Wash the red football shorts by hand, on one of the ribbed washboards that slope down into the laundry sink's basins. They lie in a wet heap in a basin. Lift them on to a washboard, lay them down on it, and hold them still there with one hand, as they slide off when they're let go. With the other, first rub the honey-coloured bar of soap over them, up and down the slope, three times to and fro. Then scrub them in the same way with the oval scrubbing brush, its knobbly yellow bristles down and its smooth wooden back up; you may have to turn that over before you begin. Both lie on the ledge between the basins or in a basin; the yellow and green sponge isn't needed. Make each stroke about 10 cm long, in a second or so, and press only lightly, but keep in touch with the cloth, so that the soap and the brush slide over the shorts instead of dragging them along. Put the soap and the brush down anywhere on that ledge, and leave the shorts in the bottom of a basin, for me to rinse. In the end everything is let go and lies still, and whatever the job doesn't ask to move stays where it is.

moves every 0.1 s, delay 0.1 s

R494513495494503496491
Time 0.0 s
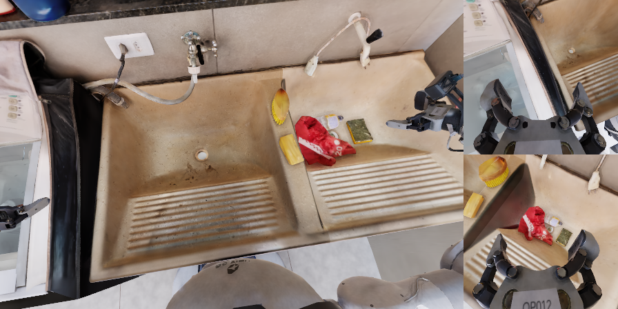C569 R622641345447558562575499566127e638636236 L383627281513559580598503482126e387639171

R488527491488506492491
R488520493492503495494
R488519492492504495489
R487526490488507492490e503490493
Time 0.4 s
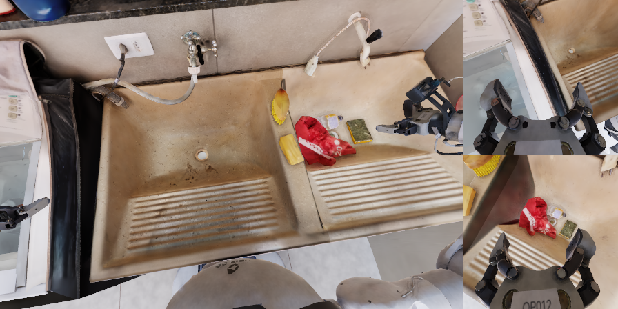C569 R619649342456569557580501560116e637637236 L383627281513559580598503482126e387639171

R488520492492503494494e504486493
R490522491491503493490
R488529490487507492491
R490522492491504494494
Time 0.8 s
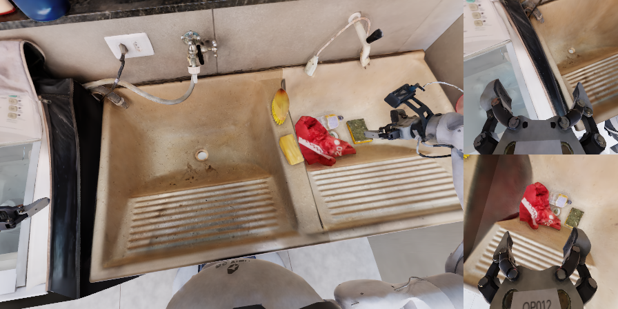C569 R615657339467580550585502553103e638632234 L383627281513559580598503482126e387639171

R490524492490504493490
R487529491487507492491
R493523492490503493494
R493525494490503493490
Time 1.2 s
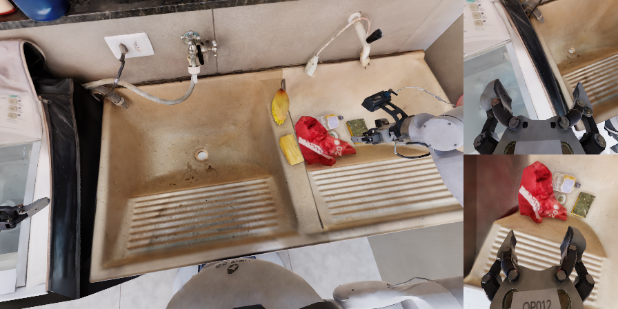C569 R610666336478589539589502546092e638618236 L383627281513559580598503482126e387639171

R489530496487507491491
R485536497488505491483e479462528
R485537499491503493487
R490530499493503495492
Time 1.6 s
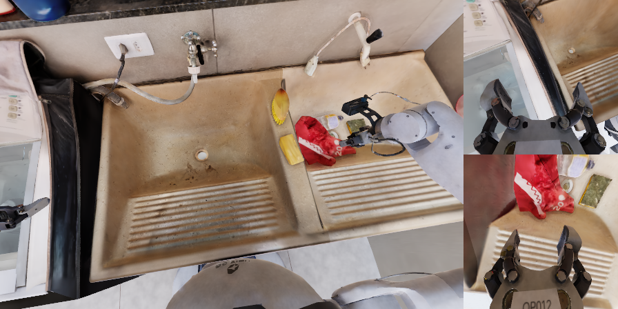C569 R604680335490596525592499538073e631604245 L383627281513559580598503482126e387639171

R489528504495501498485
R487530509497500499486
R487533509498500499491
R491522506
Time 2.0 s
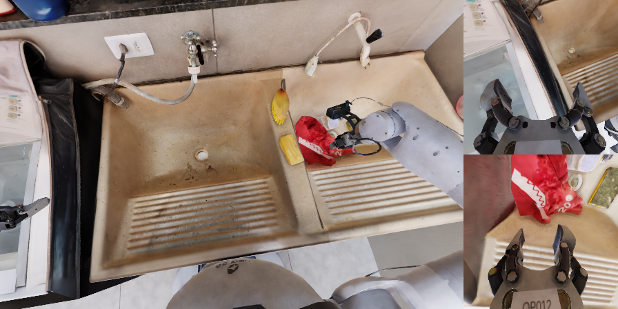C569 R599691338492597521593499537058e626602255 L383627281513559580598503482126e387639171

R491522508498500499486
R488526514498500499486
R488530513498499499491
R492521509
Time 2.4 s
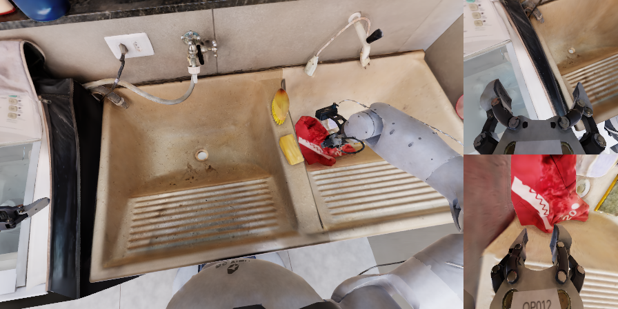C569 R595699342493598519593499538045e621603262 L383627281513559580598503482126e387639171

R493518507498500499486
R492516508499500499487
R493515507499500500492
R495513506
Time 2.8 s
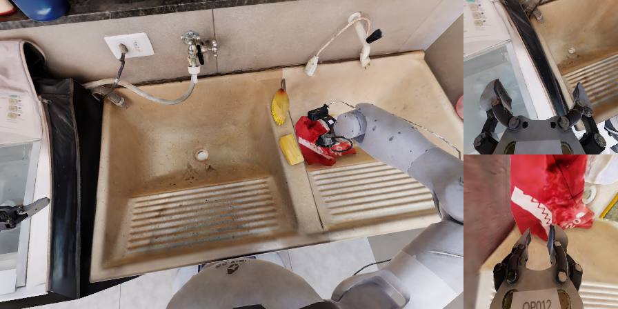C569 R592707346494598517593499538032e615606269 L383627281513559580598503482126e387639171

R496510506
R497508504
R497507503
R497506503499500499500
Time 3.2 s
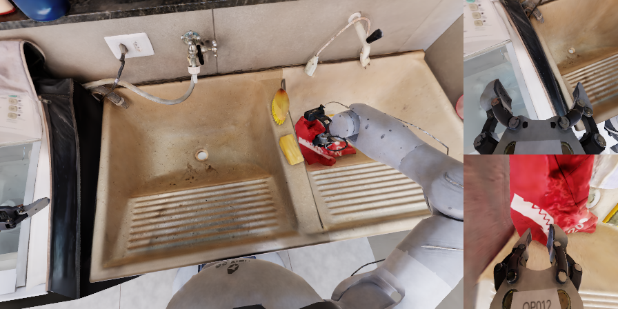C569 R591710348494598517593499538031e613608272 L383627281513559580598503482126e387639171

R496506503
R497506504
R498505502
R499502501
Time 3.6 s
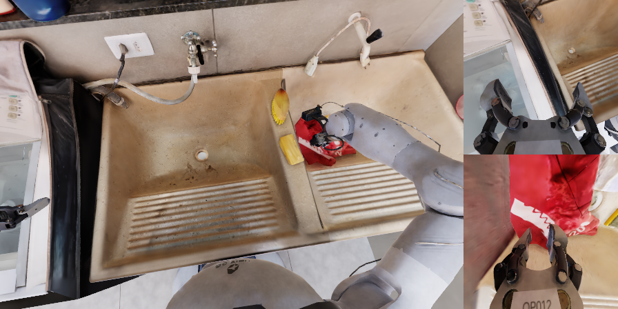C569 R590712349494599516593499538031e611609274 L383627281513559580598503482126e387639171

hold
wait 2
R499503501500499501500
R499506501500499502500
R499506501
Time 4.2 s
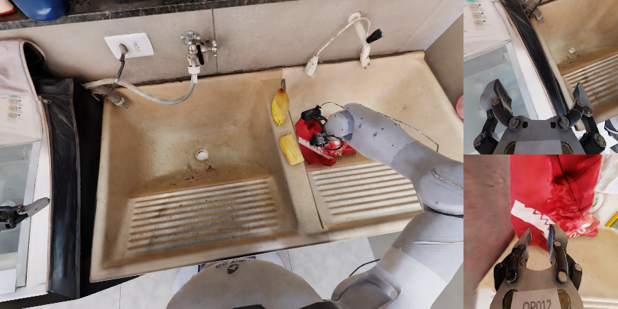C569 R589713349493598516592500539031e611610274 L383627281513559580598503482126e387639171

R499506501499500502500
R499507501
R500506501499500501500
R499506501
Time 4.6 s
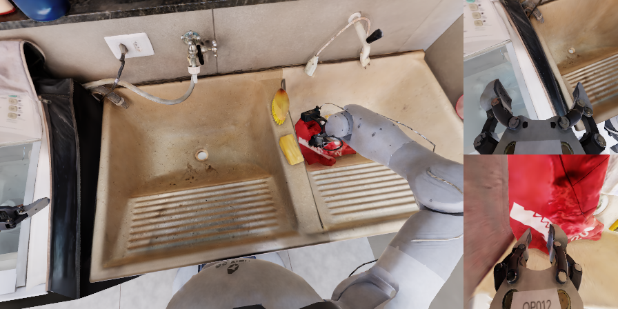C569 R589716350491598516592502539031e610612275 L383627281513559580598503482126e387639171

R499507502499499502500
R499507501
R500500500
R500500500
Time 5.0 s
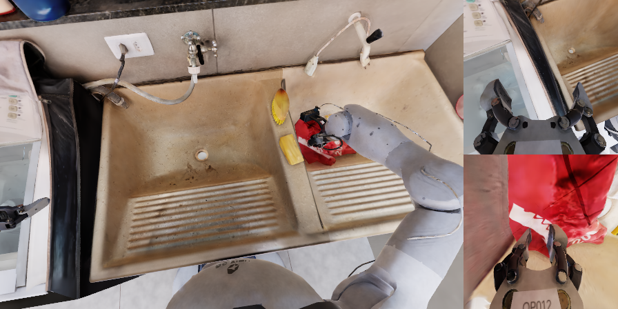C569 R589718351489598515592504540031e609614276 L383627281513559580598503482126e387639171

hold
hold
R500501499500500500469
R500501499500501500468
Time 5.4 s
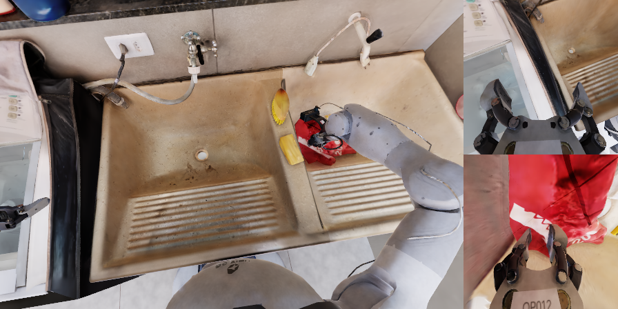C569 R589717351489598515592504540025e609614276 L383627281513559580598503482126e387639171

R500502499500501500481
R500502498499500500491
R500502498499500500491
R500501499500500500491
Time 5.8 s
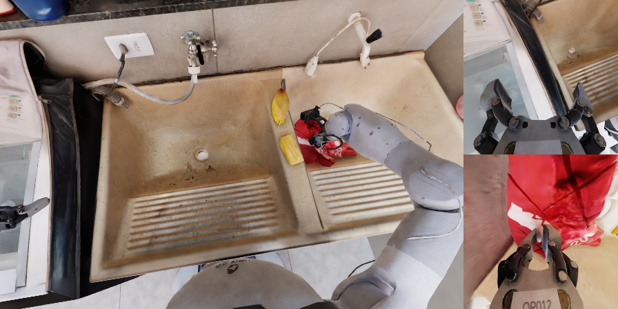C569 R589718351489598515592504539009e609614276 L383627281513559580598503482126e387639171

hold
R500501500
R500501500
R500502500
R500500500
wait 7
R500479495
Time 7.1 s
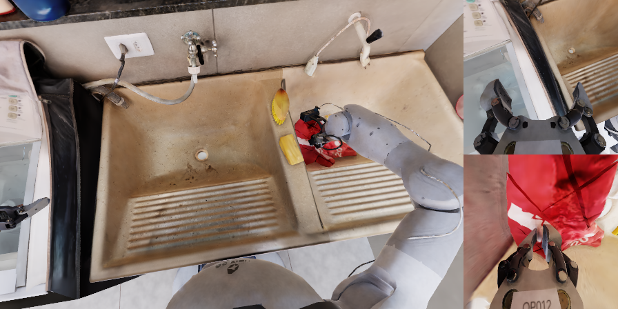C569 R589718351489598515592504539009e610613275 L383627281513559580598503482126e387639171

R500457490501499501491
R500444490503498502491
R499444488503498501491
R499444485503499501491
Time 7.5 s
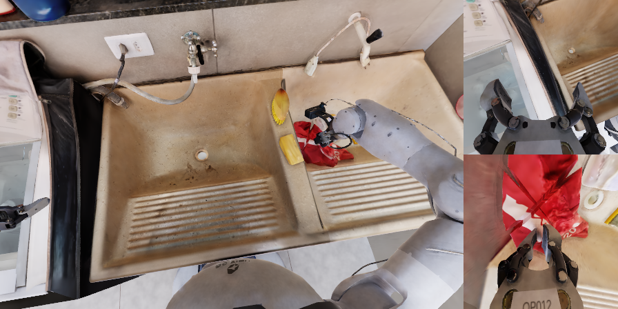C569 R589703346488598515591505541009e616606268 L383627281513559580598503482126e387639171

R499445484503499501491
R500446481503499501491
R500447479503499502491
R500448479503499502491
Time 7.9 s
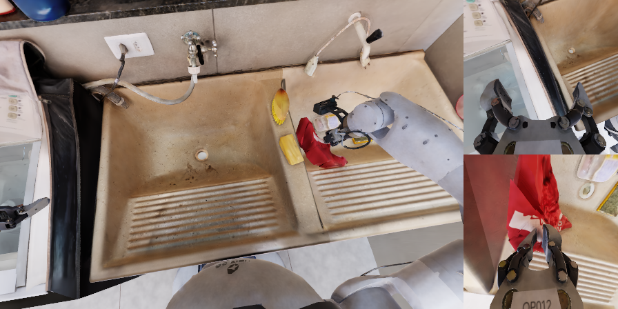C569 R588682337487598517590505542009e623599256 L383627281513559580598503482126e387639171

R500448479503499501491
R499446483503499501491
R499444486503499501491e502482477
R499442490504499501491e497477479
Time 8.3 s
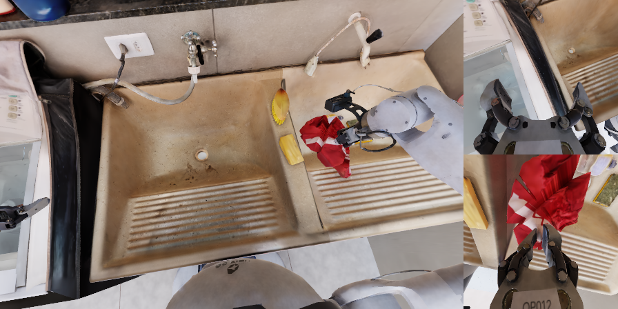C569 R588662328485597518590505544009e628596245 L383627281513559580598503482126e387639171

R502441492504499500491
R502442495504499501491
R501441498504499501491
R500440498504499501491e481468486
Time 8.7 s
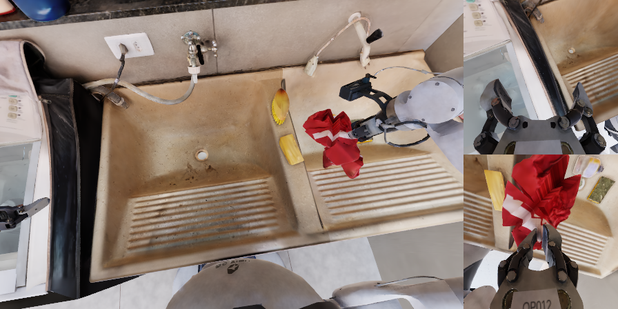C569 R588640323484597520589505546009e625587239 L383627281513559580598503482126e387639171

R499440499504499501491e477465485
R504441500504500500491
R503442499504500501491
R505463501503501500491e467468485
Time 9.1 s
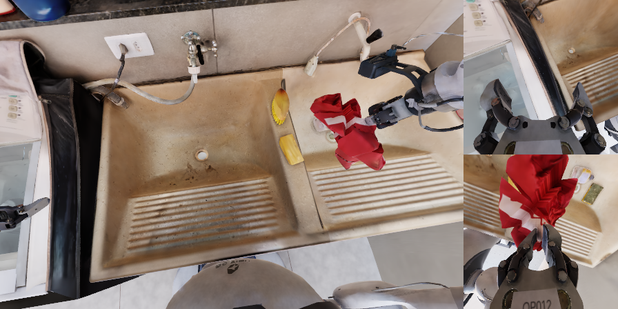C569 R586618321481596521587506550009e616575235 L383627281513559580598503482126e387639171

R507485503502503498491e485487493
R504498502
R501497501
R500497501
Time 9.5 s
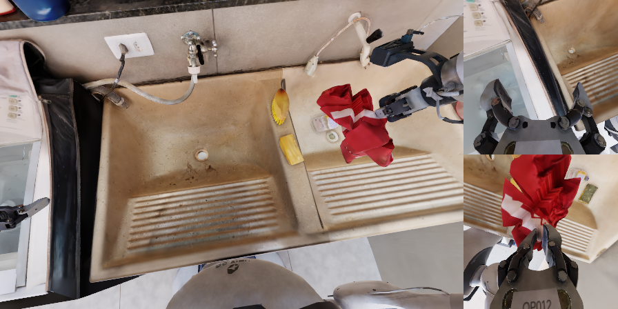C569 R587612321483596523588505548009e609568232 L383627281513559580598503482126e387639171

R500497501
R500497501
R500498501
hold
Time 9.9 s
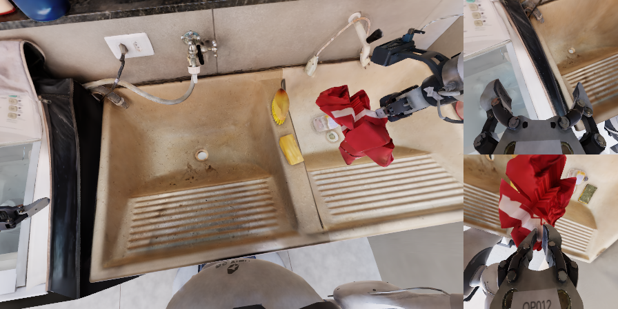C569 R587612321483596523588504548009e609568232 L383627281513559580598503482126e387639171

hold
hold
hold
hold
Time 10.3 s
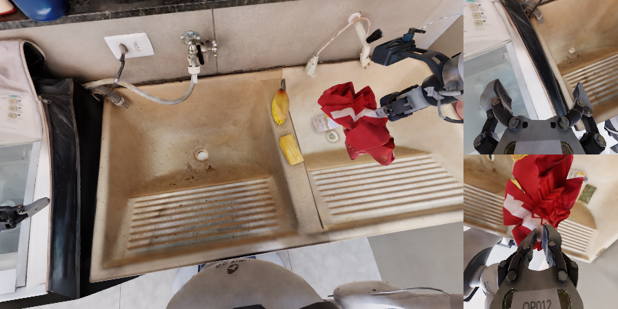C569 R587611322483596524588504548009e609568232 L383627281513559580598503482126e387639171

hold
hold
hold
hold
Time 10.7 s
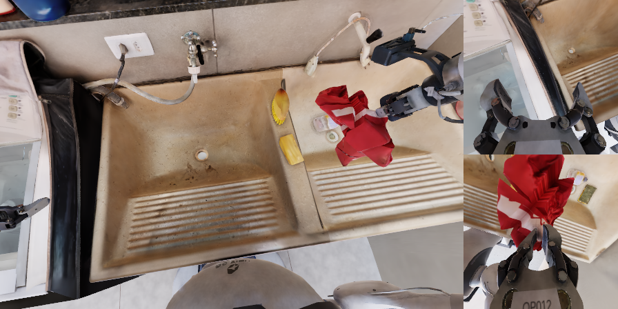C569 R587611322483596524588504548009e609568232 L383627281513559580598503482126e387639171

hold
hold
hold
hold
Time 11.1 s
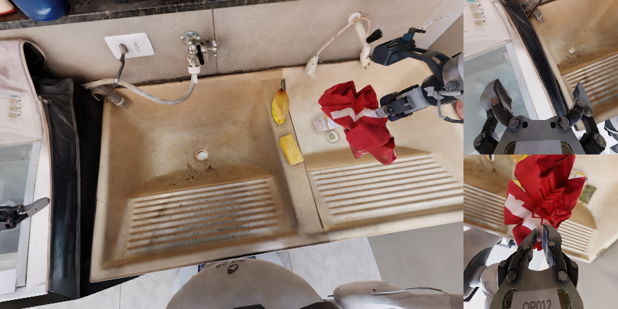C569 R587611322483596524588504548009e609568232 L383627281513559580598503482126e387639171

hold
hold
hold
hold
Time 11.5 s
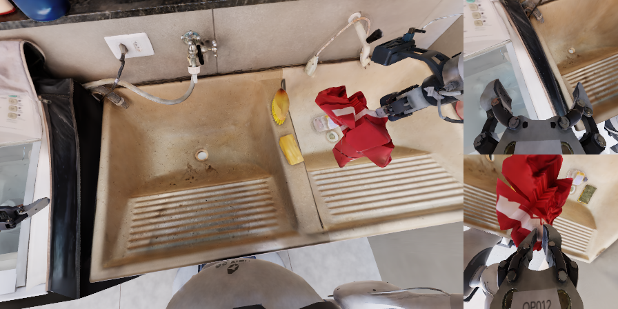C569 R587611322483596524588504548009e609568232 L383627281513559580598503482126e387639171

hold
hold
hold
hold
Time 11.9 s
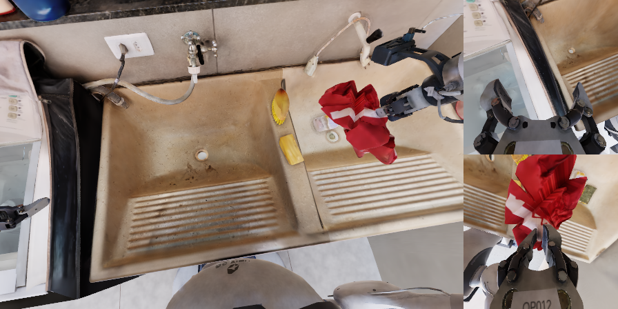C569 R587611322483596524588504548009e609568232 L383627281513559580598503482126e387639171

hold
hold
hold
hold
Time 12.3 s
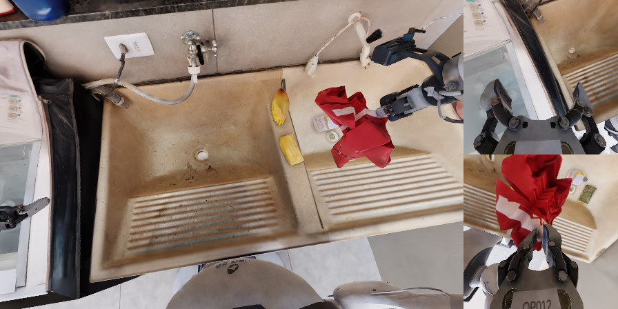C569 R587611322483596524588504548009e609568232 L383627281513559580598503482126e387639171

hold
hold
hold
hold
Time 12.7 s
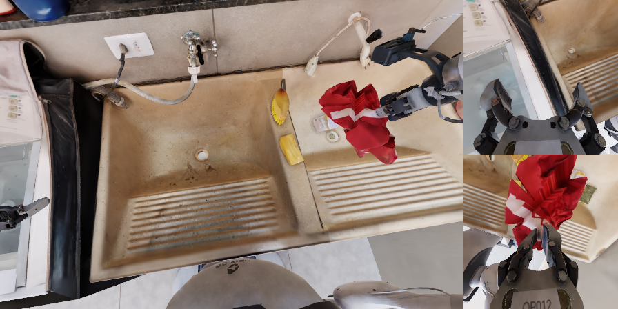C569 R587611322483596524588504548009e609568232 L383627281513559580598503482126e387639171

hold
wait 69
R491494490501500501492
R482488479502500501492
R478485474503499501492
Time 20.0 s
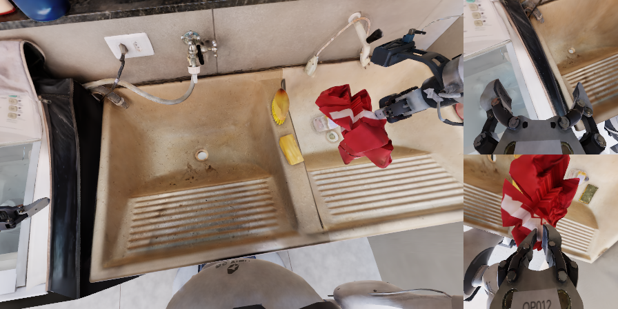C569 R584609318482595525588505547009e608567229 L383627281513559580598503482126e387639171

R485490483e486488479
R483491485e482486479
R481491481502501499492
R475489478503500500492
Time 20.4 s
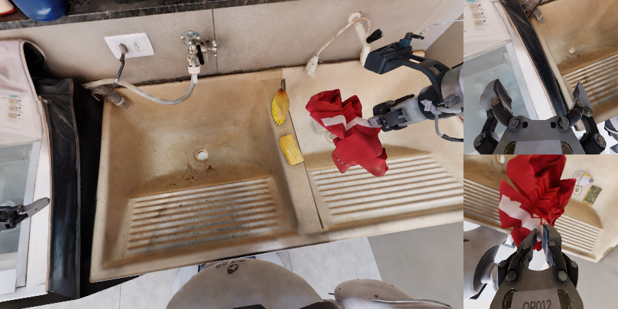C569 R577606312481594527588505548009e604564221 L383627281513559580598503482126e387639171

R484492486
R481495490e483491488
R472496488e475488489
R469496486499501498492
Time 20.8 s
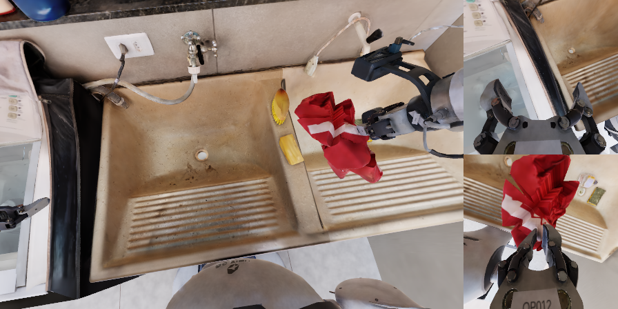C569 R567603306480594528587504548009e600562215 L383627281513559580598503482126e387639171

R481498492
R478499494
R470500493499501499492
R464499492
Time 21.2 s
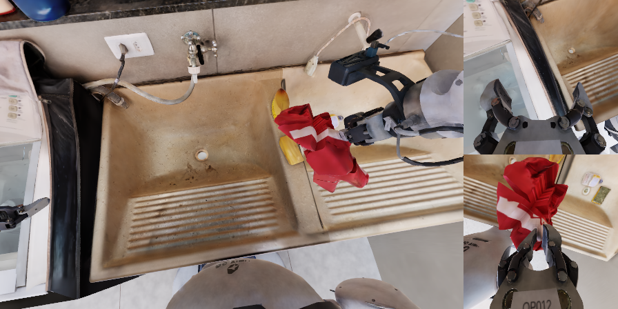C569 R557602302481594528588504547009e593559213 L383627281513559580598503482126e387639171

R478500496
R478502498499500498492e480494500
R470503498e474493502
R465503498499501498492
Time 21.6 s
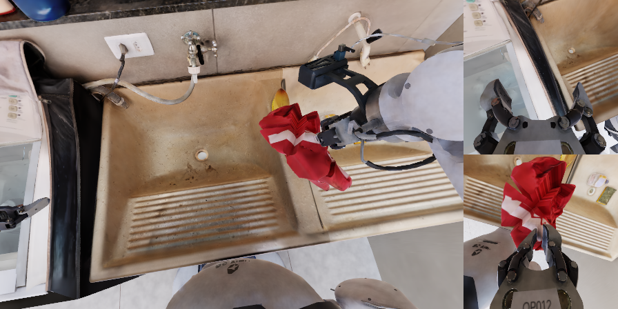C569 R545602301482595526589504546009e586557214 L383627281513559580598503482126e387639171

R478501499
R478505504
R472509508499501499492
R467513508498501498492
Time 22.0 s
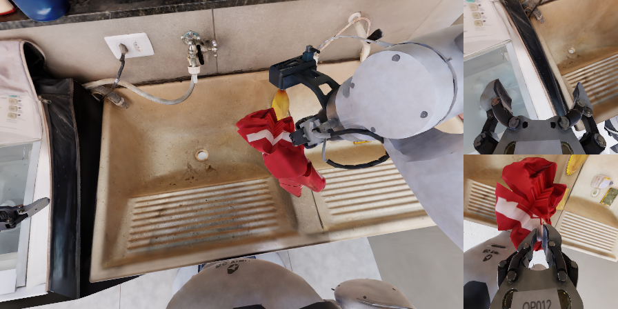C569 R534603302484595526589503545009e578555217 L383627281513559580598503482126e387639171

R479508506
R484511511499500499492
R481516519499501499492
R478521521498501498492
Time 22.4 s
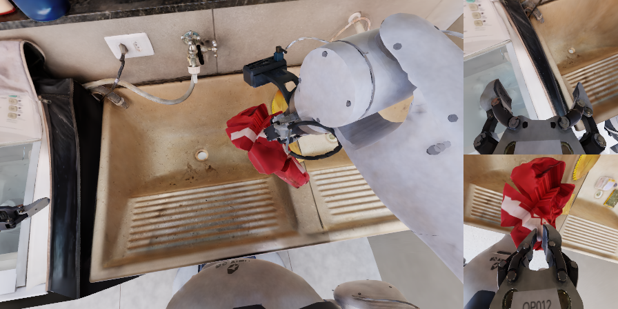C569 R525608306486596525590502544009e571555223 L383627281513559580598503482126e387639171

R486513513
R490514515
R490518523499501499492
R490523527
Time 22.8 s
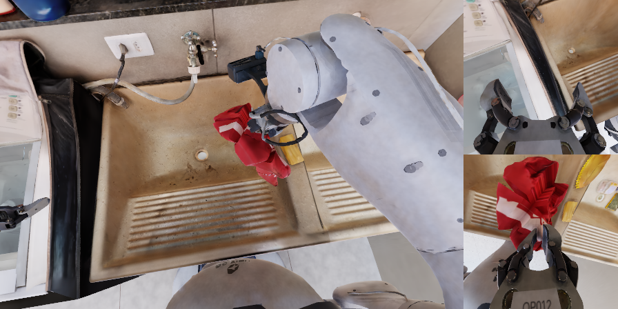C569 R519614314487596523590502543009e565556231 L383627281513559580598503482126e387639171

R494515518
R496516516499501499492
R494521522
R493527526498501499492
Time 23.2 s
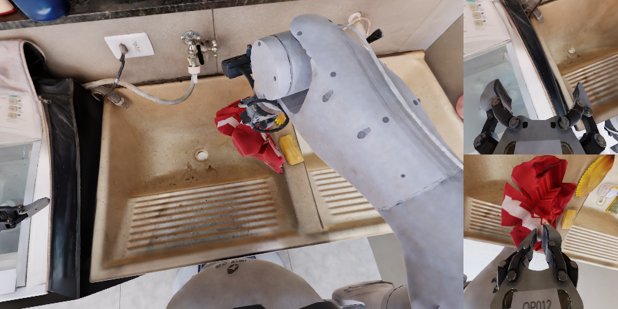C569 R516621322488597522591501542009e561558240 L383627281513559580598503482126e387639171

R496518516
R498520514499501499492
R498526517
R499533519499501498492
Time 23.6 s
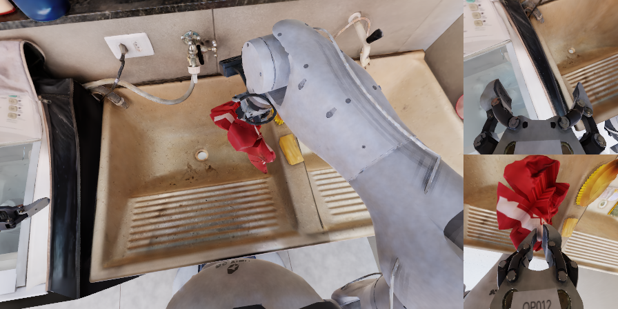C569 R515632330489597521591501541009e558562249 L383627281513559580598503482126e387639171

R500521512e500509518
R501522509499501499492e503508516
R500528509
R503536509498501499492
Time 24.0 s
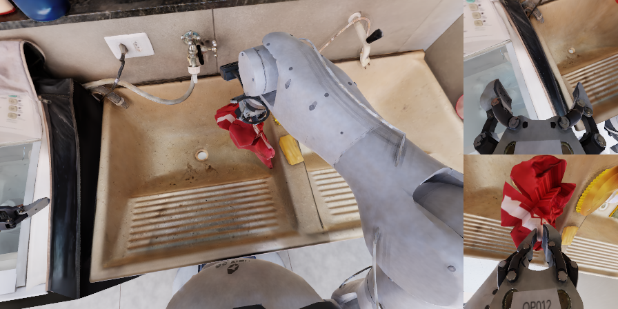C569 R515640335491597521592500540009e558565255 L383627281513559580598503482126e387639171

R503524506
R504524505498501499492
R504530506
R507537506498501498492
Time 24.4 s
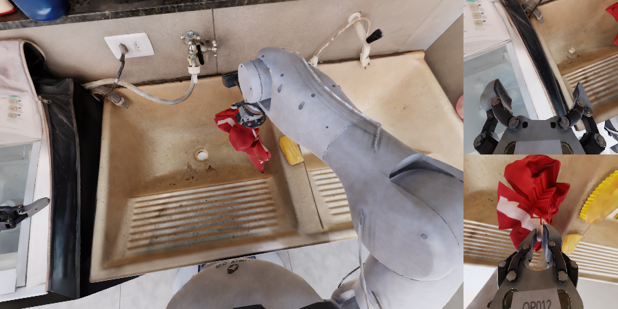C569 R516651338492598519592500539009e557569260 L383627281513559580598503482126e387639171

R505524502
R499524502
R493530502
R493537499498499500492e499515517
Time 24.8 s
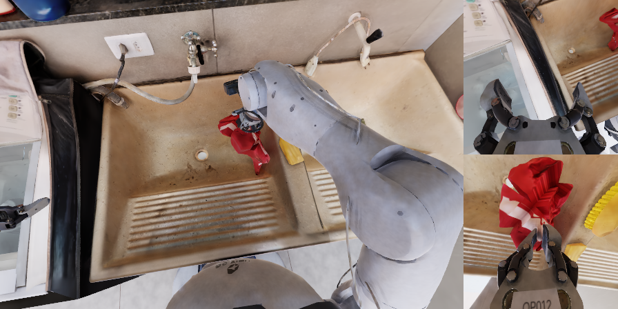C569 R516662340493598518592500538009e556573264 L383627281513559580598503482126e387639171

R488534498498498502492e500516517
R481531496498498503492
R480527495498497503492
R479527495499497503492
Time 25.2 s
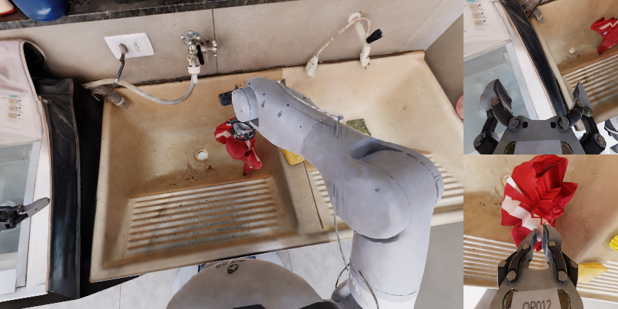C569 R510675340490598516592503540009e554578270 L383627281513559580598503482126e387639171

R477528496499497503492
R478526495499497502492
R478525495499498502492
R476527495499498503492e495521513
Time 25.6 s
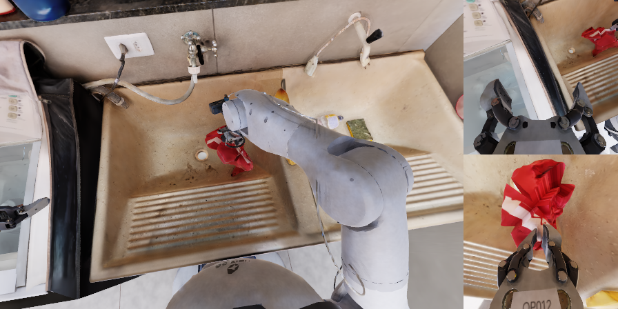C569 R501685339485598516590507543009e551585274 L383627281513559580598503482126e387639171

R480524495499497502492e497519512
R479524494498497502492
R477526495
R482523494499498500492
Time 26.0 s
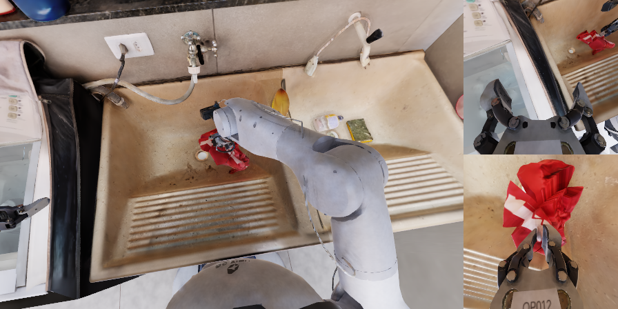C569 R492694339481597515588510546009e548592278 L383627281513559580598503482126e387639171

R482522494499497500492
R478525495499497501492e490526508
R482520495e495522507
R480519495499498502492
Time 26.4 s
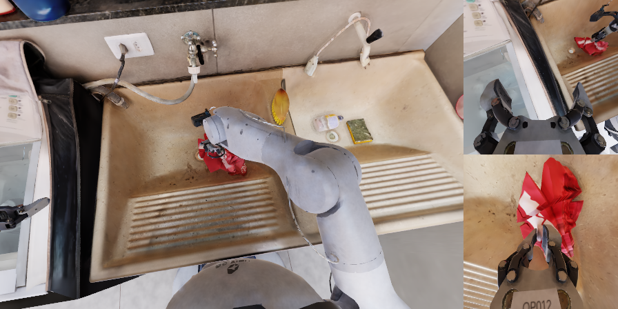C569 R483704337480597514586511549009e543601280 L383627281513559580598503482126e387639171

R476521496
R482516495
R486514495500497499492
R486515497501497498492
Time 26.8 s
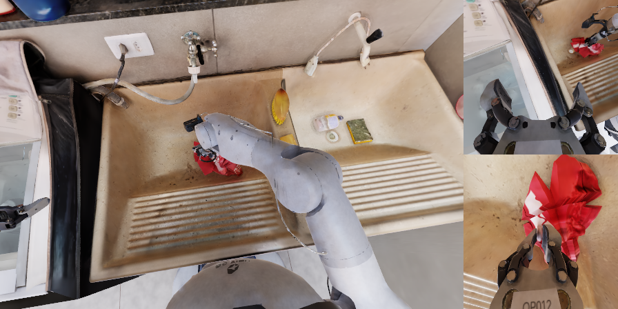C569 R476709337478597514585512551009e539608281 L383627281513559580598503482126e387639171

R488513495500497498492
R491511496500498498492
R492510497501498497492
R492511495500498497492
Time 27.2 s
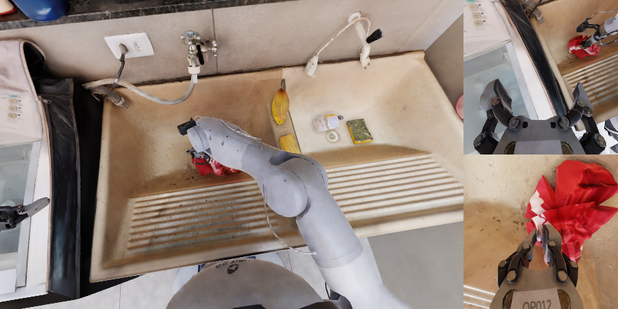C569 R471713336480597514583509554009e534614280 L383627281513559580598503482126e387639171

R495507497e499511501
R497506498e501510502
R494505496499499500492
R494506496
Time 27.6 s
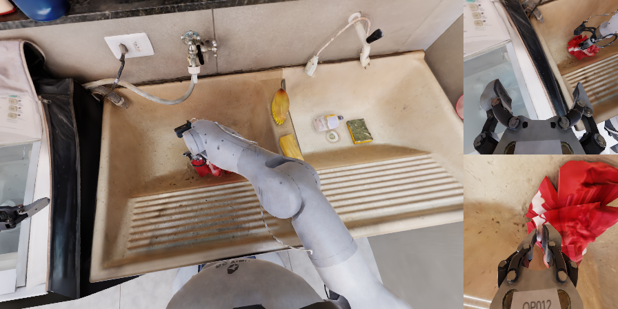C569 R469716335482597514583507556009e532618280 L383627281513559580598503482126e387639171

R494506496500498499492
R496507497
R496506497500499498492
R498504498
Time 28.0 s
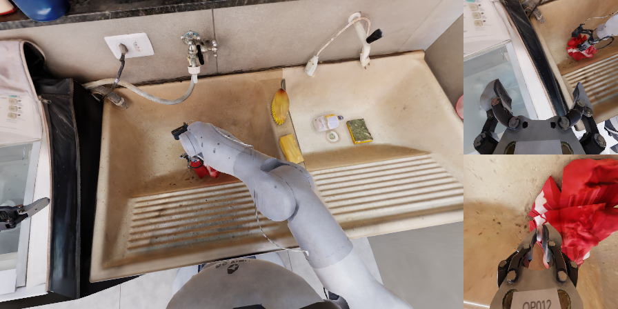C569 R467718334483598514582506557009e530621279 L383627281513559580598503482126e387639171

hold
R502501500
hold
hold
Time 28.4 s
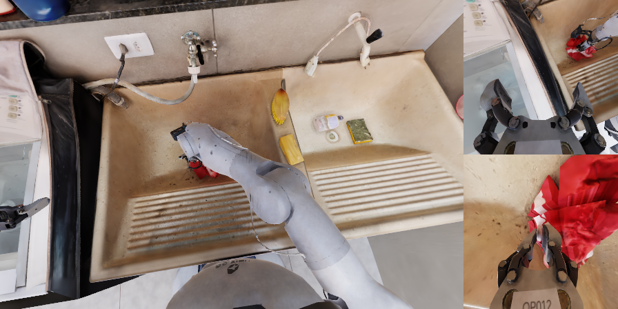C569 R466718334484598514582505557009e528622278 L383627281513559580598503482126e387639171

hold
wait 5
R507501500500503499492
R512502500501505497492
R512502500501505497492
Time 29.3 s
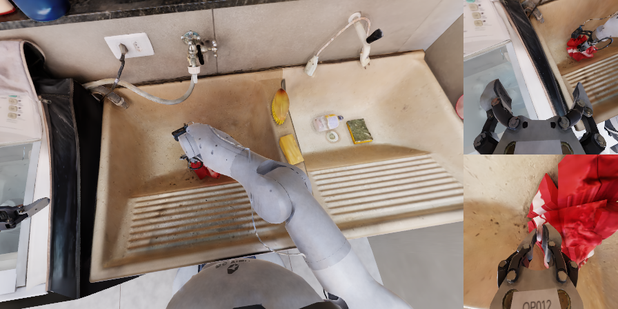C569 R468719334486598514583504555009e529621278 L383627281513559580598503482126e387639171

R506501499
R506500499500502499492
R506500500500503498492
R507501500500503498492
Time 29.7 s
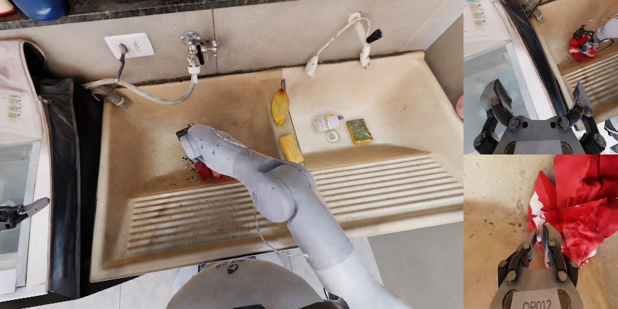C569 R471719333489598515586502551009e530619278 L383627281513559580598503482126e387639171

R507501500500503499492e507500505
R508501500500503498492e508500505
R504501498500503499492
R501501497
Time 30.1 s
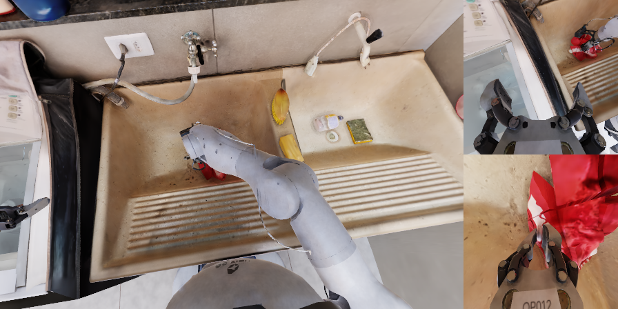C569 R475719333492598516588499548009e532618280 L383627281513559580598503482126e387639171

hold
hold
hold
hold
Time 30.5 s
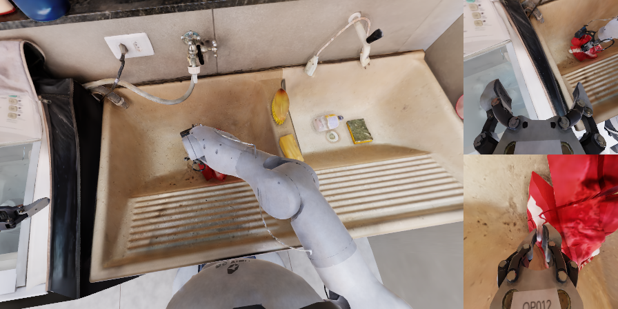C569 R475720333492598516588499547009e532618280 L383627281513559580598503482126e387639171

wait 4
R500502500
R500505500
R500506501
R502506502
R505505503
R509504505
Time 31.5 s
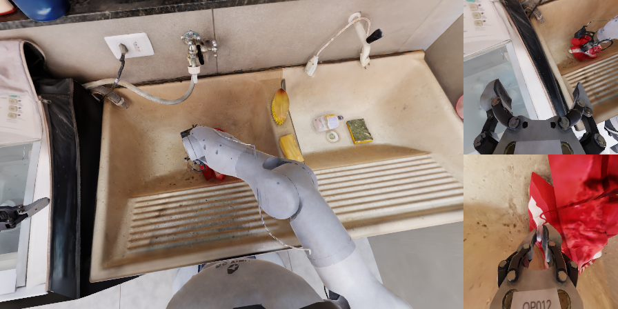C569 R475721333492598516588500547009e532619280 L383627281513559580598503482126e387639171

R512504506
R513503506
R512503506
R511503505
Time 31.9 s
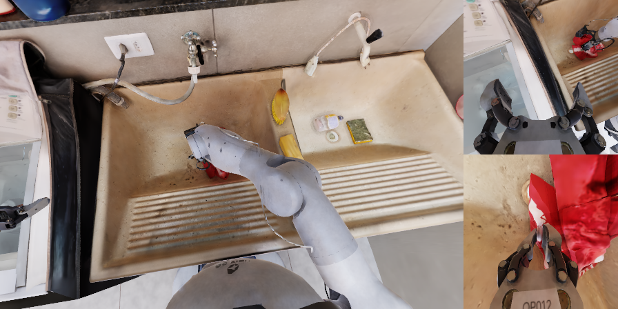C569 R478722335492598516588500547009e534619281 L383627281513559580598503482126e387639171

R511504505
R511504505
R512504505
R512504505
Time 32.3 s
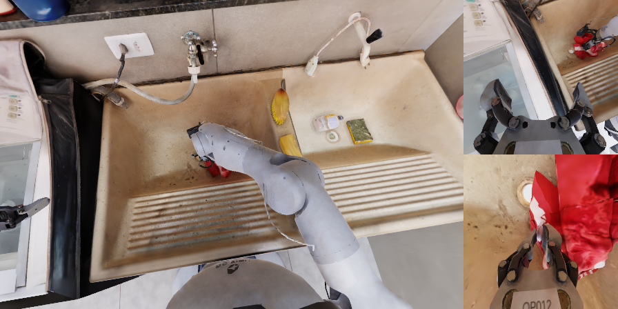C569 R480722337491598516588500547009e536619282 L383627281513559580598503482126e387639171

R511504504
R508504502
R506503501
R506503501
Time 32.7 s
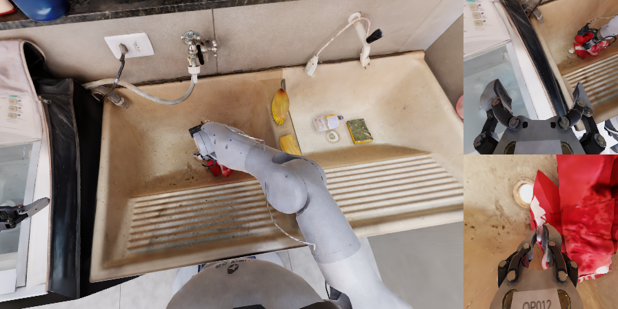C569 R482722338491598516588500547009e536619282 L383627281513559580598503482126e387639171

R505504501
R500500500500500500492
hold
hold
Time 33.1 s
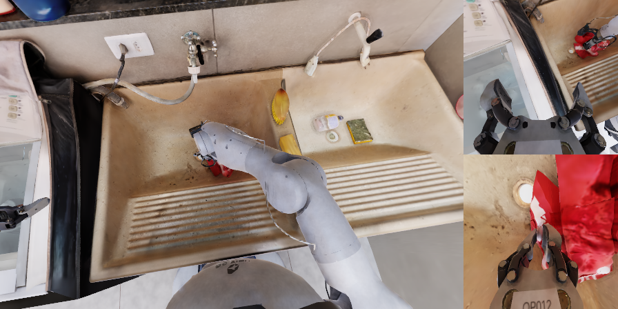C569 R482722338491598516588500547009e537619282 L383627281513559580598503482126e387639171

hold
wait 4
R504495502500506501492
R507489504499512501492
R508485505499513501492
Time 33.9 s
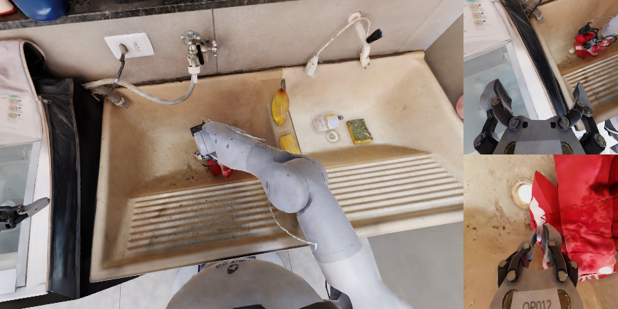C569 R483721338491598516592502539009e538617283 L383627281513559580598503482126e387639171

R508485506499513501492
R509485506499514501492
R509484507500514502492
R505489506500508501492
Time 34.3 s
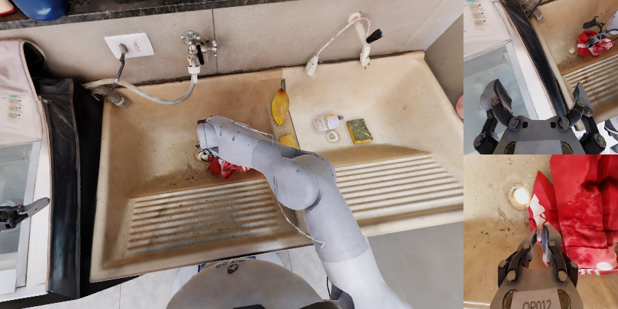C569 R486716339492599515597504522009e540614283 L383627281513559580598503482126e387639171

R503495504
R501498503
R501499503
R501499503
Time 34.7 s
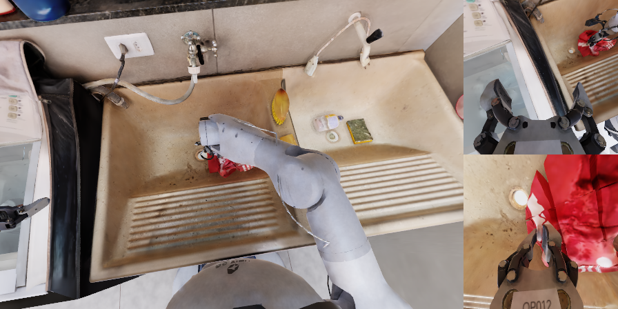C569 R486714339492599515598505518009e542613284 L383627281513559580598503482126e387639171

R502498504
R502499503
R501499502
R501499502
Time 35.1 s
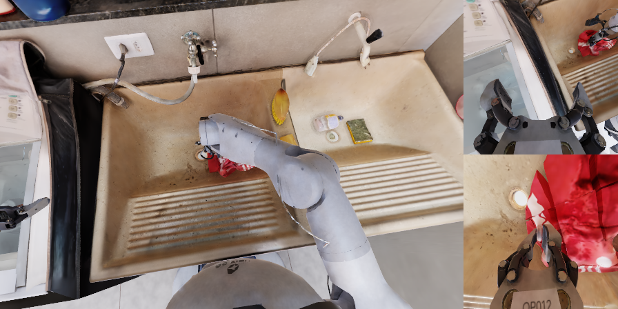C569 R486714339493599515598505518009e542613284 L383627281513559580598503482126e387639171

hold
hold
hold
hold
R487500498501496504492
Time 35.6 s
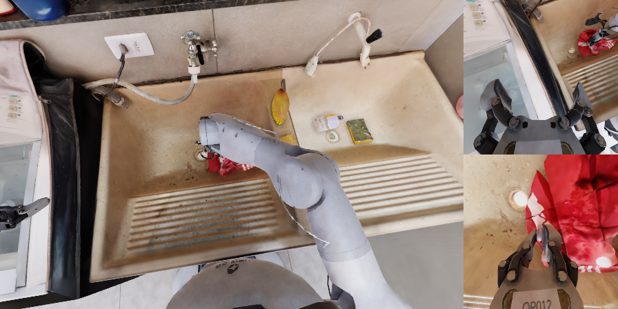C569 R487714340493598516598505518009e541613284 L383627281513559580598503482126e387639171

R474501496501493507492
R466501492499492509492
R463502491498492510492
R465501493499493510492
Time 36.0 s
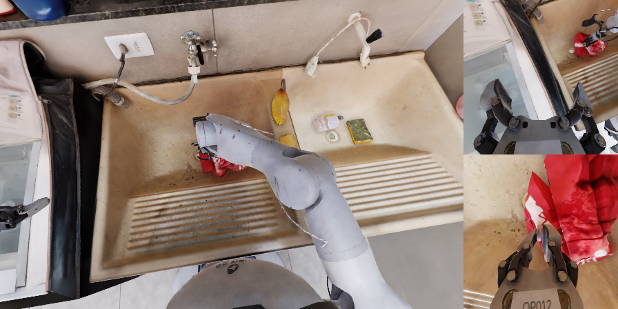C569 R477714340483597516595513527009e540615283 L383627281513559580598503482126e387639171

R469501492499494508492
R476501493499495506492
R480503494499495506492
R483504494499496506492
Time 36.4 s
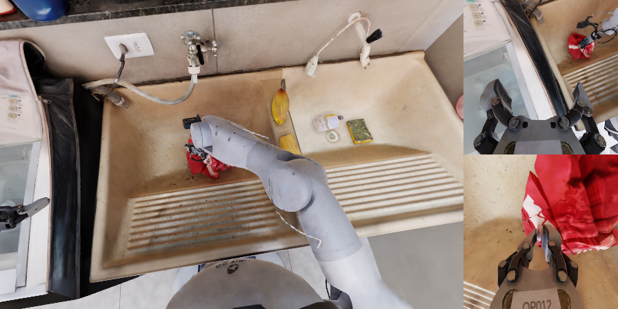C569 R467715339472595515591521535009e538619283 L383627281513559580598503482126e387639171

R485504493499496505492
R486503494499497504492
R490502495499498503492
R497504497
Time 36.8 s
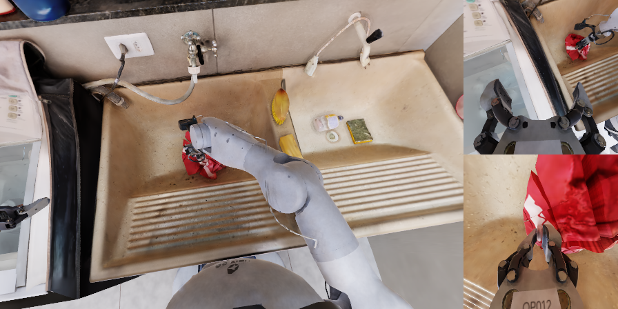C569 R463716338466593513588526538009e536622282 L383627281513559580598503482126e387639171

R500506497
R502507496
R502507495
R500505496
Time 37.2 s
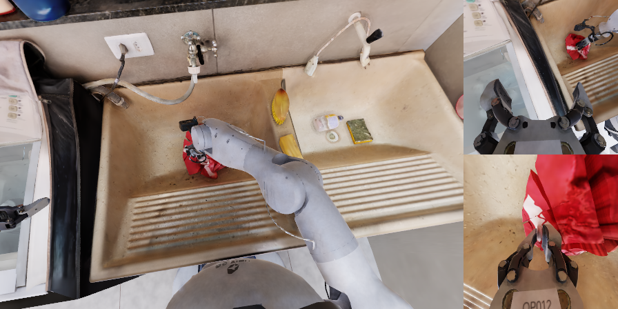C569 R464718338466593514588527539009e536622282 L383627281513559580598503482126e387639171

R499503496
R498502496
R498501496
R497501496
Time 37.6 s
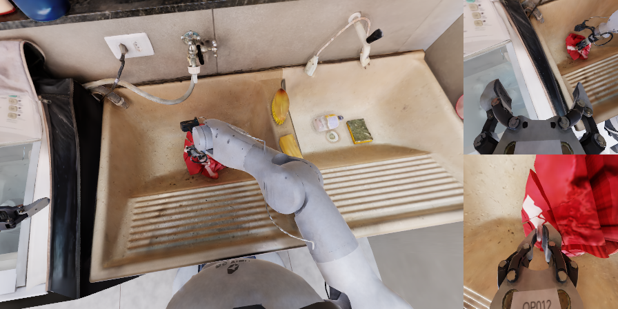C569 R464718338466593514588527539009e536622282 L383627281513559580598503482126e387639171

R497501496
R498501496
R498501497
R499500498
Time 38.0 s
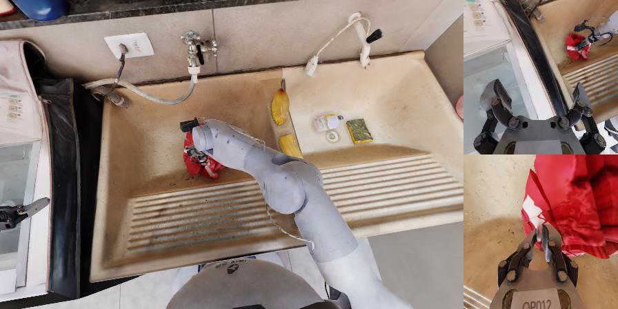C569 R464719338466593513588527539009e536622282 L383627281513559580598503482126e387639171

hold
hold
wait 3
R500500500500500500526 L515500503498499499492
R500500500500500500526 L529500505495498499492
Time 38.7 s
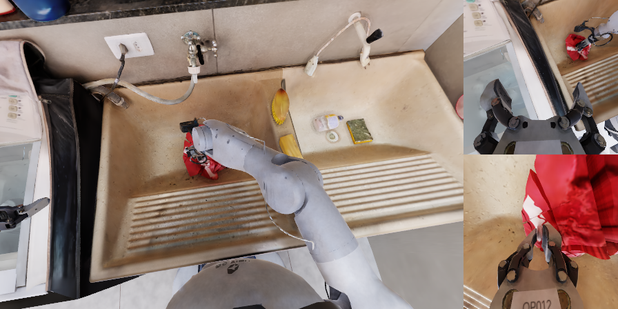C569 R464719337465593513588528539011e536622282 L384627282513559580598502483125e387639171

R500500501500500499520 L538501506494499500495
R501501501500500499505 L524501504497500500500
R506489499 L522506506495499500486
R511477497501501498500 L528511510491496498486
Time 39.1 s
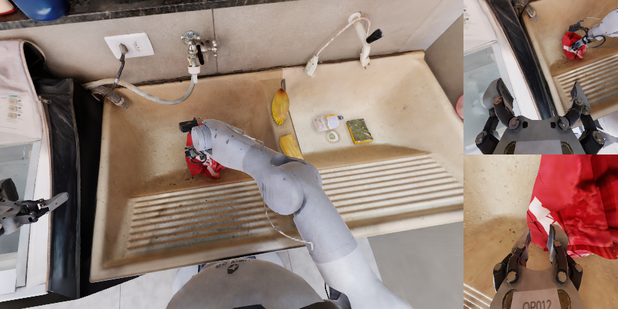C569 R464718337465593512588527539033e536620282 L394627284511564576599499486117e385635173

R512470498 L534513511490497499492
R513470497501500498500 L531516512492498499490
R518471497 L529519514493499499491
R519471497501501498500 L529522515493499499494
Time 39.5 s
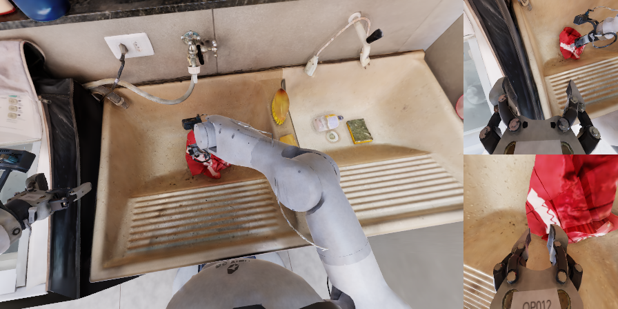C569 R470708335469594513589524539033e541608282 L406632289509572569600496492101e381626179

R522472497501501498506 L528523515493499499491
R524473495501501498506e523472497 L527525514494499499492
R526474495e525473497 L526525515494498499495
R513483496 L516516508496500500500
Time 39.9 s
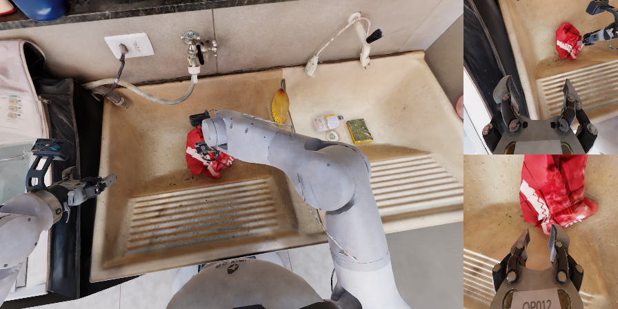C569 R480698333472595515590521538038e549597281 L417640295508577563600493496091e379617187

R514483497500500499500 L515516508496500500494
R521479495500500498500 L520520513496498499494
R526474497501501498500 L523526515495499499500
R517484499 L512517509496499500500
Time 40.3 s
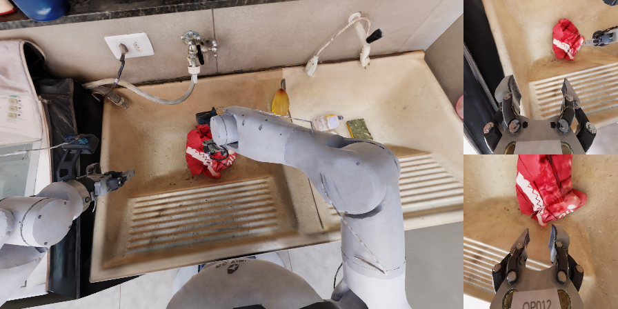C569 R487690331473595515590519538039e555589278 L425647300508580560600492497086e378609195

R517485499501501498500 L511517509496499500494
R523480496 L517520514496498499494
R528475497501501498500 L521526515495498500500
R517484499 L512516509497499500500
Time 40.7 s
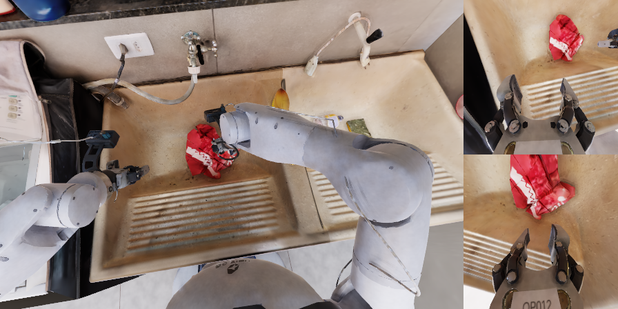C569 R496683329476596516591517538039e561582274 L432654305508583556600491500081e379601205

R516484498501501498506 L511516509497499500493
R523480496501501498506 L516520515496498499493
R528475497501501498500 L521525517495499499500
R517484499 L511515511
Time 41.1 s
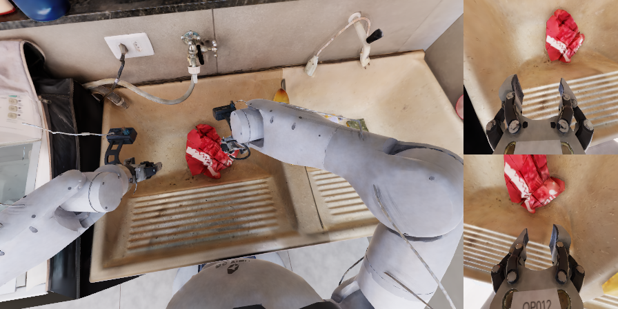C569 R504676327479596517592514537044e567576269 L439662310508585552599490502074e383597217

R516484499501501499500 L510516511497499500493e510492523
R523480496501501498500 L516520516496497499493e514492532
R528475497 L518526517495497500500
R516484499 L510516511
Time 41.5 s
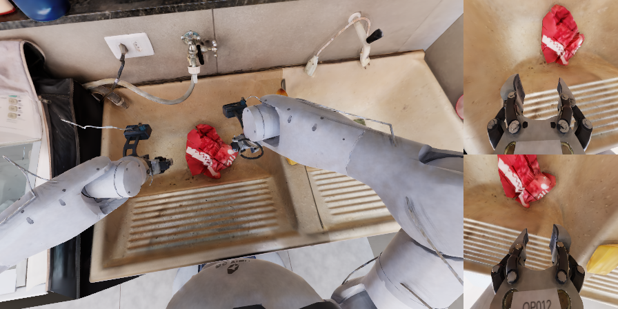C569 R513668325481597518592511537044e572571264 L446670315507588547599489505068e388594229

R516484499500501499500 L510516511497499499492
R523480495500501498500 L514521516496498499492
R528475497501501498500 L518527518494498499495e524498535
R517484499 L510516511497498499500e518492521
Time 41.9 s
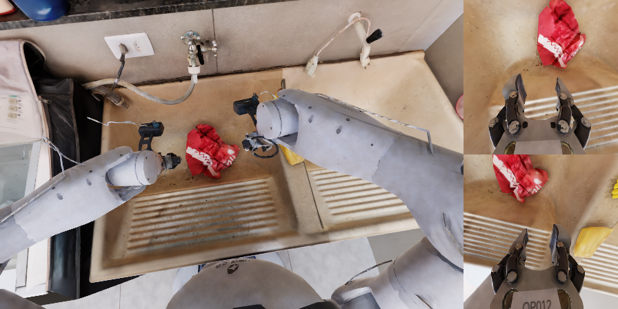C569 R521661323483597518593509537044e578567258 L452678320508590542599488508061e393596239

R518485499501501499506 L505517512497498500489
R525482496501501498506 L509523517494497499489
R530478497 L513529518493496499494
R518487499e514498490 L507517512496498499500e520498519
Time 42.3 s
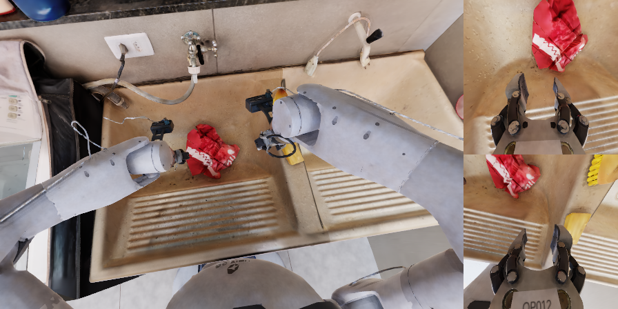C569 R530655321486597519593507537049e583564252 L456686325507593536598487512051e402596249

R521493500501502498500 L504519511496498499488e521497517
R529496498501502497500 L499525517494496500488
R532495499501502497500 L501530517493496499493
R521496499 L500521511495497499500
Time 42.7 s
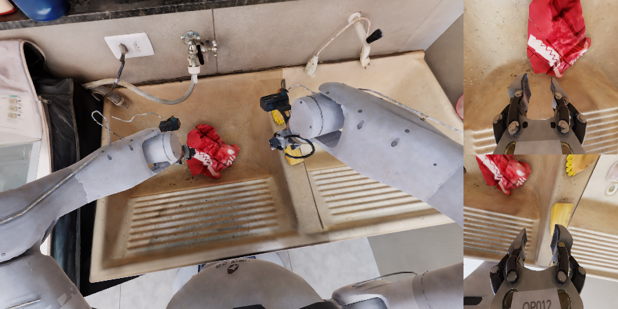C569 R540652320489597521593503535050e589563247 L459695331508595529598486517040e411597257

R513505501500501499506 L499517508497498500491e518502512
R512511502500501499506 L500516509497498500491e520500512
R511513501 L496515509498499501495
R509510501500501499500 L497512508499499500500
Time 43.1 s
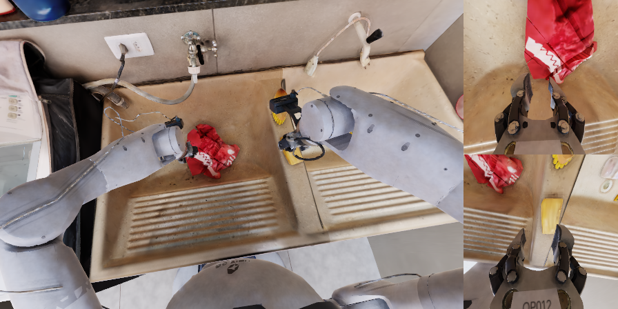C569 R546654320491597521594501535055e591564246 L460703334509597524597486520032e418600262

R507508501 L498512505498499500500
R506507501 L499509504e515498507
R506506501 L499507504499499500500e516495506
R505504501 L495505505
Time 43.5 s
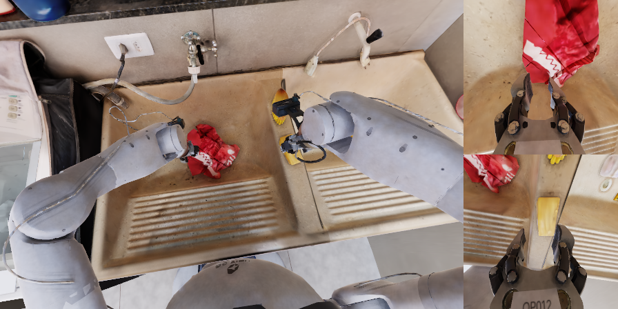C569 R549658320492597521594500535055e592564246 L461707336510597521597486522032e422602264

R504504502500501499500 L496504505
R504504502 L498505503499499500500
R505504501 L499506502e512499505
R504502501 L499504502e513496504
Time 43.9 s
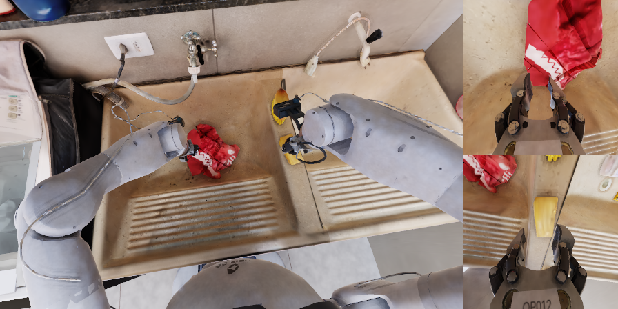C569 R550660320493597522594499535055e592565247 L461709337510597520596485523032e425602266

R502501501 L496501502
L497499503
L499499502
L499499502
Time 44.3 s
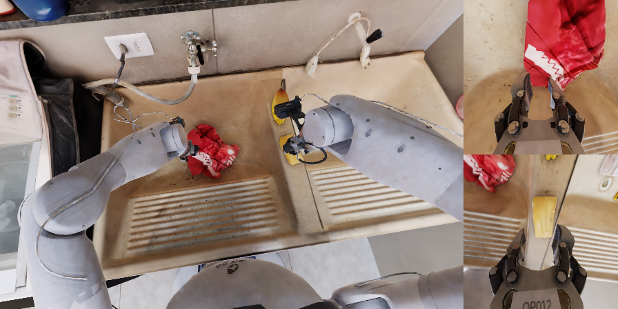C569 R550660320493597521594499534055e593565247 L460710337509597520596487523032e427601266

L499499502
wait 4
L501502500
L503503500501501498500
L504505500502501497500
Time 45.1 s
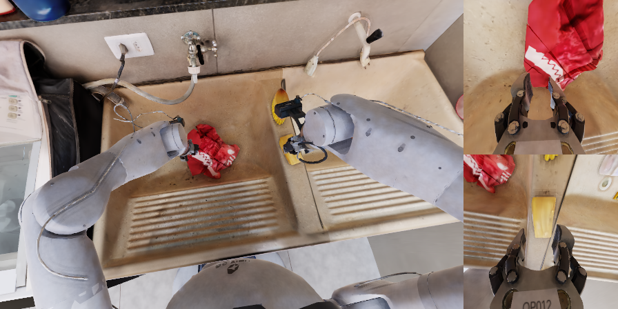C569 R551660321493597521594499534055e592565247 L460709338509597521596486522032e428601267

L502505498e505497501
L505506496e508496502
L502505498501502500500
L503505499502501498500
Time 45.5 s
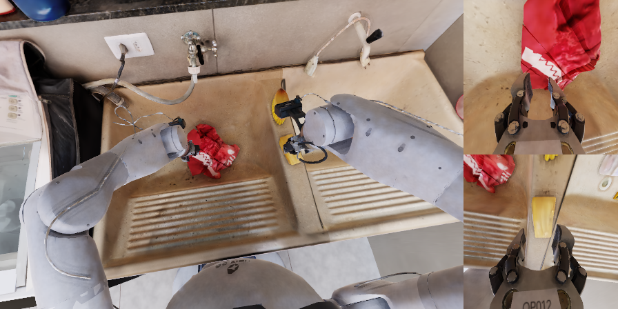C569 R551660321493597521594499534055e592565247 L462711338512597523596483521032e429601267

L502506497
L504507496500501498500e507498502
L506506497501502498500e509497502
L501506498502502500500
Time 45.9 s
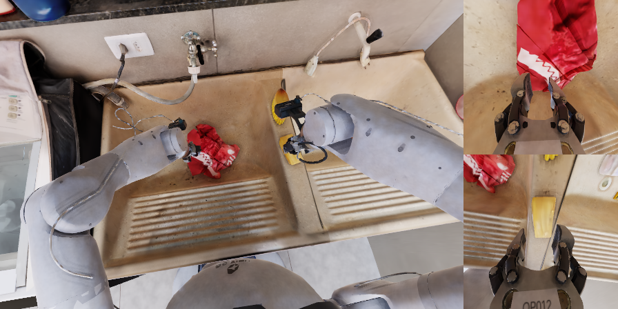C569 R551660321493597521594499534055e592565247 L463712339515596525596479520032e429601267

L502504497
L503505496500500499500
L504507497501501498500
L505508497501501497500e507500502
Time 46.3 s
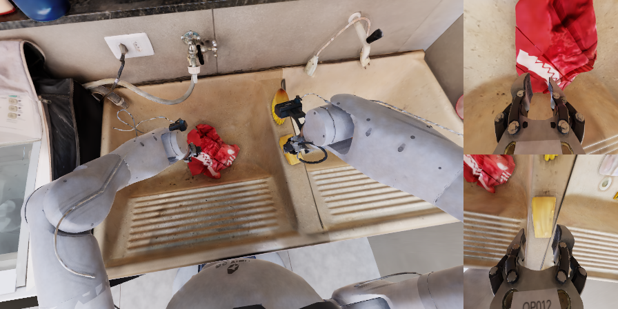C569 R551660321493597521594499534055e592565247 L464713339516595528596478518032e430601267

L504506496e509497502
L499505498
L501505500
L502507500
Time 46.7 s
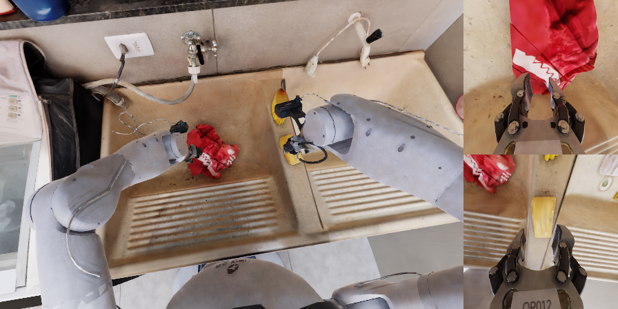C569 R551660321493597521594499534055e592565247 L465715339518594528595476518032e433601268

L502506499
L501505500e509500502
L501506501e511500503
L499506501
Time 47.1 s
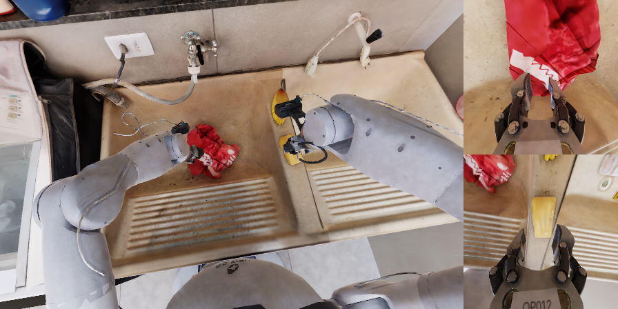C569 R551660321493597521594499534055e592565247 L466717339519594528595475518032e434602268

L499505500
L500506500
L501507500
L501509499e510503503
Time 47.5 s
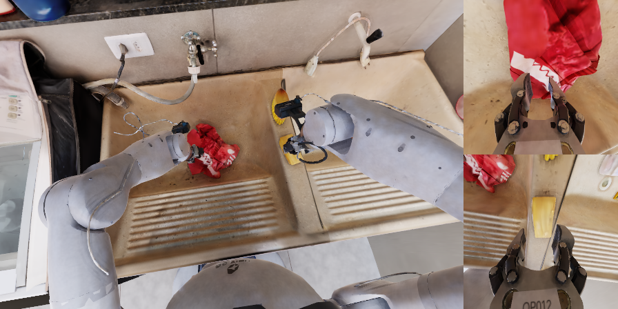C569 R551660321493597521594499534055e592565247 L466718340519594529595476517032e436603269

L500500500500500500500
L500500500500500500500
hold
L501503498
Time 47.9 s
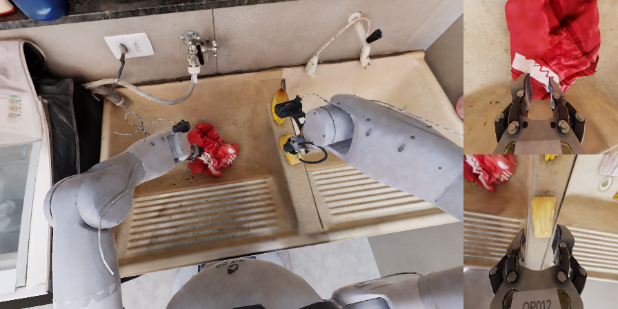C569 R551660321493597521594499534055e592565247 L466718341519594529595475518032e438602269

L501502498
L501502498499500500468
L501502499499501500468
L501503498500501500481
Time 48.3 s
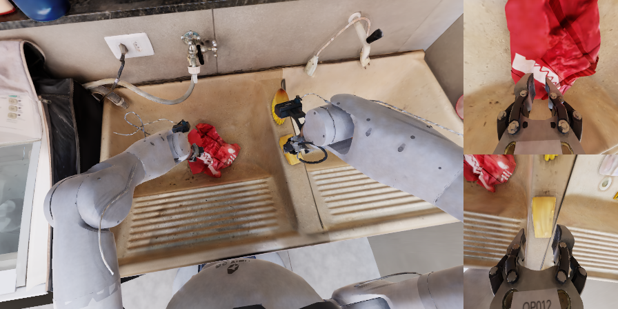C569 R551660321493597521594499534055e592565247 L466718341519594529595475518010e438603269

L501502498500501500491
L501501498499500500492
L500501499499500500492
hold
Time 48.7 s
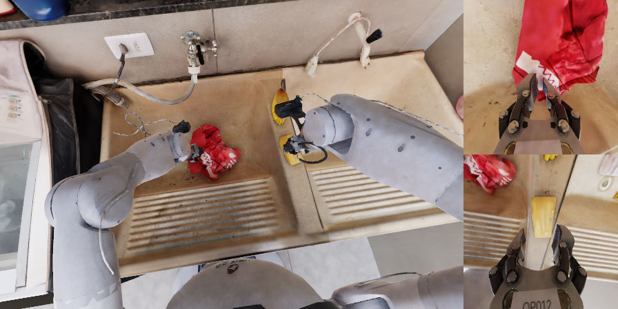C569 R551660321493597521594499534055e592565247 L466718341519594528595475518009e438603269

hold
L500501500
hold
L500500500
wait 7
R500502501
R500505502
R501506503
R501506503
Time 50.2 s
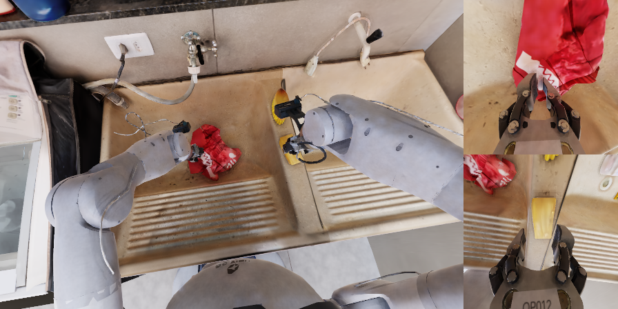C569 R551661321493597521594499534055e592565248 L466718341519594528595475518009e438603269

R501506503
R501506502
R501506502
R500507503500501500500
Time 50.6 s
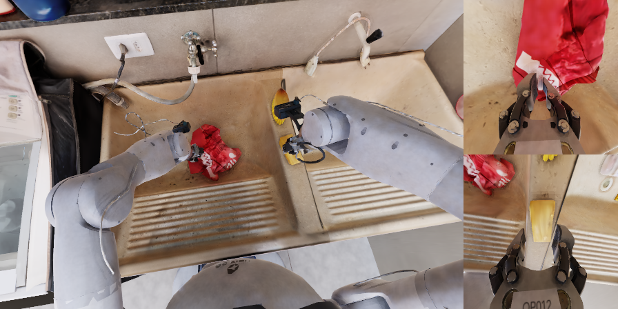C569 R551663322493597521594499534055e592566249 L466718341519594528595475518009e438603269

R500506502
R501506502
R501506502
R501506501
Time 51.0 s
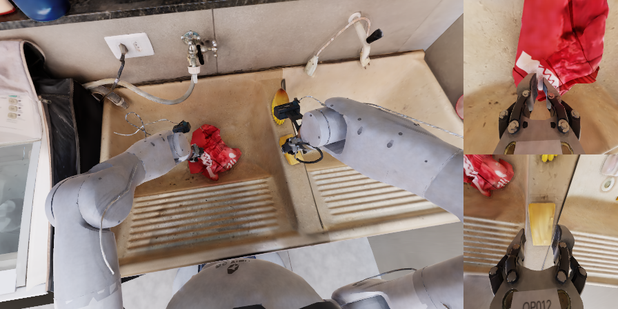C569 R551666323493597521594499533055e592566251 L466718341519594528595475518009e438603269

R500506501
R500507501
R500507500
R501507500
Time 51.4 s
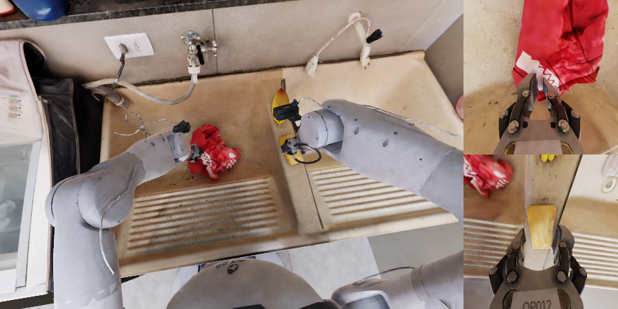C569 R551668323493597521594499533055e592567252 L466718341519594528595475518009e438603269

R501507501
R501507500
R500504500
hold
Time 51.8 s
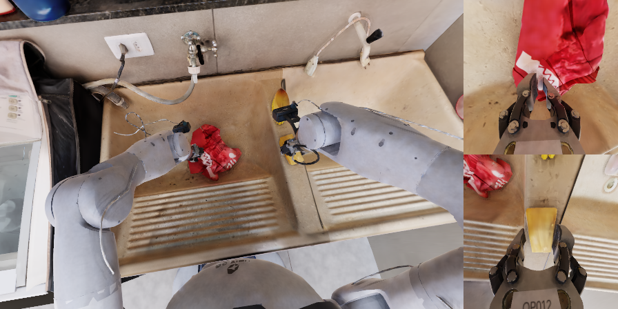C569 R551670323493597521594499533055e591568253 L466718341519594528595475518009e438603269

R500500500
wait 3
R500499500
R500498500
R500498500500500500460
R500498501500500500460
R500498500500500500460
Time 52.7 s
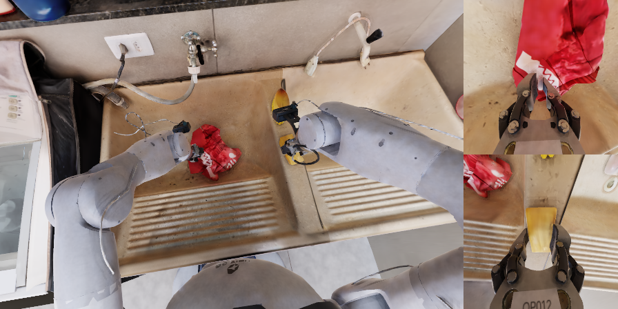C569 R551670323494598521594499533039e591568253 L466718341519594528595475518009e438603269

R499499501501500500466
R499499501501500500466
R500499500500500500466
hold
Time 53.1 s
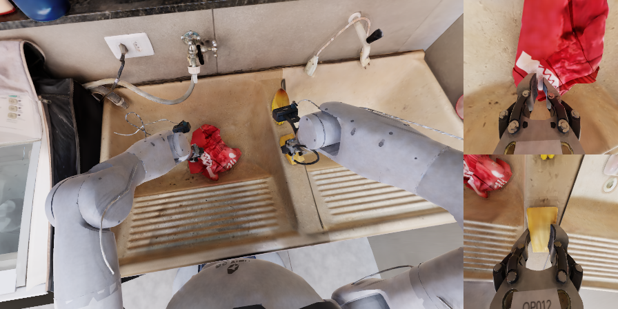C569 R551670323494597522594499533035e591568253 L466718341519594528595475518009e438603269

hold
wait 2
R500500500500500500514
R500500500500500500508
R500500500500500500505
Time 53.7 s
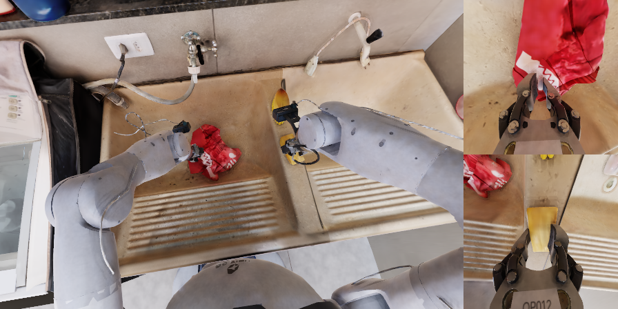C569 R551670323494597522594499533039e591568253 L466718341519594528595475518009e438603269

hold
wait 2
R500501500500500499500
R500502500501501497500
R500502500501501498460
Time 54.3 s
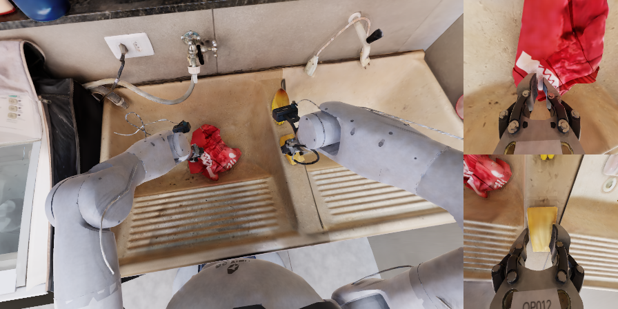C569 R551670324495597522595498532042e591568253 L466718341519594528595475518009e438603269

R499502499500500499460
R500501499500500500466
R500501499500500500466
R501501498499500500466
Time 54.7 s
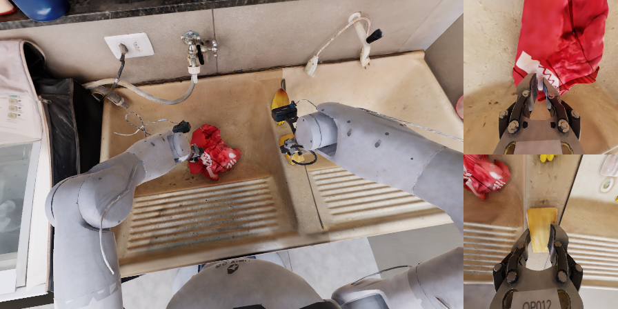C569 R551670324496597523595497532035e590567253 L466718341519594528595475518009e438603269

R501501498
hold
hold
hold
L504487495499499501492
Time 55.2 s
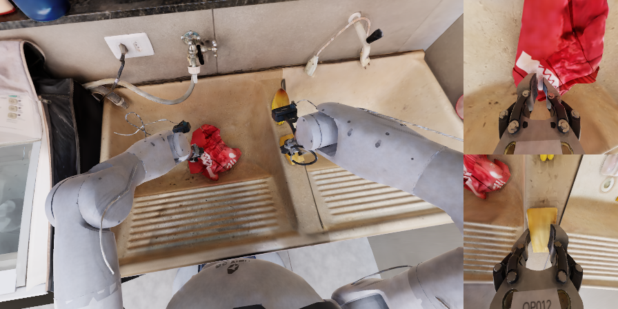C569 R551670324496597523595497532035e590567253 L466718341519594528595475518009e438602269

L508473489498498501492
L512464488498499501492
L509476494
L509477493498499500492
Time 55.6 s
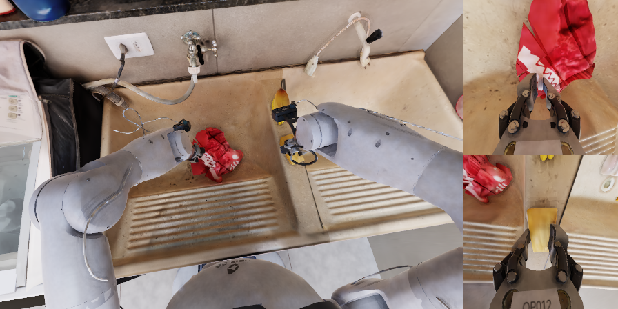C569 R551670323496597522595497532035e590567253 L469710337517595526595477520009e439594267

L509471489497498501492
L513463488497499501492
L509477492
L507477493499499500492
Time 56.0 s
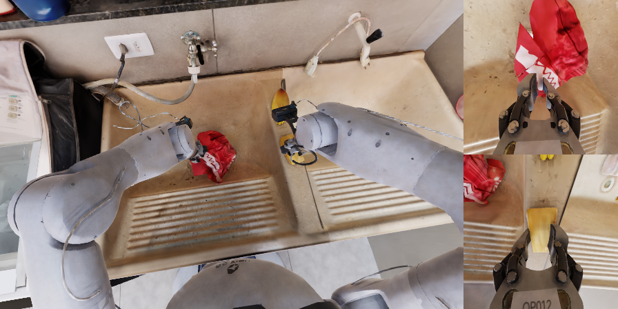C569 R551670323496597522595497532035e590567253 L472700333515596523595480523009e440586264

L507470490497498501492
L510461492498498501492
L508474496
L507475495499500501492
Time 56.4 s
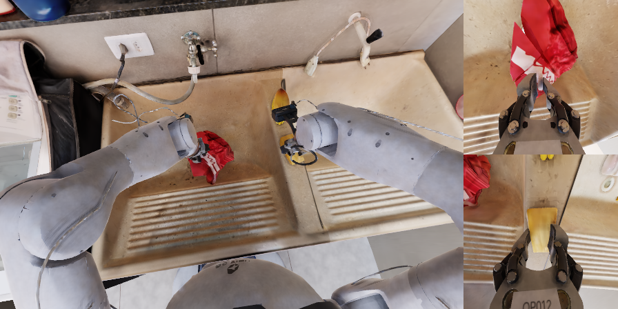C569 R551670323496597522595497532035e590567253 L474689329513597520595482526009e441578260

L507469492497499501492
L511461493498498500492
L507475496
L507475497500500501492
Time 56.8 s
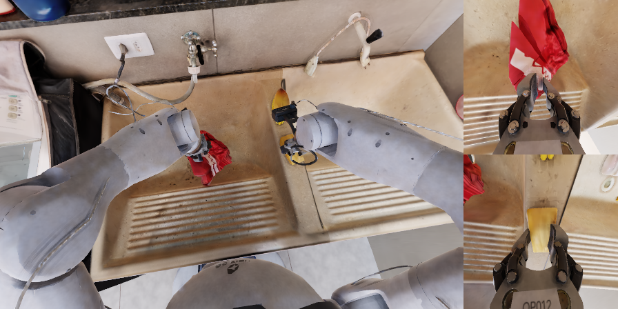C569 R551670323496597522595497532035e590567253 L476679326511598517594484529009e442572256

L507469493498499501492
L511460494499499501492e499484485
L507474498e496491491
L508473499500499499492
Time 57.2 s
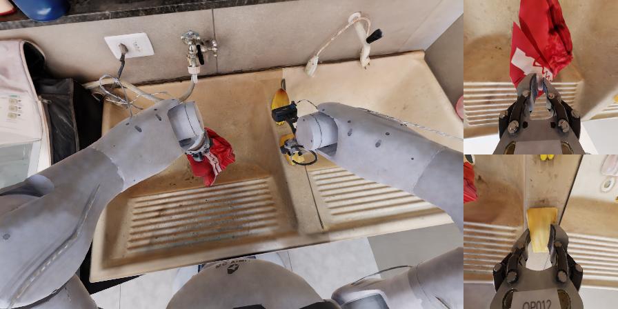C569 R551670323496597522595497532035e590567253 L479667323509599514594488531009e443567251

L506466496499498500492
L509458498500498501492
L506472501
L506473500
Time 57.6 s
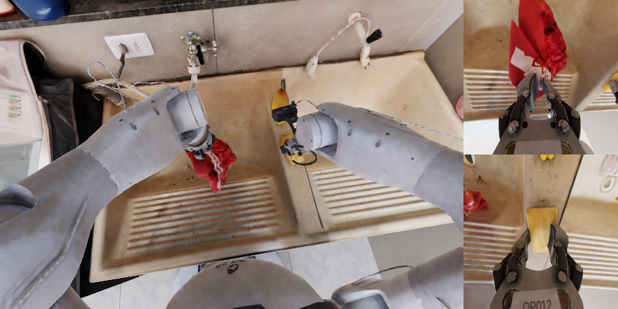C569 R551670323496597522595497532035e590567253 L481658320507599511594490533009e444563248

L507467495499499500492
L509459494499498501492
L506472500
L507475496501499501492
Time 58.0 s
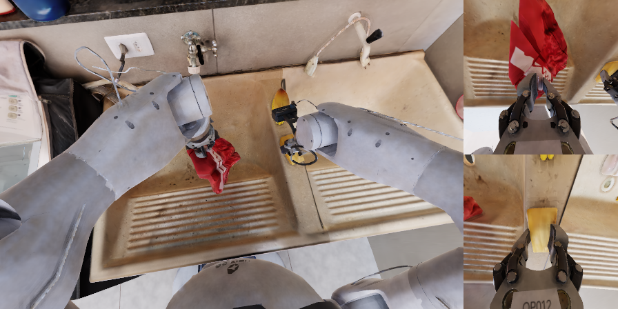C569 R551670323496597522595497532035e590567253 L483647317506600508593492535009e447560243

L509471488499498501492
L513463487499498501492
L508475494
L509482489501499501492e516490483
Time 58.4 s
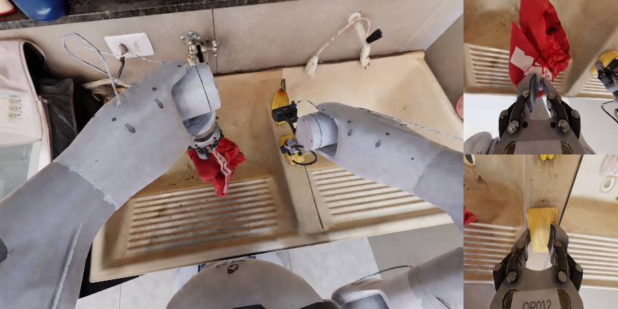C569 R551670323496597522595497532035e590567253 L486637312504600505592495538009e450556238

L512483477498498501492e521487477
L513481472498498503492
L507490470497497503492
L505497466496497503492
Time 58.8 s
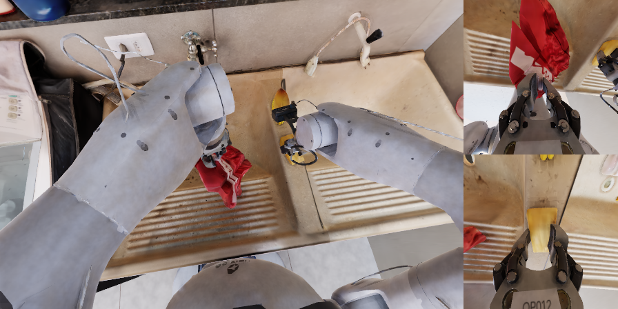C569 R551670323496597522595497532035e590567253 L491632303502600501591498541009e457553231

L502500470496497502492e517492476
L490506478493496504492e520498488
L473513485489493508492
L481510493492494505492
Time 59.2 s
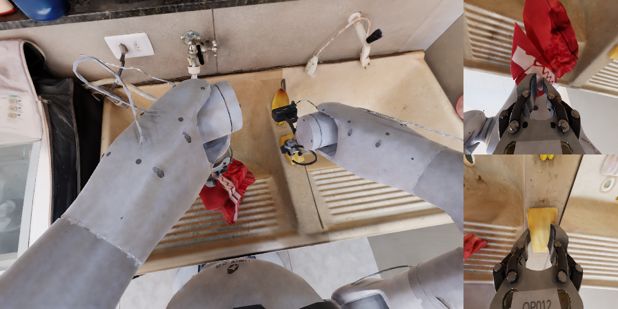C569 R551670323496597522595497532035e590567253 L489634291496599491589508545009e461551226

R487496494498501500490 L483510496494495504492
R475491488495502501490 L477512496493494505492
R468487487496501502490 L474515496491494505492
R468485490497501502490 L475516495493494505492
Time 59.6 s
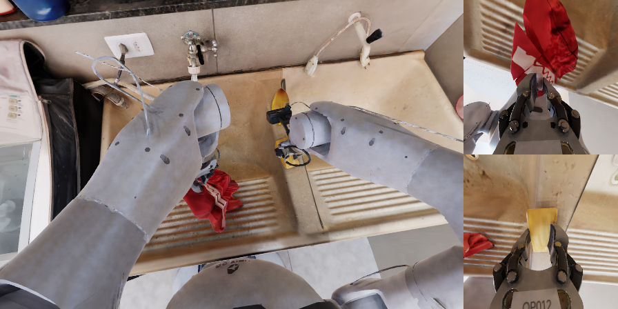C569 R545669319495599517595500530035e587567254 L479640288489597478584520550009e463553230

R467485489496501502490 L476517494495494505492e504504507
R468485490496502502490 L476517492495495505492e504504506
R469486490497502502490 L476517491497495505492
R468486489497502502490 L477517491500495505492
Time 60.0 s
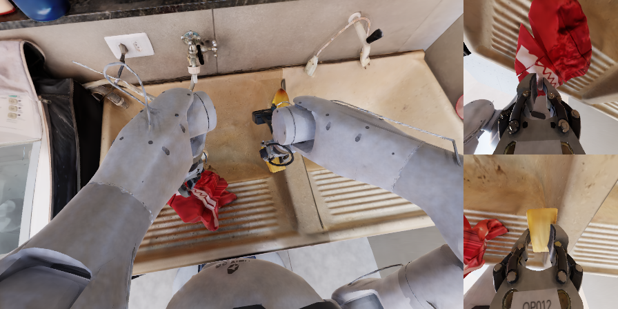C569 R531663313493599509596505526035e581566255 L469648286484594470578531555009e463555234

R468486489496501502490 L479516490500495505492
R468486489497501502490 L479515489499496505492
R467487488497502502490 L479516489500496505492
R468487488497501502490 L480516489500496505492e510502499
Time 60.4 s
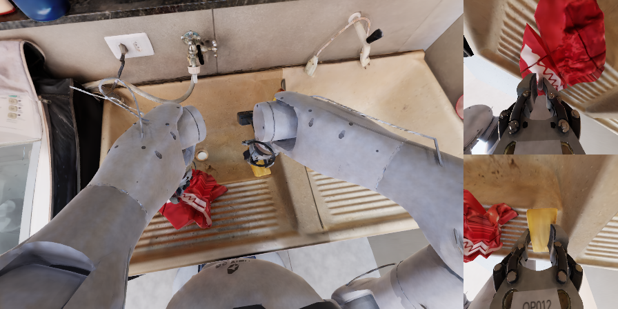C569 R520659308490600503597509523035e576565255 L461654283479593469573536559009e463555234

R467489488497501502490 L483513490500494502492e508501499
R466490487496502502490 L483511493501493500492
R467492487496501502490 L484510494501493498492
R467495487496502502490 L486510493501491496492
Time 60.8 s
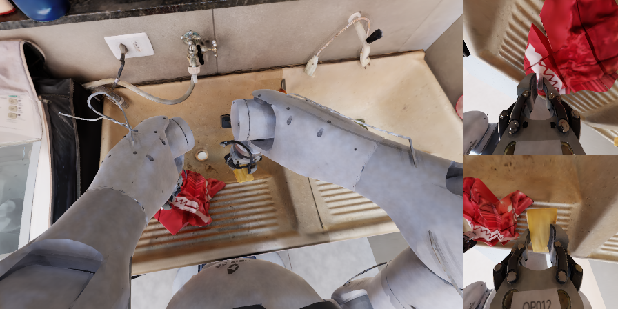C569 R507656302488599496597513520035e569565257 L455660279480593468567536564009e464555234

R466497486495502502490 L487509493501490494492
R467499486495502502490 L487509493501490494492e492499500
R468505487494503503490 L488509493502490494492e493499500
R469510487494502503490 L486509494502491495492
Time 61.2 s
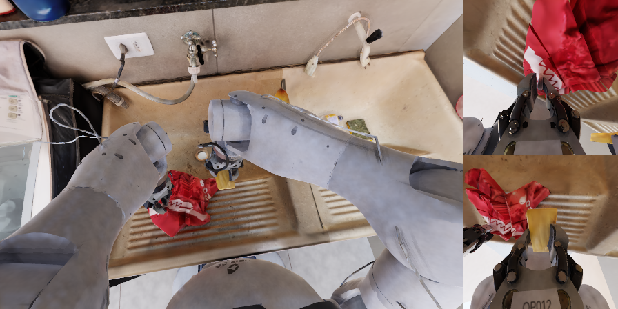C569 R494656296485598488597517515035e562568259 L450664277493594468561530573009e459555235

R473512487494502502490 L488508494501491495492
R482506492497501501490 L493505495500494497492
R486506495498501501490 L496501497
R485507495498502502490e487502499
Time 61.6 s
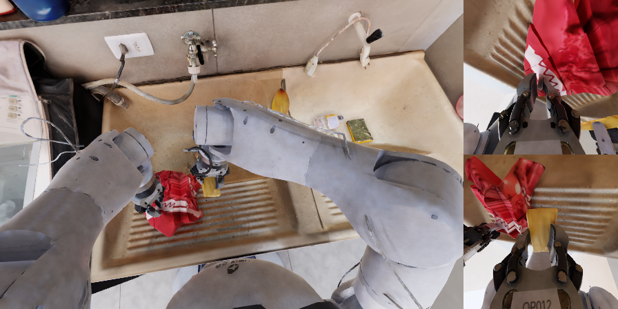C569 R485660292482596481597520511035e557571263 L446667275501595468555526579009e455555236

R486508494e487502498 Le507500500
R491506498500501500490 Le507500500
R491503498
R492502498499500501490
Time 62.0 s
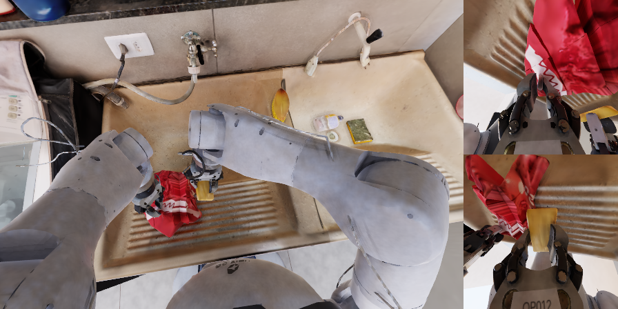C569 R481664290480596478597522508035e553573263 L446667275501595468555526579009e456555236

R493502498
R493502499
R493501499500500501490
R493501498
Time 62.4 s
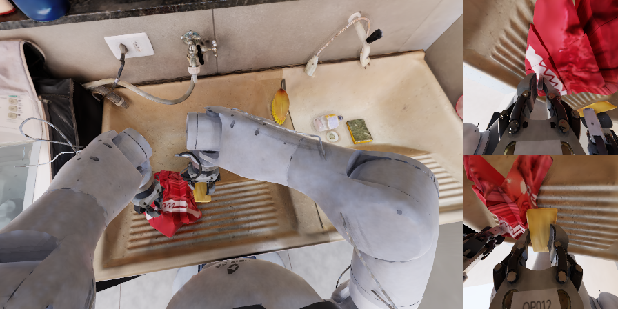C569 R479665289480595477597523508035e552574264 L446667275501595468555526579009e456555236

R494501499500501501490
R495500499
R497499501
R498498501
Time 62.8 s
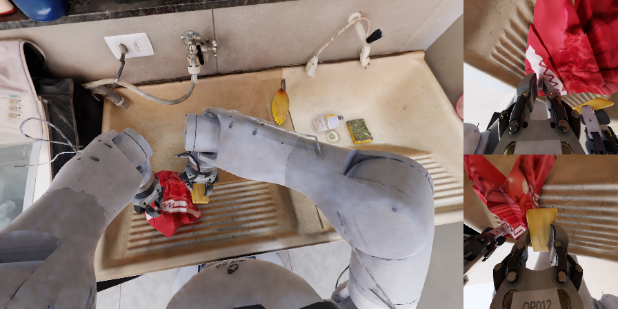C569 R478666288479595476597523507035e551574265 L446667275501595468555526579009e456555236

R498498501
R498498501
R498498501
R498498501
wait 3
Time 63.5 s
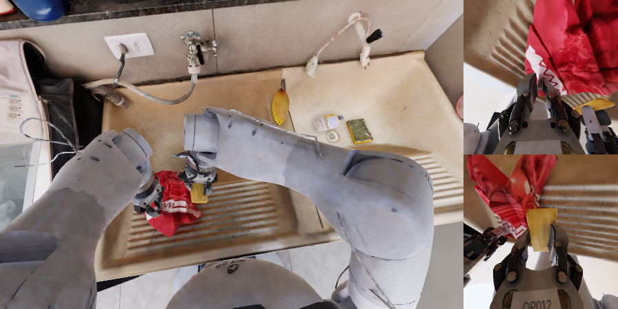C569 R477665288479595477597524507035e551574265 L446667275501595468555526579009e457555236

hold
R499502498
R497505497
R498505496
R498506496
R497506495
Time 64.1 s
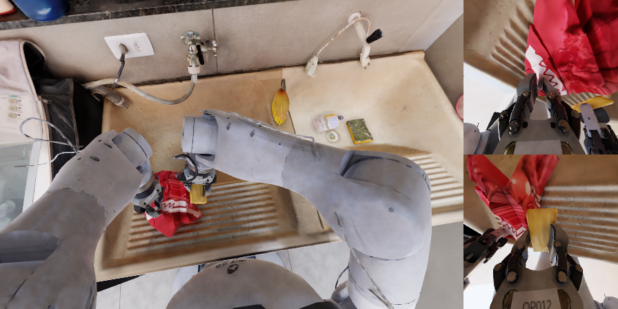C569 R476666288478595477597524507035e550575265 L446667275501595468555526579009e457555236

R497506495
R497506494
R496506493
R496506493
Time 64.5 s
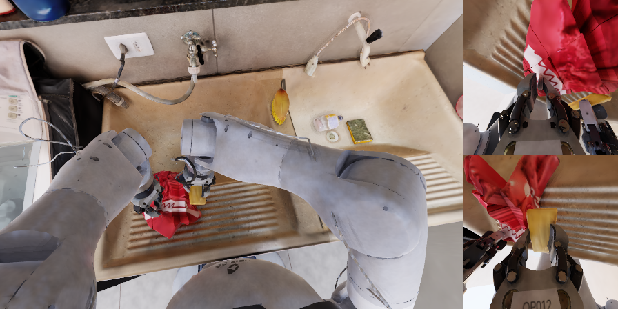C569 R475668288479595478597523506035e549575265 L445667275501595468555526579009e457555236

R495506492 L502500500
R495507492 L502500500
R496506492 L503500500
R495506491 L503500500
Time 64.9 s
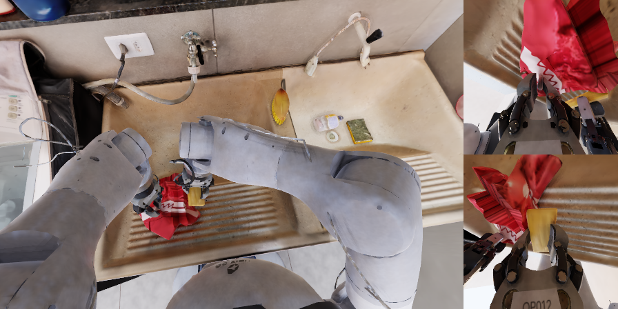C569 R474670287479595478597523506035e548576265 L445667275500595469555526579009e457555236

R494507490 L504500500
R500500500500500500490 L504500500
R500500500 L505500500
L505500500
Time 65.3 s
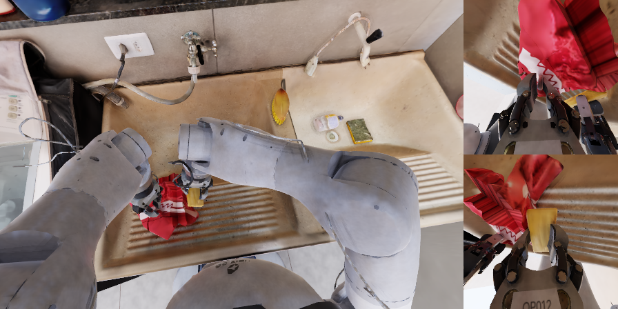C569 R474671287479595479597523506035e548576265 L444667275500595469554527580009e457555236

R498501497 L505500500
R497503495 L505500500
R496505493 L505500500
R496506493 L505500500
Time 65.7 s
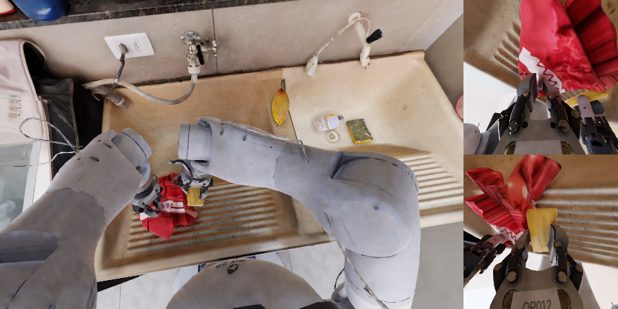C569 R473671287479596480597523505035e548576265 L444667275500595469554527580009e457555236

R496507491 L505500500
R495508489498498501490 L505500500
R495506490497498501490 L505500500
R495507489497498501490 L506500500
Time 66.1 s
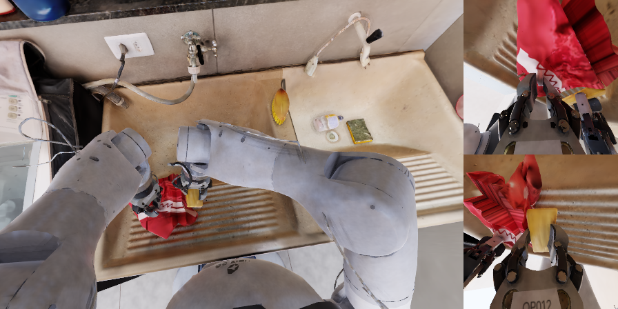C569 R473673286479595479597523506035e547577266 L444667275499595469554527580010e457555236

R495507488 L506500500
R495507488 L506500500
R495509486497498500490 L507500500
R500500500500500500490 L507500500
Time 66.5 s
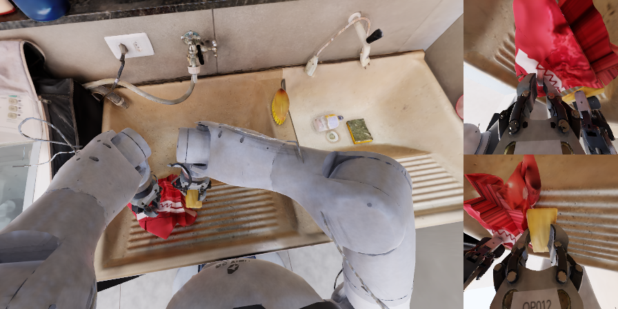C569 R472673286478595480597524506035e547577266 L444667275499595469554527580010e457555236

R500500500 L507500500
R500501498 L508500500
R499502497 L507500500
R499502496 L507500500
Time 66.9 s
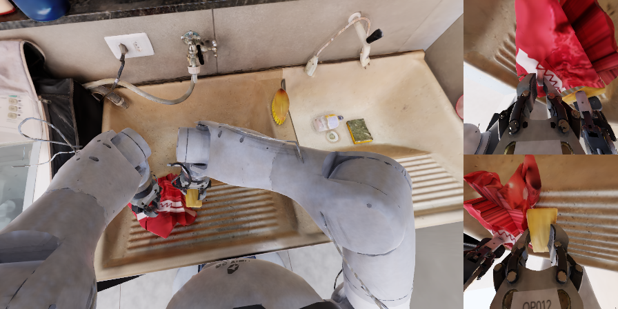C569 R472673287478596480597524505035e547577266 L444667275499595469554527580010e457555236

R499502496 L507500500
R508492503501499500490 L507500500
R517481510503499499490 L507500500
R518479512504499499490 L505500501
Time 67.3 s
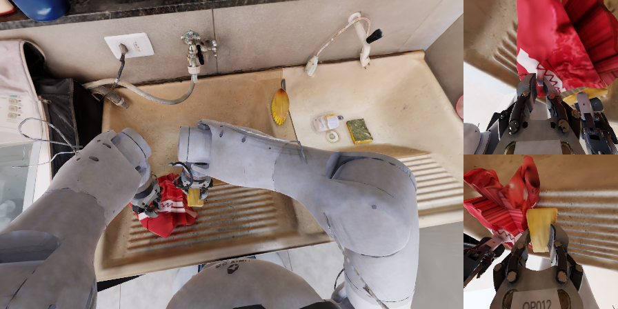C569 R474671288479596481597523507035e548576265 L445667275500595468554526580010e457555235

R522482513505500499490 L503485503502503499492
R529485513505500499490 L502471505504506499492
R530486513505499499490 L502465507506506499492
R532489512504499498490 L502466508506506499492
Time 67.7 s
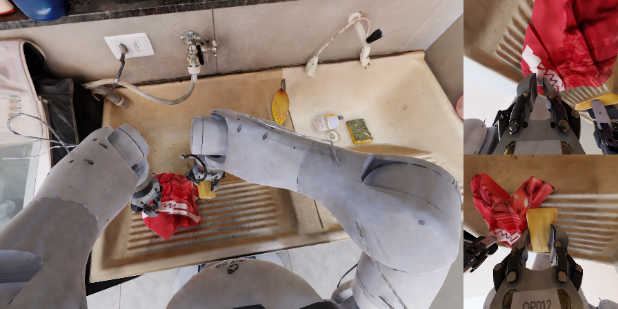C569 R484664293481597488597521509035e555570261 L446660275501596470559523577009e456552231

R534492511504500498490 L501466509505506499492
R535493511504500499490 L502465509506506499492
R523495507 L501476508505504500492
R524495506503500499490e512493490 L505477509504504500492
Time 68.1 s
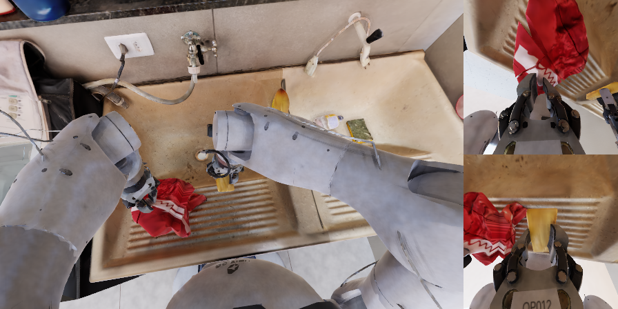C569 R498660298483598494598518511035e565566256 L448646277500597477566517573009e456549221

R530495508504499499490e516491487 L509473510505505499492
R536493511505500498490 L511468512507507499492
R525496507503500499490 L507478509505505500492
R524496506503500499490 L511481510504504500492
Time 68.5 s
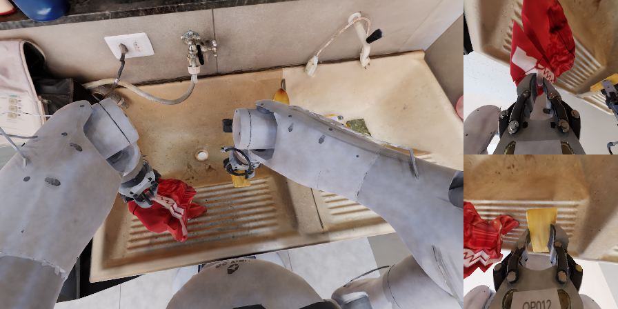C569 R508658300485599499598515513035e570563252 L451638280500598481571513569009e456547217

R531495508504500499490 L516478511504505499492
R535493510504500499490 L520474514506506499492e498498492
R523496506 L513482511505504500492e496498495
R523496506503500499490 L516484511504504499492
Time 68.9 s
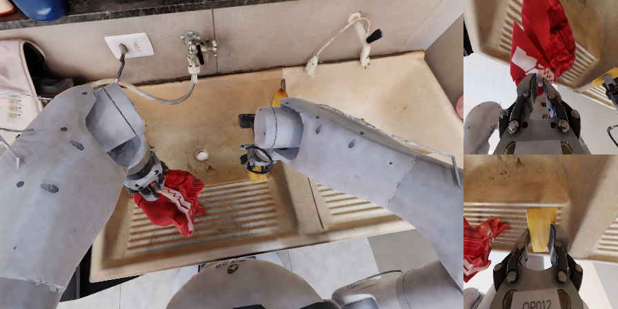C569 R520655304486599505598513514035e578561248 L458629283501599487576508564009e457547214

R531495508504499499490 L521482512504505500492
R536494510504500499490 L525479514505506500492
R524496506 L517485510504504500492
R523496506503500499490 L517487510504503500492
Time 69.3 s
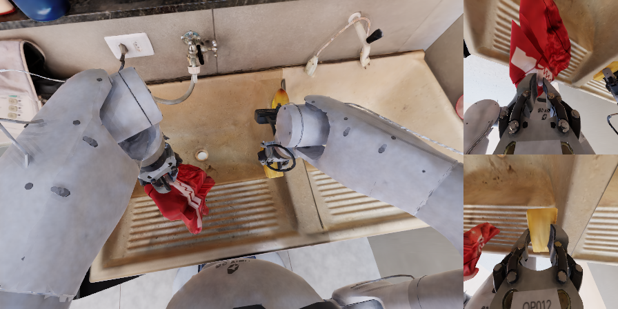C569 R531654307488599510598510516035e583561244 L466624286501599490580505559009e459547214

R530495509504499499490 L523485512504504499492e501501502
R535494510504500499490 L528482513505505499492e501501504
R524496506 L518488509503504500492
R523496506503500499490 L519490508503505500492
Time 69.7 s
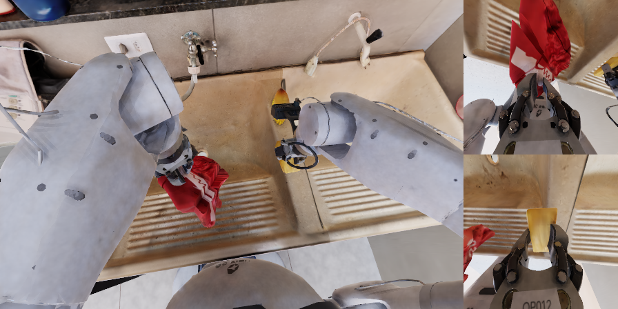C569 R542651310490598515598508517035e589561240 L475618289502600494583501555009e460547214

R530495508504499499490 L526489509505506499492
R532494509504500499490e521505490 L529488509505506499492
R524496506503500499490e516504493 L520490508504504500492
R510499501 L518493506504504499492e498500501
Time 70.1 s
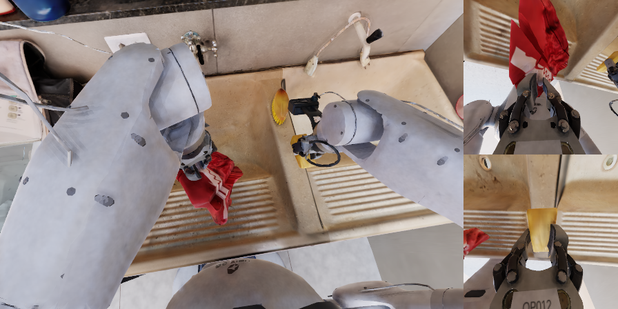C569 R554649313492598520598504519035e594562236 L485615292503600499587498549009e462548215

R503501499 L517495504504503499492e497500501
L516496503503503499492
L513496503502503500492
L511496504502502500492
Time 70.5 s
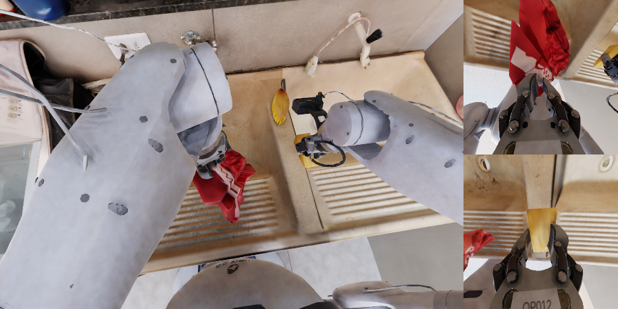C569 R555649313492597521598504519035e596562235 L491613292504600502589495545009e463548215

L509497503502502500492
L507497503
L506497503502501500492
L506497503
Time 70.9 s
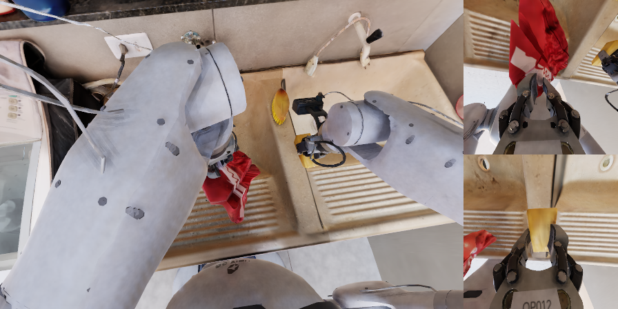C569 R555649313492597521598504519035e596562235 L495613292504600503590495542009e464548215

L505497503502501499492
L506497503e496499501
L503497503
L501498503
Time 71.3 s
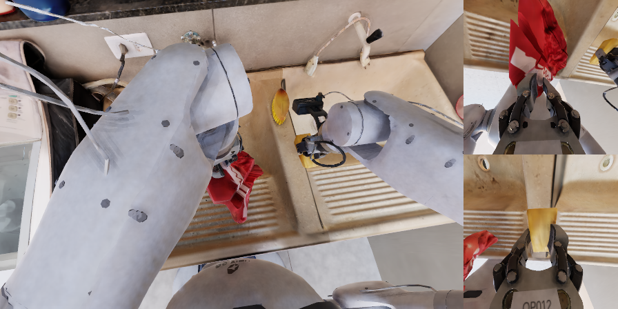C569 R555649313492597521598504519035e596562235 L497613293505600504591494541009e464548215

L500498503
L500498502
L500498503
L500498502
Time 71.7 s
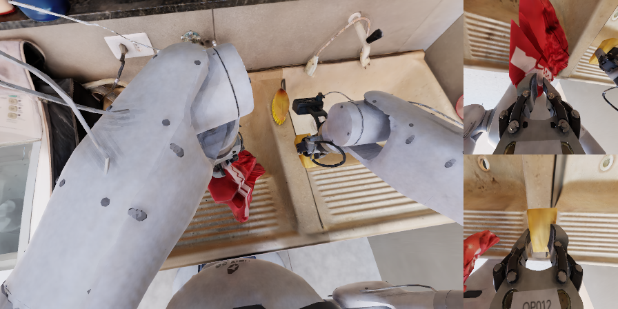C569 R555649313492597521598504519035e596562235 L497612293505600504591493541009e464548216

hold
hold
hold
hold
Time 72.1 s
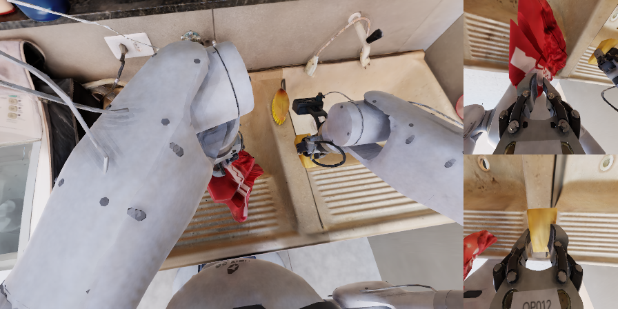C569 R555649313492597521598504519035e596562235 L497612293505600505591493541009e464548216

hold
hold
hold
hold
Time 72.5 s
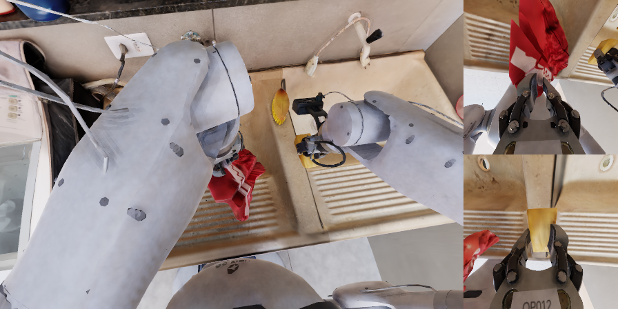C569 R555649313492597521598504519035e596562235 L497612293505600505591493541009e464548216

hold
hold
hold
hold
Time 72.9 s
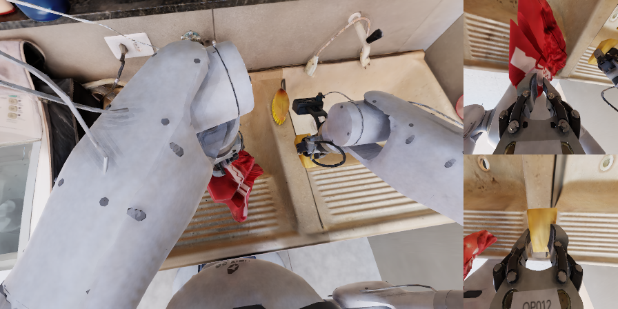C569 R555649313492597521598504519035e596562235 L497612293505600505591493541009e464548216

hold
hold
hold
hold
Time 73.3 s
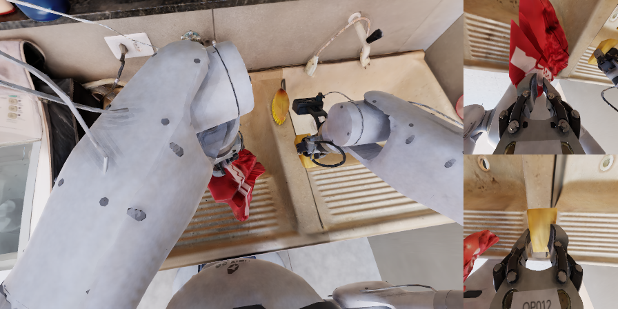C569 R555649313492597521598504519035e596562235 L497612293505600505591493541009e464548216

hold
hold
hold
hold
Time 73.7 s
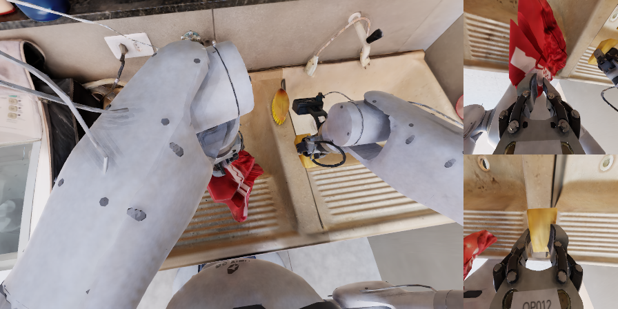C569 R555649313492597521598504519035e596562235 L497612293505600505591493541009e464548216

hold
hold
hold
hold
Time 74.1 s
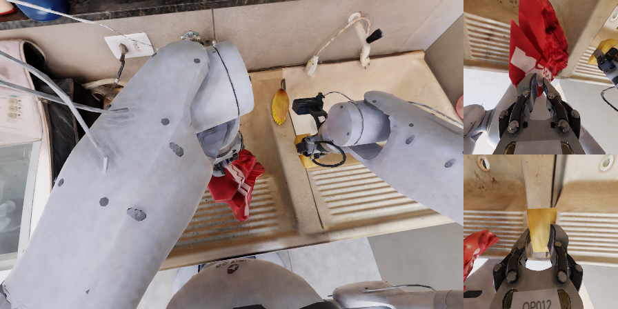C569 R555649313492597521598504519035e596562235 L497612293505600505591493541009e464548216

hold
hold
hold
hold
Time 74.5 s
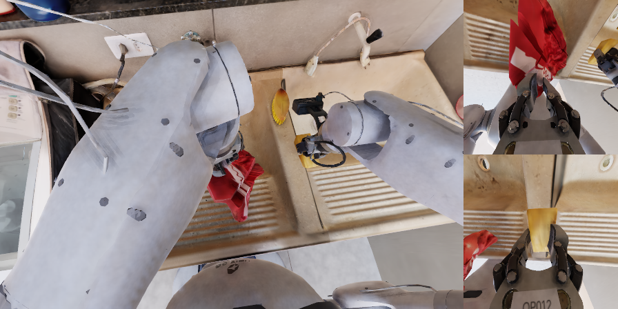C569 R555649313492597521598504519035e596562235 L497612293505600505591493541009e464548216

hold
hold
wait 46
L496514501499500501492
L491529503498500502492
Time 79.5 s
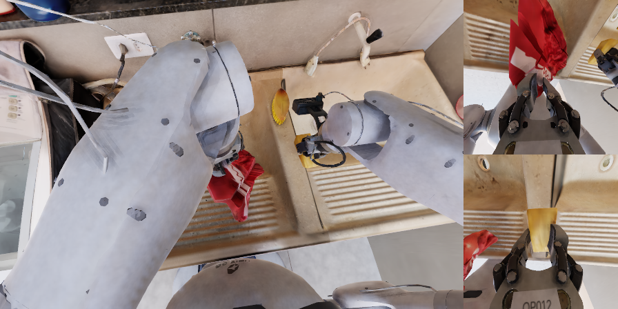C569 R555649313492597521598504519035e596562235 L497613294505600506591493541009e464548217

L490536501496500503492
L484533497492497505492
L478530494488495506492
L484520496491496504492
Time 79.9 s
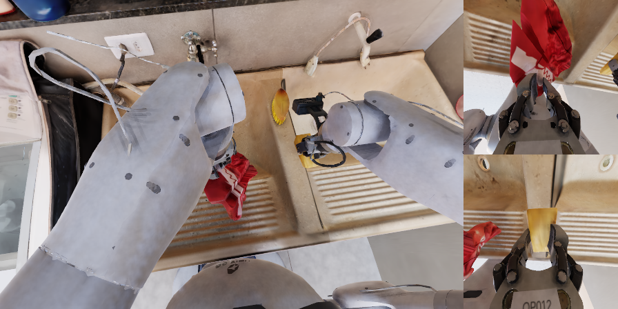C569 R555649313492597521598504519035e596562235 L491625294500600498590501544009e464550221

L482517496491495505492
L475518494487494507492
L482514496491496505492e498507517
L483515496491495505492e497507517
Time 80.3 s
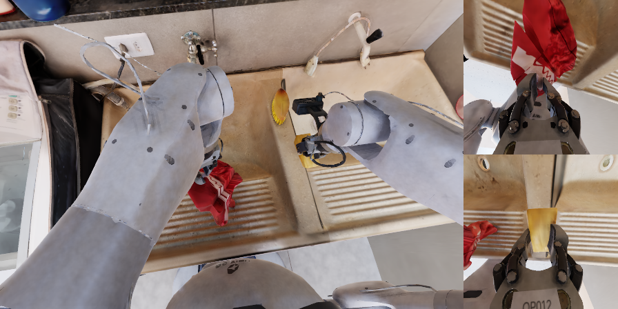C569 R555649313492597521598504519035e596562235 L483632292491598483586516549009e466553228

L478518492488494506492
L484515494491495504492
R486503495498500501490 L485514495497497503492
R472506490495501501490 L483517492499498503492
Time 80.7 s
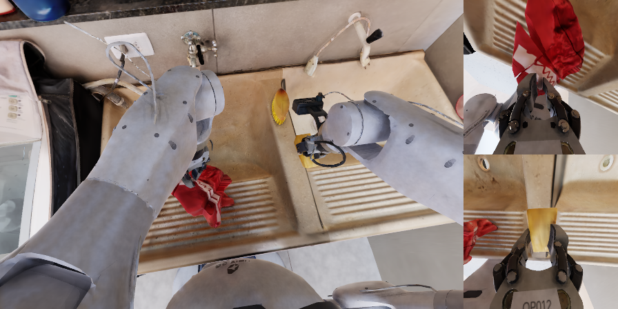C569 R554649313491598520598505518035e595562236 L474638291486595472580527553009e464555234

R465507489494500501490 L478521487498497504492
R477504494497500501490 L485514490498498503492
R477504493497500501490 L485514491498498503492
R471505490495500501490 L482519490499497503492
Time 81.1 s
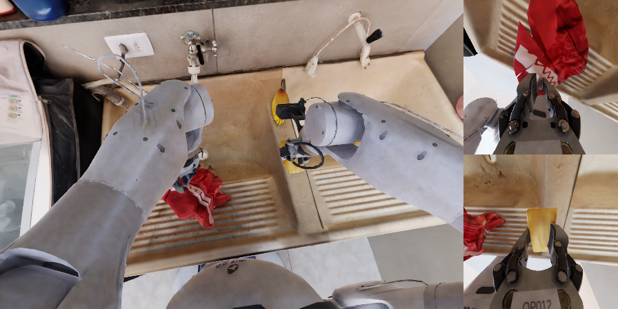C569 R543652309489598514598508517035e590561240 L468643288482594471578531555009e462555234

R465507489494500501490 L478522487499497504492e504500499
R477505494497500501490 L485514489498498503492e509501498
R477505493497500501490 L486513490499497504492
R471505490495501501490 L484517489500496504492
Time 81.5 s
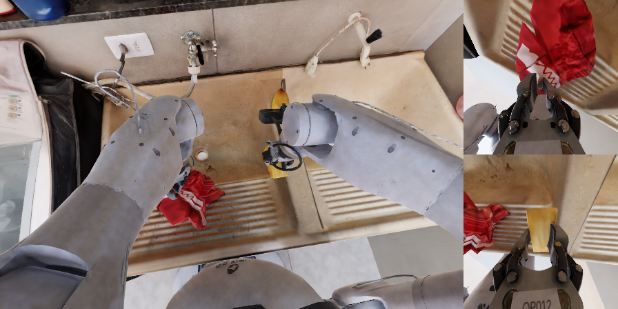C569 R532654306487599507598511516035e585562245 L461650285480593470574535557009e463555234

R466506489495500501490 L481520485499496504492
R477504494497500500490 L488513489498497502492
R477505493497500501490 L490512489498496501492e509502500
R470506490495500501490 L489514489500495501492e509502500
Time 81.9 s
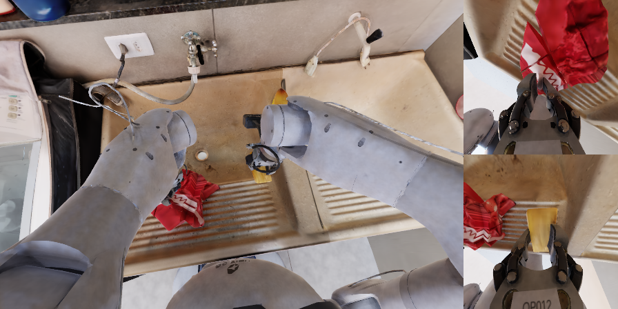C569 R521656302486599501598514514035e578562249 L456656282478593469570537561009e462555234

R466507489494500501490 L484515488500495502492
R477504493496500501490 L490510491499497501492
R477505493497500501490 L493508492499495497492
R470506490495501501490 L493510493501492494492
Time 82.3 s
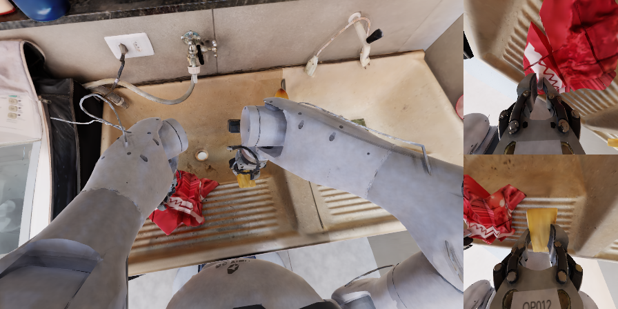C569 R510658299484599495598516512035e572564254 L451660279480593469566537566009e463555234

R465507488494500501490 L490511492501490493492
R477504493497500501490 L494508492500494495492e497500501
R477504493497500501490 L494508493500494496492e498501502
R470506491495500501490 L493509493500492495492
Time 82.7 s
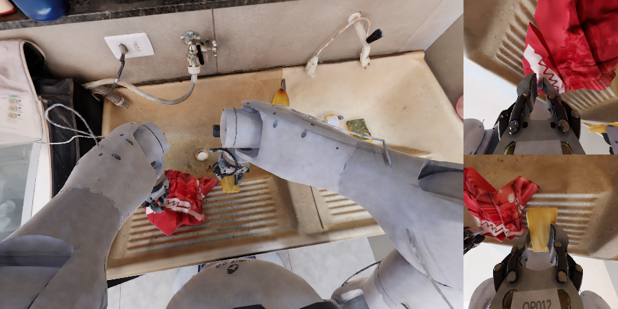C569 R499660296482598489598519511035e565567258 L449664278491595469561530573009e459555235

R467507488494500502490 L491510492500491494492
R477505492496500501490 L493508492500493495492
R481504494497500501490 L496505494499497498492
R481503494 L499502496e506501501
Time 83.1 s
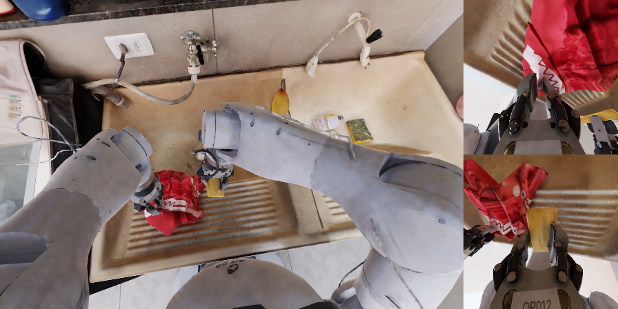C569 R488663292481596482597521509035e558570262 L446666276501595470555525580009e455554235

R483503494498500501490 L501502497e508501501
R485502495498500501490 L501501497
R488502496498501500490 L500501498
R490501497 L500501498
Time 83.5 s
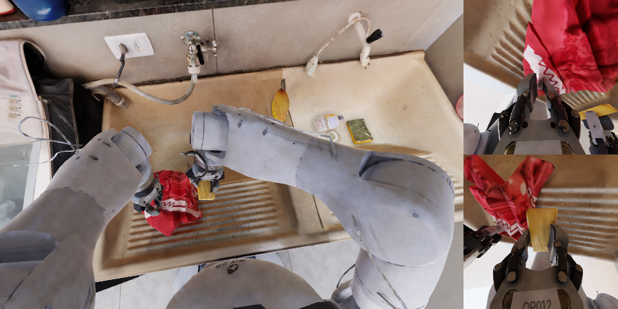C569 R482664290479596480597523508035e554572263 L446667276501595469555525580009e456555236

R492501497498500500490 L500501498
R494501497 L500501498
R494501498 L500501498
R494501498
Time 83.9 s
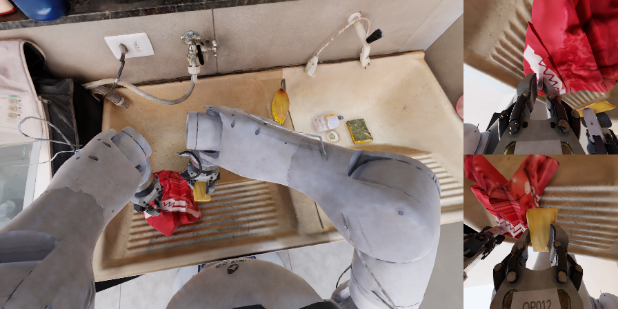C569 R479664289479595478597523507035e552573264 L445667276501595469555525580009e456555236

R494501498499500501490
R495500498
R497500499
R498500499
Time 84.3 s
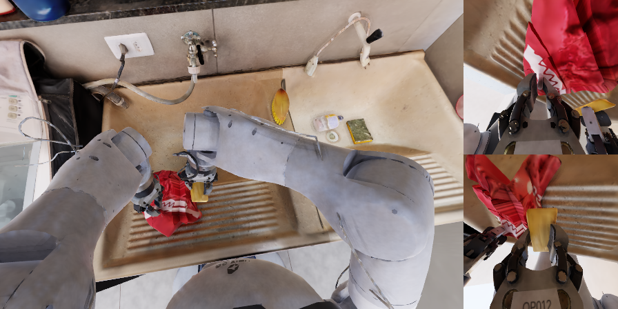C569 R477665289479595477597523507035e551574264 L445667276501595469555525579009e456555236

hold
hold
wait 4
R514495505 L501493503504497500492
R527491510 L502486506508493499492
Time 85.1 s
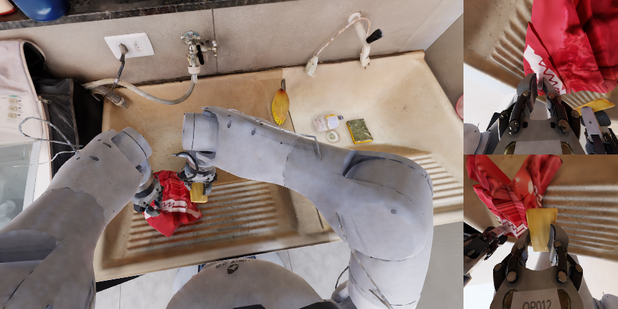C569 R477664289479595477597524507035e552574264 L446667276502595470555525580009e456554235

R532490512 L502482508509492499492
R532490511 L501482508508492500492
R533490511 L501481509509492500492
R531490511 L501482508509493500492
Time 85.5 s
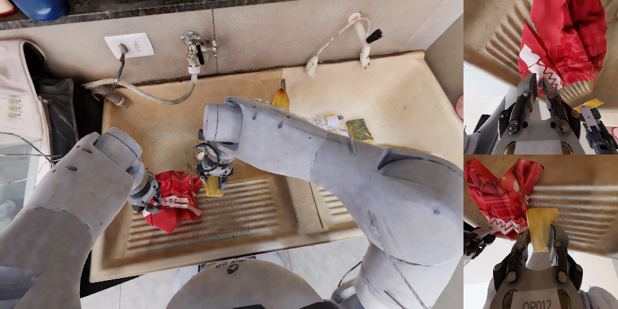C569 R490660293479595477597524507035e560571263 L447661278506598481545514588009e457551228

R532490510 L501482508509492500492
R533490511 L502481508509492500492
R532490511 L501481507509493500492
R518495506 L504479507510491500492
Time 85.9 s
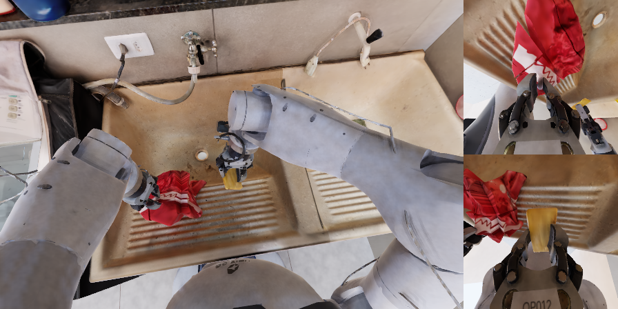C569 R503656297479595477597524507035e568569261 L448654280509599493535503594009e460549219

R506499502 L506476508512489500492
L506477506512489500492
L505480504510491500492
L504484503508493501492e505499476
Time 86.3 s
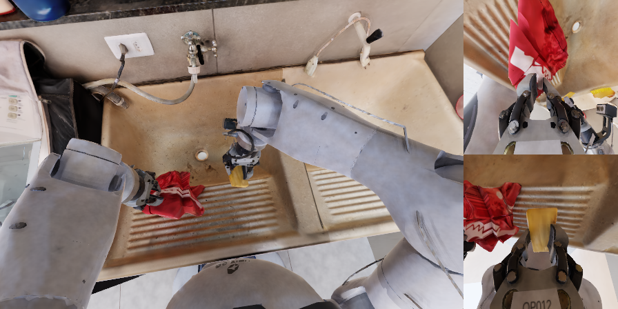C569 R505655298478595477597524507035e570568261 L451646282511599510521488597009e466547209

L504486503507494501492e500498479
L507489502506496499492
L505491502505497500492
L503492502504498500492
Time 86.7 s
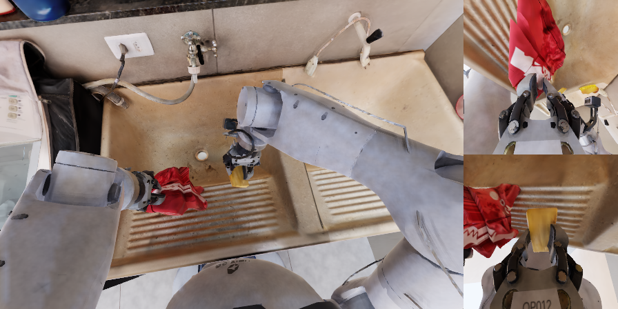C569 R506656298479595477597524507035e570568261 L453642283510598519512480597009e468547201

L503492502503498500492e499500491
L503493502503498500492
L504493502503498500492
L503493502503498500492
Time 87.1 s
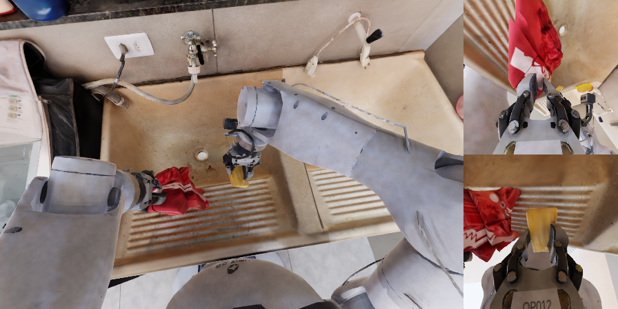C569 R506656298479595477597524507035e570568260 L454640283510597523508477597009e469548198

L502495502
L501497502
L500498501
L500498501
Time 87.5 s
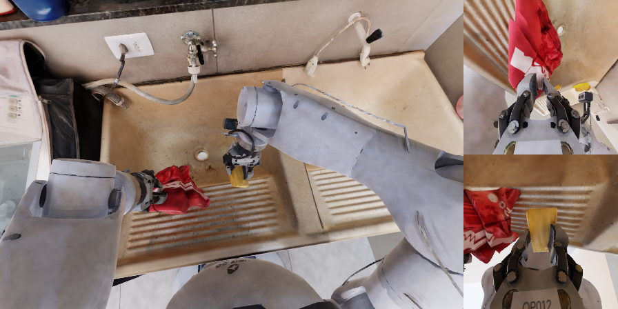C569 R506656298479595477597524507035e570568260 L455639283510597524507475597009e470548197

L500497502
L500497502
L501497502
L501498502
L500498502
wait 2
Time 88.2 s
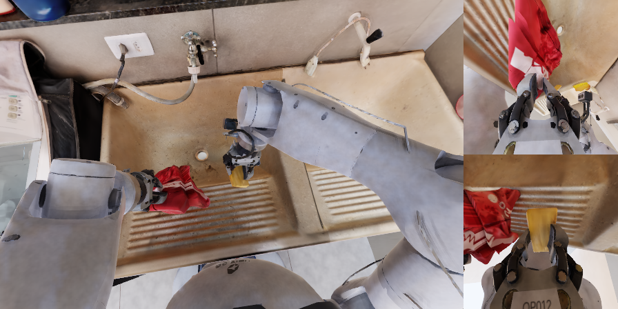C569 R506656298479595477597524507035e570568260 L455638283510596525507475596009e470548197

hold
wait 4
L487507495497501501492
L474513490494502501492
L477512491494501499492
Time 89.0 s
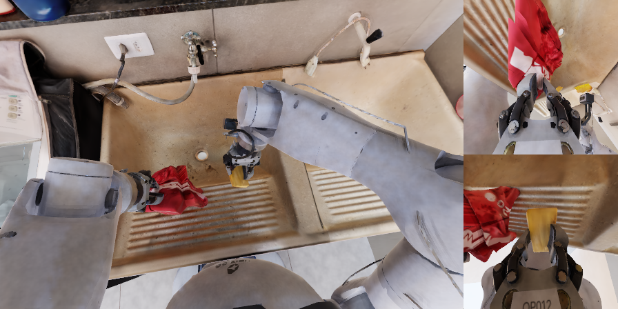C569 R506656298479595477597524507035e570568260 L451640282508597522510477597009e468547198

L483515491494501499492
L484517491494502500492
L486516491494501500492
L492511494496500499492
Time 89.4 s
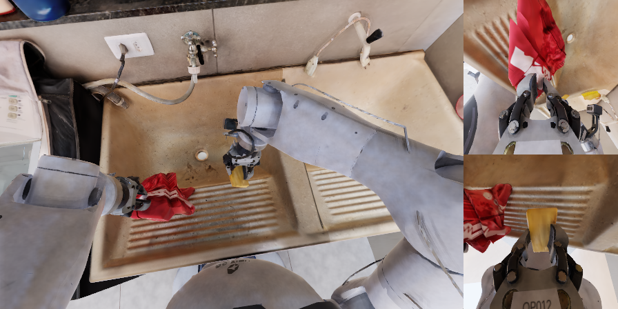C569 R506656298479595477597524507035e570568260 L443645279508599514512486598009e460546203

L495510495497501500492
L496511495497501500492
L497511495497501500492e503501510
L497510495497500500492e504502509
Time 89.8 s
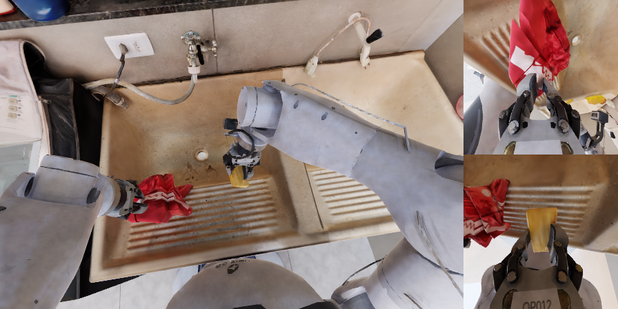C569 R506656298479595477597524507035e570568260 L440649277508599510513489599009e458546207

L497508494
L498507495498500500492
L498507495497501500492
L499508495
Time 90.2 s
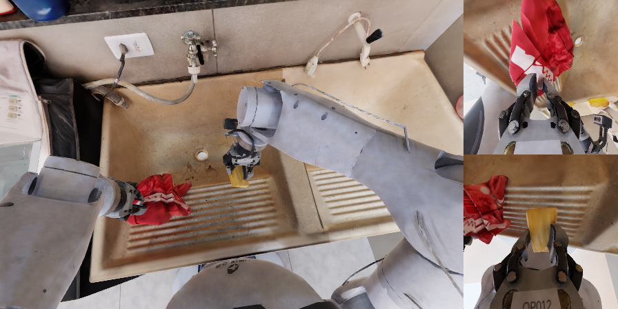C569 R506656298479595477597524507035e570568260 L439651276507599507514492599009e459546209

L499507496
L499505497
L500504496
L500503497
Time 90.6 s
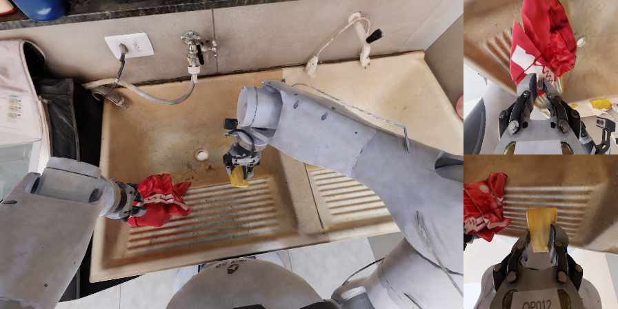C569 R506656298479595477597524507035e570568260 L439653276507600506514493599009e458546210

L500502497
L500502497
L501502497
L501502498
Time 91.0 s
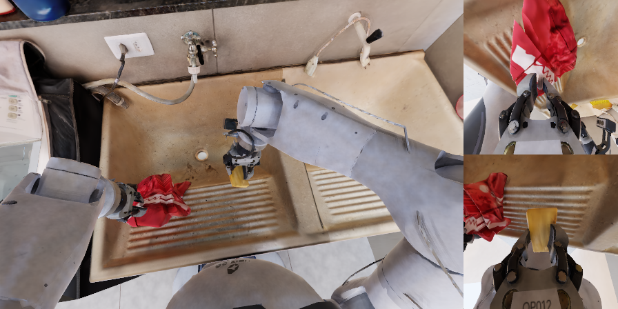C569 R506656298479595477597524507035e570568260 L439653275508600506514493599009e458546210

hold
hold
hold
hold
R504510504500501501490 L515497499497506499492
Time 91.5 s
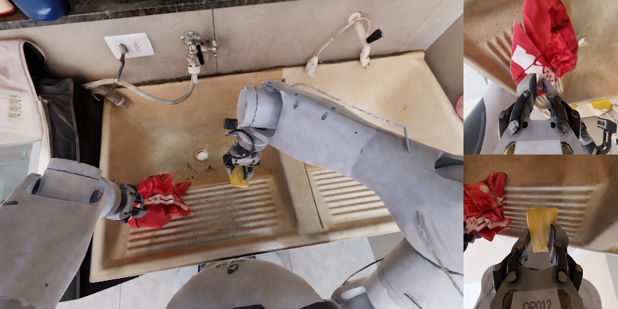C569 R506656298479595477597524507035e571568261 L439653275508600506514493599009e458546210

R509521508500501502490 L530494498495511498492
R511523507500501502490 L532492501497511497492
R511523507500501502490 L531493503498511497492
R511523508500501502490 L532495504497511497492
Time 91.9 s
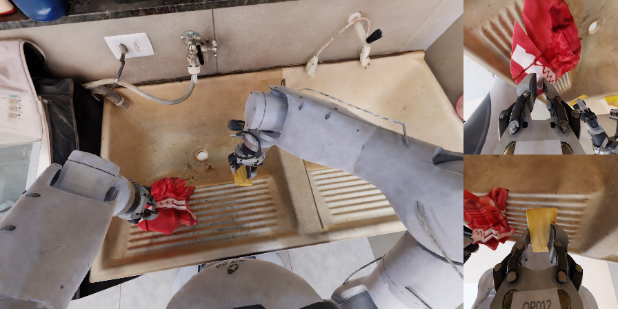C569 R509663300476594478596526506035e573570263 L449652274511599498526499596009e459546210

R511522507500501502490 L531496504497510498492e511503506
R506514504 L519498503499506499492e512503504
R502505501 L514499504499505500492
L516499504499505499492
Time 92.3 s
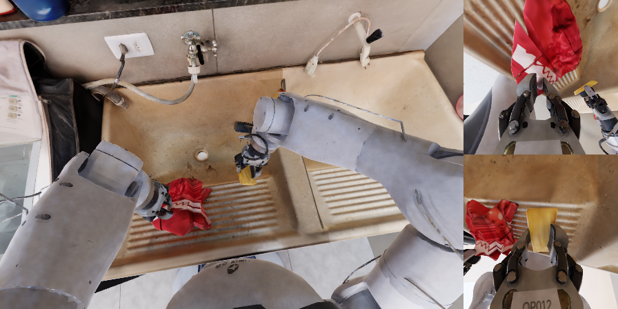C569 R512669303473594479596528506035e576573266 L459651274512599493537502593009e461547212

L516499504499505498492
L513499503499504499492
L511499503499504499492
L509499502499503499492
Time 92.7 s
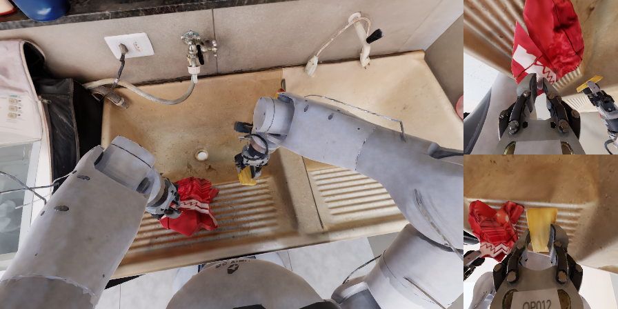C569 R512669303473594479596529506035e576573266 L464652275513599490543503590009e462547213

L507499502499502499492
L507499503
L507499503500502499492e506502502
L507498502500503499492
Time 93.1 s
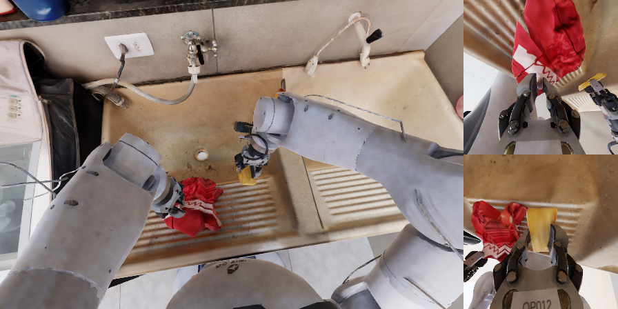C569 R512669303473594479596529505035e576573266 L467652275514598488545504589009e462548215

L505498502
L504499502
L502499502
L501498502
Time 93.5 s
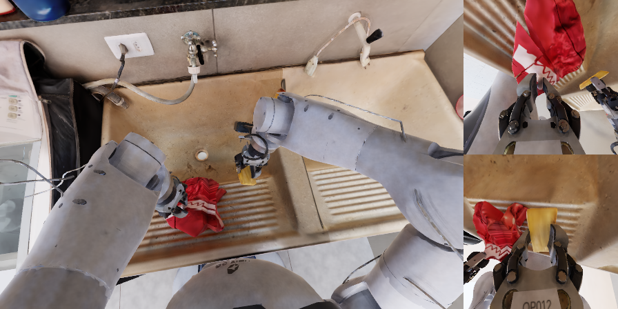C569 R512669303473594479596529505035e576573266 L468652275514598488547504588009e464548215

L501498502
L501498502
hold
hold
hold
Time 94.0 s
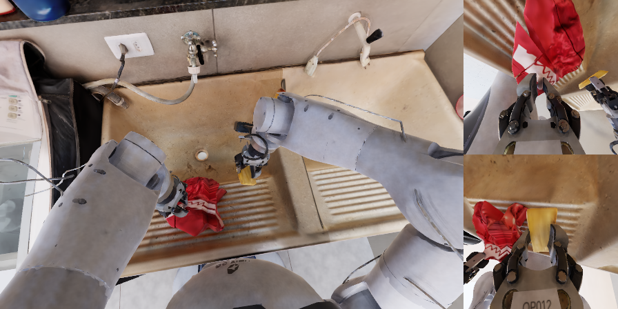C569 R512669303473594479596529505035e575573267 L468652275514598488547504588009e464548215

hold
R492512505501503496490
R484523511502505491490
R480528511502505490490
R487518507502503494490
R487518503502503494490
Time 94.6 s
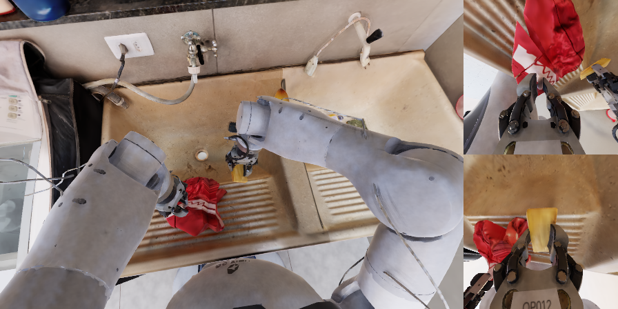C569 R507677307482597483598518500035e565577270 L468651275514598488547504588009e464548215

R485520504502504492490
R484520501501503493490
R488515502501503495490
R490511498501502495490
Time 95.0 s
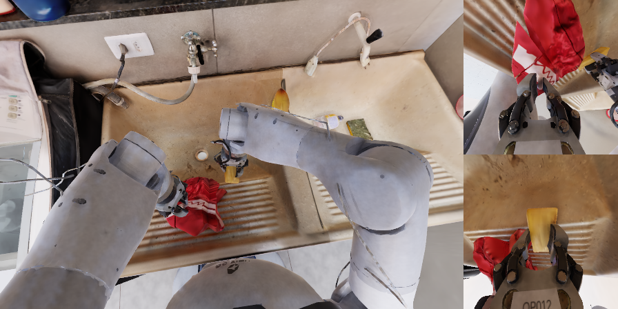C569 R501685308491599486600509495035e556581272 L468651275514598488547504588009e464548215

R491508494501502496490
R492506493501502497490
R495505495e487499494
R496504495500501498490e487499494
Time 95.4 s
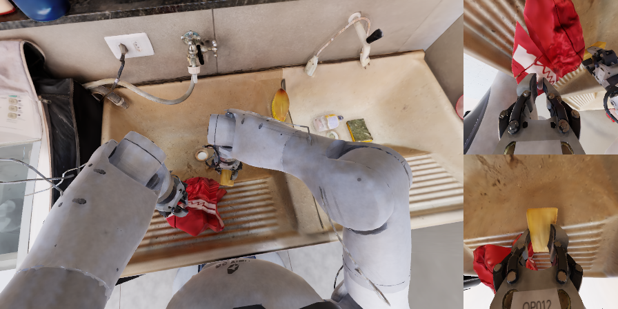C569 R498688307495599487600504492035e551582272 L468651275514598488547504588009e464548215

R498503498501501497490
R497503498501501497490
R496504496501501497490
R497503497
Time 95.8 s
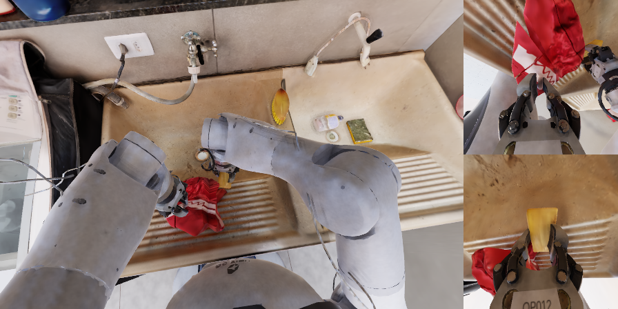C569 R496689305499599488600500491035e546583271 L468651275514598488547504588009e464548215

R499501498
hold
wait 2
R499501498
R498503496
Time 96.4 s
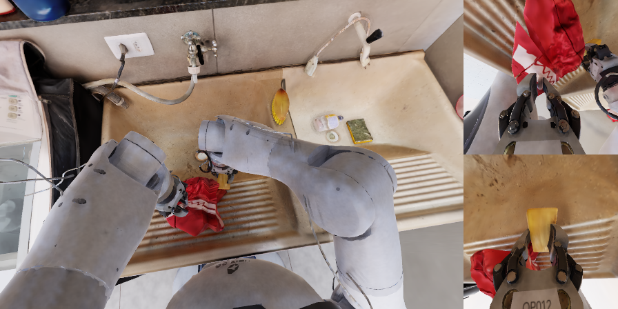C569 R495690305500599488600499491035e545583271 L468651275514598488547504588009e464548215

R498503495
R498504494
R498504494
R498503495
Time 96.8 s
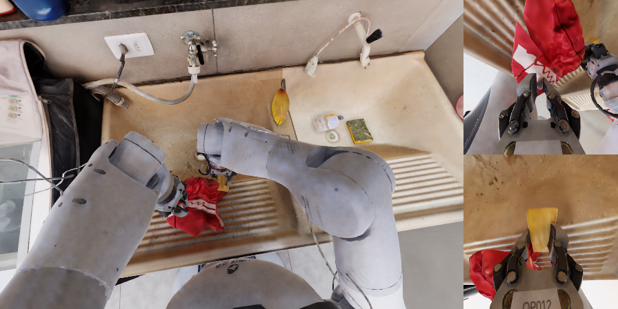C569 R494691303500599489600499491035e545583270 L468651275514598488547504588009e464548215

R498504495
R498505495
R499505495
R500506495
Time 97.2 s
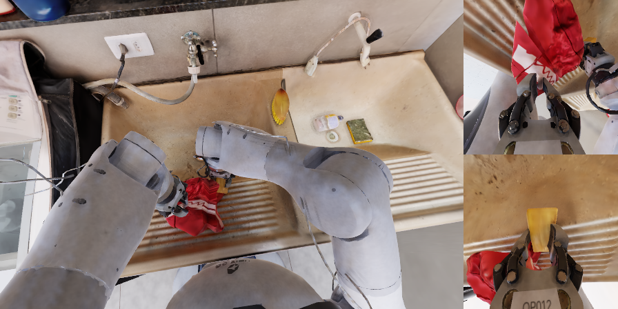C569 R494692302500599489600499490035e544583270 L468651275514598488547504588009e464548215

R500507495
R500506495
R500507494
R501508493
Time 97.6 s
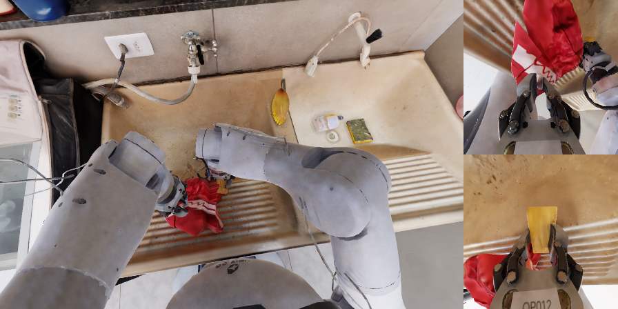C569 R494694302500599489600499490035e544584271 L468651275514598488547504588009e464548215

R500500500500500500490
R500500500
hold
hold
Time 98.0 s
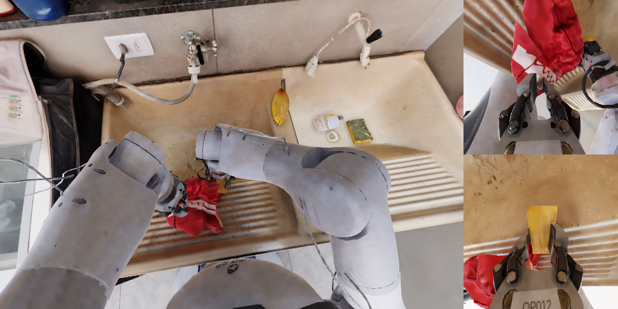C569 R493694302499599490600500490035e544584271 L468651275514598488547504588009e464548215

hold
L486504499497501502492
L472508499494502504492
R501502499 L466513499493501504492
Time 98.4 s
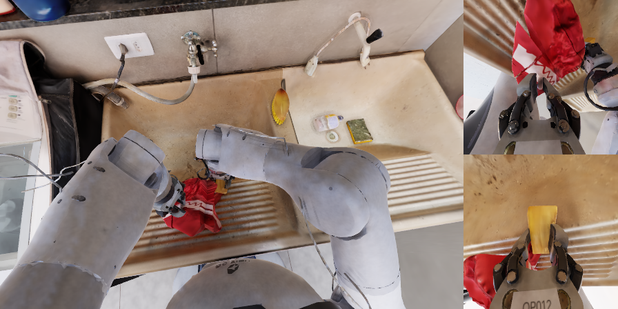C569 R493694302499599490600500490035e544584271 L465652275512598485549507587009e462548217

R501503499 L468514499493500504492
R500502498 L481510499496499502492
R500502498 L484508499497500501492e503505512
R500502498 L481510498496501502492e504506514
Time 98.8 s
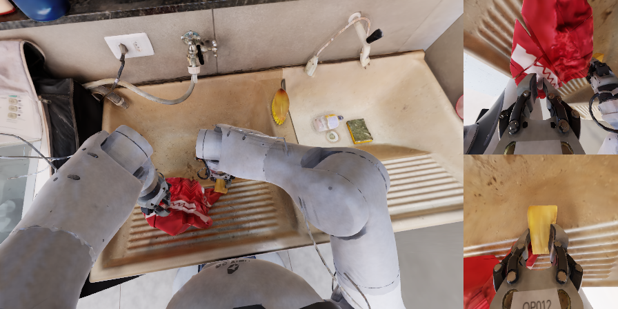C569 R494694302500600490600499490034e544584271 L455656275507597478549516586009e458550224

R500502498 L479512498496500503492
R500501498 L488509498497500502492
R499501498 L491508498
R499502498 L491509498498500501492
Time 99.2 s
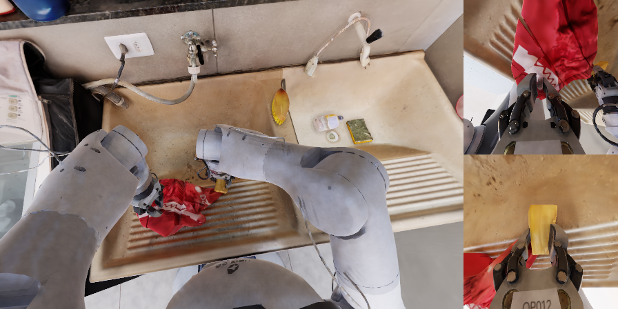C569 R494695302500599490600499490034e544584271 L449659275504596474550521584009e458551228

R499502498 L490509497
R500501498 L492507498498500501492
R500500498 L493506498e503504507
R500500498 L494506499498500501492
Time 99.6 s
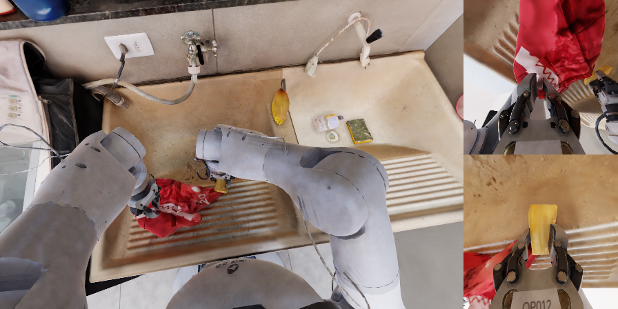C569 R494695302500600490600499490034e544584271 L445662274503596472550523583009e458552231

R500501498 L494506498
R500501497 L494506498
R500501497 L494505498499500501492
R500501498 L496504498
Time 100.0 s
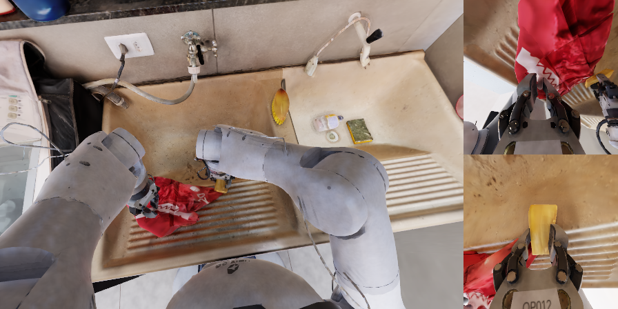C569 R494695302500600490600499490034e544584271 L444664274502596471550524583009e458553232

R500501498 L497503498
R500501497 L497502498
R500501497 L498502498
R500500500 L500500500
hold
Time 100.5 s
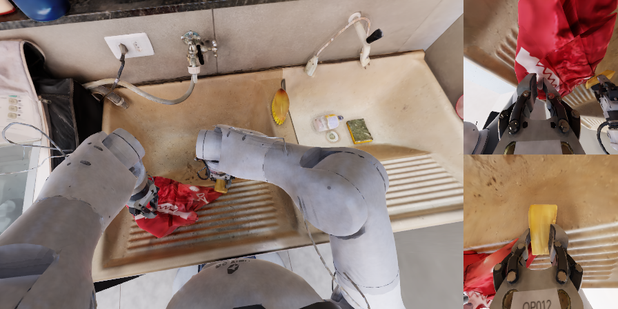C569 R494695302500600490600499490034e544584271 L444664274502595470550525583009e458554233

hold
hold
hold
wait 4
L500504498
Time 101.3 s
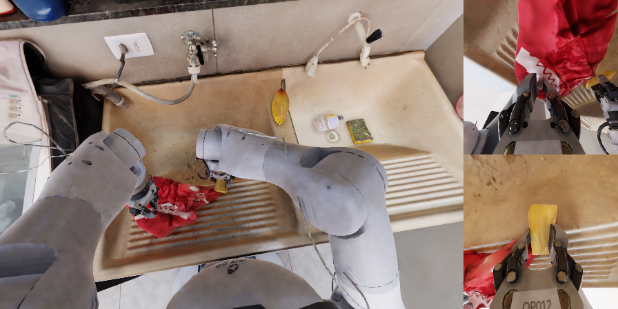C569 R493695302500599490600499490034e544585271 L444664274501595470550526583009e458554233

L500508497
L501509495
L501508494
R496486504502499504490 L501505495
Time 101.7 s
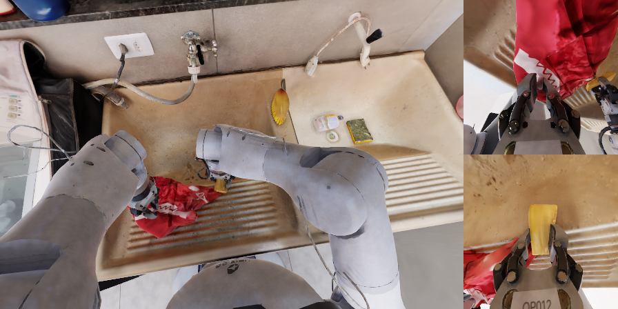C569 R493695302500599490600499490034e544584271 L443667274501596470550525583009e459554234

R492472509503498507490 L501503497
R491469512504499507490 L501502497
R486472502505499508490 L501502497e495499499
R482473489505498509490 L501502498e494499499
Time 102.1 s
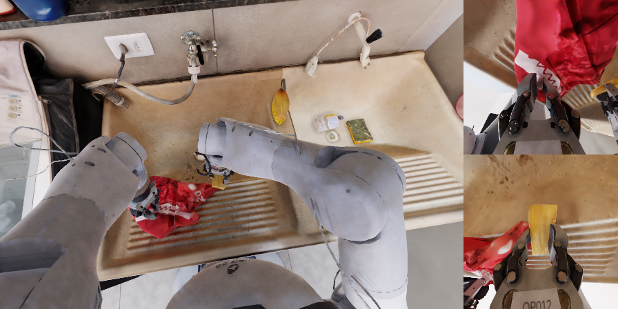C569 R491687304492599493599508492034e547580269 L443667273501596470549525583009e458554234

R482474485504498509490 L502501497
R482478483504498508490 L501501497
R482482479504498507490 L501501498
R483484477503498506490
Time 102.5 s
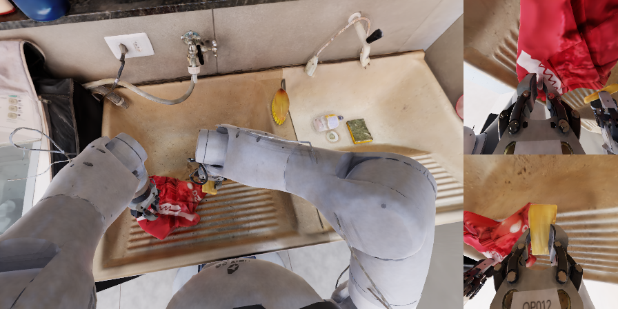C569 R483679297481598498598519495034e551574264 L443667273501595470550525583009e457554234

R489489486502499504490
R491490490503499504490
R490491491503499504490
R490491490502499504490
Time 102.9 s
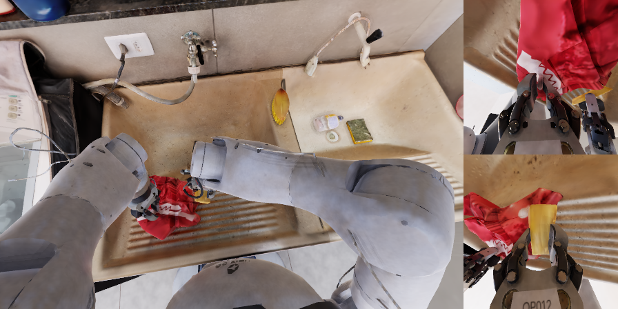C569 R477675289474597500597526498034e552570260 L444668273501595470550525583009e457554234

R492492493502500503490
R494492494502500502490
R495493496502499502490e507499502
R495495497e507500504
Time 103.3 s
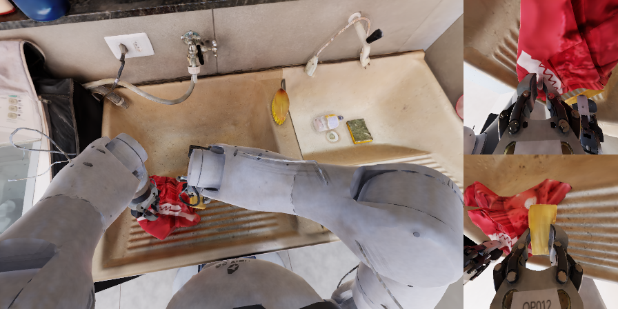C569 R475673286472596501596528499034e553569259 L444668273501595470550525583009e457554234

R495495497501500502490
R496495498
R495495498501500503490
R495495498501500503490
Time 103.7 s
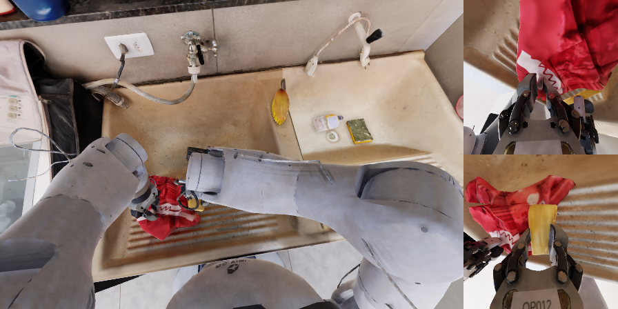C569 R474673285470596502596530499034e554569259 L444668273501595470550526583009e457554234

R496495498
R497496500
R497496501
R498496502
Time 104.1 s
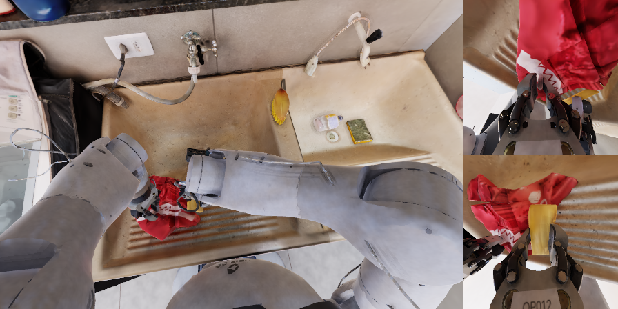C569 R473672284469595502595531499034e555569259 L444668273501595470550526583009e457554234

R498497502
R498497502
R498497501
R498498501
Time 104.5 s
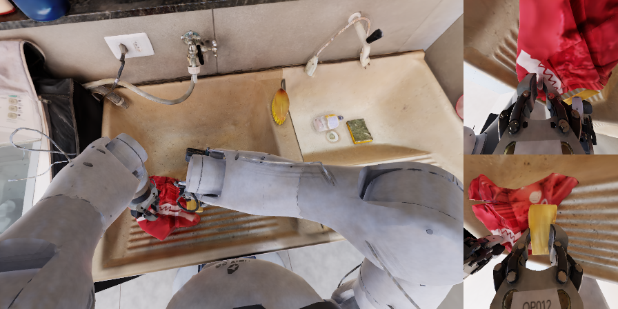C569 R473672284469595502595531499034e555569259 L444668273501595470550526583009e457554234

R499499501
hold
hold
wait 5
R498501501
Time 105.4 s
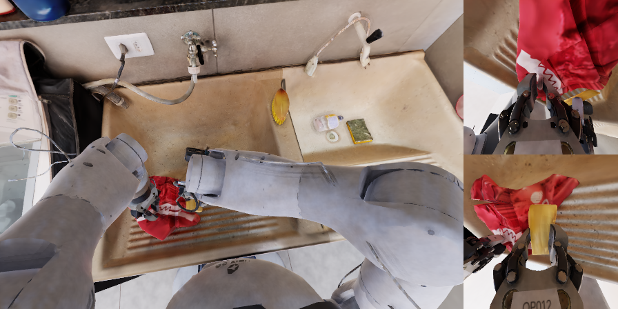C569 R473671284468595502595532500034e555569259 L443668273501595470550526583009e457554234

R495503502501500499490
R495504502
R495504502
R500500500
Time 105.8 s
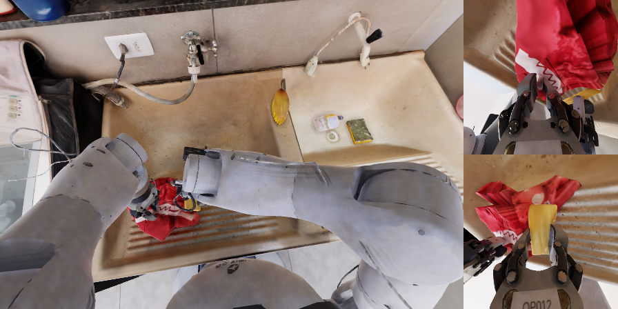C569 R471672285469595503595531500034e553569259 L443668273500595470550526583009e457554234

R500500500 L502499500
L502499500
L502500500
L502500500
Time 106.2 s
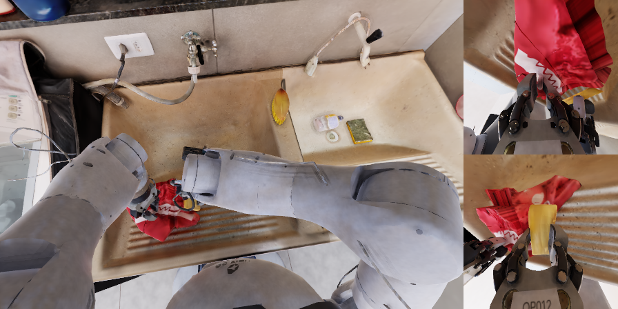C569 R471672285469595503595531500034e553569259 L443668273500595470550526583009e457554234

L502500500
R499495505500499499490 L502498501
R498489509500499497490 L502497501
R497488511 L502496502
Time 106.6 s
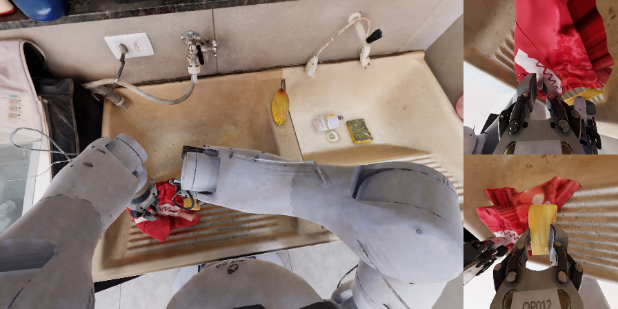C569 R471670287471596503596529500034e552569259 L444667272501595469550526583009e457554234

R499494506500499499490 L500497503
R498498503500499498490 L500497504
R496499503 L499497505
R495498504500499498490 L499496505
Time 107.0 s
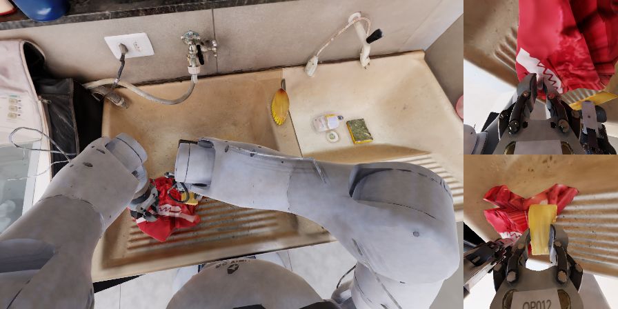C569 R469667289472596503596528501034e551570259 L444667272502595469550526583009e457554234

R496499503 L499497505
R496499503 L499497505
R497499502500500498490 L499497505
R498499502 L499496505
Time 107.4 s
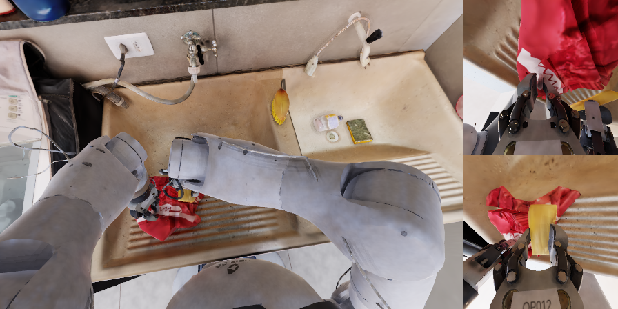C569 R467666290473596502596527502034e549571260 L444667272502595469550526583009e457554234

R498500502 L499497504
L499498503
L499499502
R502501500 L499499502
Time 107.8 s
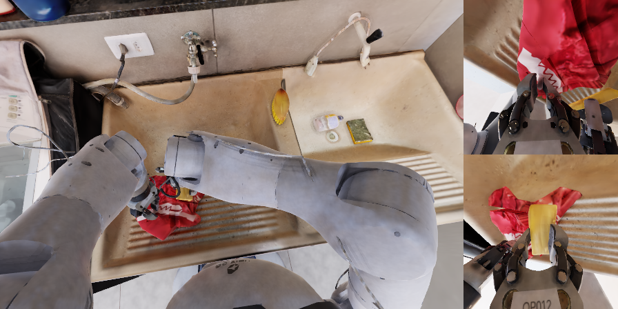C569 R466666291474596503596526502034e548571260 L444666273502595469550526583009e457554234

R502501500
hold
hold
hold
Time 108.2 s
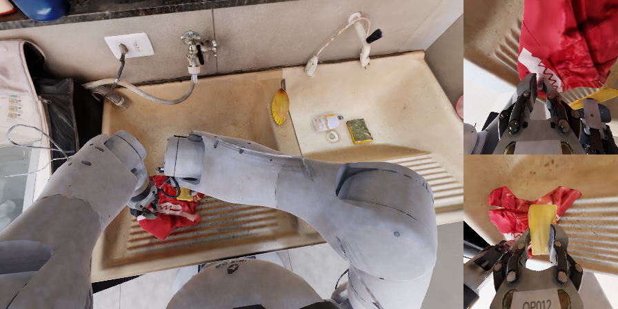C569 R467666291474597502597526502034e548571260 L444666273501595470550526583009e457554234

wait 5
R498502498500499500490
R496504497
R495503497
R495503497
R496505496500499500490
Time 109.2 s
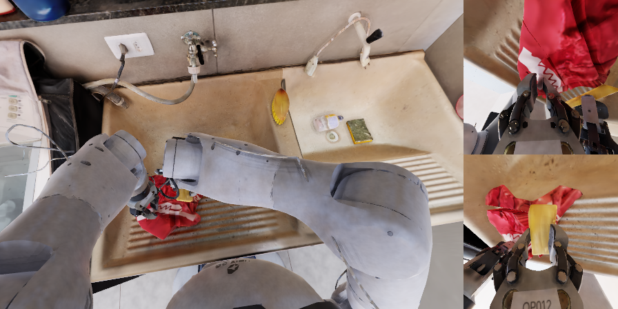C569 R466667290475597502597525503034e547572260 L443666273501595470550526583009e457554234

R497505496
R498506495
R499507494
R500500500500500500490
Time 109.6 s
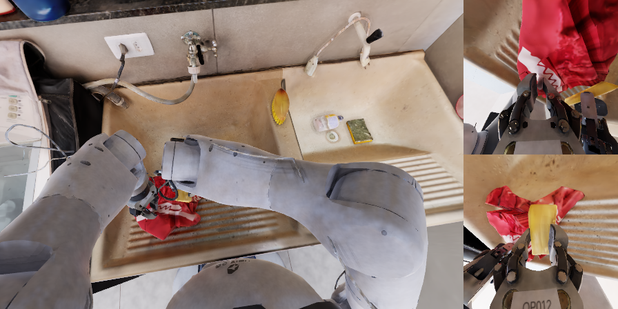C569 R465669290475597503597525503034e546572260 L443666274501595470550526583009e457554234

R500500500
hold
hold
hold
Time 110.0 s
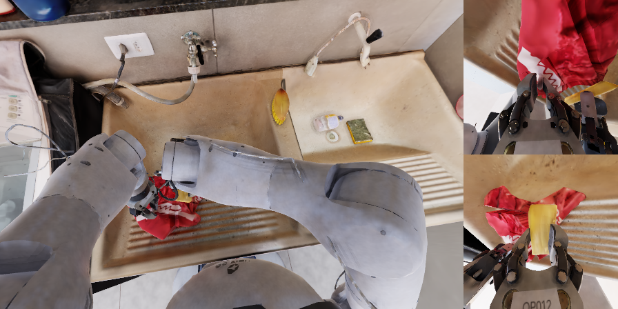C569 R465669290475597503597525503034e546572260 L443666274501595470550526583009e457554234

hold
hold
hold
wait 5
R498503500 L498499499
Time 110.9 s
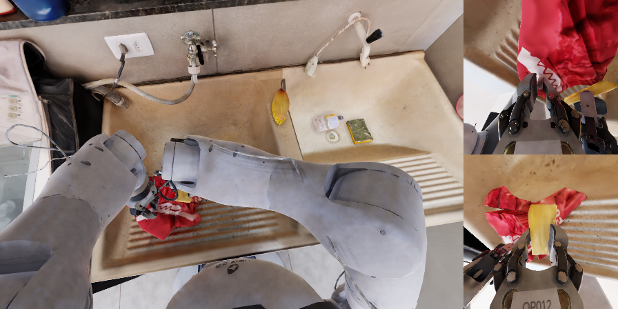C569 R465669290475597503597525503034e545573260 L443666274501595470550526583009e457554233

R495506500 L496500499
R494507500 L495502498
R495507501 L494503497
R495508502 L492502497
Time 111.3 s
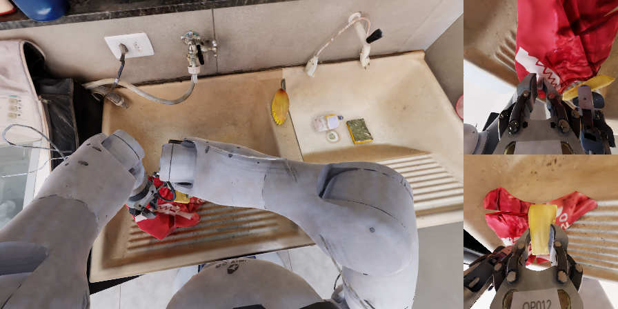C569 R463671290475597503597525503034e544574261 L443666274502596471550525583009e456554233

R495508502 L491501497
R496508502 L491501497
R497507501e500508509 L492502497
R498506500e501508509 L492502497
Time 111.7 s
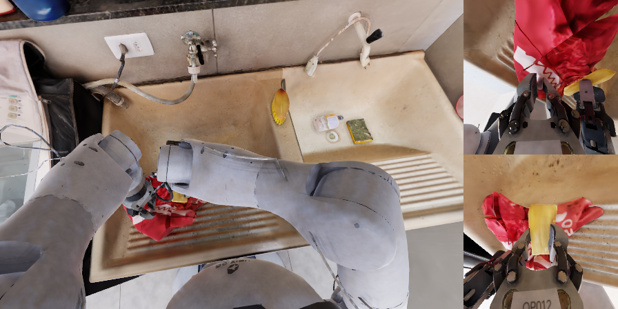C569 R461674291474597504597526503034e541576262 L442666274502596470551524583009e455553233

R497506499 L492501497
R498506499 L491501497
R499507499 L492501497
R500505499 L493502497
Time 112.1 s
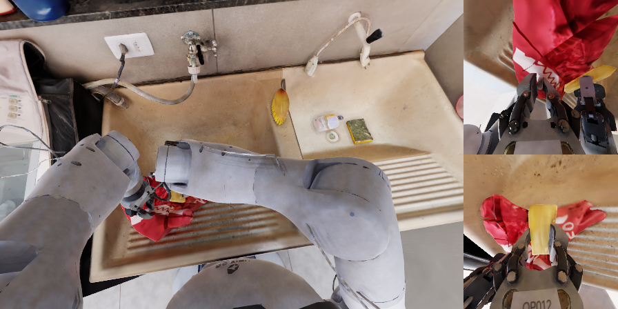C569 R459675291474596504596526503034e541578264 L441666274502596471551524583009e455553233

R502504499 L494502497
R503503499 L494502497
R503503499 L495503497
R500500500500500500490 L500500500500500500492
L500500500
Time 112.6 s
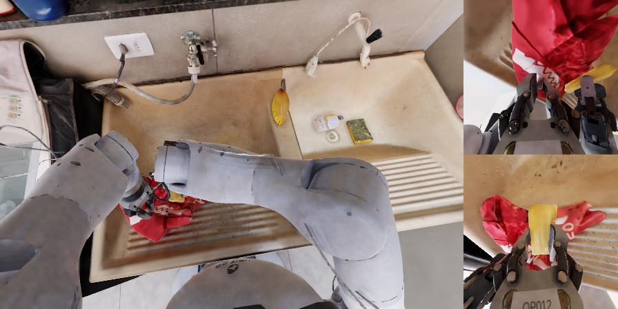C569 R458675291473596504596526503034e541579264 L440666273503595470550524583009e454554234

hold
hold
hold
hold
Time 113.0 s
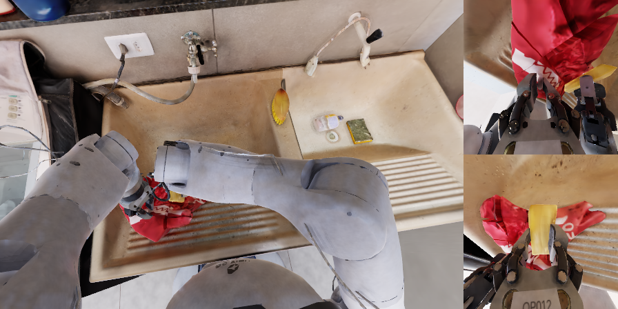C569 R458675291473596504596527503034e541579264 L440666274503596471550524583009e454553234

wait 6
R502504503
R504507506
R506508508
R506508507499501500490
R504506508
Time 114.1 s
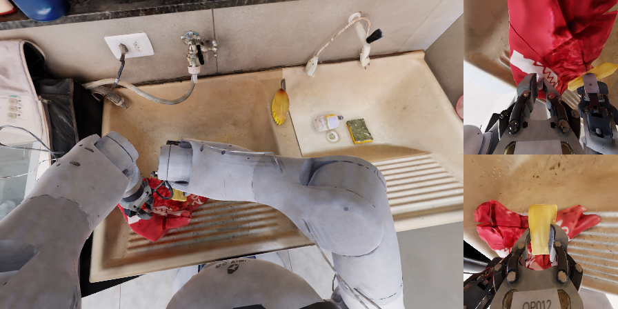C569 R460678293473596503596527503034e541580266 L440666273502596471551524583009e454553234

R503507508e504508510
R504507508e504508510
R505507508500501499490
R507507509
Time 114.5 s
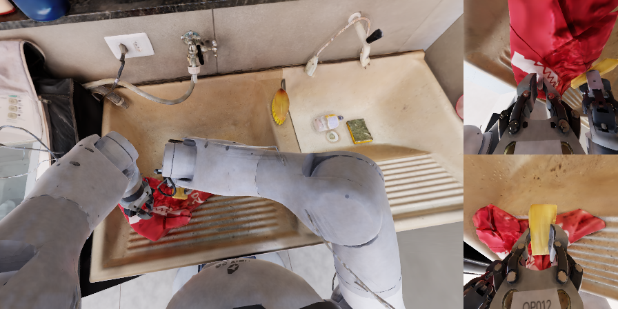C569 R459680294472596502596528503034e543582268 L440666273502596471550524583009e454553234

R508507510
R509505509
R509504508
R509503508
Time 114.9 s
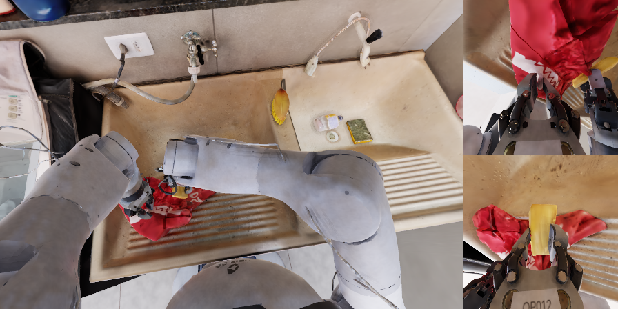C569 R460680295471596501596529502034e543583269 L440666274503596471550524583009e454553233

R509502507
R508502506
R500500500500500500490
R500500500500500500490
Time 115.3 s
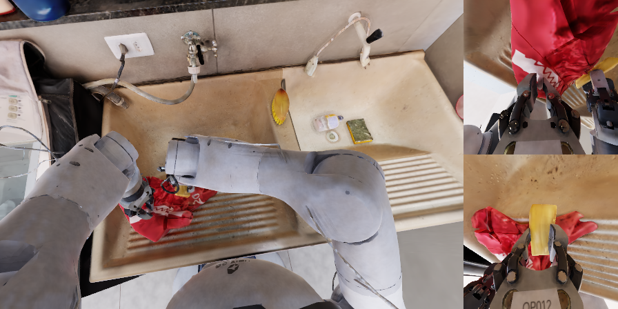C569 R461680296473596502596527502034e543582269 L440666273503596471551524583009e454553233

hold
R501500502
R501500502
R501500502
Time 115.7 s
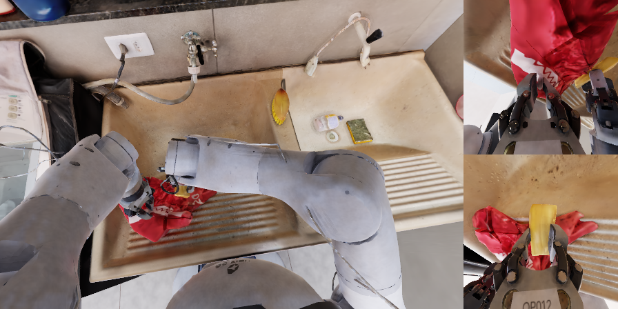C569 R461681296472596502596528502033e543583269 L440666273503596471551524583009e454553233

R501500502
R501499502
R501499502
R501500501
hold
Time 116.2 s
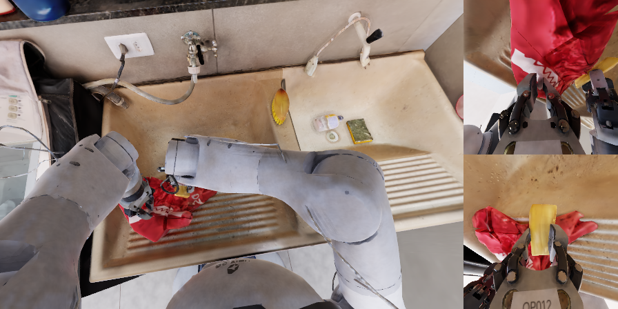C569 R461681296473596502596527502033e543583269 L440666273503596470551524583009e454553234

hold
hold
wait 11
R501499499
R502499497
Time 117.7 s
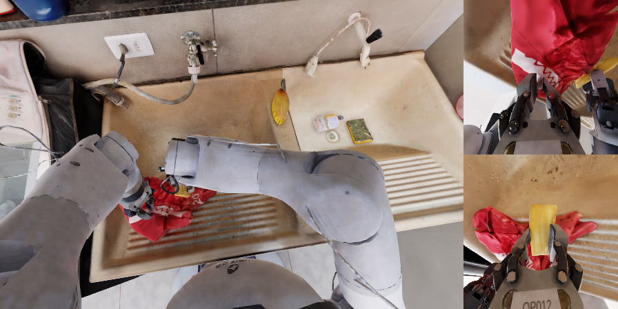C569 R461680296473596502596527502033e544582269 L440666273503596470551524583009e454553234

R503495486
R504492474
R504489464
R505489459
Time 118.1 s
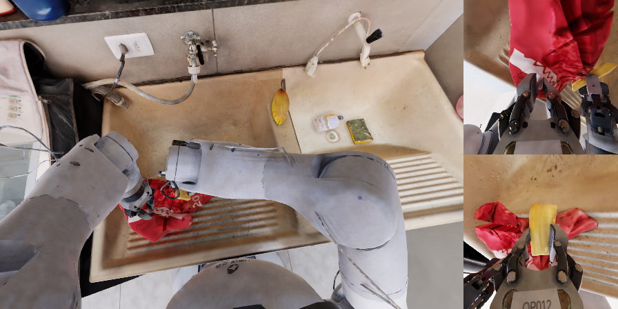C569 R462678292472596505596528501033e545579267 L441666273504595470551524583009e454553234

R504496467498498499490 L497500501
R505498466497498498490 L497500502
R507495459496498498490 L497500502
R507497458495498498490 L496500503
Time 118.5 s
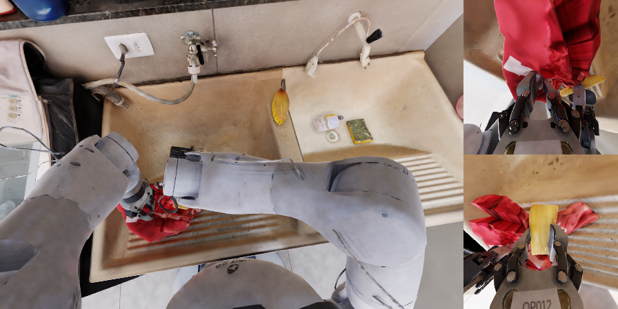C569 R463672285471595508596529501033e548574263 L441666273504595469550524583010e454554234

R506502464495497497469 L497499503
R504508475494497497469 L497499503
R503511484494497498469 L497499503
R501516497495498498490 L498499503
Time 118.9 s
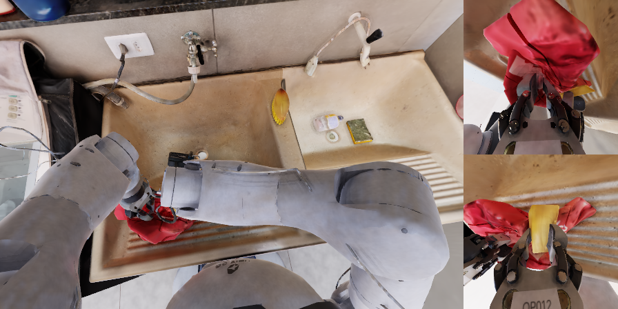C569 R463670281471595508596529502032e549572260 L441666273503595470550525583009e454554234

R500519507495498498490 L498499503
R499521515496499498490 L499499502
R496519520497500498490
R495513513498499499474
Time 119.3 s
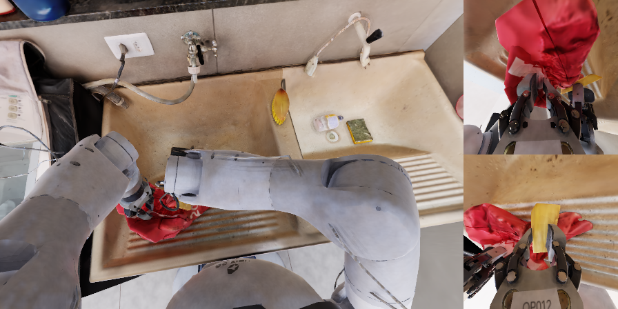C569 R464676288473596505596527502023e547576265 L440666273502595470550524583009e454554234

R493510515498499501480
R492512519498500501490 L502500499
R492510518 L502500500
R493506512 L502500500
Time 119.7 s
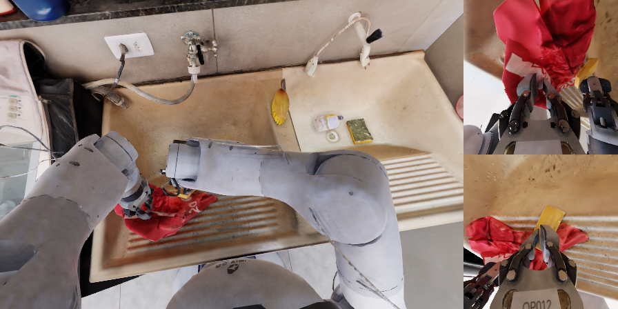C569 R463681295474597503597526502000e544582269 L440666273502596471550524583009e454553234

R495501502 L502500500
R497498493
R499493480
R500489473
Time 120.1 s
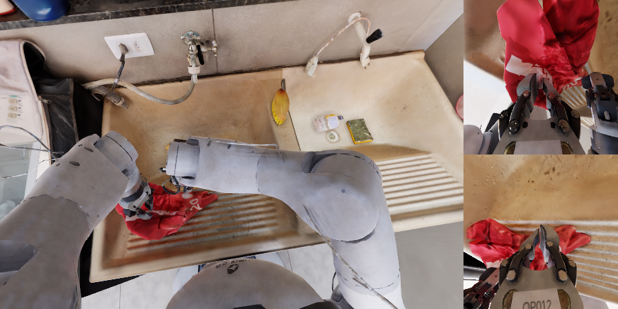C569 R463682295474597503597526501000e543583269 L440666273502596470550524583009e454553234

R500486467
R501485464
R500490473
R500492473
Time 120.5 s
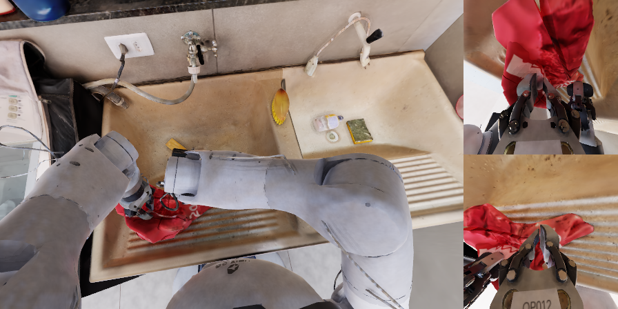C569 R464678286474596504596526501000e546577265 L440666273503595470551524583009e454553234

R502490468
R502492468498498500500
R500494478
R497497495
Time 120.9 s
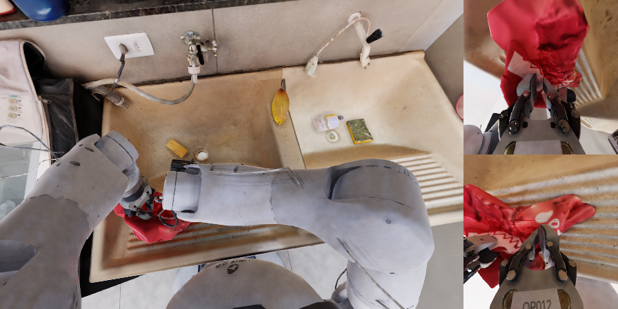C569 R465675276474597503597526501000e547573262 L440666273503596471551524583009e454553234

R494503502
R492510514
R490514523
R490516528
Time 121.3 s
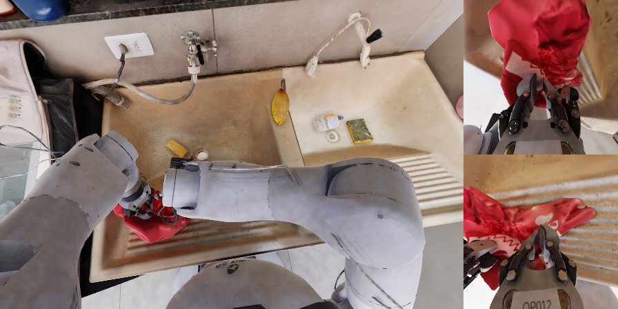C569 R464677280474597503597526502000e546575263 L440666274502596471550524583009e454553234

R491516529 L502500499
R494510518 L502500499
R494510516
R492512521
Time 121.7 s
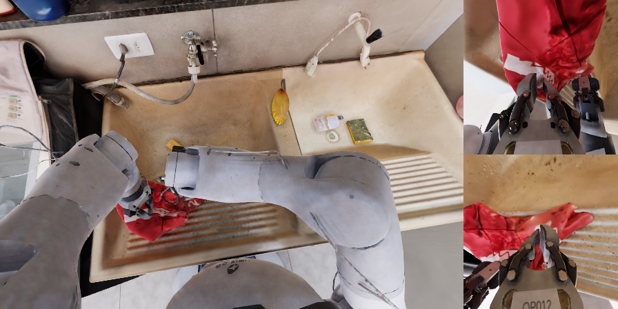C569 R462682291474596503597526502000e543581268 L440666273502596471550524583009e454553234

R493510519
R494507511
R496501499e502506506
R498496491e506500503
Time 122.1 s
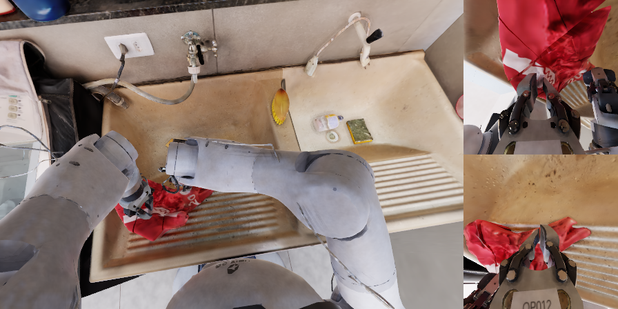C569 R461686298474597504597526501000e542585271 L440666274502596471550524583009e454553234

R499490479
R500488470
R501486464
R503485460 L498500501
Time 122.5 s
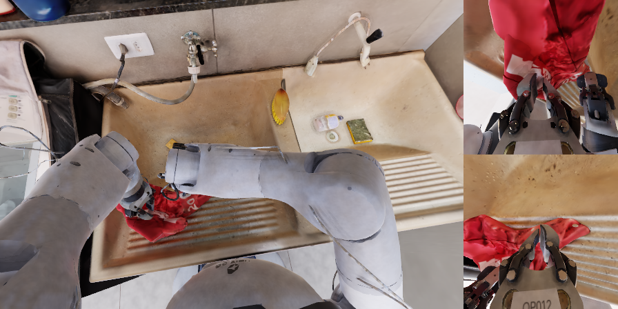C569 R462682292474596505596526500000e545582270 L441666273503595470551524583009e454553234

R501491468498498501500 L498500501
R501490473
R502488468
R500490471
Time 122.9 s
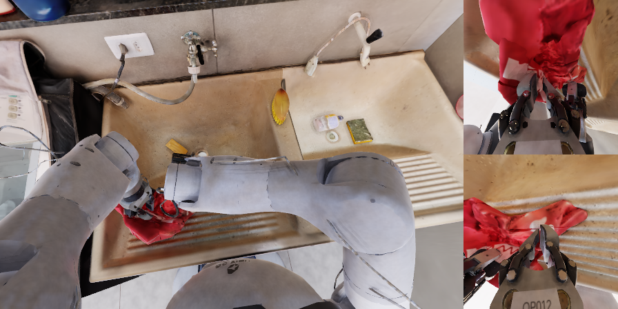C569 R464678282473596505596527500000e547577266 L440666273503595470551524583009e454553234

R500494476498498500500
R496500486497498500500
R495505493497498500500
R493511505497498501500
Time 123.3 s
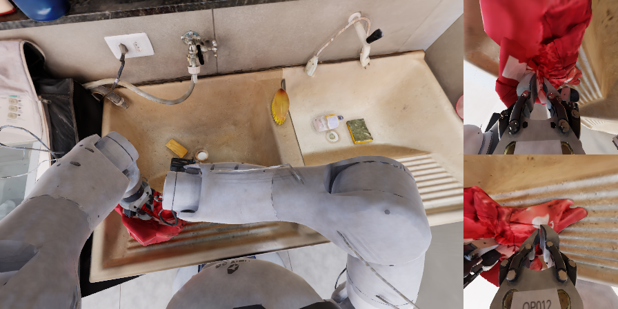C569 R464676279474596506596526501000e548575264 L440666273502595470551525583009e454553234

R493515515
R493516522e489515510
R490512526e490514508
R492510522
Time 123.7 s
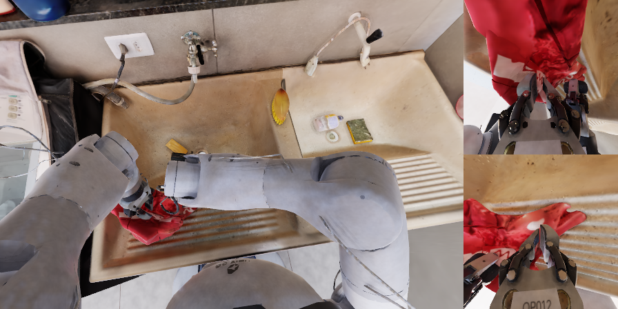C569 R463681286474596503596526502000e545579268 L440666273502596471550524583009e454553234

R493508516
R494507513
R494506510
R495505508
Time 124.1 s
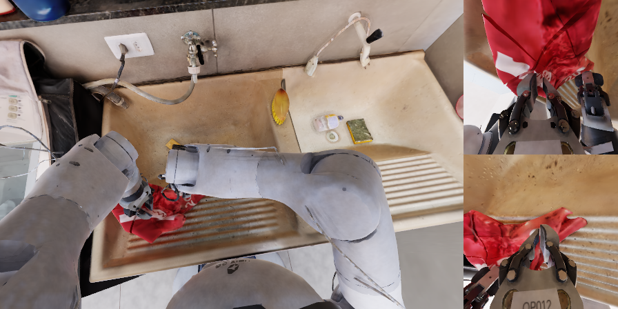C569 R461684293474596503596526502000e543584270 L440666273502596471550524583009e454553234

R495503506
R496503504
R496502504
R496503504
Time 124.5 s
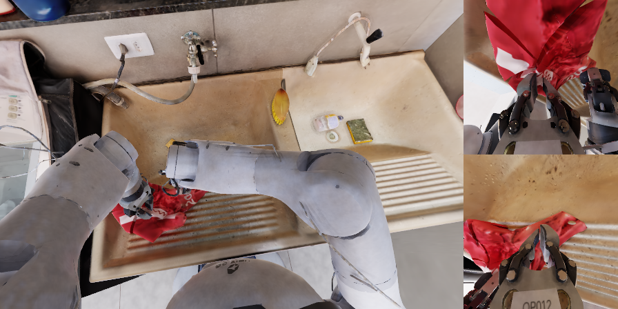C569 R461686296473596503596526502000e542586271 L440666274502596471550524583009e454553234

R496503505e500508506
R496502503e501508506
R496500499
R496499498
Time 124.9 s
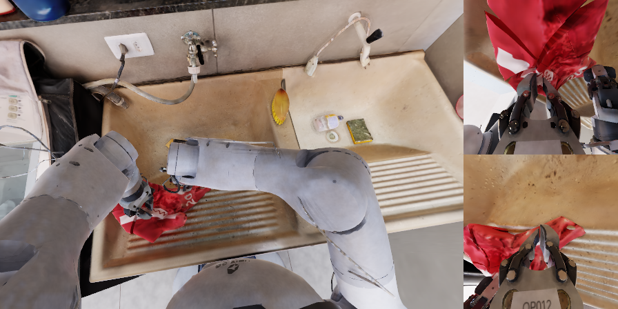C569 R461687298474596503596526502000e542588273 L440666273502596471550524583009e454553234

R496499498
R496500498
R500500500500500500500
hold
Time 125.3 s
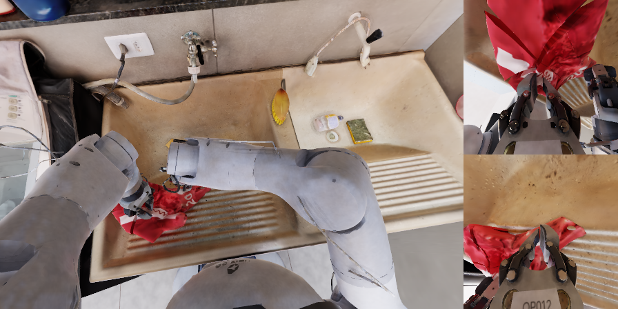C569 R461687298474596503596526502000e542588273 L440666273502596471550524583009e454553234

hold
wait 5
L498501498500501501492
R499500500 L495503497
R499501500 L496502497
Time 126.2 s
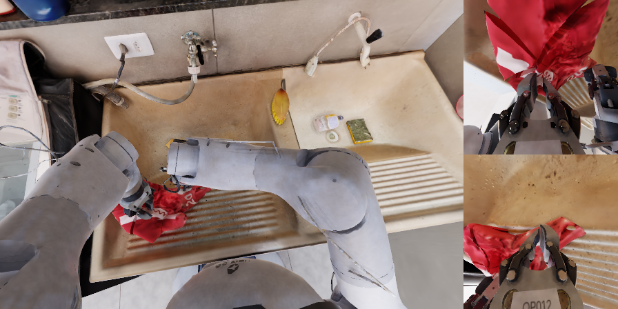C569 R461687298474596503596526502000e542588273 L440666273502596471551524583009e454553234

L495502496499501501492
L494503496499502502492
L495503496
L494503495499501501492
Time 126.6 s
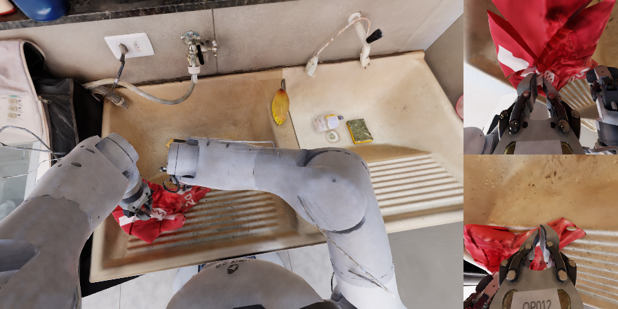C569 R461687298474596503596526502000e542588273 L439667273501596471552525581009e454554234

R499501500 L493503494499502502492
L493503494
L495502495
L497501496
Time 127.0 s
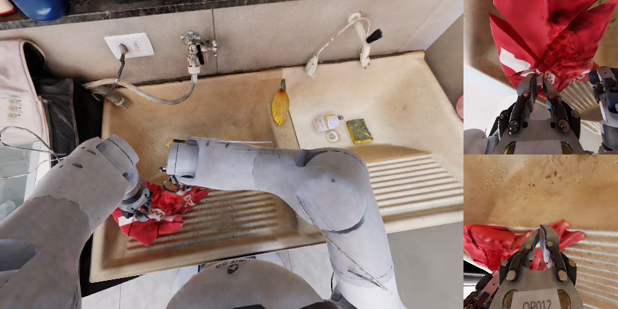C569 R461687298474596503596526502000e542588273 L438667273499596471554525580009e454554234

R500501500 L497500496
L497500496
R500501500 L497500497
L497500497
R500501500 L497500497
R500501500 L497500497
L497500497
R500501500 L497500497
R500501500 L498500497
R500501499 L498500497
R500500500 L500500500500500500492
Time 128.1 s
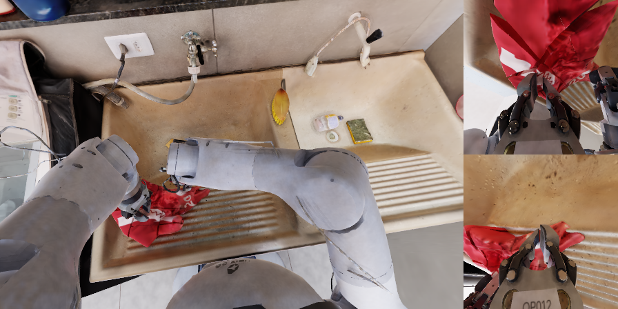C569 R461688299474596503596526502000e542589273 L437667272499596471554525580009e454554234

hold
hold
hold
hold
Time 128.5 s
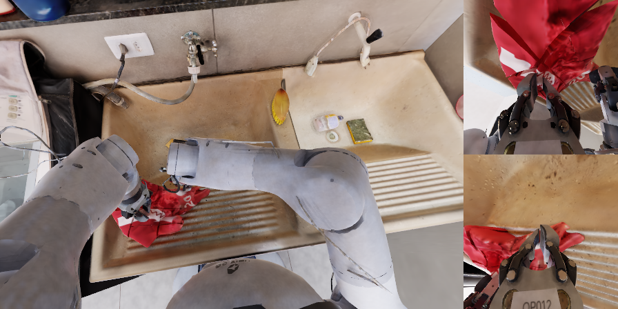C569 R461688299474596503596526502000e542589273 L437667272499596471554525580009e454554234

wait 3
L499501499
L499502499
L499502499
L499502498
L499502498500500500522
L499502498500500500522
L499501498499500500517
L499501498
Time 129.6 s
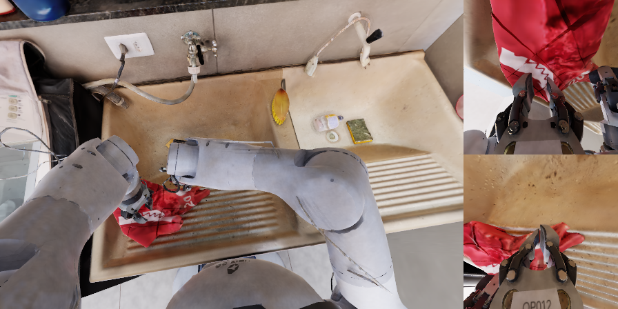C569 R461688299474596503596526502000e542589273 L438668272499596471554525580027e454554234

hold
hold
hold
L499501500
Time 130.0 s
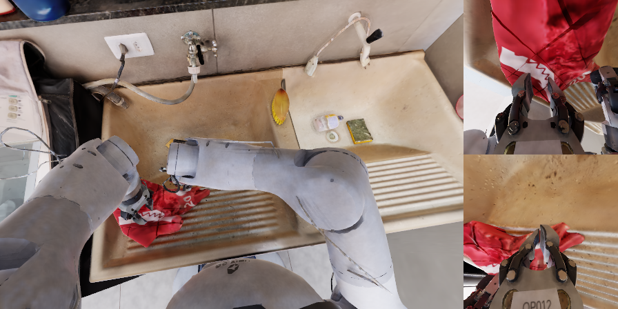C569 R461688299474596503596526502000e542589273 L438668272499596470554525580029e454554234

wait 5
L500501500
hold
L500500500
hold
L500499500
L500498501
hold
hold
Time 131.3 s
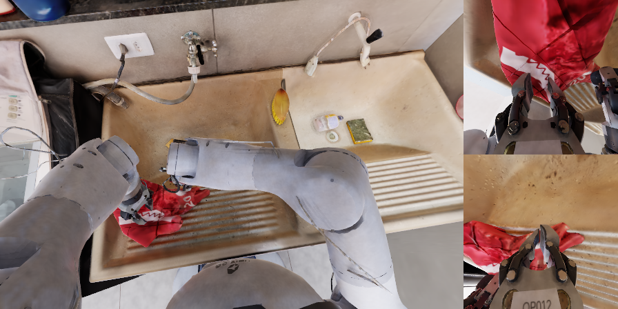C569 R461688299474596503596526502000e542589273 L437668272499595470554526580029e454554234

hold
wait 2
L500500501500500500470
L500500501500500500470
L500500500500500500483
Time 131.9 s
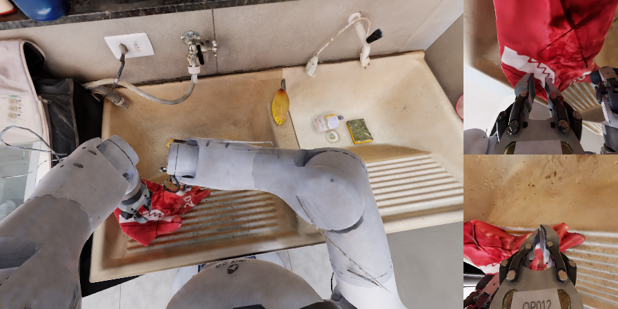C569 R461688299474596503597526502000e542589273 L437668272499595470554526580014e454554234

L500500500500500500492
L500500500501500500492
L500500500501500500492
L500501500
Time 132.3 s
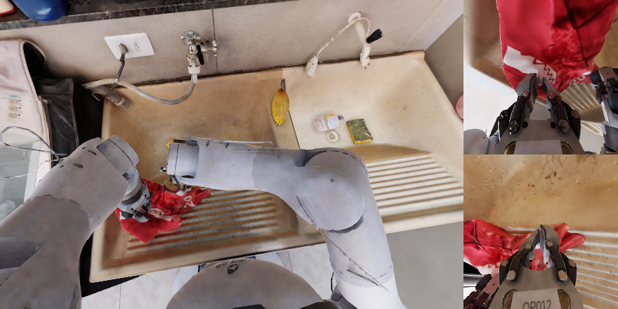C569 R461688299474596503597526502000e542589273 L437668272499596470554526580009e454554234

hold
hold
L500501499
hold
hold
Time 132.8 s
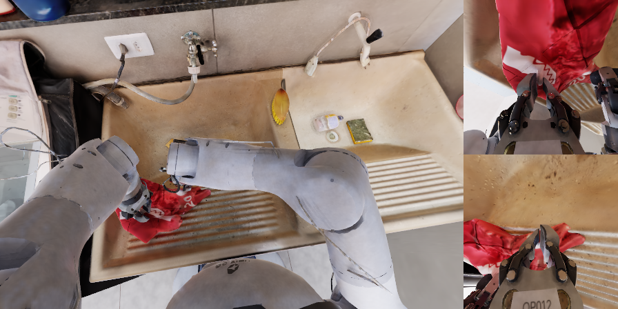C569 R461688299474596503597526502000e542588273 L437668272499596471554525580009e454554234

hold
L500501500
L500500500
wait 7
R505485508505498496521
R510469515510495491521
R512479528513495491539
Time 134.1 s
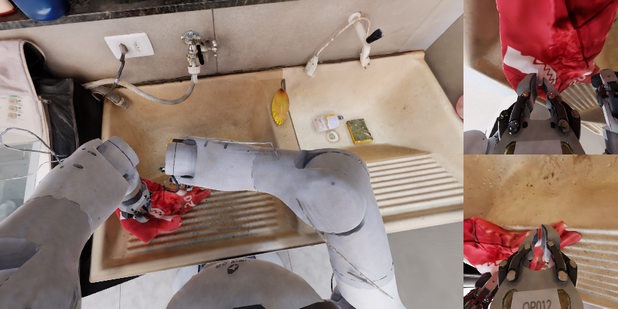C569 R462685299478597505598521505011e541587272 L437668272499596471554525580009e454554234

R513496535512496493527
R515506532509497493515
R512507526508498494527
R509508521506499495524
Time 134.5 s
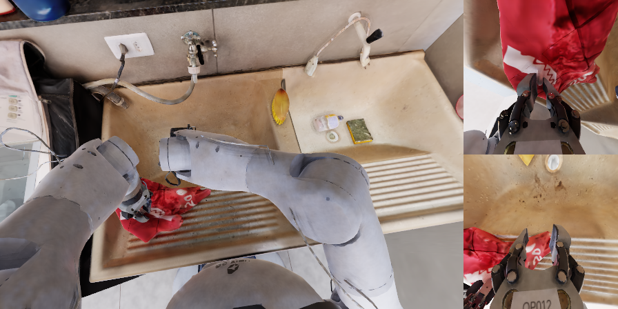C569 R468683310488598518599509514048e538585269 L437668272499596471554525580009e454554234

R508508517505499496515
R506506516504499497500
R505504513504499498500
R505503511503500499500
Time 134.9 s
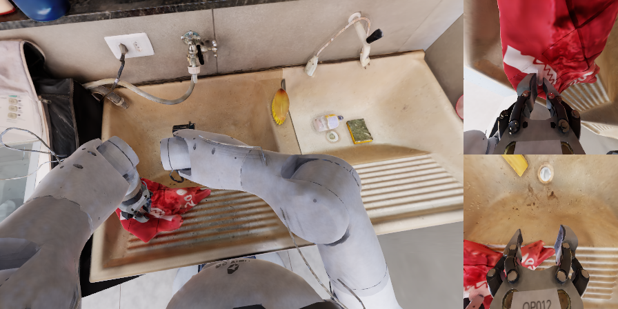C569 R471686316493597523599503516067e536587269 L437668272499596471554525580009e454554234

R505503510503499498500
R505503510503499498500
R504502510503500498500e502505506
R504502510503500498500e503506506
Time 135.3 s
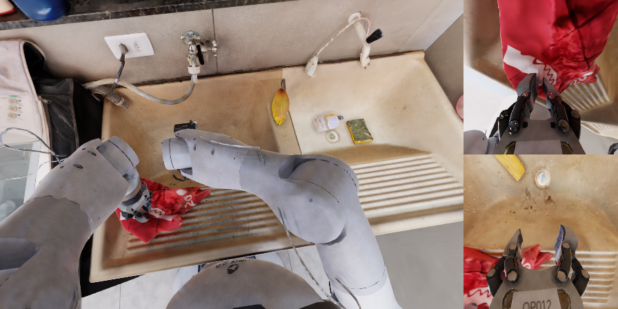C569 R472687319495596526598500518067e536588269 L437668272499596471554525580009e454554234

R501501506
R501500504
R501499504
R501498504
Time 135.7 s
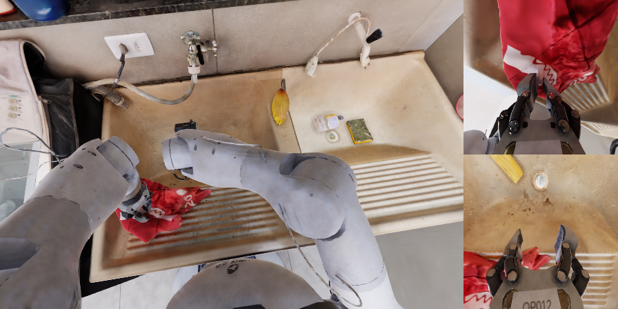C569 R473688320496596527598499518067e536589271 L437668272499596471554525580009e454554234

R501498504
R501498504
R501499503
R500499502
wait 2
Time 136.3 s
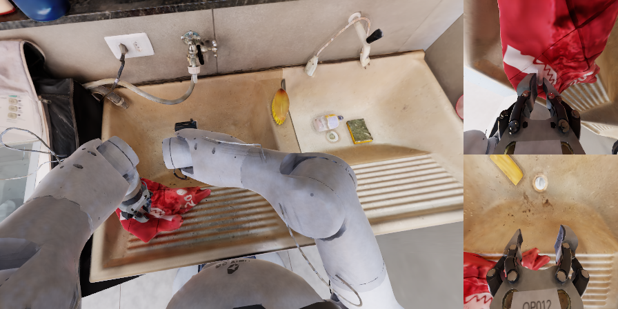C569 R473688321496596528598499518067e537588270 L437668272499596471554525580009e454554234

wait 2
R508480496502498501493
R516460491505496502493
R518449490507495504488
R519451488507494503491
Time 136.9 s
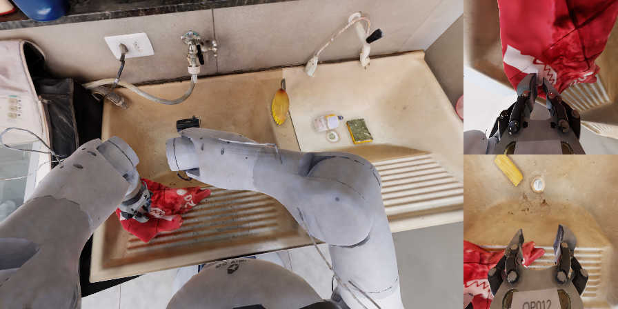C569 R477678319494595532598500521060e543581267 L437668272499596471554525580009e454554234

R524453489508494503486
R528455490509494504490
R533459490508494503487e539468464
R536462490507495502492e539472461
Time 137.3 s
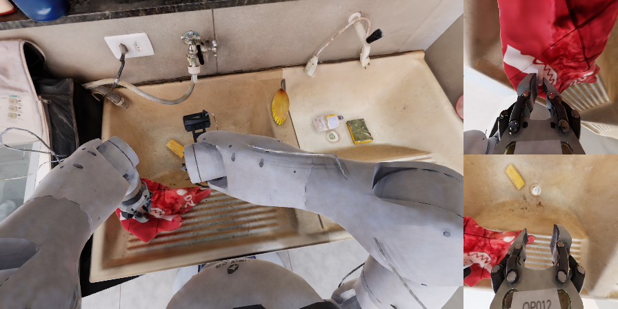C569 R487659315486590542596501529044e559567257 L437668272499596471554525580009e454554234

R541464492506496502489
R542466492506496503493
R543468492506497503490
R544470492505497502494
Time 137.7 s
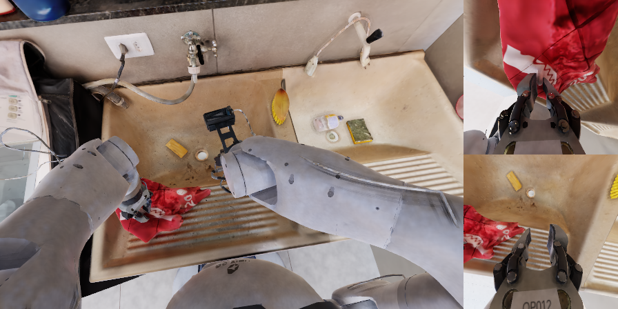C569 R503645311481585549593501536031e577559242 L437668272499596471554525580009e454554234

R544470493505496502490
R544471494506496503493
R544471494506496503489
R544472493506496503492
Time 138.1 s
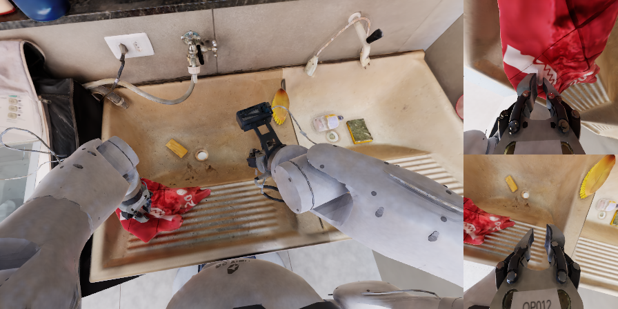C569 R521633308476580554591500542020e597561228 L437668272499596471554525580009e454554234

R544471493506497504490
R544471493506496504493
R544471494507496503488
R544471494507496504492
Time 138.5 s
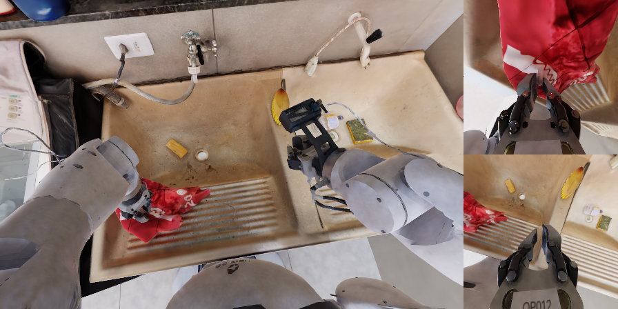C569 R540621305470575559588498547004e614571214 L437668272499596471554525580009e454554234

R525482496504498503500
R507493499
R500500499
hold
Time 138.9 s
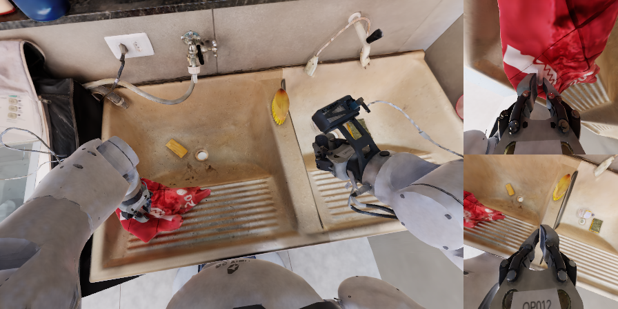C569 R548615304466571562587498549000e622580207 L437668272499596471554525580009e454554234

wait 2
R500499500e501501500
R504494501501500502500e504505498
R510488503503500504500e508511495
R516482505504501506500e511516492
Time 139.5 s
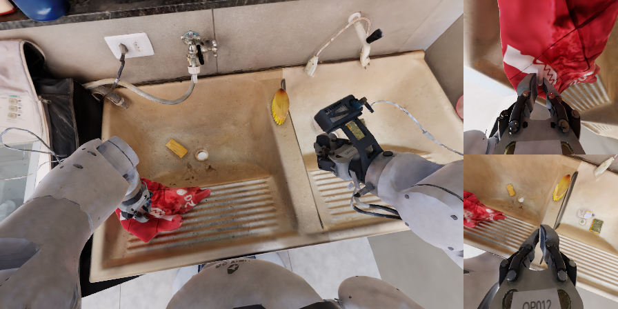C569 R549614304465570563587499550000e623581206 L437668272499596471554525580009e454554234

R520478506504501508500e514522492
R524475506506500510500e517527492
R526474505507499511500e518533493
R528475505507499511500e518537496
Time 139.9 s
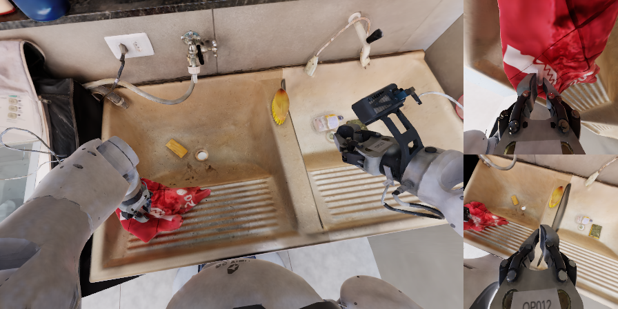C569 R557606306457560567586505550000e629591204 L437668272499596471554525580009e454554234

R528476505507497512500e518540501
R527479504507495512500e517543505
R524482505507494511500e515544511
R519486506508493510500e512542517
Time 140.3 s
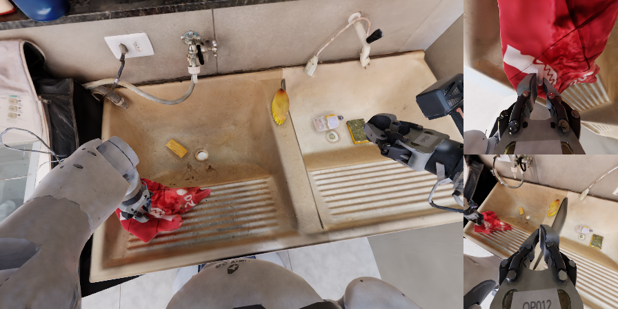C569 R569596307443544570581513557000e637609206 L437668272499596471554525580009e454554234

R513489507508491508500e509540523
R505491508508489505500e506535530
R498492509508488503500e503529535
R491493509508488501500e500523538
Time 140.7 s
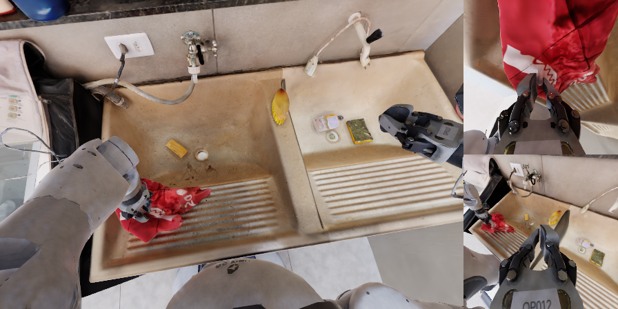C569 R572593310432533566572511569000e640622215 L437668272499596471554525580009e454554234

R484493510508487498500e497515540
R479493509509487494500e494506541
R476493509510488491500e492499540
R474492508510489489500e491492537
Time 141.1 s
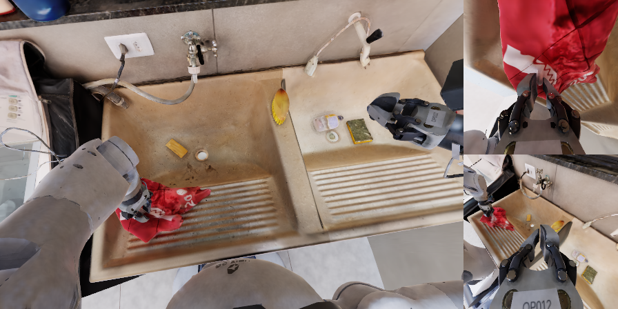C569 R565591314423530556558497582000e639627231 L437668272499596471554525580009e454554234

R474493508509491488500e490485533
R475493507510492486500e489480528
R478493507510494485500e489477523
R481492507509495485500e489475518
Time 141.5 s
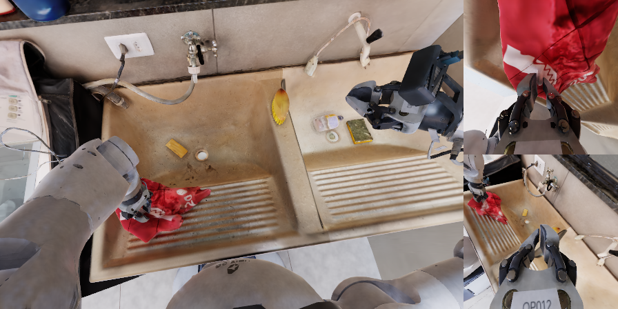C569 R554589318423539550544476587000e635621244 L437668272499596471554525580009e454554234

R485492506509497486500e490475514
R489493506508499487500e491477509
R492494504507499488500e492479506
R495494504506500490500e494483504
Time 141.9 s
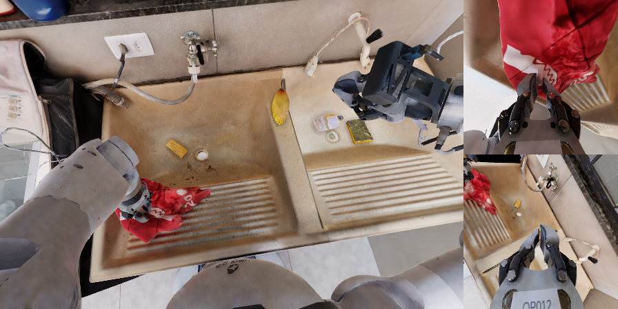C569 R548586321429548552533458584000e632612249 L437668272499596471554525580009e454554234

R498495504504500493500e495488502
R499497502502500496500e498493500
R501499502e499497500
hold
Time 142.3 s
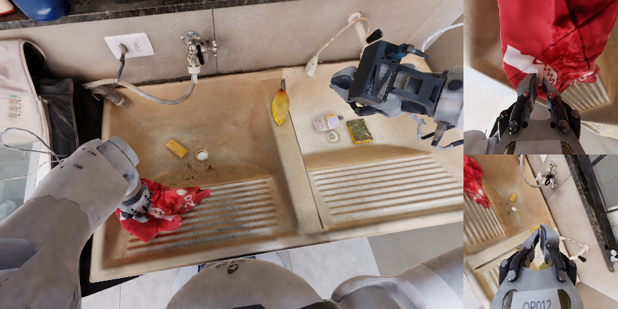C569 R547585322434552554528451582000e630607251 L437668272499596471554525580009e454554234

hold
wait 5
R494513497498502501514
R488527495496504501506
R484535493496504501500
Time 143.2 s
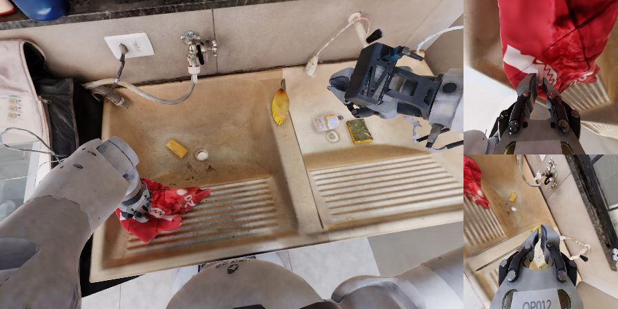C569 R545589321435553555532454582007e631609250 L437668272499596471554525580009e454554234

R489524495497502500500
R490525495496502500500
R487529495496504501500
R485536493495504501505
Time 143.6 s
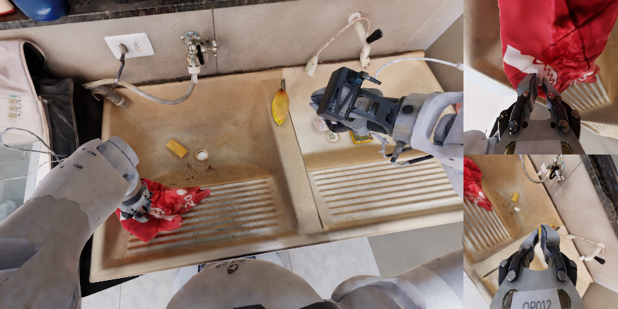C569 R541598320437554556536457583002e632611249 L437668272499596471554525580009e454554234

R490524494497502500505
R490524495497502500505
R487529495496504501500
R484536493495504501500
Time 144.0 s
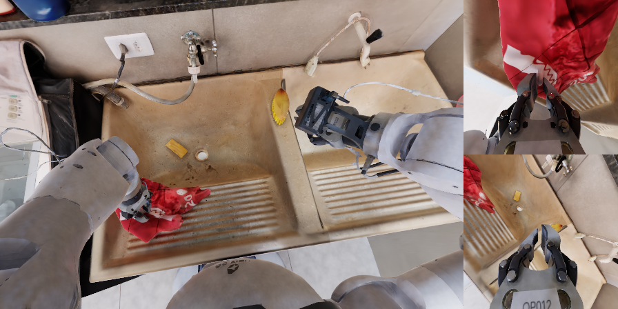C569 R536609318439555556541462583005e633614248 L437668272499596471554525580009e454554234

R489524495496502500500
R489524495496502500500
R485529496496503501500
R482536494495503500500
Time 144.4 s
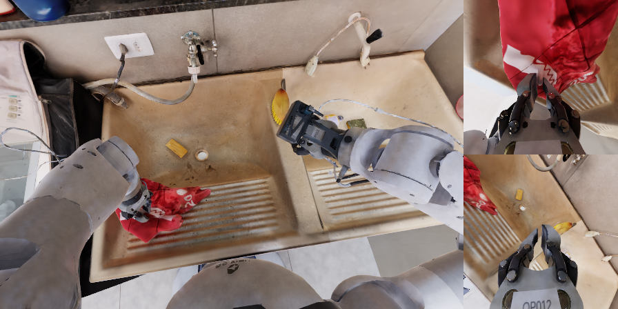C569 R531620317440557556546467582005e633615249 L437668272499596471554525580009e454554234

R488524496496502500500
R487523496497502501505
R483527498496504501505
R480535495494504500500
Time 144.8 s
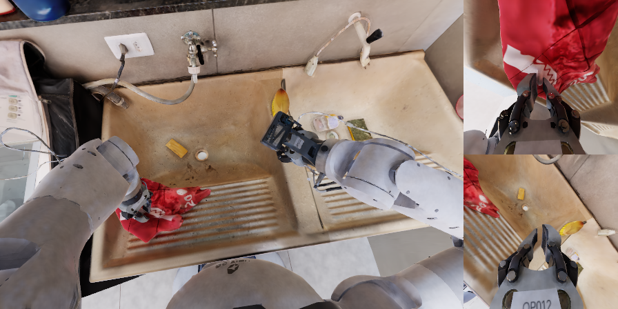C569 R526630316442559556551472581008e631615252 L437668272499596471554525580009e454554234

R486523497496502500500
R485522498496502500500
R481525501496504501500
R478532498495503501500
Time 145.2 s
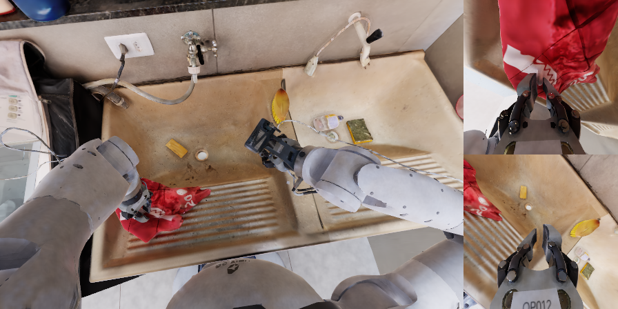C569 R519640316444562556555477580010e627614258 L437668272499596471554525580009e454554234

R485522498496502500500
R484521500496503500505e486493514
R479524503496504501505e480493519
R476529502495504500500
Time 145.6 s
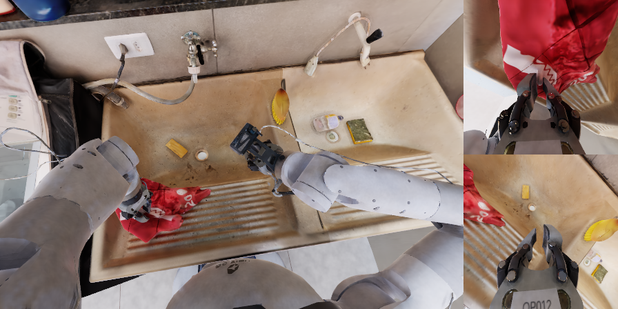C569 R510650317446564555560483578014e621613266 L437668272499596471554525580009e454554234

R484520501496503500500
R483519503496503501500
R478522506495504502500
R475527505494504501500
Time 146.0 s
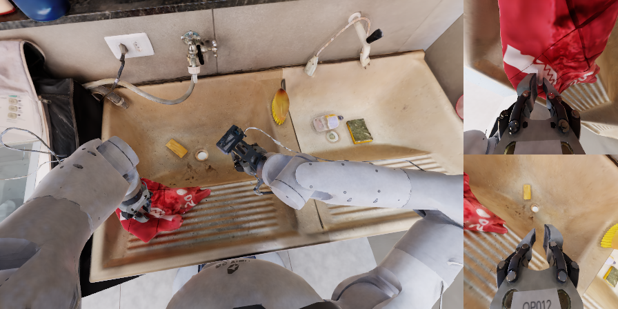C569 R503657318448566554564488576014e614612272 L437668272499596471554525580009e454554234

R484519504496503500500
R484519505496503500505
R479522508496505501505
R475526508495505501500
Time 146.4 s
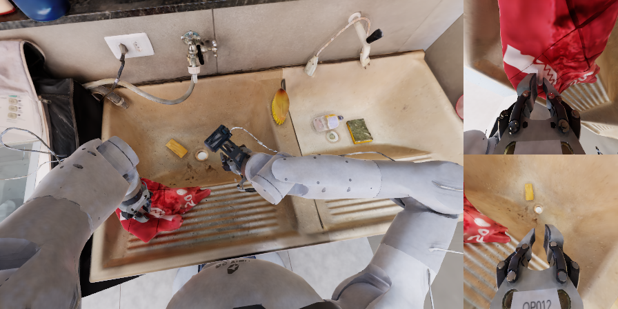C569 R493667321450568553569494572018e603616280 L437668272499596471554525580009e454554234

R483518505496503501500
R485518507
R480522510499502500500
R477528510498502500500
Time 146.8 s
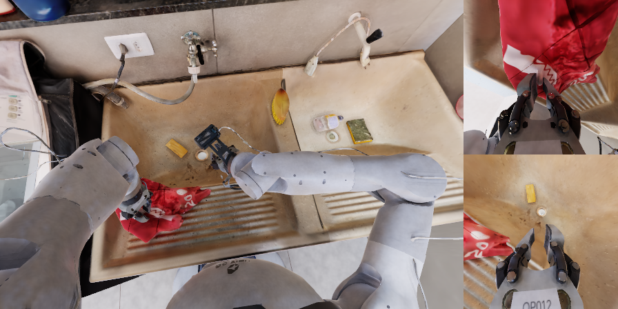C569 R485675325451570552571497570019e595620285 L437668272499596471554525580009e454554234

R485519507
R487519508
R482522511
R479529512
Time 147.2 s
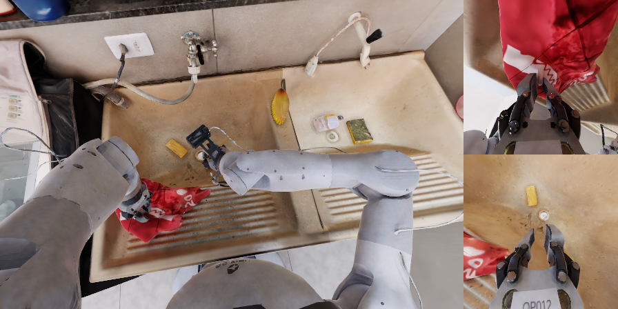C569 R479682328451570552572498570019e587624287 L437668272499596471554525580009e454554234

R486520508e482505503
R487519509499500499507e482504502
R483522514500500499507
R481528516
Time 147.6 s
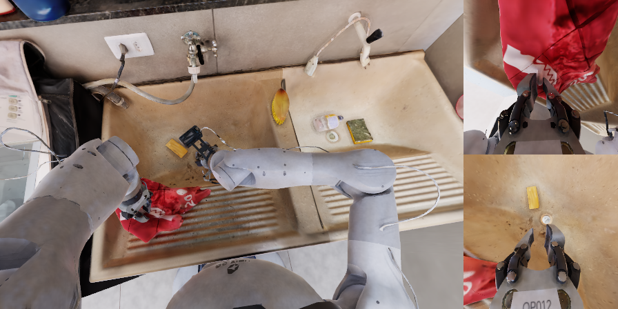C569 R471692333451570552571498570025e578628289 L437668272499596471554525580009e454554234

R488520509
R488519510
R483523514
R482529515
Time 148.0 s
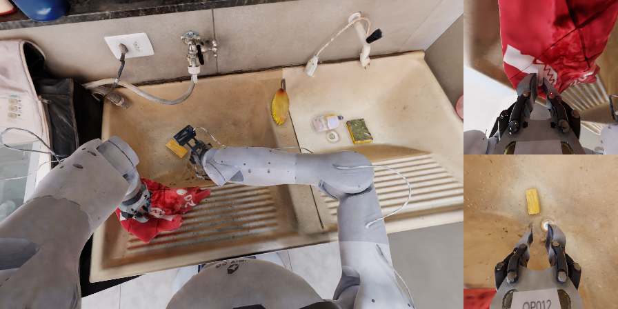C569 R465699338451570552571498570025e571632290 L437668272499596471554525580009e454554234

R489520510
R488519510
R483523514
R483527515
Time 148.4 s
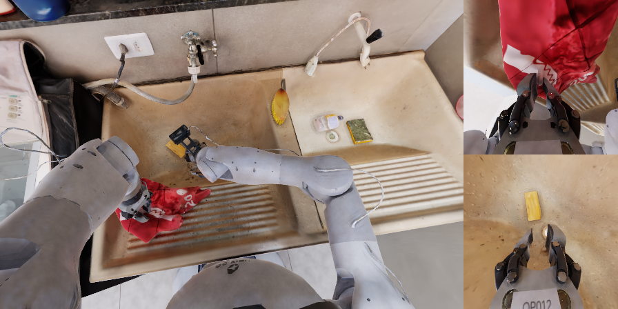C569 R459708343451570551571498570025e562638289 L437668272499596471554525580009e454554234

R489519511
R491515509500501500506
R490514509500501500506
R492514508
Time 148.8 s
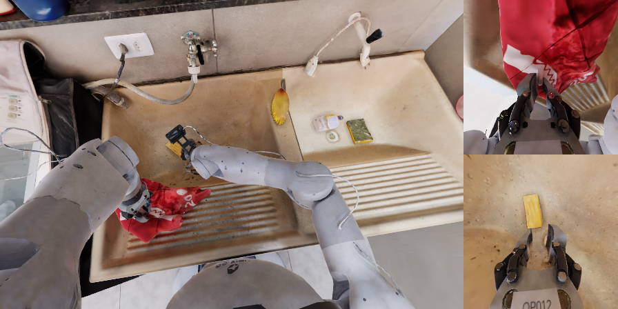C569 R453715347451570551571499570029e553643286 L437668272499596471554525580009e454554234

R493512507
R495509506
R496507505
R497506504
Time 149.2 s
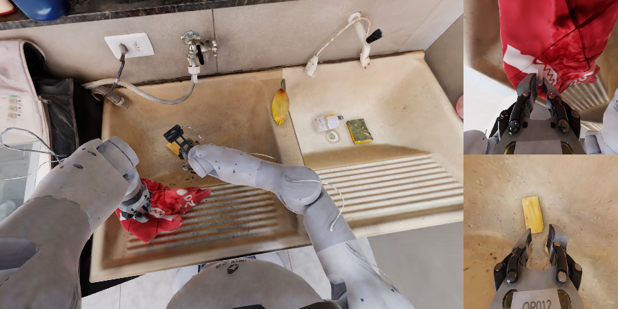C569 R451720350452571552572499570031e547645284 L437668272499596471554525580009e454554234

R497506503
R496506503
R496506504
R498504503
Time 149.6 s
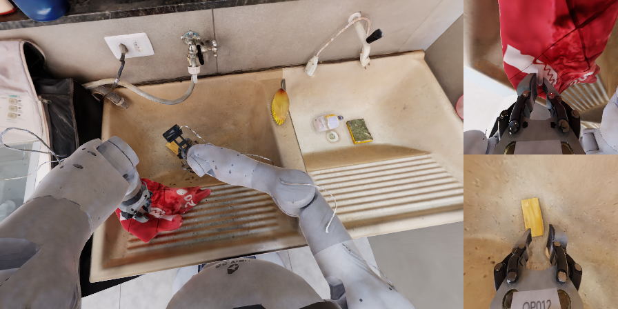C569 R449722351452571552572499570031e544647282 L437668272499596471554525580009e454554234

R500502502
hold
hold
hold
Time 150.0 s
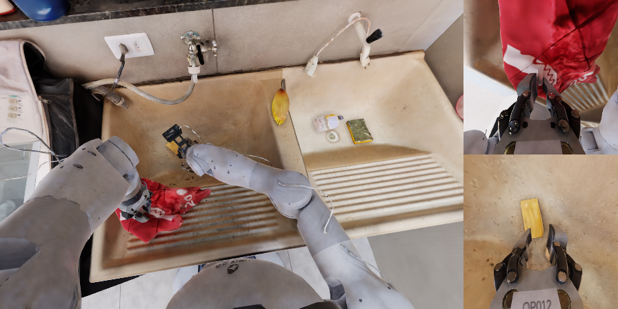C569 R449723351452571552572498569031e542647282 L437668272499596471554525580009e454554234

R500503501501499500500
R500506502
R501506501
R500506502
R499506502500499501500
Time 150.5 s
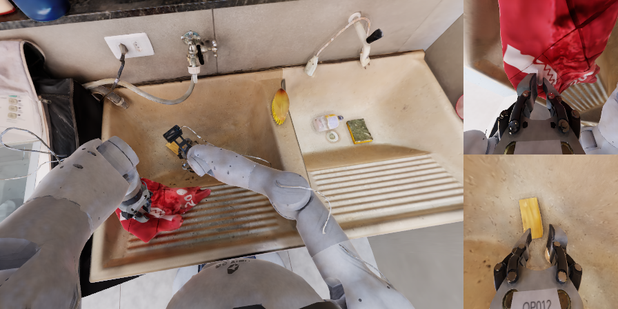C569 R449724352451570552571498570031e542648281 L437668272499596471554525580009e454554234

R500505502
R502506503
R500506502
R500506502501499500500
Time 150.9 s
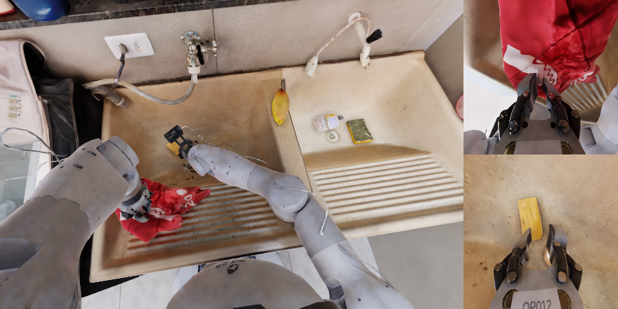C569 R448727353450570551571499571031e540650280 L437668272499596471554525580009e454554234

R500505502
R501507502
R500505502
R500506501
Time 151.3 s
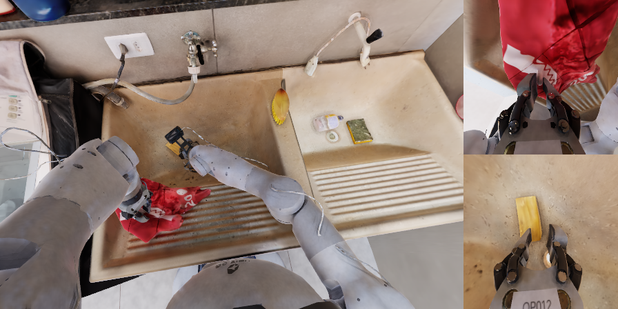C569 R448729353450569551570498571031e539651278 L437668272499596471554525580009e454554234

R501507502
R501506501
R501506501
R500506500
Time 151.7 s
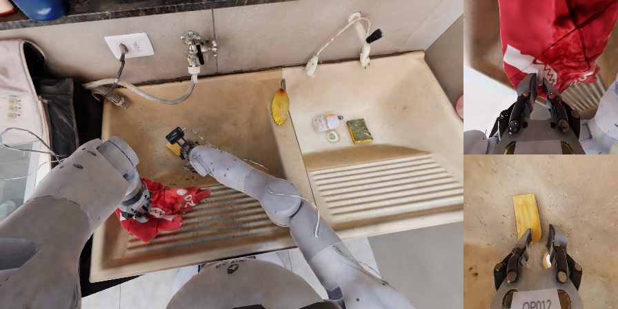C569 R448731354450569551570498571031e537653277 L437668272499596471554525580009e454554234

R500506500
R500500500
R500500500
hold
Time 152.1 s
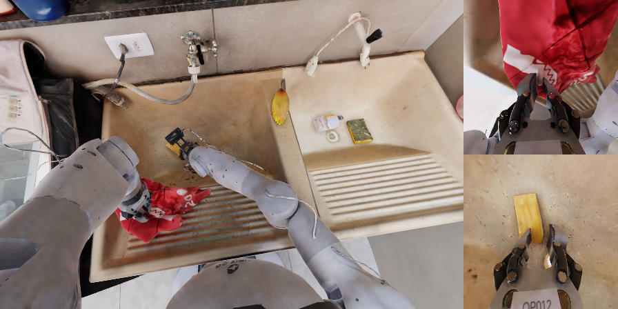C569 R448732354450569552570498571031e535654276 L437668272499596471554525580009e454554234

hold
hold
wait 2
R499503501
R499504502
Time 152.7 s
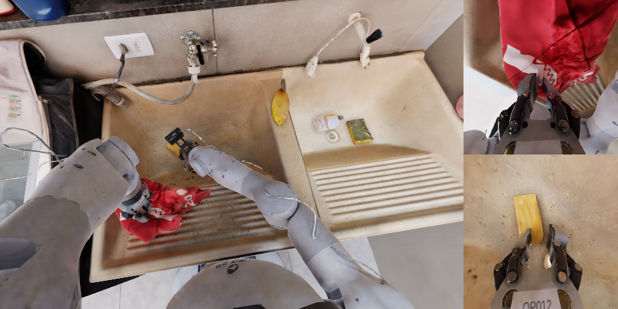C569 R447732354449569551570498571031e535654275 L437668272499596471554525580009e454554234

R500503501
R505502499
R508502497
R508501496
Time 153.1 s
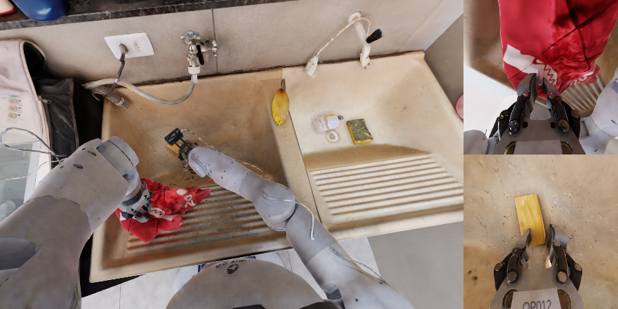C569 R448733353450569552570498571031e535654275 L437668272499596471554525580009e454554234

R507500496
R503501497
R501501500
R501501499
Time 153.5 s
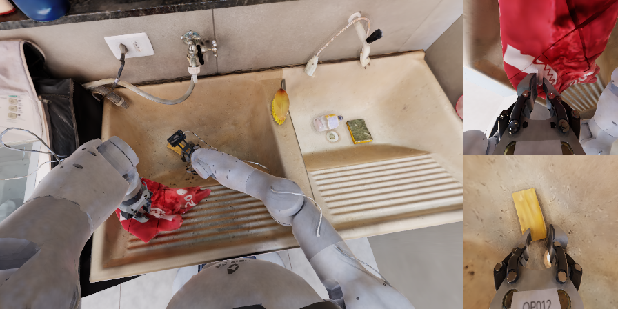C569 R450733352450569551570498571031e539654278 L437668272499596471554525580009e454554234

hold
R500502501
R500502502
R501502501e504502501
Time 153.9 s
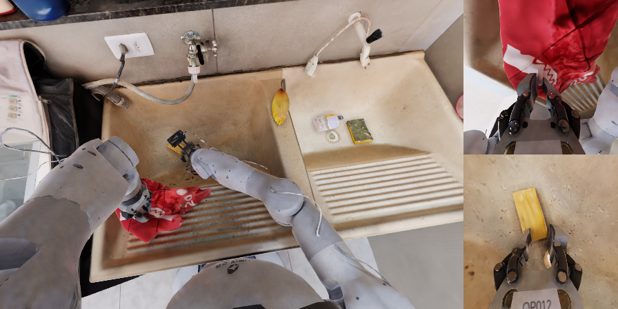C569 R449733352449569551570498571031e539654278 L437668272499596471554525580009e454554234

R500500500
R500500500500500500500
hold
hold
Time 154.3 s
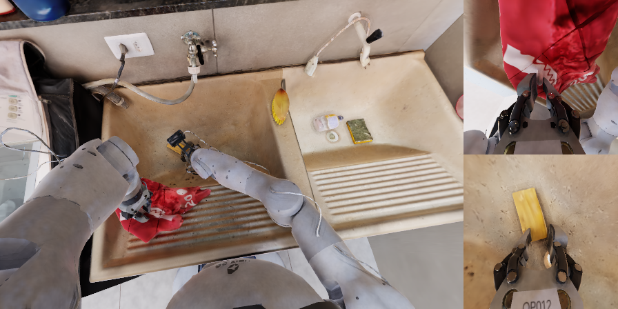C569 R449733352449569552570498572032e539654277 L437668272499596471554525580009e454554234

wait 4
R500497499501497498511
R500493498503494497511
R497493499504493497515
R494496499504492496510
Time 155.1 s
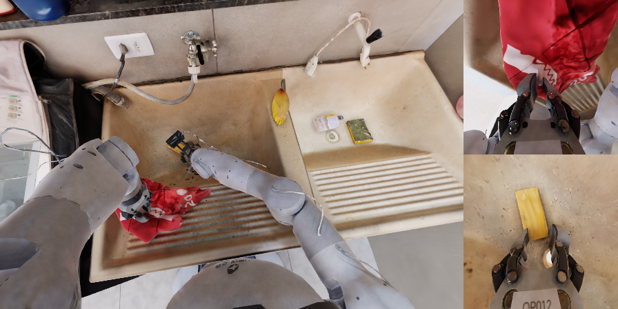C569 R449732352449569551566494575043e539653278 L437668272499596471554525580009e454554234

R494498499502495497506
R495499501502496498509
R494500501503495497508
R495501500502496497505
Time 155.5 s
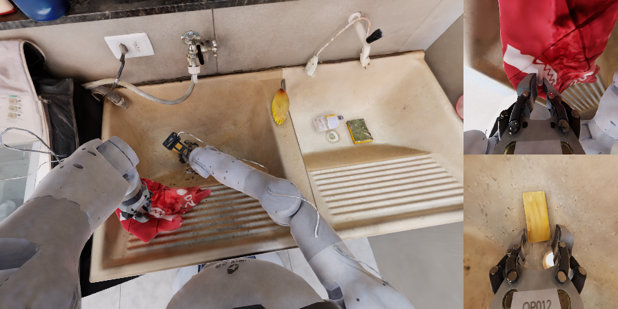C569 R447732351447570549558488580055e537652277 L437668272499596471554525580009e454554234

R497500500
hold
hold
hold
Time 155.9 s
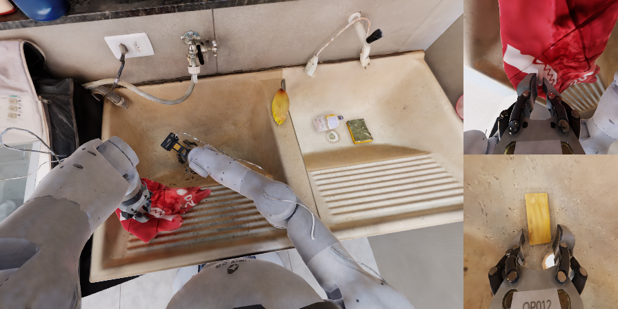C569 R446732351448570548556486582058e534652276 L437668272499596471554525580009e454554234

Re496489502
Re489480501
R503498504504498498500e484477498
R504497507505498497500e481479494
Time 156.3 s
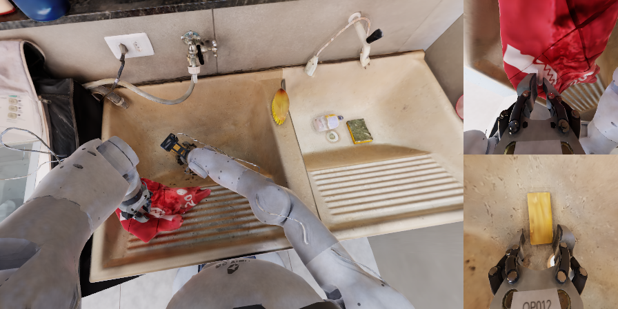C569 R445734349447571546558491581058e532649276 L437668272499596471554525580009e454554234

R499491508506498499500
R499488511506498499500
R497488509503500501500e493492497
R496489507503500502500e493493497
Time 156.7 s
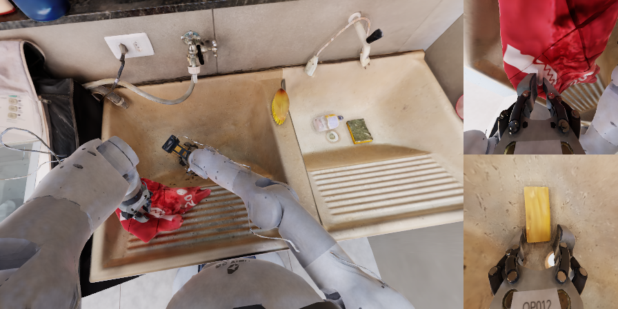C569 R447735349448572546556488582058e529646275 L437668272499596471554525580009e454554234

R496488508505499501500
R497489508503500501500
R496488508503500502500
R497492505
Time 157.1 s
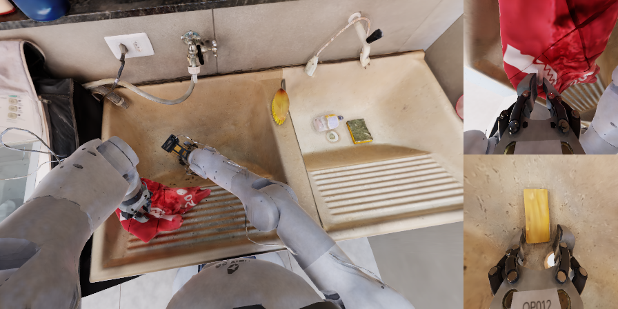C569 R446733350448571547556487582058e528645274 L437668272499596471554525580009e454554234

R498496502
R499498501
R499498501
hold
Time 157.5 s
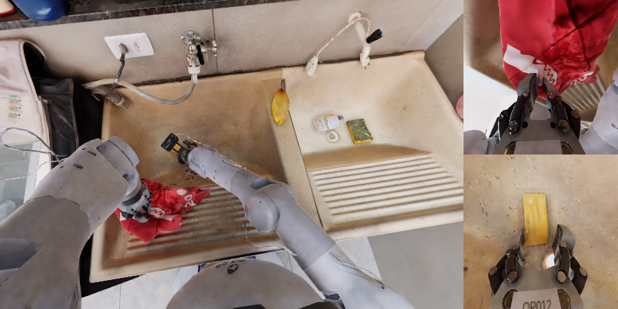C569 R446732351447570548556486581058e527644274 L437668272499596471554525580009e454554234

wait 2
R499502498
R497505497499499500500
R498505497
R500505499
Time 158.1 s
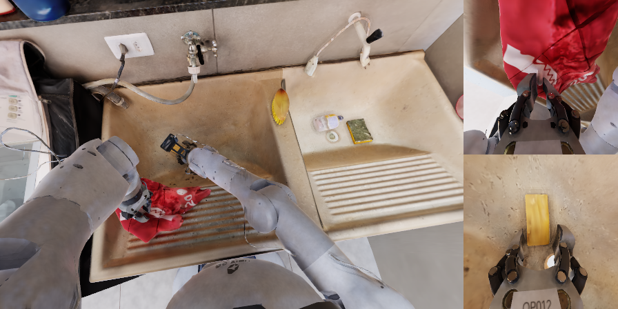C569 R445733350447570547556487582058e527645274 L437668272499596471554525580009e454554234

R500505498500499500500
R499505498
R500505499
R501506499
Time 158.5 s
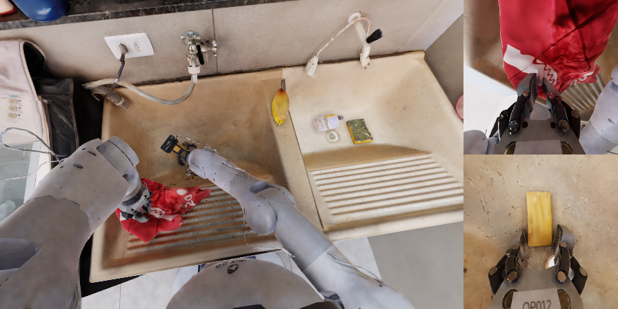C569 R445735350446570547555487583058e527648273 L437668272499596471554525580009e454554234

R501505499
R500500500
R500500500500500500500
hold
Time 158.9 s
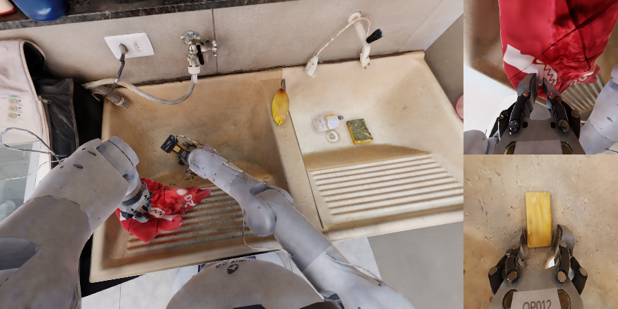C569 R444735350446570547555487583058e526649272 L437668272499596471554525580009e454554234

hold
hold
hold
R501500500500500500489
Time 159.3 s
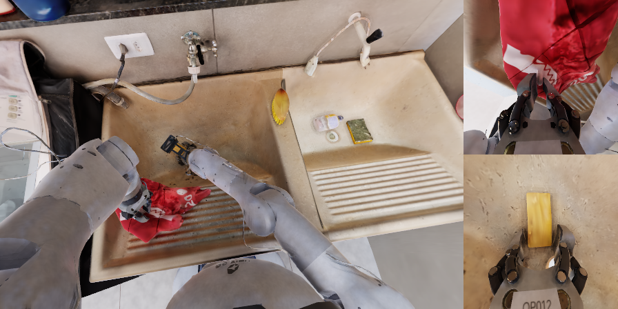C569 R444735350446570547555487583058e526649272 L437668272499596471554525580009e454554234

R501500500500500500489
R500499501500500500484
R500499500500500500489
R499499499500500500485
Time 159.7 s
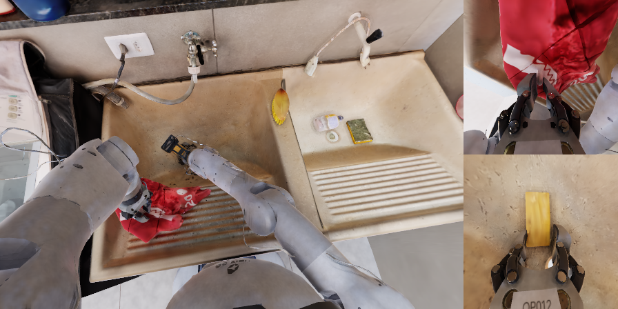C569 R445735350446570547555487582042e527649272 L437668272499596471554525580009e454554234

R499499500500500500489
R500499500500500500489
R500499500500500500490
hold
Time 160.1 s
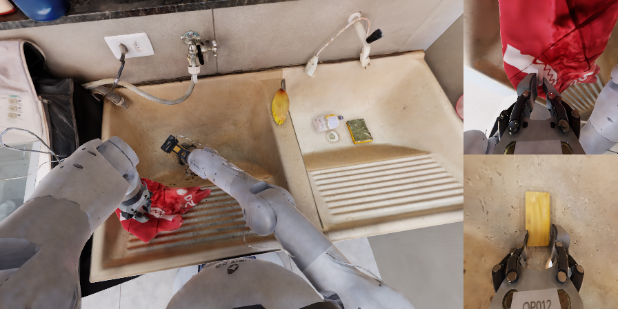C569 R444735350446570547555487583040e527648272 L437668272499596471554525580009e454554234

hold
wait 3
R508501493497501498490
R515501485495502495490
R518500482494501493490
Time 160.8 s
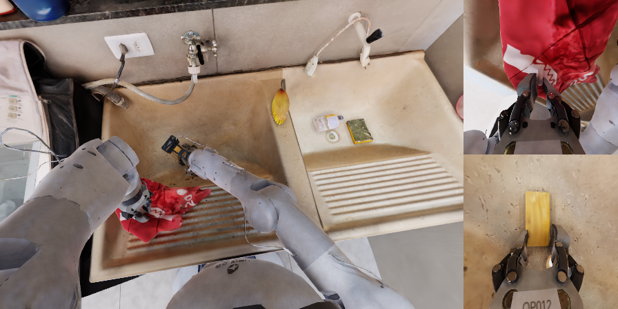C569 R448735348449573546556488582040e528643275 L437668272499596471554525580009e454554234

R517500481493501493490
R519500483493502493490e513480512
R519500483494502494490e515484512
R517500482492502496490
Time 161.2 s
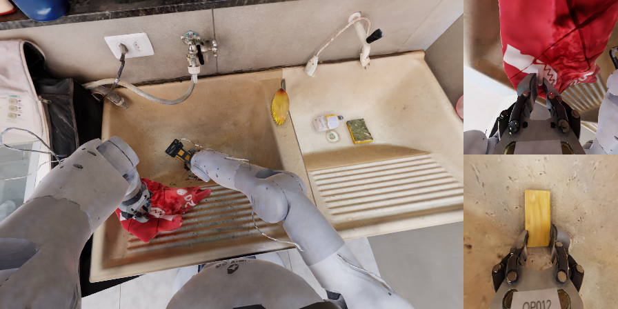C569 R455735341457581541557489581040e531633279 L437668272499596471554525580009e454554234

R518501482493500495490
R520500486494500494490
R520501487494500494490
R511500493497500497490e512498507
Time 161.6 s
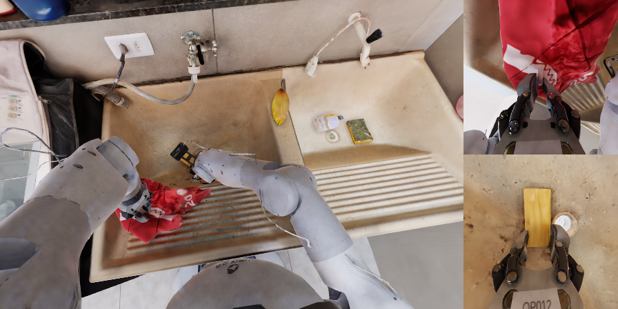C569 R462736335464587533558493581040e535628282 L437668272499596471554525580009e454554234

R511500494497500497490e513500507
R511501490495501498490
R511501491496500497490
R507501495
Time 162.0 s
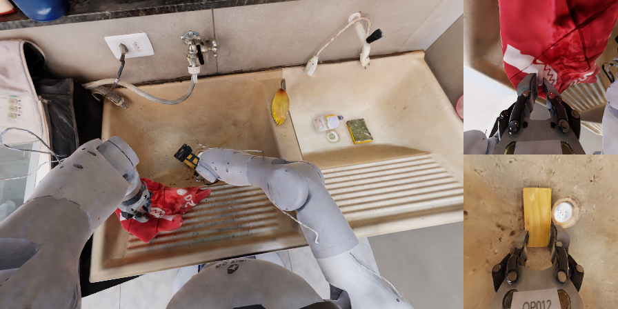C569 R467736332468590528558495581039e539626284 L437668272499596471554525580009e454554234

R506500496498500499490
R507500496498500499490e509501504
R507500496498500498490e509502504
R505501494497500499490
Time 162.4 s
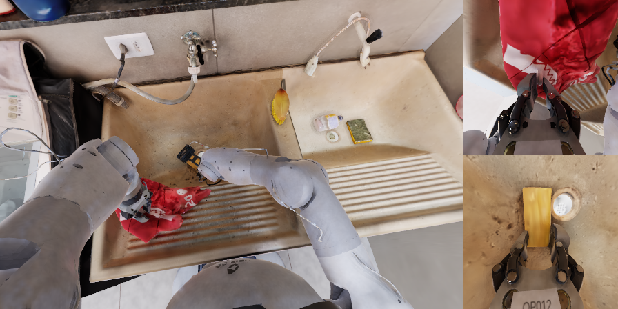C569 R471736330471592526558496581039e541625285 L437668272499596471554525580009e454554234

R505501494498499499490
R507501495498499498490
R505501497
R502501498
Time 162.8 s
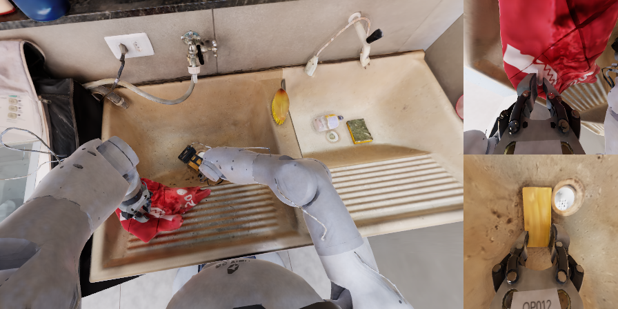C569 R472736329472593523558497582039e543625285 L437668272499596471554525580009e454554234

R501501499
R501501499
R501501499
R501501499
R501501499
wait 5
R501501499500500500519
R500501499500500500519
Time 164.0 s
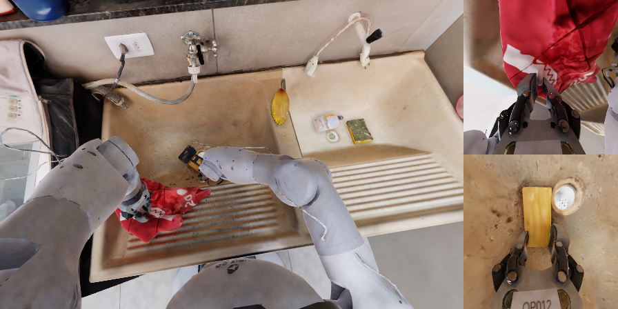C569 R473736328472593523557497582041e543625285 L437668272499596471554525580009e454554234

R500500500500500500514
hold
R499501498
R499501498
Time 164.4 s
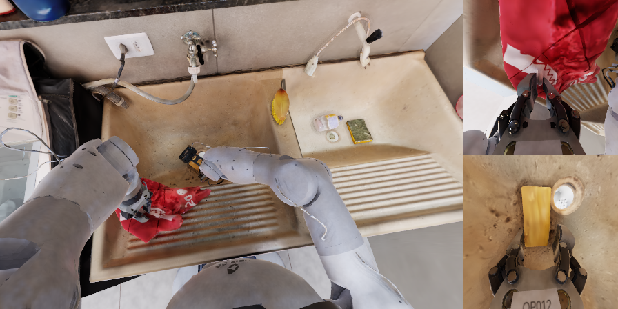C569 R473736329472593523558497582057e542625285 L437668272499596471554525580009e454554234

R499501498
R495500500497500498500
R492499501494500496500
R490498503495500497500
R492498504
R493497505498501499500
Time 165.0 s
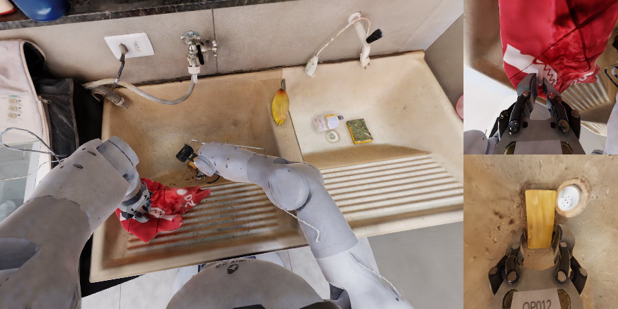C569 R471736328476596516557500582057e539628284 L437668272499596471554525580009e454554234

R493496504496501498500
R491496506497501498500e492517494
R491496506497501498500e491520493
R491497503
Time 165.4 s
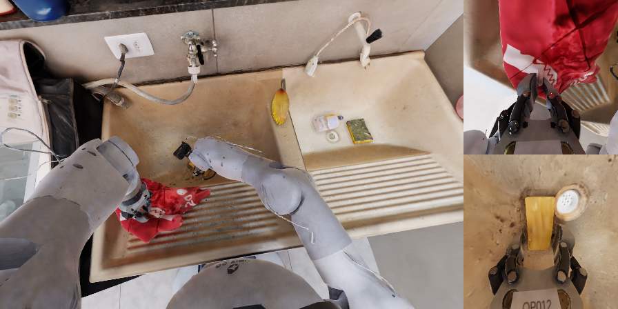C569 R470735329481598511557502582057e535632282 L437668272499596471554525580009e454554234

R494497504
R498498503
R498498502
R498498502
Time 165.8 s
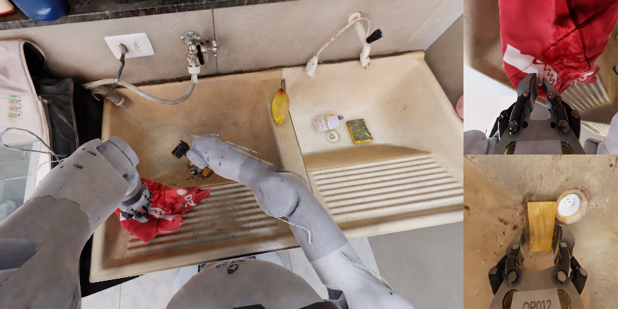C569 R468735330481598510558503582057e534635280 L437668272499596471554525580009e454554234

R498498502
R499499502
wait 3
R500502502500499501500
R499505503
R500504502
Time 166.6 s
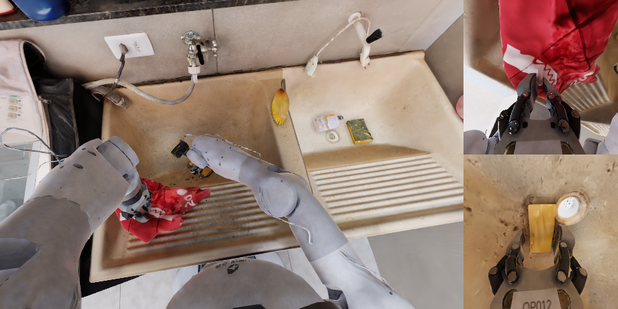C569 R467735331480597510557504582057e534636280 L437668272499596471554525580009e454554234

R500505500
R501507500
R501509500
R501508500
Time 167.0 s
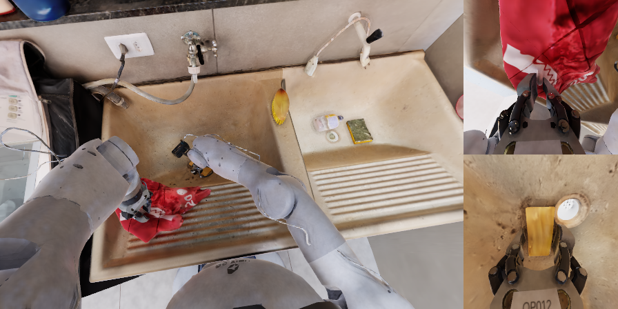C569 R467737331479597510557504582057e533638279 L437668272499596471554525580009e454554234

R500500500
R500500500
hold
hold
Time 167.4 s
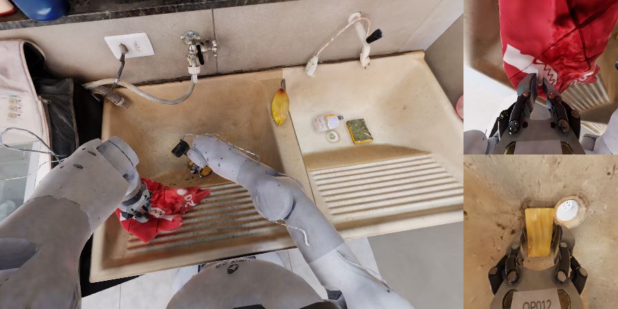C569 R467737332479597510557504582057e532639279 L437668272499596471554525580009e454554234

R501500500501500500489
R501499499500500500489
R501499499500500500460
R500500500500500501460
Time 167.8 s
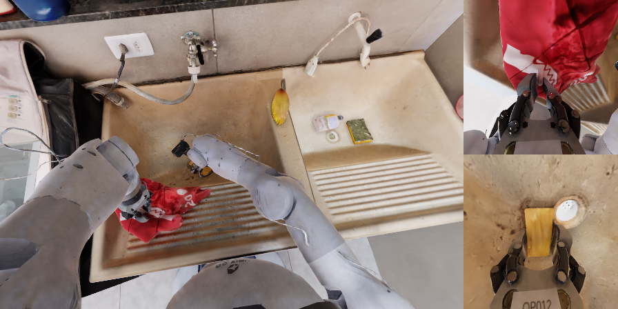C569 R467737332479597511557503582042e532639279 L437668272499596471554525580009e454554234

R500500499500500500464
R500500499500500500464
R500500499500500500464
hold
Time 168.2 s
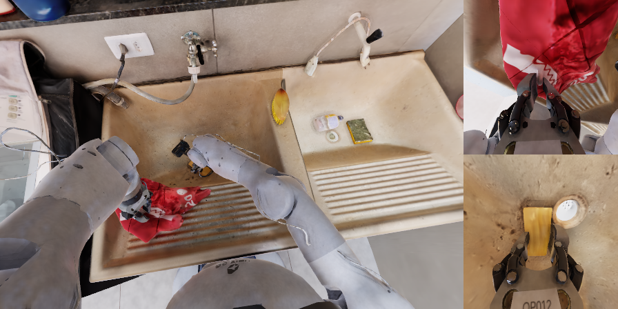C569 R467737332479597511557503582037e533638279 L437668272499596471554525580009e454554234

hold
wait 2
R503479499497505500490
R506457497493511500490
R506443501493512501490
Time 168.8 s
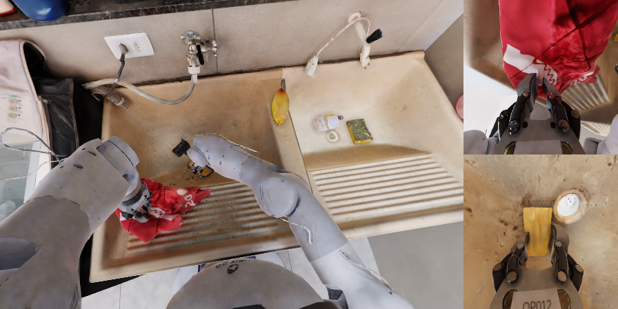C569 R468732330480598508562507578037e535634281 L437668272499596471554525580009e454554234

R506444500494512501490
R505445497494512500490
R504445495493512500490
R503445493493512501490
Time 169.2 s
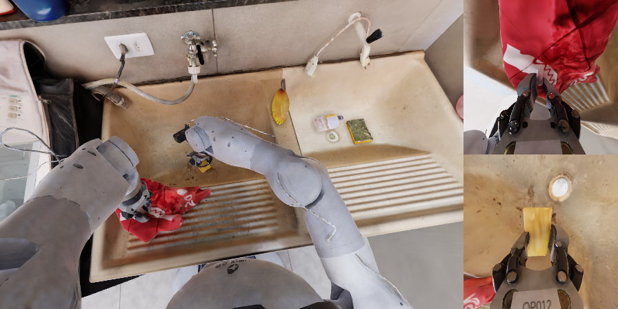C569 R471710328481598500575514564037e542619284 L437668272499596471554525580009e454554234

R504446492494512501490
R503446489494511501490
R502446487494511500490
R501448482494512500490
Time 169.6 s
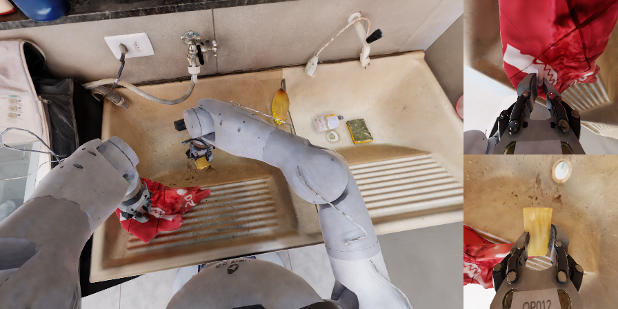C569 R473687322480598492587521545037e548606284 L437668272499596471554525580009e454554234

R499450479494512501490
R497456471493512501490
R495461465492513501490
R494474463493511500490
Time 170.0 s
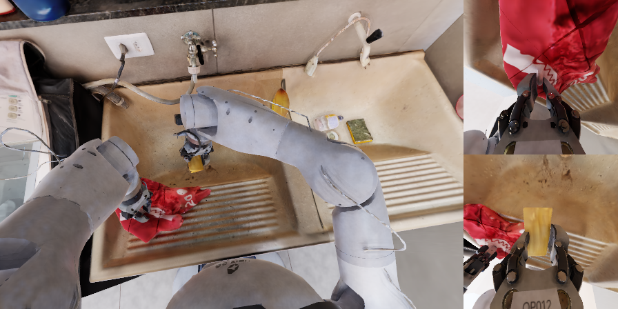C569 R472671312477596487593526527037e553597282 L437668272499596471554525580009e454554234

R493483466495509500490
R493489467495507500490
R492493469496506501490e501485492
R491498473497505501490e498484490
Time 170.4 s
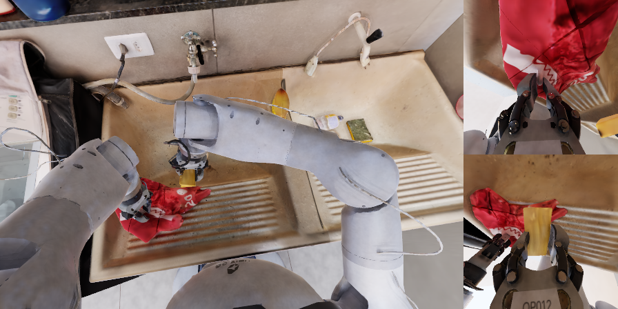C569 R469664297474595481595528511037e557593281 L437668272499596471554525580009e454554234

R496502482499504499490
R497502486499503499490
R495504490e493491492
R494507494e489489490
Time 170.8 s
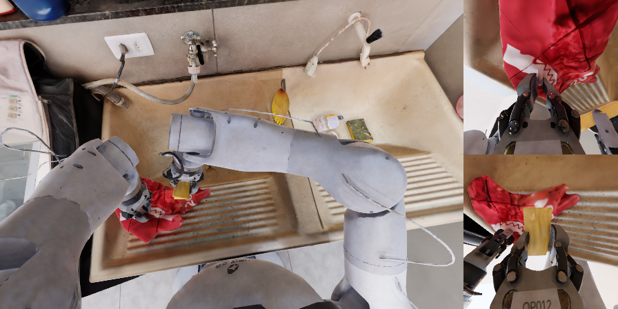C569 R466665289473594479596529505037e556590279 L437668272499596471554525580009e454554234

R497509499
R498507499
R497505497e491491491
R496505496e488488487
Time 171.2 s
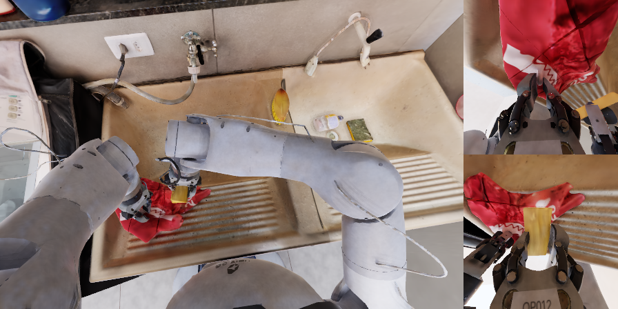C569 R464667287473594479596528505037e553587277 L437668272499596471554525580009e454554234

R498506500
R498505500
R499502500e494494493
R499501500e495494493
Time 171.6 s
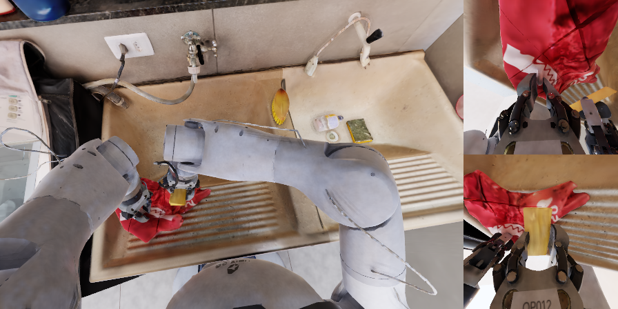C569 R463669286473594480596528505037e550585274 L437668272499596471554525580009e454554234

R501500503
hold
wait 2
R498502499
R497504498
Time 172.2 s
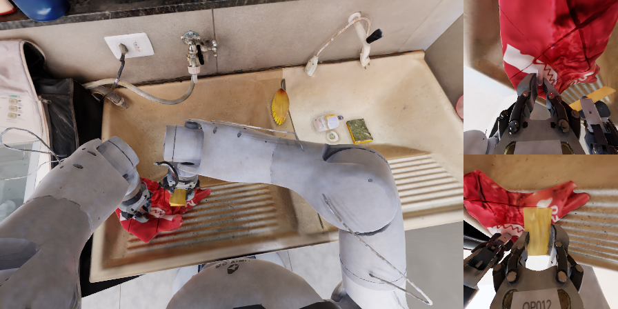C569 R463670286473594480596528505037e548583272 L437668272499596471554525580009e454554234

R497505497
R497506497e491496492
R496506496e490495491
R499505500
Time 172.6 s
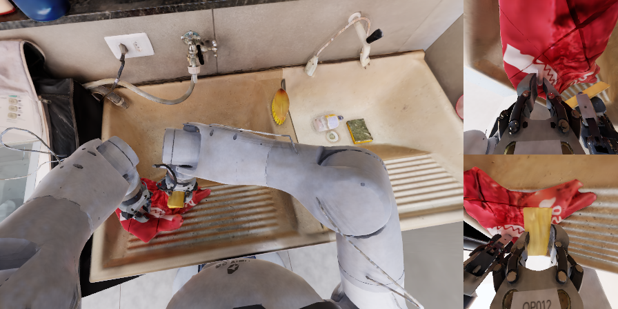C569 R461672285473594480596529505037e546583271 L437668272499596471554525580009e454554234

R498505499
R497505498
R497505497
R497506497
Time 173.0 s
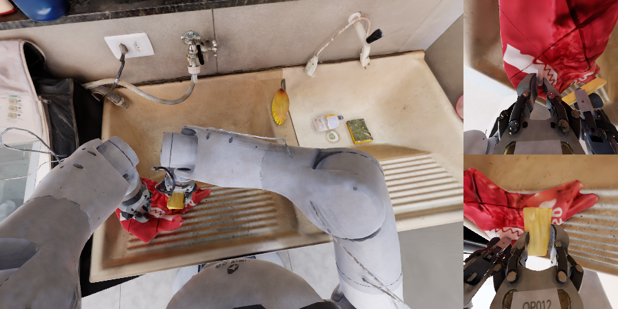C569 R460674284473594480596528505037e544583270 L437668272499596471554525580009e454554234

R498506497e495499497
R498505497e495499496
R500506498
R500507497
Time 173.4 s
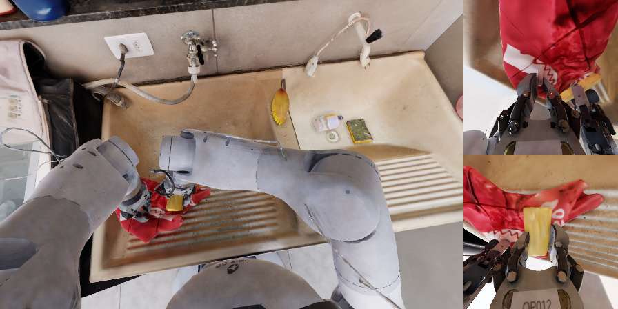C569 R459676283473594480596528505037e543583270 L437668272499596471554525580009e454554234

R500506497
R500507496
R501508495
R500500500500500500490
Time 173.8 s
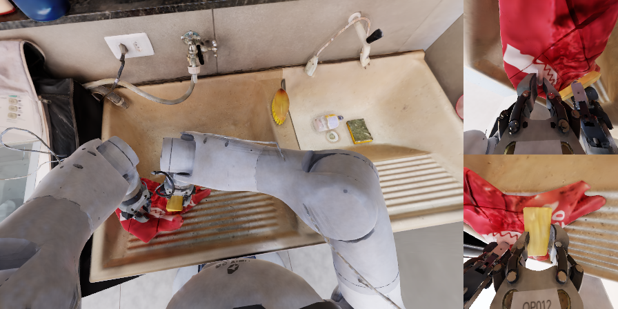C569 R459677283473594481596529505037e543584270 L437668272499596471554525580009e454554234

R500500500
hold
hold
hold
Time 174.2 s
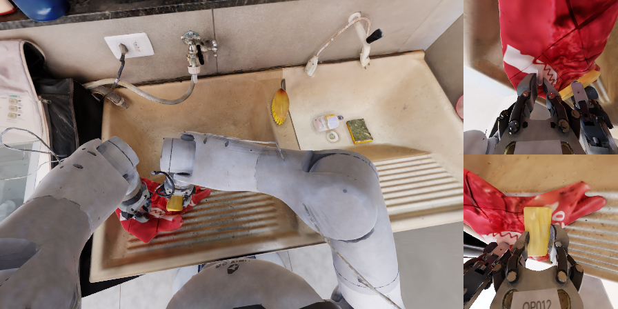C569 R459677283473594481596529504037e542584270 L437668272499596471554525580009e454554234

hold
hold
hold
hold
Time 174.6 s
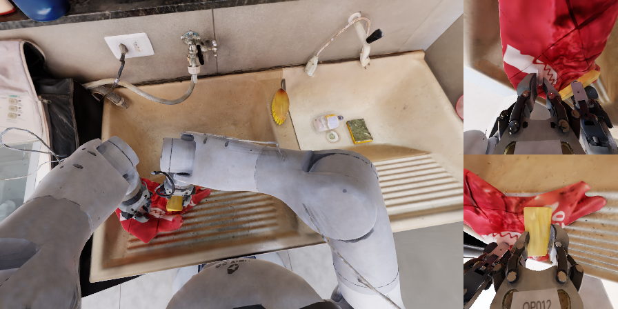C569 R459677283473594481596529504037e542584270 L437668272499596471554525580009e454554234

hold
hold
hold
R498507509
R497513518499500499490
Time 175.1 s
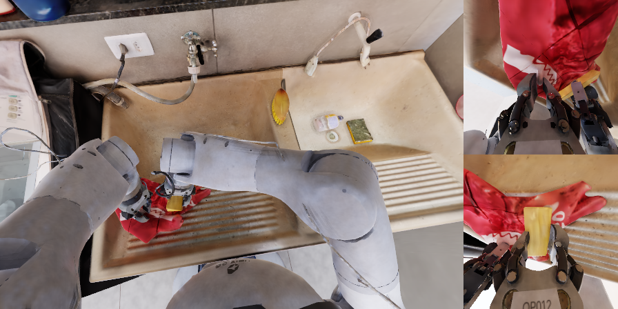C569 R459678284473594481596529505037e542585270 L437668272499596471554525580009e454554234

R497514521
R497512519 L500501500
R499504506
R502497496
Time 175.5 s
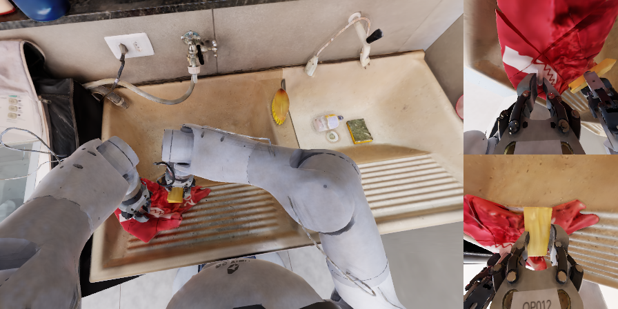C569 R458682290473594480596528504037e539589272 L437668272498596471554525580009e454554234

R504489485
R505483476
R505480469
R505481466
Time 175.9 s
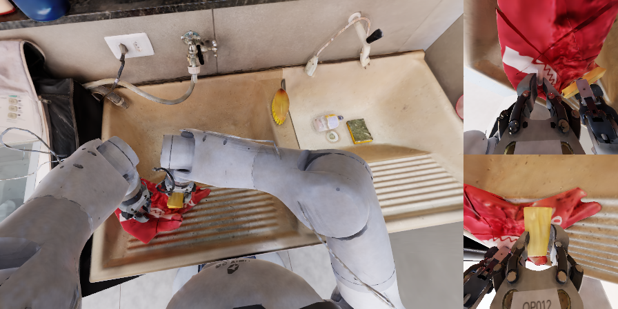C569 R460677284474595482596528504037e542584270 L437668272499596470554525580009e454554234

R503487473
R503489469497498500490
R503488461496498501490 L498500501
R503490462496498501490 L499499501
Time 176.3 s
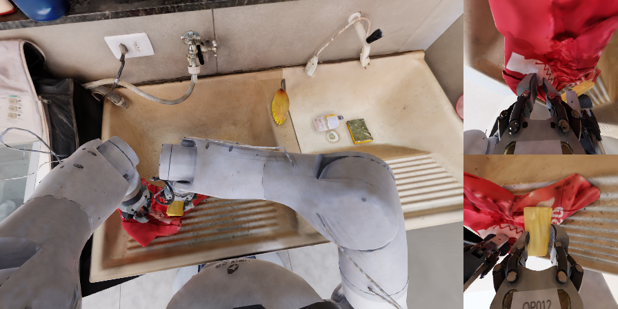C569 R461672275473595482596528504037e545578266 L437668272499595470554526580009e454554234

R502492476 L500498501
R499497488 L499497502
R497501498 L499497502
R495508511e491508503 L500497503
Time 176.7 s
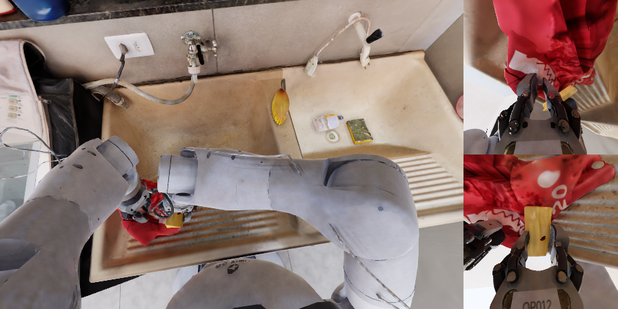C569 R462671271473595482596528504037e546576265 L437668272498595470554526580009e454554234

R493511521e488512506 L501498502
R493514529 L502499502
R494513527 L502499501
R495511522 L502499501
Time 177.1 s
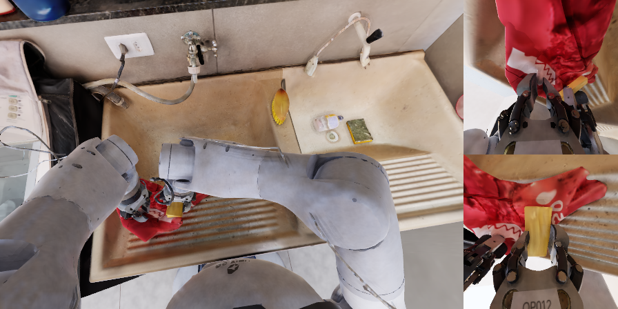C569 R460675279473594480596528505037e543581268 L437667272498596471554526580009e454554234

R498511520 L502500500
R500510519 L503501499
R502508518 L504501497
R503506518 L504501496
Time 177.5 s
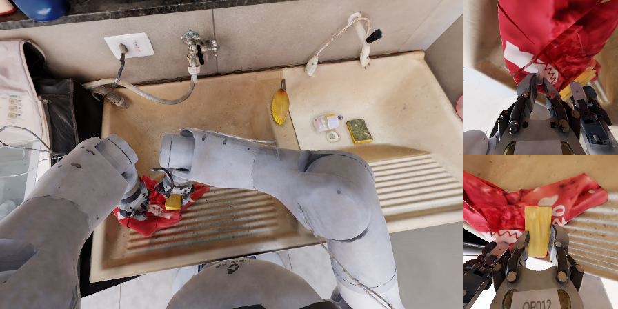C569 R458677284472593478595530504037e541585270 L436667273497596472554525580010e454554234

R504505518503500498490 L504501495
R505504517503501498490 L504501495
R505504517503501499490e503505505 L504501495
R506505517503501498490e503505506 L504501495
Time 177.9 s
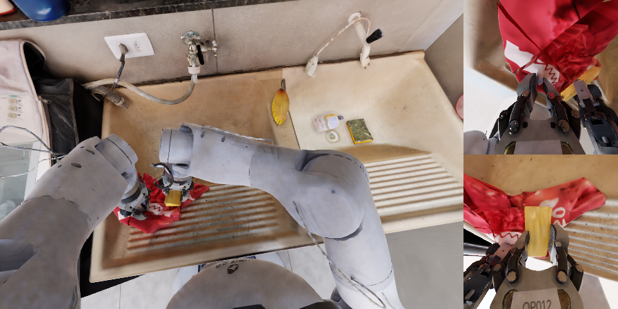C569 R457677287472593477595530505037e540587271 L436667274497596472554525580010e454554234

R506504516503502498490 L504501495
R506505515503501498490 L504501494
R504503509 L502501495
R499498504 L500500498
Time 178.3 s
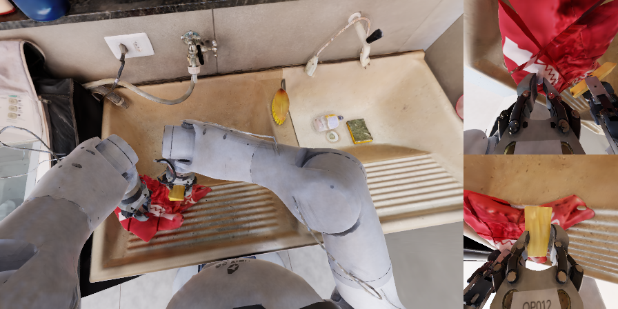C569 R460678291474594480596527505037e540588272 L437667273499596471554525580009e454554234

R499499503
R499501502 L499500499
R498502502
R500500500 L500500500
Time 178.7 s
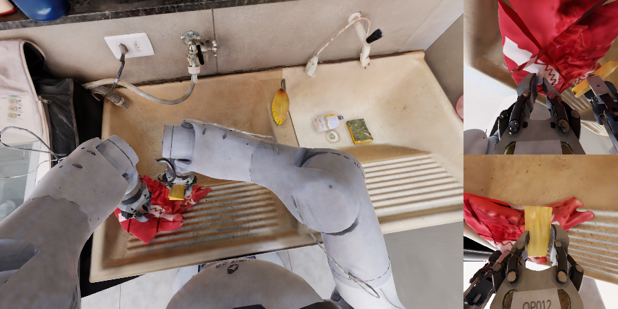C569 R459679291474594480596527505037e540589273 L437668272499596471554525580009e454554234

R500500500
hold
R499498501
R499498501
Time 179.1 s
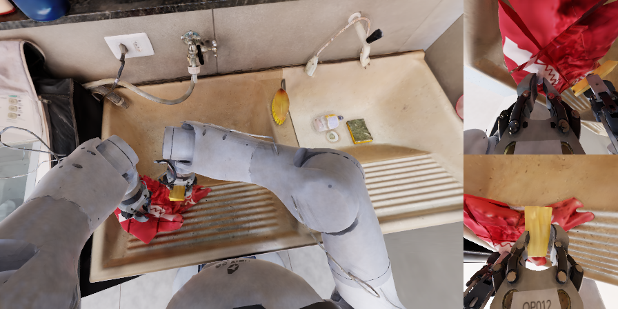C569 R460680291474595480596527505037e540589273 L437668272499596471554525580009e454554234

R499498501
R499498501
R499498501
R499498501
R499498501
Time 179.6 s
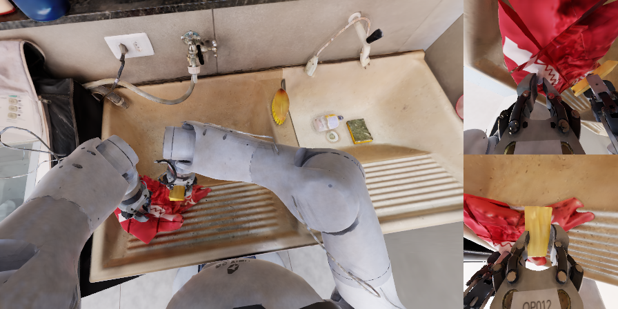C569 R459680291474594480596527505037e540589273 L437668272499596471554525580009e454554234

hold
hold
hold
hold
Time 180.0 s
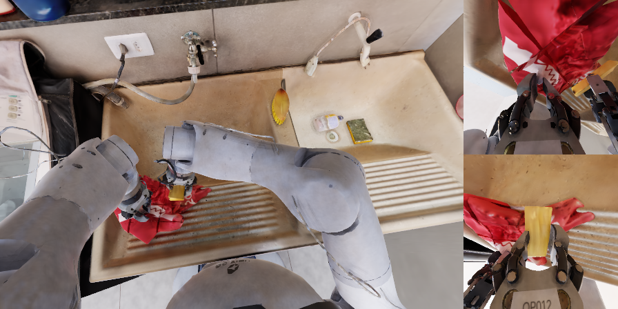C569 R459679291474594480596528505037e540589273 L437668272499596471554525580009e454554234

hold
hold
hold
hold
R498501502496500499490
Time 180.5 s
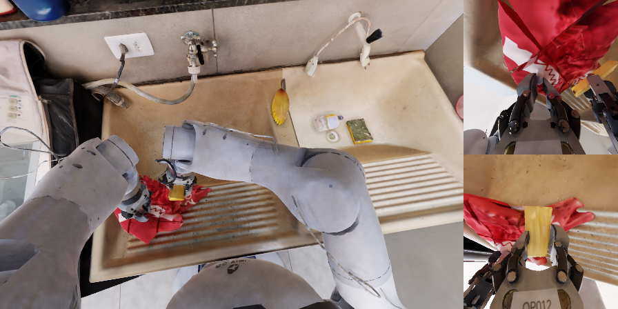C569 R459679291474594480596528505037e540589273 L437668272499596471554525580009e454554234

R496502503492500498490
R496507504494501498490
R497508502496501499490
R500509499
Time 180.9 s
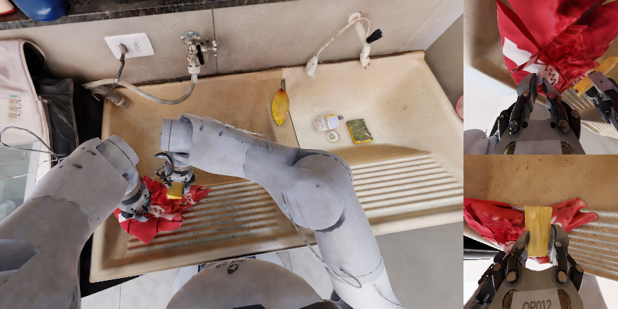C569 R458680292475593472596527502037e537593274 L437668272499596471554525580009e454554234

R500500500
R500500500500500500490
hold
hold
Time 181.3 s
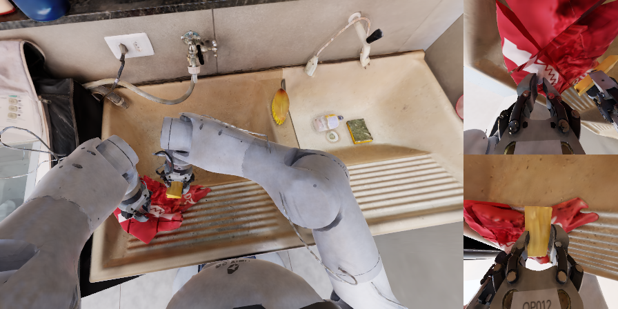C569 R457680292474592471596527502037e537594274 L437668272498596471554525580009e454554234

R500502499
R500502499
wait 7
R501498495
R502496491
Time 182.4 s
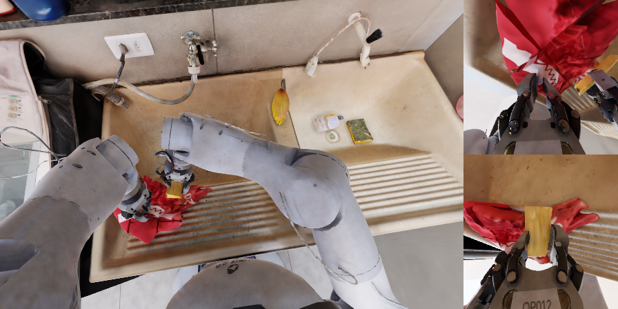C569 R457680292474592472596528502037e538593274 L437668272499596471554525580009e454554234

R504490481
R505485474
R506483470 L499501500
R506486472
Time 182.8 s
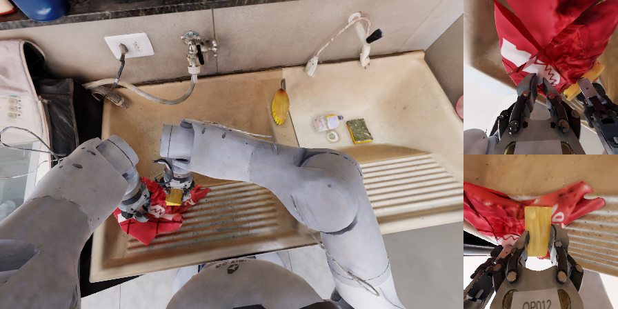C569 R459676285474592472596528501037e540588272 L438668272499596470554525580009e454554234

R505489473
R505492477
R503492484
R502494485e499489490
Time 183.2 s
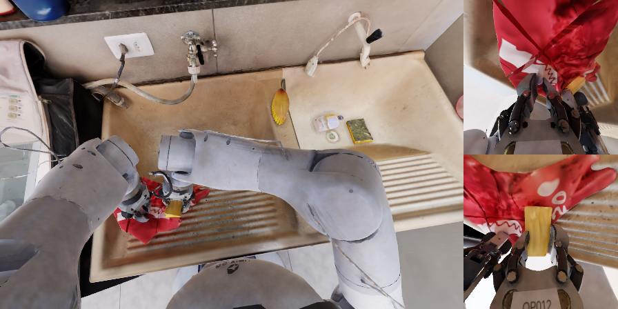C569 R460672277474592472596527502037e543583270 L437668272499596471554525580009e454554234

R502495486e497491490
R502497487
R501498487 L500500500
R500498485497498499490 L500499501
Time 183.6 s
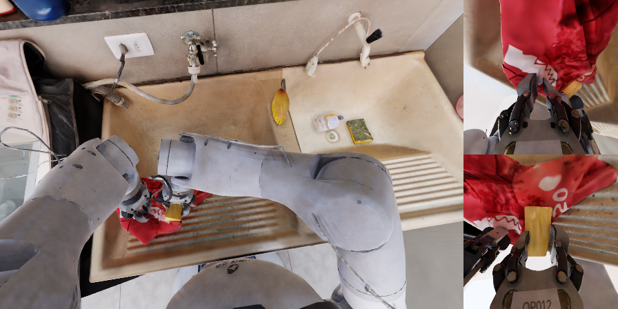C569 R461671275474593474596527501037e544579267 L437668272499596470554525580009e454554234

R500497484497498499490 L500498501
R500496484497498500490 L499498502
R500496483497499500490 L499498502
R500496484497499500490 L499498503
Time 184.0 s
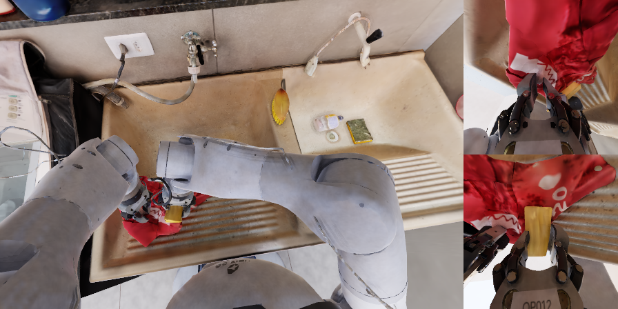C569 R461670274475593474596527502037e544578266 L437667271499595470554526580009e454553234

R500497486497498500490 L499498503
R499499487497498500490e497497495 L499498504
R500499487497499500490e497497496 L499498504
R501499489497499499490 L500498504
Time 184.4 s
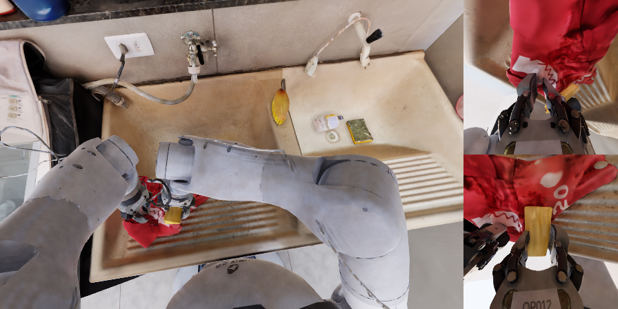C569 R461669273474593474596527502037e544577265 L437667271499595469554526580009e454553233

R501500489497499499490 L500498504
R500500490497499500490 L500498504
R501500491 L500498504
R500499498 L500500501
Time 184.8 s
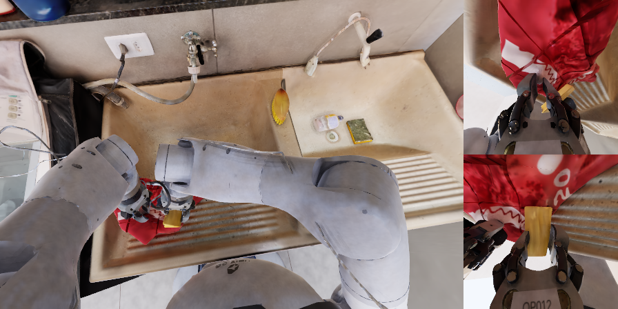C569 R461669270475592472596527502037e544577265 L437667272498595470554526580009e454553233

R500500500
hold
hold
hold
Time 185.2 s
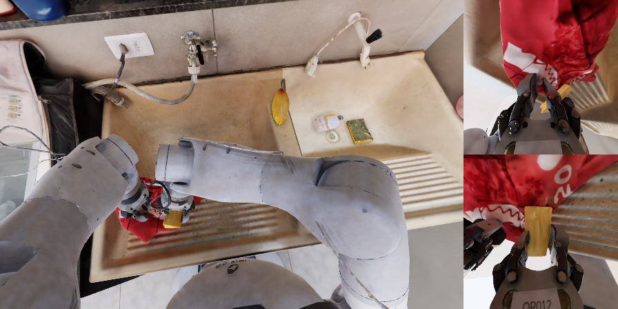C569 R461669270475592471596527502037e544577265 L437667272498596471554525580009e454553233

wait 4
R499502504
R498506508 L500501499
R496511517 L500502499
R495515525 L501503498
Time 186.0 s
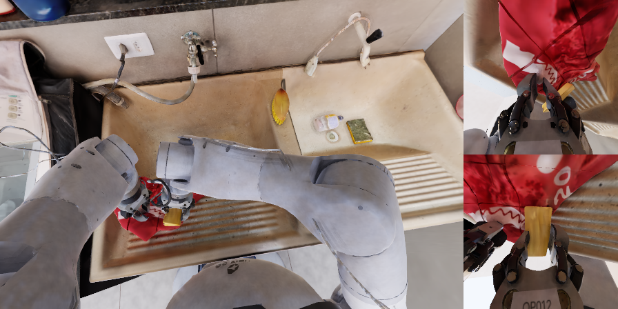C569 R460670272474592470596527502037e543579266 L437667273498596471554525580009e454553233

R495517530 L502504498
R495518531 L501504497
R496511520 L501503497
R496510520 L501503497
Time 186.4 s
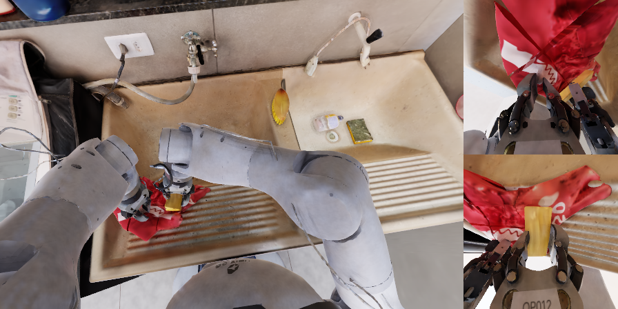C569 R459676283475592471596527502037e539587270 L437668273499596472554525580009e454553233

R494512523 L501502498
R495512521 L501502498
R497509515 L501502498
R499504502 L501502498
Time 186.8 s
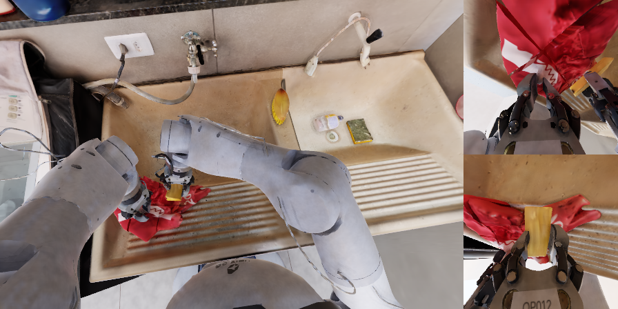C569 R457680291475592470596527502037e536592273 L437668272499596471554525580009e454553234

R501501494e507499503 L501502498
R504495482e512490501 L500502498
R505491472
R506487464 L500501499
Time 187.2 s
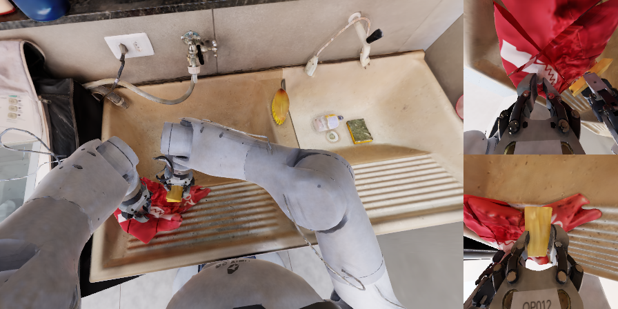C569 R458679288474593472596527501037e538591273 L437668272499596471554525580009e454554234

R506486461 L500500500
R504491470
R504491466497498499490 L498499502
R505489460497498499490 L498498503
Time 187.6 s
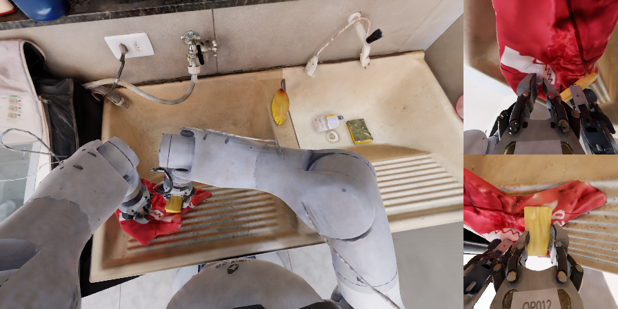C569 R459675281474593475596527501037e542584270 L438668271499595470554526580009e454554234

R505490462496498499490 L498498504
R504493466495498499490 L499497504
R501498489 L500497504
R498502497e494500497 L499497505
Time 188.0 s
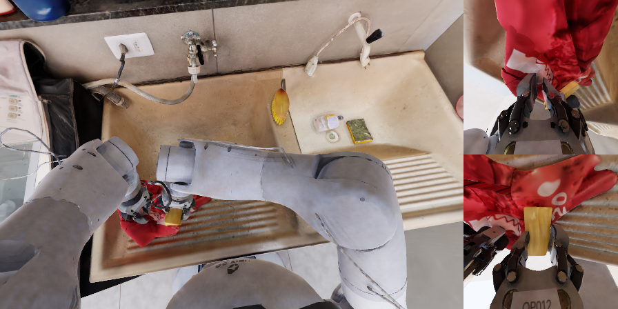C569 R461672272475593474596527501037e544580267 L437668271499595470554526580010e454553234

R496509509e490508502 L499497505
R495514520 L500497504
R494516528 L501498503
R493517531 L501498503
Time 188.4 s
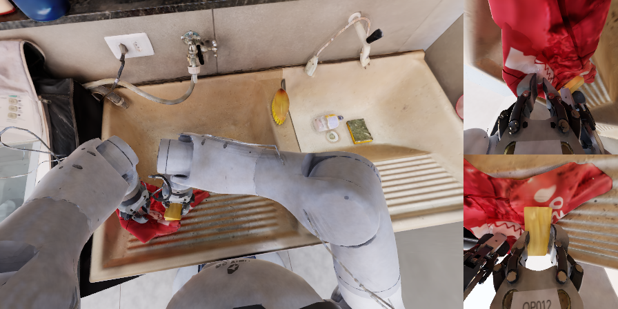C569 R459674277475592471596527502037e541583269 L437667271498595470554526580009e454553233

R497512523 L501499503
R499512525 L503499500
R499513530 L504500499
R500512530 L505500499
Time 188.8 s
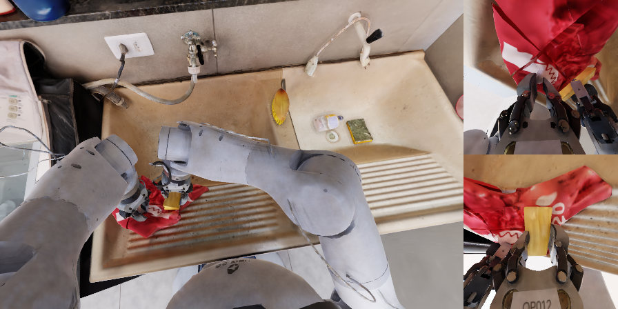C569 R457677284474591469596528502037e538589272 L436667273497596472554525580010e454553233

R503510526503501498490 L506500496
R507506514503501497490 L505500495
R508502501502501498490 L503500496
R504492482e512488499 L499500500500500500492
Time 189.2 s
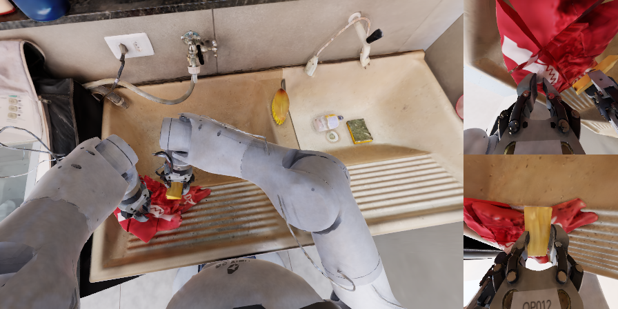C569 R458679291475592471596527501037e537592273 L438667272499596471554525580009e454553233

R505491474 L499500501500500500492
R505489466 L499500501500500500492
R505488464
R504492472 L499500502
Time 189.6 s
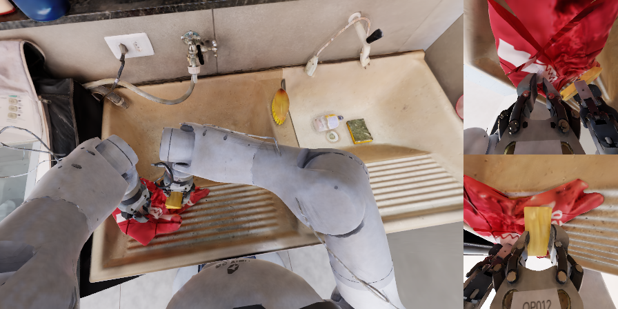C569 R459675283474593473596528501037e541586271 L438667272499595470554526580009e454553233

R505492471 L499500502
R505489474
R504490476
R503494480e500488488
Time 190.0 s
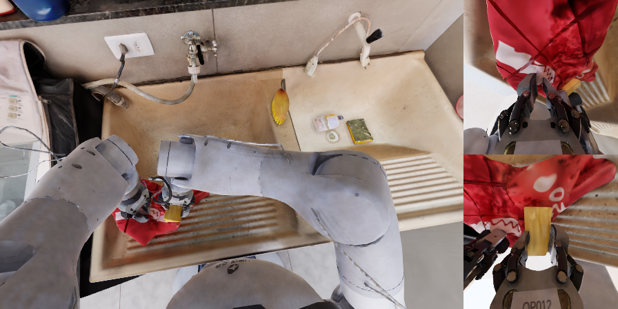C569 R460672274474593473596527501037e544581268 L437667272499595470554526580009e454553233

R500501488e495495493
R499506496
R496511507
R495514517
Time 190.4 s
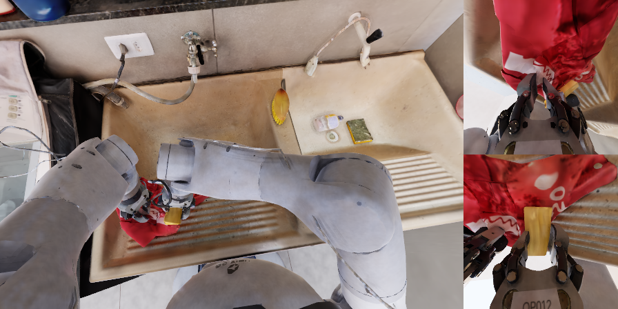C569 R460673274474593472596527502037e543581267 L437667272498595470554526580009e454553233

R494516526
R494517531
R496512521 L501501499
R497511523 L502501498
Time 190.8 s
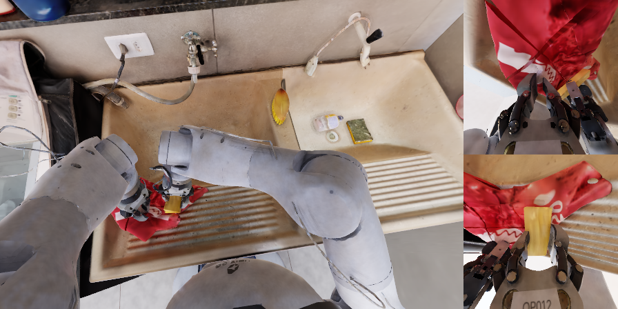C569 R458677282474592470596528502037e539587271 L437667273498596471554525580009e454553233

R498513529 L504501496
R499512529503501499490 L505502495
R501510525504501498490 L506502494
R505504513503501498490 L506501492497500498490
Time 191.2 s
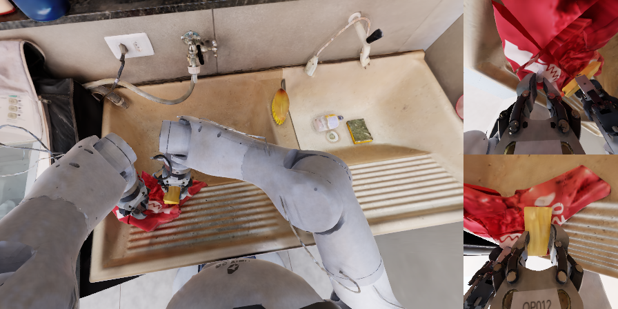C569 R456678288473591468596529502037e537592273 L436667274497596473554524581011e454553233

R507501504503501498490e508497503 L506501492497500498490
R510495491503501498490e513488500 L506501492497500499490
R509491480 L505500492
R508488471 L504500493
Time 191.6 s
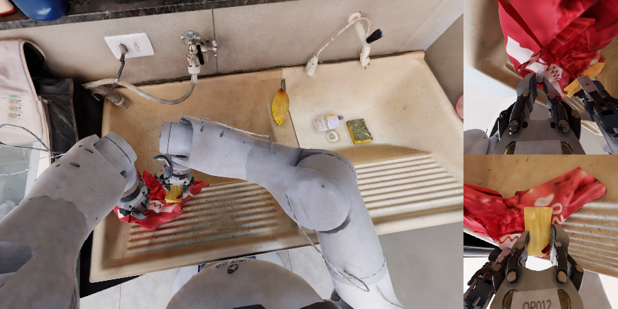C569 R458677287474592472596527501037e539590273 L437666274498596472554525580010e454553233

R506488471 L502500495
R504491476 L500500498
R503493480
R502495484 L500501498
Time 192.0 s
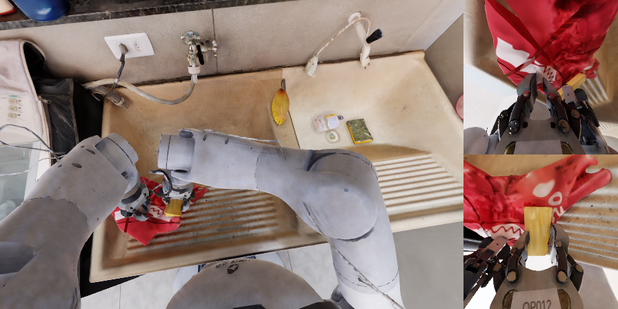C569 R460674278475593472596527501037e543584270 L437666273498596471554525580009e454553233

R502496485 L500501498
R501496488e499490491
R501496489e498491490 L500501500
R502499490
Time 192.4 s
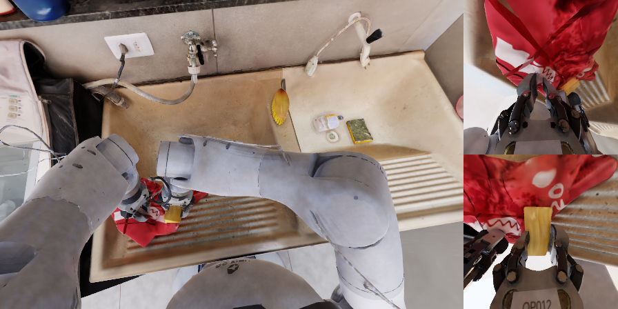C569 R460672274474593472596527501037e543581268 L437666272498595470554526580009e454553233

R501499490
R501499489 L500501501
R501498488 L500502500
R501498487
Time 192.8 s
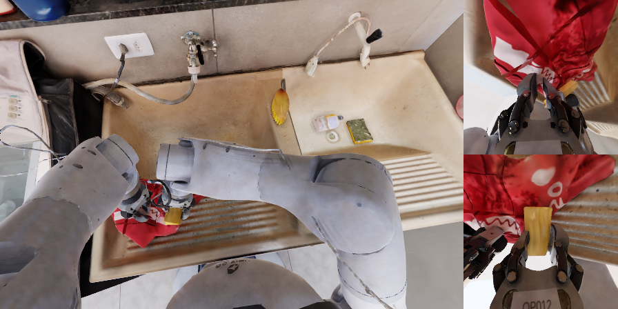C569 R461671272475593473596527501037e543579266 L437667272498595470554526580009e454553233

R500498488
R500499489
R500500490
R501501491
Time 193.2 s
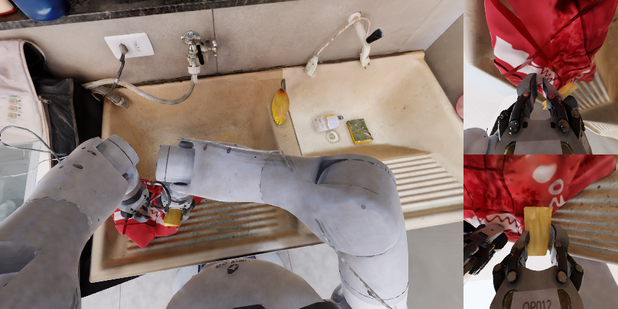C569 R461670271474593473596527501037e544578265 L437667272498596471554526580009e454553233

R501501492
R500500500500500500490 L500500500
hold
hold
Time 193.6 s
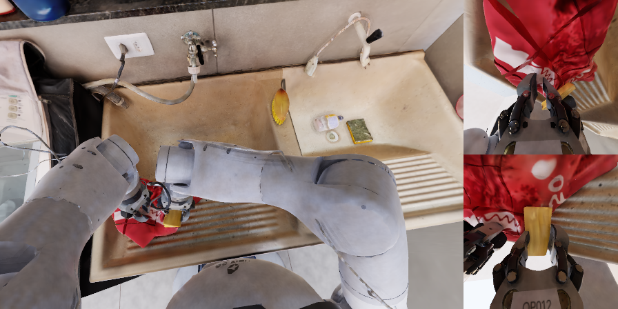C569 R461671271474593473596527501037e544578265 L437667272498596471554526580009e454553233

hold
hold
hold
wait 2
R506489507502499499490
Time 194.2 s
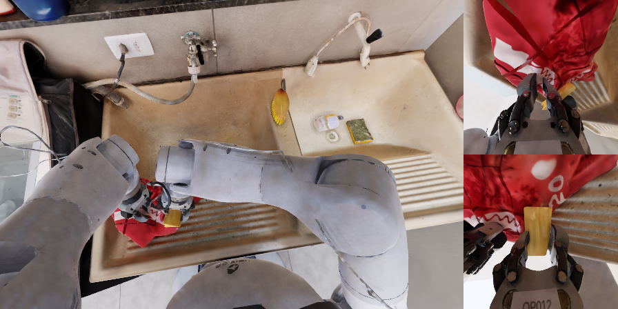C569 R461671271474593473596527501037e544578265 L437667272498596470555526580009e454553233

R512478515505499498490
R520478521507500498490
R527485520507500499490
R529491516505500498490e515482485
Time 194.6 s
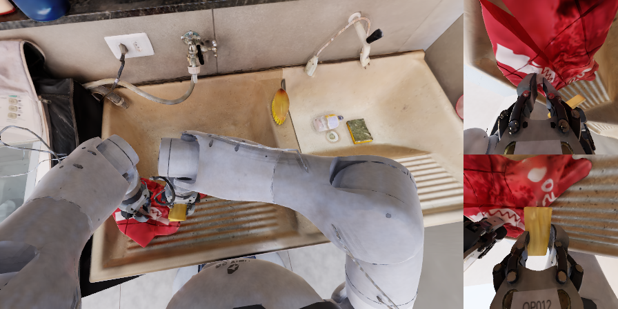C569 R469664276477595479597524505037e549573262 L437667272498596470555526580009e454553233

R530493515505500498490e513482482
R534495518507500498490
R536495517507500498490
R522497510504500498490
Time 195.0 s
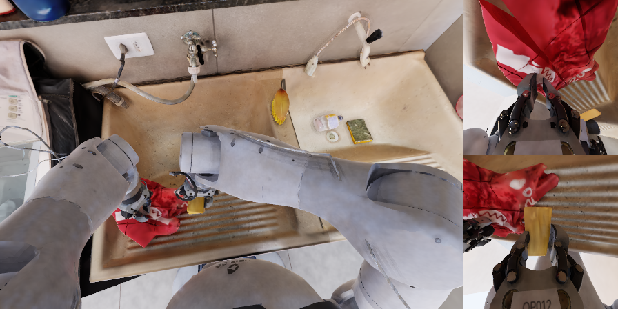C569 R480662281480597485597521507037e555568258 L437667272498596470555526580009e454553233

R522497510504500499490e508490486
R530497513505500499490e513488483
R537495518507501497490
R523496511504500498490
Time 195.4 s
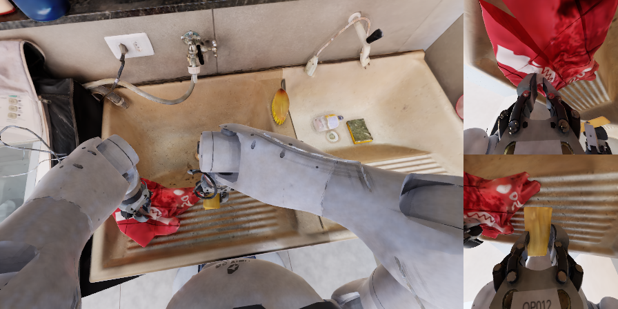C569 R491661284482598490598519509037e560564253 L437667272498595470555526580009e454553233

R522496510504500499490
R529496513505500499490
R535495516506500498490
R522497510504500499490
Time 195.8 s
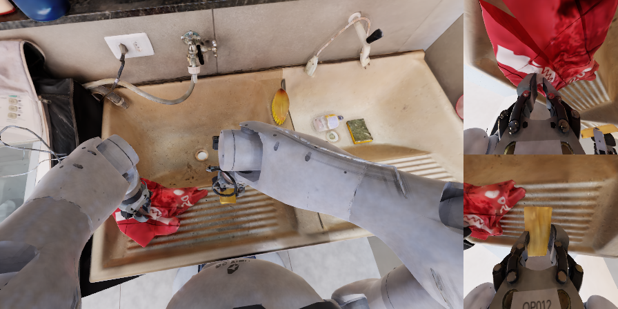C569 R502660288485599496598515512037e567561249 L437667272498595470555526580009e454553233

R522497510504500499490
R530496513506500498490
R535495515506500498490
R522496510504500499490
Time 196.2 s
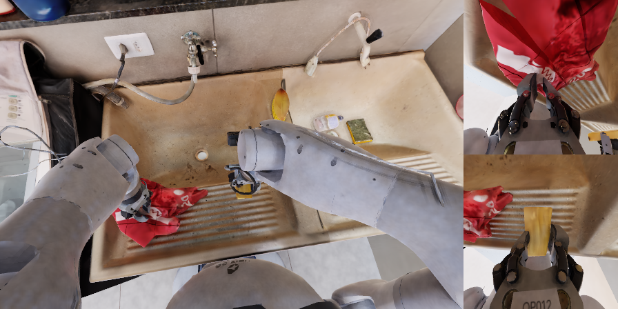C569 R515659293488599503598511514037e574560245 L437667272498595470555526580009e454553233

R522497510503501499490
R530497513505500499490
R535496515506500499490
R521497509503500499490
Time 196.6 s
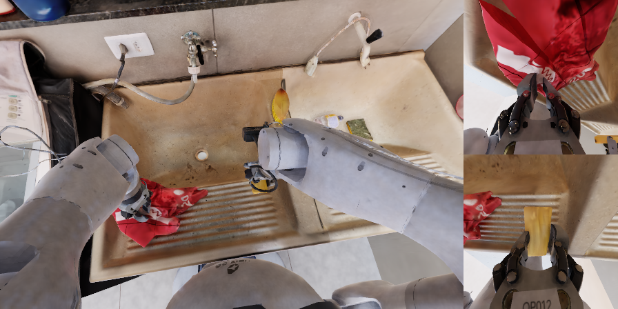C569 R526658296490599508598509516037e580559242 L437667272498595470555526580009e454553233

R521500509503501499490
R529502514505500498490
R533502515506500498490
R532506514506500499490
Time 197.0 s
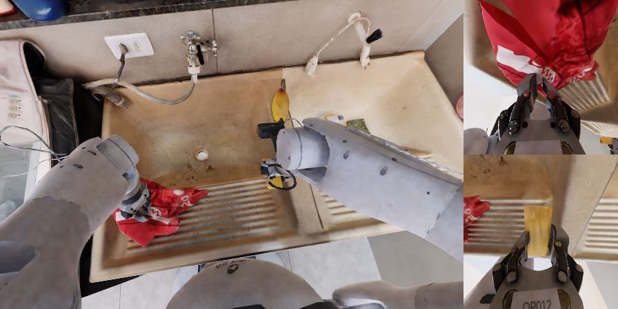C569 R535658300492599513598506516037e585560239 L437667272498595470555526580009e454553233

R530510513506500499490
R527511511505500498490
R516506507503500499490
R512505506503501499490
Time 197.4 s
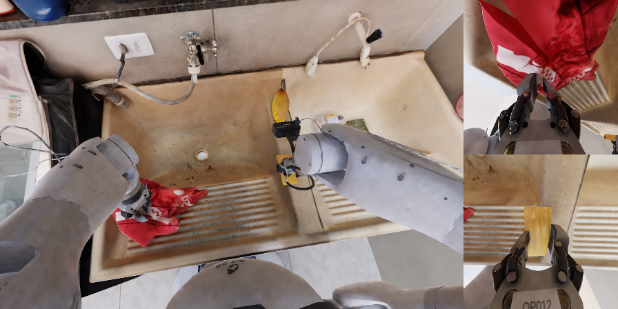C569 R545662304494598519598502518037e590560238 L437667272498595470555526580009e454553233

R512506507503500499490
R513507506503500499490
R511506506
R508504504
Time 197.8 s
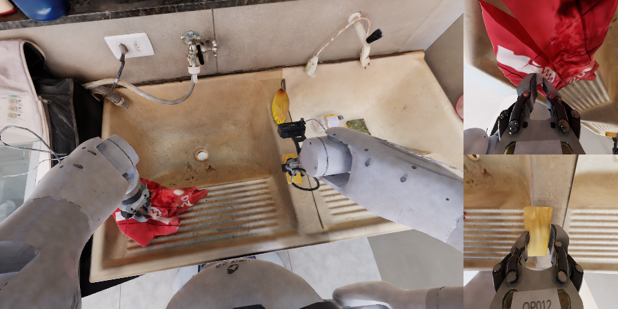C569 R550665305496597523598500518037e591561238 L437667272498595470555526580009e454553233

R507503504502500500490
R507503504
R507503504
R507503505502500499490
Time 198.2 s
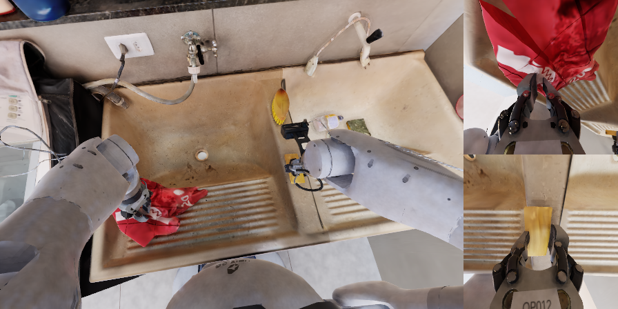C569 R552666306496597524598500519037e593561238 L437667272498595470555526580009e454553233

R505502504
R503501502
R502500503
R501499502
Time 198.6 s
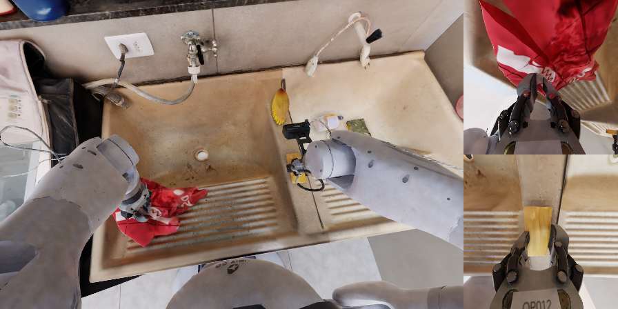C569 R554667307496597525598499519037e593562238 L437667272498595470555526580009e454553233

R501499502
R501499503
R501499502
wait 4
R500503501
R501506501
R501506500
R500506499
R500507499500501501490
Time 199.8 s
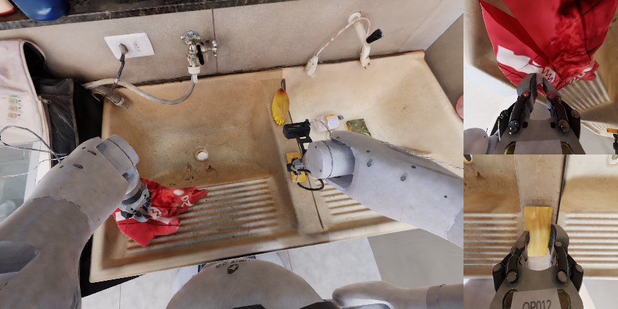C569 R554669308496597526598499518037e593562239 L437667272498595470555526580009e454553233

R500507498
R501507498
R501508498
R500500500500500500490
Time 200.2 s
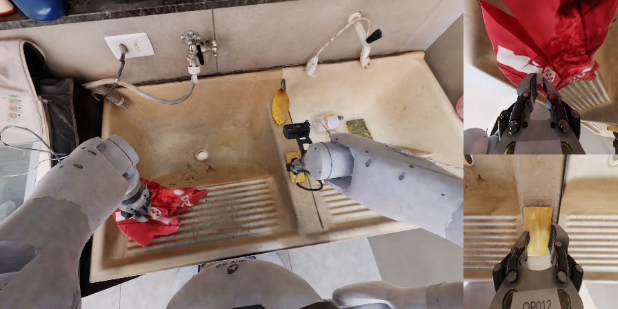C569 R554670309496596527598500518037e593562240 L437667272498595470555526580009e454553233

R500500500
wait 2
R500500500
R500499500
R500499499500500500530
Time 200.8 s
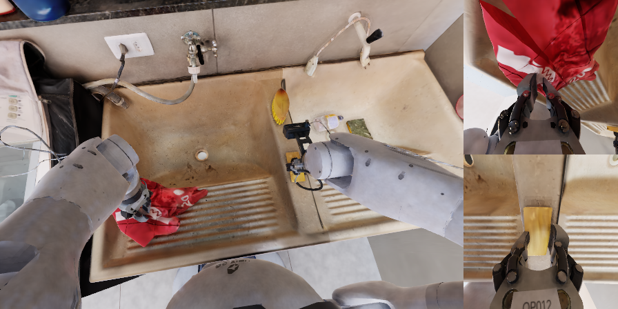C569 R554670309496596527598500518037e593562240 L437667272498595470555526580009e454553233

R500500500500500500530
R500500500500500500526
R500500499500500500508
hold
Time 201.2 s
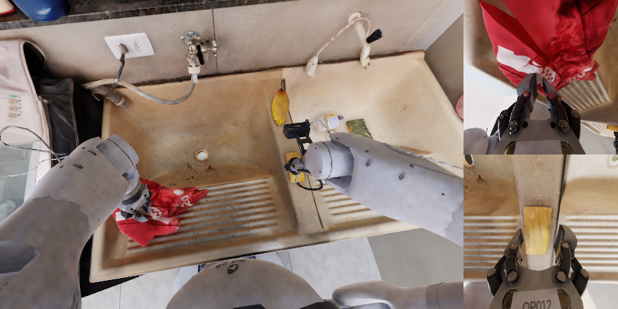C569 R554670309496596527598500517065e593562239 L437667272498595470555526580009e454553233

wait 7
R499480503501502500506
R499459505503504500506
R494456524506504500509
R490465537505505501506
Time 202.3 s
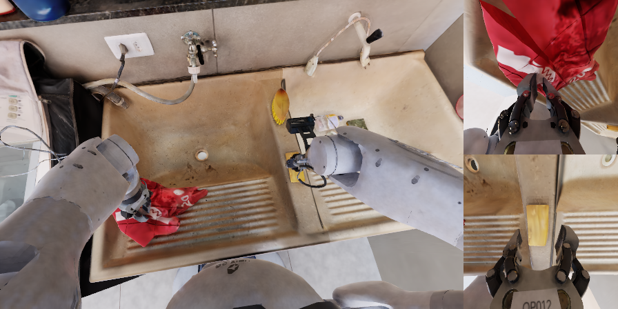C569 R554661310497596529599499514071e592561236 L437667272498595470555526580009e454553233

R489480539504504501506
R490491537503503500500
R491497533502503500500
R491497533502503500500
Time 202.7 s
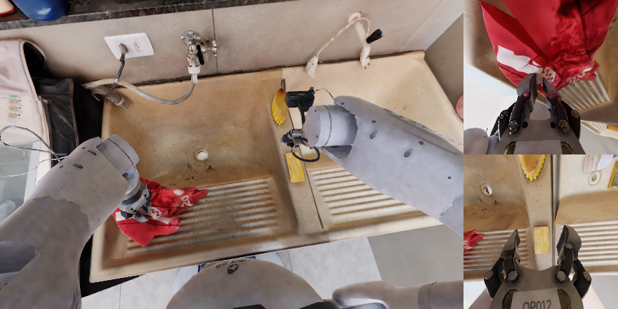C569 R551653325498594534600499508078e587561242 L437667272498595470555526580009e454553233

R490497535502503500500
R490498533
R490500532501502500506
R491501533502503500506
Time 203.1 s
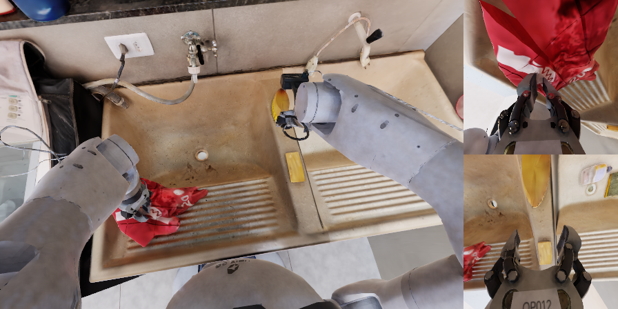C569 R548652339500593536600499504079e581563251 L437667272498595470555526580009e454553233

R491502531502503500500
R494502519
R495505514
R495506515501501500500
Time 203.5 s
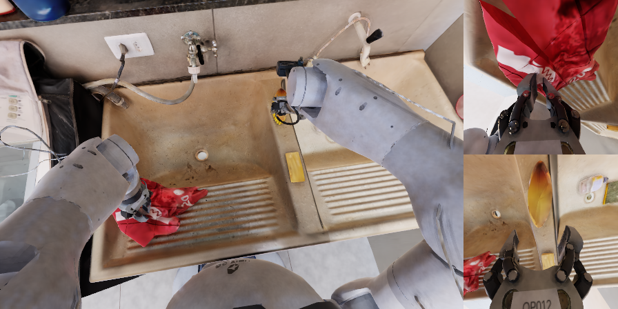C569 R546653349501592539600499501084e576567258 L437667272498595470555526580009e454553233

R495507514
R496505511501501500500
R496504509
R496504508501501501500
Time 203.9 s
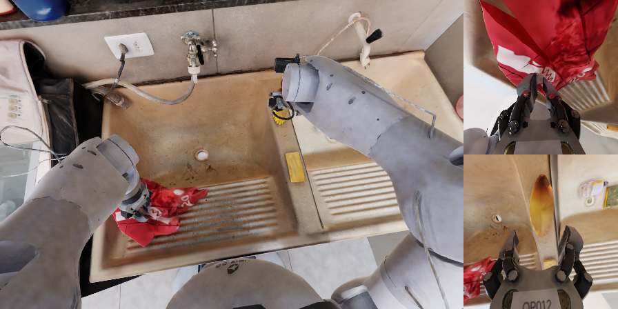C569 R544655355502592540600498499084e574570262 L437667272498595470555526580009e454553233

R497503507
R498503506
R497503507500501500500
R497503506
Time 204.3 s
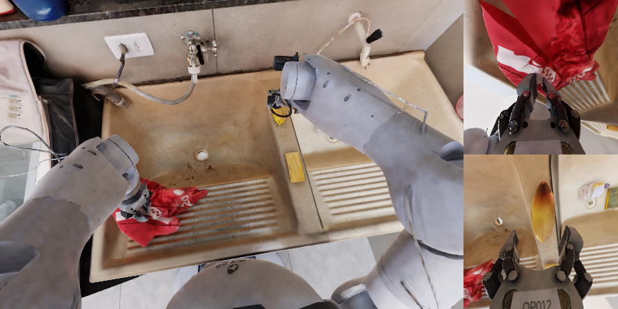C569 R544656357502591541600499498084e573571264 L437667272498595470555526580009e454553233

R498502503
hold
hold
hold
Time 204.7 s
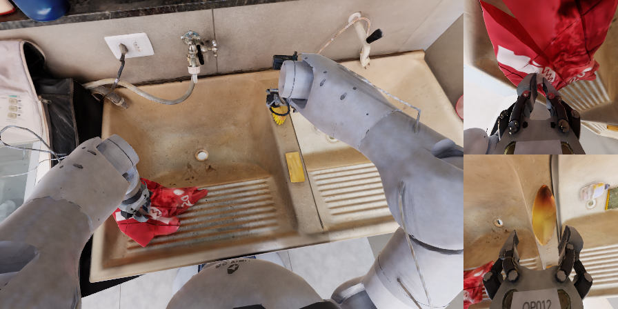C569 R543657359502591541600499497084e572572266 L437667272498596470555526580009e454553233

R501500503
R502499506
R503499507
R503500507501501500500
R504501507
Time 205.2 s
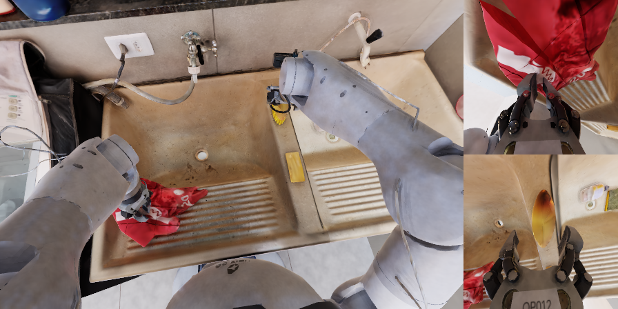C569 R544656361502591541600499497084e572573267 L437667272498595470555526580009e454553233

R504500507
R503500504
hold
hold
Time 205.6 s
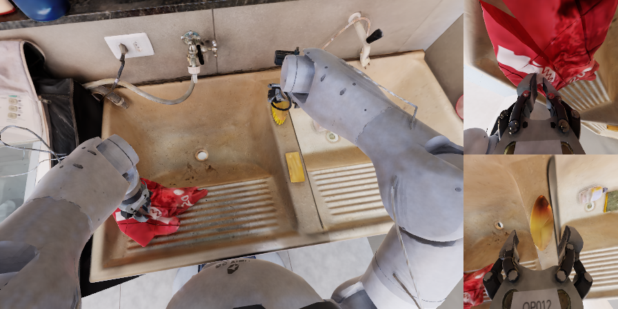C569 R545656362502591541600499497084e572574268 L437667272498596470555526580009e454553233

hold
R501508502
R502514504499500499500
R502516503
R501510503
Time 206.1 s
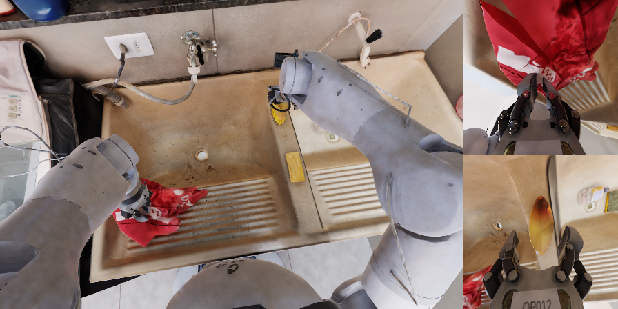C569 R545660363503591540600499497084e571576269 L437667272498596470555526580009e454553233

R500508502
R501507502
R501508502
R501508502
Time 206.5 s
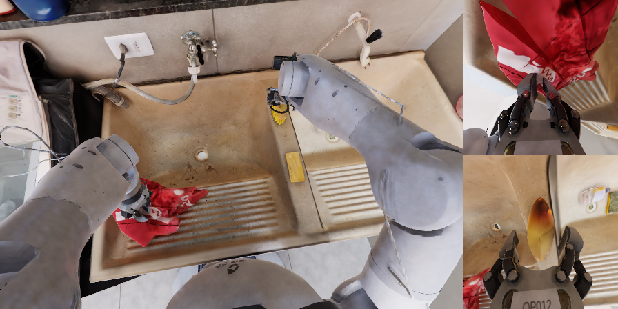C569 R545663364503591540600498497084e571577271 L437667272498596470555526580009e454553233

R500508502
R500507501
R500504501500501500460
R500501500500500500460
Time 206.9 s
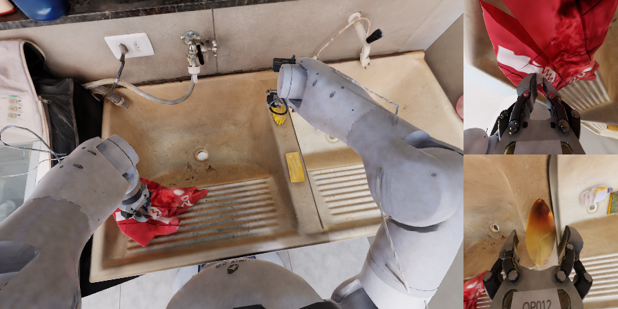C569 R545666365503591540600498497078e571578272 L437667272498596470555526580009e454553233

R500500500500500500460
R500500500500500500460
R500500500500500500460
R500500500500500500460
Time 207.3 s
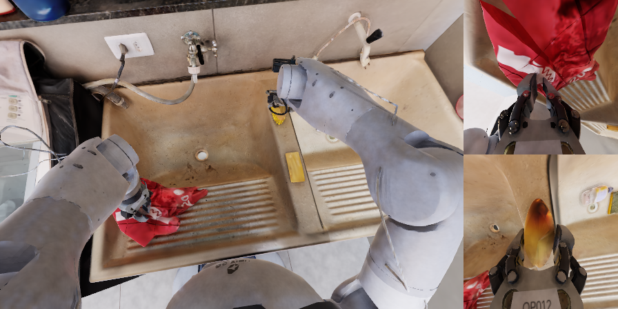C569 R545666365503591540600498497055e571578272 L437667272498596470555526580009e454553233

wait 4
R492482488497499502490
R484465476493499504490
R475470476494498504490
R472486478496499503490
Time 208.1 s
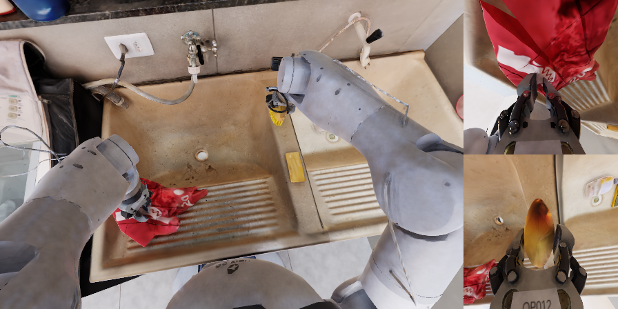C569 R541659358499594534600501498055e571575269 L437667272498596470555526580009e454553233

R471496476496499502490
R481497484
R481498485497498501490
R476500480496499502490
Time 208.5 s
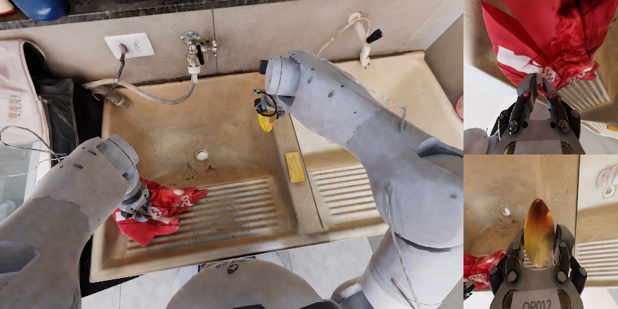C569 R532657351496596529600504499055e568573266 L437667272498596470555526580009e454553233

R469501477496499503490
R480501485497499502490
R481501485497498501490
R476501480496499502490
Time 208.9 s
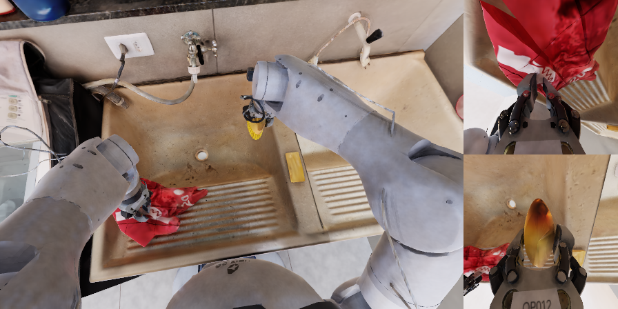C569 R522657344493597524600507499055e565572265 L437667272498596470555526580009e454553233

R469501475495498502490
R480500485497499501490
R480501485498499502490
R476501481497499502490
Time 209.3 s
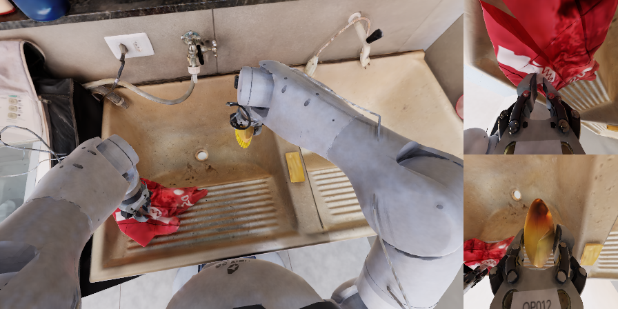C569 R512658337490598519600510500055e562572265 L437667272498596470555526580009e454553233

R470502475495498502490
R480501484497499502490
R481501485497499502490
R476502481496499502490
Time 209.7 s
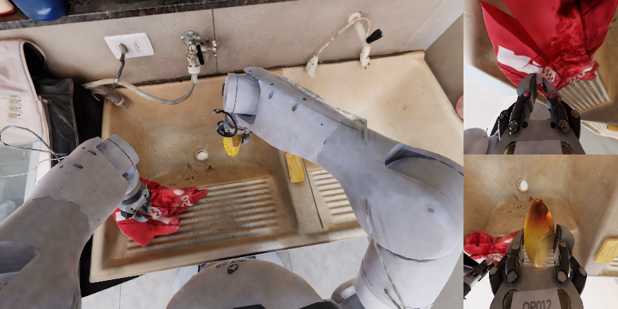C569 R503658329487598514599513501055e559572264 L437667272498596470555526580009e454553233

R470503476496498502490
R481502485
R481503485498499501490
R476504480496499502490
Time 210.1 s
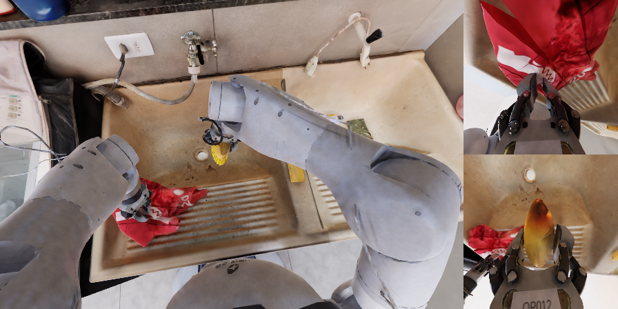C569 R494659322485598509599515501055e555572264 L437667272498596470555526580009e454553233

R470505476495498502490
R481503486497499501490e487502497
R480505485497499502490
R477506483496499502490
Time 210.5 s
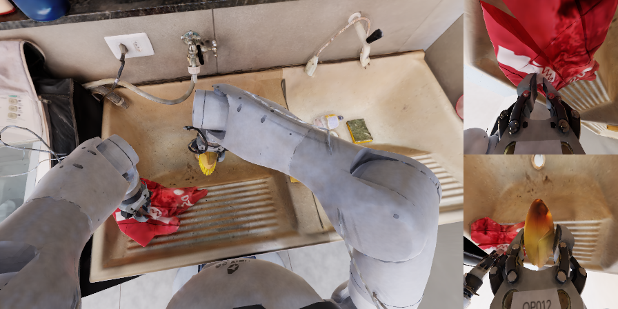C569 R483661314482598503598518502055e550574264 L437667272498596470555526580009e454553233

R472508478495499502490
R481506485497499502490
R481508486497499502490
R476511482495499503490
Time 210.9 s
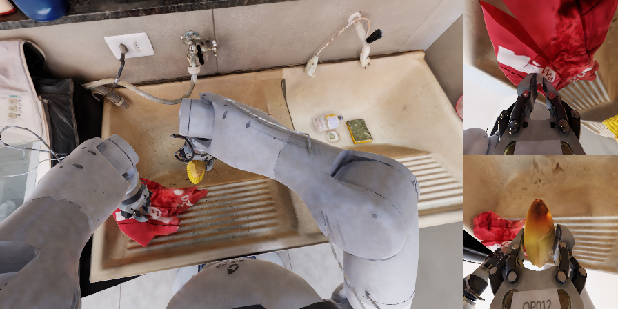C569 R475664308479598498598521502055e546576265 L437667272498596470555526580009e454553233

R473512478494498502490
R482508486497499501490
R485507489498499502490
R486507490497499502490
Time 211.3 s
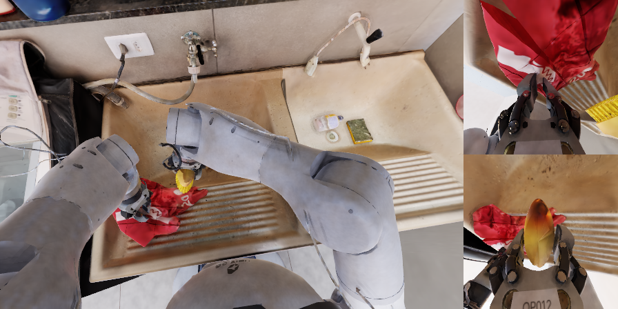C569 R466668302476597492597524502055e541580266 L437667272498596470555526580009e454553233

R486507489497499501490
R488505491
R490504493499500501490
R492503494e501506506
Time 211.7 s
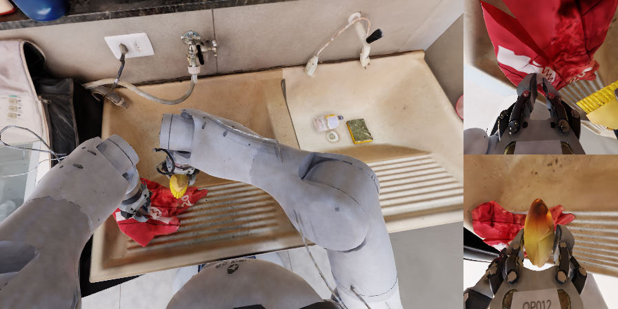C569 R461671299475596489597525502055e539582267 L437667272498596470555526580009e454553233

R494502495498500501490e501506506
R493501494
R493502496
R493503495499499501490
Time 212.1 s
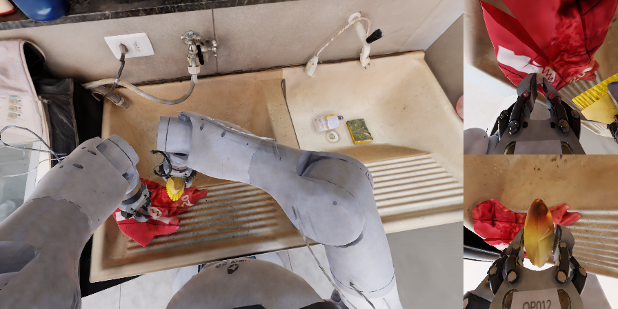C569 R459672297474596488597526501055e539584268 L437667272498596470555526580009e454553233

R496501496
R498500498
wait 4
R498502498
R497504497
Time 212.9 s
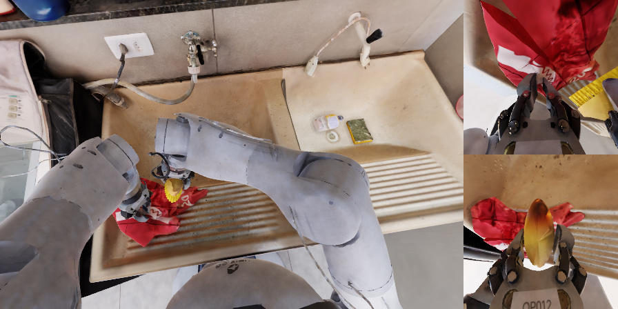C569 R458673296474596487596527502055e538585269 L437667272498596470555526580009e454553233

R498504497
R498505497
R498506496
R498505496
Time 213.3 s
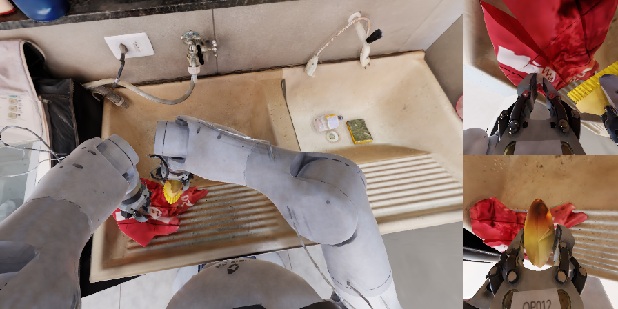C569 R457674295474596487596527502055e538585269 L437667272498596470555526580009e454553233

R499505497
R500506497
R501505497e503504505
R501506496e503505506
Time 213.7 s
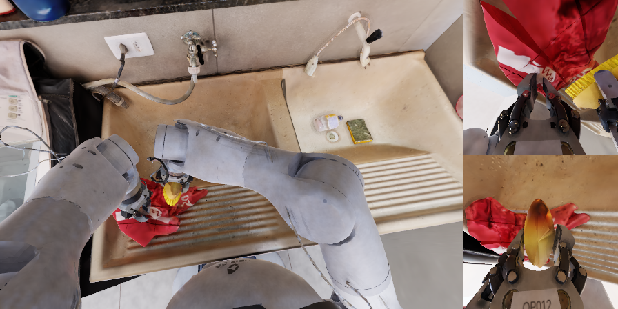C569 R456676294474596487596527502055e537586269 L437667272498596470555526580009e454553233

R500506496
R501505496
R501506496
R501507496
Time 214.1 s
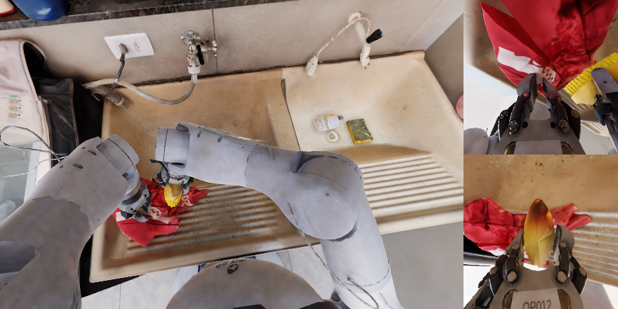C569 R456678293473596488596527502055e538587270 L437667272498596470555526580009e454553233

R501507495
R500500500500500500490
R500500500
hold
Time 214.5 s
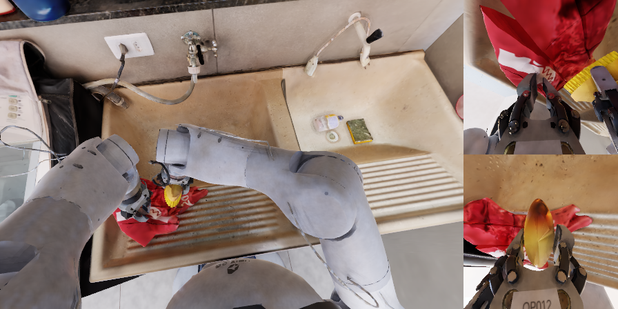C569 R456679293473595488596528502055e538587271 L437667272498596470555526580009e454553233

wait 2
L500501500
L500503499
L500504499
L500503498
L500503498500500500522
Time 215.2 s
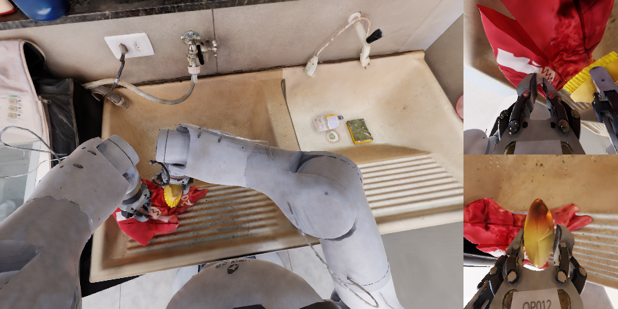C569 R456679293473595488596528502055e538587271 L437667272498596471554525580009e454553234

L500503497500500500522
L500502497499500500516
L500501498
hold
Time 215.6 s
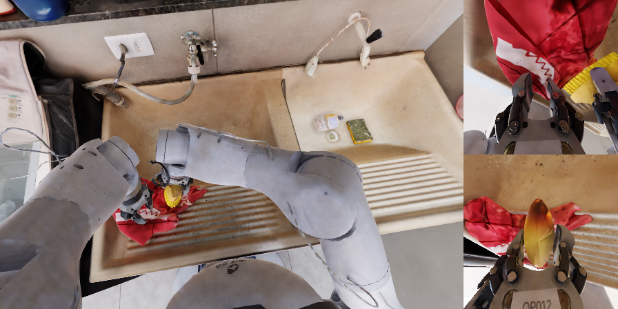C569 R456679293473595488596527502055e538588271 L437668272498596471554525580028e454554234

hold
hold
L500502499
L500502499
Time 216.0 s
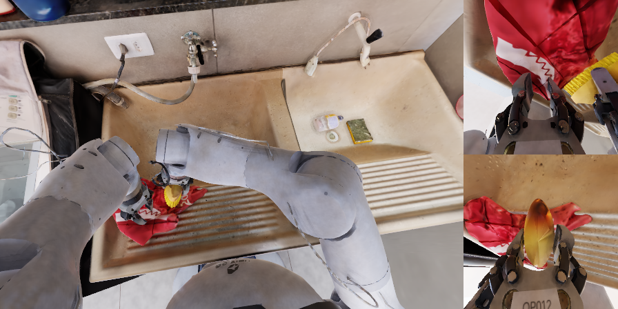C569 R456679293473595488596527502055e538588271 L437668272498596471554526580028e454554234

L500502499
L500502499
hold
hold
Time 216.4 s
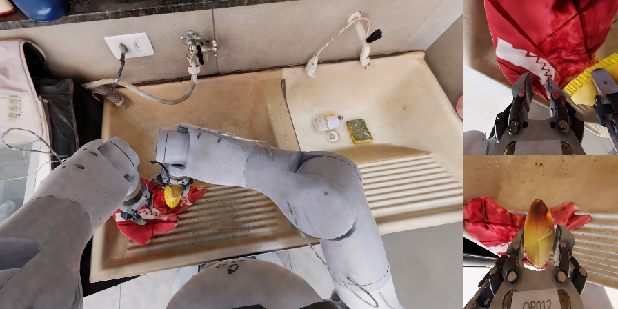C569 R456679293473595488596527502055e538588271 L437668272498596471554526580028e454554234

L501501499
L501502499
L500500500
hold
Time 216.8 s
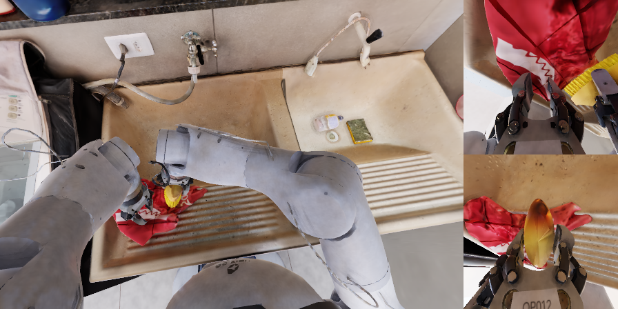C569 R456679293473595488596527502055e538588271 L437669272498596471554526580028e454554234

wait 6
L500500500500500500471
L500500500500500500471
L500500500500500500483
L500500500500500500491
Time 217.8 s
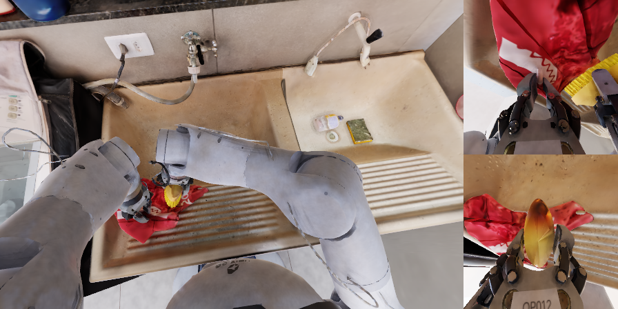C569 R456679293473595488596527502055e538587271 L437669272498596471554526580010e454554234

L500500500500500500491
L500500500500500500491
hold
hold
hold
hold
hold
L500501500
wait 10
R501498496
R501497492499500499490
R502493483
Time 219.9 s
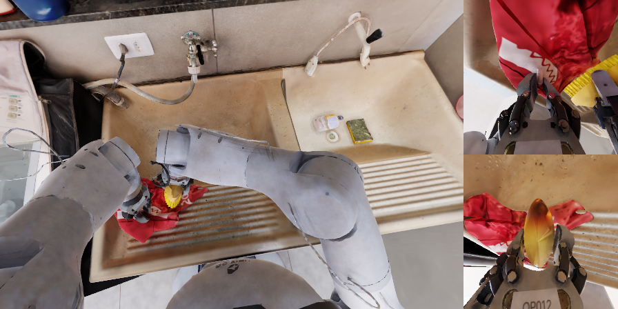C569 R456679292473596488596527501055e539587270 L437669272498596471554526580009e454554234

R503490476 L500499500
R504487471
R504488471
R504491474
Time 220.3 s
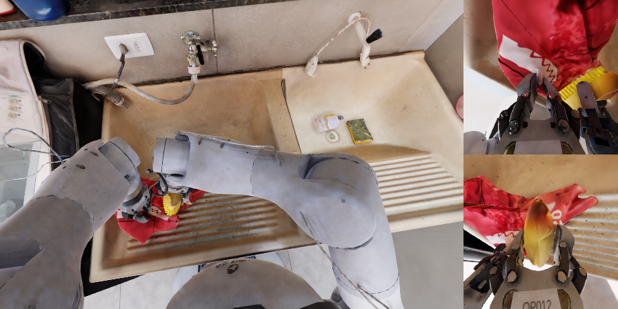C569 R457674285473596488596527501055e541582267 L437669272498596471554526580009e454554234

R504493477
R503495479
R502496481 L500498501
R501496482 L500498501
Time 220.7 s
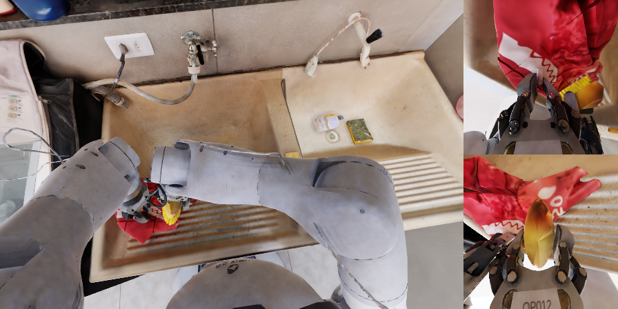C569 R458671279474596489596527501055e543577264 L437669272498596470555526580009e454554234

R501497485 L500498501
R501498488 L500498501
R501499489 L500497501
R501499489 L500497501
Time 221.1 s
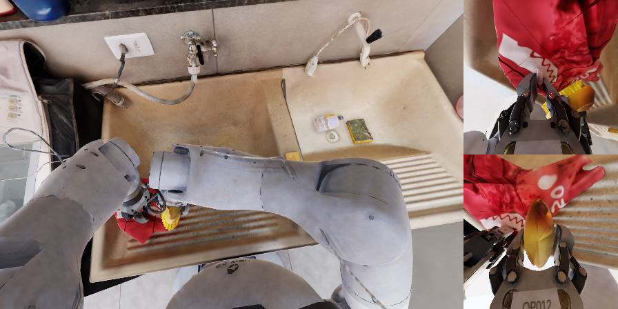C569 R459669276474596488596527501055e544576263 L437669272497595470555526580009e454554234

R501499489e498495493 L501498501
R501499489e498494492
R501500492
R501502494
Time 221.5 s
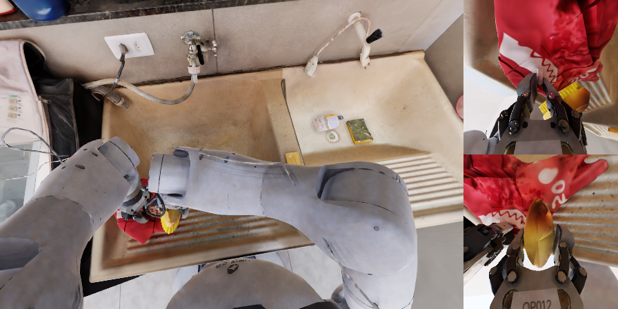C569 R459668274473596488596527501055e544574261 L437668272497595470554526580009e454554234

R501502494 L500500501
R501502494
R501503495 L500501501
R500503495
R500502495
R500502495
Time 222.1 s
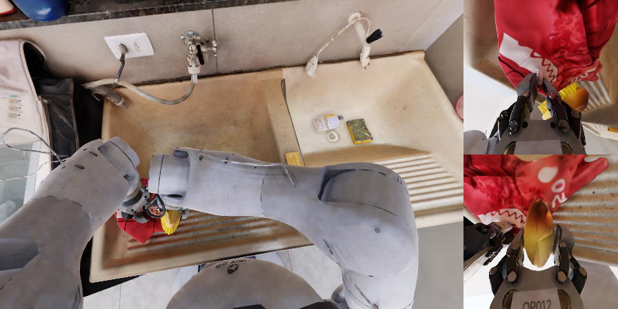C569 R459668274473596488596527501055e544574260 L437668272498595470554526580009e454554234

R500502495
R500500500500500500490 L500500500
hold
hold
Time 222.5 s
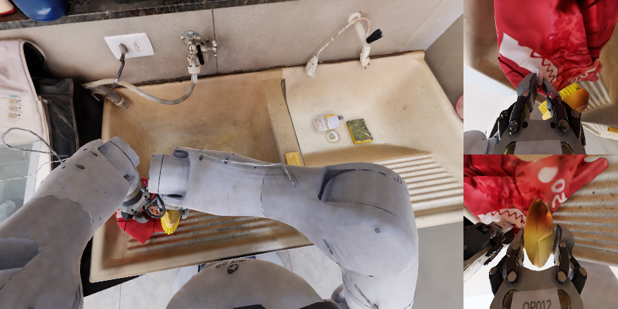C569 R459668274473596488596527501055e544574261 L437668272498596470554526580009e454554234

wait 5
R499502503499499500490
R498505507498499500490
R497510517
R496514524 L500501499
R495518531
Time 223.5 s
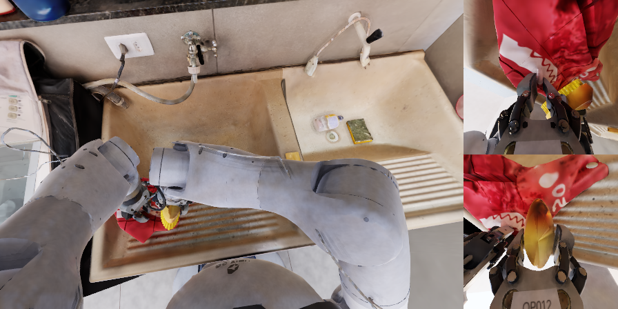C569 R458669277473595485596528502055e542577263 L437668272497596471555526580009e454554234

R497521536 L502501498
R502515527502501498490 L503501495
R504513526503501497490 L503502493
R504516532503501497490 L504502492497499499491
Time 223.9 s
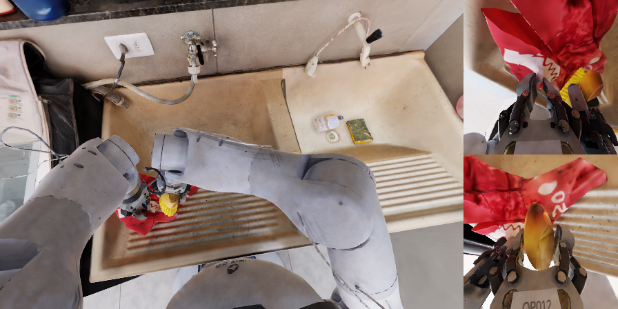C569 R455673285471594483596529502056e539583268 L436668274496596473555524580010e454554234

R506515533504501497490 L504502492497499499491
R509513529505501497490 L504502490496499499490
R510504516504502497490 L502502488496499499490
R511498509504502497490 L502502488496499499490
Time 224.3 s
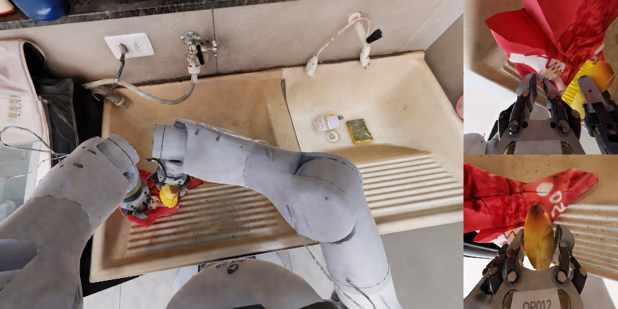C569 R454674291472594482596529502056e538586269 L437668275497597474555523580011e454554234

R513491497504501498490 L502504488496499499490
R510485487503501499490 L502504489496499499490
R508482477 L501504490497500500490
R506482472 L500503493
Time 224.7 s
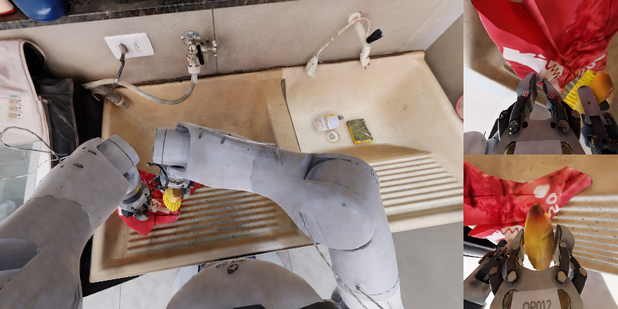C569 R458671287474595485596527501056e541581267 L437668273498596472554525580010e454554234

R504489480 L500501496
R504491482 L500501497
R505490478 L499501498
R503491480
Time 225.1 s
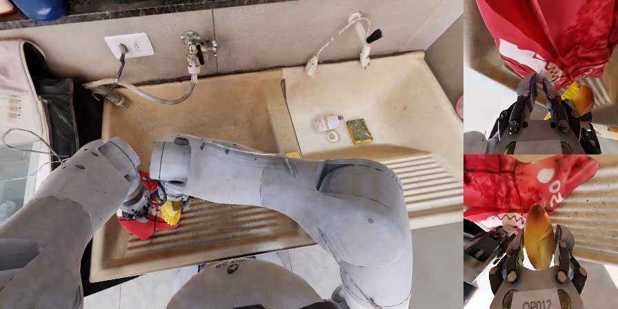C569 R460666277474595485596527501056e544575262 L437669272498596471555525580009e454554234

R502495488
R500501500
R498506508e495502499 L500501499
R496513520e491509505
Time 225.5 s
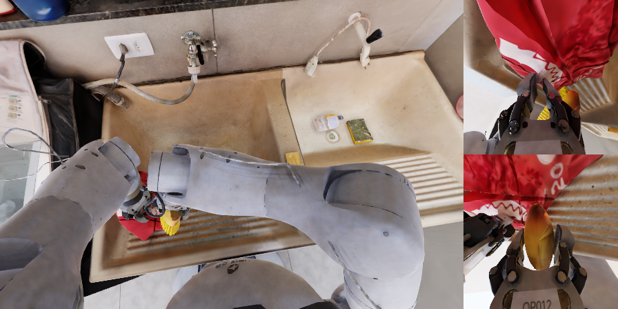C569 R460665273474595485596527502056e544573260 L437669272497596471555526580009e454554234

R495516529
R496520534 L501500498
R498522534 L502500497
R498514522 L502500498
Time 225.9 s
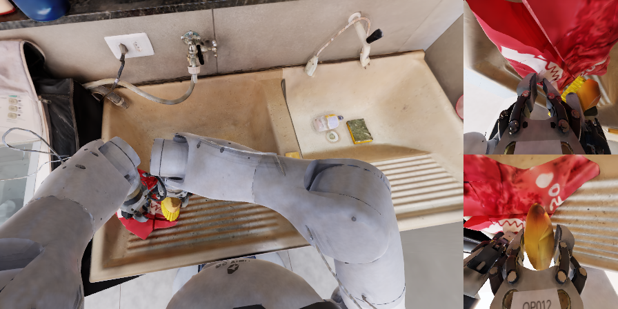C569 R458671283474595485596527502056e540578264 L437669272496596472555526580009e455554234

R497512523 L502500498
R498516530 L503499498
R501515529503501499490 L503499496
R504512524503501498490e499514511 L505500493497499498491
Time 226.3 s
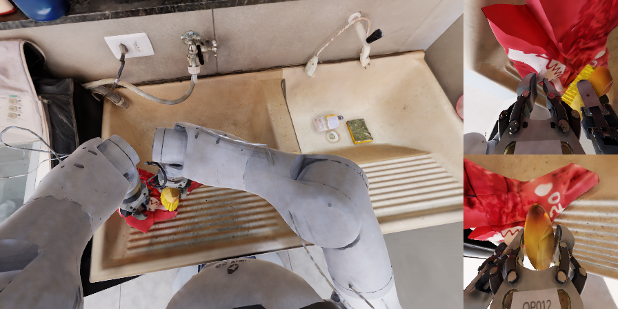C569 R455674289472594483596529502056e538584268 L436668274495596474555525580010e455554234

R507504515504501498490e504505507 L505500492497499498491
R510498508504502498490 L505502491497499498490
R512490497504501498490 L504504491497499498490
R510484487503501499490 L504503491497499498490
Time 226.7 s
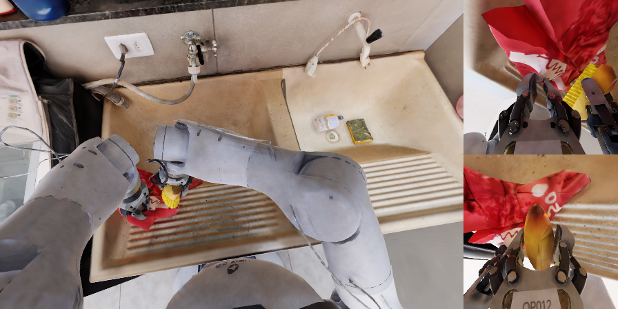C569 R457674290473595484596527502056e539585269 L436668274496596473555524580011e455554234

R507481477 L504502492497499498490
R506482473 L503501495
R504490481
R503492482
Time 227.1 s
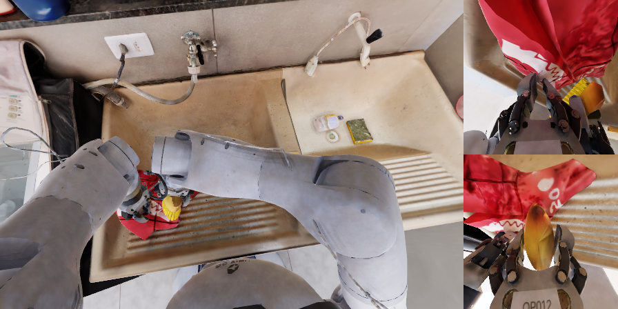C569 R459668281474595486596527502056e543577264 L437668272498596471555526580009e454554234

R504490477 L500500500
R503491480e502486484
R503495487e499490486
R501502501
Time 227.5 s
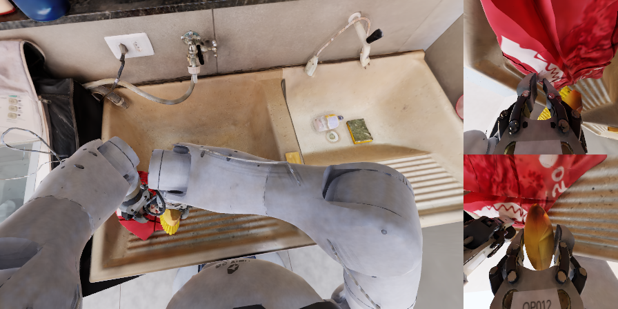C569 R460665273473595485596527502056e544573260 L437668272498595470554526580009e454554234

R498507510
R495513520
R495516528
R496519534
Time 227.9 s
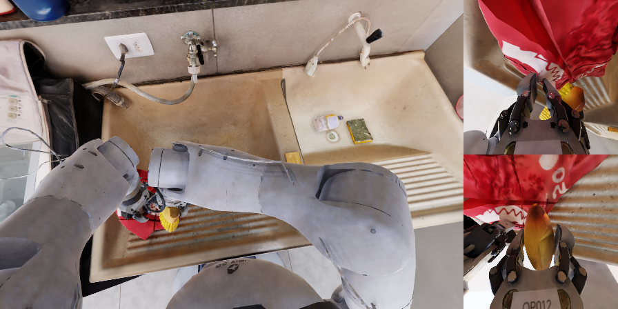C569 R458667277472595485596528502056e543575261 L437668272497596471554526580009e454554234

R498521534 L503500498
R501516522 L503500497
R497511520 L502500498
R497516528 L502499498
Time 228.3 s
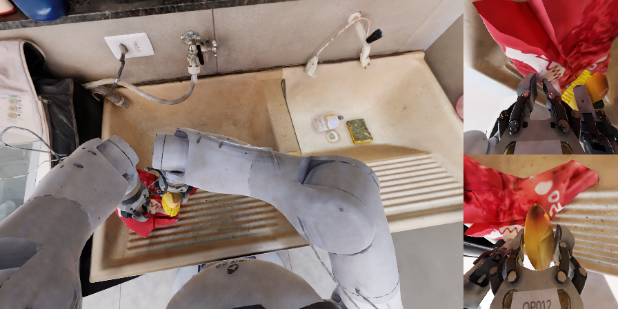C569 R457673286473595485596528502056e539582266 L436668273497596471554526580009e454554234

R499515528 L502499497
R503512523502501498490 L503500495
R508504516504501497490e503505506 L504501494
R510498510505502497490e508497503 L504502492
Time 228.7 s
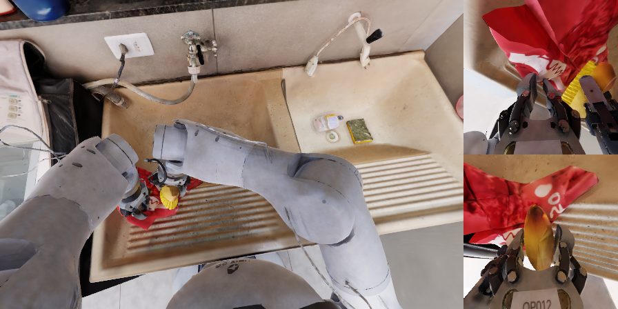C569 R454675290472594482596529502056e537586269 L436667274497596473555524580010e454554234

R511490498504501498490 L504504491
R510484487503501499490 L503504492
R507482479 L503503493
R506484476 L502501496
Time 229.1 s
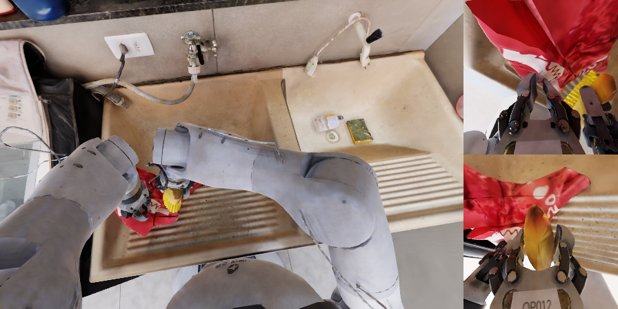C569 R458671287474596486596526501056e541582267 L437668272498596471554525580010e454554234

R504489478
R503493484
R502495487 L500500500
R502496490e500490489 L500500500
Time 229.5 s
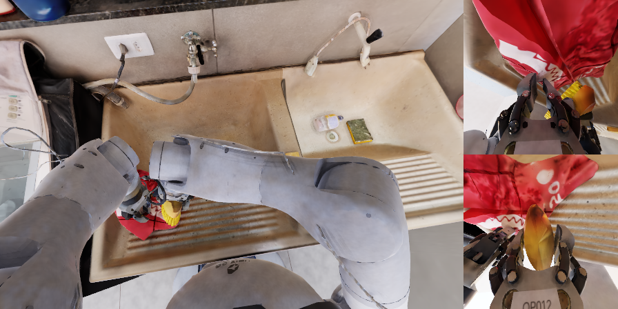C569 R459667278474596486596526502056e543576263 L437668272498595470554526580009e454554234

R502497492e499492489
R502499495
R501501497 L500501500
R500501496
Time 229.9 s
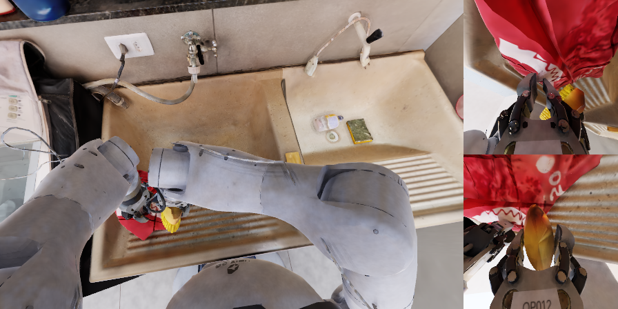C569 R460667275474596486596526501056e543574260 L437669272498595470554526580009e454554234

R500500496
R500499495
R500498494
R500499495
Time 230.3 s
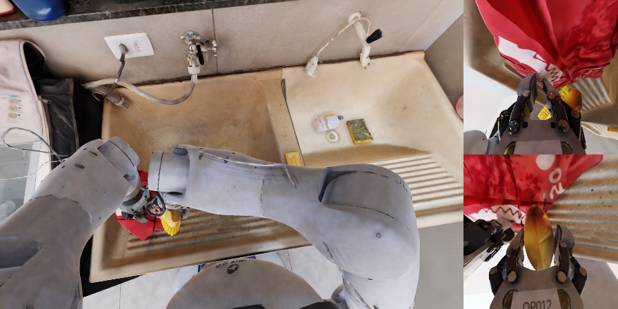C569 R460667273474596486596526501056e543573260 L437669272498595470555526580009e454554234

hold
R499501501
R499502502
R499502502
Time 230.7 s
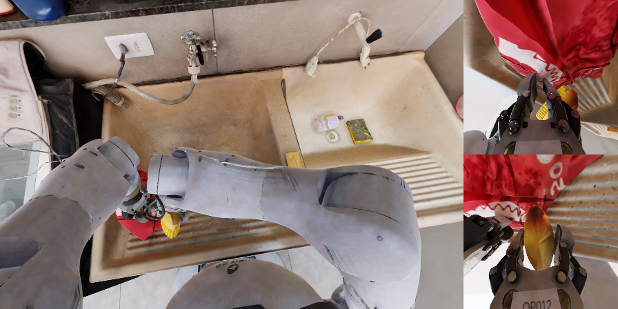C569 R459667272474596486596526502056e543573259 L437669272498596470555526580009e454554234

R500500500
hold
hold
hold
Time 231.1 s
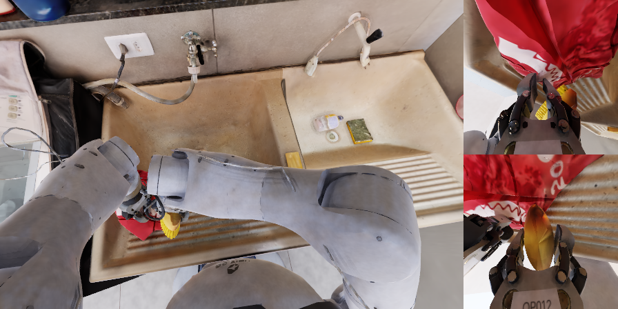C569 R459667271474596486596526502056e543572258 L437669272498596470555526580009e454554234

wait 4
R500497504505501501490
R501494507510501502490
R500495509512501502490
R498497511511501503490
R499499507506500502490
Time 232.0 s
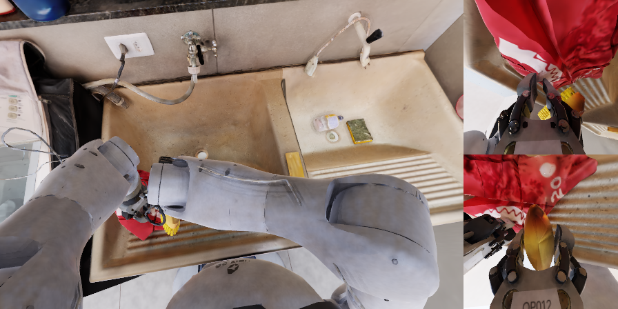C569 R459666275472596500596528504056e544569255 L437669272498596470555526580009e454554234

R500502505
R499503507501500500490
R498504507e502506510
R498504507501500501490e502506511
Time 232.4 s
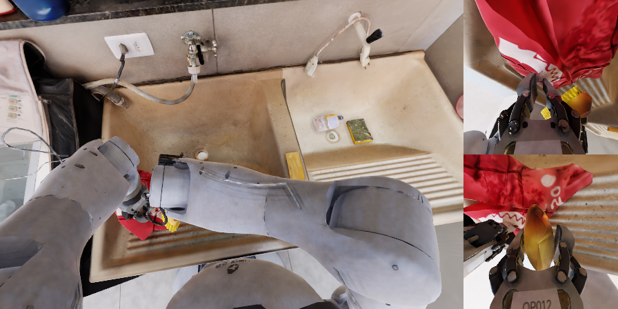C569 R459667278471596504596529505056e544569254 L437669272498596470555526580009e454554234

R498502503
R499503503
R499505504
R499503503
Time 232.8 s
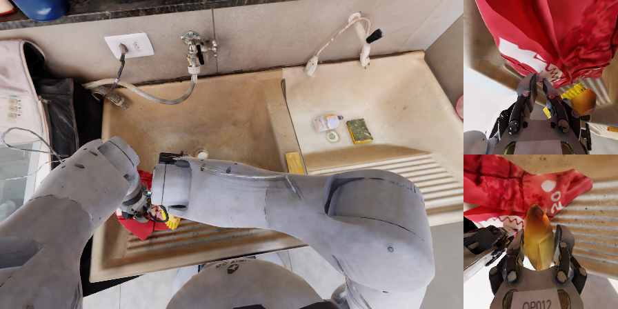C569 R459668280470595504595530506056e545571257 L437669272498596470555526580009e454554234

hold
Re502503505
Re502503505
hold
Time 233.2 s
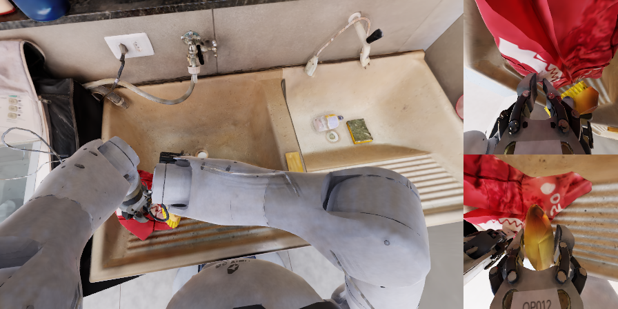C569 R459669280470595505595529505056e545571258 L437669272498596470555526580009e454554234

hold
R500503499
R501506498
R501507497
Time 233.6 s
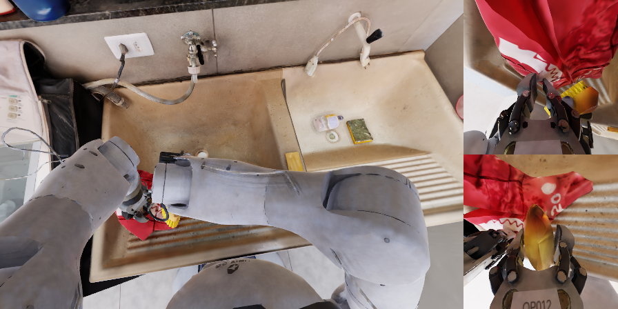C569 R458669280470595505595530505056e545572258 L437669272498596470555526580009e454554234

R501507496
R502508495
R502508495
R500500500500500500490
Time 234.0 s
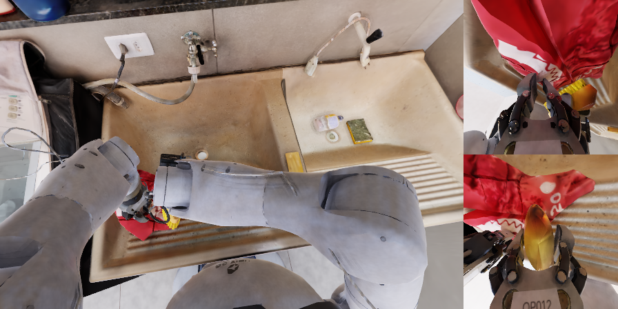C569 R458671280469595505595530505056e544572259 L437669272498596470555526580009e454554234

R500500500
hold
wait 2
R500503503
R500505506500500499490
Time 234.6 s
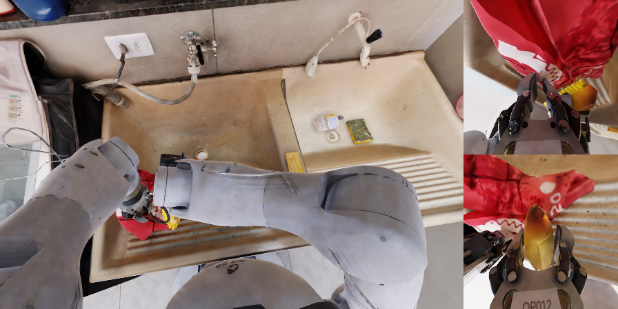C569 R458671280469595505595530505056e544572259 L437669272498596470555526580009e454554234

R499508514
R497511520
R496515527e496520520
R497517532e495523522 L501499499
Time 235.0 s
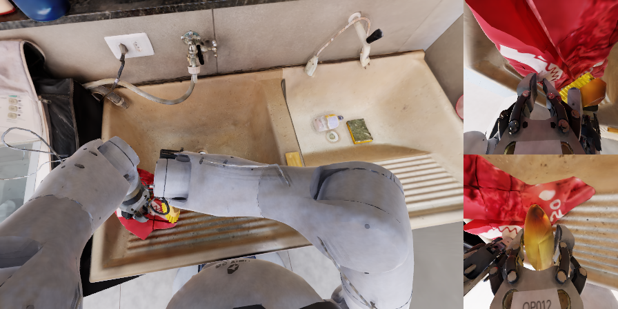C569 R456673285469595504595531506056e543576262 L437669272497596471554526580009e454554234

R499517532 L502498498
R502515530 L504499495
R505512530503501498490 L505499494
R509509525503502497490 L505501493497499498491
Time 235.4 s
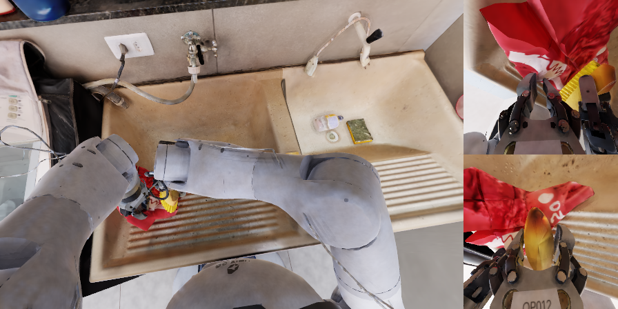C569 R453676292467594501594533506057e541582268 L436668274497596473555524580010e454554234

R511508522503502496490 L505503492497499498490
R511507522504502496490 L505504491497499499490
R510507522504502497490e503507508 L504504491
R510506520503502497490e504507509 L504503490497500499490
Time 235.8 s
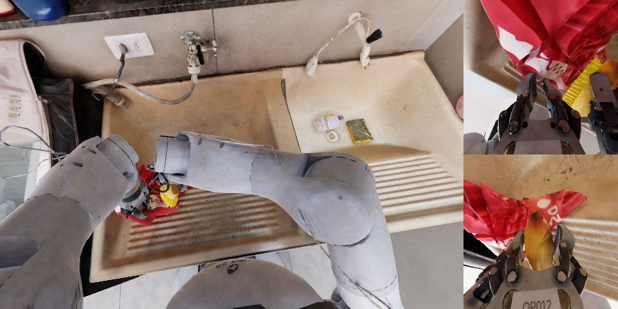C569 R454676297468595502595532506057e541584269 L436668275497596473554524580012e454554234

R508506515501502498490 L505502490497500498490
R503503508501500499460 L504501491497500499490
R503504509501500499460 L504501491497500499490
R503505509501501499460 L504500491497500499490
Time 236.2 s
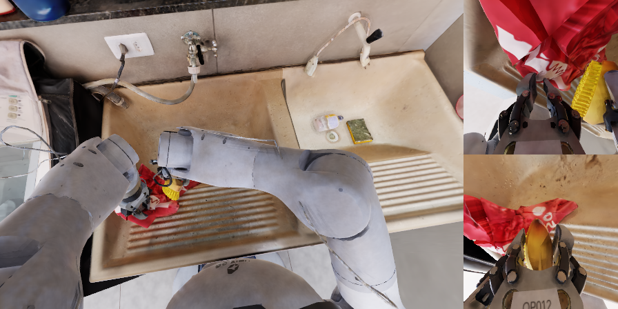C569 R455677301469595503595530506054e541585271 L436668274497596473555524580011e454554234

R503505510 L504500492497499499490
R503505508 L504500493
R500502500 L502500497499500499491
R500502499 L502500499500501499491
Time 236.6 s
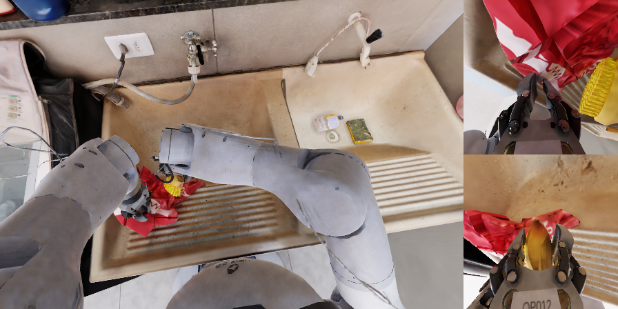C569 R456678304470595505595529505053e541586271 L437668272497596471554526580010e454554234

R500502499 L502500499500500499491
R500502499 L502500499
R500500500 L500500500
hold
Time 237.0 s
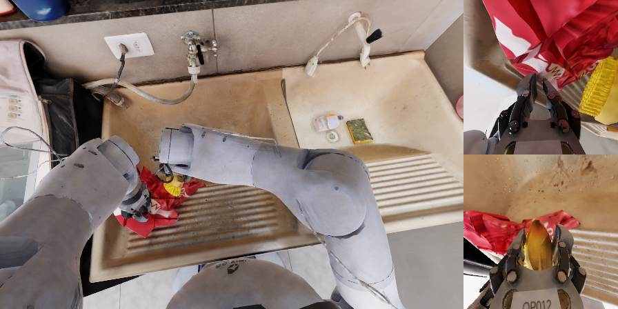C569 R456678304470595505595529505053e541587271 L437668272498596471554526580010e454554234

hold
hold
hold
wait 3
R506489505505498500490
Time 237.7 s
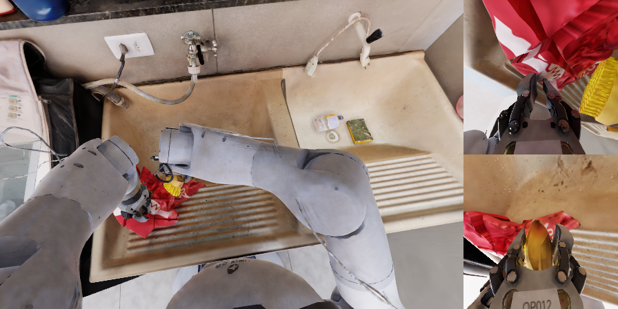C569 R456678304470595505595529505053e541586271 L437668272498596470554526580010e454554234

R512477511509496499490
R519470515512495499490
R523469518514495500490
R528474516513495499490
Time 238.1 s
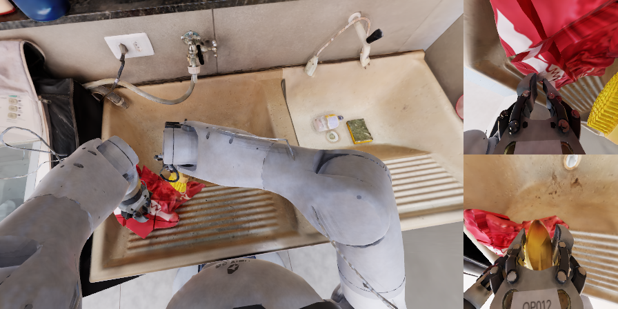C569 R462670308472595515595526515053e546580268 L437668272498595470554526580009e454554234

R531480515512496499490
R531484514511496499490
R531485514511496499490
R531484514511496499490
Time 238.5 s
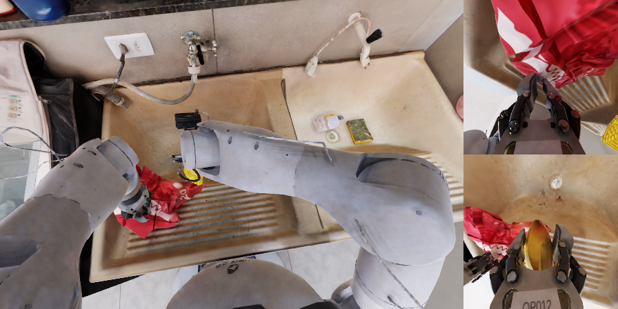C569 R474663314472592529595521525053e556571263 L437668272498595470554526580009e454554234

R533484514511496499490
R532485514511496500490
R533486514511496500490
R533486514511496499490
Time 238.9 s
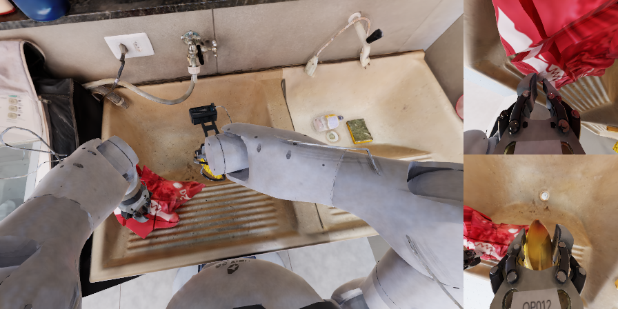C569 R487657319471586541593514535053e566566258 L437668272498595470554526580009e454554234

R533488516511496499490
R532489517511496499490
R532490516510496499490
R532491517511496500490
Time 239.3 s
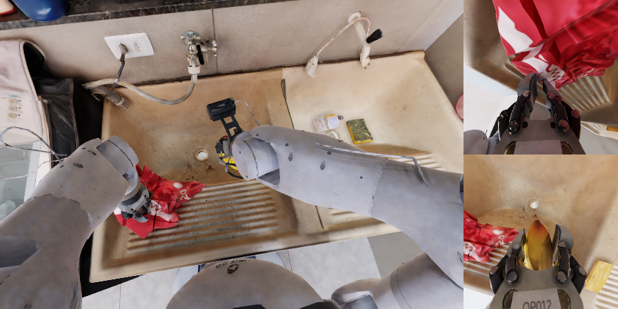C569 R501653325470580552590506543053e576563252 L437668272498595470554526580009e454554234

R533492519512496500490
R531495517511497499490
R530496518511497499490
R530498519511495499490
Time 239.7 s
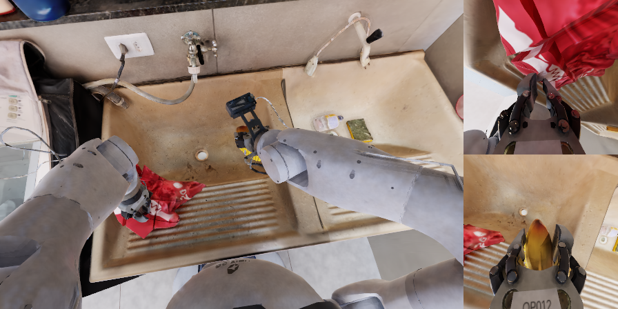C569 R513650333468570563587496549053e584563249 L437668272498595470554526580009e454554234

R529499518510496500490
R529500519510497500490
R529501521510496499490
R530502521510497499490
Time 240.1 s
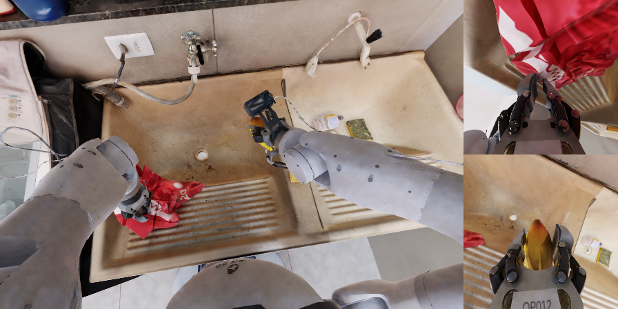C569 R524650340464560571583486554053e590564248 L437668272498595470554526580009e454554234

R529504520510497500490
R525505517508497500490
R522505515506498500490
R518502513506498500490
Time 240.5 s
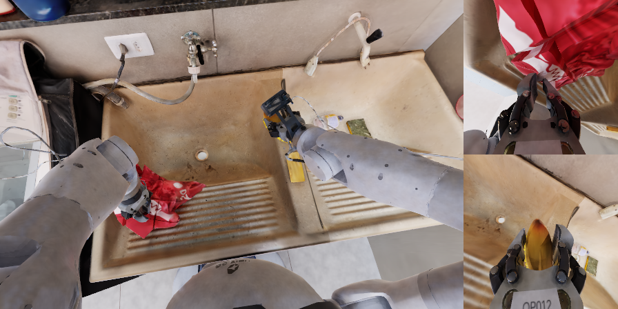C569 R535651348461551577580477556053e595567249 L437668272498595470554526580009e454554234

R513501509504499500490
R508504506
R505506505
R505507504
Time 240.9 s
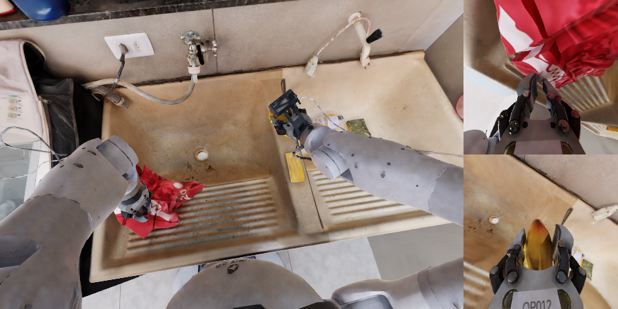C569 R539652351460548578578474556053e596568251 L437668272498595470554526580009e454554234

R504505504
R504504504501500501490
R504504503
R504505503
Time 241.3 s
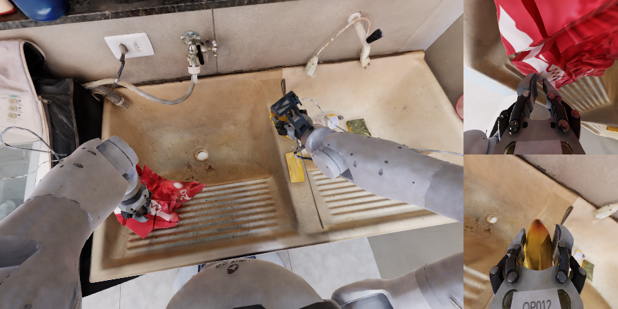C569 R541655352460547578578474556053e597570253 L437668272498595470554526580009e454554234

R502502503
R501500502
R501498501
R501498501
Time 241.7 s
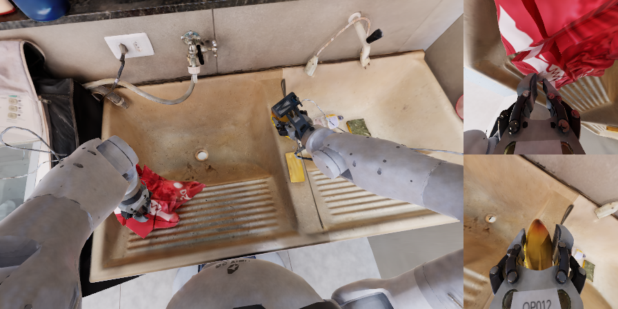C569 R542657352460547578579474556053e597570254 L437668272498595470554526580009e454554234

R500498501
R500498501
R500498501
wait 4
R501502501501500499490
R502505502
R502507501
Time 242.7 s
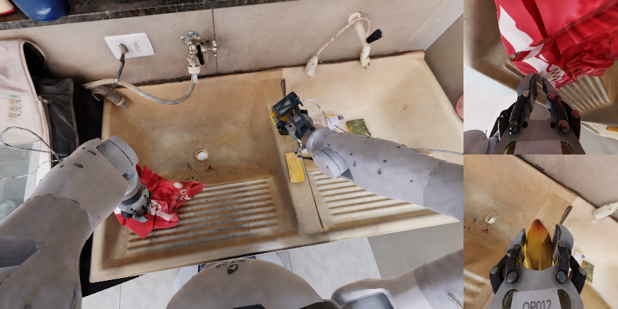C569 R542657353460546579578473556053e597571254 L437668272498595470554526580009e454554234

R502507501
R502508500
R502508500
R501508500
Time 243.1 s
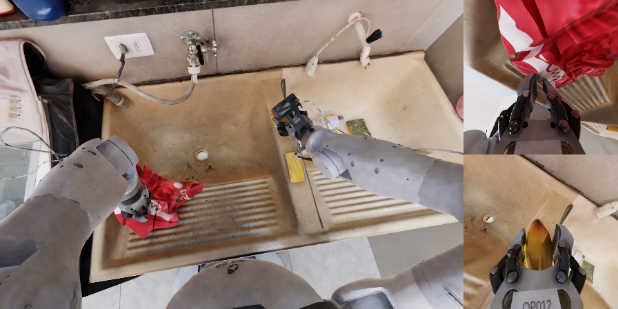C569 R542659353460546579578473556053e597572255 L437668272498595470554526580009e454554234

R500508500
R500508499
R500500500
R500500500500500500490
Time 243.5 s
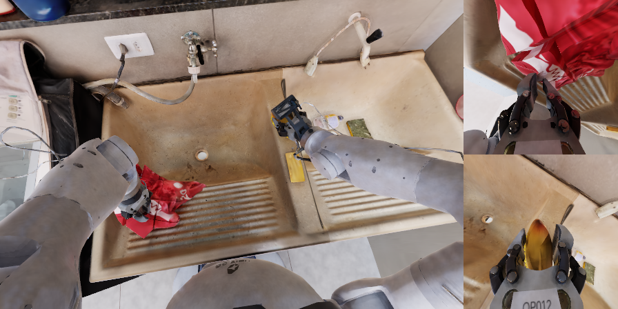C569 R542660354460546579578473556052e597572257 L437668272498595470554526580009e454554234

hold
R500502499
hold
R500501499
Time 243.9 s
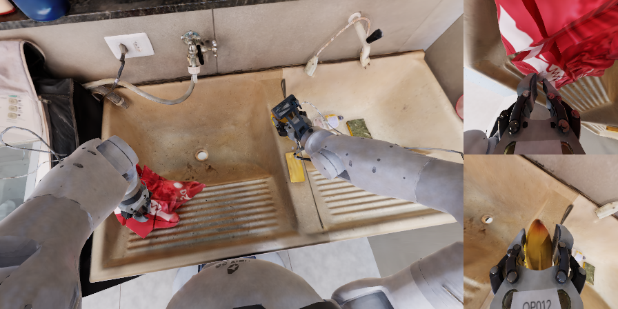C569 R542659354460545580578472555052e597572257 L437668272498595470554526580009e454554234

R500500500500500500534
R500500500500500500534
R500500500500500500529
R500500500500500500510
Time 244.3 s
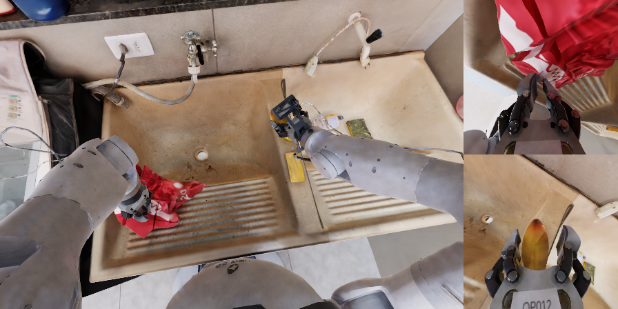C569 R542660354460545579578472556080e597572257 L437668272498595470554526580009e454554234

hold
hold
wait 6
R503499496492500497500
R505499492485500495500
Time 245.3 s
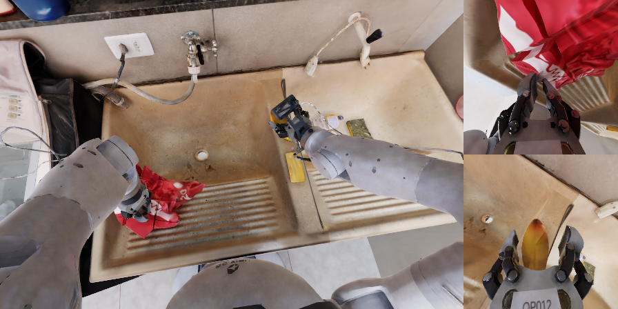C569 R542660353460548578578474556085e596572256 L437668272498595470554526580009e454554234

R505492495485501494500
R504492494484501494500
R503491494484500495500
R504492495484500495500
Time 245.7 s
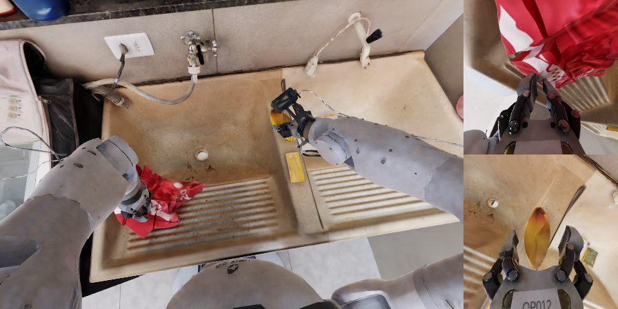C569 R545660348466572560577485562085e593567252 L437668272498595470554526580009e454554234

R502494499491500497500
R501495499493500497500
R503499494488500496500
R502496497490500496500
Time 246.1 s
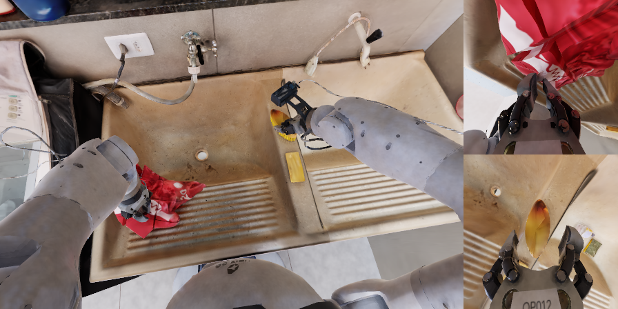C569 R546659346469582549577491563085e590566251 L437668272498595470554526580009e454554234

R502496498490500496500
R502497495488499496500
R502496497490500497500
R500497500495500498500
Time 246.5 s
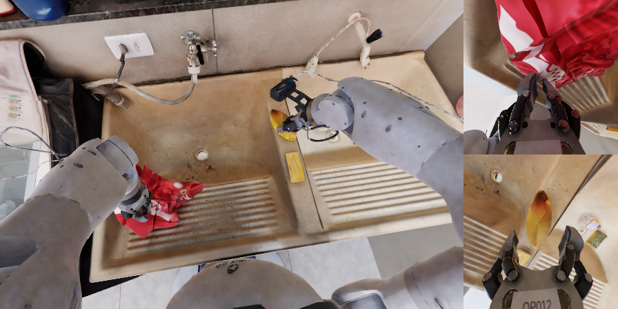C569 R548658343474590534576498564085e587567254 L437668272498595470554526580009e454554234

R498499501
hold
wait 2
R496506502500503501500
R494511503500506501500
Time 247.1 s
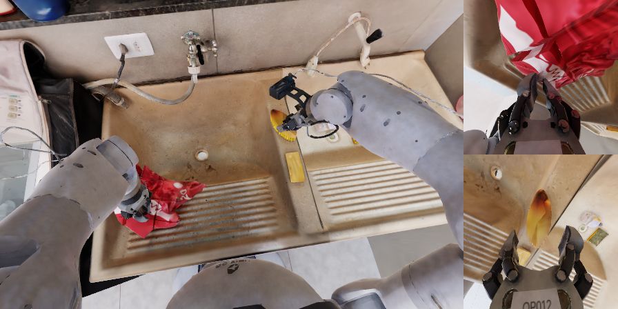C569 R548658344475591532577499564085e586567255 L437668272498595470554526580009e454554234

R494512502499506500500
R496508501500503500500
R498507501
R499508500
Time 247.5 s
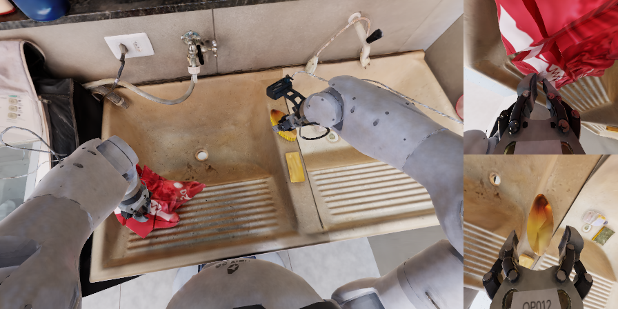C569 R546662345476591534581499559085e584568257 L437668272498595470554526580009e454554234

R500509499
R500508500
R501508500
R501506500
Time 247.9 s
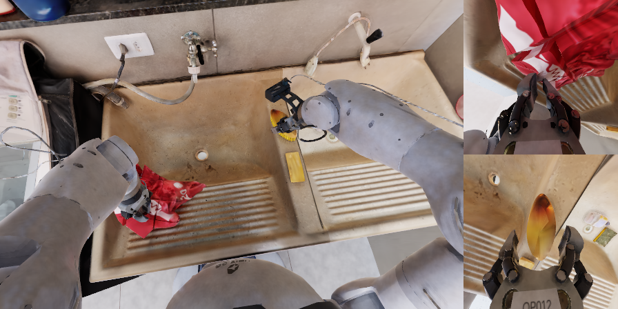C569 R545665345476591534581499559085e584569258 L437668272498595470554526580009e454554234

R501503500499501500460
R501501500500501500460
R501500500500501500460
R501501500500500500460
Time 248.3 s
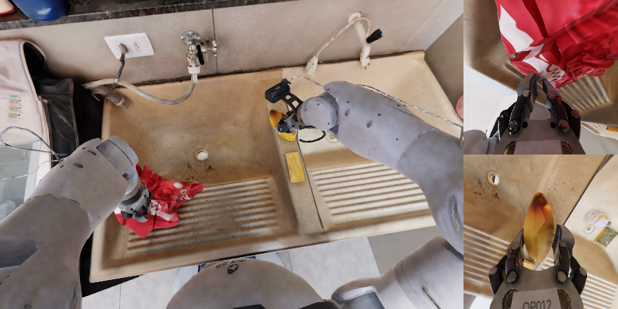C569 R545666345476591534581500558056e584569259 L437668272498595470554526580009e454554234

R501501500500500499460
R501500500500500500460
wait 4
R493479495497503501490
R486458490493507502490
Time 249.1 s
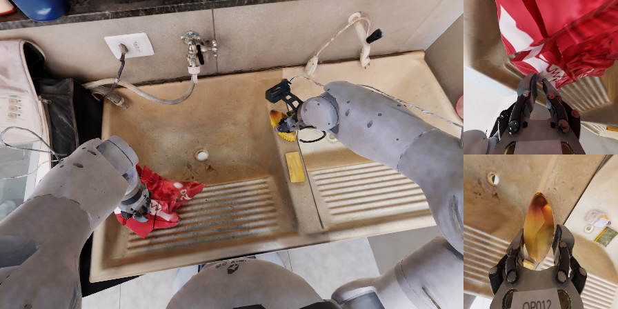C569 R545665344477592532582501557056e584568258 L437668272498595470554526580009e454554234

R478459487496506503490
R476474482497505502490
R475484475496504501490
R483489486
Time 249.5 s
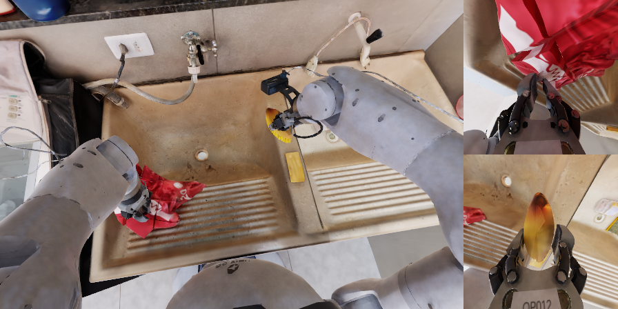C569 R536652336477594526587508548055e581564253 L437668272498595470554526580009e454554234

R484493484498502501490
R480495477496504502490
R474494472496503502490
R483496483
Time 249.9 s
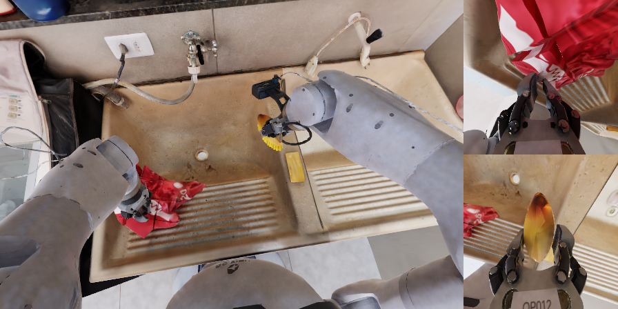C569 R530650329476594524589512544055e579562249 L437668272498595470554526580009e454554234

R483496482498502501490
R479495476496504501490
R474494472496503501490
R483496483
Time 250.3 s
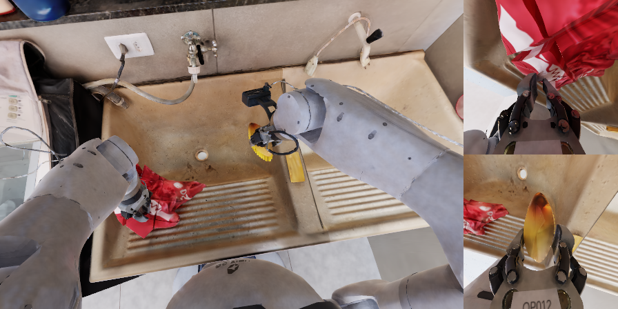C569 R522649320475595520591515539055e577561246 L437668272498595470554526580009e454554234

R483497483498502501490
R478497477497504502490
R473497473496503502490
R483498483
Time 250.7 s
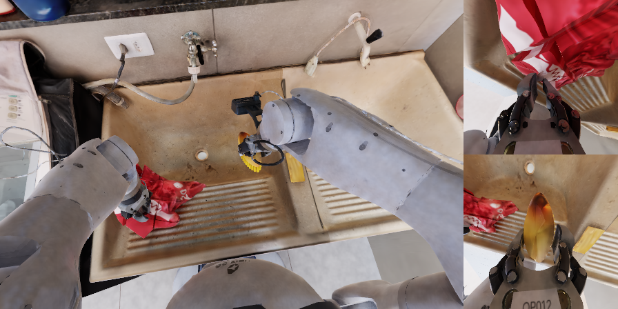C569 R514648312474595517592519533055e574559243 L437668272498595470554526580009e454554234

R483500484498502501490
R477501478497504501490
R472501473496503501490
R482500484498502501490
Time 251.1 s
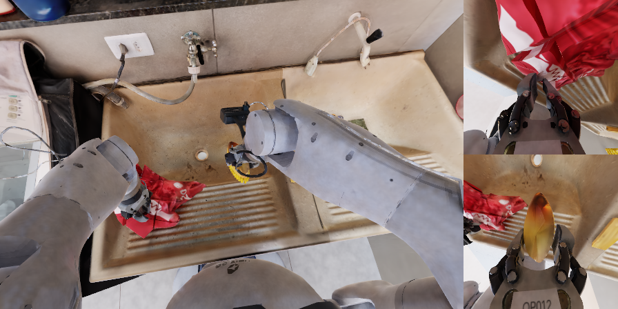C569 R505648304473595514594522527055e571558242 L437668272498595470554526580009e454554234

R482503485498502501490
R476505480496504502490
R472507474495504502490
R483504484497502501490
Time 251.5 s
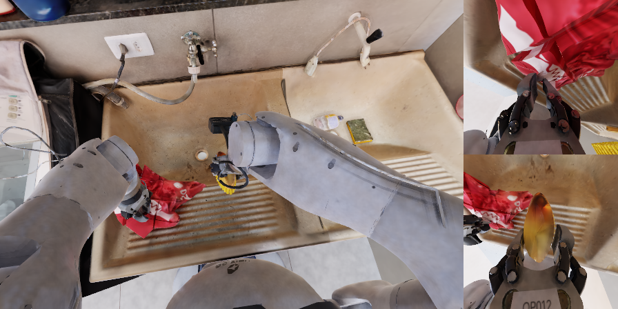C569 R496650297471595510594526521055e567558242 L437668272498595470554526580009e454554234

R482506485497502500490
R475509482496504501490
R471511478495503502490
R482507486497502501490
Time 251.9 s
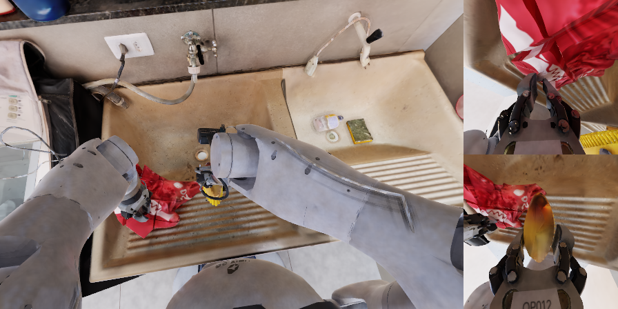C569 R487653290470595507595529514055e562559242 L437668272498595470554526580009e454554234

R482507487498502501490
R475509483497504502490
R471512478496503501490
R473511480497502501490
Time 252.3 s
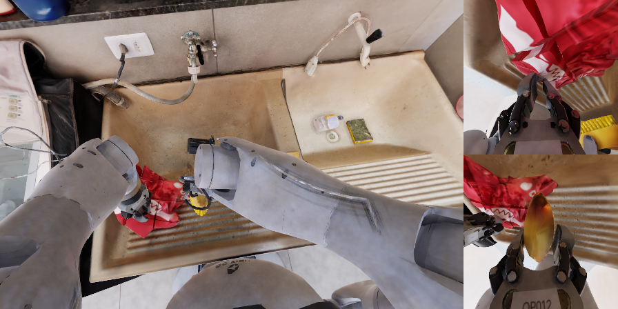C569 R477657282468595503595531507055e556560244 L437668272498595470554526580009e454554234

R477509484498502501490e489507510
R482508487498501500490e493507512
R485505489
R487504492
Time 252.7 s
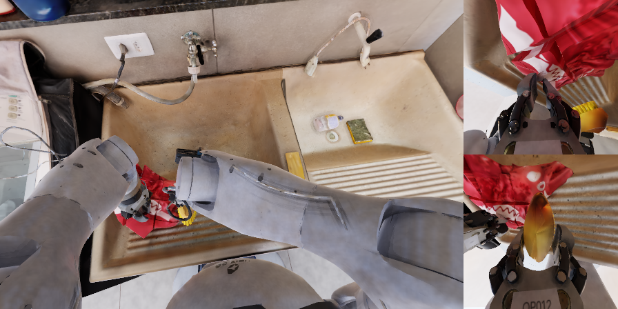C569 R470661278468595502595532504055e552562247 L437668272498595470554526580009e454554234

R489503493
R490503494e499505510
R492502495e502506513
R492502494
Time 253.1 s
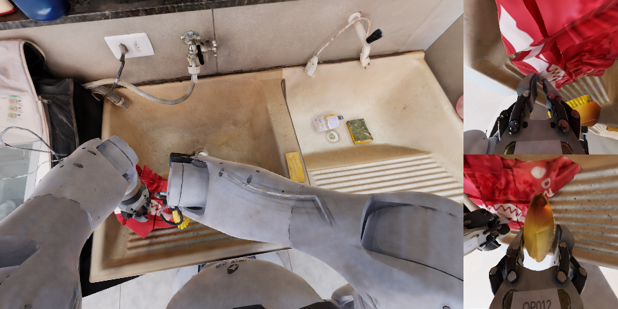C569 R466662276468595502595532504055e550564248 L437668272498595470554526580009e454554234

R492502495
R492502495
R493501496
R496500497e502503507
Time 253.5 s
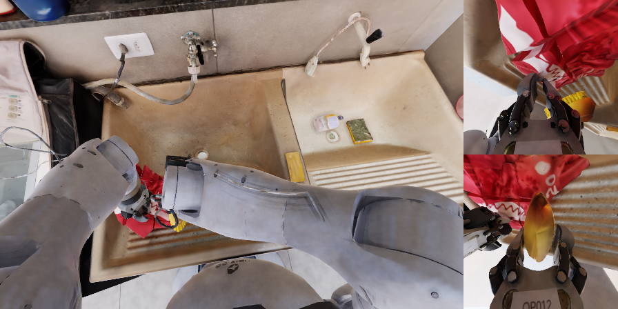C569 R464663275468595501595532504055e549565250 L437668272498595470554526580009e454554234

R498499499e504503507
R498499498
R499499499
hold
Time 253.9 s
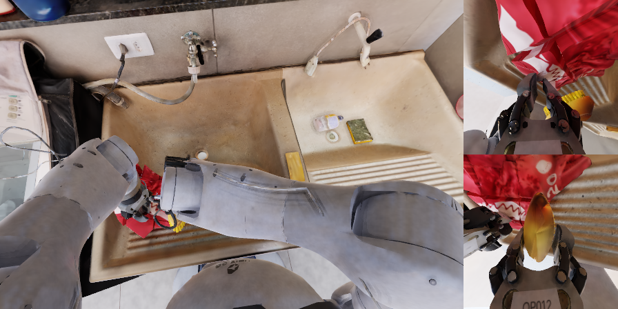C569 R463663274468595501595532505055e549566252 L437668272498595470554526580009e454554234

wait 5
R498501498
R496501495500501501490
R497502495
R498503495
R497503494e500504507
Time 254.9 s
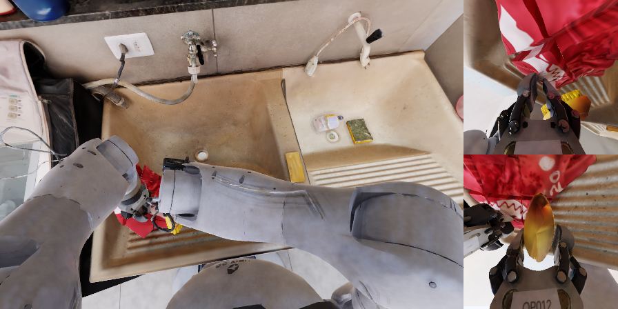C569 R462664273467594502594533503055e549566252 L437668272498595470554526580009e454554234

R497502494e502504508
R498504494
R499506495
R500506495
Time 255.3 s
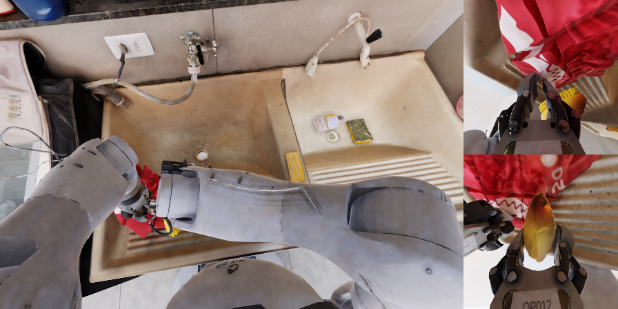C569 R460664272467594502594533504055e549567253 L437668272498595470554526580009e454554234

R500506495
R500507495e501504508
R501507495e502505509
R500500500500500500490
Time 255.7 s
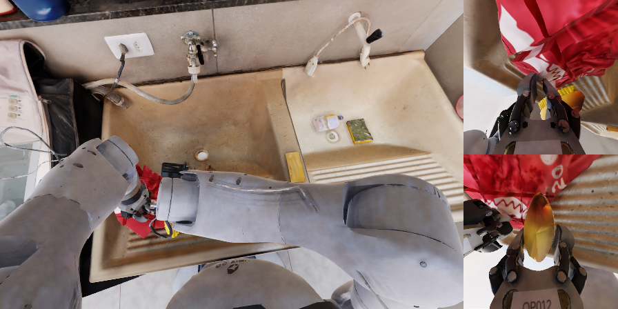C569 R460666271466594503594534504055e549567255 L437668272498595470554526580009e454554234

R500500500
hold
hold
hold
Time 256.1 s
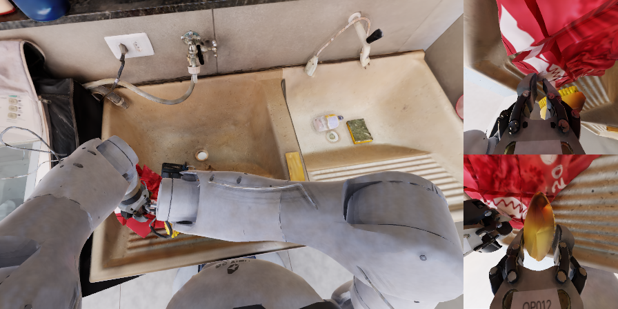C569 R460666271467594503594533503055e549568256 L437668272498595470554526580009e454554234

R500503503499499500490
R499506506498498500490
R498510515
R497511518
R499508512
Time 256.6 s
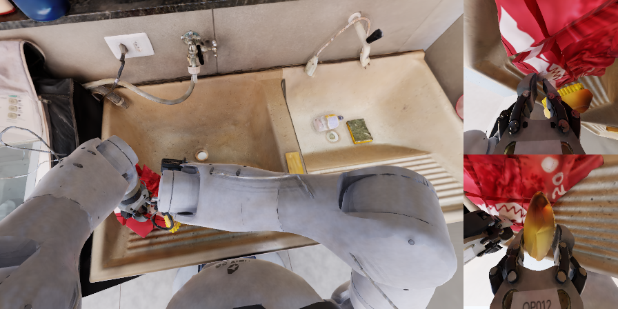C569 R459668277466594502594534505055e549570259 L436668272498596471554526580009e454554234

R501507508
R501506508e500508510 L502500499
R501506509e500508510 L502500499
R500505506 L502500499
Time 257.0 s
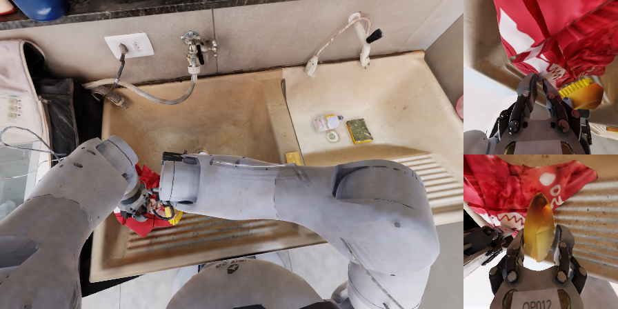C569 R459669280466594502594534505055e548572261 L436668273498596471554526580009e454554234

R500504505 L502501499
R501504504 L502501499
R501504504 L502501498
R501504505 L502501498
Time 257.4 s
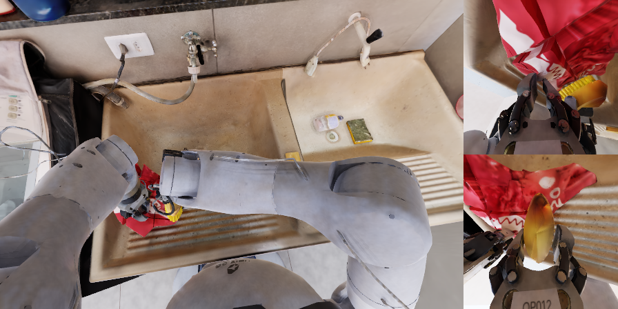C569 R459669282466594501594534505055e548574263 L436668273498596471554526580009e454554234

R501504506 L502501498
R502504506 L502500498
R502503505 L503500498
R502503503 L503501498
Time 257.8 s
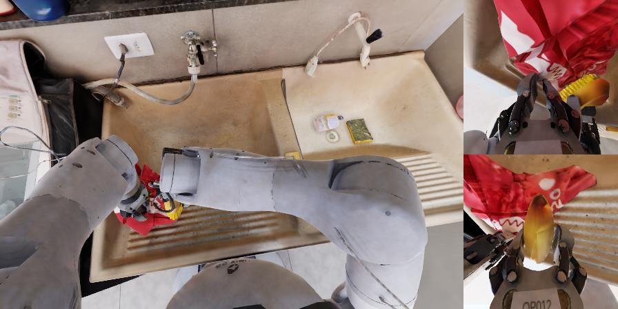C569 R458670283466594500594534505055e548574263 L436668273498596471554526580009e454554234

R503502502 L502501498
R503502502 L502501498
R500500500 L500500500500500500492
hold
hold
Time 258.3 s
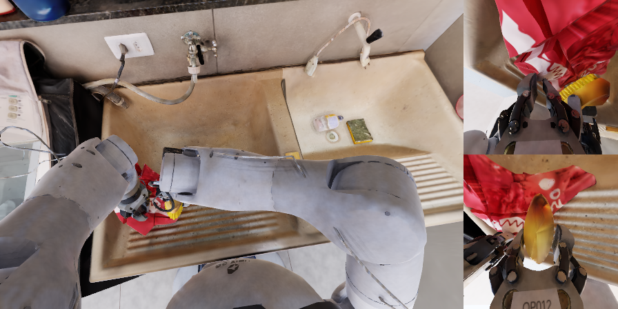C569 R458670283466594501594534505055e548574263 L436668273498596471554525580009e454554234

hold
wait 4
R501500496
R502499493
R504497484
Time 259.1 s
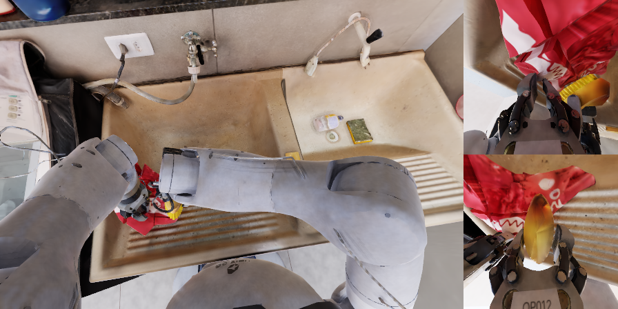C569 R459669283467594501594533504055e548574263 L436668273498596471554525580009e454554234

R504494477
R505492470
R505491467 L500501500
R505493469
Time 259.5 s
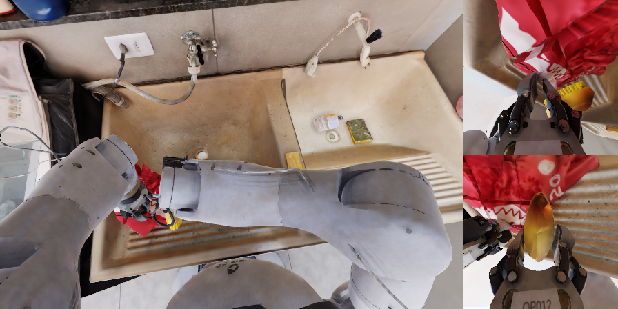C569 R460667274467594501594533504055e549570259 L436668273498596471554525580009e454554234

R504494474 L500503499
R503496479 L500503499
R500498488 L500502498
R500500491 L500502498
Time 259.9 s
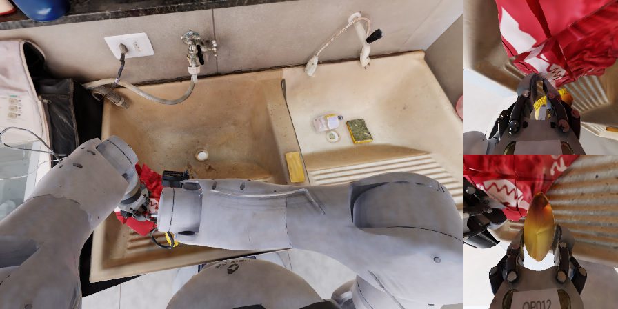C569 R462666265467594501594533504055e551567255 L436668273498596471554525580009e454554234

R500500490 L500502498
R500500489 L500502498
R500501491 L501501498
R500502493 L501501498
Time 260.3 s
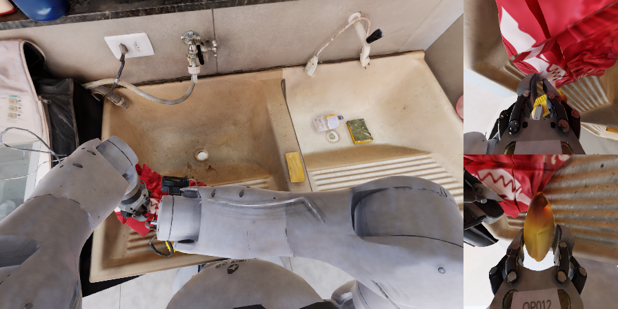C569 R462666261467594501594533504055e550566253 L436669273498596472554525580009e454554235

R499502494
R499501494e501502504
R499501494e501503505
R499502493 L500500499
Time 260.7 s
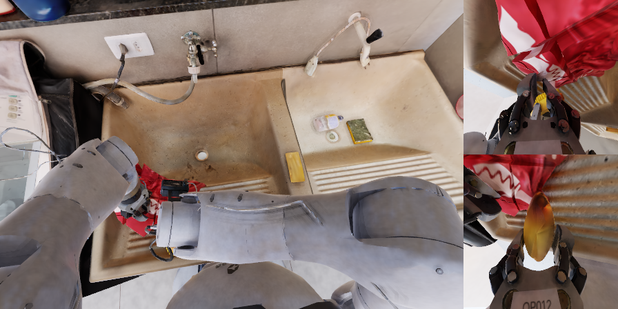C569 R461667259467594502594533505055e550566253 L436669273498596471554525580009e454554235

R499502494
R499501497
R499502498
R498503499
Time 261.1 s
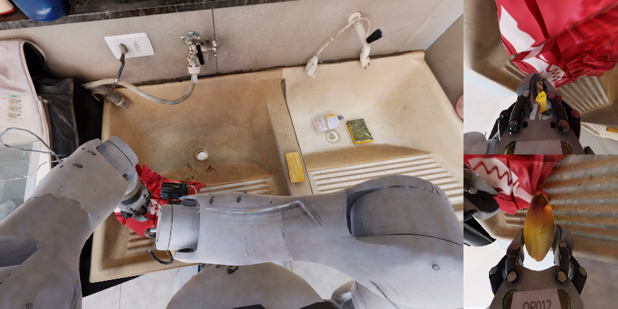C569 R461668258467594501594533504055e550567254 L436669273498596471554525580009e454554235

R499503499
R500500500
R500500500
hold
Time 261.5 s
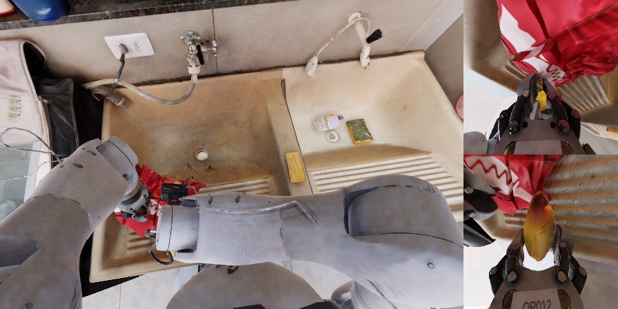C569 R461669258467594501594533505055e550567254 L436669273498596471554525580009e454554235

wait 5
R504491503
R508481506500501499490
R502479516
R493480524
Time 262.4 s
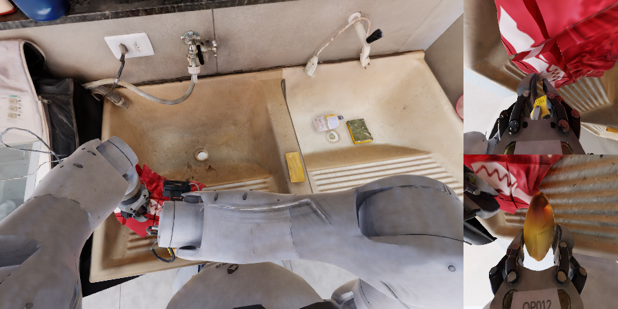C569 R463664260468595501595532504055e552566254 L436669273498596471554525580009e454554235

R491491532
R491500535
R494504529e492507507
R494508527e490507505
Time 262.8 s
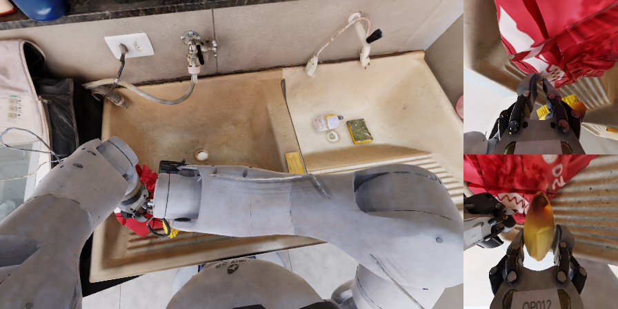C569 R460662272467595501594533504055e552569259 L436669272498596471554525580009e454554235

R494511532
R494513534
R494512529
R495511523
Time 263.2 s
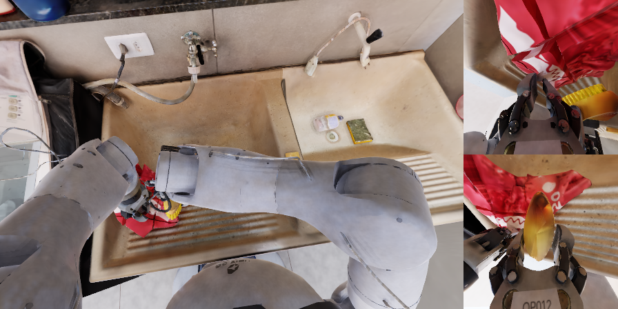C569 R458666286468595501595532504055e548574263 L436669272498596471554525580009e454554235

R495510518
R496508515
R497506512
R499504506
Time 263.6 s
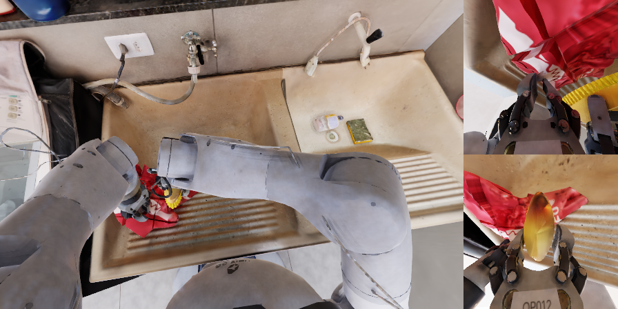C569 R457669292467595501594533504055e546578266 L436669272498596471554525580009e454554235

R499504504
R499505505
R499505505
R498505505
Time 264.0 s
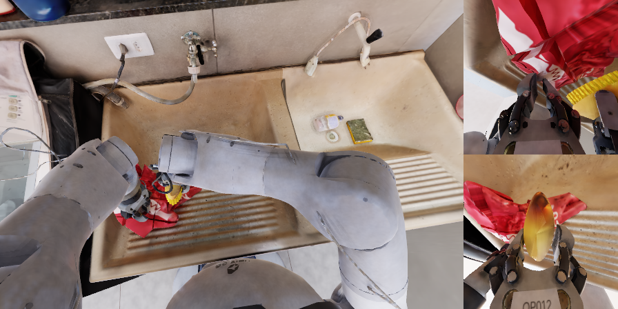C569 R457671294467594501594533504055e545580268 L436669272498596471554525580009e454554235

R498505504
R499505504
R499504502
R500502500
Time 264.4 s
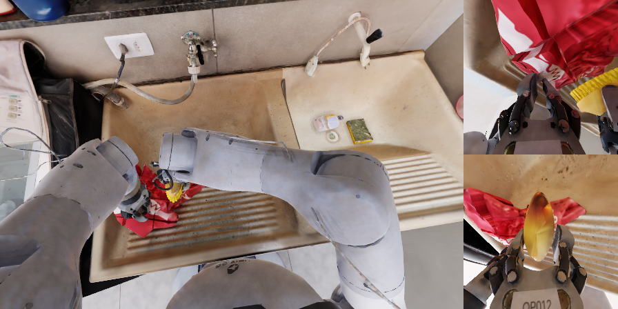C569 R457673296467594501594533504055e544581268 L436669272498596471554525580009e454554235

hold
R500501498
R500501498
R500501498
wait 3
R500503497
R500506497
R501506496
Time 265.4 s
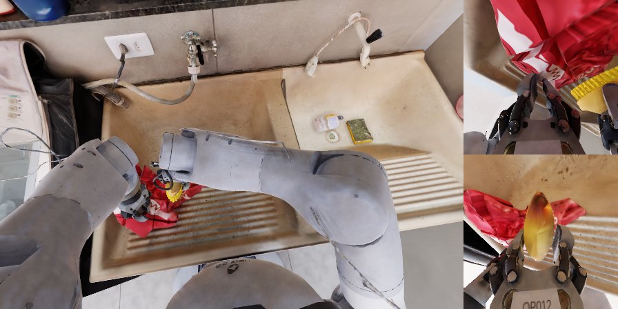C569 R456673296467594502594533504055e544581269 L436669272498596471554525580009e454554235

R501507496
R501508495
R500500500500500500490
R500500500
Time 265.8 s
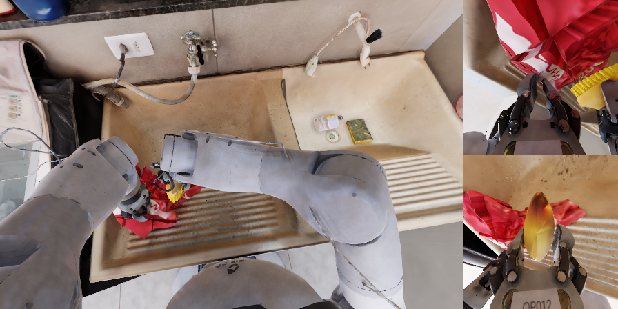C569 R456675297467594503594533504055e544582269 L436669272498596471554525580009e454554235

R500500500
hold
hold
R500498495
R501496490499499500490
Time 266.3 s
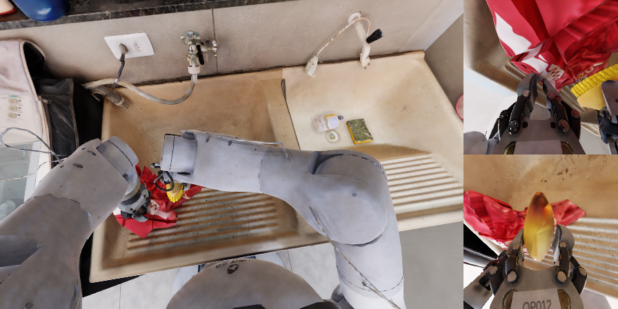C569 R457674297467594503594533504055e544581268 L436669272498596471554525580009e454554235

R503492478
R505489468
R506488462
R506488462 L500501500
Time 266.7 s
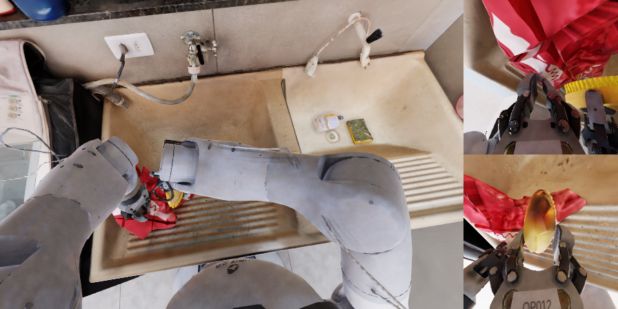C569 R458671289467594503594533503055e546577266 L436669272498596471554526580009e454554235

R504491470
R504492470
R505491470
R503492478
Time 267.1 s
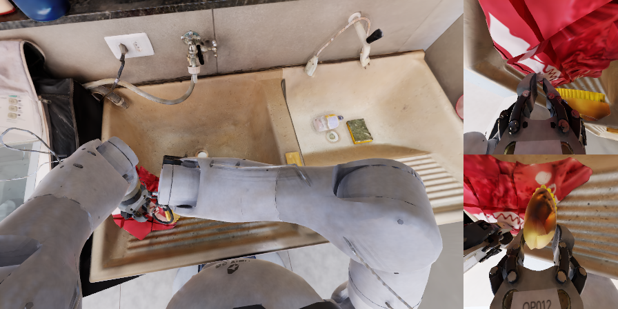C569 R460668275468595501595532504055e549572261 L436669272498596471554525580009e454554235

R501496485
R498500500
R496503510
R493507524
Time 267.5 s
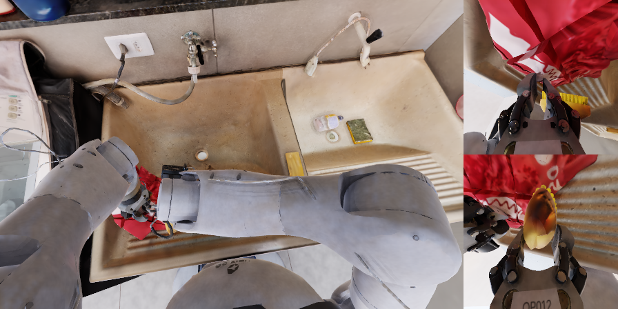C569 R460668270467595501594532505055e549570259 L436669272498596471554525580009e454554235

R492509534
R494511538 L502500499
R496512537 L503500498
R499509527 L503500497
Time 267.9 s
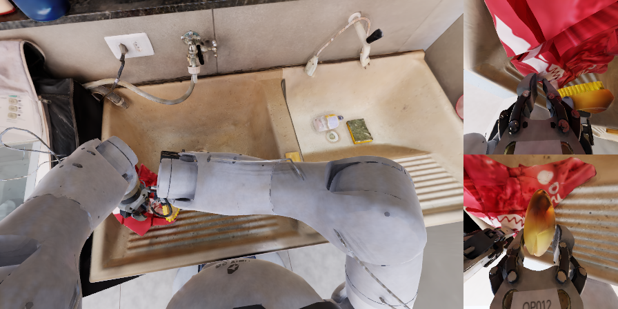C569 R457671284466594501594533505055e547576264 L435669273497596472554525580009e454554235

R498509525 L503499497
R494511529 L503499498
R495510526 L503499498
R497506517 L503499498
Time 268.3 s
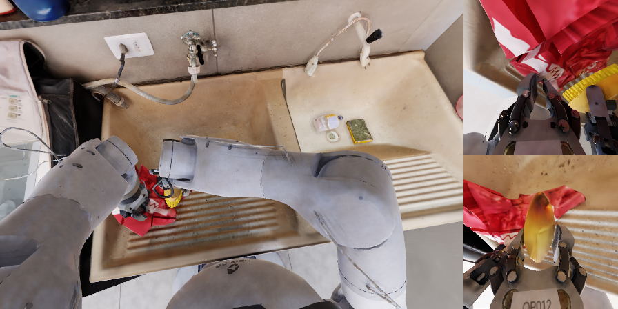C569 R457675294467595501594533504055e544580268 L436669273497596472554525580009e454554235

R499500503 L502499498
R501497495 L502499499
R503491481
R504488471
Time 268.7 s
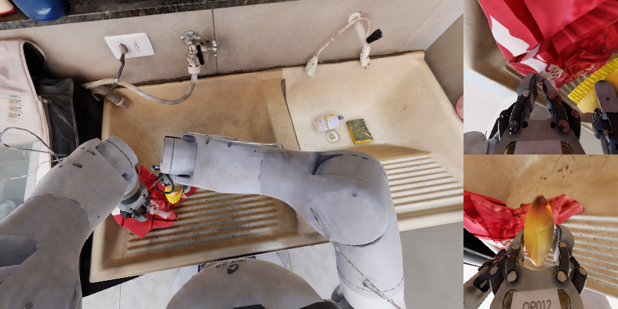C569 R457675294467594502594533504055e544581268 L436669273498596471554525580009e454554235

R505487465e512485491 L500500500
R506488464e511485490
R503491471
R503492474
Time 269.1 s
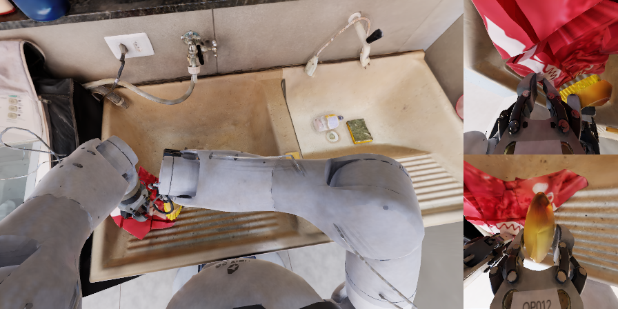C569 R459670281467595502594533504055e548575264 L436669273498596471554526580009e454554235

R505491472
R504492475 L500501500
R502494484
R498497500
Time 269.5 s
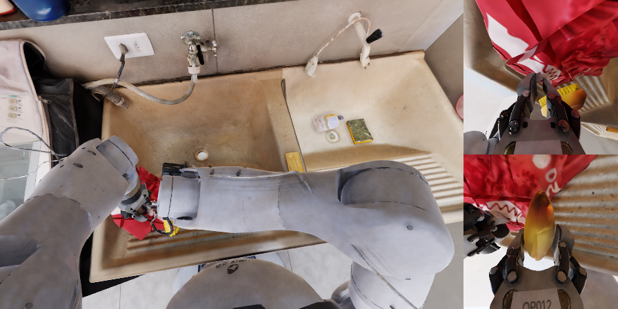C569 R460668271468595501595532504055e549571260 L436669273498596471554526580009e454554235

R496501510
R494506524 L500501499
R493508532
R492510536
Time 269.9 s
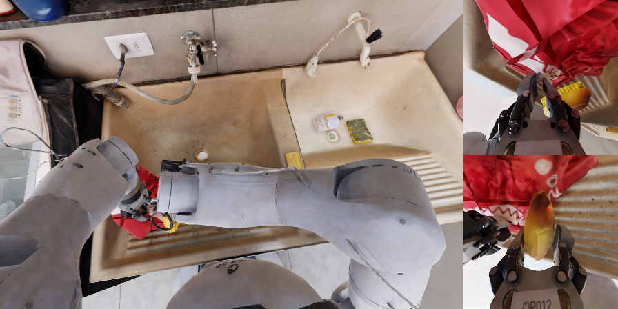C569 R459670277467594501594533505055e548574263 L436669273497596472554525580009e454554235

R493511537 L501501498
R497509529 L503501498
R499510530 L504500497
R498511534 L504500495
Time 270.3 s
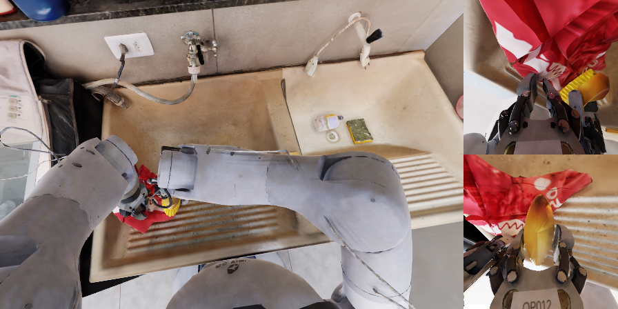C569 R456672286466594499594534505055e546578267 L435669274497596473554525581009e454554234

R500510532 L504499495
R502507524 L503499494
R505502511 L503500493
R506497498 L502501494
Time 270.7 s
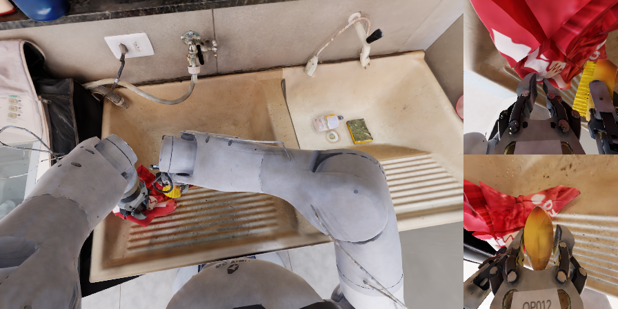C569 R456674295466594501594534504055e545581269 L436668274497596473554524580010e454554234

R506491482 L502500495
R506488472 L502500495
R506487466 L502499496
R506487466 L501499497
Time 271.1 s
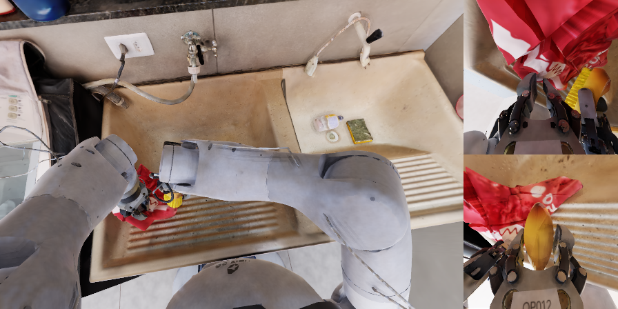C569 R458671286467594501594533504055e547577266 L436668273498596472554525580010e454554234

R503492476
R503493476
R505492472
R503493475 L499500500
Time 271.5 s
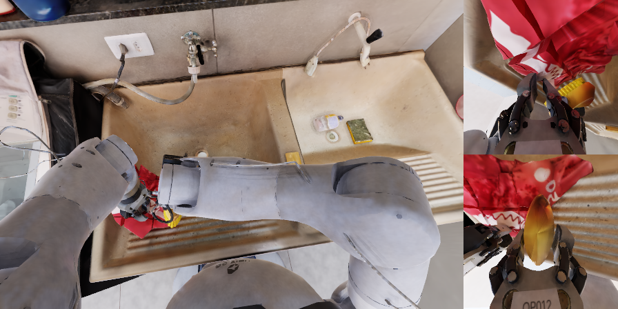C569 R460669276468595501595532504055e549573262 L436668273498596471554525580009e454554234

R501496485 L499501500
R498499500
R496502509
R494505523 L500501500
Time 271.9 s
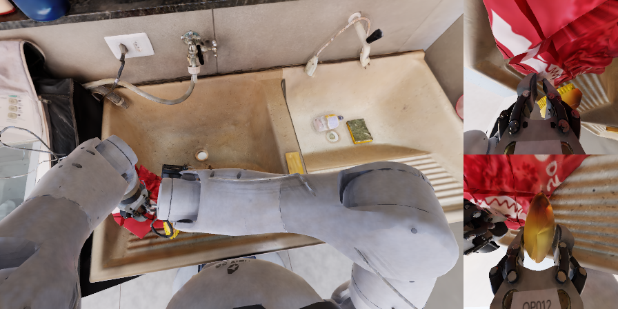C569 R460668271468595501594532505055e550571260 L436668273498596471554526580009e454554234

R493507531 L501502500
R492509535 L501502500
R493509533
R495509529 L502501498
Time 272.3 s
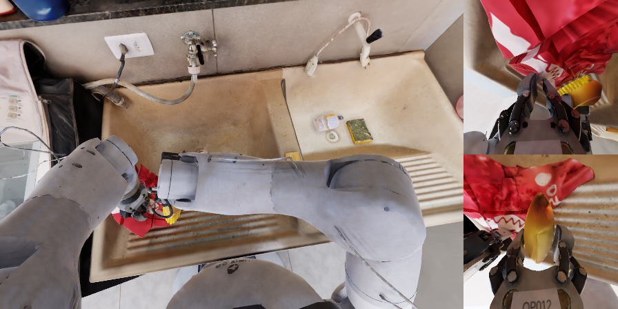C569 R457671283467594500594533505055e547576265 L435668273497596472554525580009e454554234

R498508525 L503501497
R499507522 L503501497
R501505521 L503500496
R502504519 L503501495
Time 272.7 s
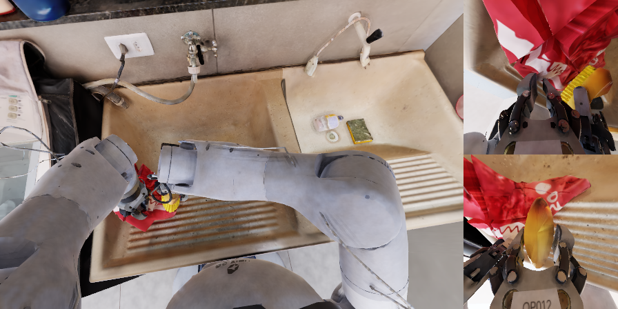C569 R456672288466594499594534505055e546579268 L435668274497596473554524580009e454554234

R503504517 L503501495
R504503516 L503501495
R505502515 L502501494
R504502513 L502501494
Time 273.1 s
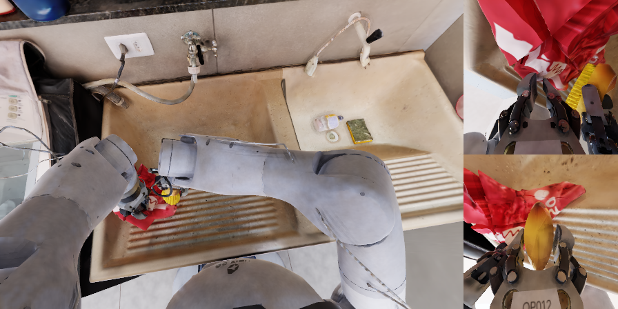C569 R456673293466594500594534505055e545581269 L436668274497596473554524581010e454554234

R502501511 L502501495
R501501510 L502502495
R501501509 L501502495
R501501507 L501501495
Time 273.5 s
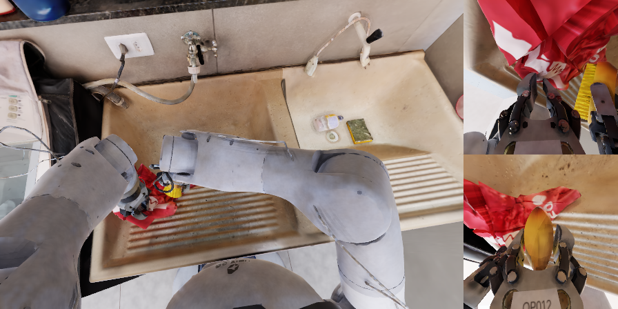C569 R456673295467594500594533505055e545581269 L436668274497596473554524580010e454554234

R501501505 L502501495
R501500504 L502501495
R501500504 L501501495
R500500500 L500500500500500500491
hold
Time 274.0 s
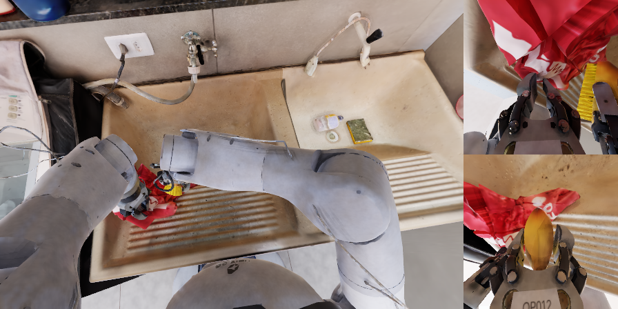C569 R457673295467594501594533504055e545582269 L436668274497596473554524580010e454554234

L500500500
hold
hold
hold
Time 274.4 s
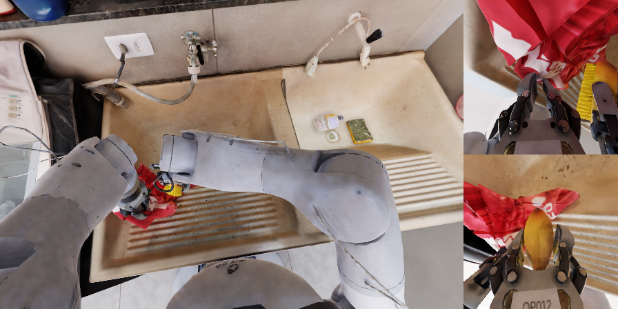C569 R456673295467594501594533504055e545581269 L436668274497596473554524580010e454554234

hold
hold
R501499498
R502499495
R503497488
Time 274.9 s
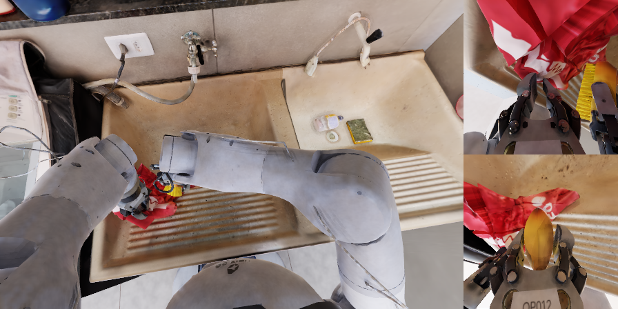C569 R457673295467594502594533504055e545581269 L436668274498596473554524580010e454554234

R503495482
R503494476
R503493473
R501496483
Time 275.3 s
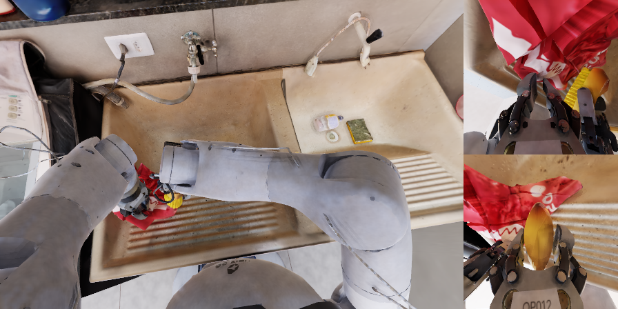C569 R458672288467595502595532504055e547578267 L436668274498596473554524580009e454554234

R501496485
R502496484
R501496482
R499497489
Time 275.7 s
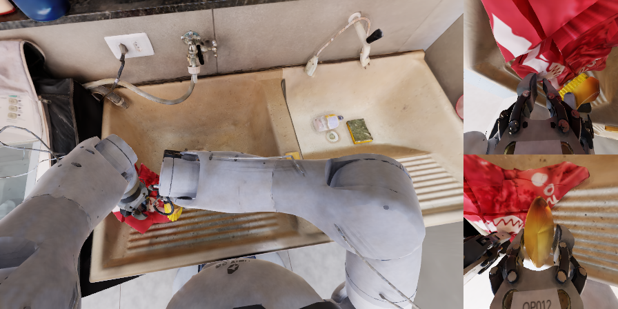C569 R459671281468595502595532504055e548575264 L436668274498596472554525580009e454554234

R499497491 L500501501
R500497491 L500501500
R499497491
R499497493 L500501500
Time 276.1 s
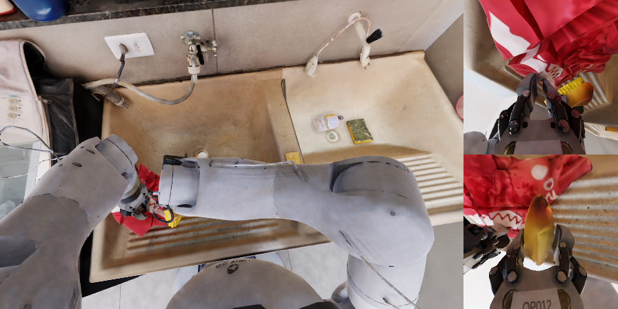C569 R460671277468595502595532504055e548574263 L436668274497596472554525580009e454554234

R498498494
R498499495 L500503499
R498499495 L500503499
R499498494 L500503498
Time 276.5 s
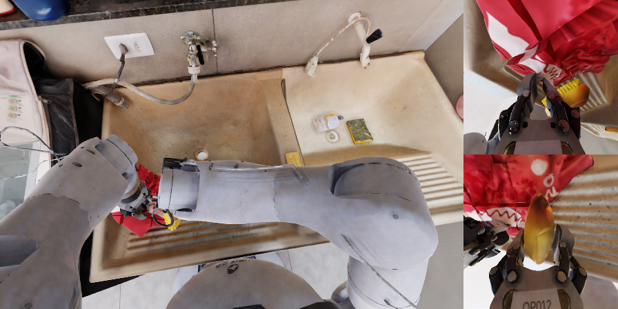C569 R459671276468595502595532504055e548573262 L436669274497596473554524580009e454554235

R499498494 L501502499
R498498496 L501502499
R498499498 L501502499
R497500499 L501502498
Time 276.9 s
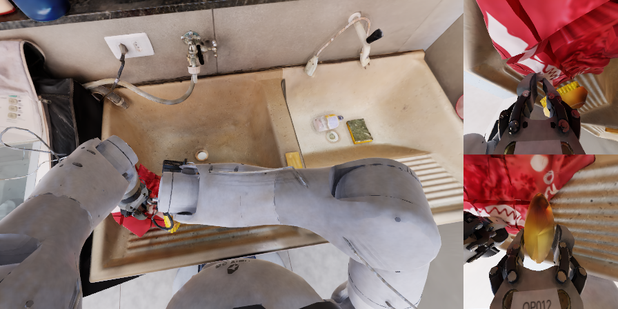C569 R460671274468595502595532504055e549573262 L436669274497596473554524580009e454554235

R497500499 L501502498
R500500500 L500500500
hold
hold
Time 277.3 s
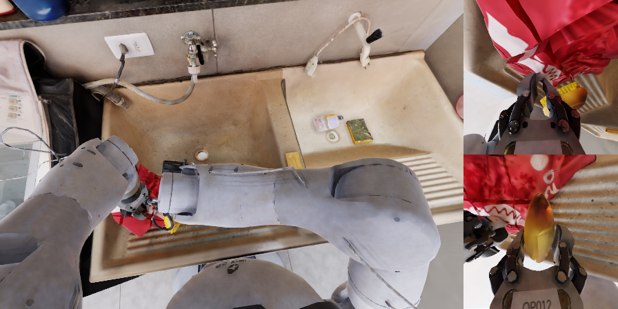C569 R460671274468595501595532504055e548573262 L435669274497596473554524580009e454554235

hold
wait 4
R499499498506500501490
R498499495512500502490
R499500490514499502490
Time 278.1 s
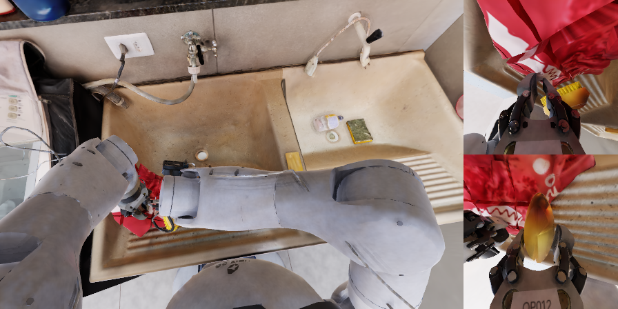C569 R459671275466594507594534505055e548572260 L436669274497596472554525580009e453554235

R500501489514499502490
R500502496507499501490e499500500
R499504503e501508513
R496504515498500499490
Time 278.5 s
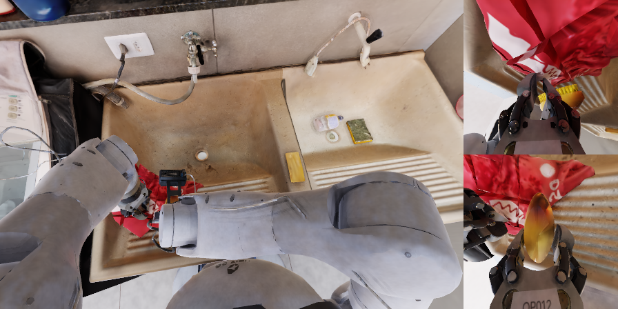C569 R458671273464591520593534512055e547569256 L435669274497596472554525580009e453554235

R495503522497500499490
R495504530495501499490
R496505533494501498490e499520523
R498504523497502499490e500514516 L502500499
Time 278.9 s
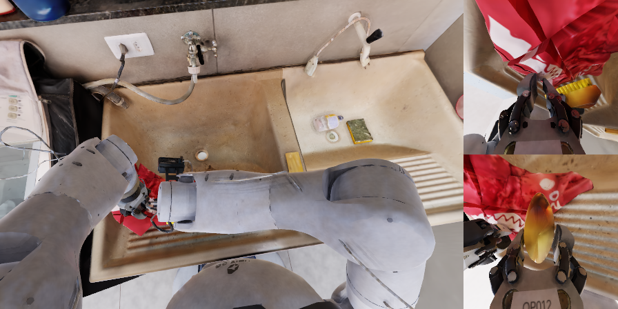C569 R457672282465592515593534511055e547574262 L435669275497596473554524581009e453554235

R498505520497502499490 L502501498
R497506521496500499490 L502501497
R498506524497501499490 L502501497
R501505517 L503501496
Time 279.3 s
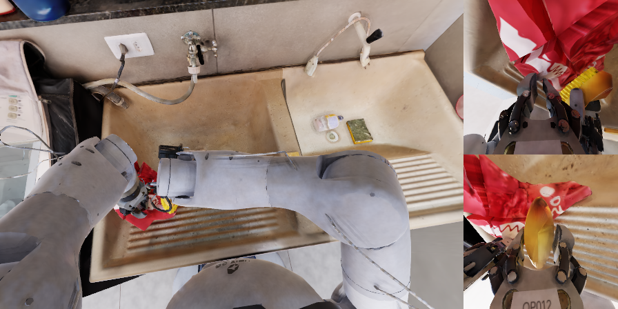C569 R455673290465593508593535508055e547579268 L435669275497596474554524581009e453554235

R502505515500502498490 L503502495
R503505514 L502502495
R503504514499501499490 L502501495
R504504512 L502501494
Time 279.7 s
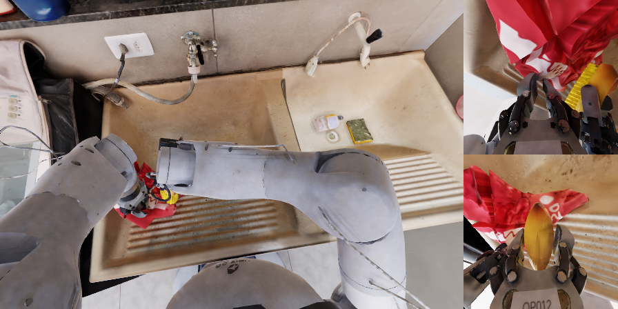C569 R454673293465593507594535507055e546581270 L435669276497597474554523581009e453554235

R504504512 L502502494
R505503509 L502502494
R505503508500501498490 L502501494
R504504508 L502501494
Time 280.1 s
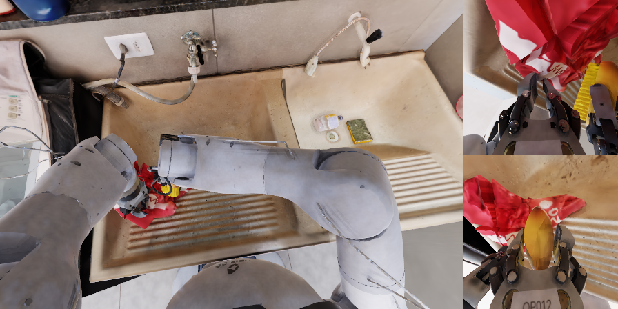C569 R455673296465593507594535506055e546582270 L435669276497597474554523581009e453554235

R503504508e495501498 L502502495
R503503505e495499497 L502502495
R503502503 L502502495
R502501501 L502501495
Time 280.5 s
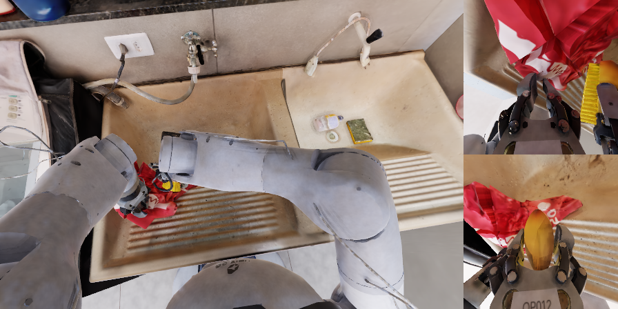C569 R455673298466594506594534506055e545582270 L435669276497597474554523581009e453554235

R502501501 L502501495
R500500500 L501502495
L501502495
L502502495
L502502495
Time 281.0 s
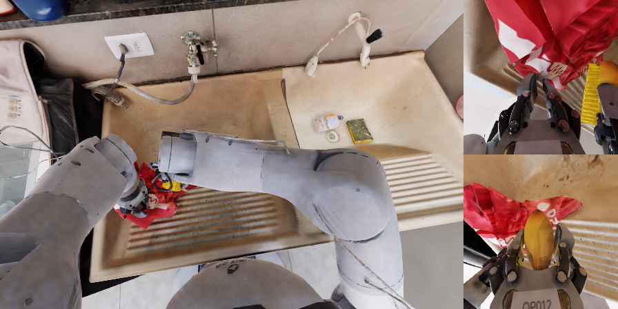C569 R455673298466594507594534506055e545582270 L435669275497597474554523581009e453554235

L501502495
L501502495
L501502495
L501502495
L502502495
L502502495
L501502495
L501502495
R501500496498500500490 L501502495
R502499493497499500490 L501502495
R504497484 L502501494
R504497476 L502501493
R504496468 L503500492
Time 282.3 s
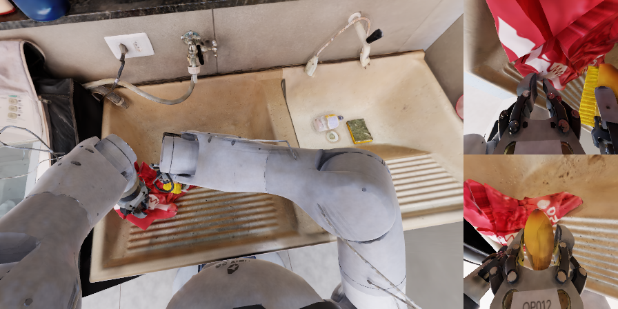C569 R456672296466594505594534505055e546581269 L435669275497596474554524581009e453554235

R506496465 L503500492
R506495467 L504500492
R504497472 L503500493
R502498478e500490488 L503500494
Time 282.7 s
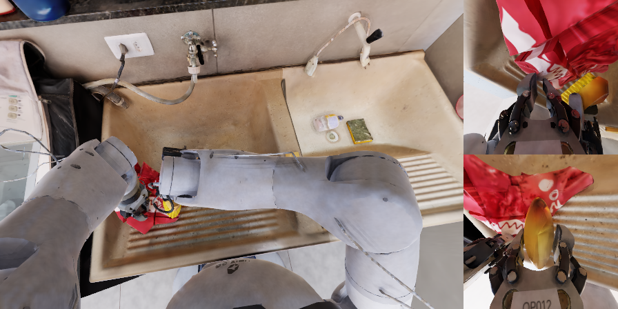C569 R458671282466594504594534505055e549576266 L436669273498596473554524581009e454554234

R501500486e498493491 L502500496
R502500490 L502501497
R503500489 L502501497
R502499488 L502501497
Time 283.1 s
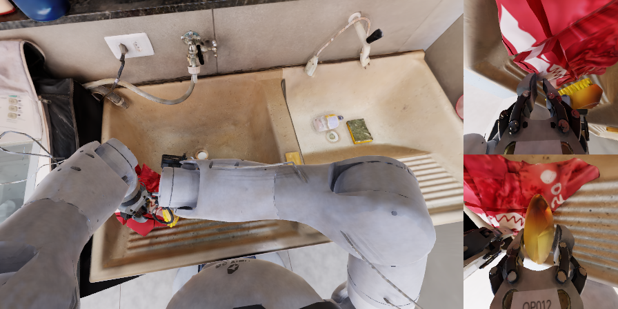C569 R458670278466594504594534505055e549574263 L436669272497596473554524581009e454553233

R501499489 L502501497
R500500491 L502501496
R500501493 L502501496
R500501494 L502501496
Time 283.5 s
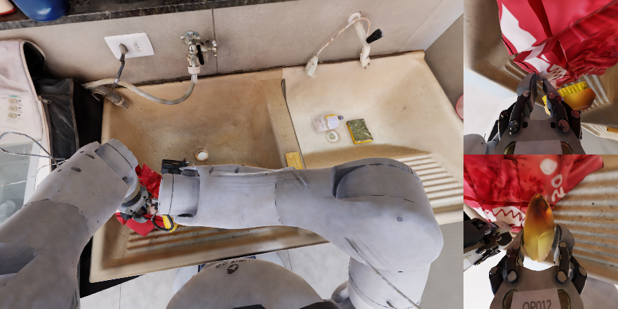C569 R459670275466594504594534505055e549573262 L436669272497596473554524581009e454553233

R501501493 L502501496
R501500492 L502501496
R501501493 L502501497
R500501496 L502501497
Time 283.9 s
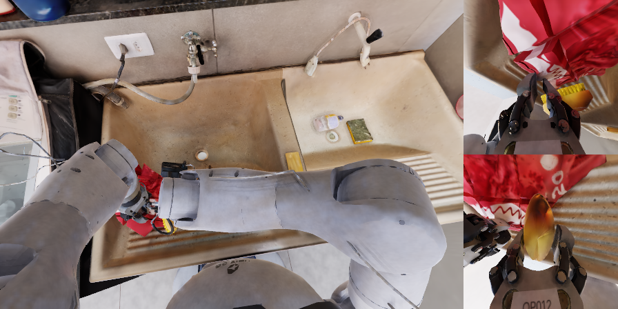C569 R459670273466594504594534505055e549572261 L436669272497596473554524581009e454553233

R500501497 L502501497
R500501498 L502502497
R500502498 L502502497
R500500500 L500500500
L500500500500500500492
hold
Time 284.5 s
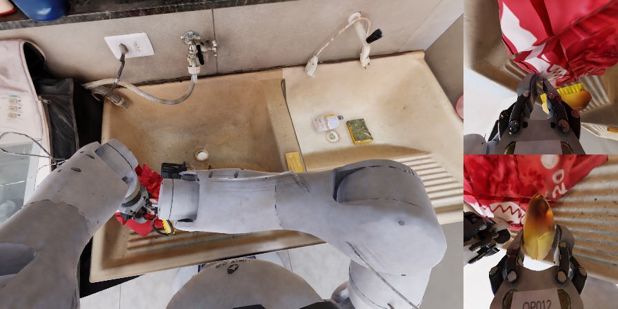C569 R459670273466594504594534506055e549572261 L436668272497596473554524581009e454553233

hold
hold
hold
hold
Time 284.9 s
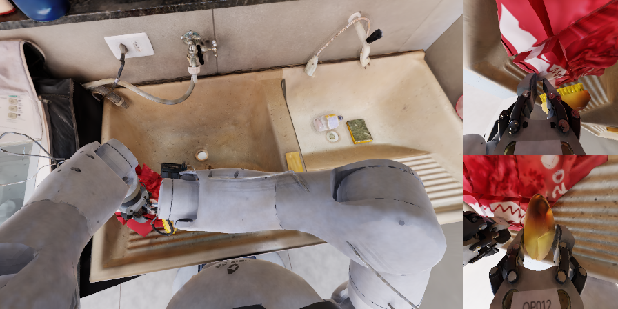C569 R459670273466594504594534506055e549572261 L436669272497596473554524581009e454553233

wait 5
R502492502499501500490
R504484505497501499490
R500482513495501499490
R496486517494501500490
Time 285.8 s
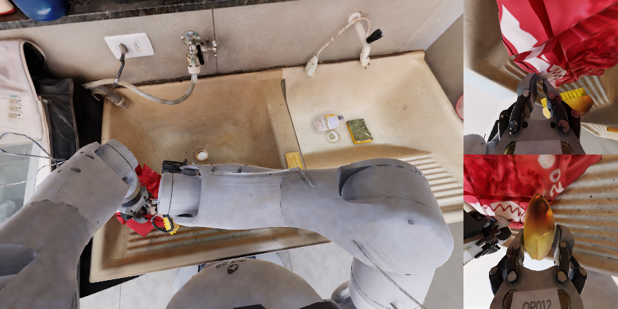C569 R460667274468595500595532504055e550572262 L436669272497596473554524581009e454553233

R496493513496501500490
R497499511e494500497
R497502511498500500490e492500496
R498502513
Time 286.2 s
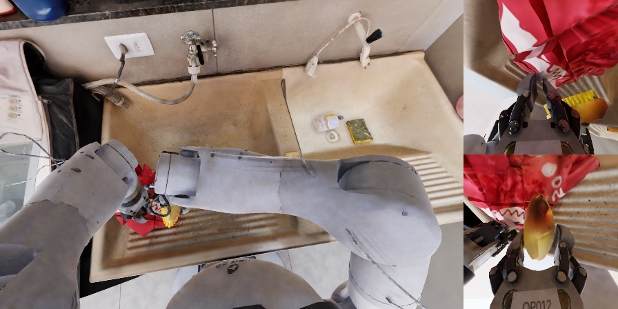C569 R459665279468595494595532502055e549574263 L436669272497596473554524581009e454553233

R497501511499501500490
R497502507
R498503506
R499505505
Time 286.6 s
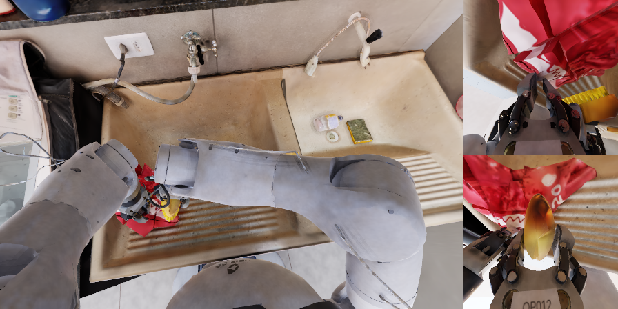C569 R459666282468595494595532501055e548575264 L436669272497596473554524581009e454553233

R499505505e495500497
R499503504e495499496
R500500503
R499499501
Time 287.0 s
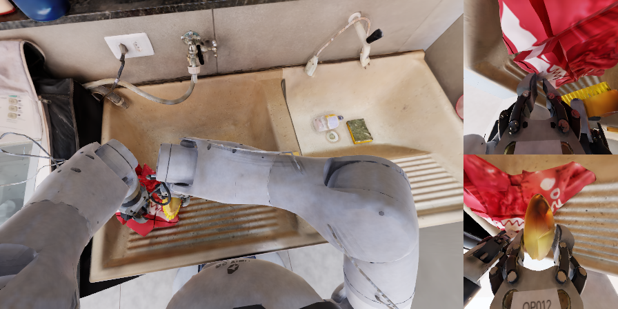C569 R459668283469595494595532501055e546575264 L436669272497596473554524581009e454553233

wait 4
R500502500
R500505498
R501506497
R501506497
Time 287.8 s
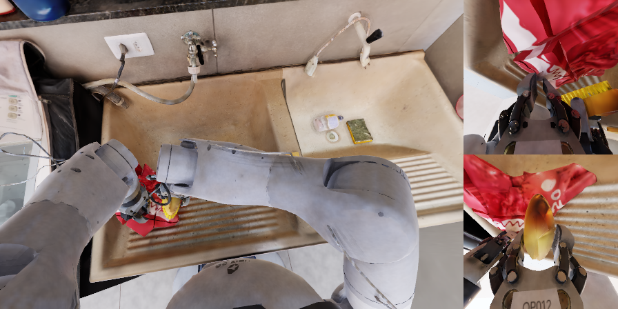C569 R458668283468595494595532501055e546575264 L436669272497596473554524581009e454553233

R501507497
R501507497
R502508496498499499490
R500500500500500500490
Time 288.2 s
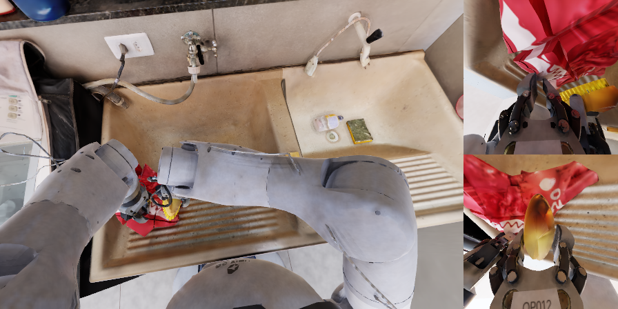C569 R458670283468594494595533501055e546576264 L436669272497596473554524581009e454553233

R500500500500500500490
hold
hold
hold
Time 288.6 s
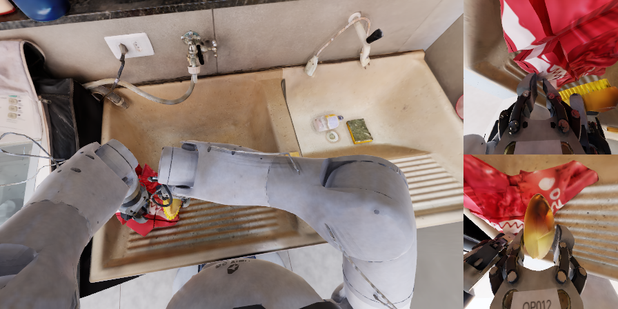C569 R458670283468594494595532501055e546576264 L436669272497596473554524581009e454553233

hold
R500502502
R499503506498499499490
R498506514
R496508522
R496511527
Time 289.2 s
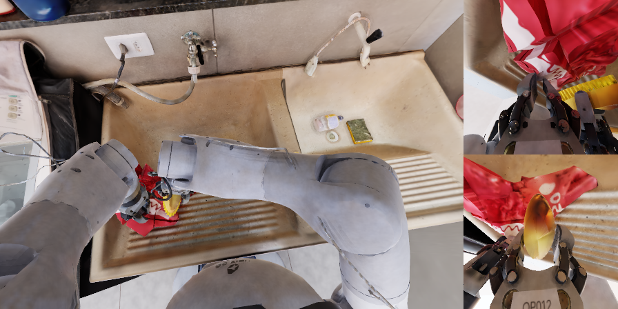C569 R457671286468594492595532502055e544579266 L436669272497596473554524581009e454553233

R495513530
R496513528
R496512522
R496509518
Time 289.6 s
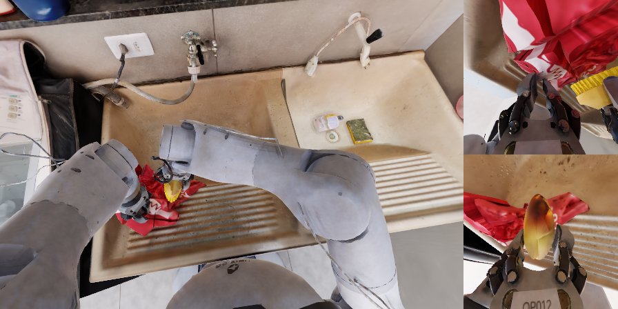C569 R456675297469595492595532502055e541585270 L436669272497596473554524581009e454553233

R498505512
R497504509
R497505510e500510507
R497506510e500511508
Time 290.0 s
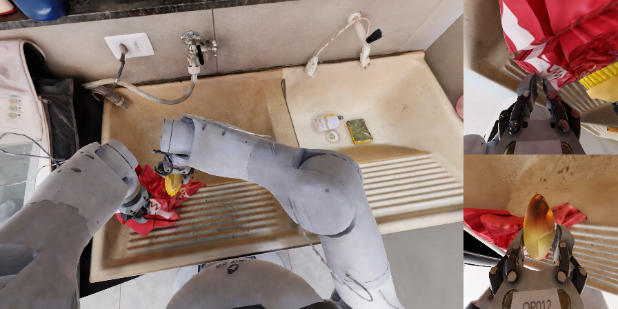C569 R455678303469595493595531502055e539590272 L436669272497596473554524581009e454553233

R497504506
R497503506
R499503504
R499504505
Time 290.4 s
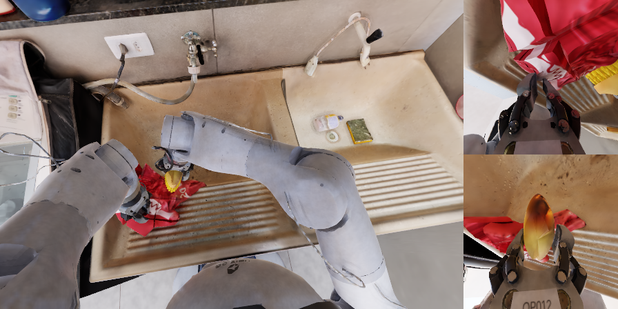C569 R454680305468595492595532501055e538593274 L436669272497596473554524581009e454553233

R498504506
R499504505
R499502503
R500501501
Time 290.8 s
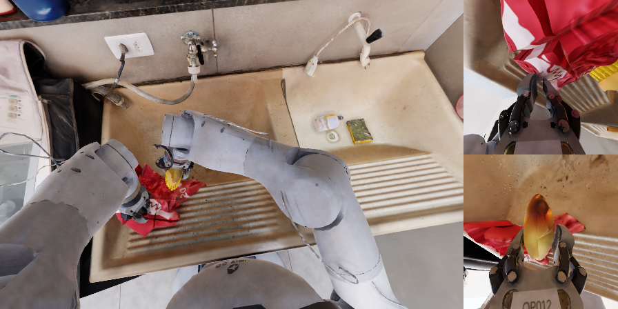C569 R454681307468595492595532501055e537594275 L436669272497596473554524581009e454553233

R500501500
R500502500
R500500500
hold
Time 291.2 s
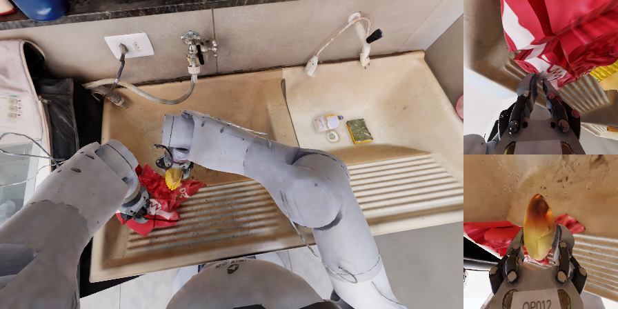C569 R454681307468595492595532501055e537595275 L436669272497596473554524581009e454553233

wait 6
R501499497496500499490
R502500493493501499490
R502497488496501499490
R503492481
R504487472502499501490
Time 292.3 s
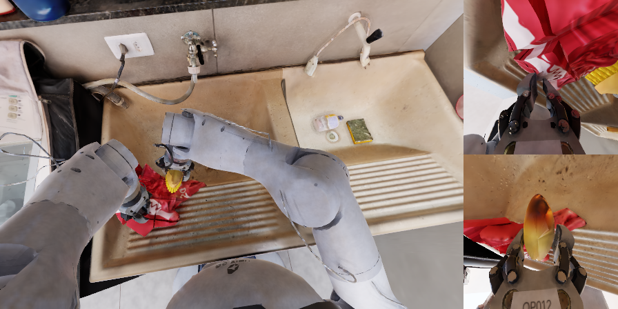C569 R455680304470594487595530498055e538594274 L436669272497596473554524581009e454553233

R505485467503499501490
R503491475
R502495476
R504496476501499500490
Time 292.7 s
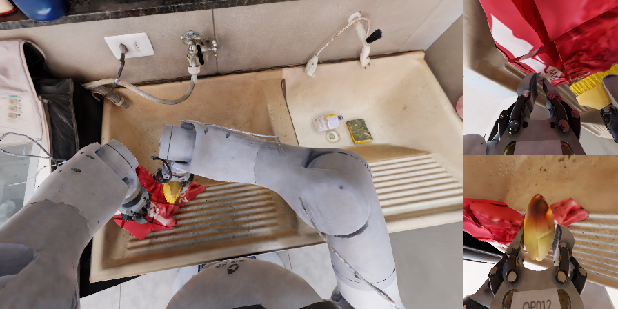C569 R456675295469594491595532500055e542586271 L437669271498596473554524581009e454553233

R504495473
R504498480
R505501483
R505501483499500499490
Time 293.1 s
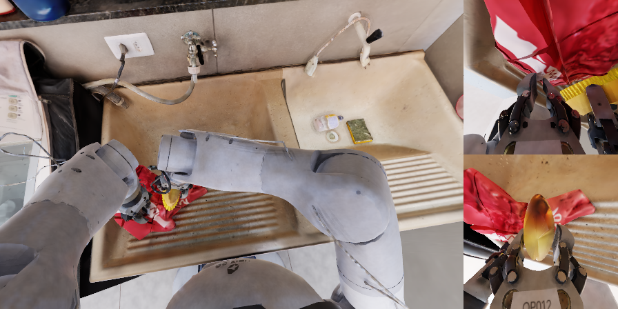C569 R456672289467594493595533501055e545581269 L437669271498596473554524581009e454553233

R505501482
R505502483499499499490
R505503484
R505503486
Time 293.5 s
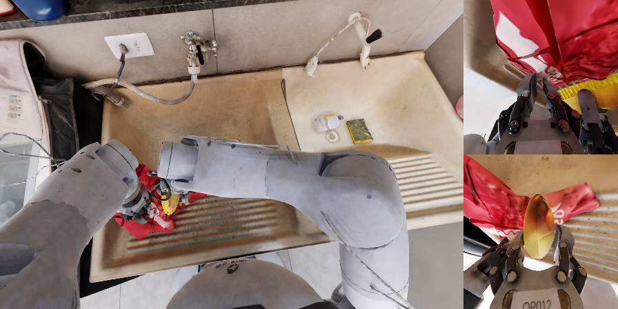C569 R457671285467594495594534500055e546579267 L437669271498596473554524581010e454553233

R505503487e498495494
R505503486499499498490e498494493
R505504488
R504504490
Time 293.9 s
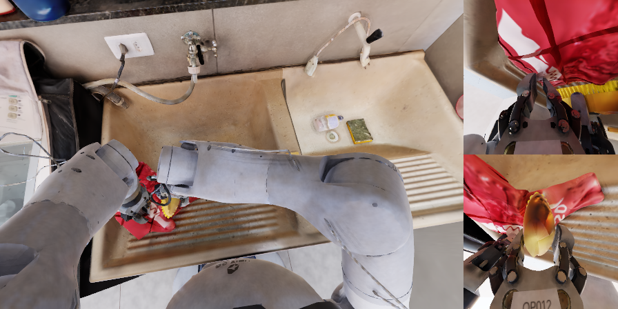C569 R457670283467594495594533501055e546577266 L437669271497596473554524581010e454553233

R504505492
R504505494
R504505494
R500500500500500500490
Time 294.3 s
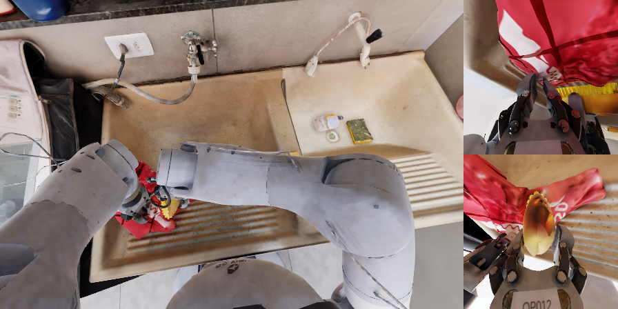C569 R457670282467594495594533501055e546577265 L437669271497596473554524581010e454553233

hold
hold
hold
hold
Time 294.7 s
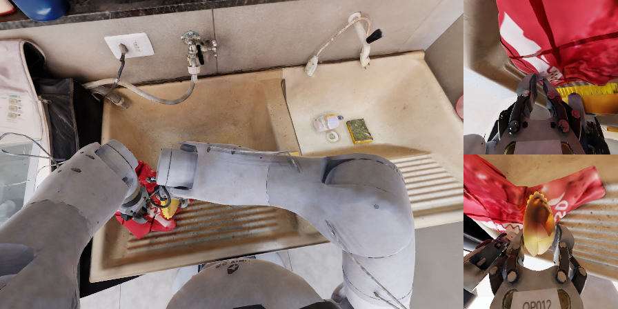C569 R457670282467594495594534501055e546577265 L436669272498596473554524581010e454553233

hold
hold
hold
hold
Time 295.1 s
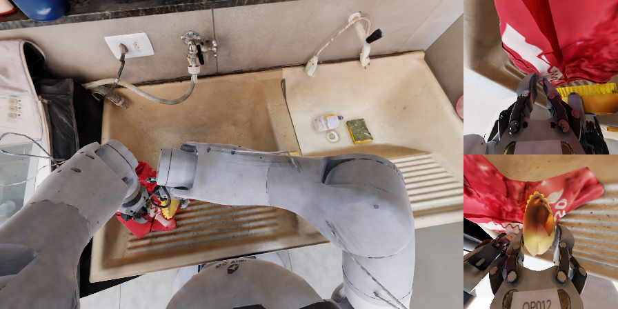C569 R457670282467594494594533501055e546577265 L436669272497596473554524581010e454553233

hold
hold
hold
hold
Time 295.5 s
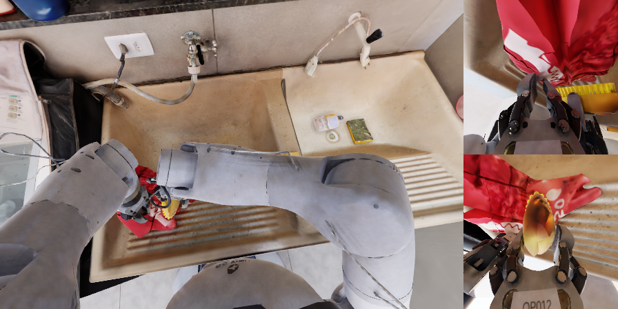C569 R457670282467594494594533501055e546577265 L436669272497596473554524581010e454553233

hold
R502501504497499499490
R504503508493499497490
R502507518494500498490
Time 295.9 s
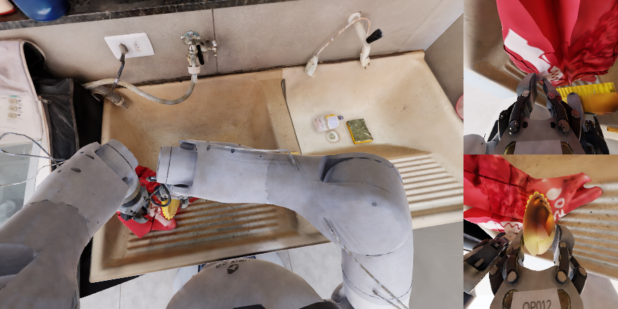C569 R457670283468594489595532501055e545579267 L436669272497596473554524581010e454553233

R499510525497501499490
R496513530498501499490
R494514534498501499490
R497510523
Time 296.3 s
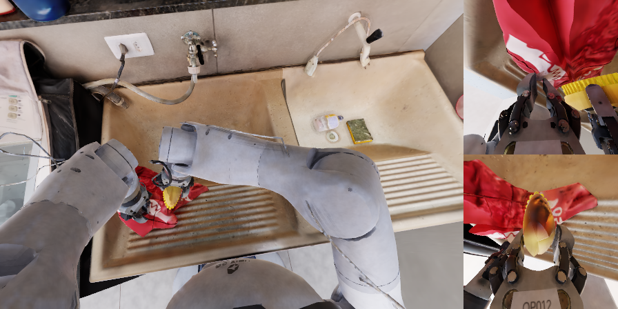C569 R456673291469594484595531500055e543585271 L436668272497596473554524581009e454553233

R498510520
R497510520500500499490
R497511522
R498507515
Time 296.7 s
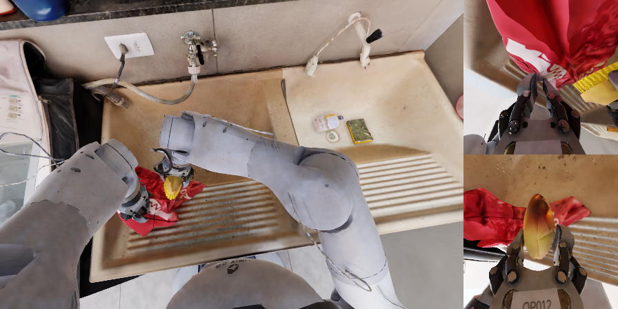C569 R456677299470594483595530499055e539591274 L436668272497596474554524581009e454553233

R498505511
R497505510
R497506511
R497505509
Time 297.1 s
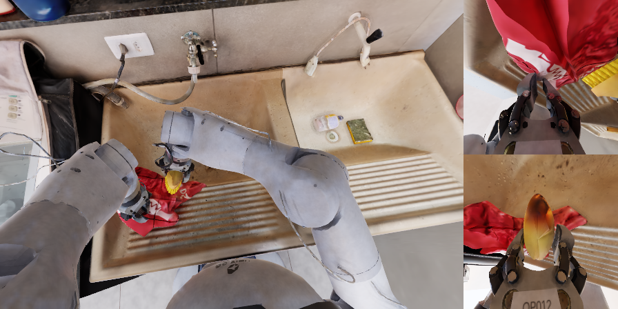C569 R455680303470594483595530498055e537595275 L436668272497596474554524581009e454553233

R498504508
R498504506
R498505506
R498505507
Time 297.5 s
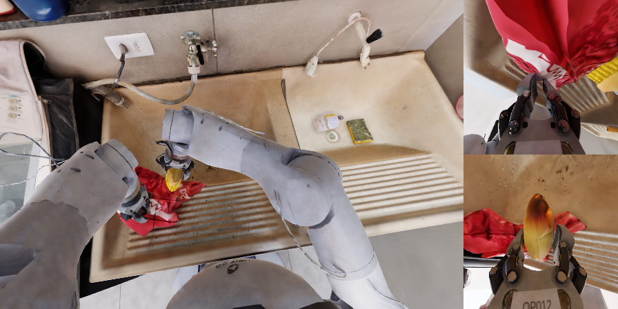C569 R454682306470594484595530498055e535598275 L436668272497596473554524581009e454553233

R498504506
R498501504
R499500502e501505503
R499500502e502504503
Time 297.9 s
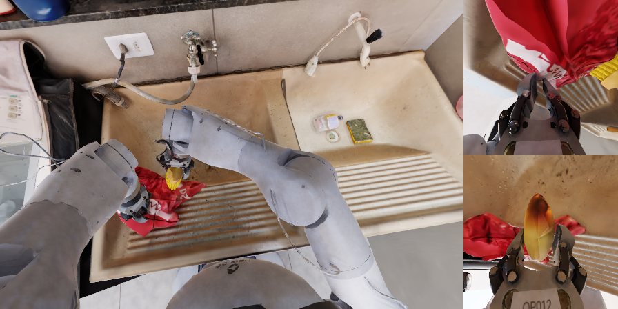C569 R454683307470594484595530499055e534600276 L436668272497596473554524581009e454553233

R498500500
R500500500
R500500500
hold
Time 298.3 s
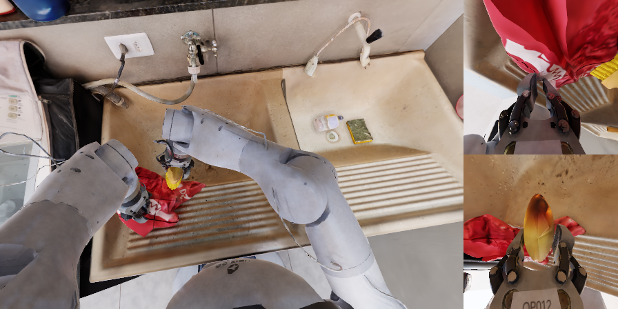C569 R454683307470594484595530498055e535601276 L436669272497596473554524581009e454553233

hold
hold
hold
hold
hold
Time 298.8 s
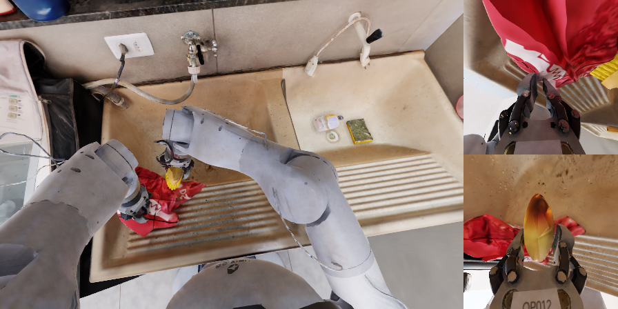C569 R454683307470594484595530499055e535600276 L436669272497596473554524581009e454553233

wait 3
R502496496
R503493491499500500490
R504486480
R505482472
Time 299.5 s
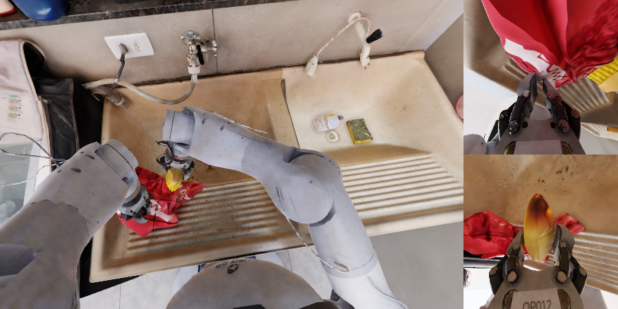C569 R455681305470594484595530498055e537597276 L436669272497596473554524581009e454553233

R506481466501500500490
R506483465502499500490
R506487469
R506490468502499500490
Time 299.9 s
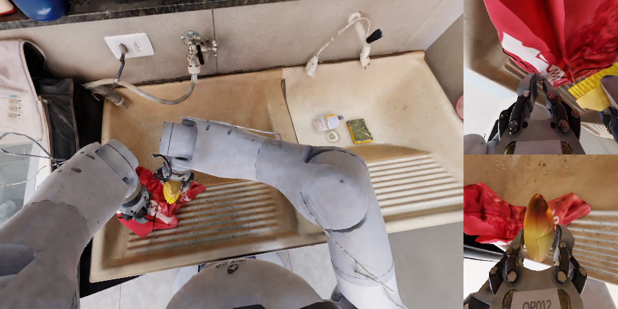C569 R456674292469594486595531499055e543586272 L437669272498596473554524581009e454553233

R508491464503500500490e508473481
R507495470e502479483 L498500501
R507500479500498498490 L498500501
R507501484 L497500501
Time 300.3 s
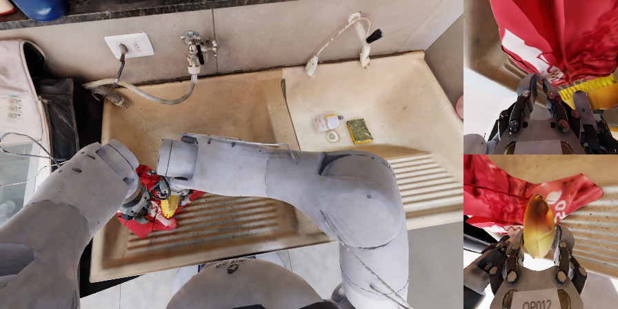C569 R457670284467594490594533499055e546579268 L437669271498596473554524581009e454553233

R505503493 L497499501
R503506503 L497499501
R500511518497500498490 L497499501
R497514529496500497490 L497499501
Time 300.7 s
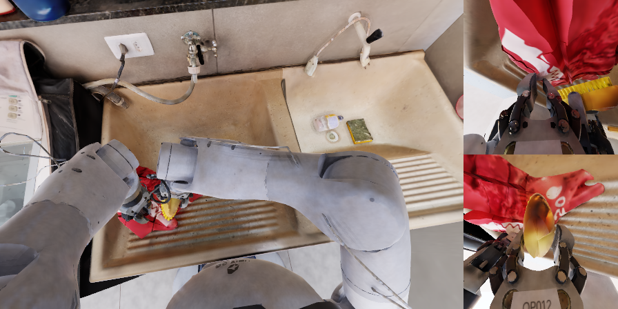C569 R457670283468594488595532500055e545580268 L437669271498596473554524581009e454553233

R497517537497501498490 L497500501
R496519537498502498490 L498500501
R497515526 L498499501
R496515523499501500490 L498499501
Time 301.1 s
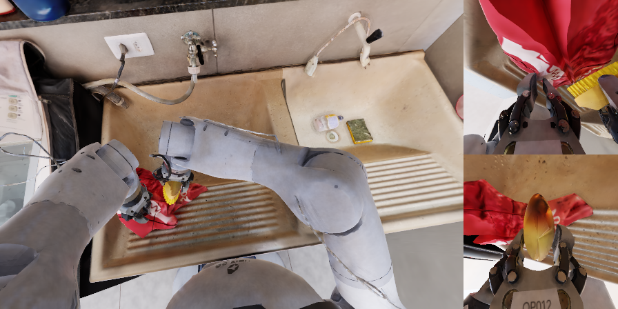C569 R456676295470594484595530499055e540589273 L437669272498596473554524581009e454553233

R496518527 L498500501
R497517524
R496512514 L498499501
R498503502 L498499501
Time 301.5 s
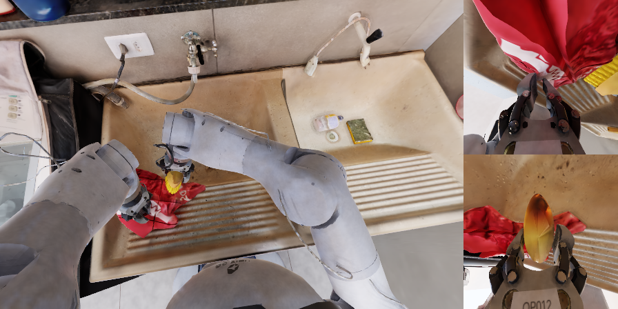C569 R455682304470594483595530498055e537596275 L437669272498596473554524581009e454553233

R501497493
R503489481
R504484473
R505483467501499500490
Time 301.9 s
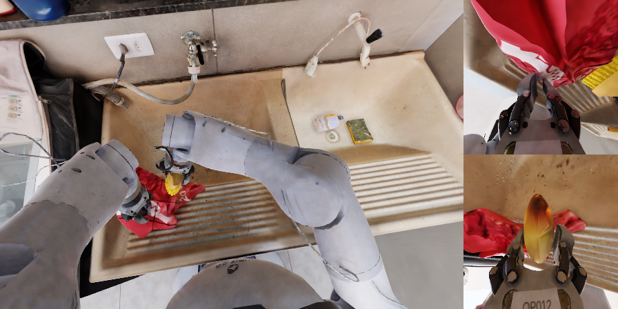C569 R455680300470594484595530497055e538593274 L437669271498596473554524581009e454553233

R506484464
R505489470501498500490
R505493469501498500490
R507493465502499500490
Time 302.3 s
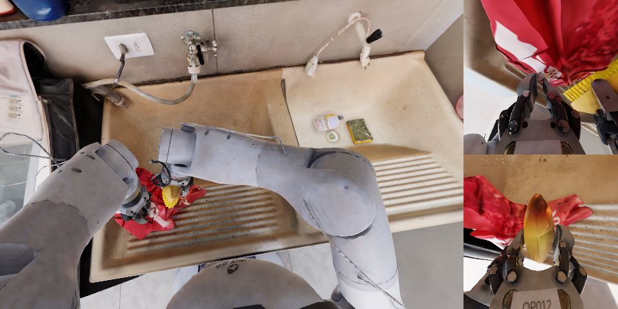C569 R456674290468594488595532499055e543584271 L437669271498596473554524581009e454553233

R507495467
R506498472499498498490
R504504487
R503507499497499498490
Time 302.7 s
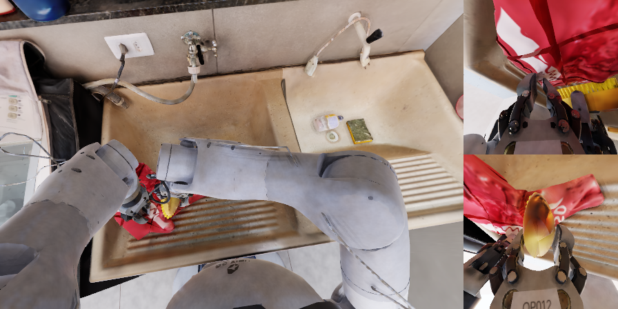C569 R457671283467594491595533500055e546579268 L437669271497596473554524581010e454553233

R501511514496500498490
R499514526495500497490e486518509
R497517532496501498490e483522510
R496518535498501498490 L502501499
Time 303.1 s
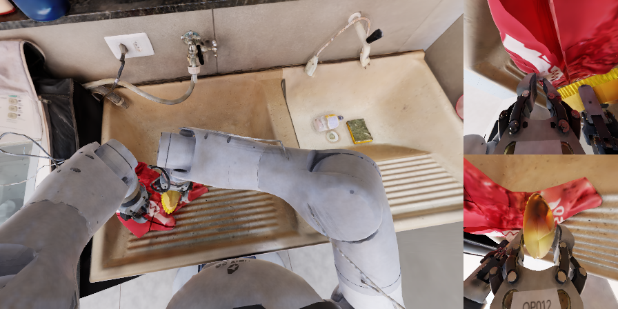C569 R456674289469594485595531499055e543584270 L436668272497596473554524581010e454553233

R497514526 L502501499
R497515525499501499490
R496518528
R496517524
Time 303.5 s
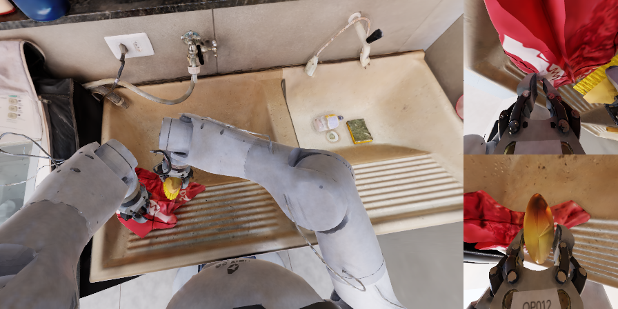C569 R455680299471594483595530499055e537593274 L436669272497596474554524581009e454553233

R496513514
R498504502
R501497494
R503489481e513485500
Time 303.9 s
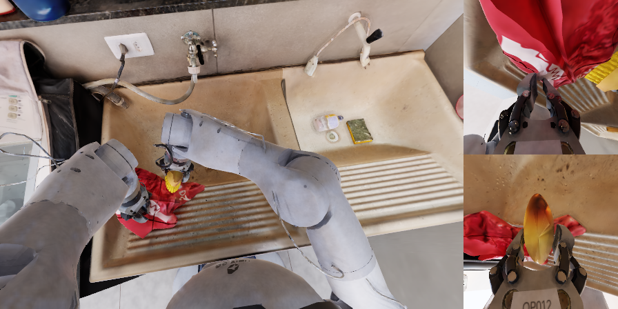C569 R454683304471594484596530498055e535597275 L436669272497596473554524581009e454553233

R505484472e517478498
R504482465500499501490
R505484463502499501490
R504490470
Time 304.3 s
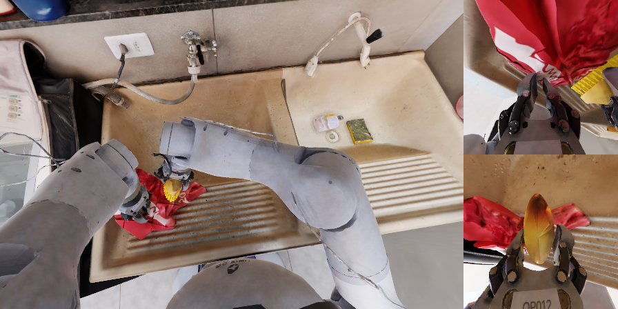C569 R455677295469594487595531498055e541590273 L437669272498596473554524581009e454553233

R506493468500498500490
R507493464501499500490
R507494465501498499490e504480485
R506498470e500485486 L498499501
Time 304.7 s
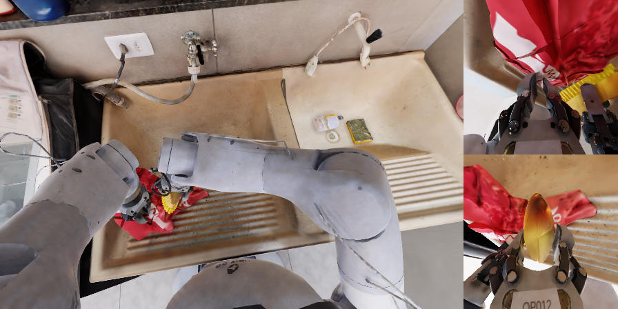C569 R456673286468594491595532499055e545582270 L437669271498596473554524581010e454553233

R504504486498498498490 L498499501
R503507497497499498490 L499499501
R500510512495499498490
R498513524495499497490
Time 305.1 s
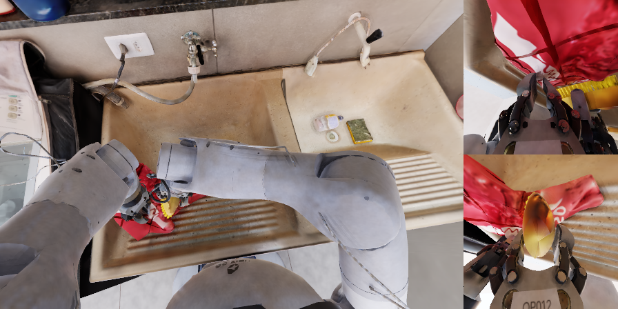C569 R456672284468594488595532500055e544581269 L437669272497596473554524581010e454553233

R497516531496501498490
R496516531497501499490
R497514526
R497512521
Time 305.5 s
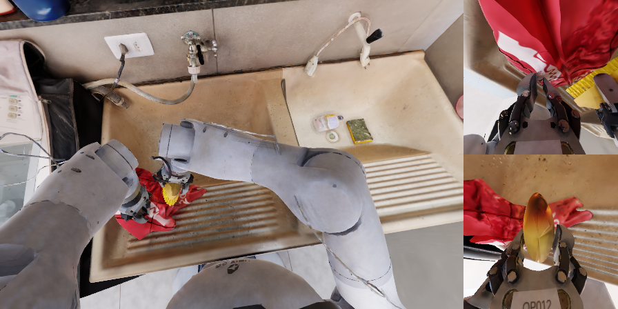C569 R455677294470594484595531499056e540589273 L436669272497596473554524581009e454553233

R497511516
R497510513499501500490
R498508511
R498507509
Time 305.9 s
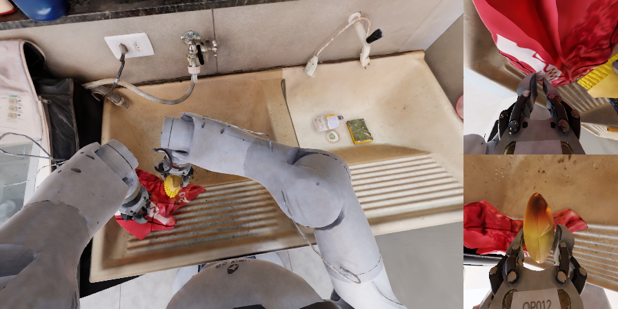C569 R455681301470594483595530498055e537595275 L437669272497596473554524581009e454553233

R498506506
R498505505
R499505506
R499506506
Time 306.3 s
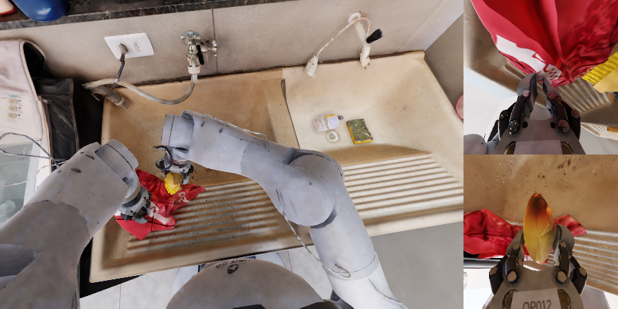C569 R454683303470594483595530498055e536597275 L437669272497596473554524581009e454553233

R499506505
R499504503
R499502502
hold
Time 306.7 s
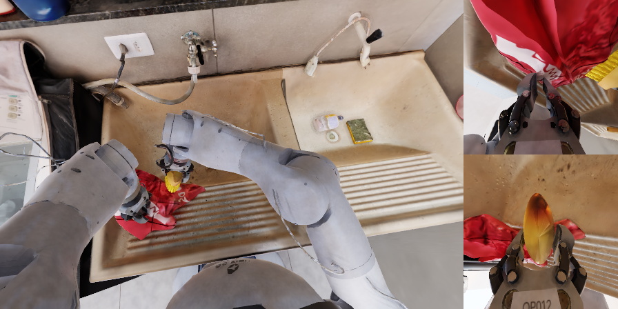C569 R454685304470594483595530498055e535599276 L437669272497596473554524581009e454553233

R500501500
R500500500
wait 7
R501497497
R501495494 L500501500
R502491487501500500490
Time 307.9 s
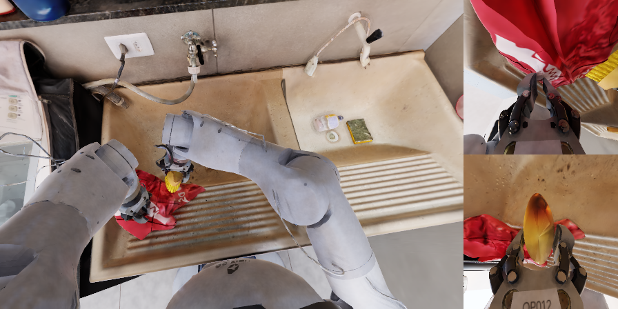C569 R454684304470594483595530498055e535598275 L437669272497596473554524581009e454553233

R502489481
R503488477501499500490
R503489478501499501490 L500502500
R502493484
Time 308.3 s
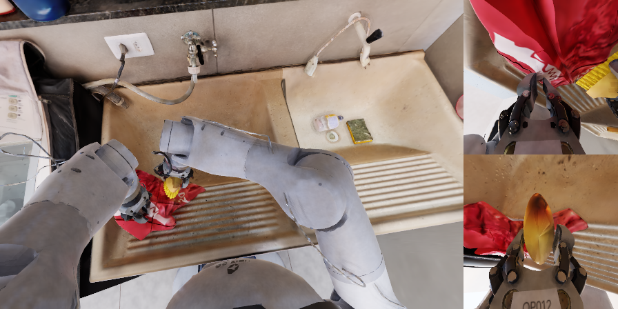C569 R455680298470594486595530498055e538592274 L437669272497596473554524581009e454553233

R500496486
R500497487
R500499490 L499501500500500500522
R500501492 L499500500500500500522
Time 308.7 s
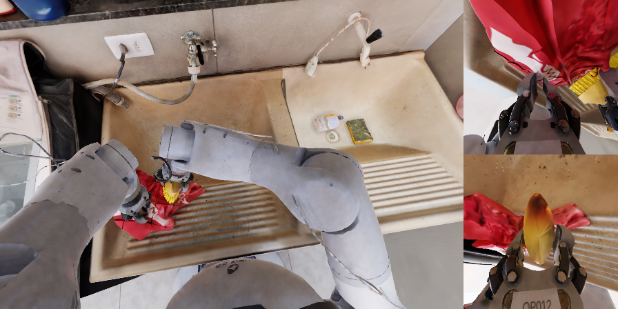C569 R455678295469594487595531499055e540589273 L437669272497596473554524581011e454553233

R500502494 L500500500500500500516
R500501496
R500501497
R500501497
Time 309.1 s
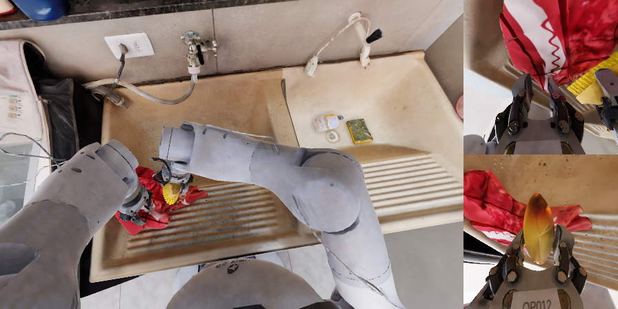C569 R455679294469594486595531499055e540589273 L437669272497596473554524581029e454553233

R500501498
R499504497 L500500500
R499505498
R499504498 L497498502
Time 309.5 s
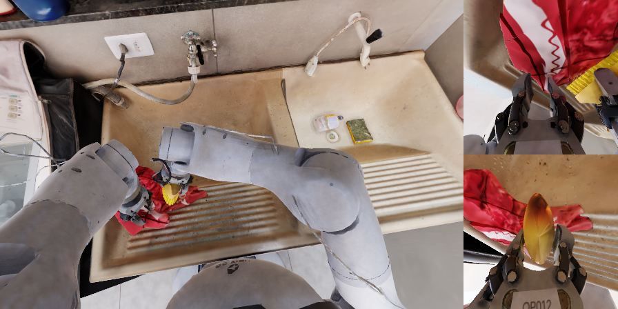C569 R454679294469594486595531499055e540589273 L437669272497596473554524581029e454553233

R500502498 L495495504
R501501498 L495495505
R501501498 L494499504
R501501498 L494501503
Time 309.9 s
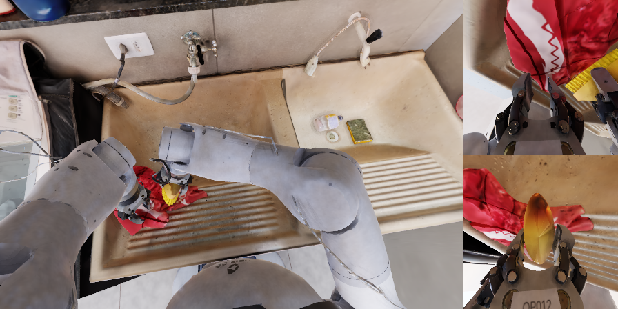C569 R454679294469594486595532499055e540589273 L435668273498596473554524581029e453553233

R501501498 L494502504
R501502499 L494501504
R501502499 L496502502
R501502499 L497504501
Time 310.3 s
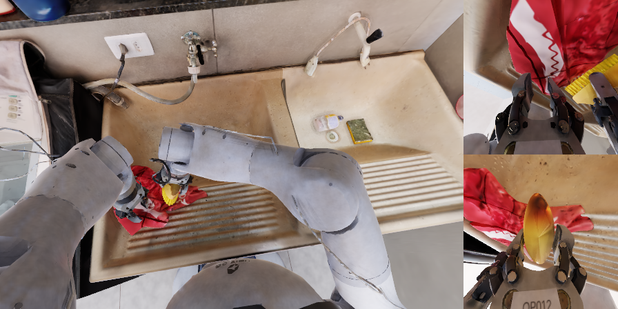C569 R454679293469594486595532499055e540589273 L434669274498596473554524581029e452554234

R501502499 L498504501
R501502499 L498503500
R501502499 L499501500
R501502499 L499501500
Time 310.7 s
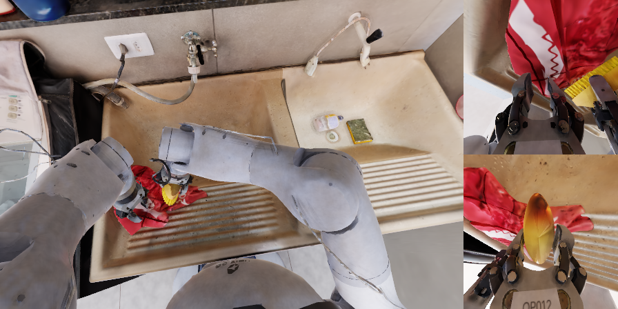C569 R454679293469594486595532499055e540589273 L433670274498596473554524581029e452554235

R501502499
R501502499
R501502499 L499501499
R501502499
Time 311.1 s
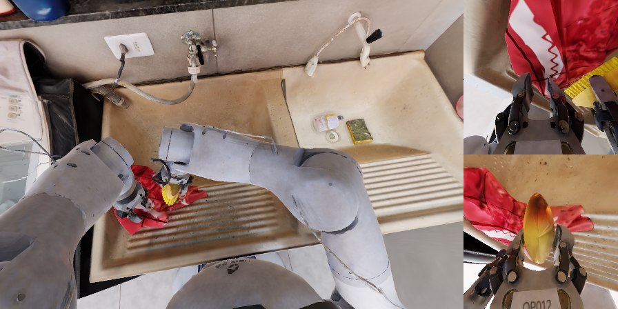C569 R454679293469594486595532499055e540589273 L433670274498596473554524581029e452554235

R500500500 L500500500
hold
hold
hold
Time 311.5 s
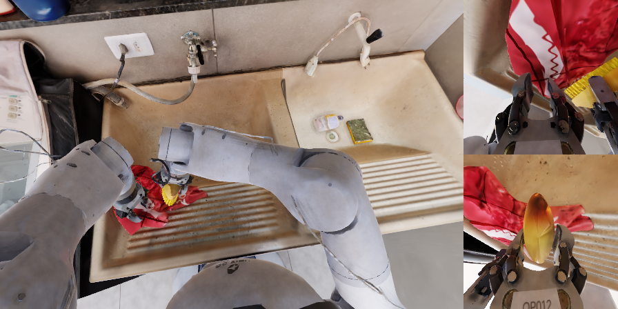C569 R454679293469594486595531499055e540589273 L433670274498596473554524581029e452554235

hold
hold
hold
hold
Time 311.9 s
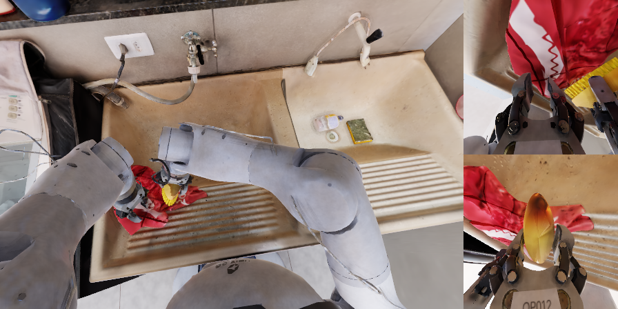C569 R454679293469594485595531499055e540589273 L433670274497596473554524581029e452554235

hold
hold
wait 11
L500502500500500500471
L500503499500500500471
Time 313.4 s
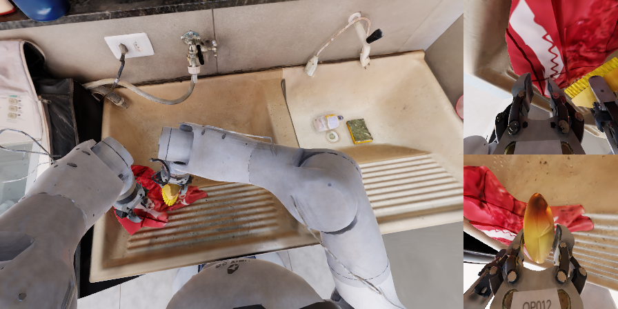C569 R454679293469594485595531499055e540589273 L433670274498596473554524581023e452554235

L500502499500500500484
L500501499500500500491
L500501499500500500491
L500501499500500500491
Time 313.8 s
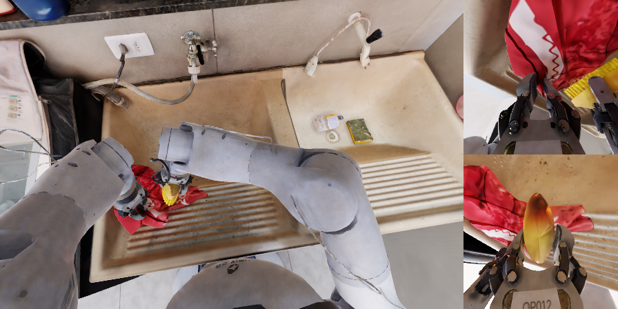C569 R454679293469594486595531499055e540589273 L433671274498596473554524581010e452555236

L500502498
L500502498
L500502499
hold
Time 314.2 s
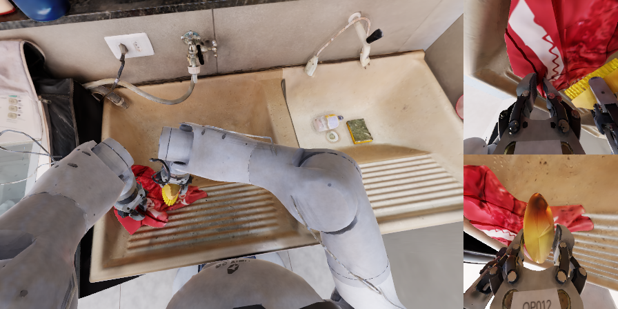C569 R454679293469594486595531499055e540589273 L433671274497596474554523581010e452555236

hold
hold
hold
hold
L500500500
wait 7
R513497507503498500490
R526493515505496500490
R534492520506495499490
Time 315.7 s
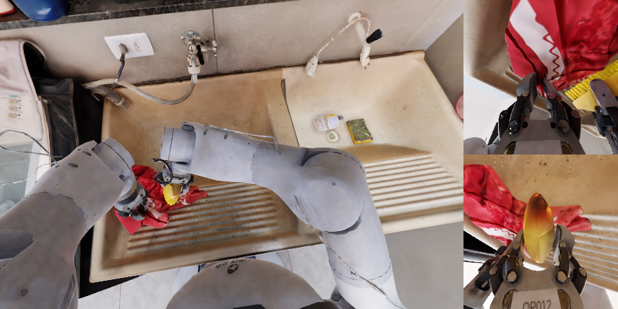C569 R456678294468594487595532502055e542588273 L433671274498596474554523581010e452555236

R525496515504498498490 L498500499
R526498514504498497490 L497500498
R533496518506496497490 L497500498
R539496523507496497490 L496501498
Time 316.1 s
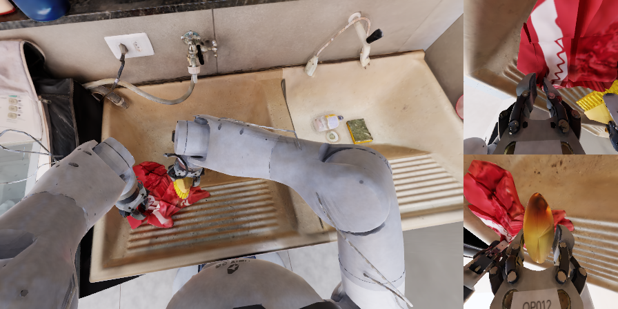C569 R465674300469595491594532510055e549583272 L434671274498597474555523581011e452555236

R528499515504498497490 L496500498
R523495513504498499490 L497500498
R524489517506495501490
R530488521506495500490
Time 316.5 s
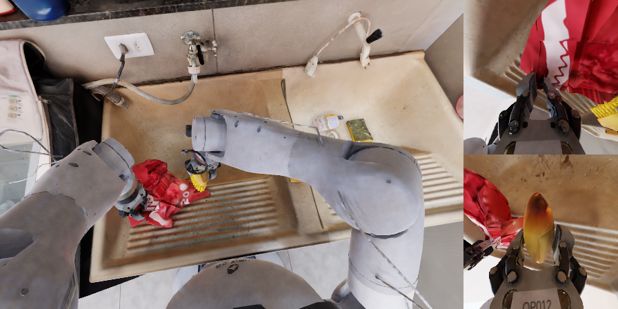C569 R478674305473596496595527517055e555579271 L433671274497596474554523581011e452555236

R519491514504497500490
R518490514504498501490
R525489517506496501490
R530488521507496500490
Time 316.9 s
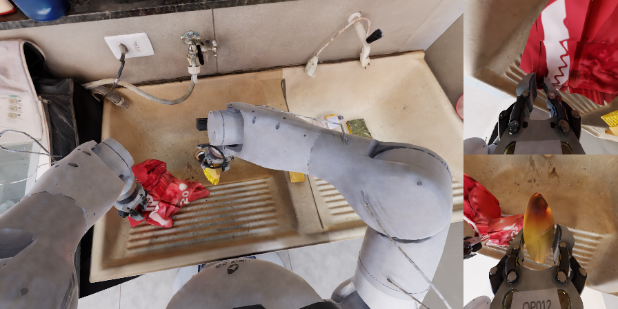C569 R489671311474597500594525525055e562576269 L433671274497596474554524581011e452555236

R518491513504497500490
R518490514504497500490
R525489518506495500490
R530488521507496501490
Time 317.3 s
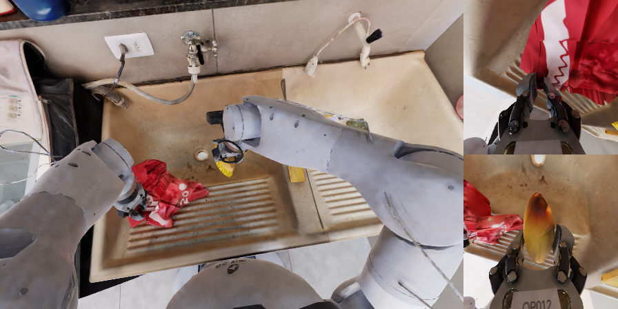C569 R499669316476597505592521532055e567574267 L433671274497596474554524581011e452555236

R519491513504498501490
R519491513503498500490
R525489517505496500490
R530487521506496501490
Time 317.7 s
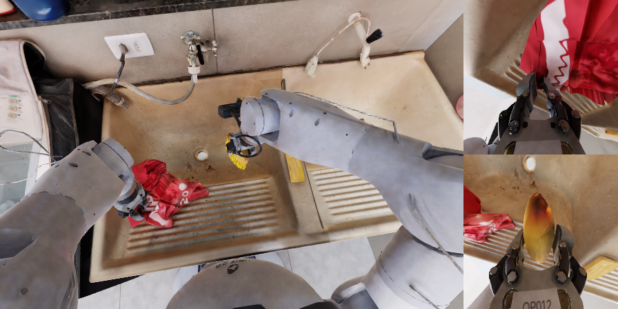C569 R509666322476597509591519538055e573572265 L433671274497596474554524581011e452555236

R519490513504498501490
R519491514503498501490
R525490517504496500490
R531488522505498500490
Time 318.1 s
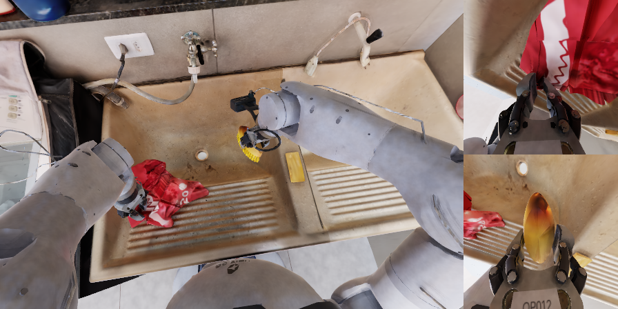C569 R519664327476596513588516544055e579571263 L433671274498596473554524581011e452555236

R519490515503499501490
R519491514503498501490
R525491518505496501490
R531489522506497501490
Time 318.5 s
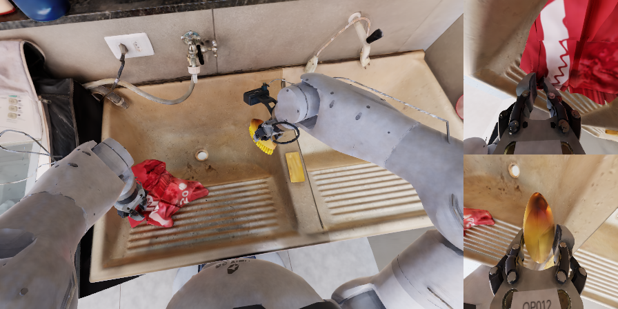C569 R529661333476596516587514548055e584571262 L433671274498596473554524581011e452555236

R520491515504499500490
R519493514505497500490
R521494515507494500490
R522494515506496501490
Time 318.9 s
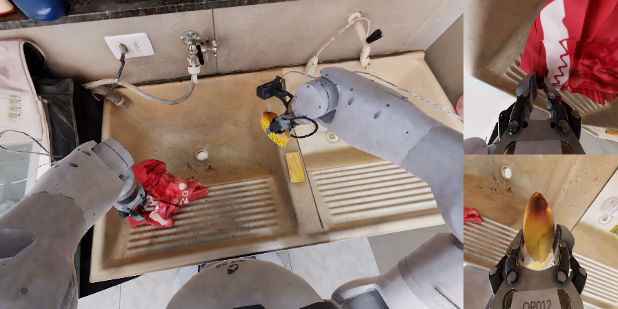C569 R540659339476595522583508555055e589572261 L433671274498596473554524581011e452555236

R517494512505496501490
R512494510504498500490
R507499507505498500490
R504503506506496501490
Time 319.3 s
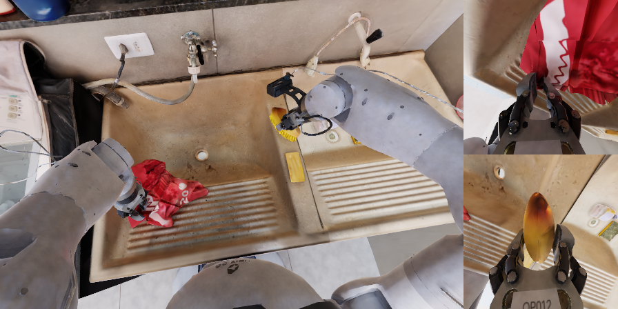C569 R546659342476594525581505558055e593573260 L433671274498596473554524581011e452555236

R503505503504496501490
R502504503503497500490
R501503503503497500490
R502504502503497501490
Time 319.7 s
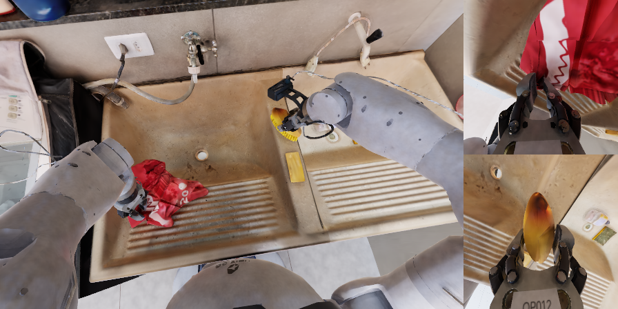C569 R547662343475592529578501562055e594573259 L433671274498596473554524581011e452555236

R502504503504498501490
R501502502503499500490
R500498502
R500496503
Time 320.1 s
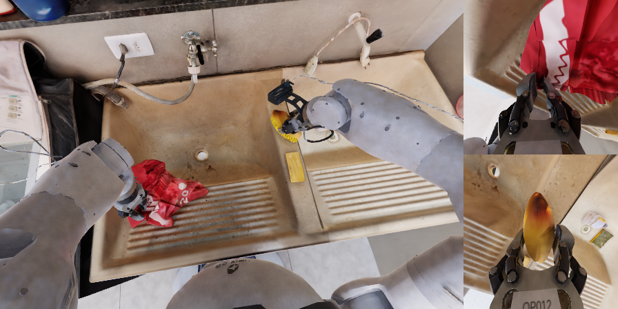C569 R548664343475592531577499564055e595573259 L433671274498596473554524581011e452555236

R500496503
R500496503
R499496503
R499497502
R499498501
hold
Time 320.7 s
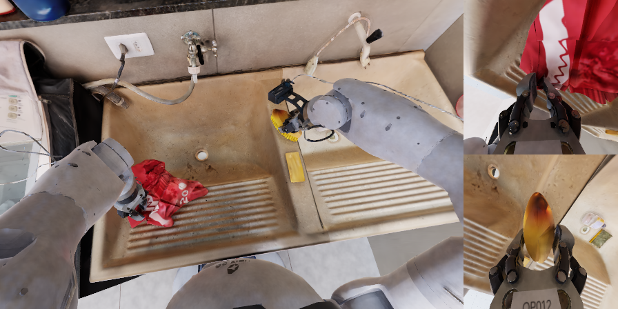C569 R548664344475591532577499564055e595573259 L433671274498596473554524581011e452555236

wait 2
R501502501
R503505501
R503505500
R503507499
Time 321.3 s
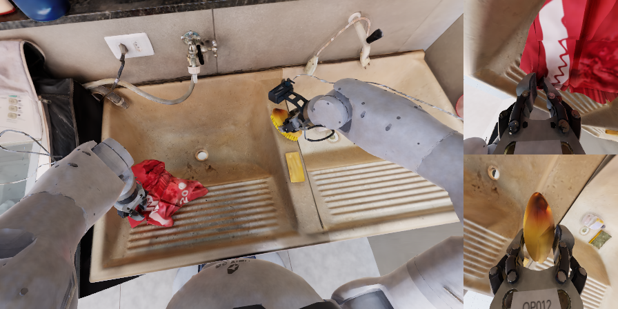C569 R548664344474591533576498564055e595573259 L433671274498596473554524581011e452555236

R501508499
R501508499
R501508499
R502510499
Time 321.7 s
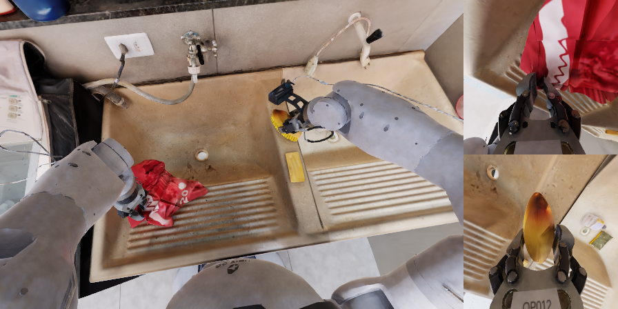C569 R548666345474591533576499565055e595574260 L433671274498596473554524581011e452555236

R500500500500500500490
R500500500
hold
hold
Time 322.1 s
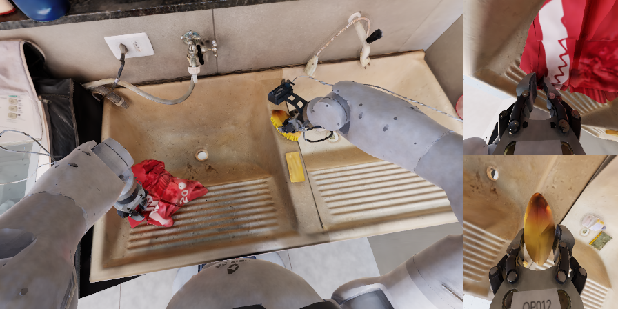C569 R548666345474591533576498565055e595574260 L433671274498596473554524581011e452555236

R499500499
R499499499
R500499500500500500531
R500500500500500500531
R500500500500500500526
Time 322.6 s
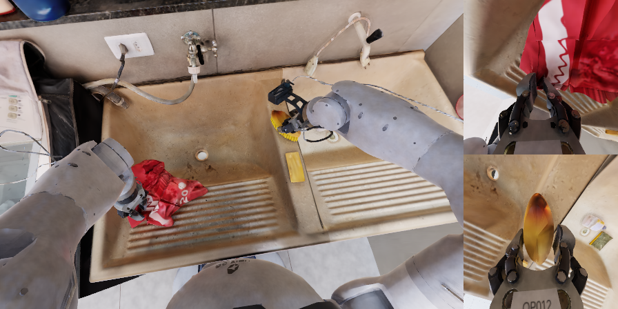C569 R548666345474591533576499565068e595574260 L433671274498596473554524581011e452555236

R500500500500500500508
hold
hold
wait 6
R500500500500500500512
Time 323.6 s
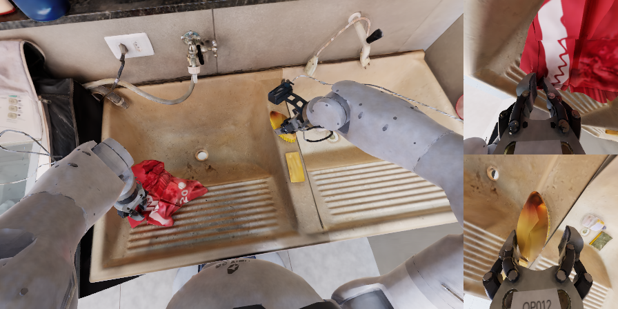C569 R548666345474591533576498565085e595574260 L433671274498596473554524581011e452555236

R500500500500500500512
R500500500500500500507
hold
hold
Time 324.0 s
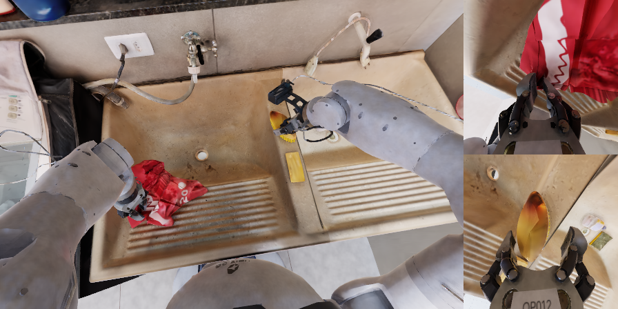C569 R548666345474591533576498565096e595574260 L433671274498596473554524581011e452555236

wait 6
R504488496 L502500515502501500490
R508476492 L504500530504502499490
R507478493 L504500530504502499490
R508478495 L508502529504502499490
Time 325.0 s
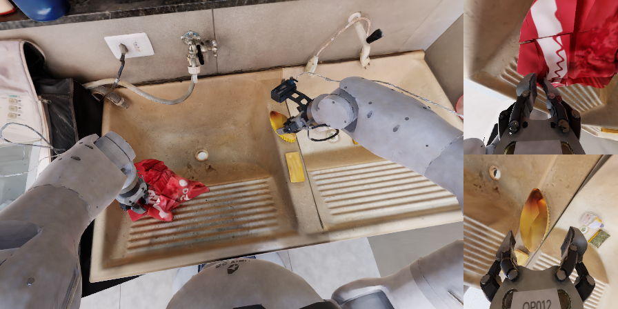C569 R549660343474591533576498565096e597572256 L434671280498597476555521581010e452556239

R511475496 L512503533504502499491
R511475499 L512503531504502500491
R512475501 L515505530504502499491
R513473502 L519507531503502499491e499511514
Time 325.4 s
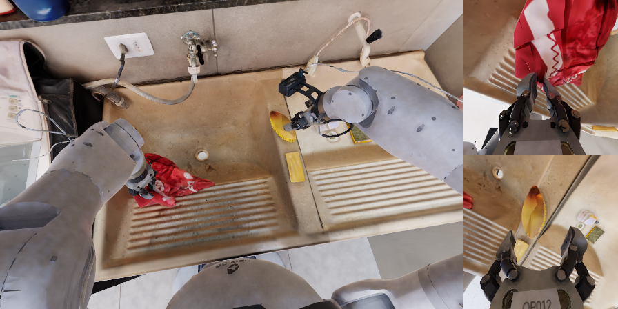C569 R553650341474591532576499565096e599570251 L439673293499598482557516581010e452560244

R513473504 L519507530503502499491e499512514
R513473505 L520507531504502499491
R515472505 L519509532505502500491
R514473505 L520510530504503499491
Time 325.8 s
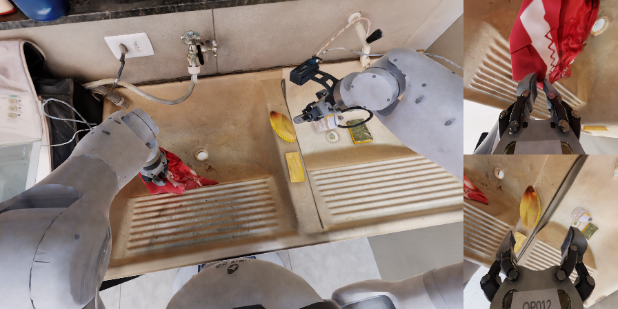C569 R558640342474591532576499565096e600569249 L445676302499599485558513580010e453565249

R508484503 L518512529504503499491
R502495502 L517514530505502499491
L516514528504502499491
L511508519503502499491e494511509
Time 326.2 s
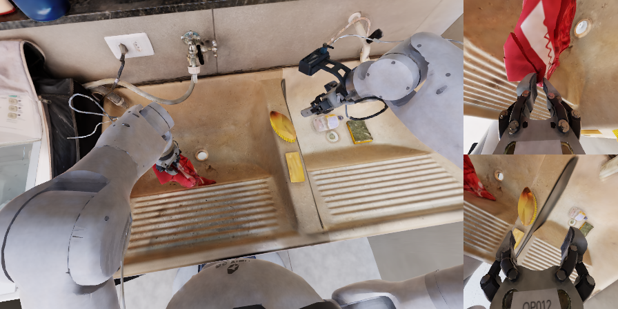C569 R561634343474591533576498565096e600569248 L452681313500600490560508579010e455571255

L508507515503501499491e493509507
L509508515503501499491
L508508515
L507506513502501499491
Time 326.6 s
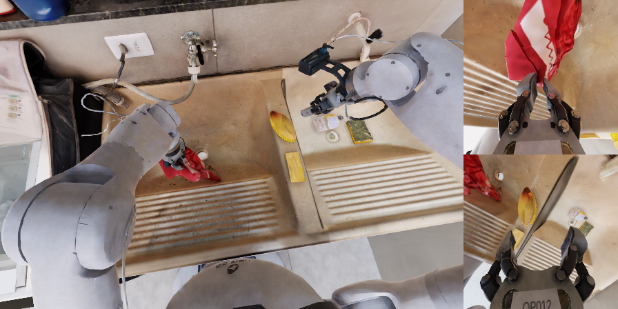C569 R561634343474591533576498565096e600569248 L455685318500600493562506579010e454575258

L506504511
L506503510
L505502509502501500491
L504502508e495503502
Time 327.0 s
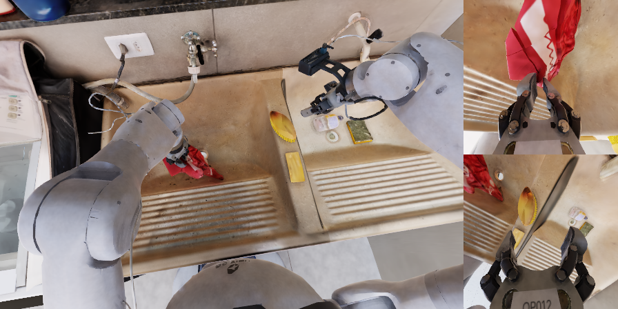C569 R561634343474591533576498565096e600569248 L457687321500600494562505578010e454578260

L504502508e494503502
L505502508502500498491
L505501507
L503500505
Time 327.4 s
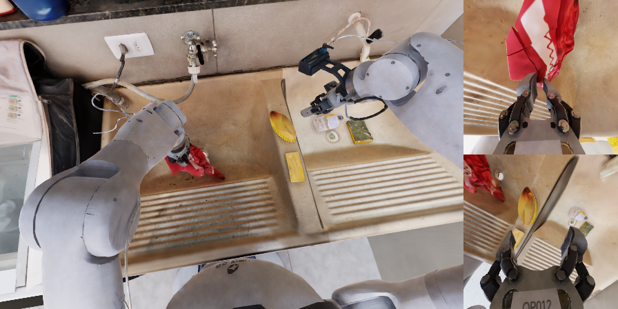C569 R561634343474591533576498565096e600569248 L458689323501600495562503578010e453579261

L503499505
L502498504
L502498504
L502498503
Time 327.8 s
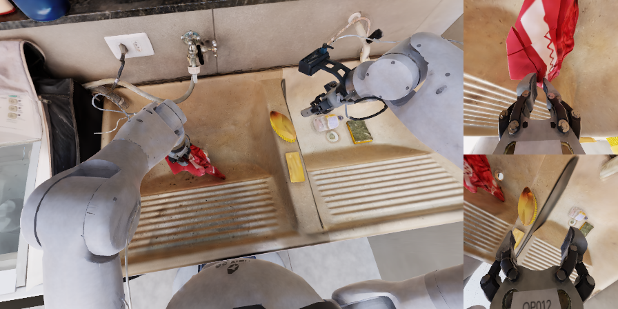C569 R561634343474591533576498565096e600569248 L458689323501600495562503578010e453580261

L502498503
L502498503
L501498503
hold
hold
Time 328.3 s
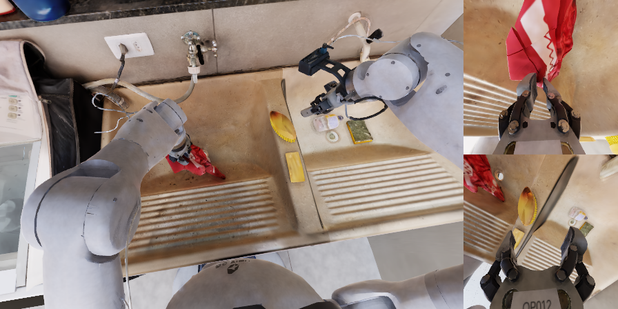C569 R561634343474591533576498565096e600569248 L458689324501600496562502578010e453580261

hold
L490511499500500501491
L481523498
L479524496500500501491
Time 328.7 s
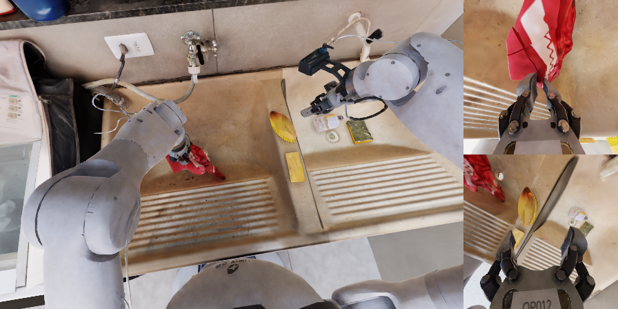C569 R561634343474591533576498565096e600569248 L457691325501600497563502578010e452581262

L481526496
L482530495500500502491
L487524495
L492522496e490513505
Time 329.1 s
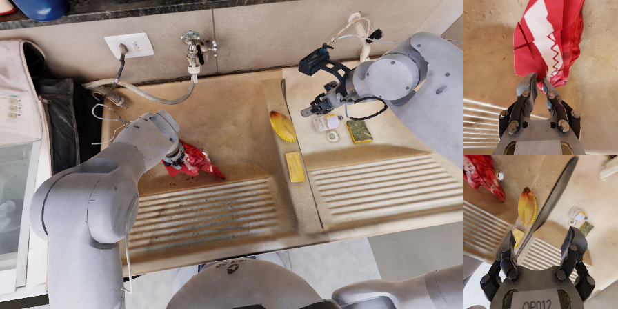C569 R561634343474591533576498565096e600569248 L450702324499600498563502577010e449587265

L493524499e490515506
L496522497
L498519498500500501491
L498517498
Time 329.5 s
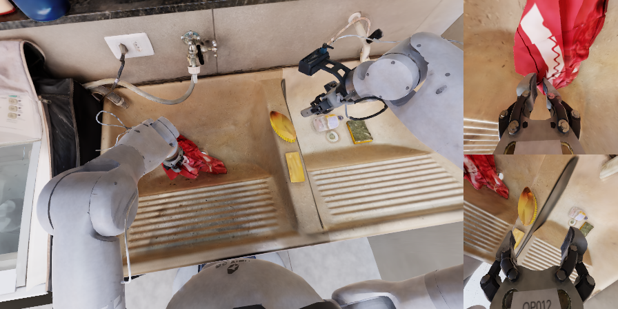C569 R561634343474591533576498565096e600569248 L448709324499600498563502577010e447591267

L499516497
L499513497
L498509498
L498507498
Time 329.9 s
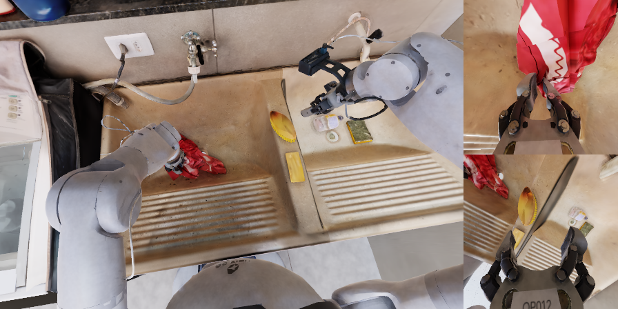C569 R561634343474591533576498565096e600569248 L448714324498600499563502577010e447594268

L499507499
L499508498
L499508498
L499509498
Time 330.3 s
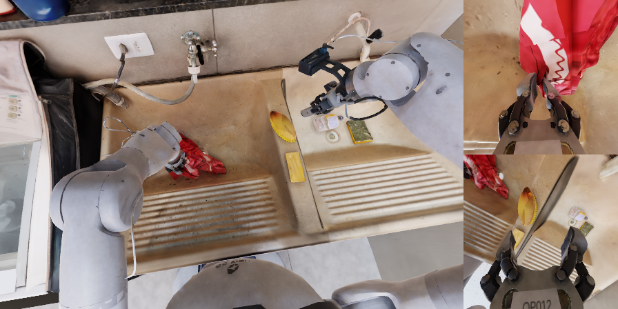C569 R561634343474591533576498565096e600569248 L448715324498600499563502577010e447596269

L499508498
L499506498
L499503498
L499502498
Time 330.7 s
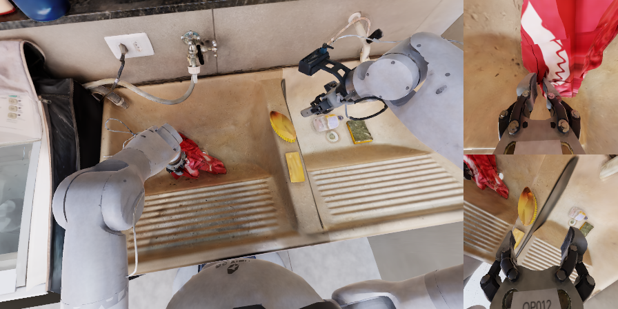C569 R561634343474591533576498565096e600569248 L448717324498600499563502577010e447598269

L499502498
L499502498
L499502498
L499502499
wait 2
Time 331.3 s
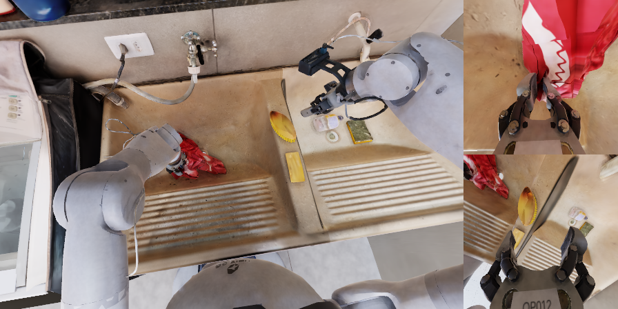C569 R561634343474591533576498565096e600569248 L447718323498600498563503578010e447598269

hold
hold
L500499500500500500537
L500499500500500500537
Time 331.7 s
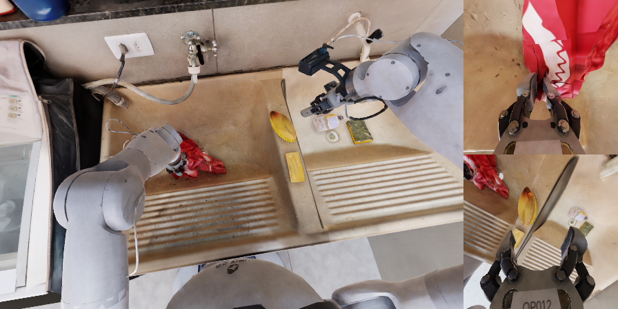C569 R561634343474591533576498565096e600569248 L448718323498600498563503578013e447598269

L500500500500500500528
L500500500500500500510
hold
hold
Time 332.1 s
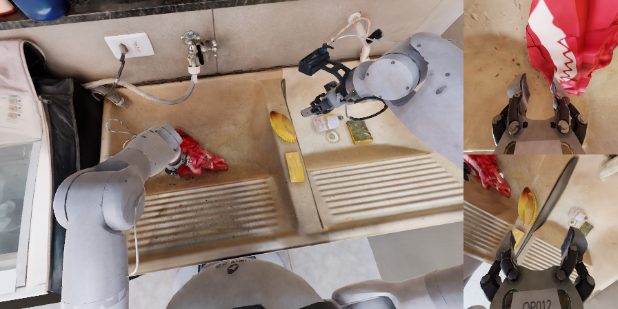C569 R561634343474591533576498565096e600569248 L448718323498600498563503578045e447598269

hold
hold
L500484500
L500468500
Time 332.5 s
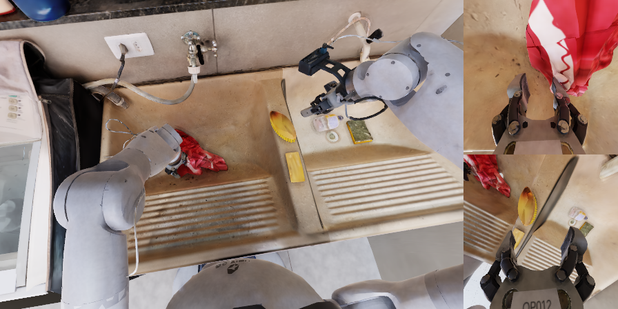C569 R561634343474591533576498565096e600569248 L448716323498600498563503578045e447595268

L503457500
L507456497
L512453494
L514451493
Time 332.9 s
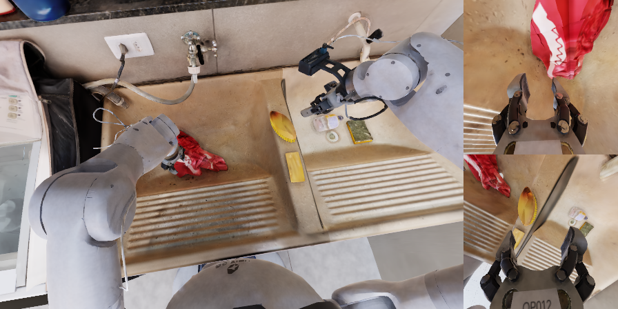C569 R561634343474591533576498565096e600569248 L449701322498600498563503578045e448585264

L515450493e501466479
L515451493e501469478
L511471496
L505491499
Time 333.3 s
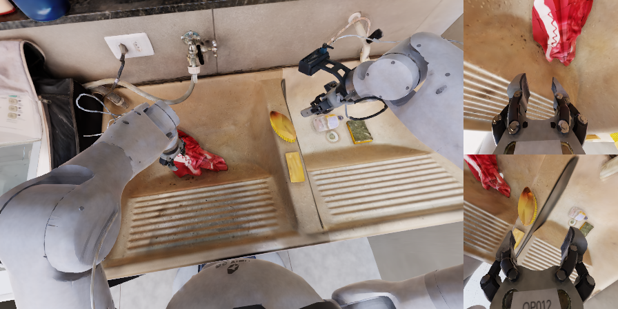C569 R561634343474591533576498565096e600569248 L453682320498600498563503578045e449573257

L502501497
L502501497
L501501498
hold
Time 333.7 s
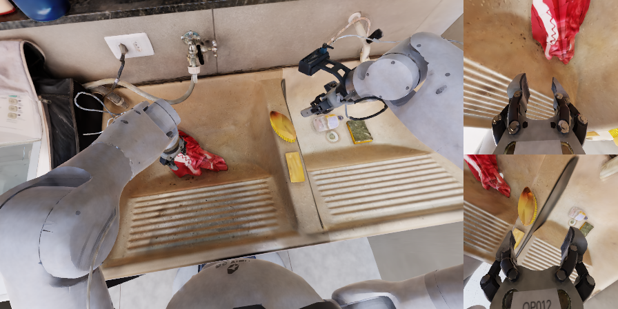C569 R561634343474591533576498565096e600569248 L454681320498600498563503578045e449572256

hold
hold
hold
hold
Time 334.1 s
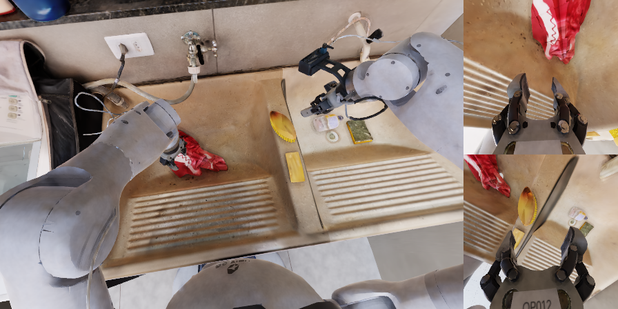C569 R561634343474591533576498565096e600569248 L454681319498600498563503578045e449572256

hold
hold
hold
hold
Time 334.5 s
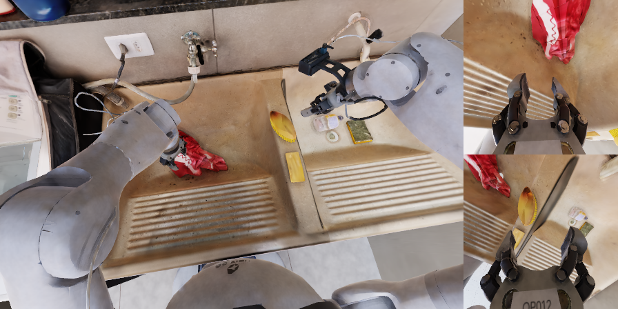C569 R561634343474591533576498565096e600569248 L454681319498600498563503578045e449572256

hold
hold
hold
hold
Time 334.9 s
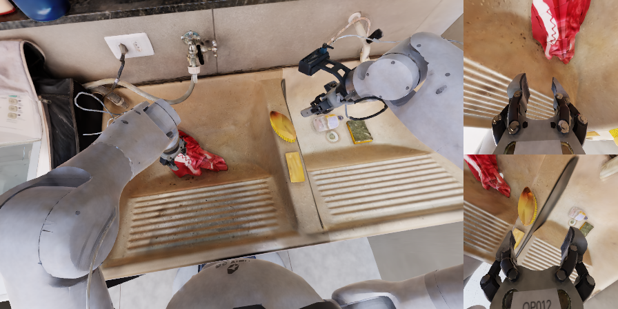C569 R561634343474591533576498565096e600569248 L454681319498600498563503578045e449572256

done
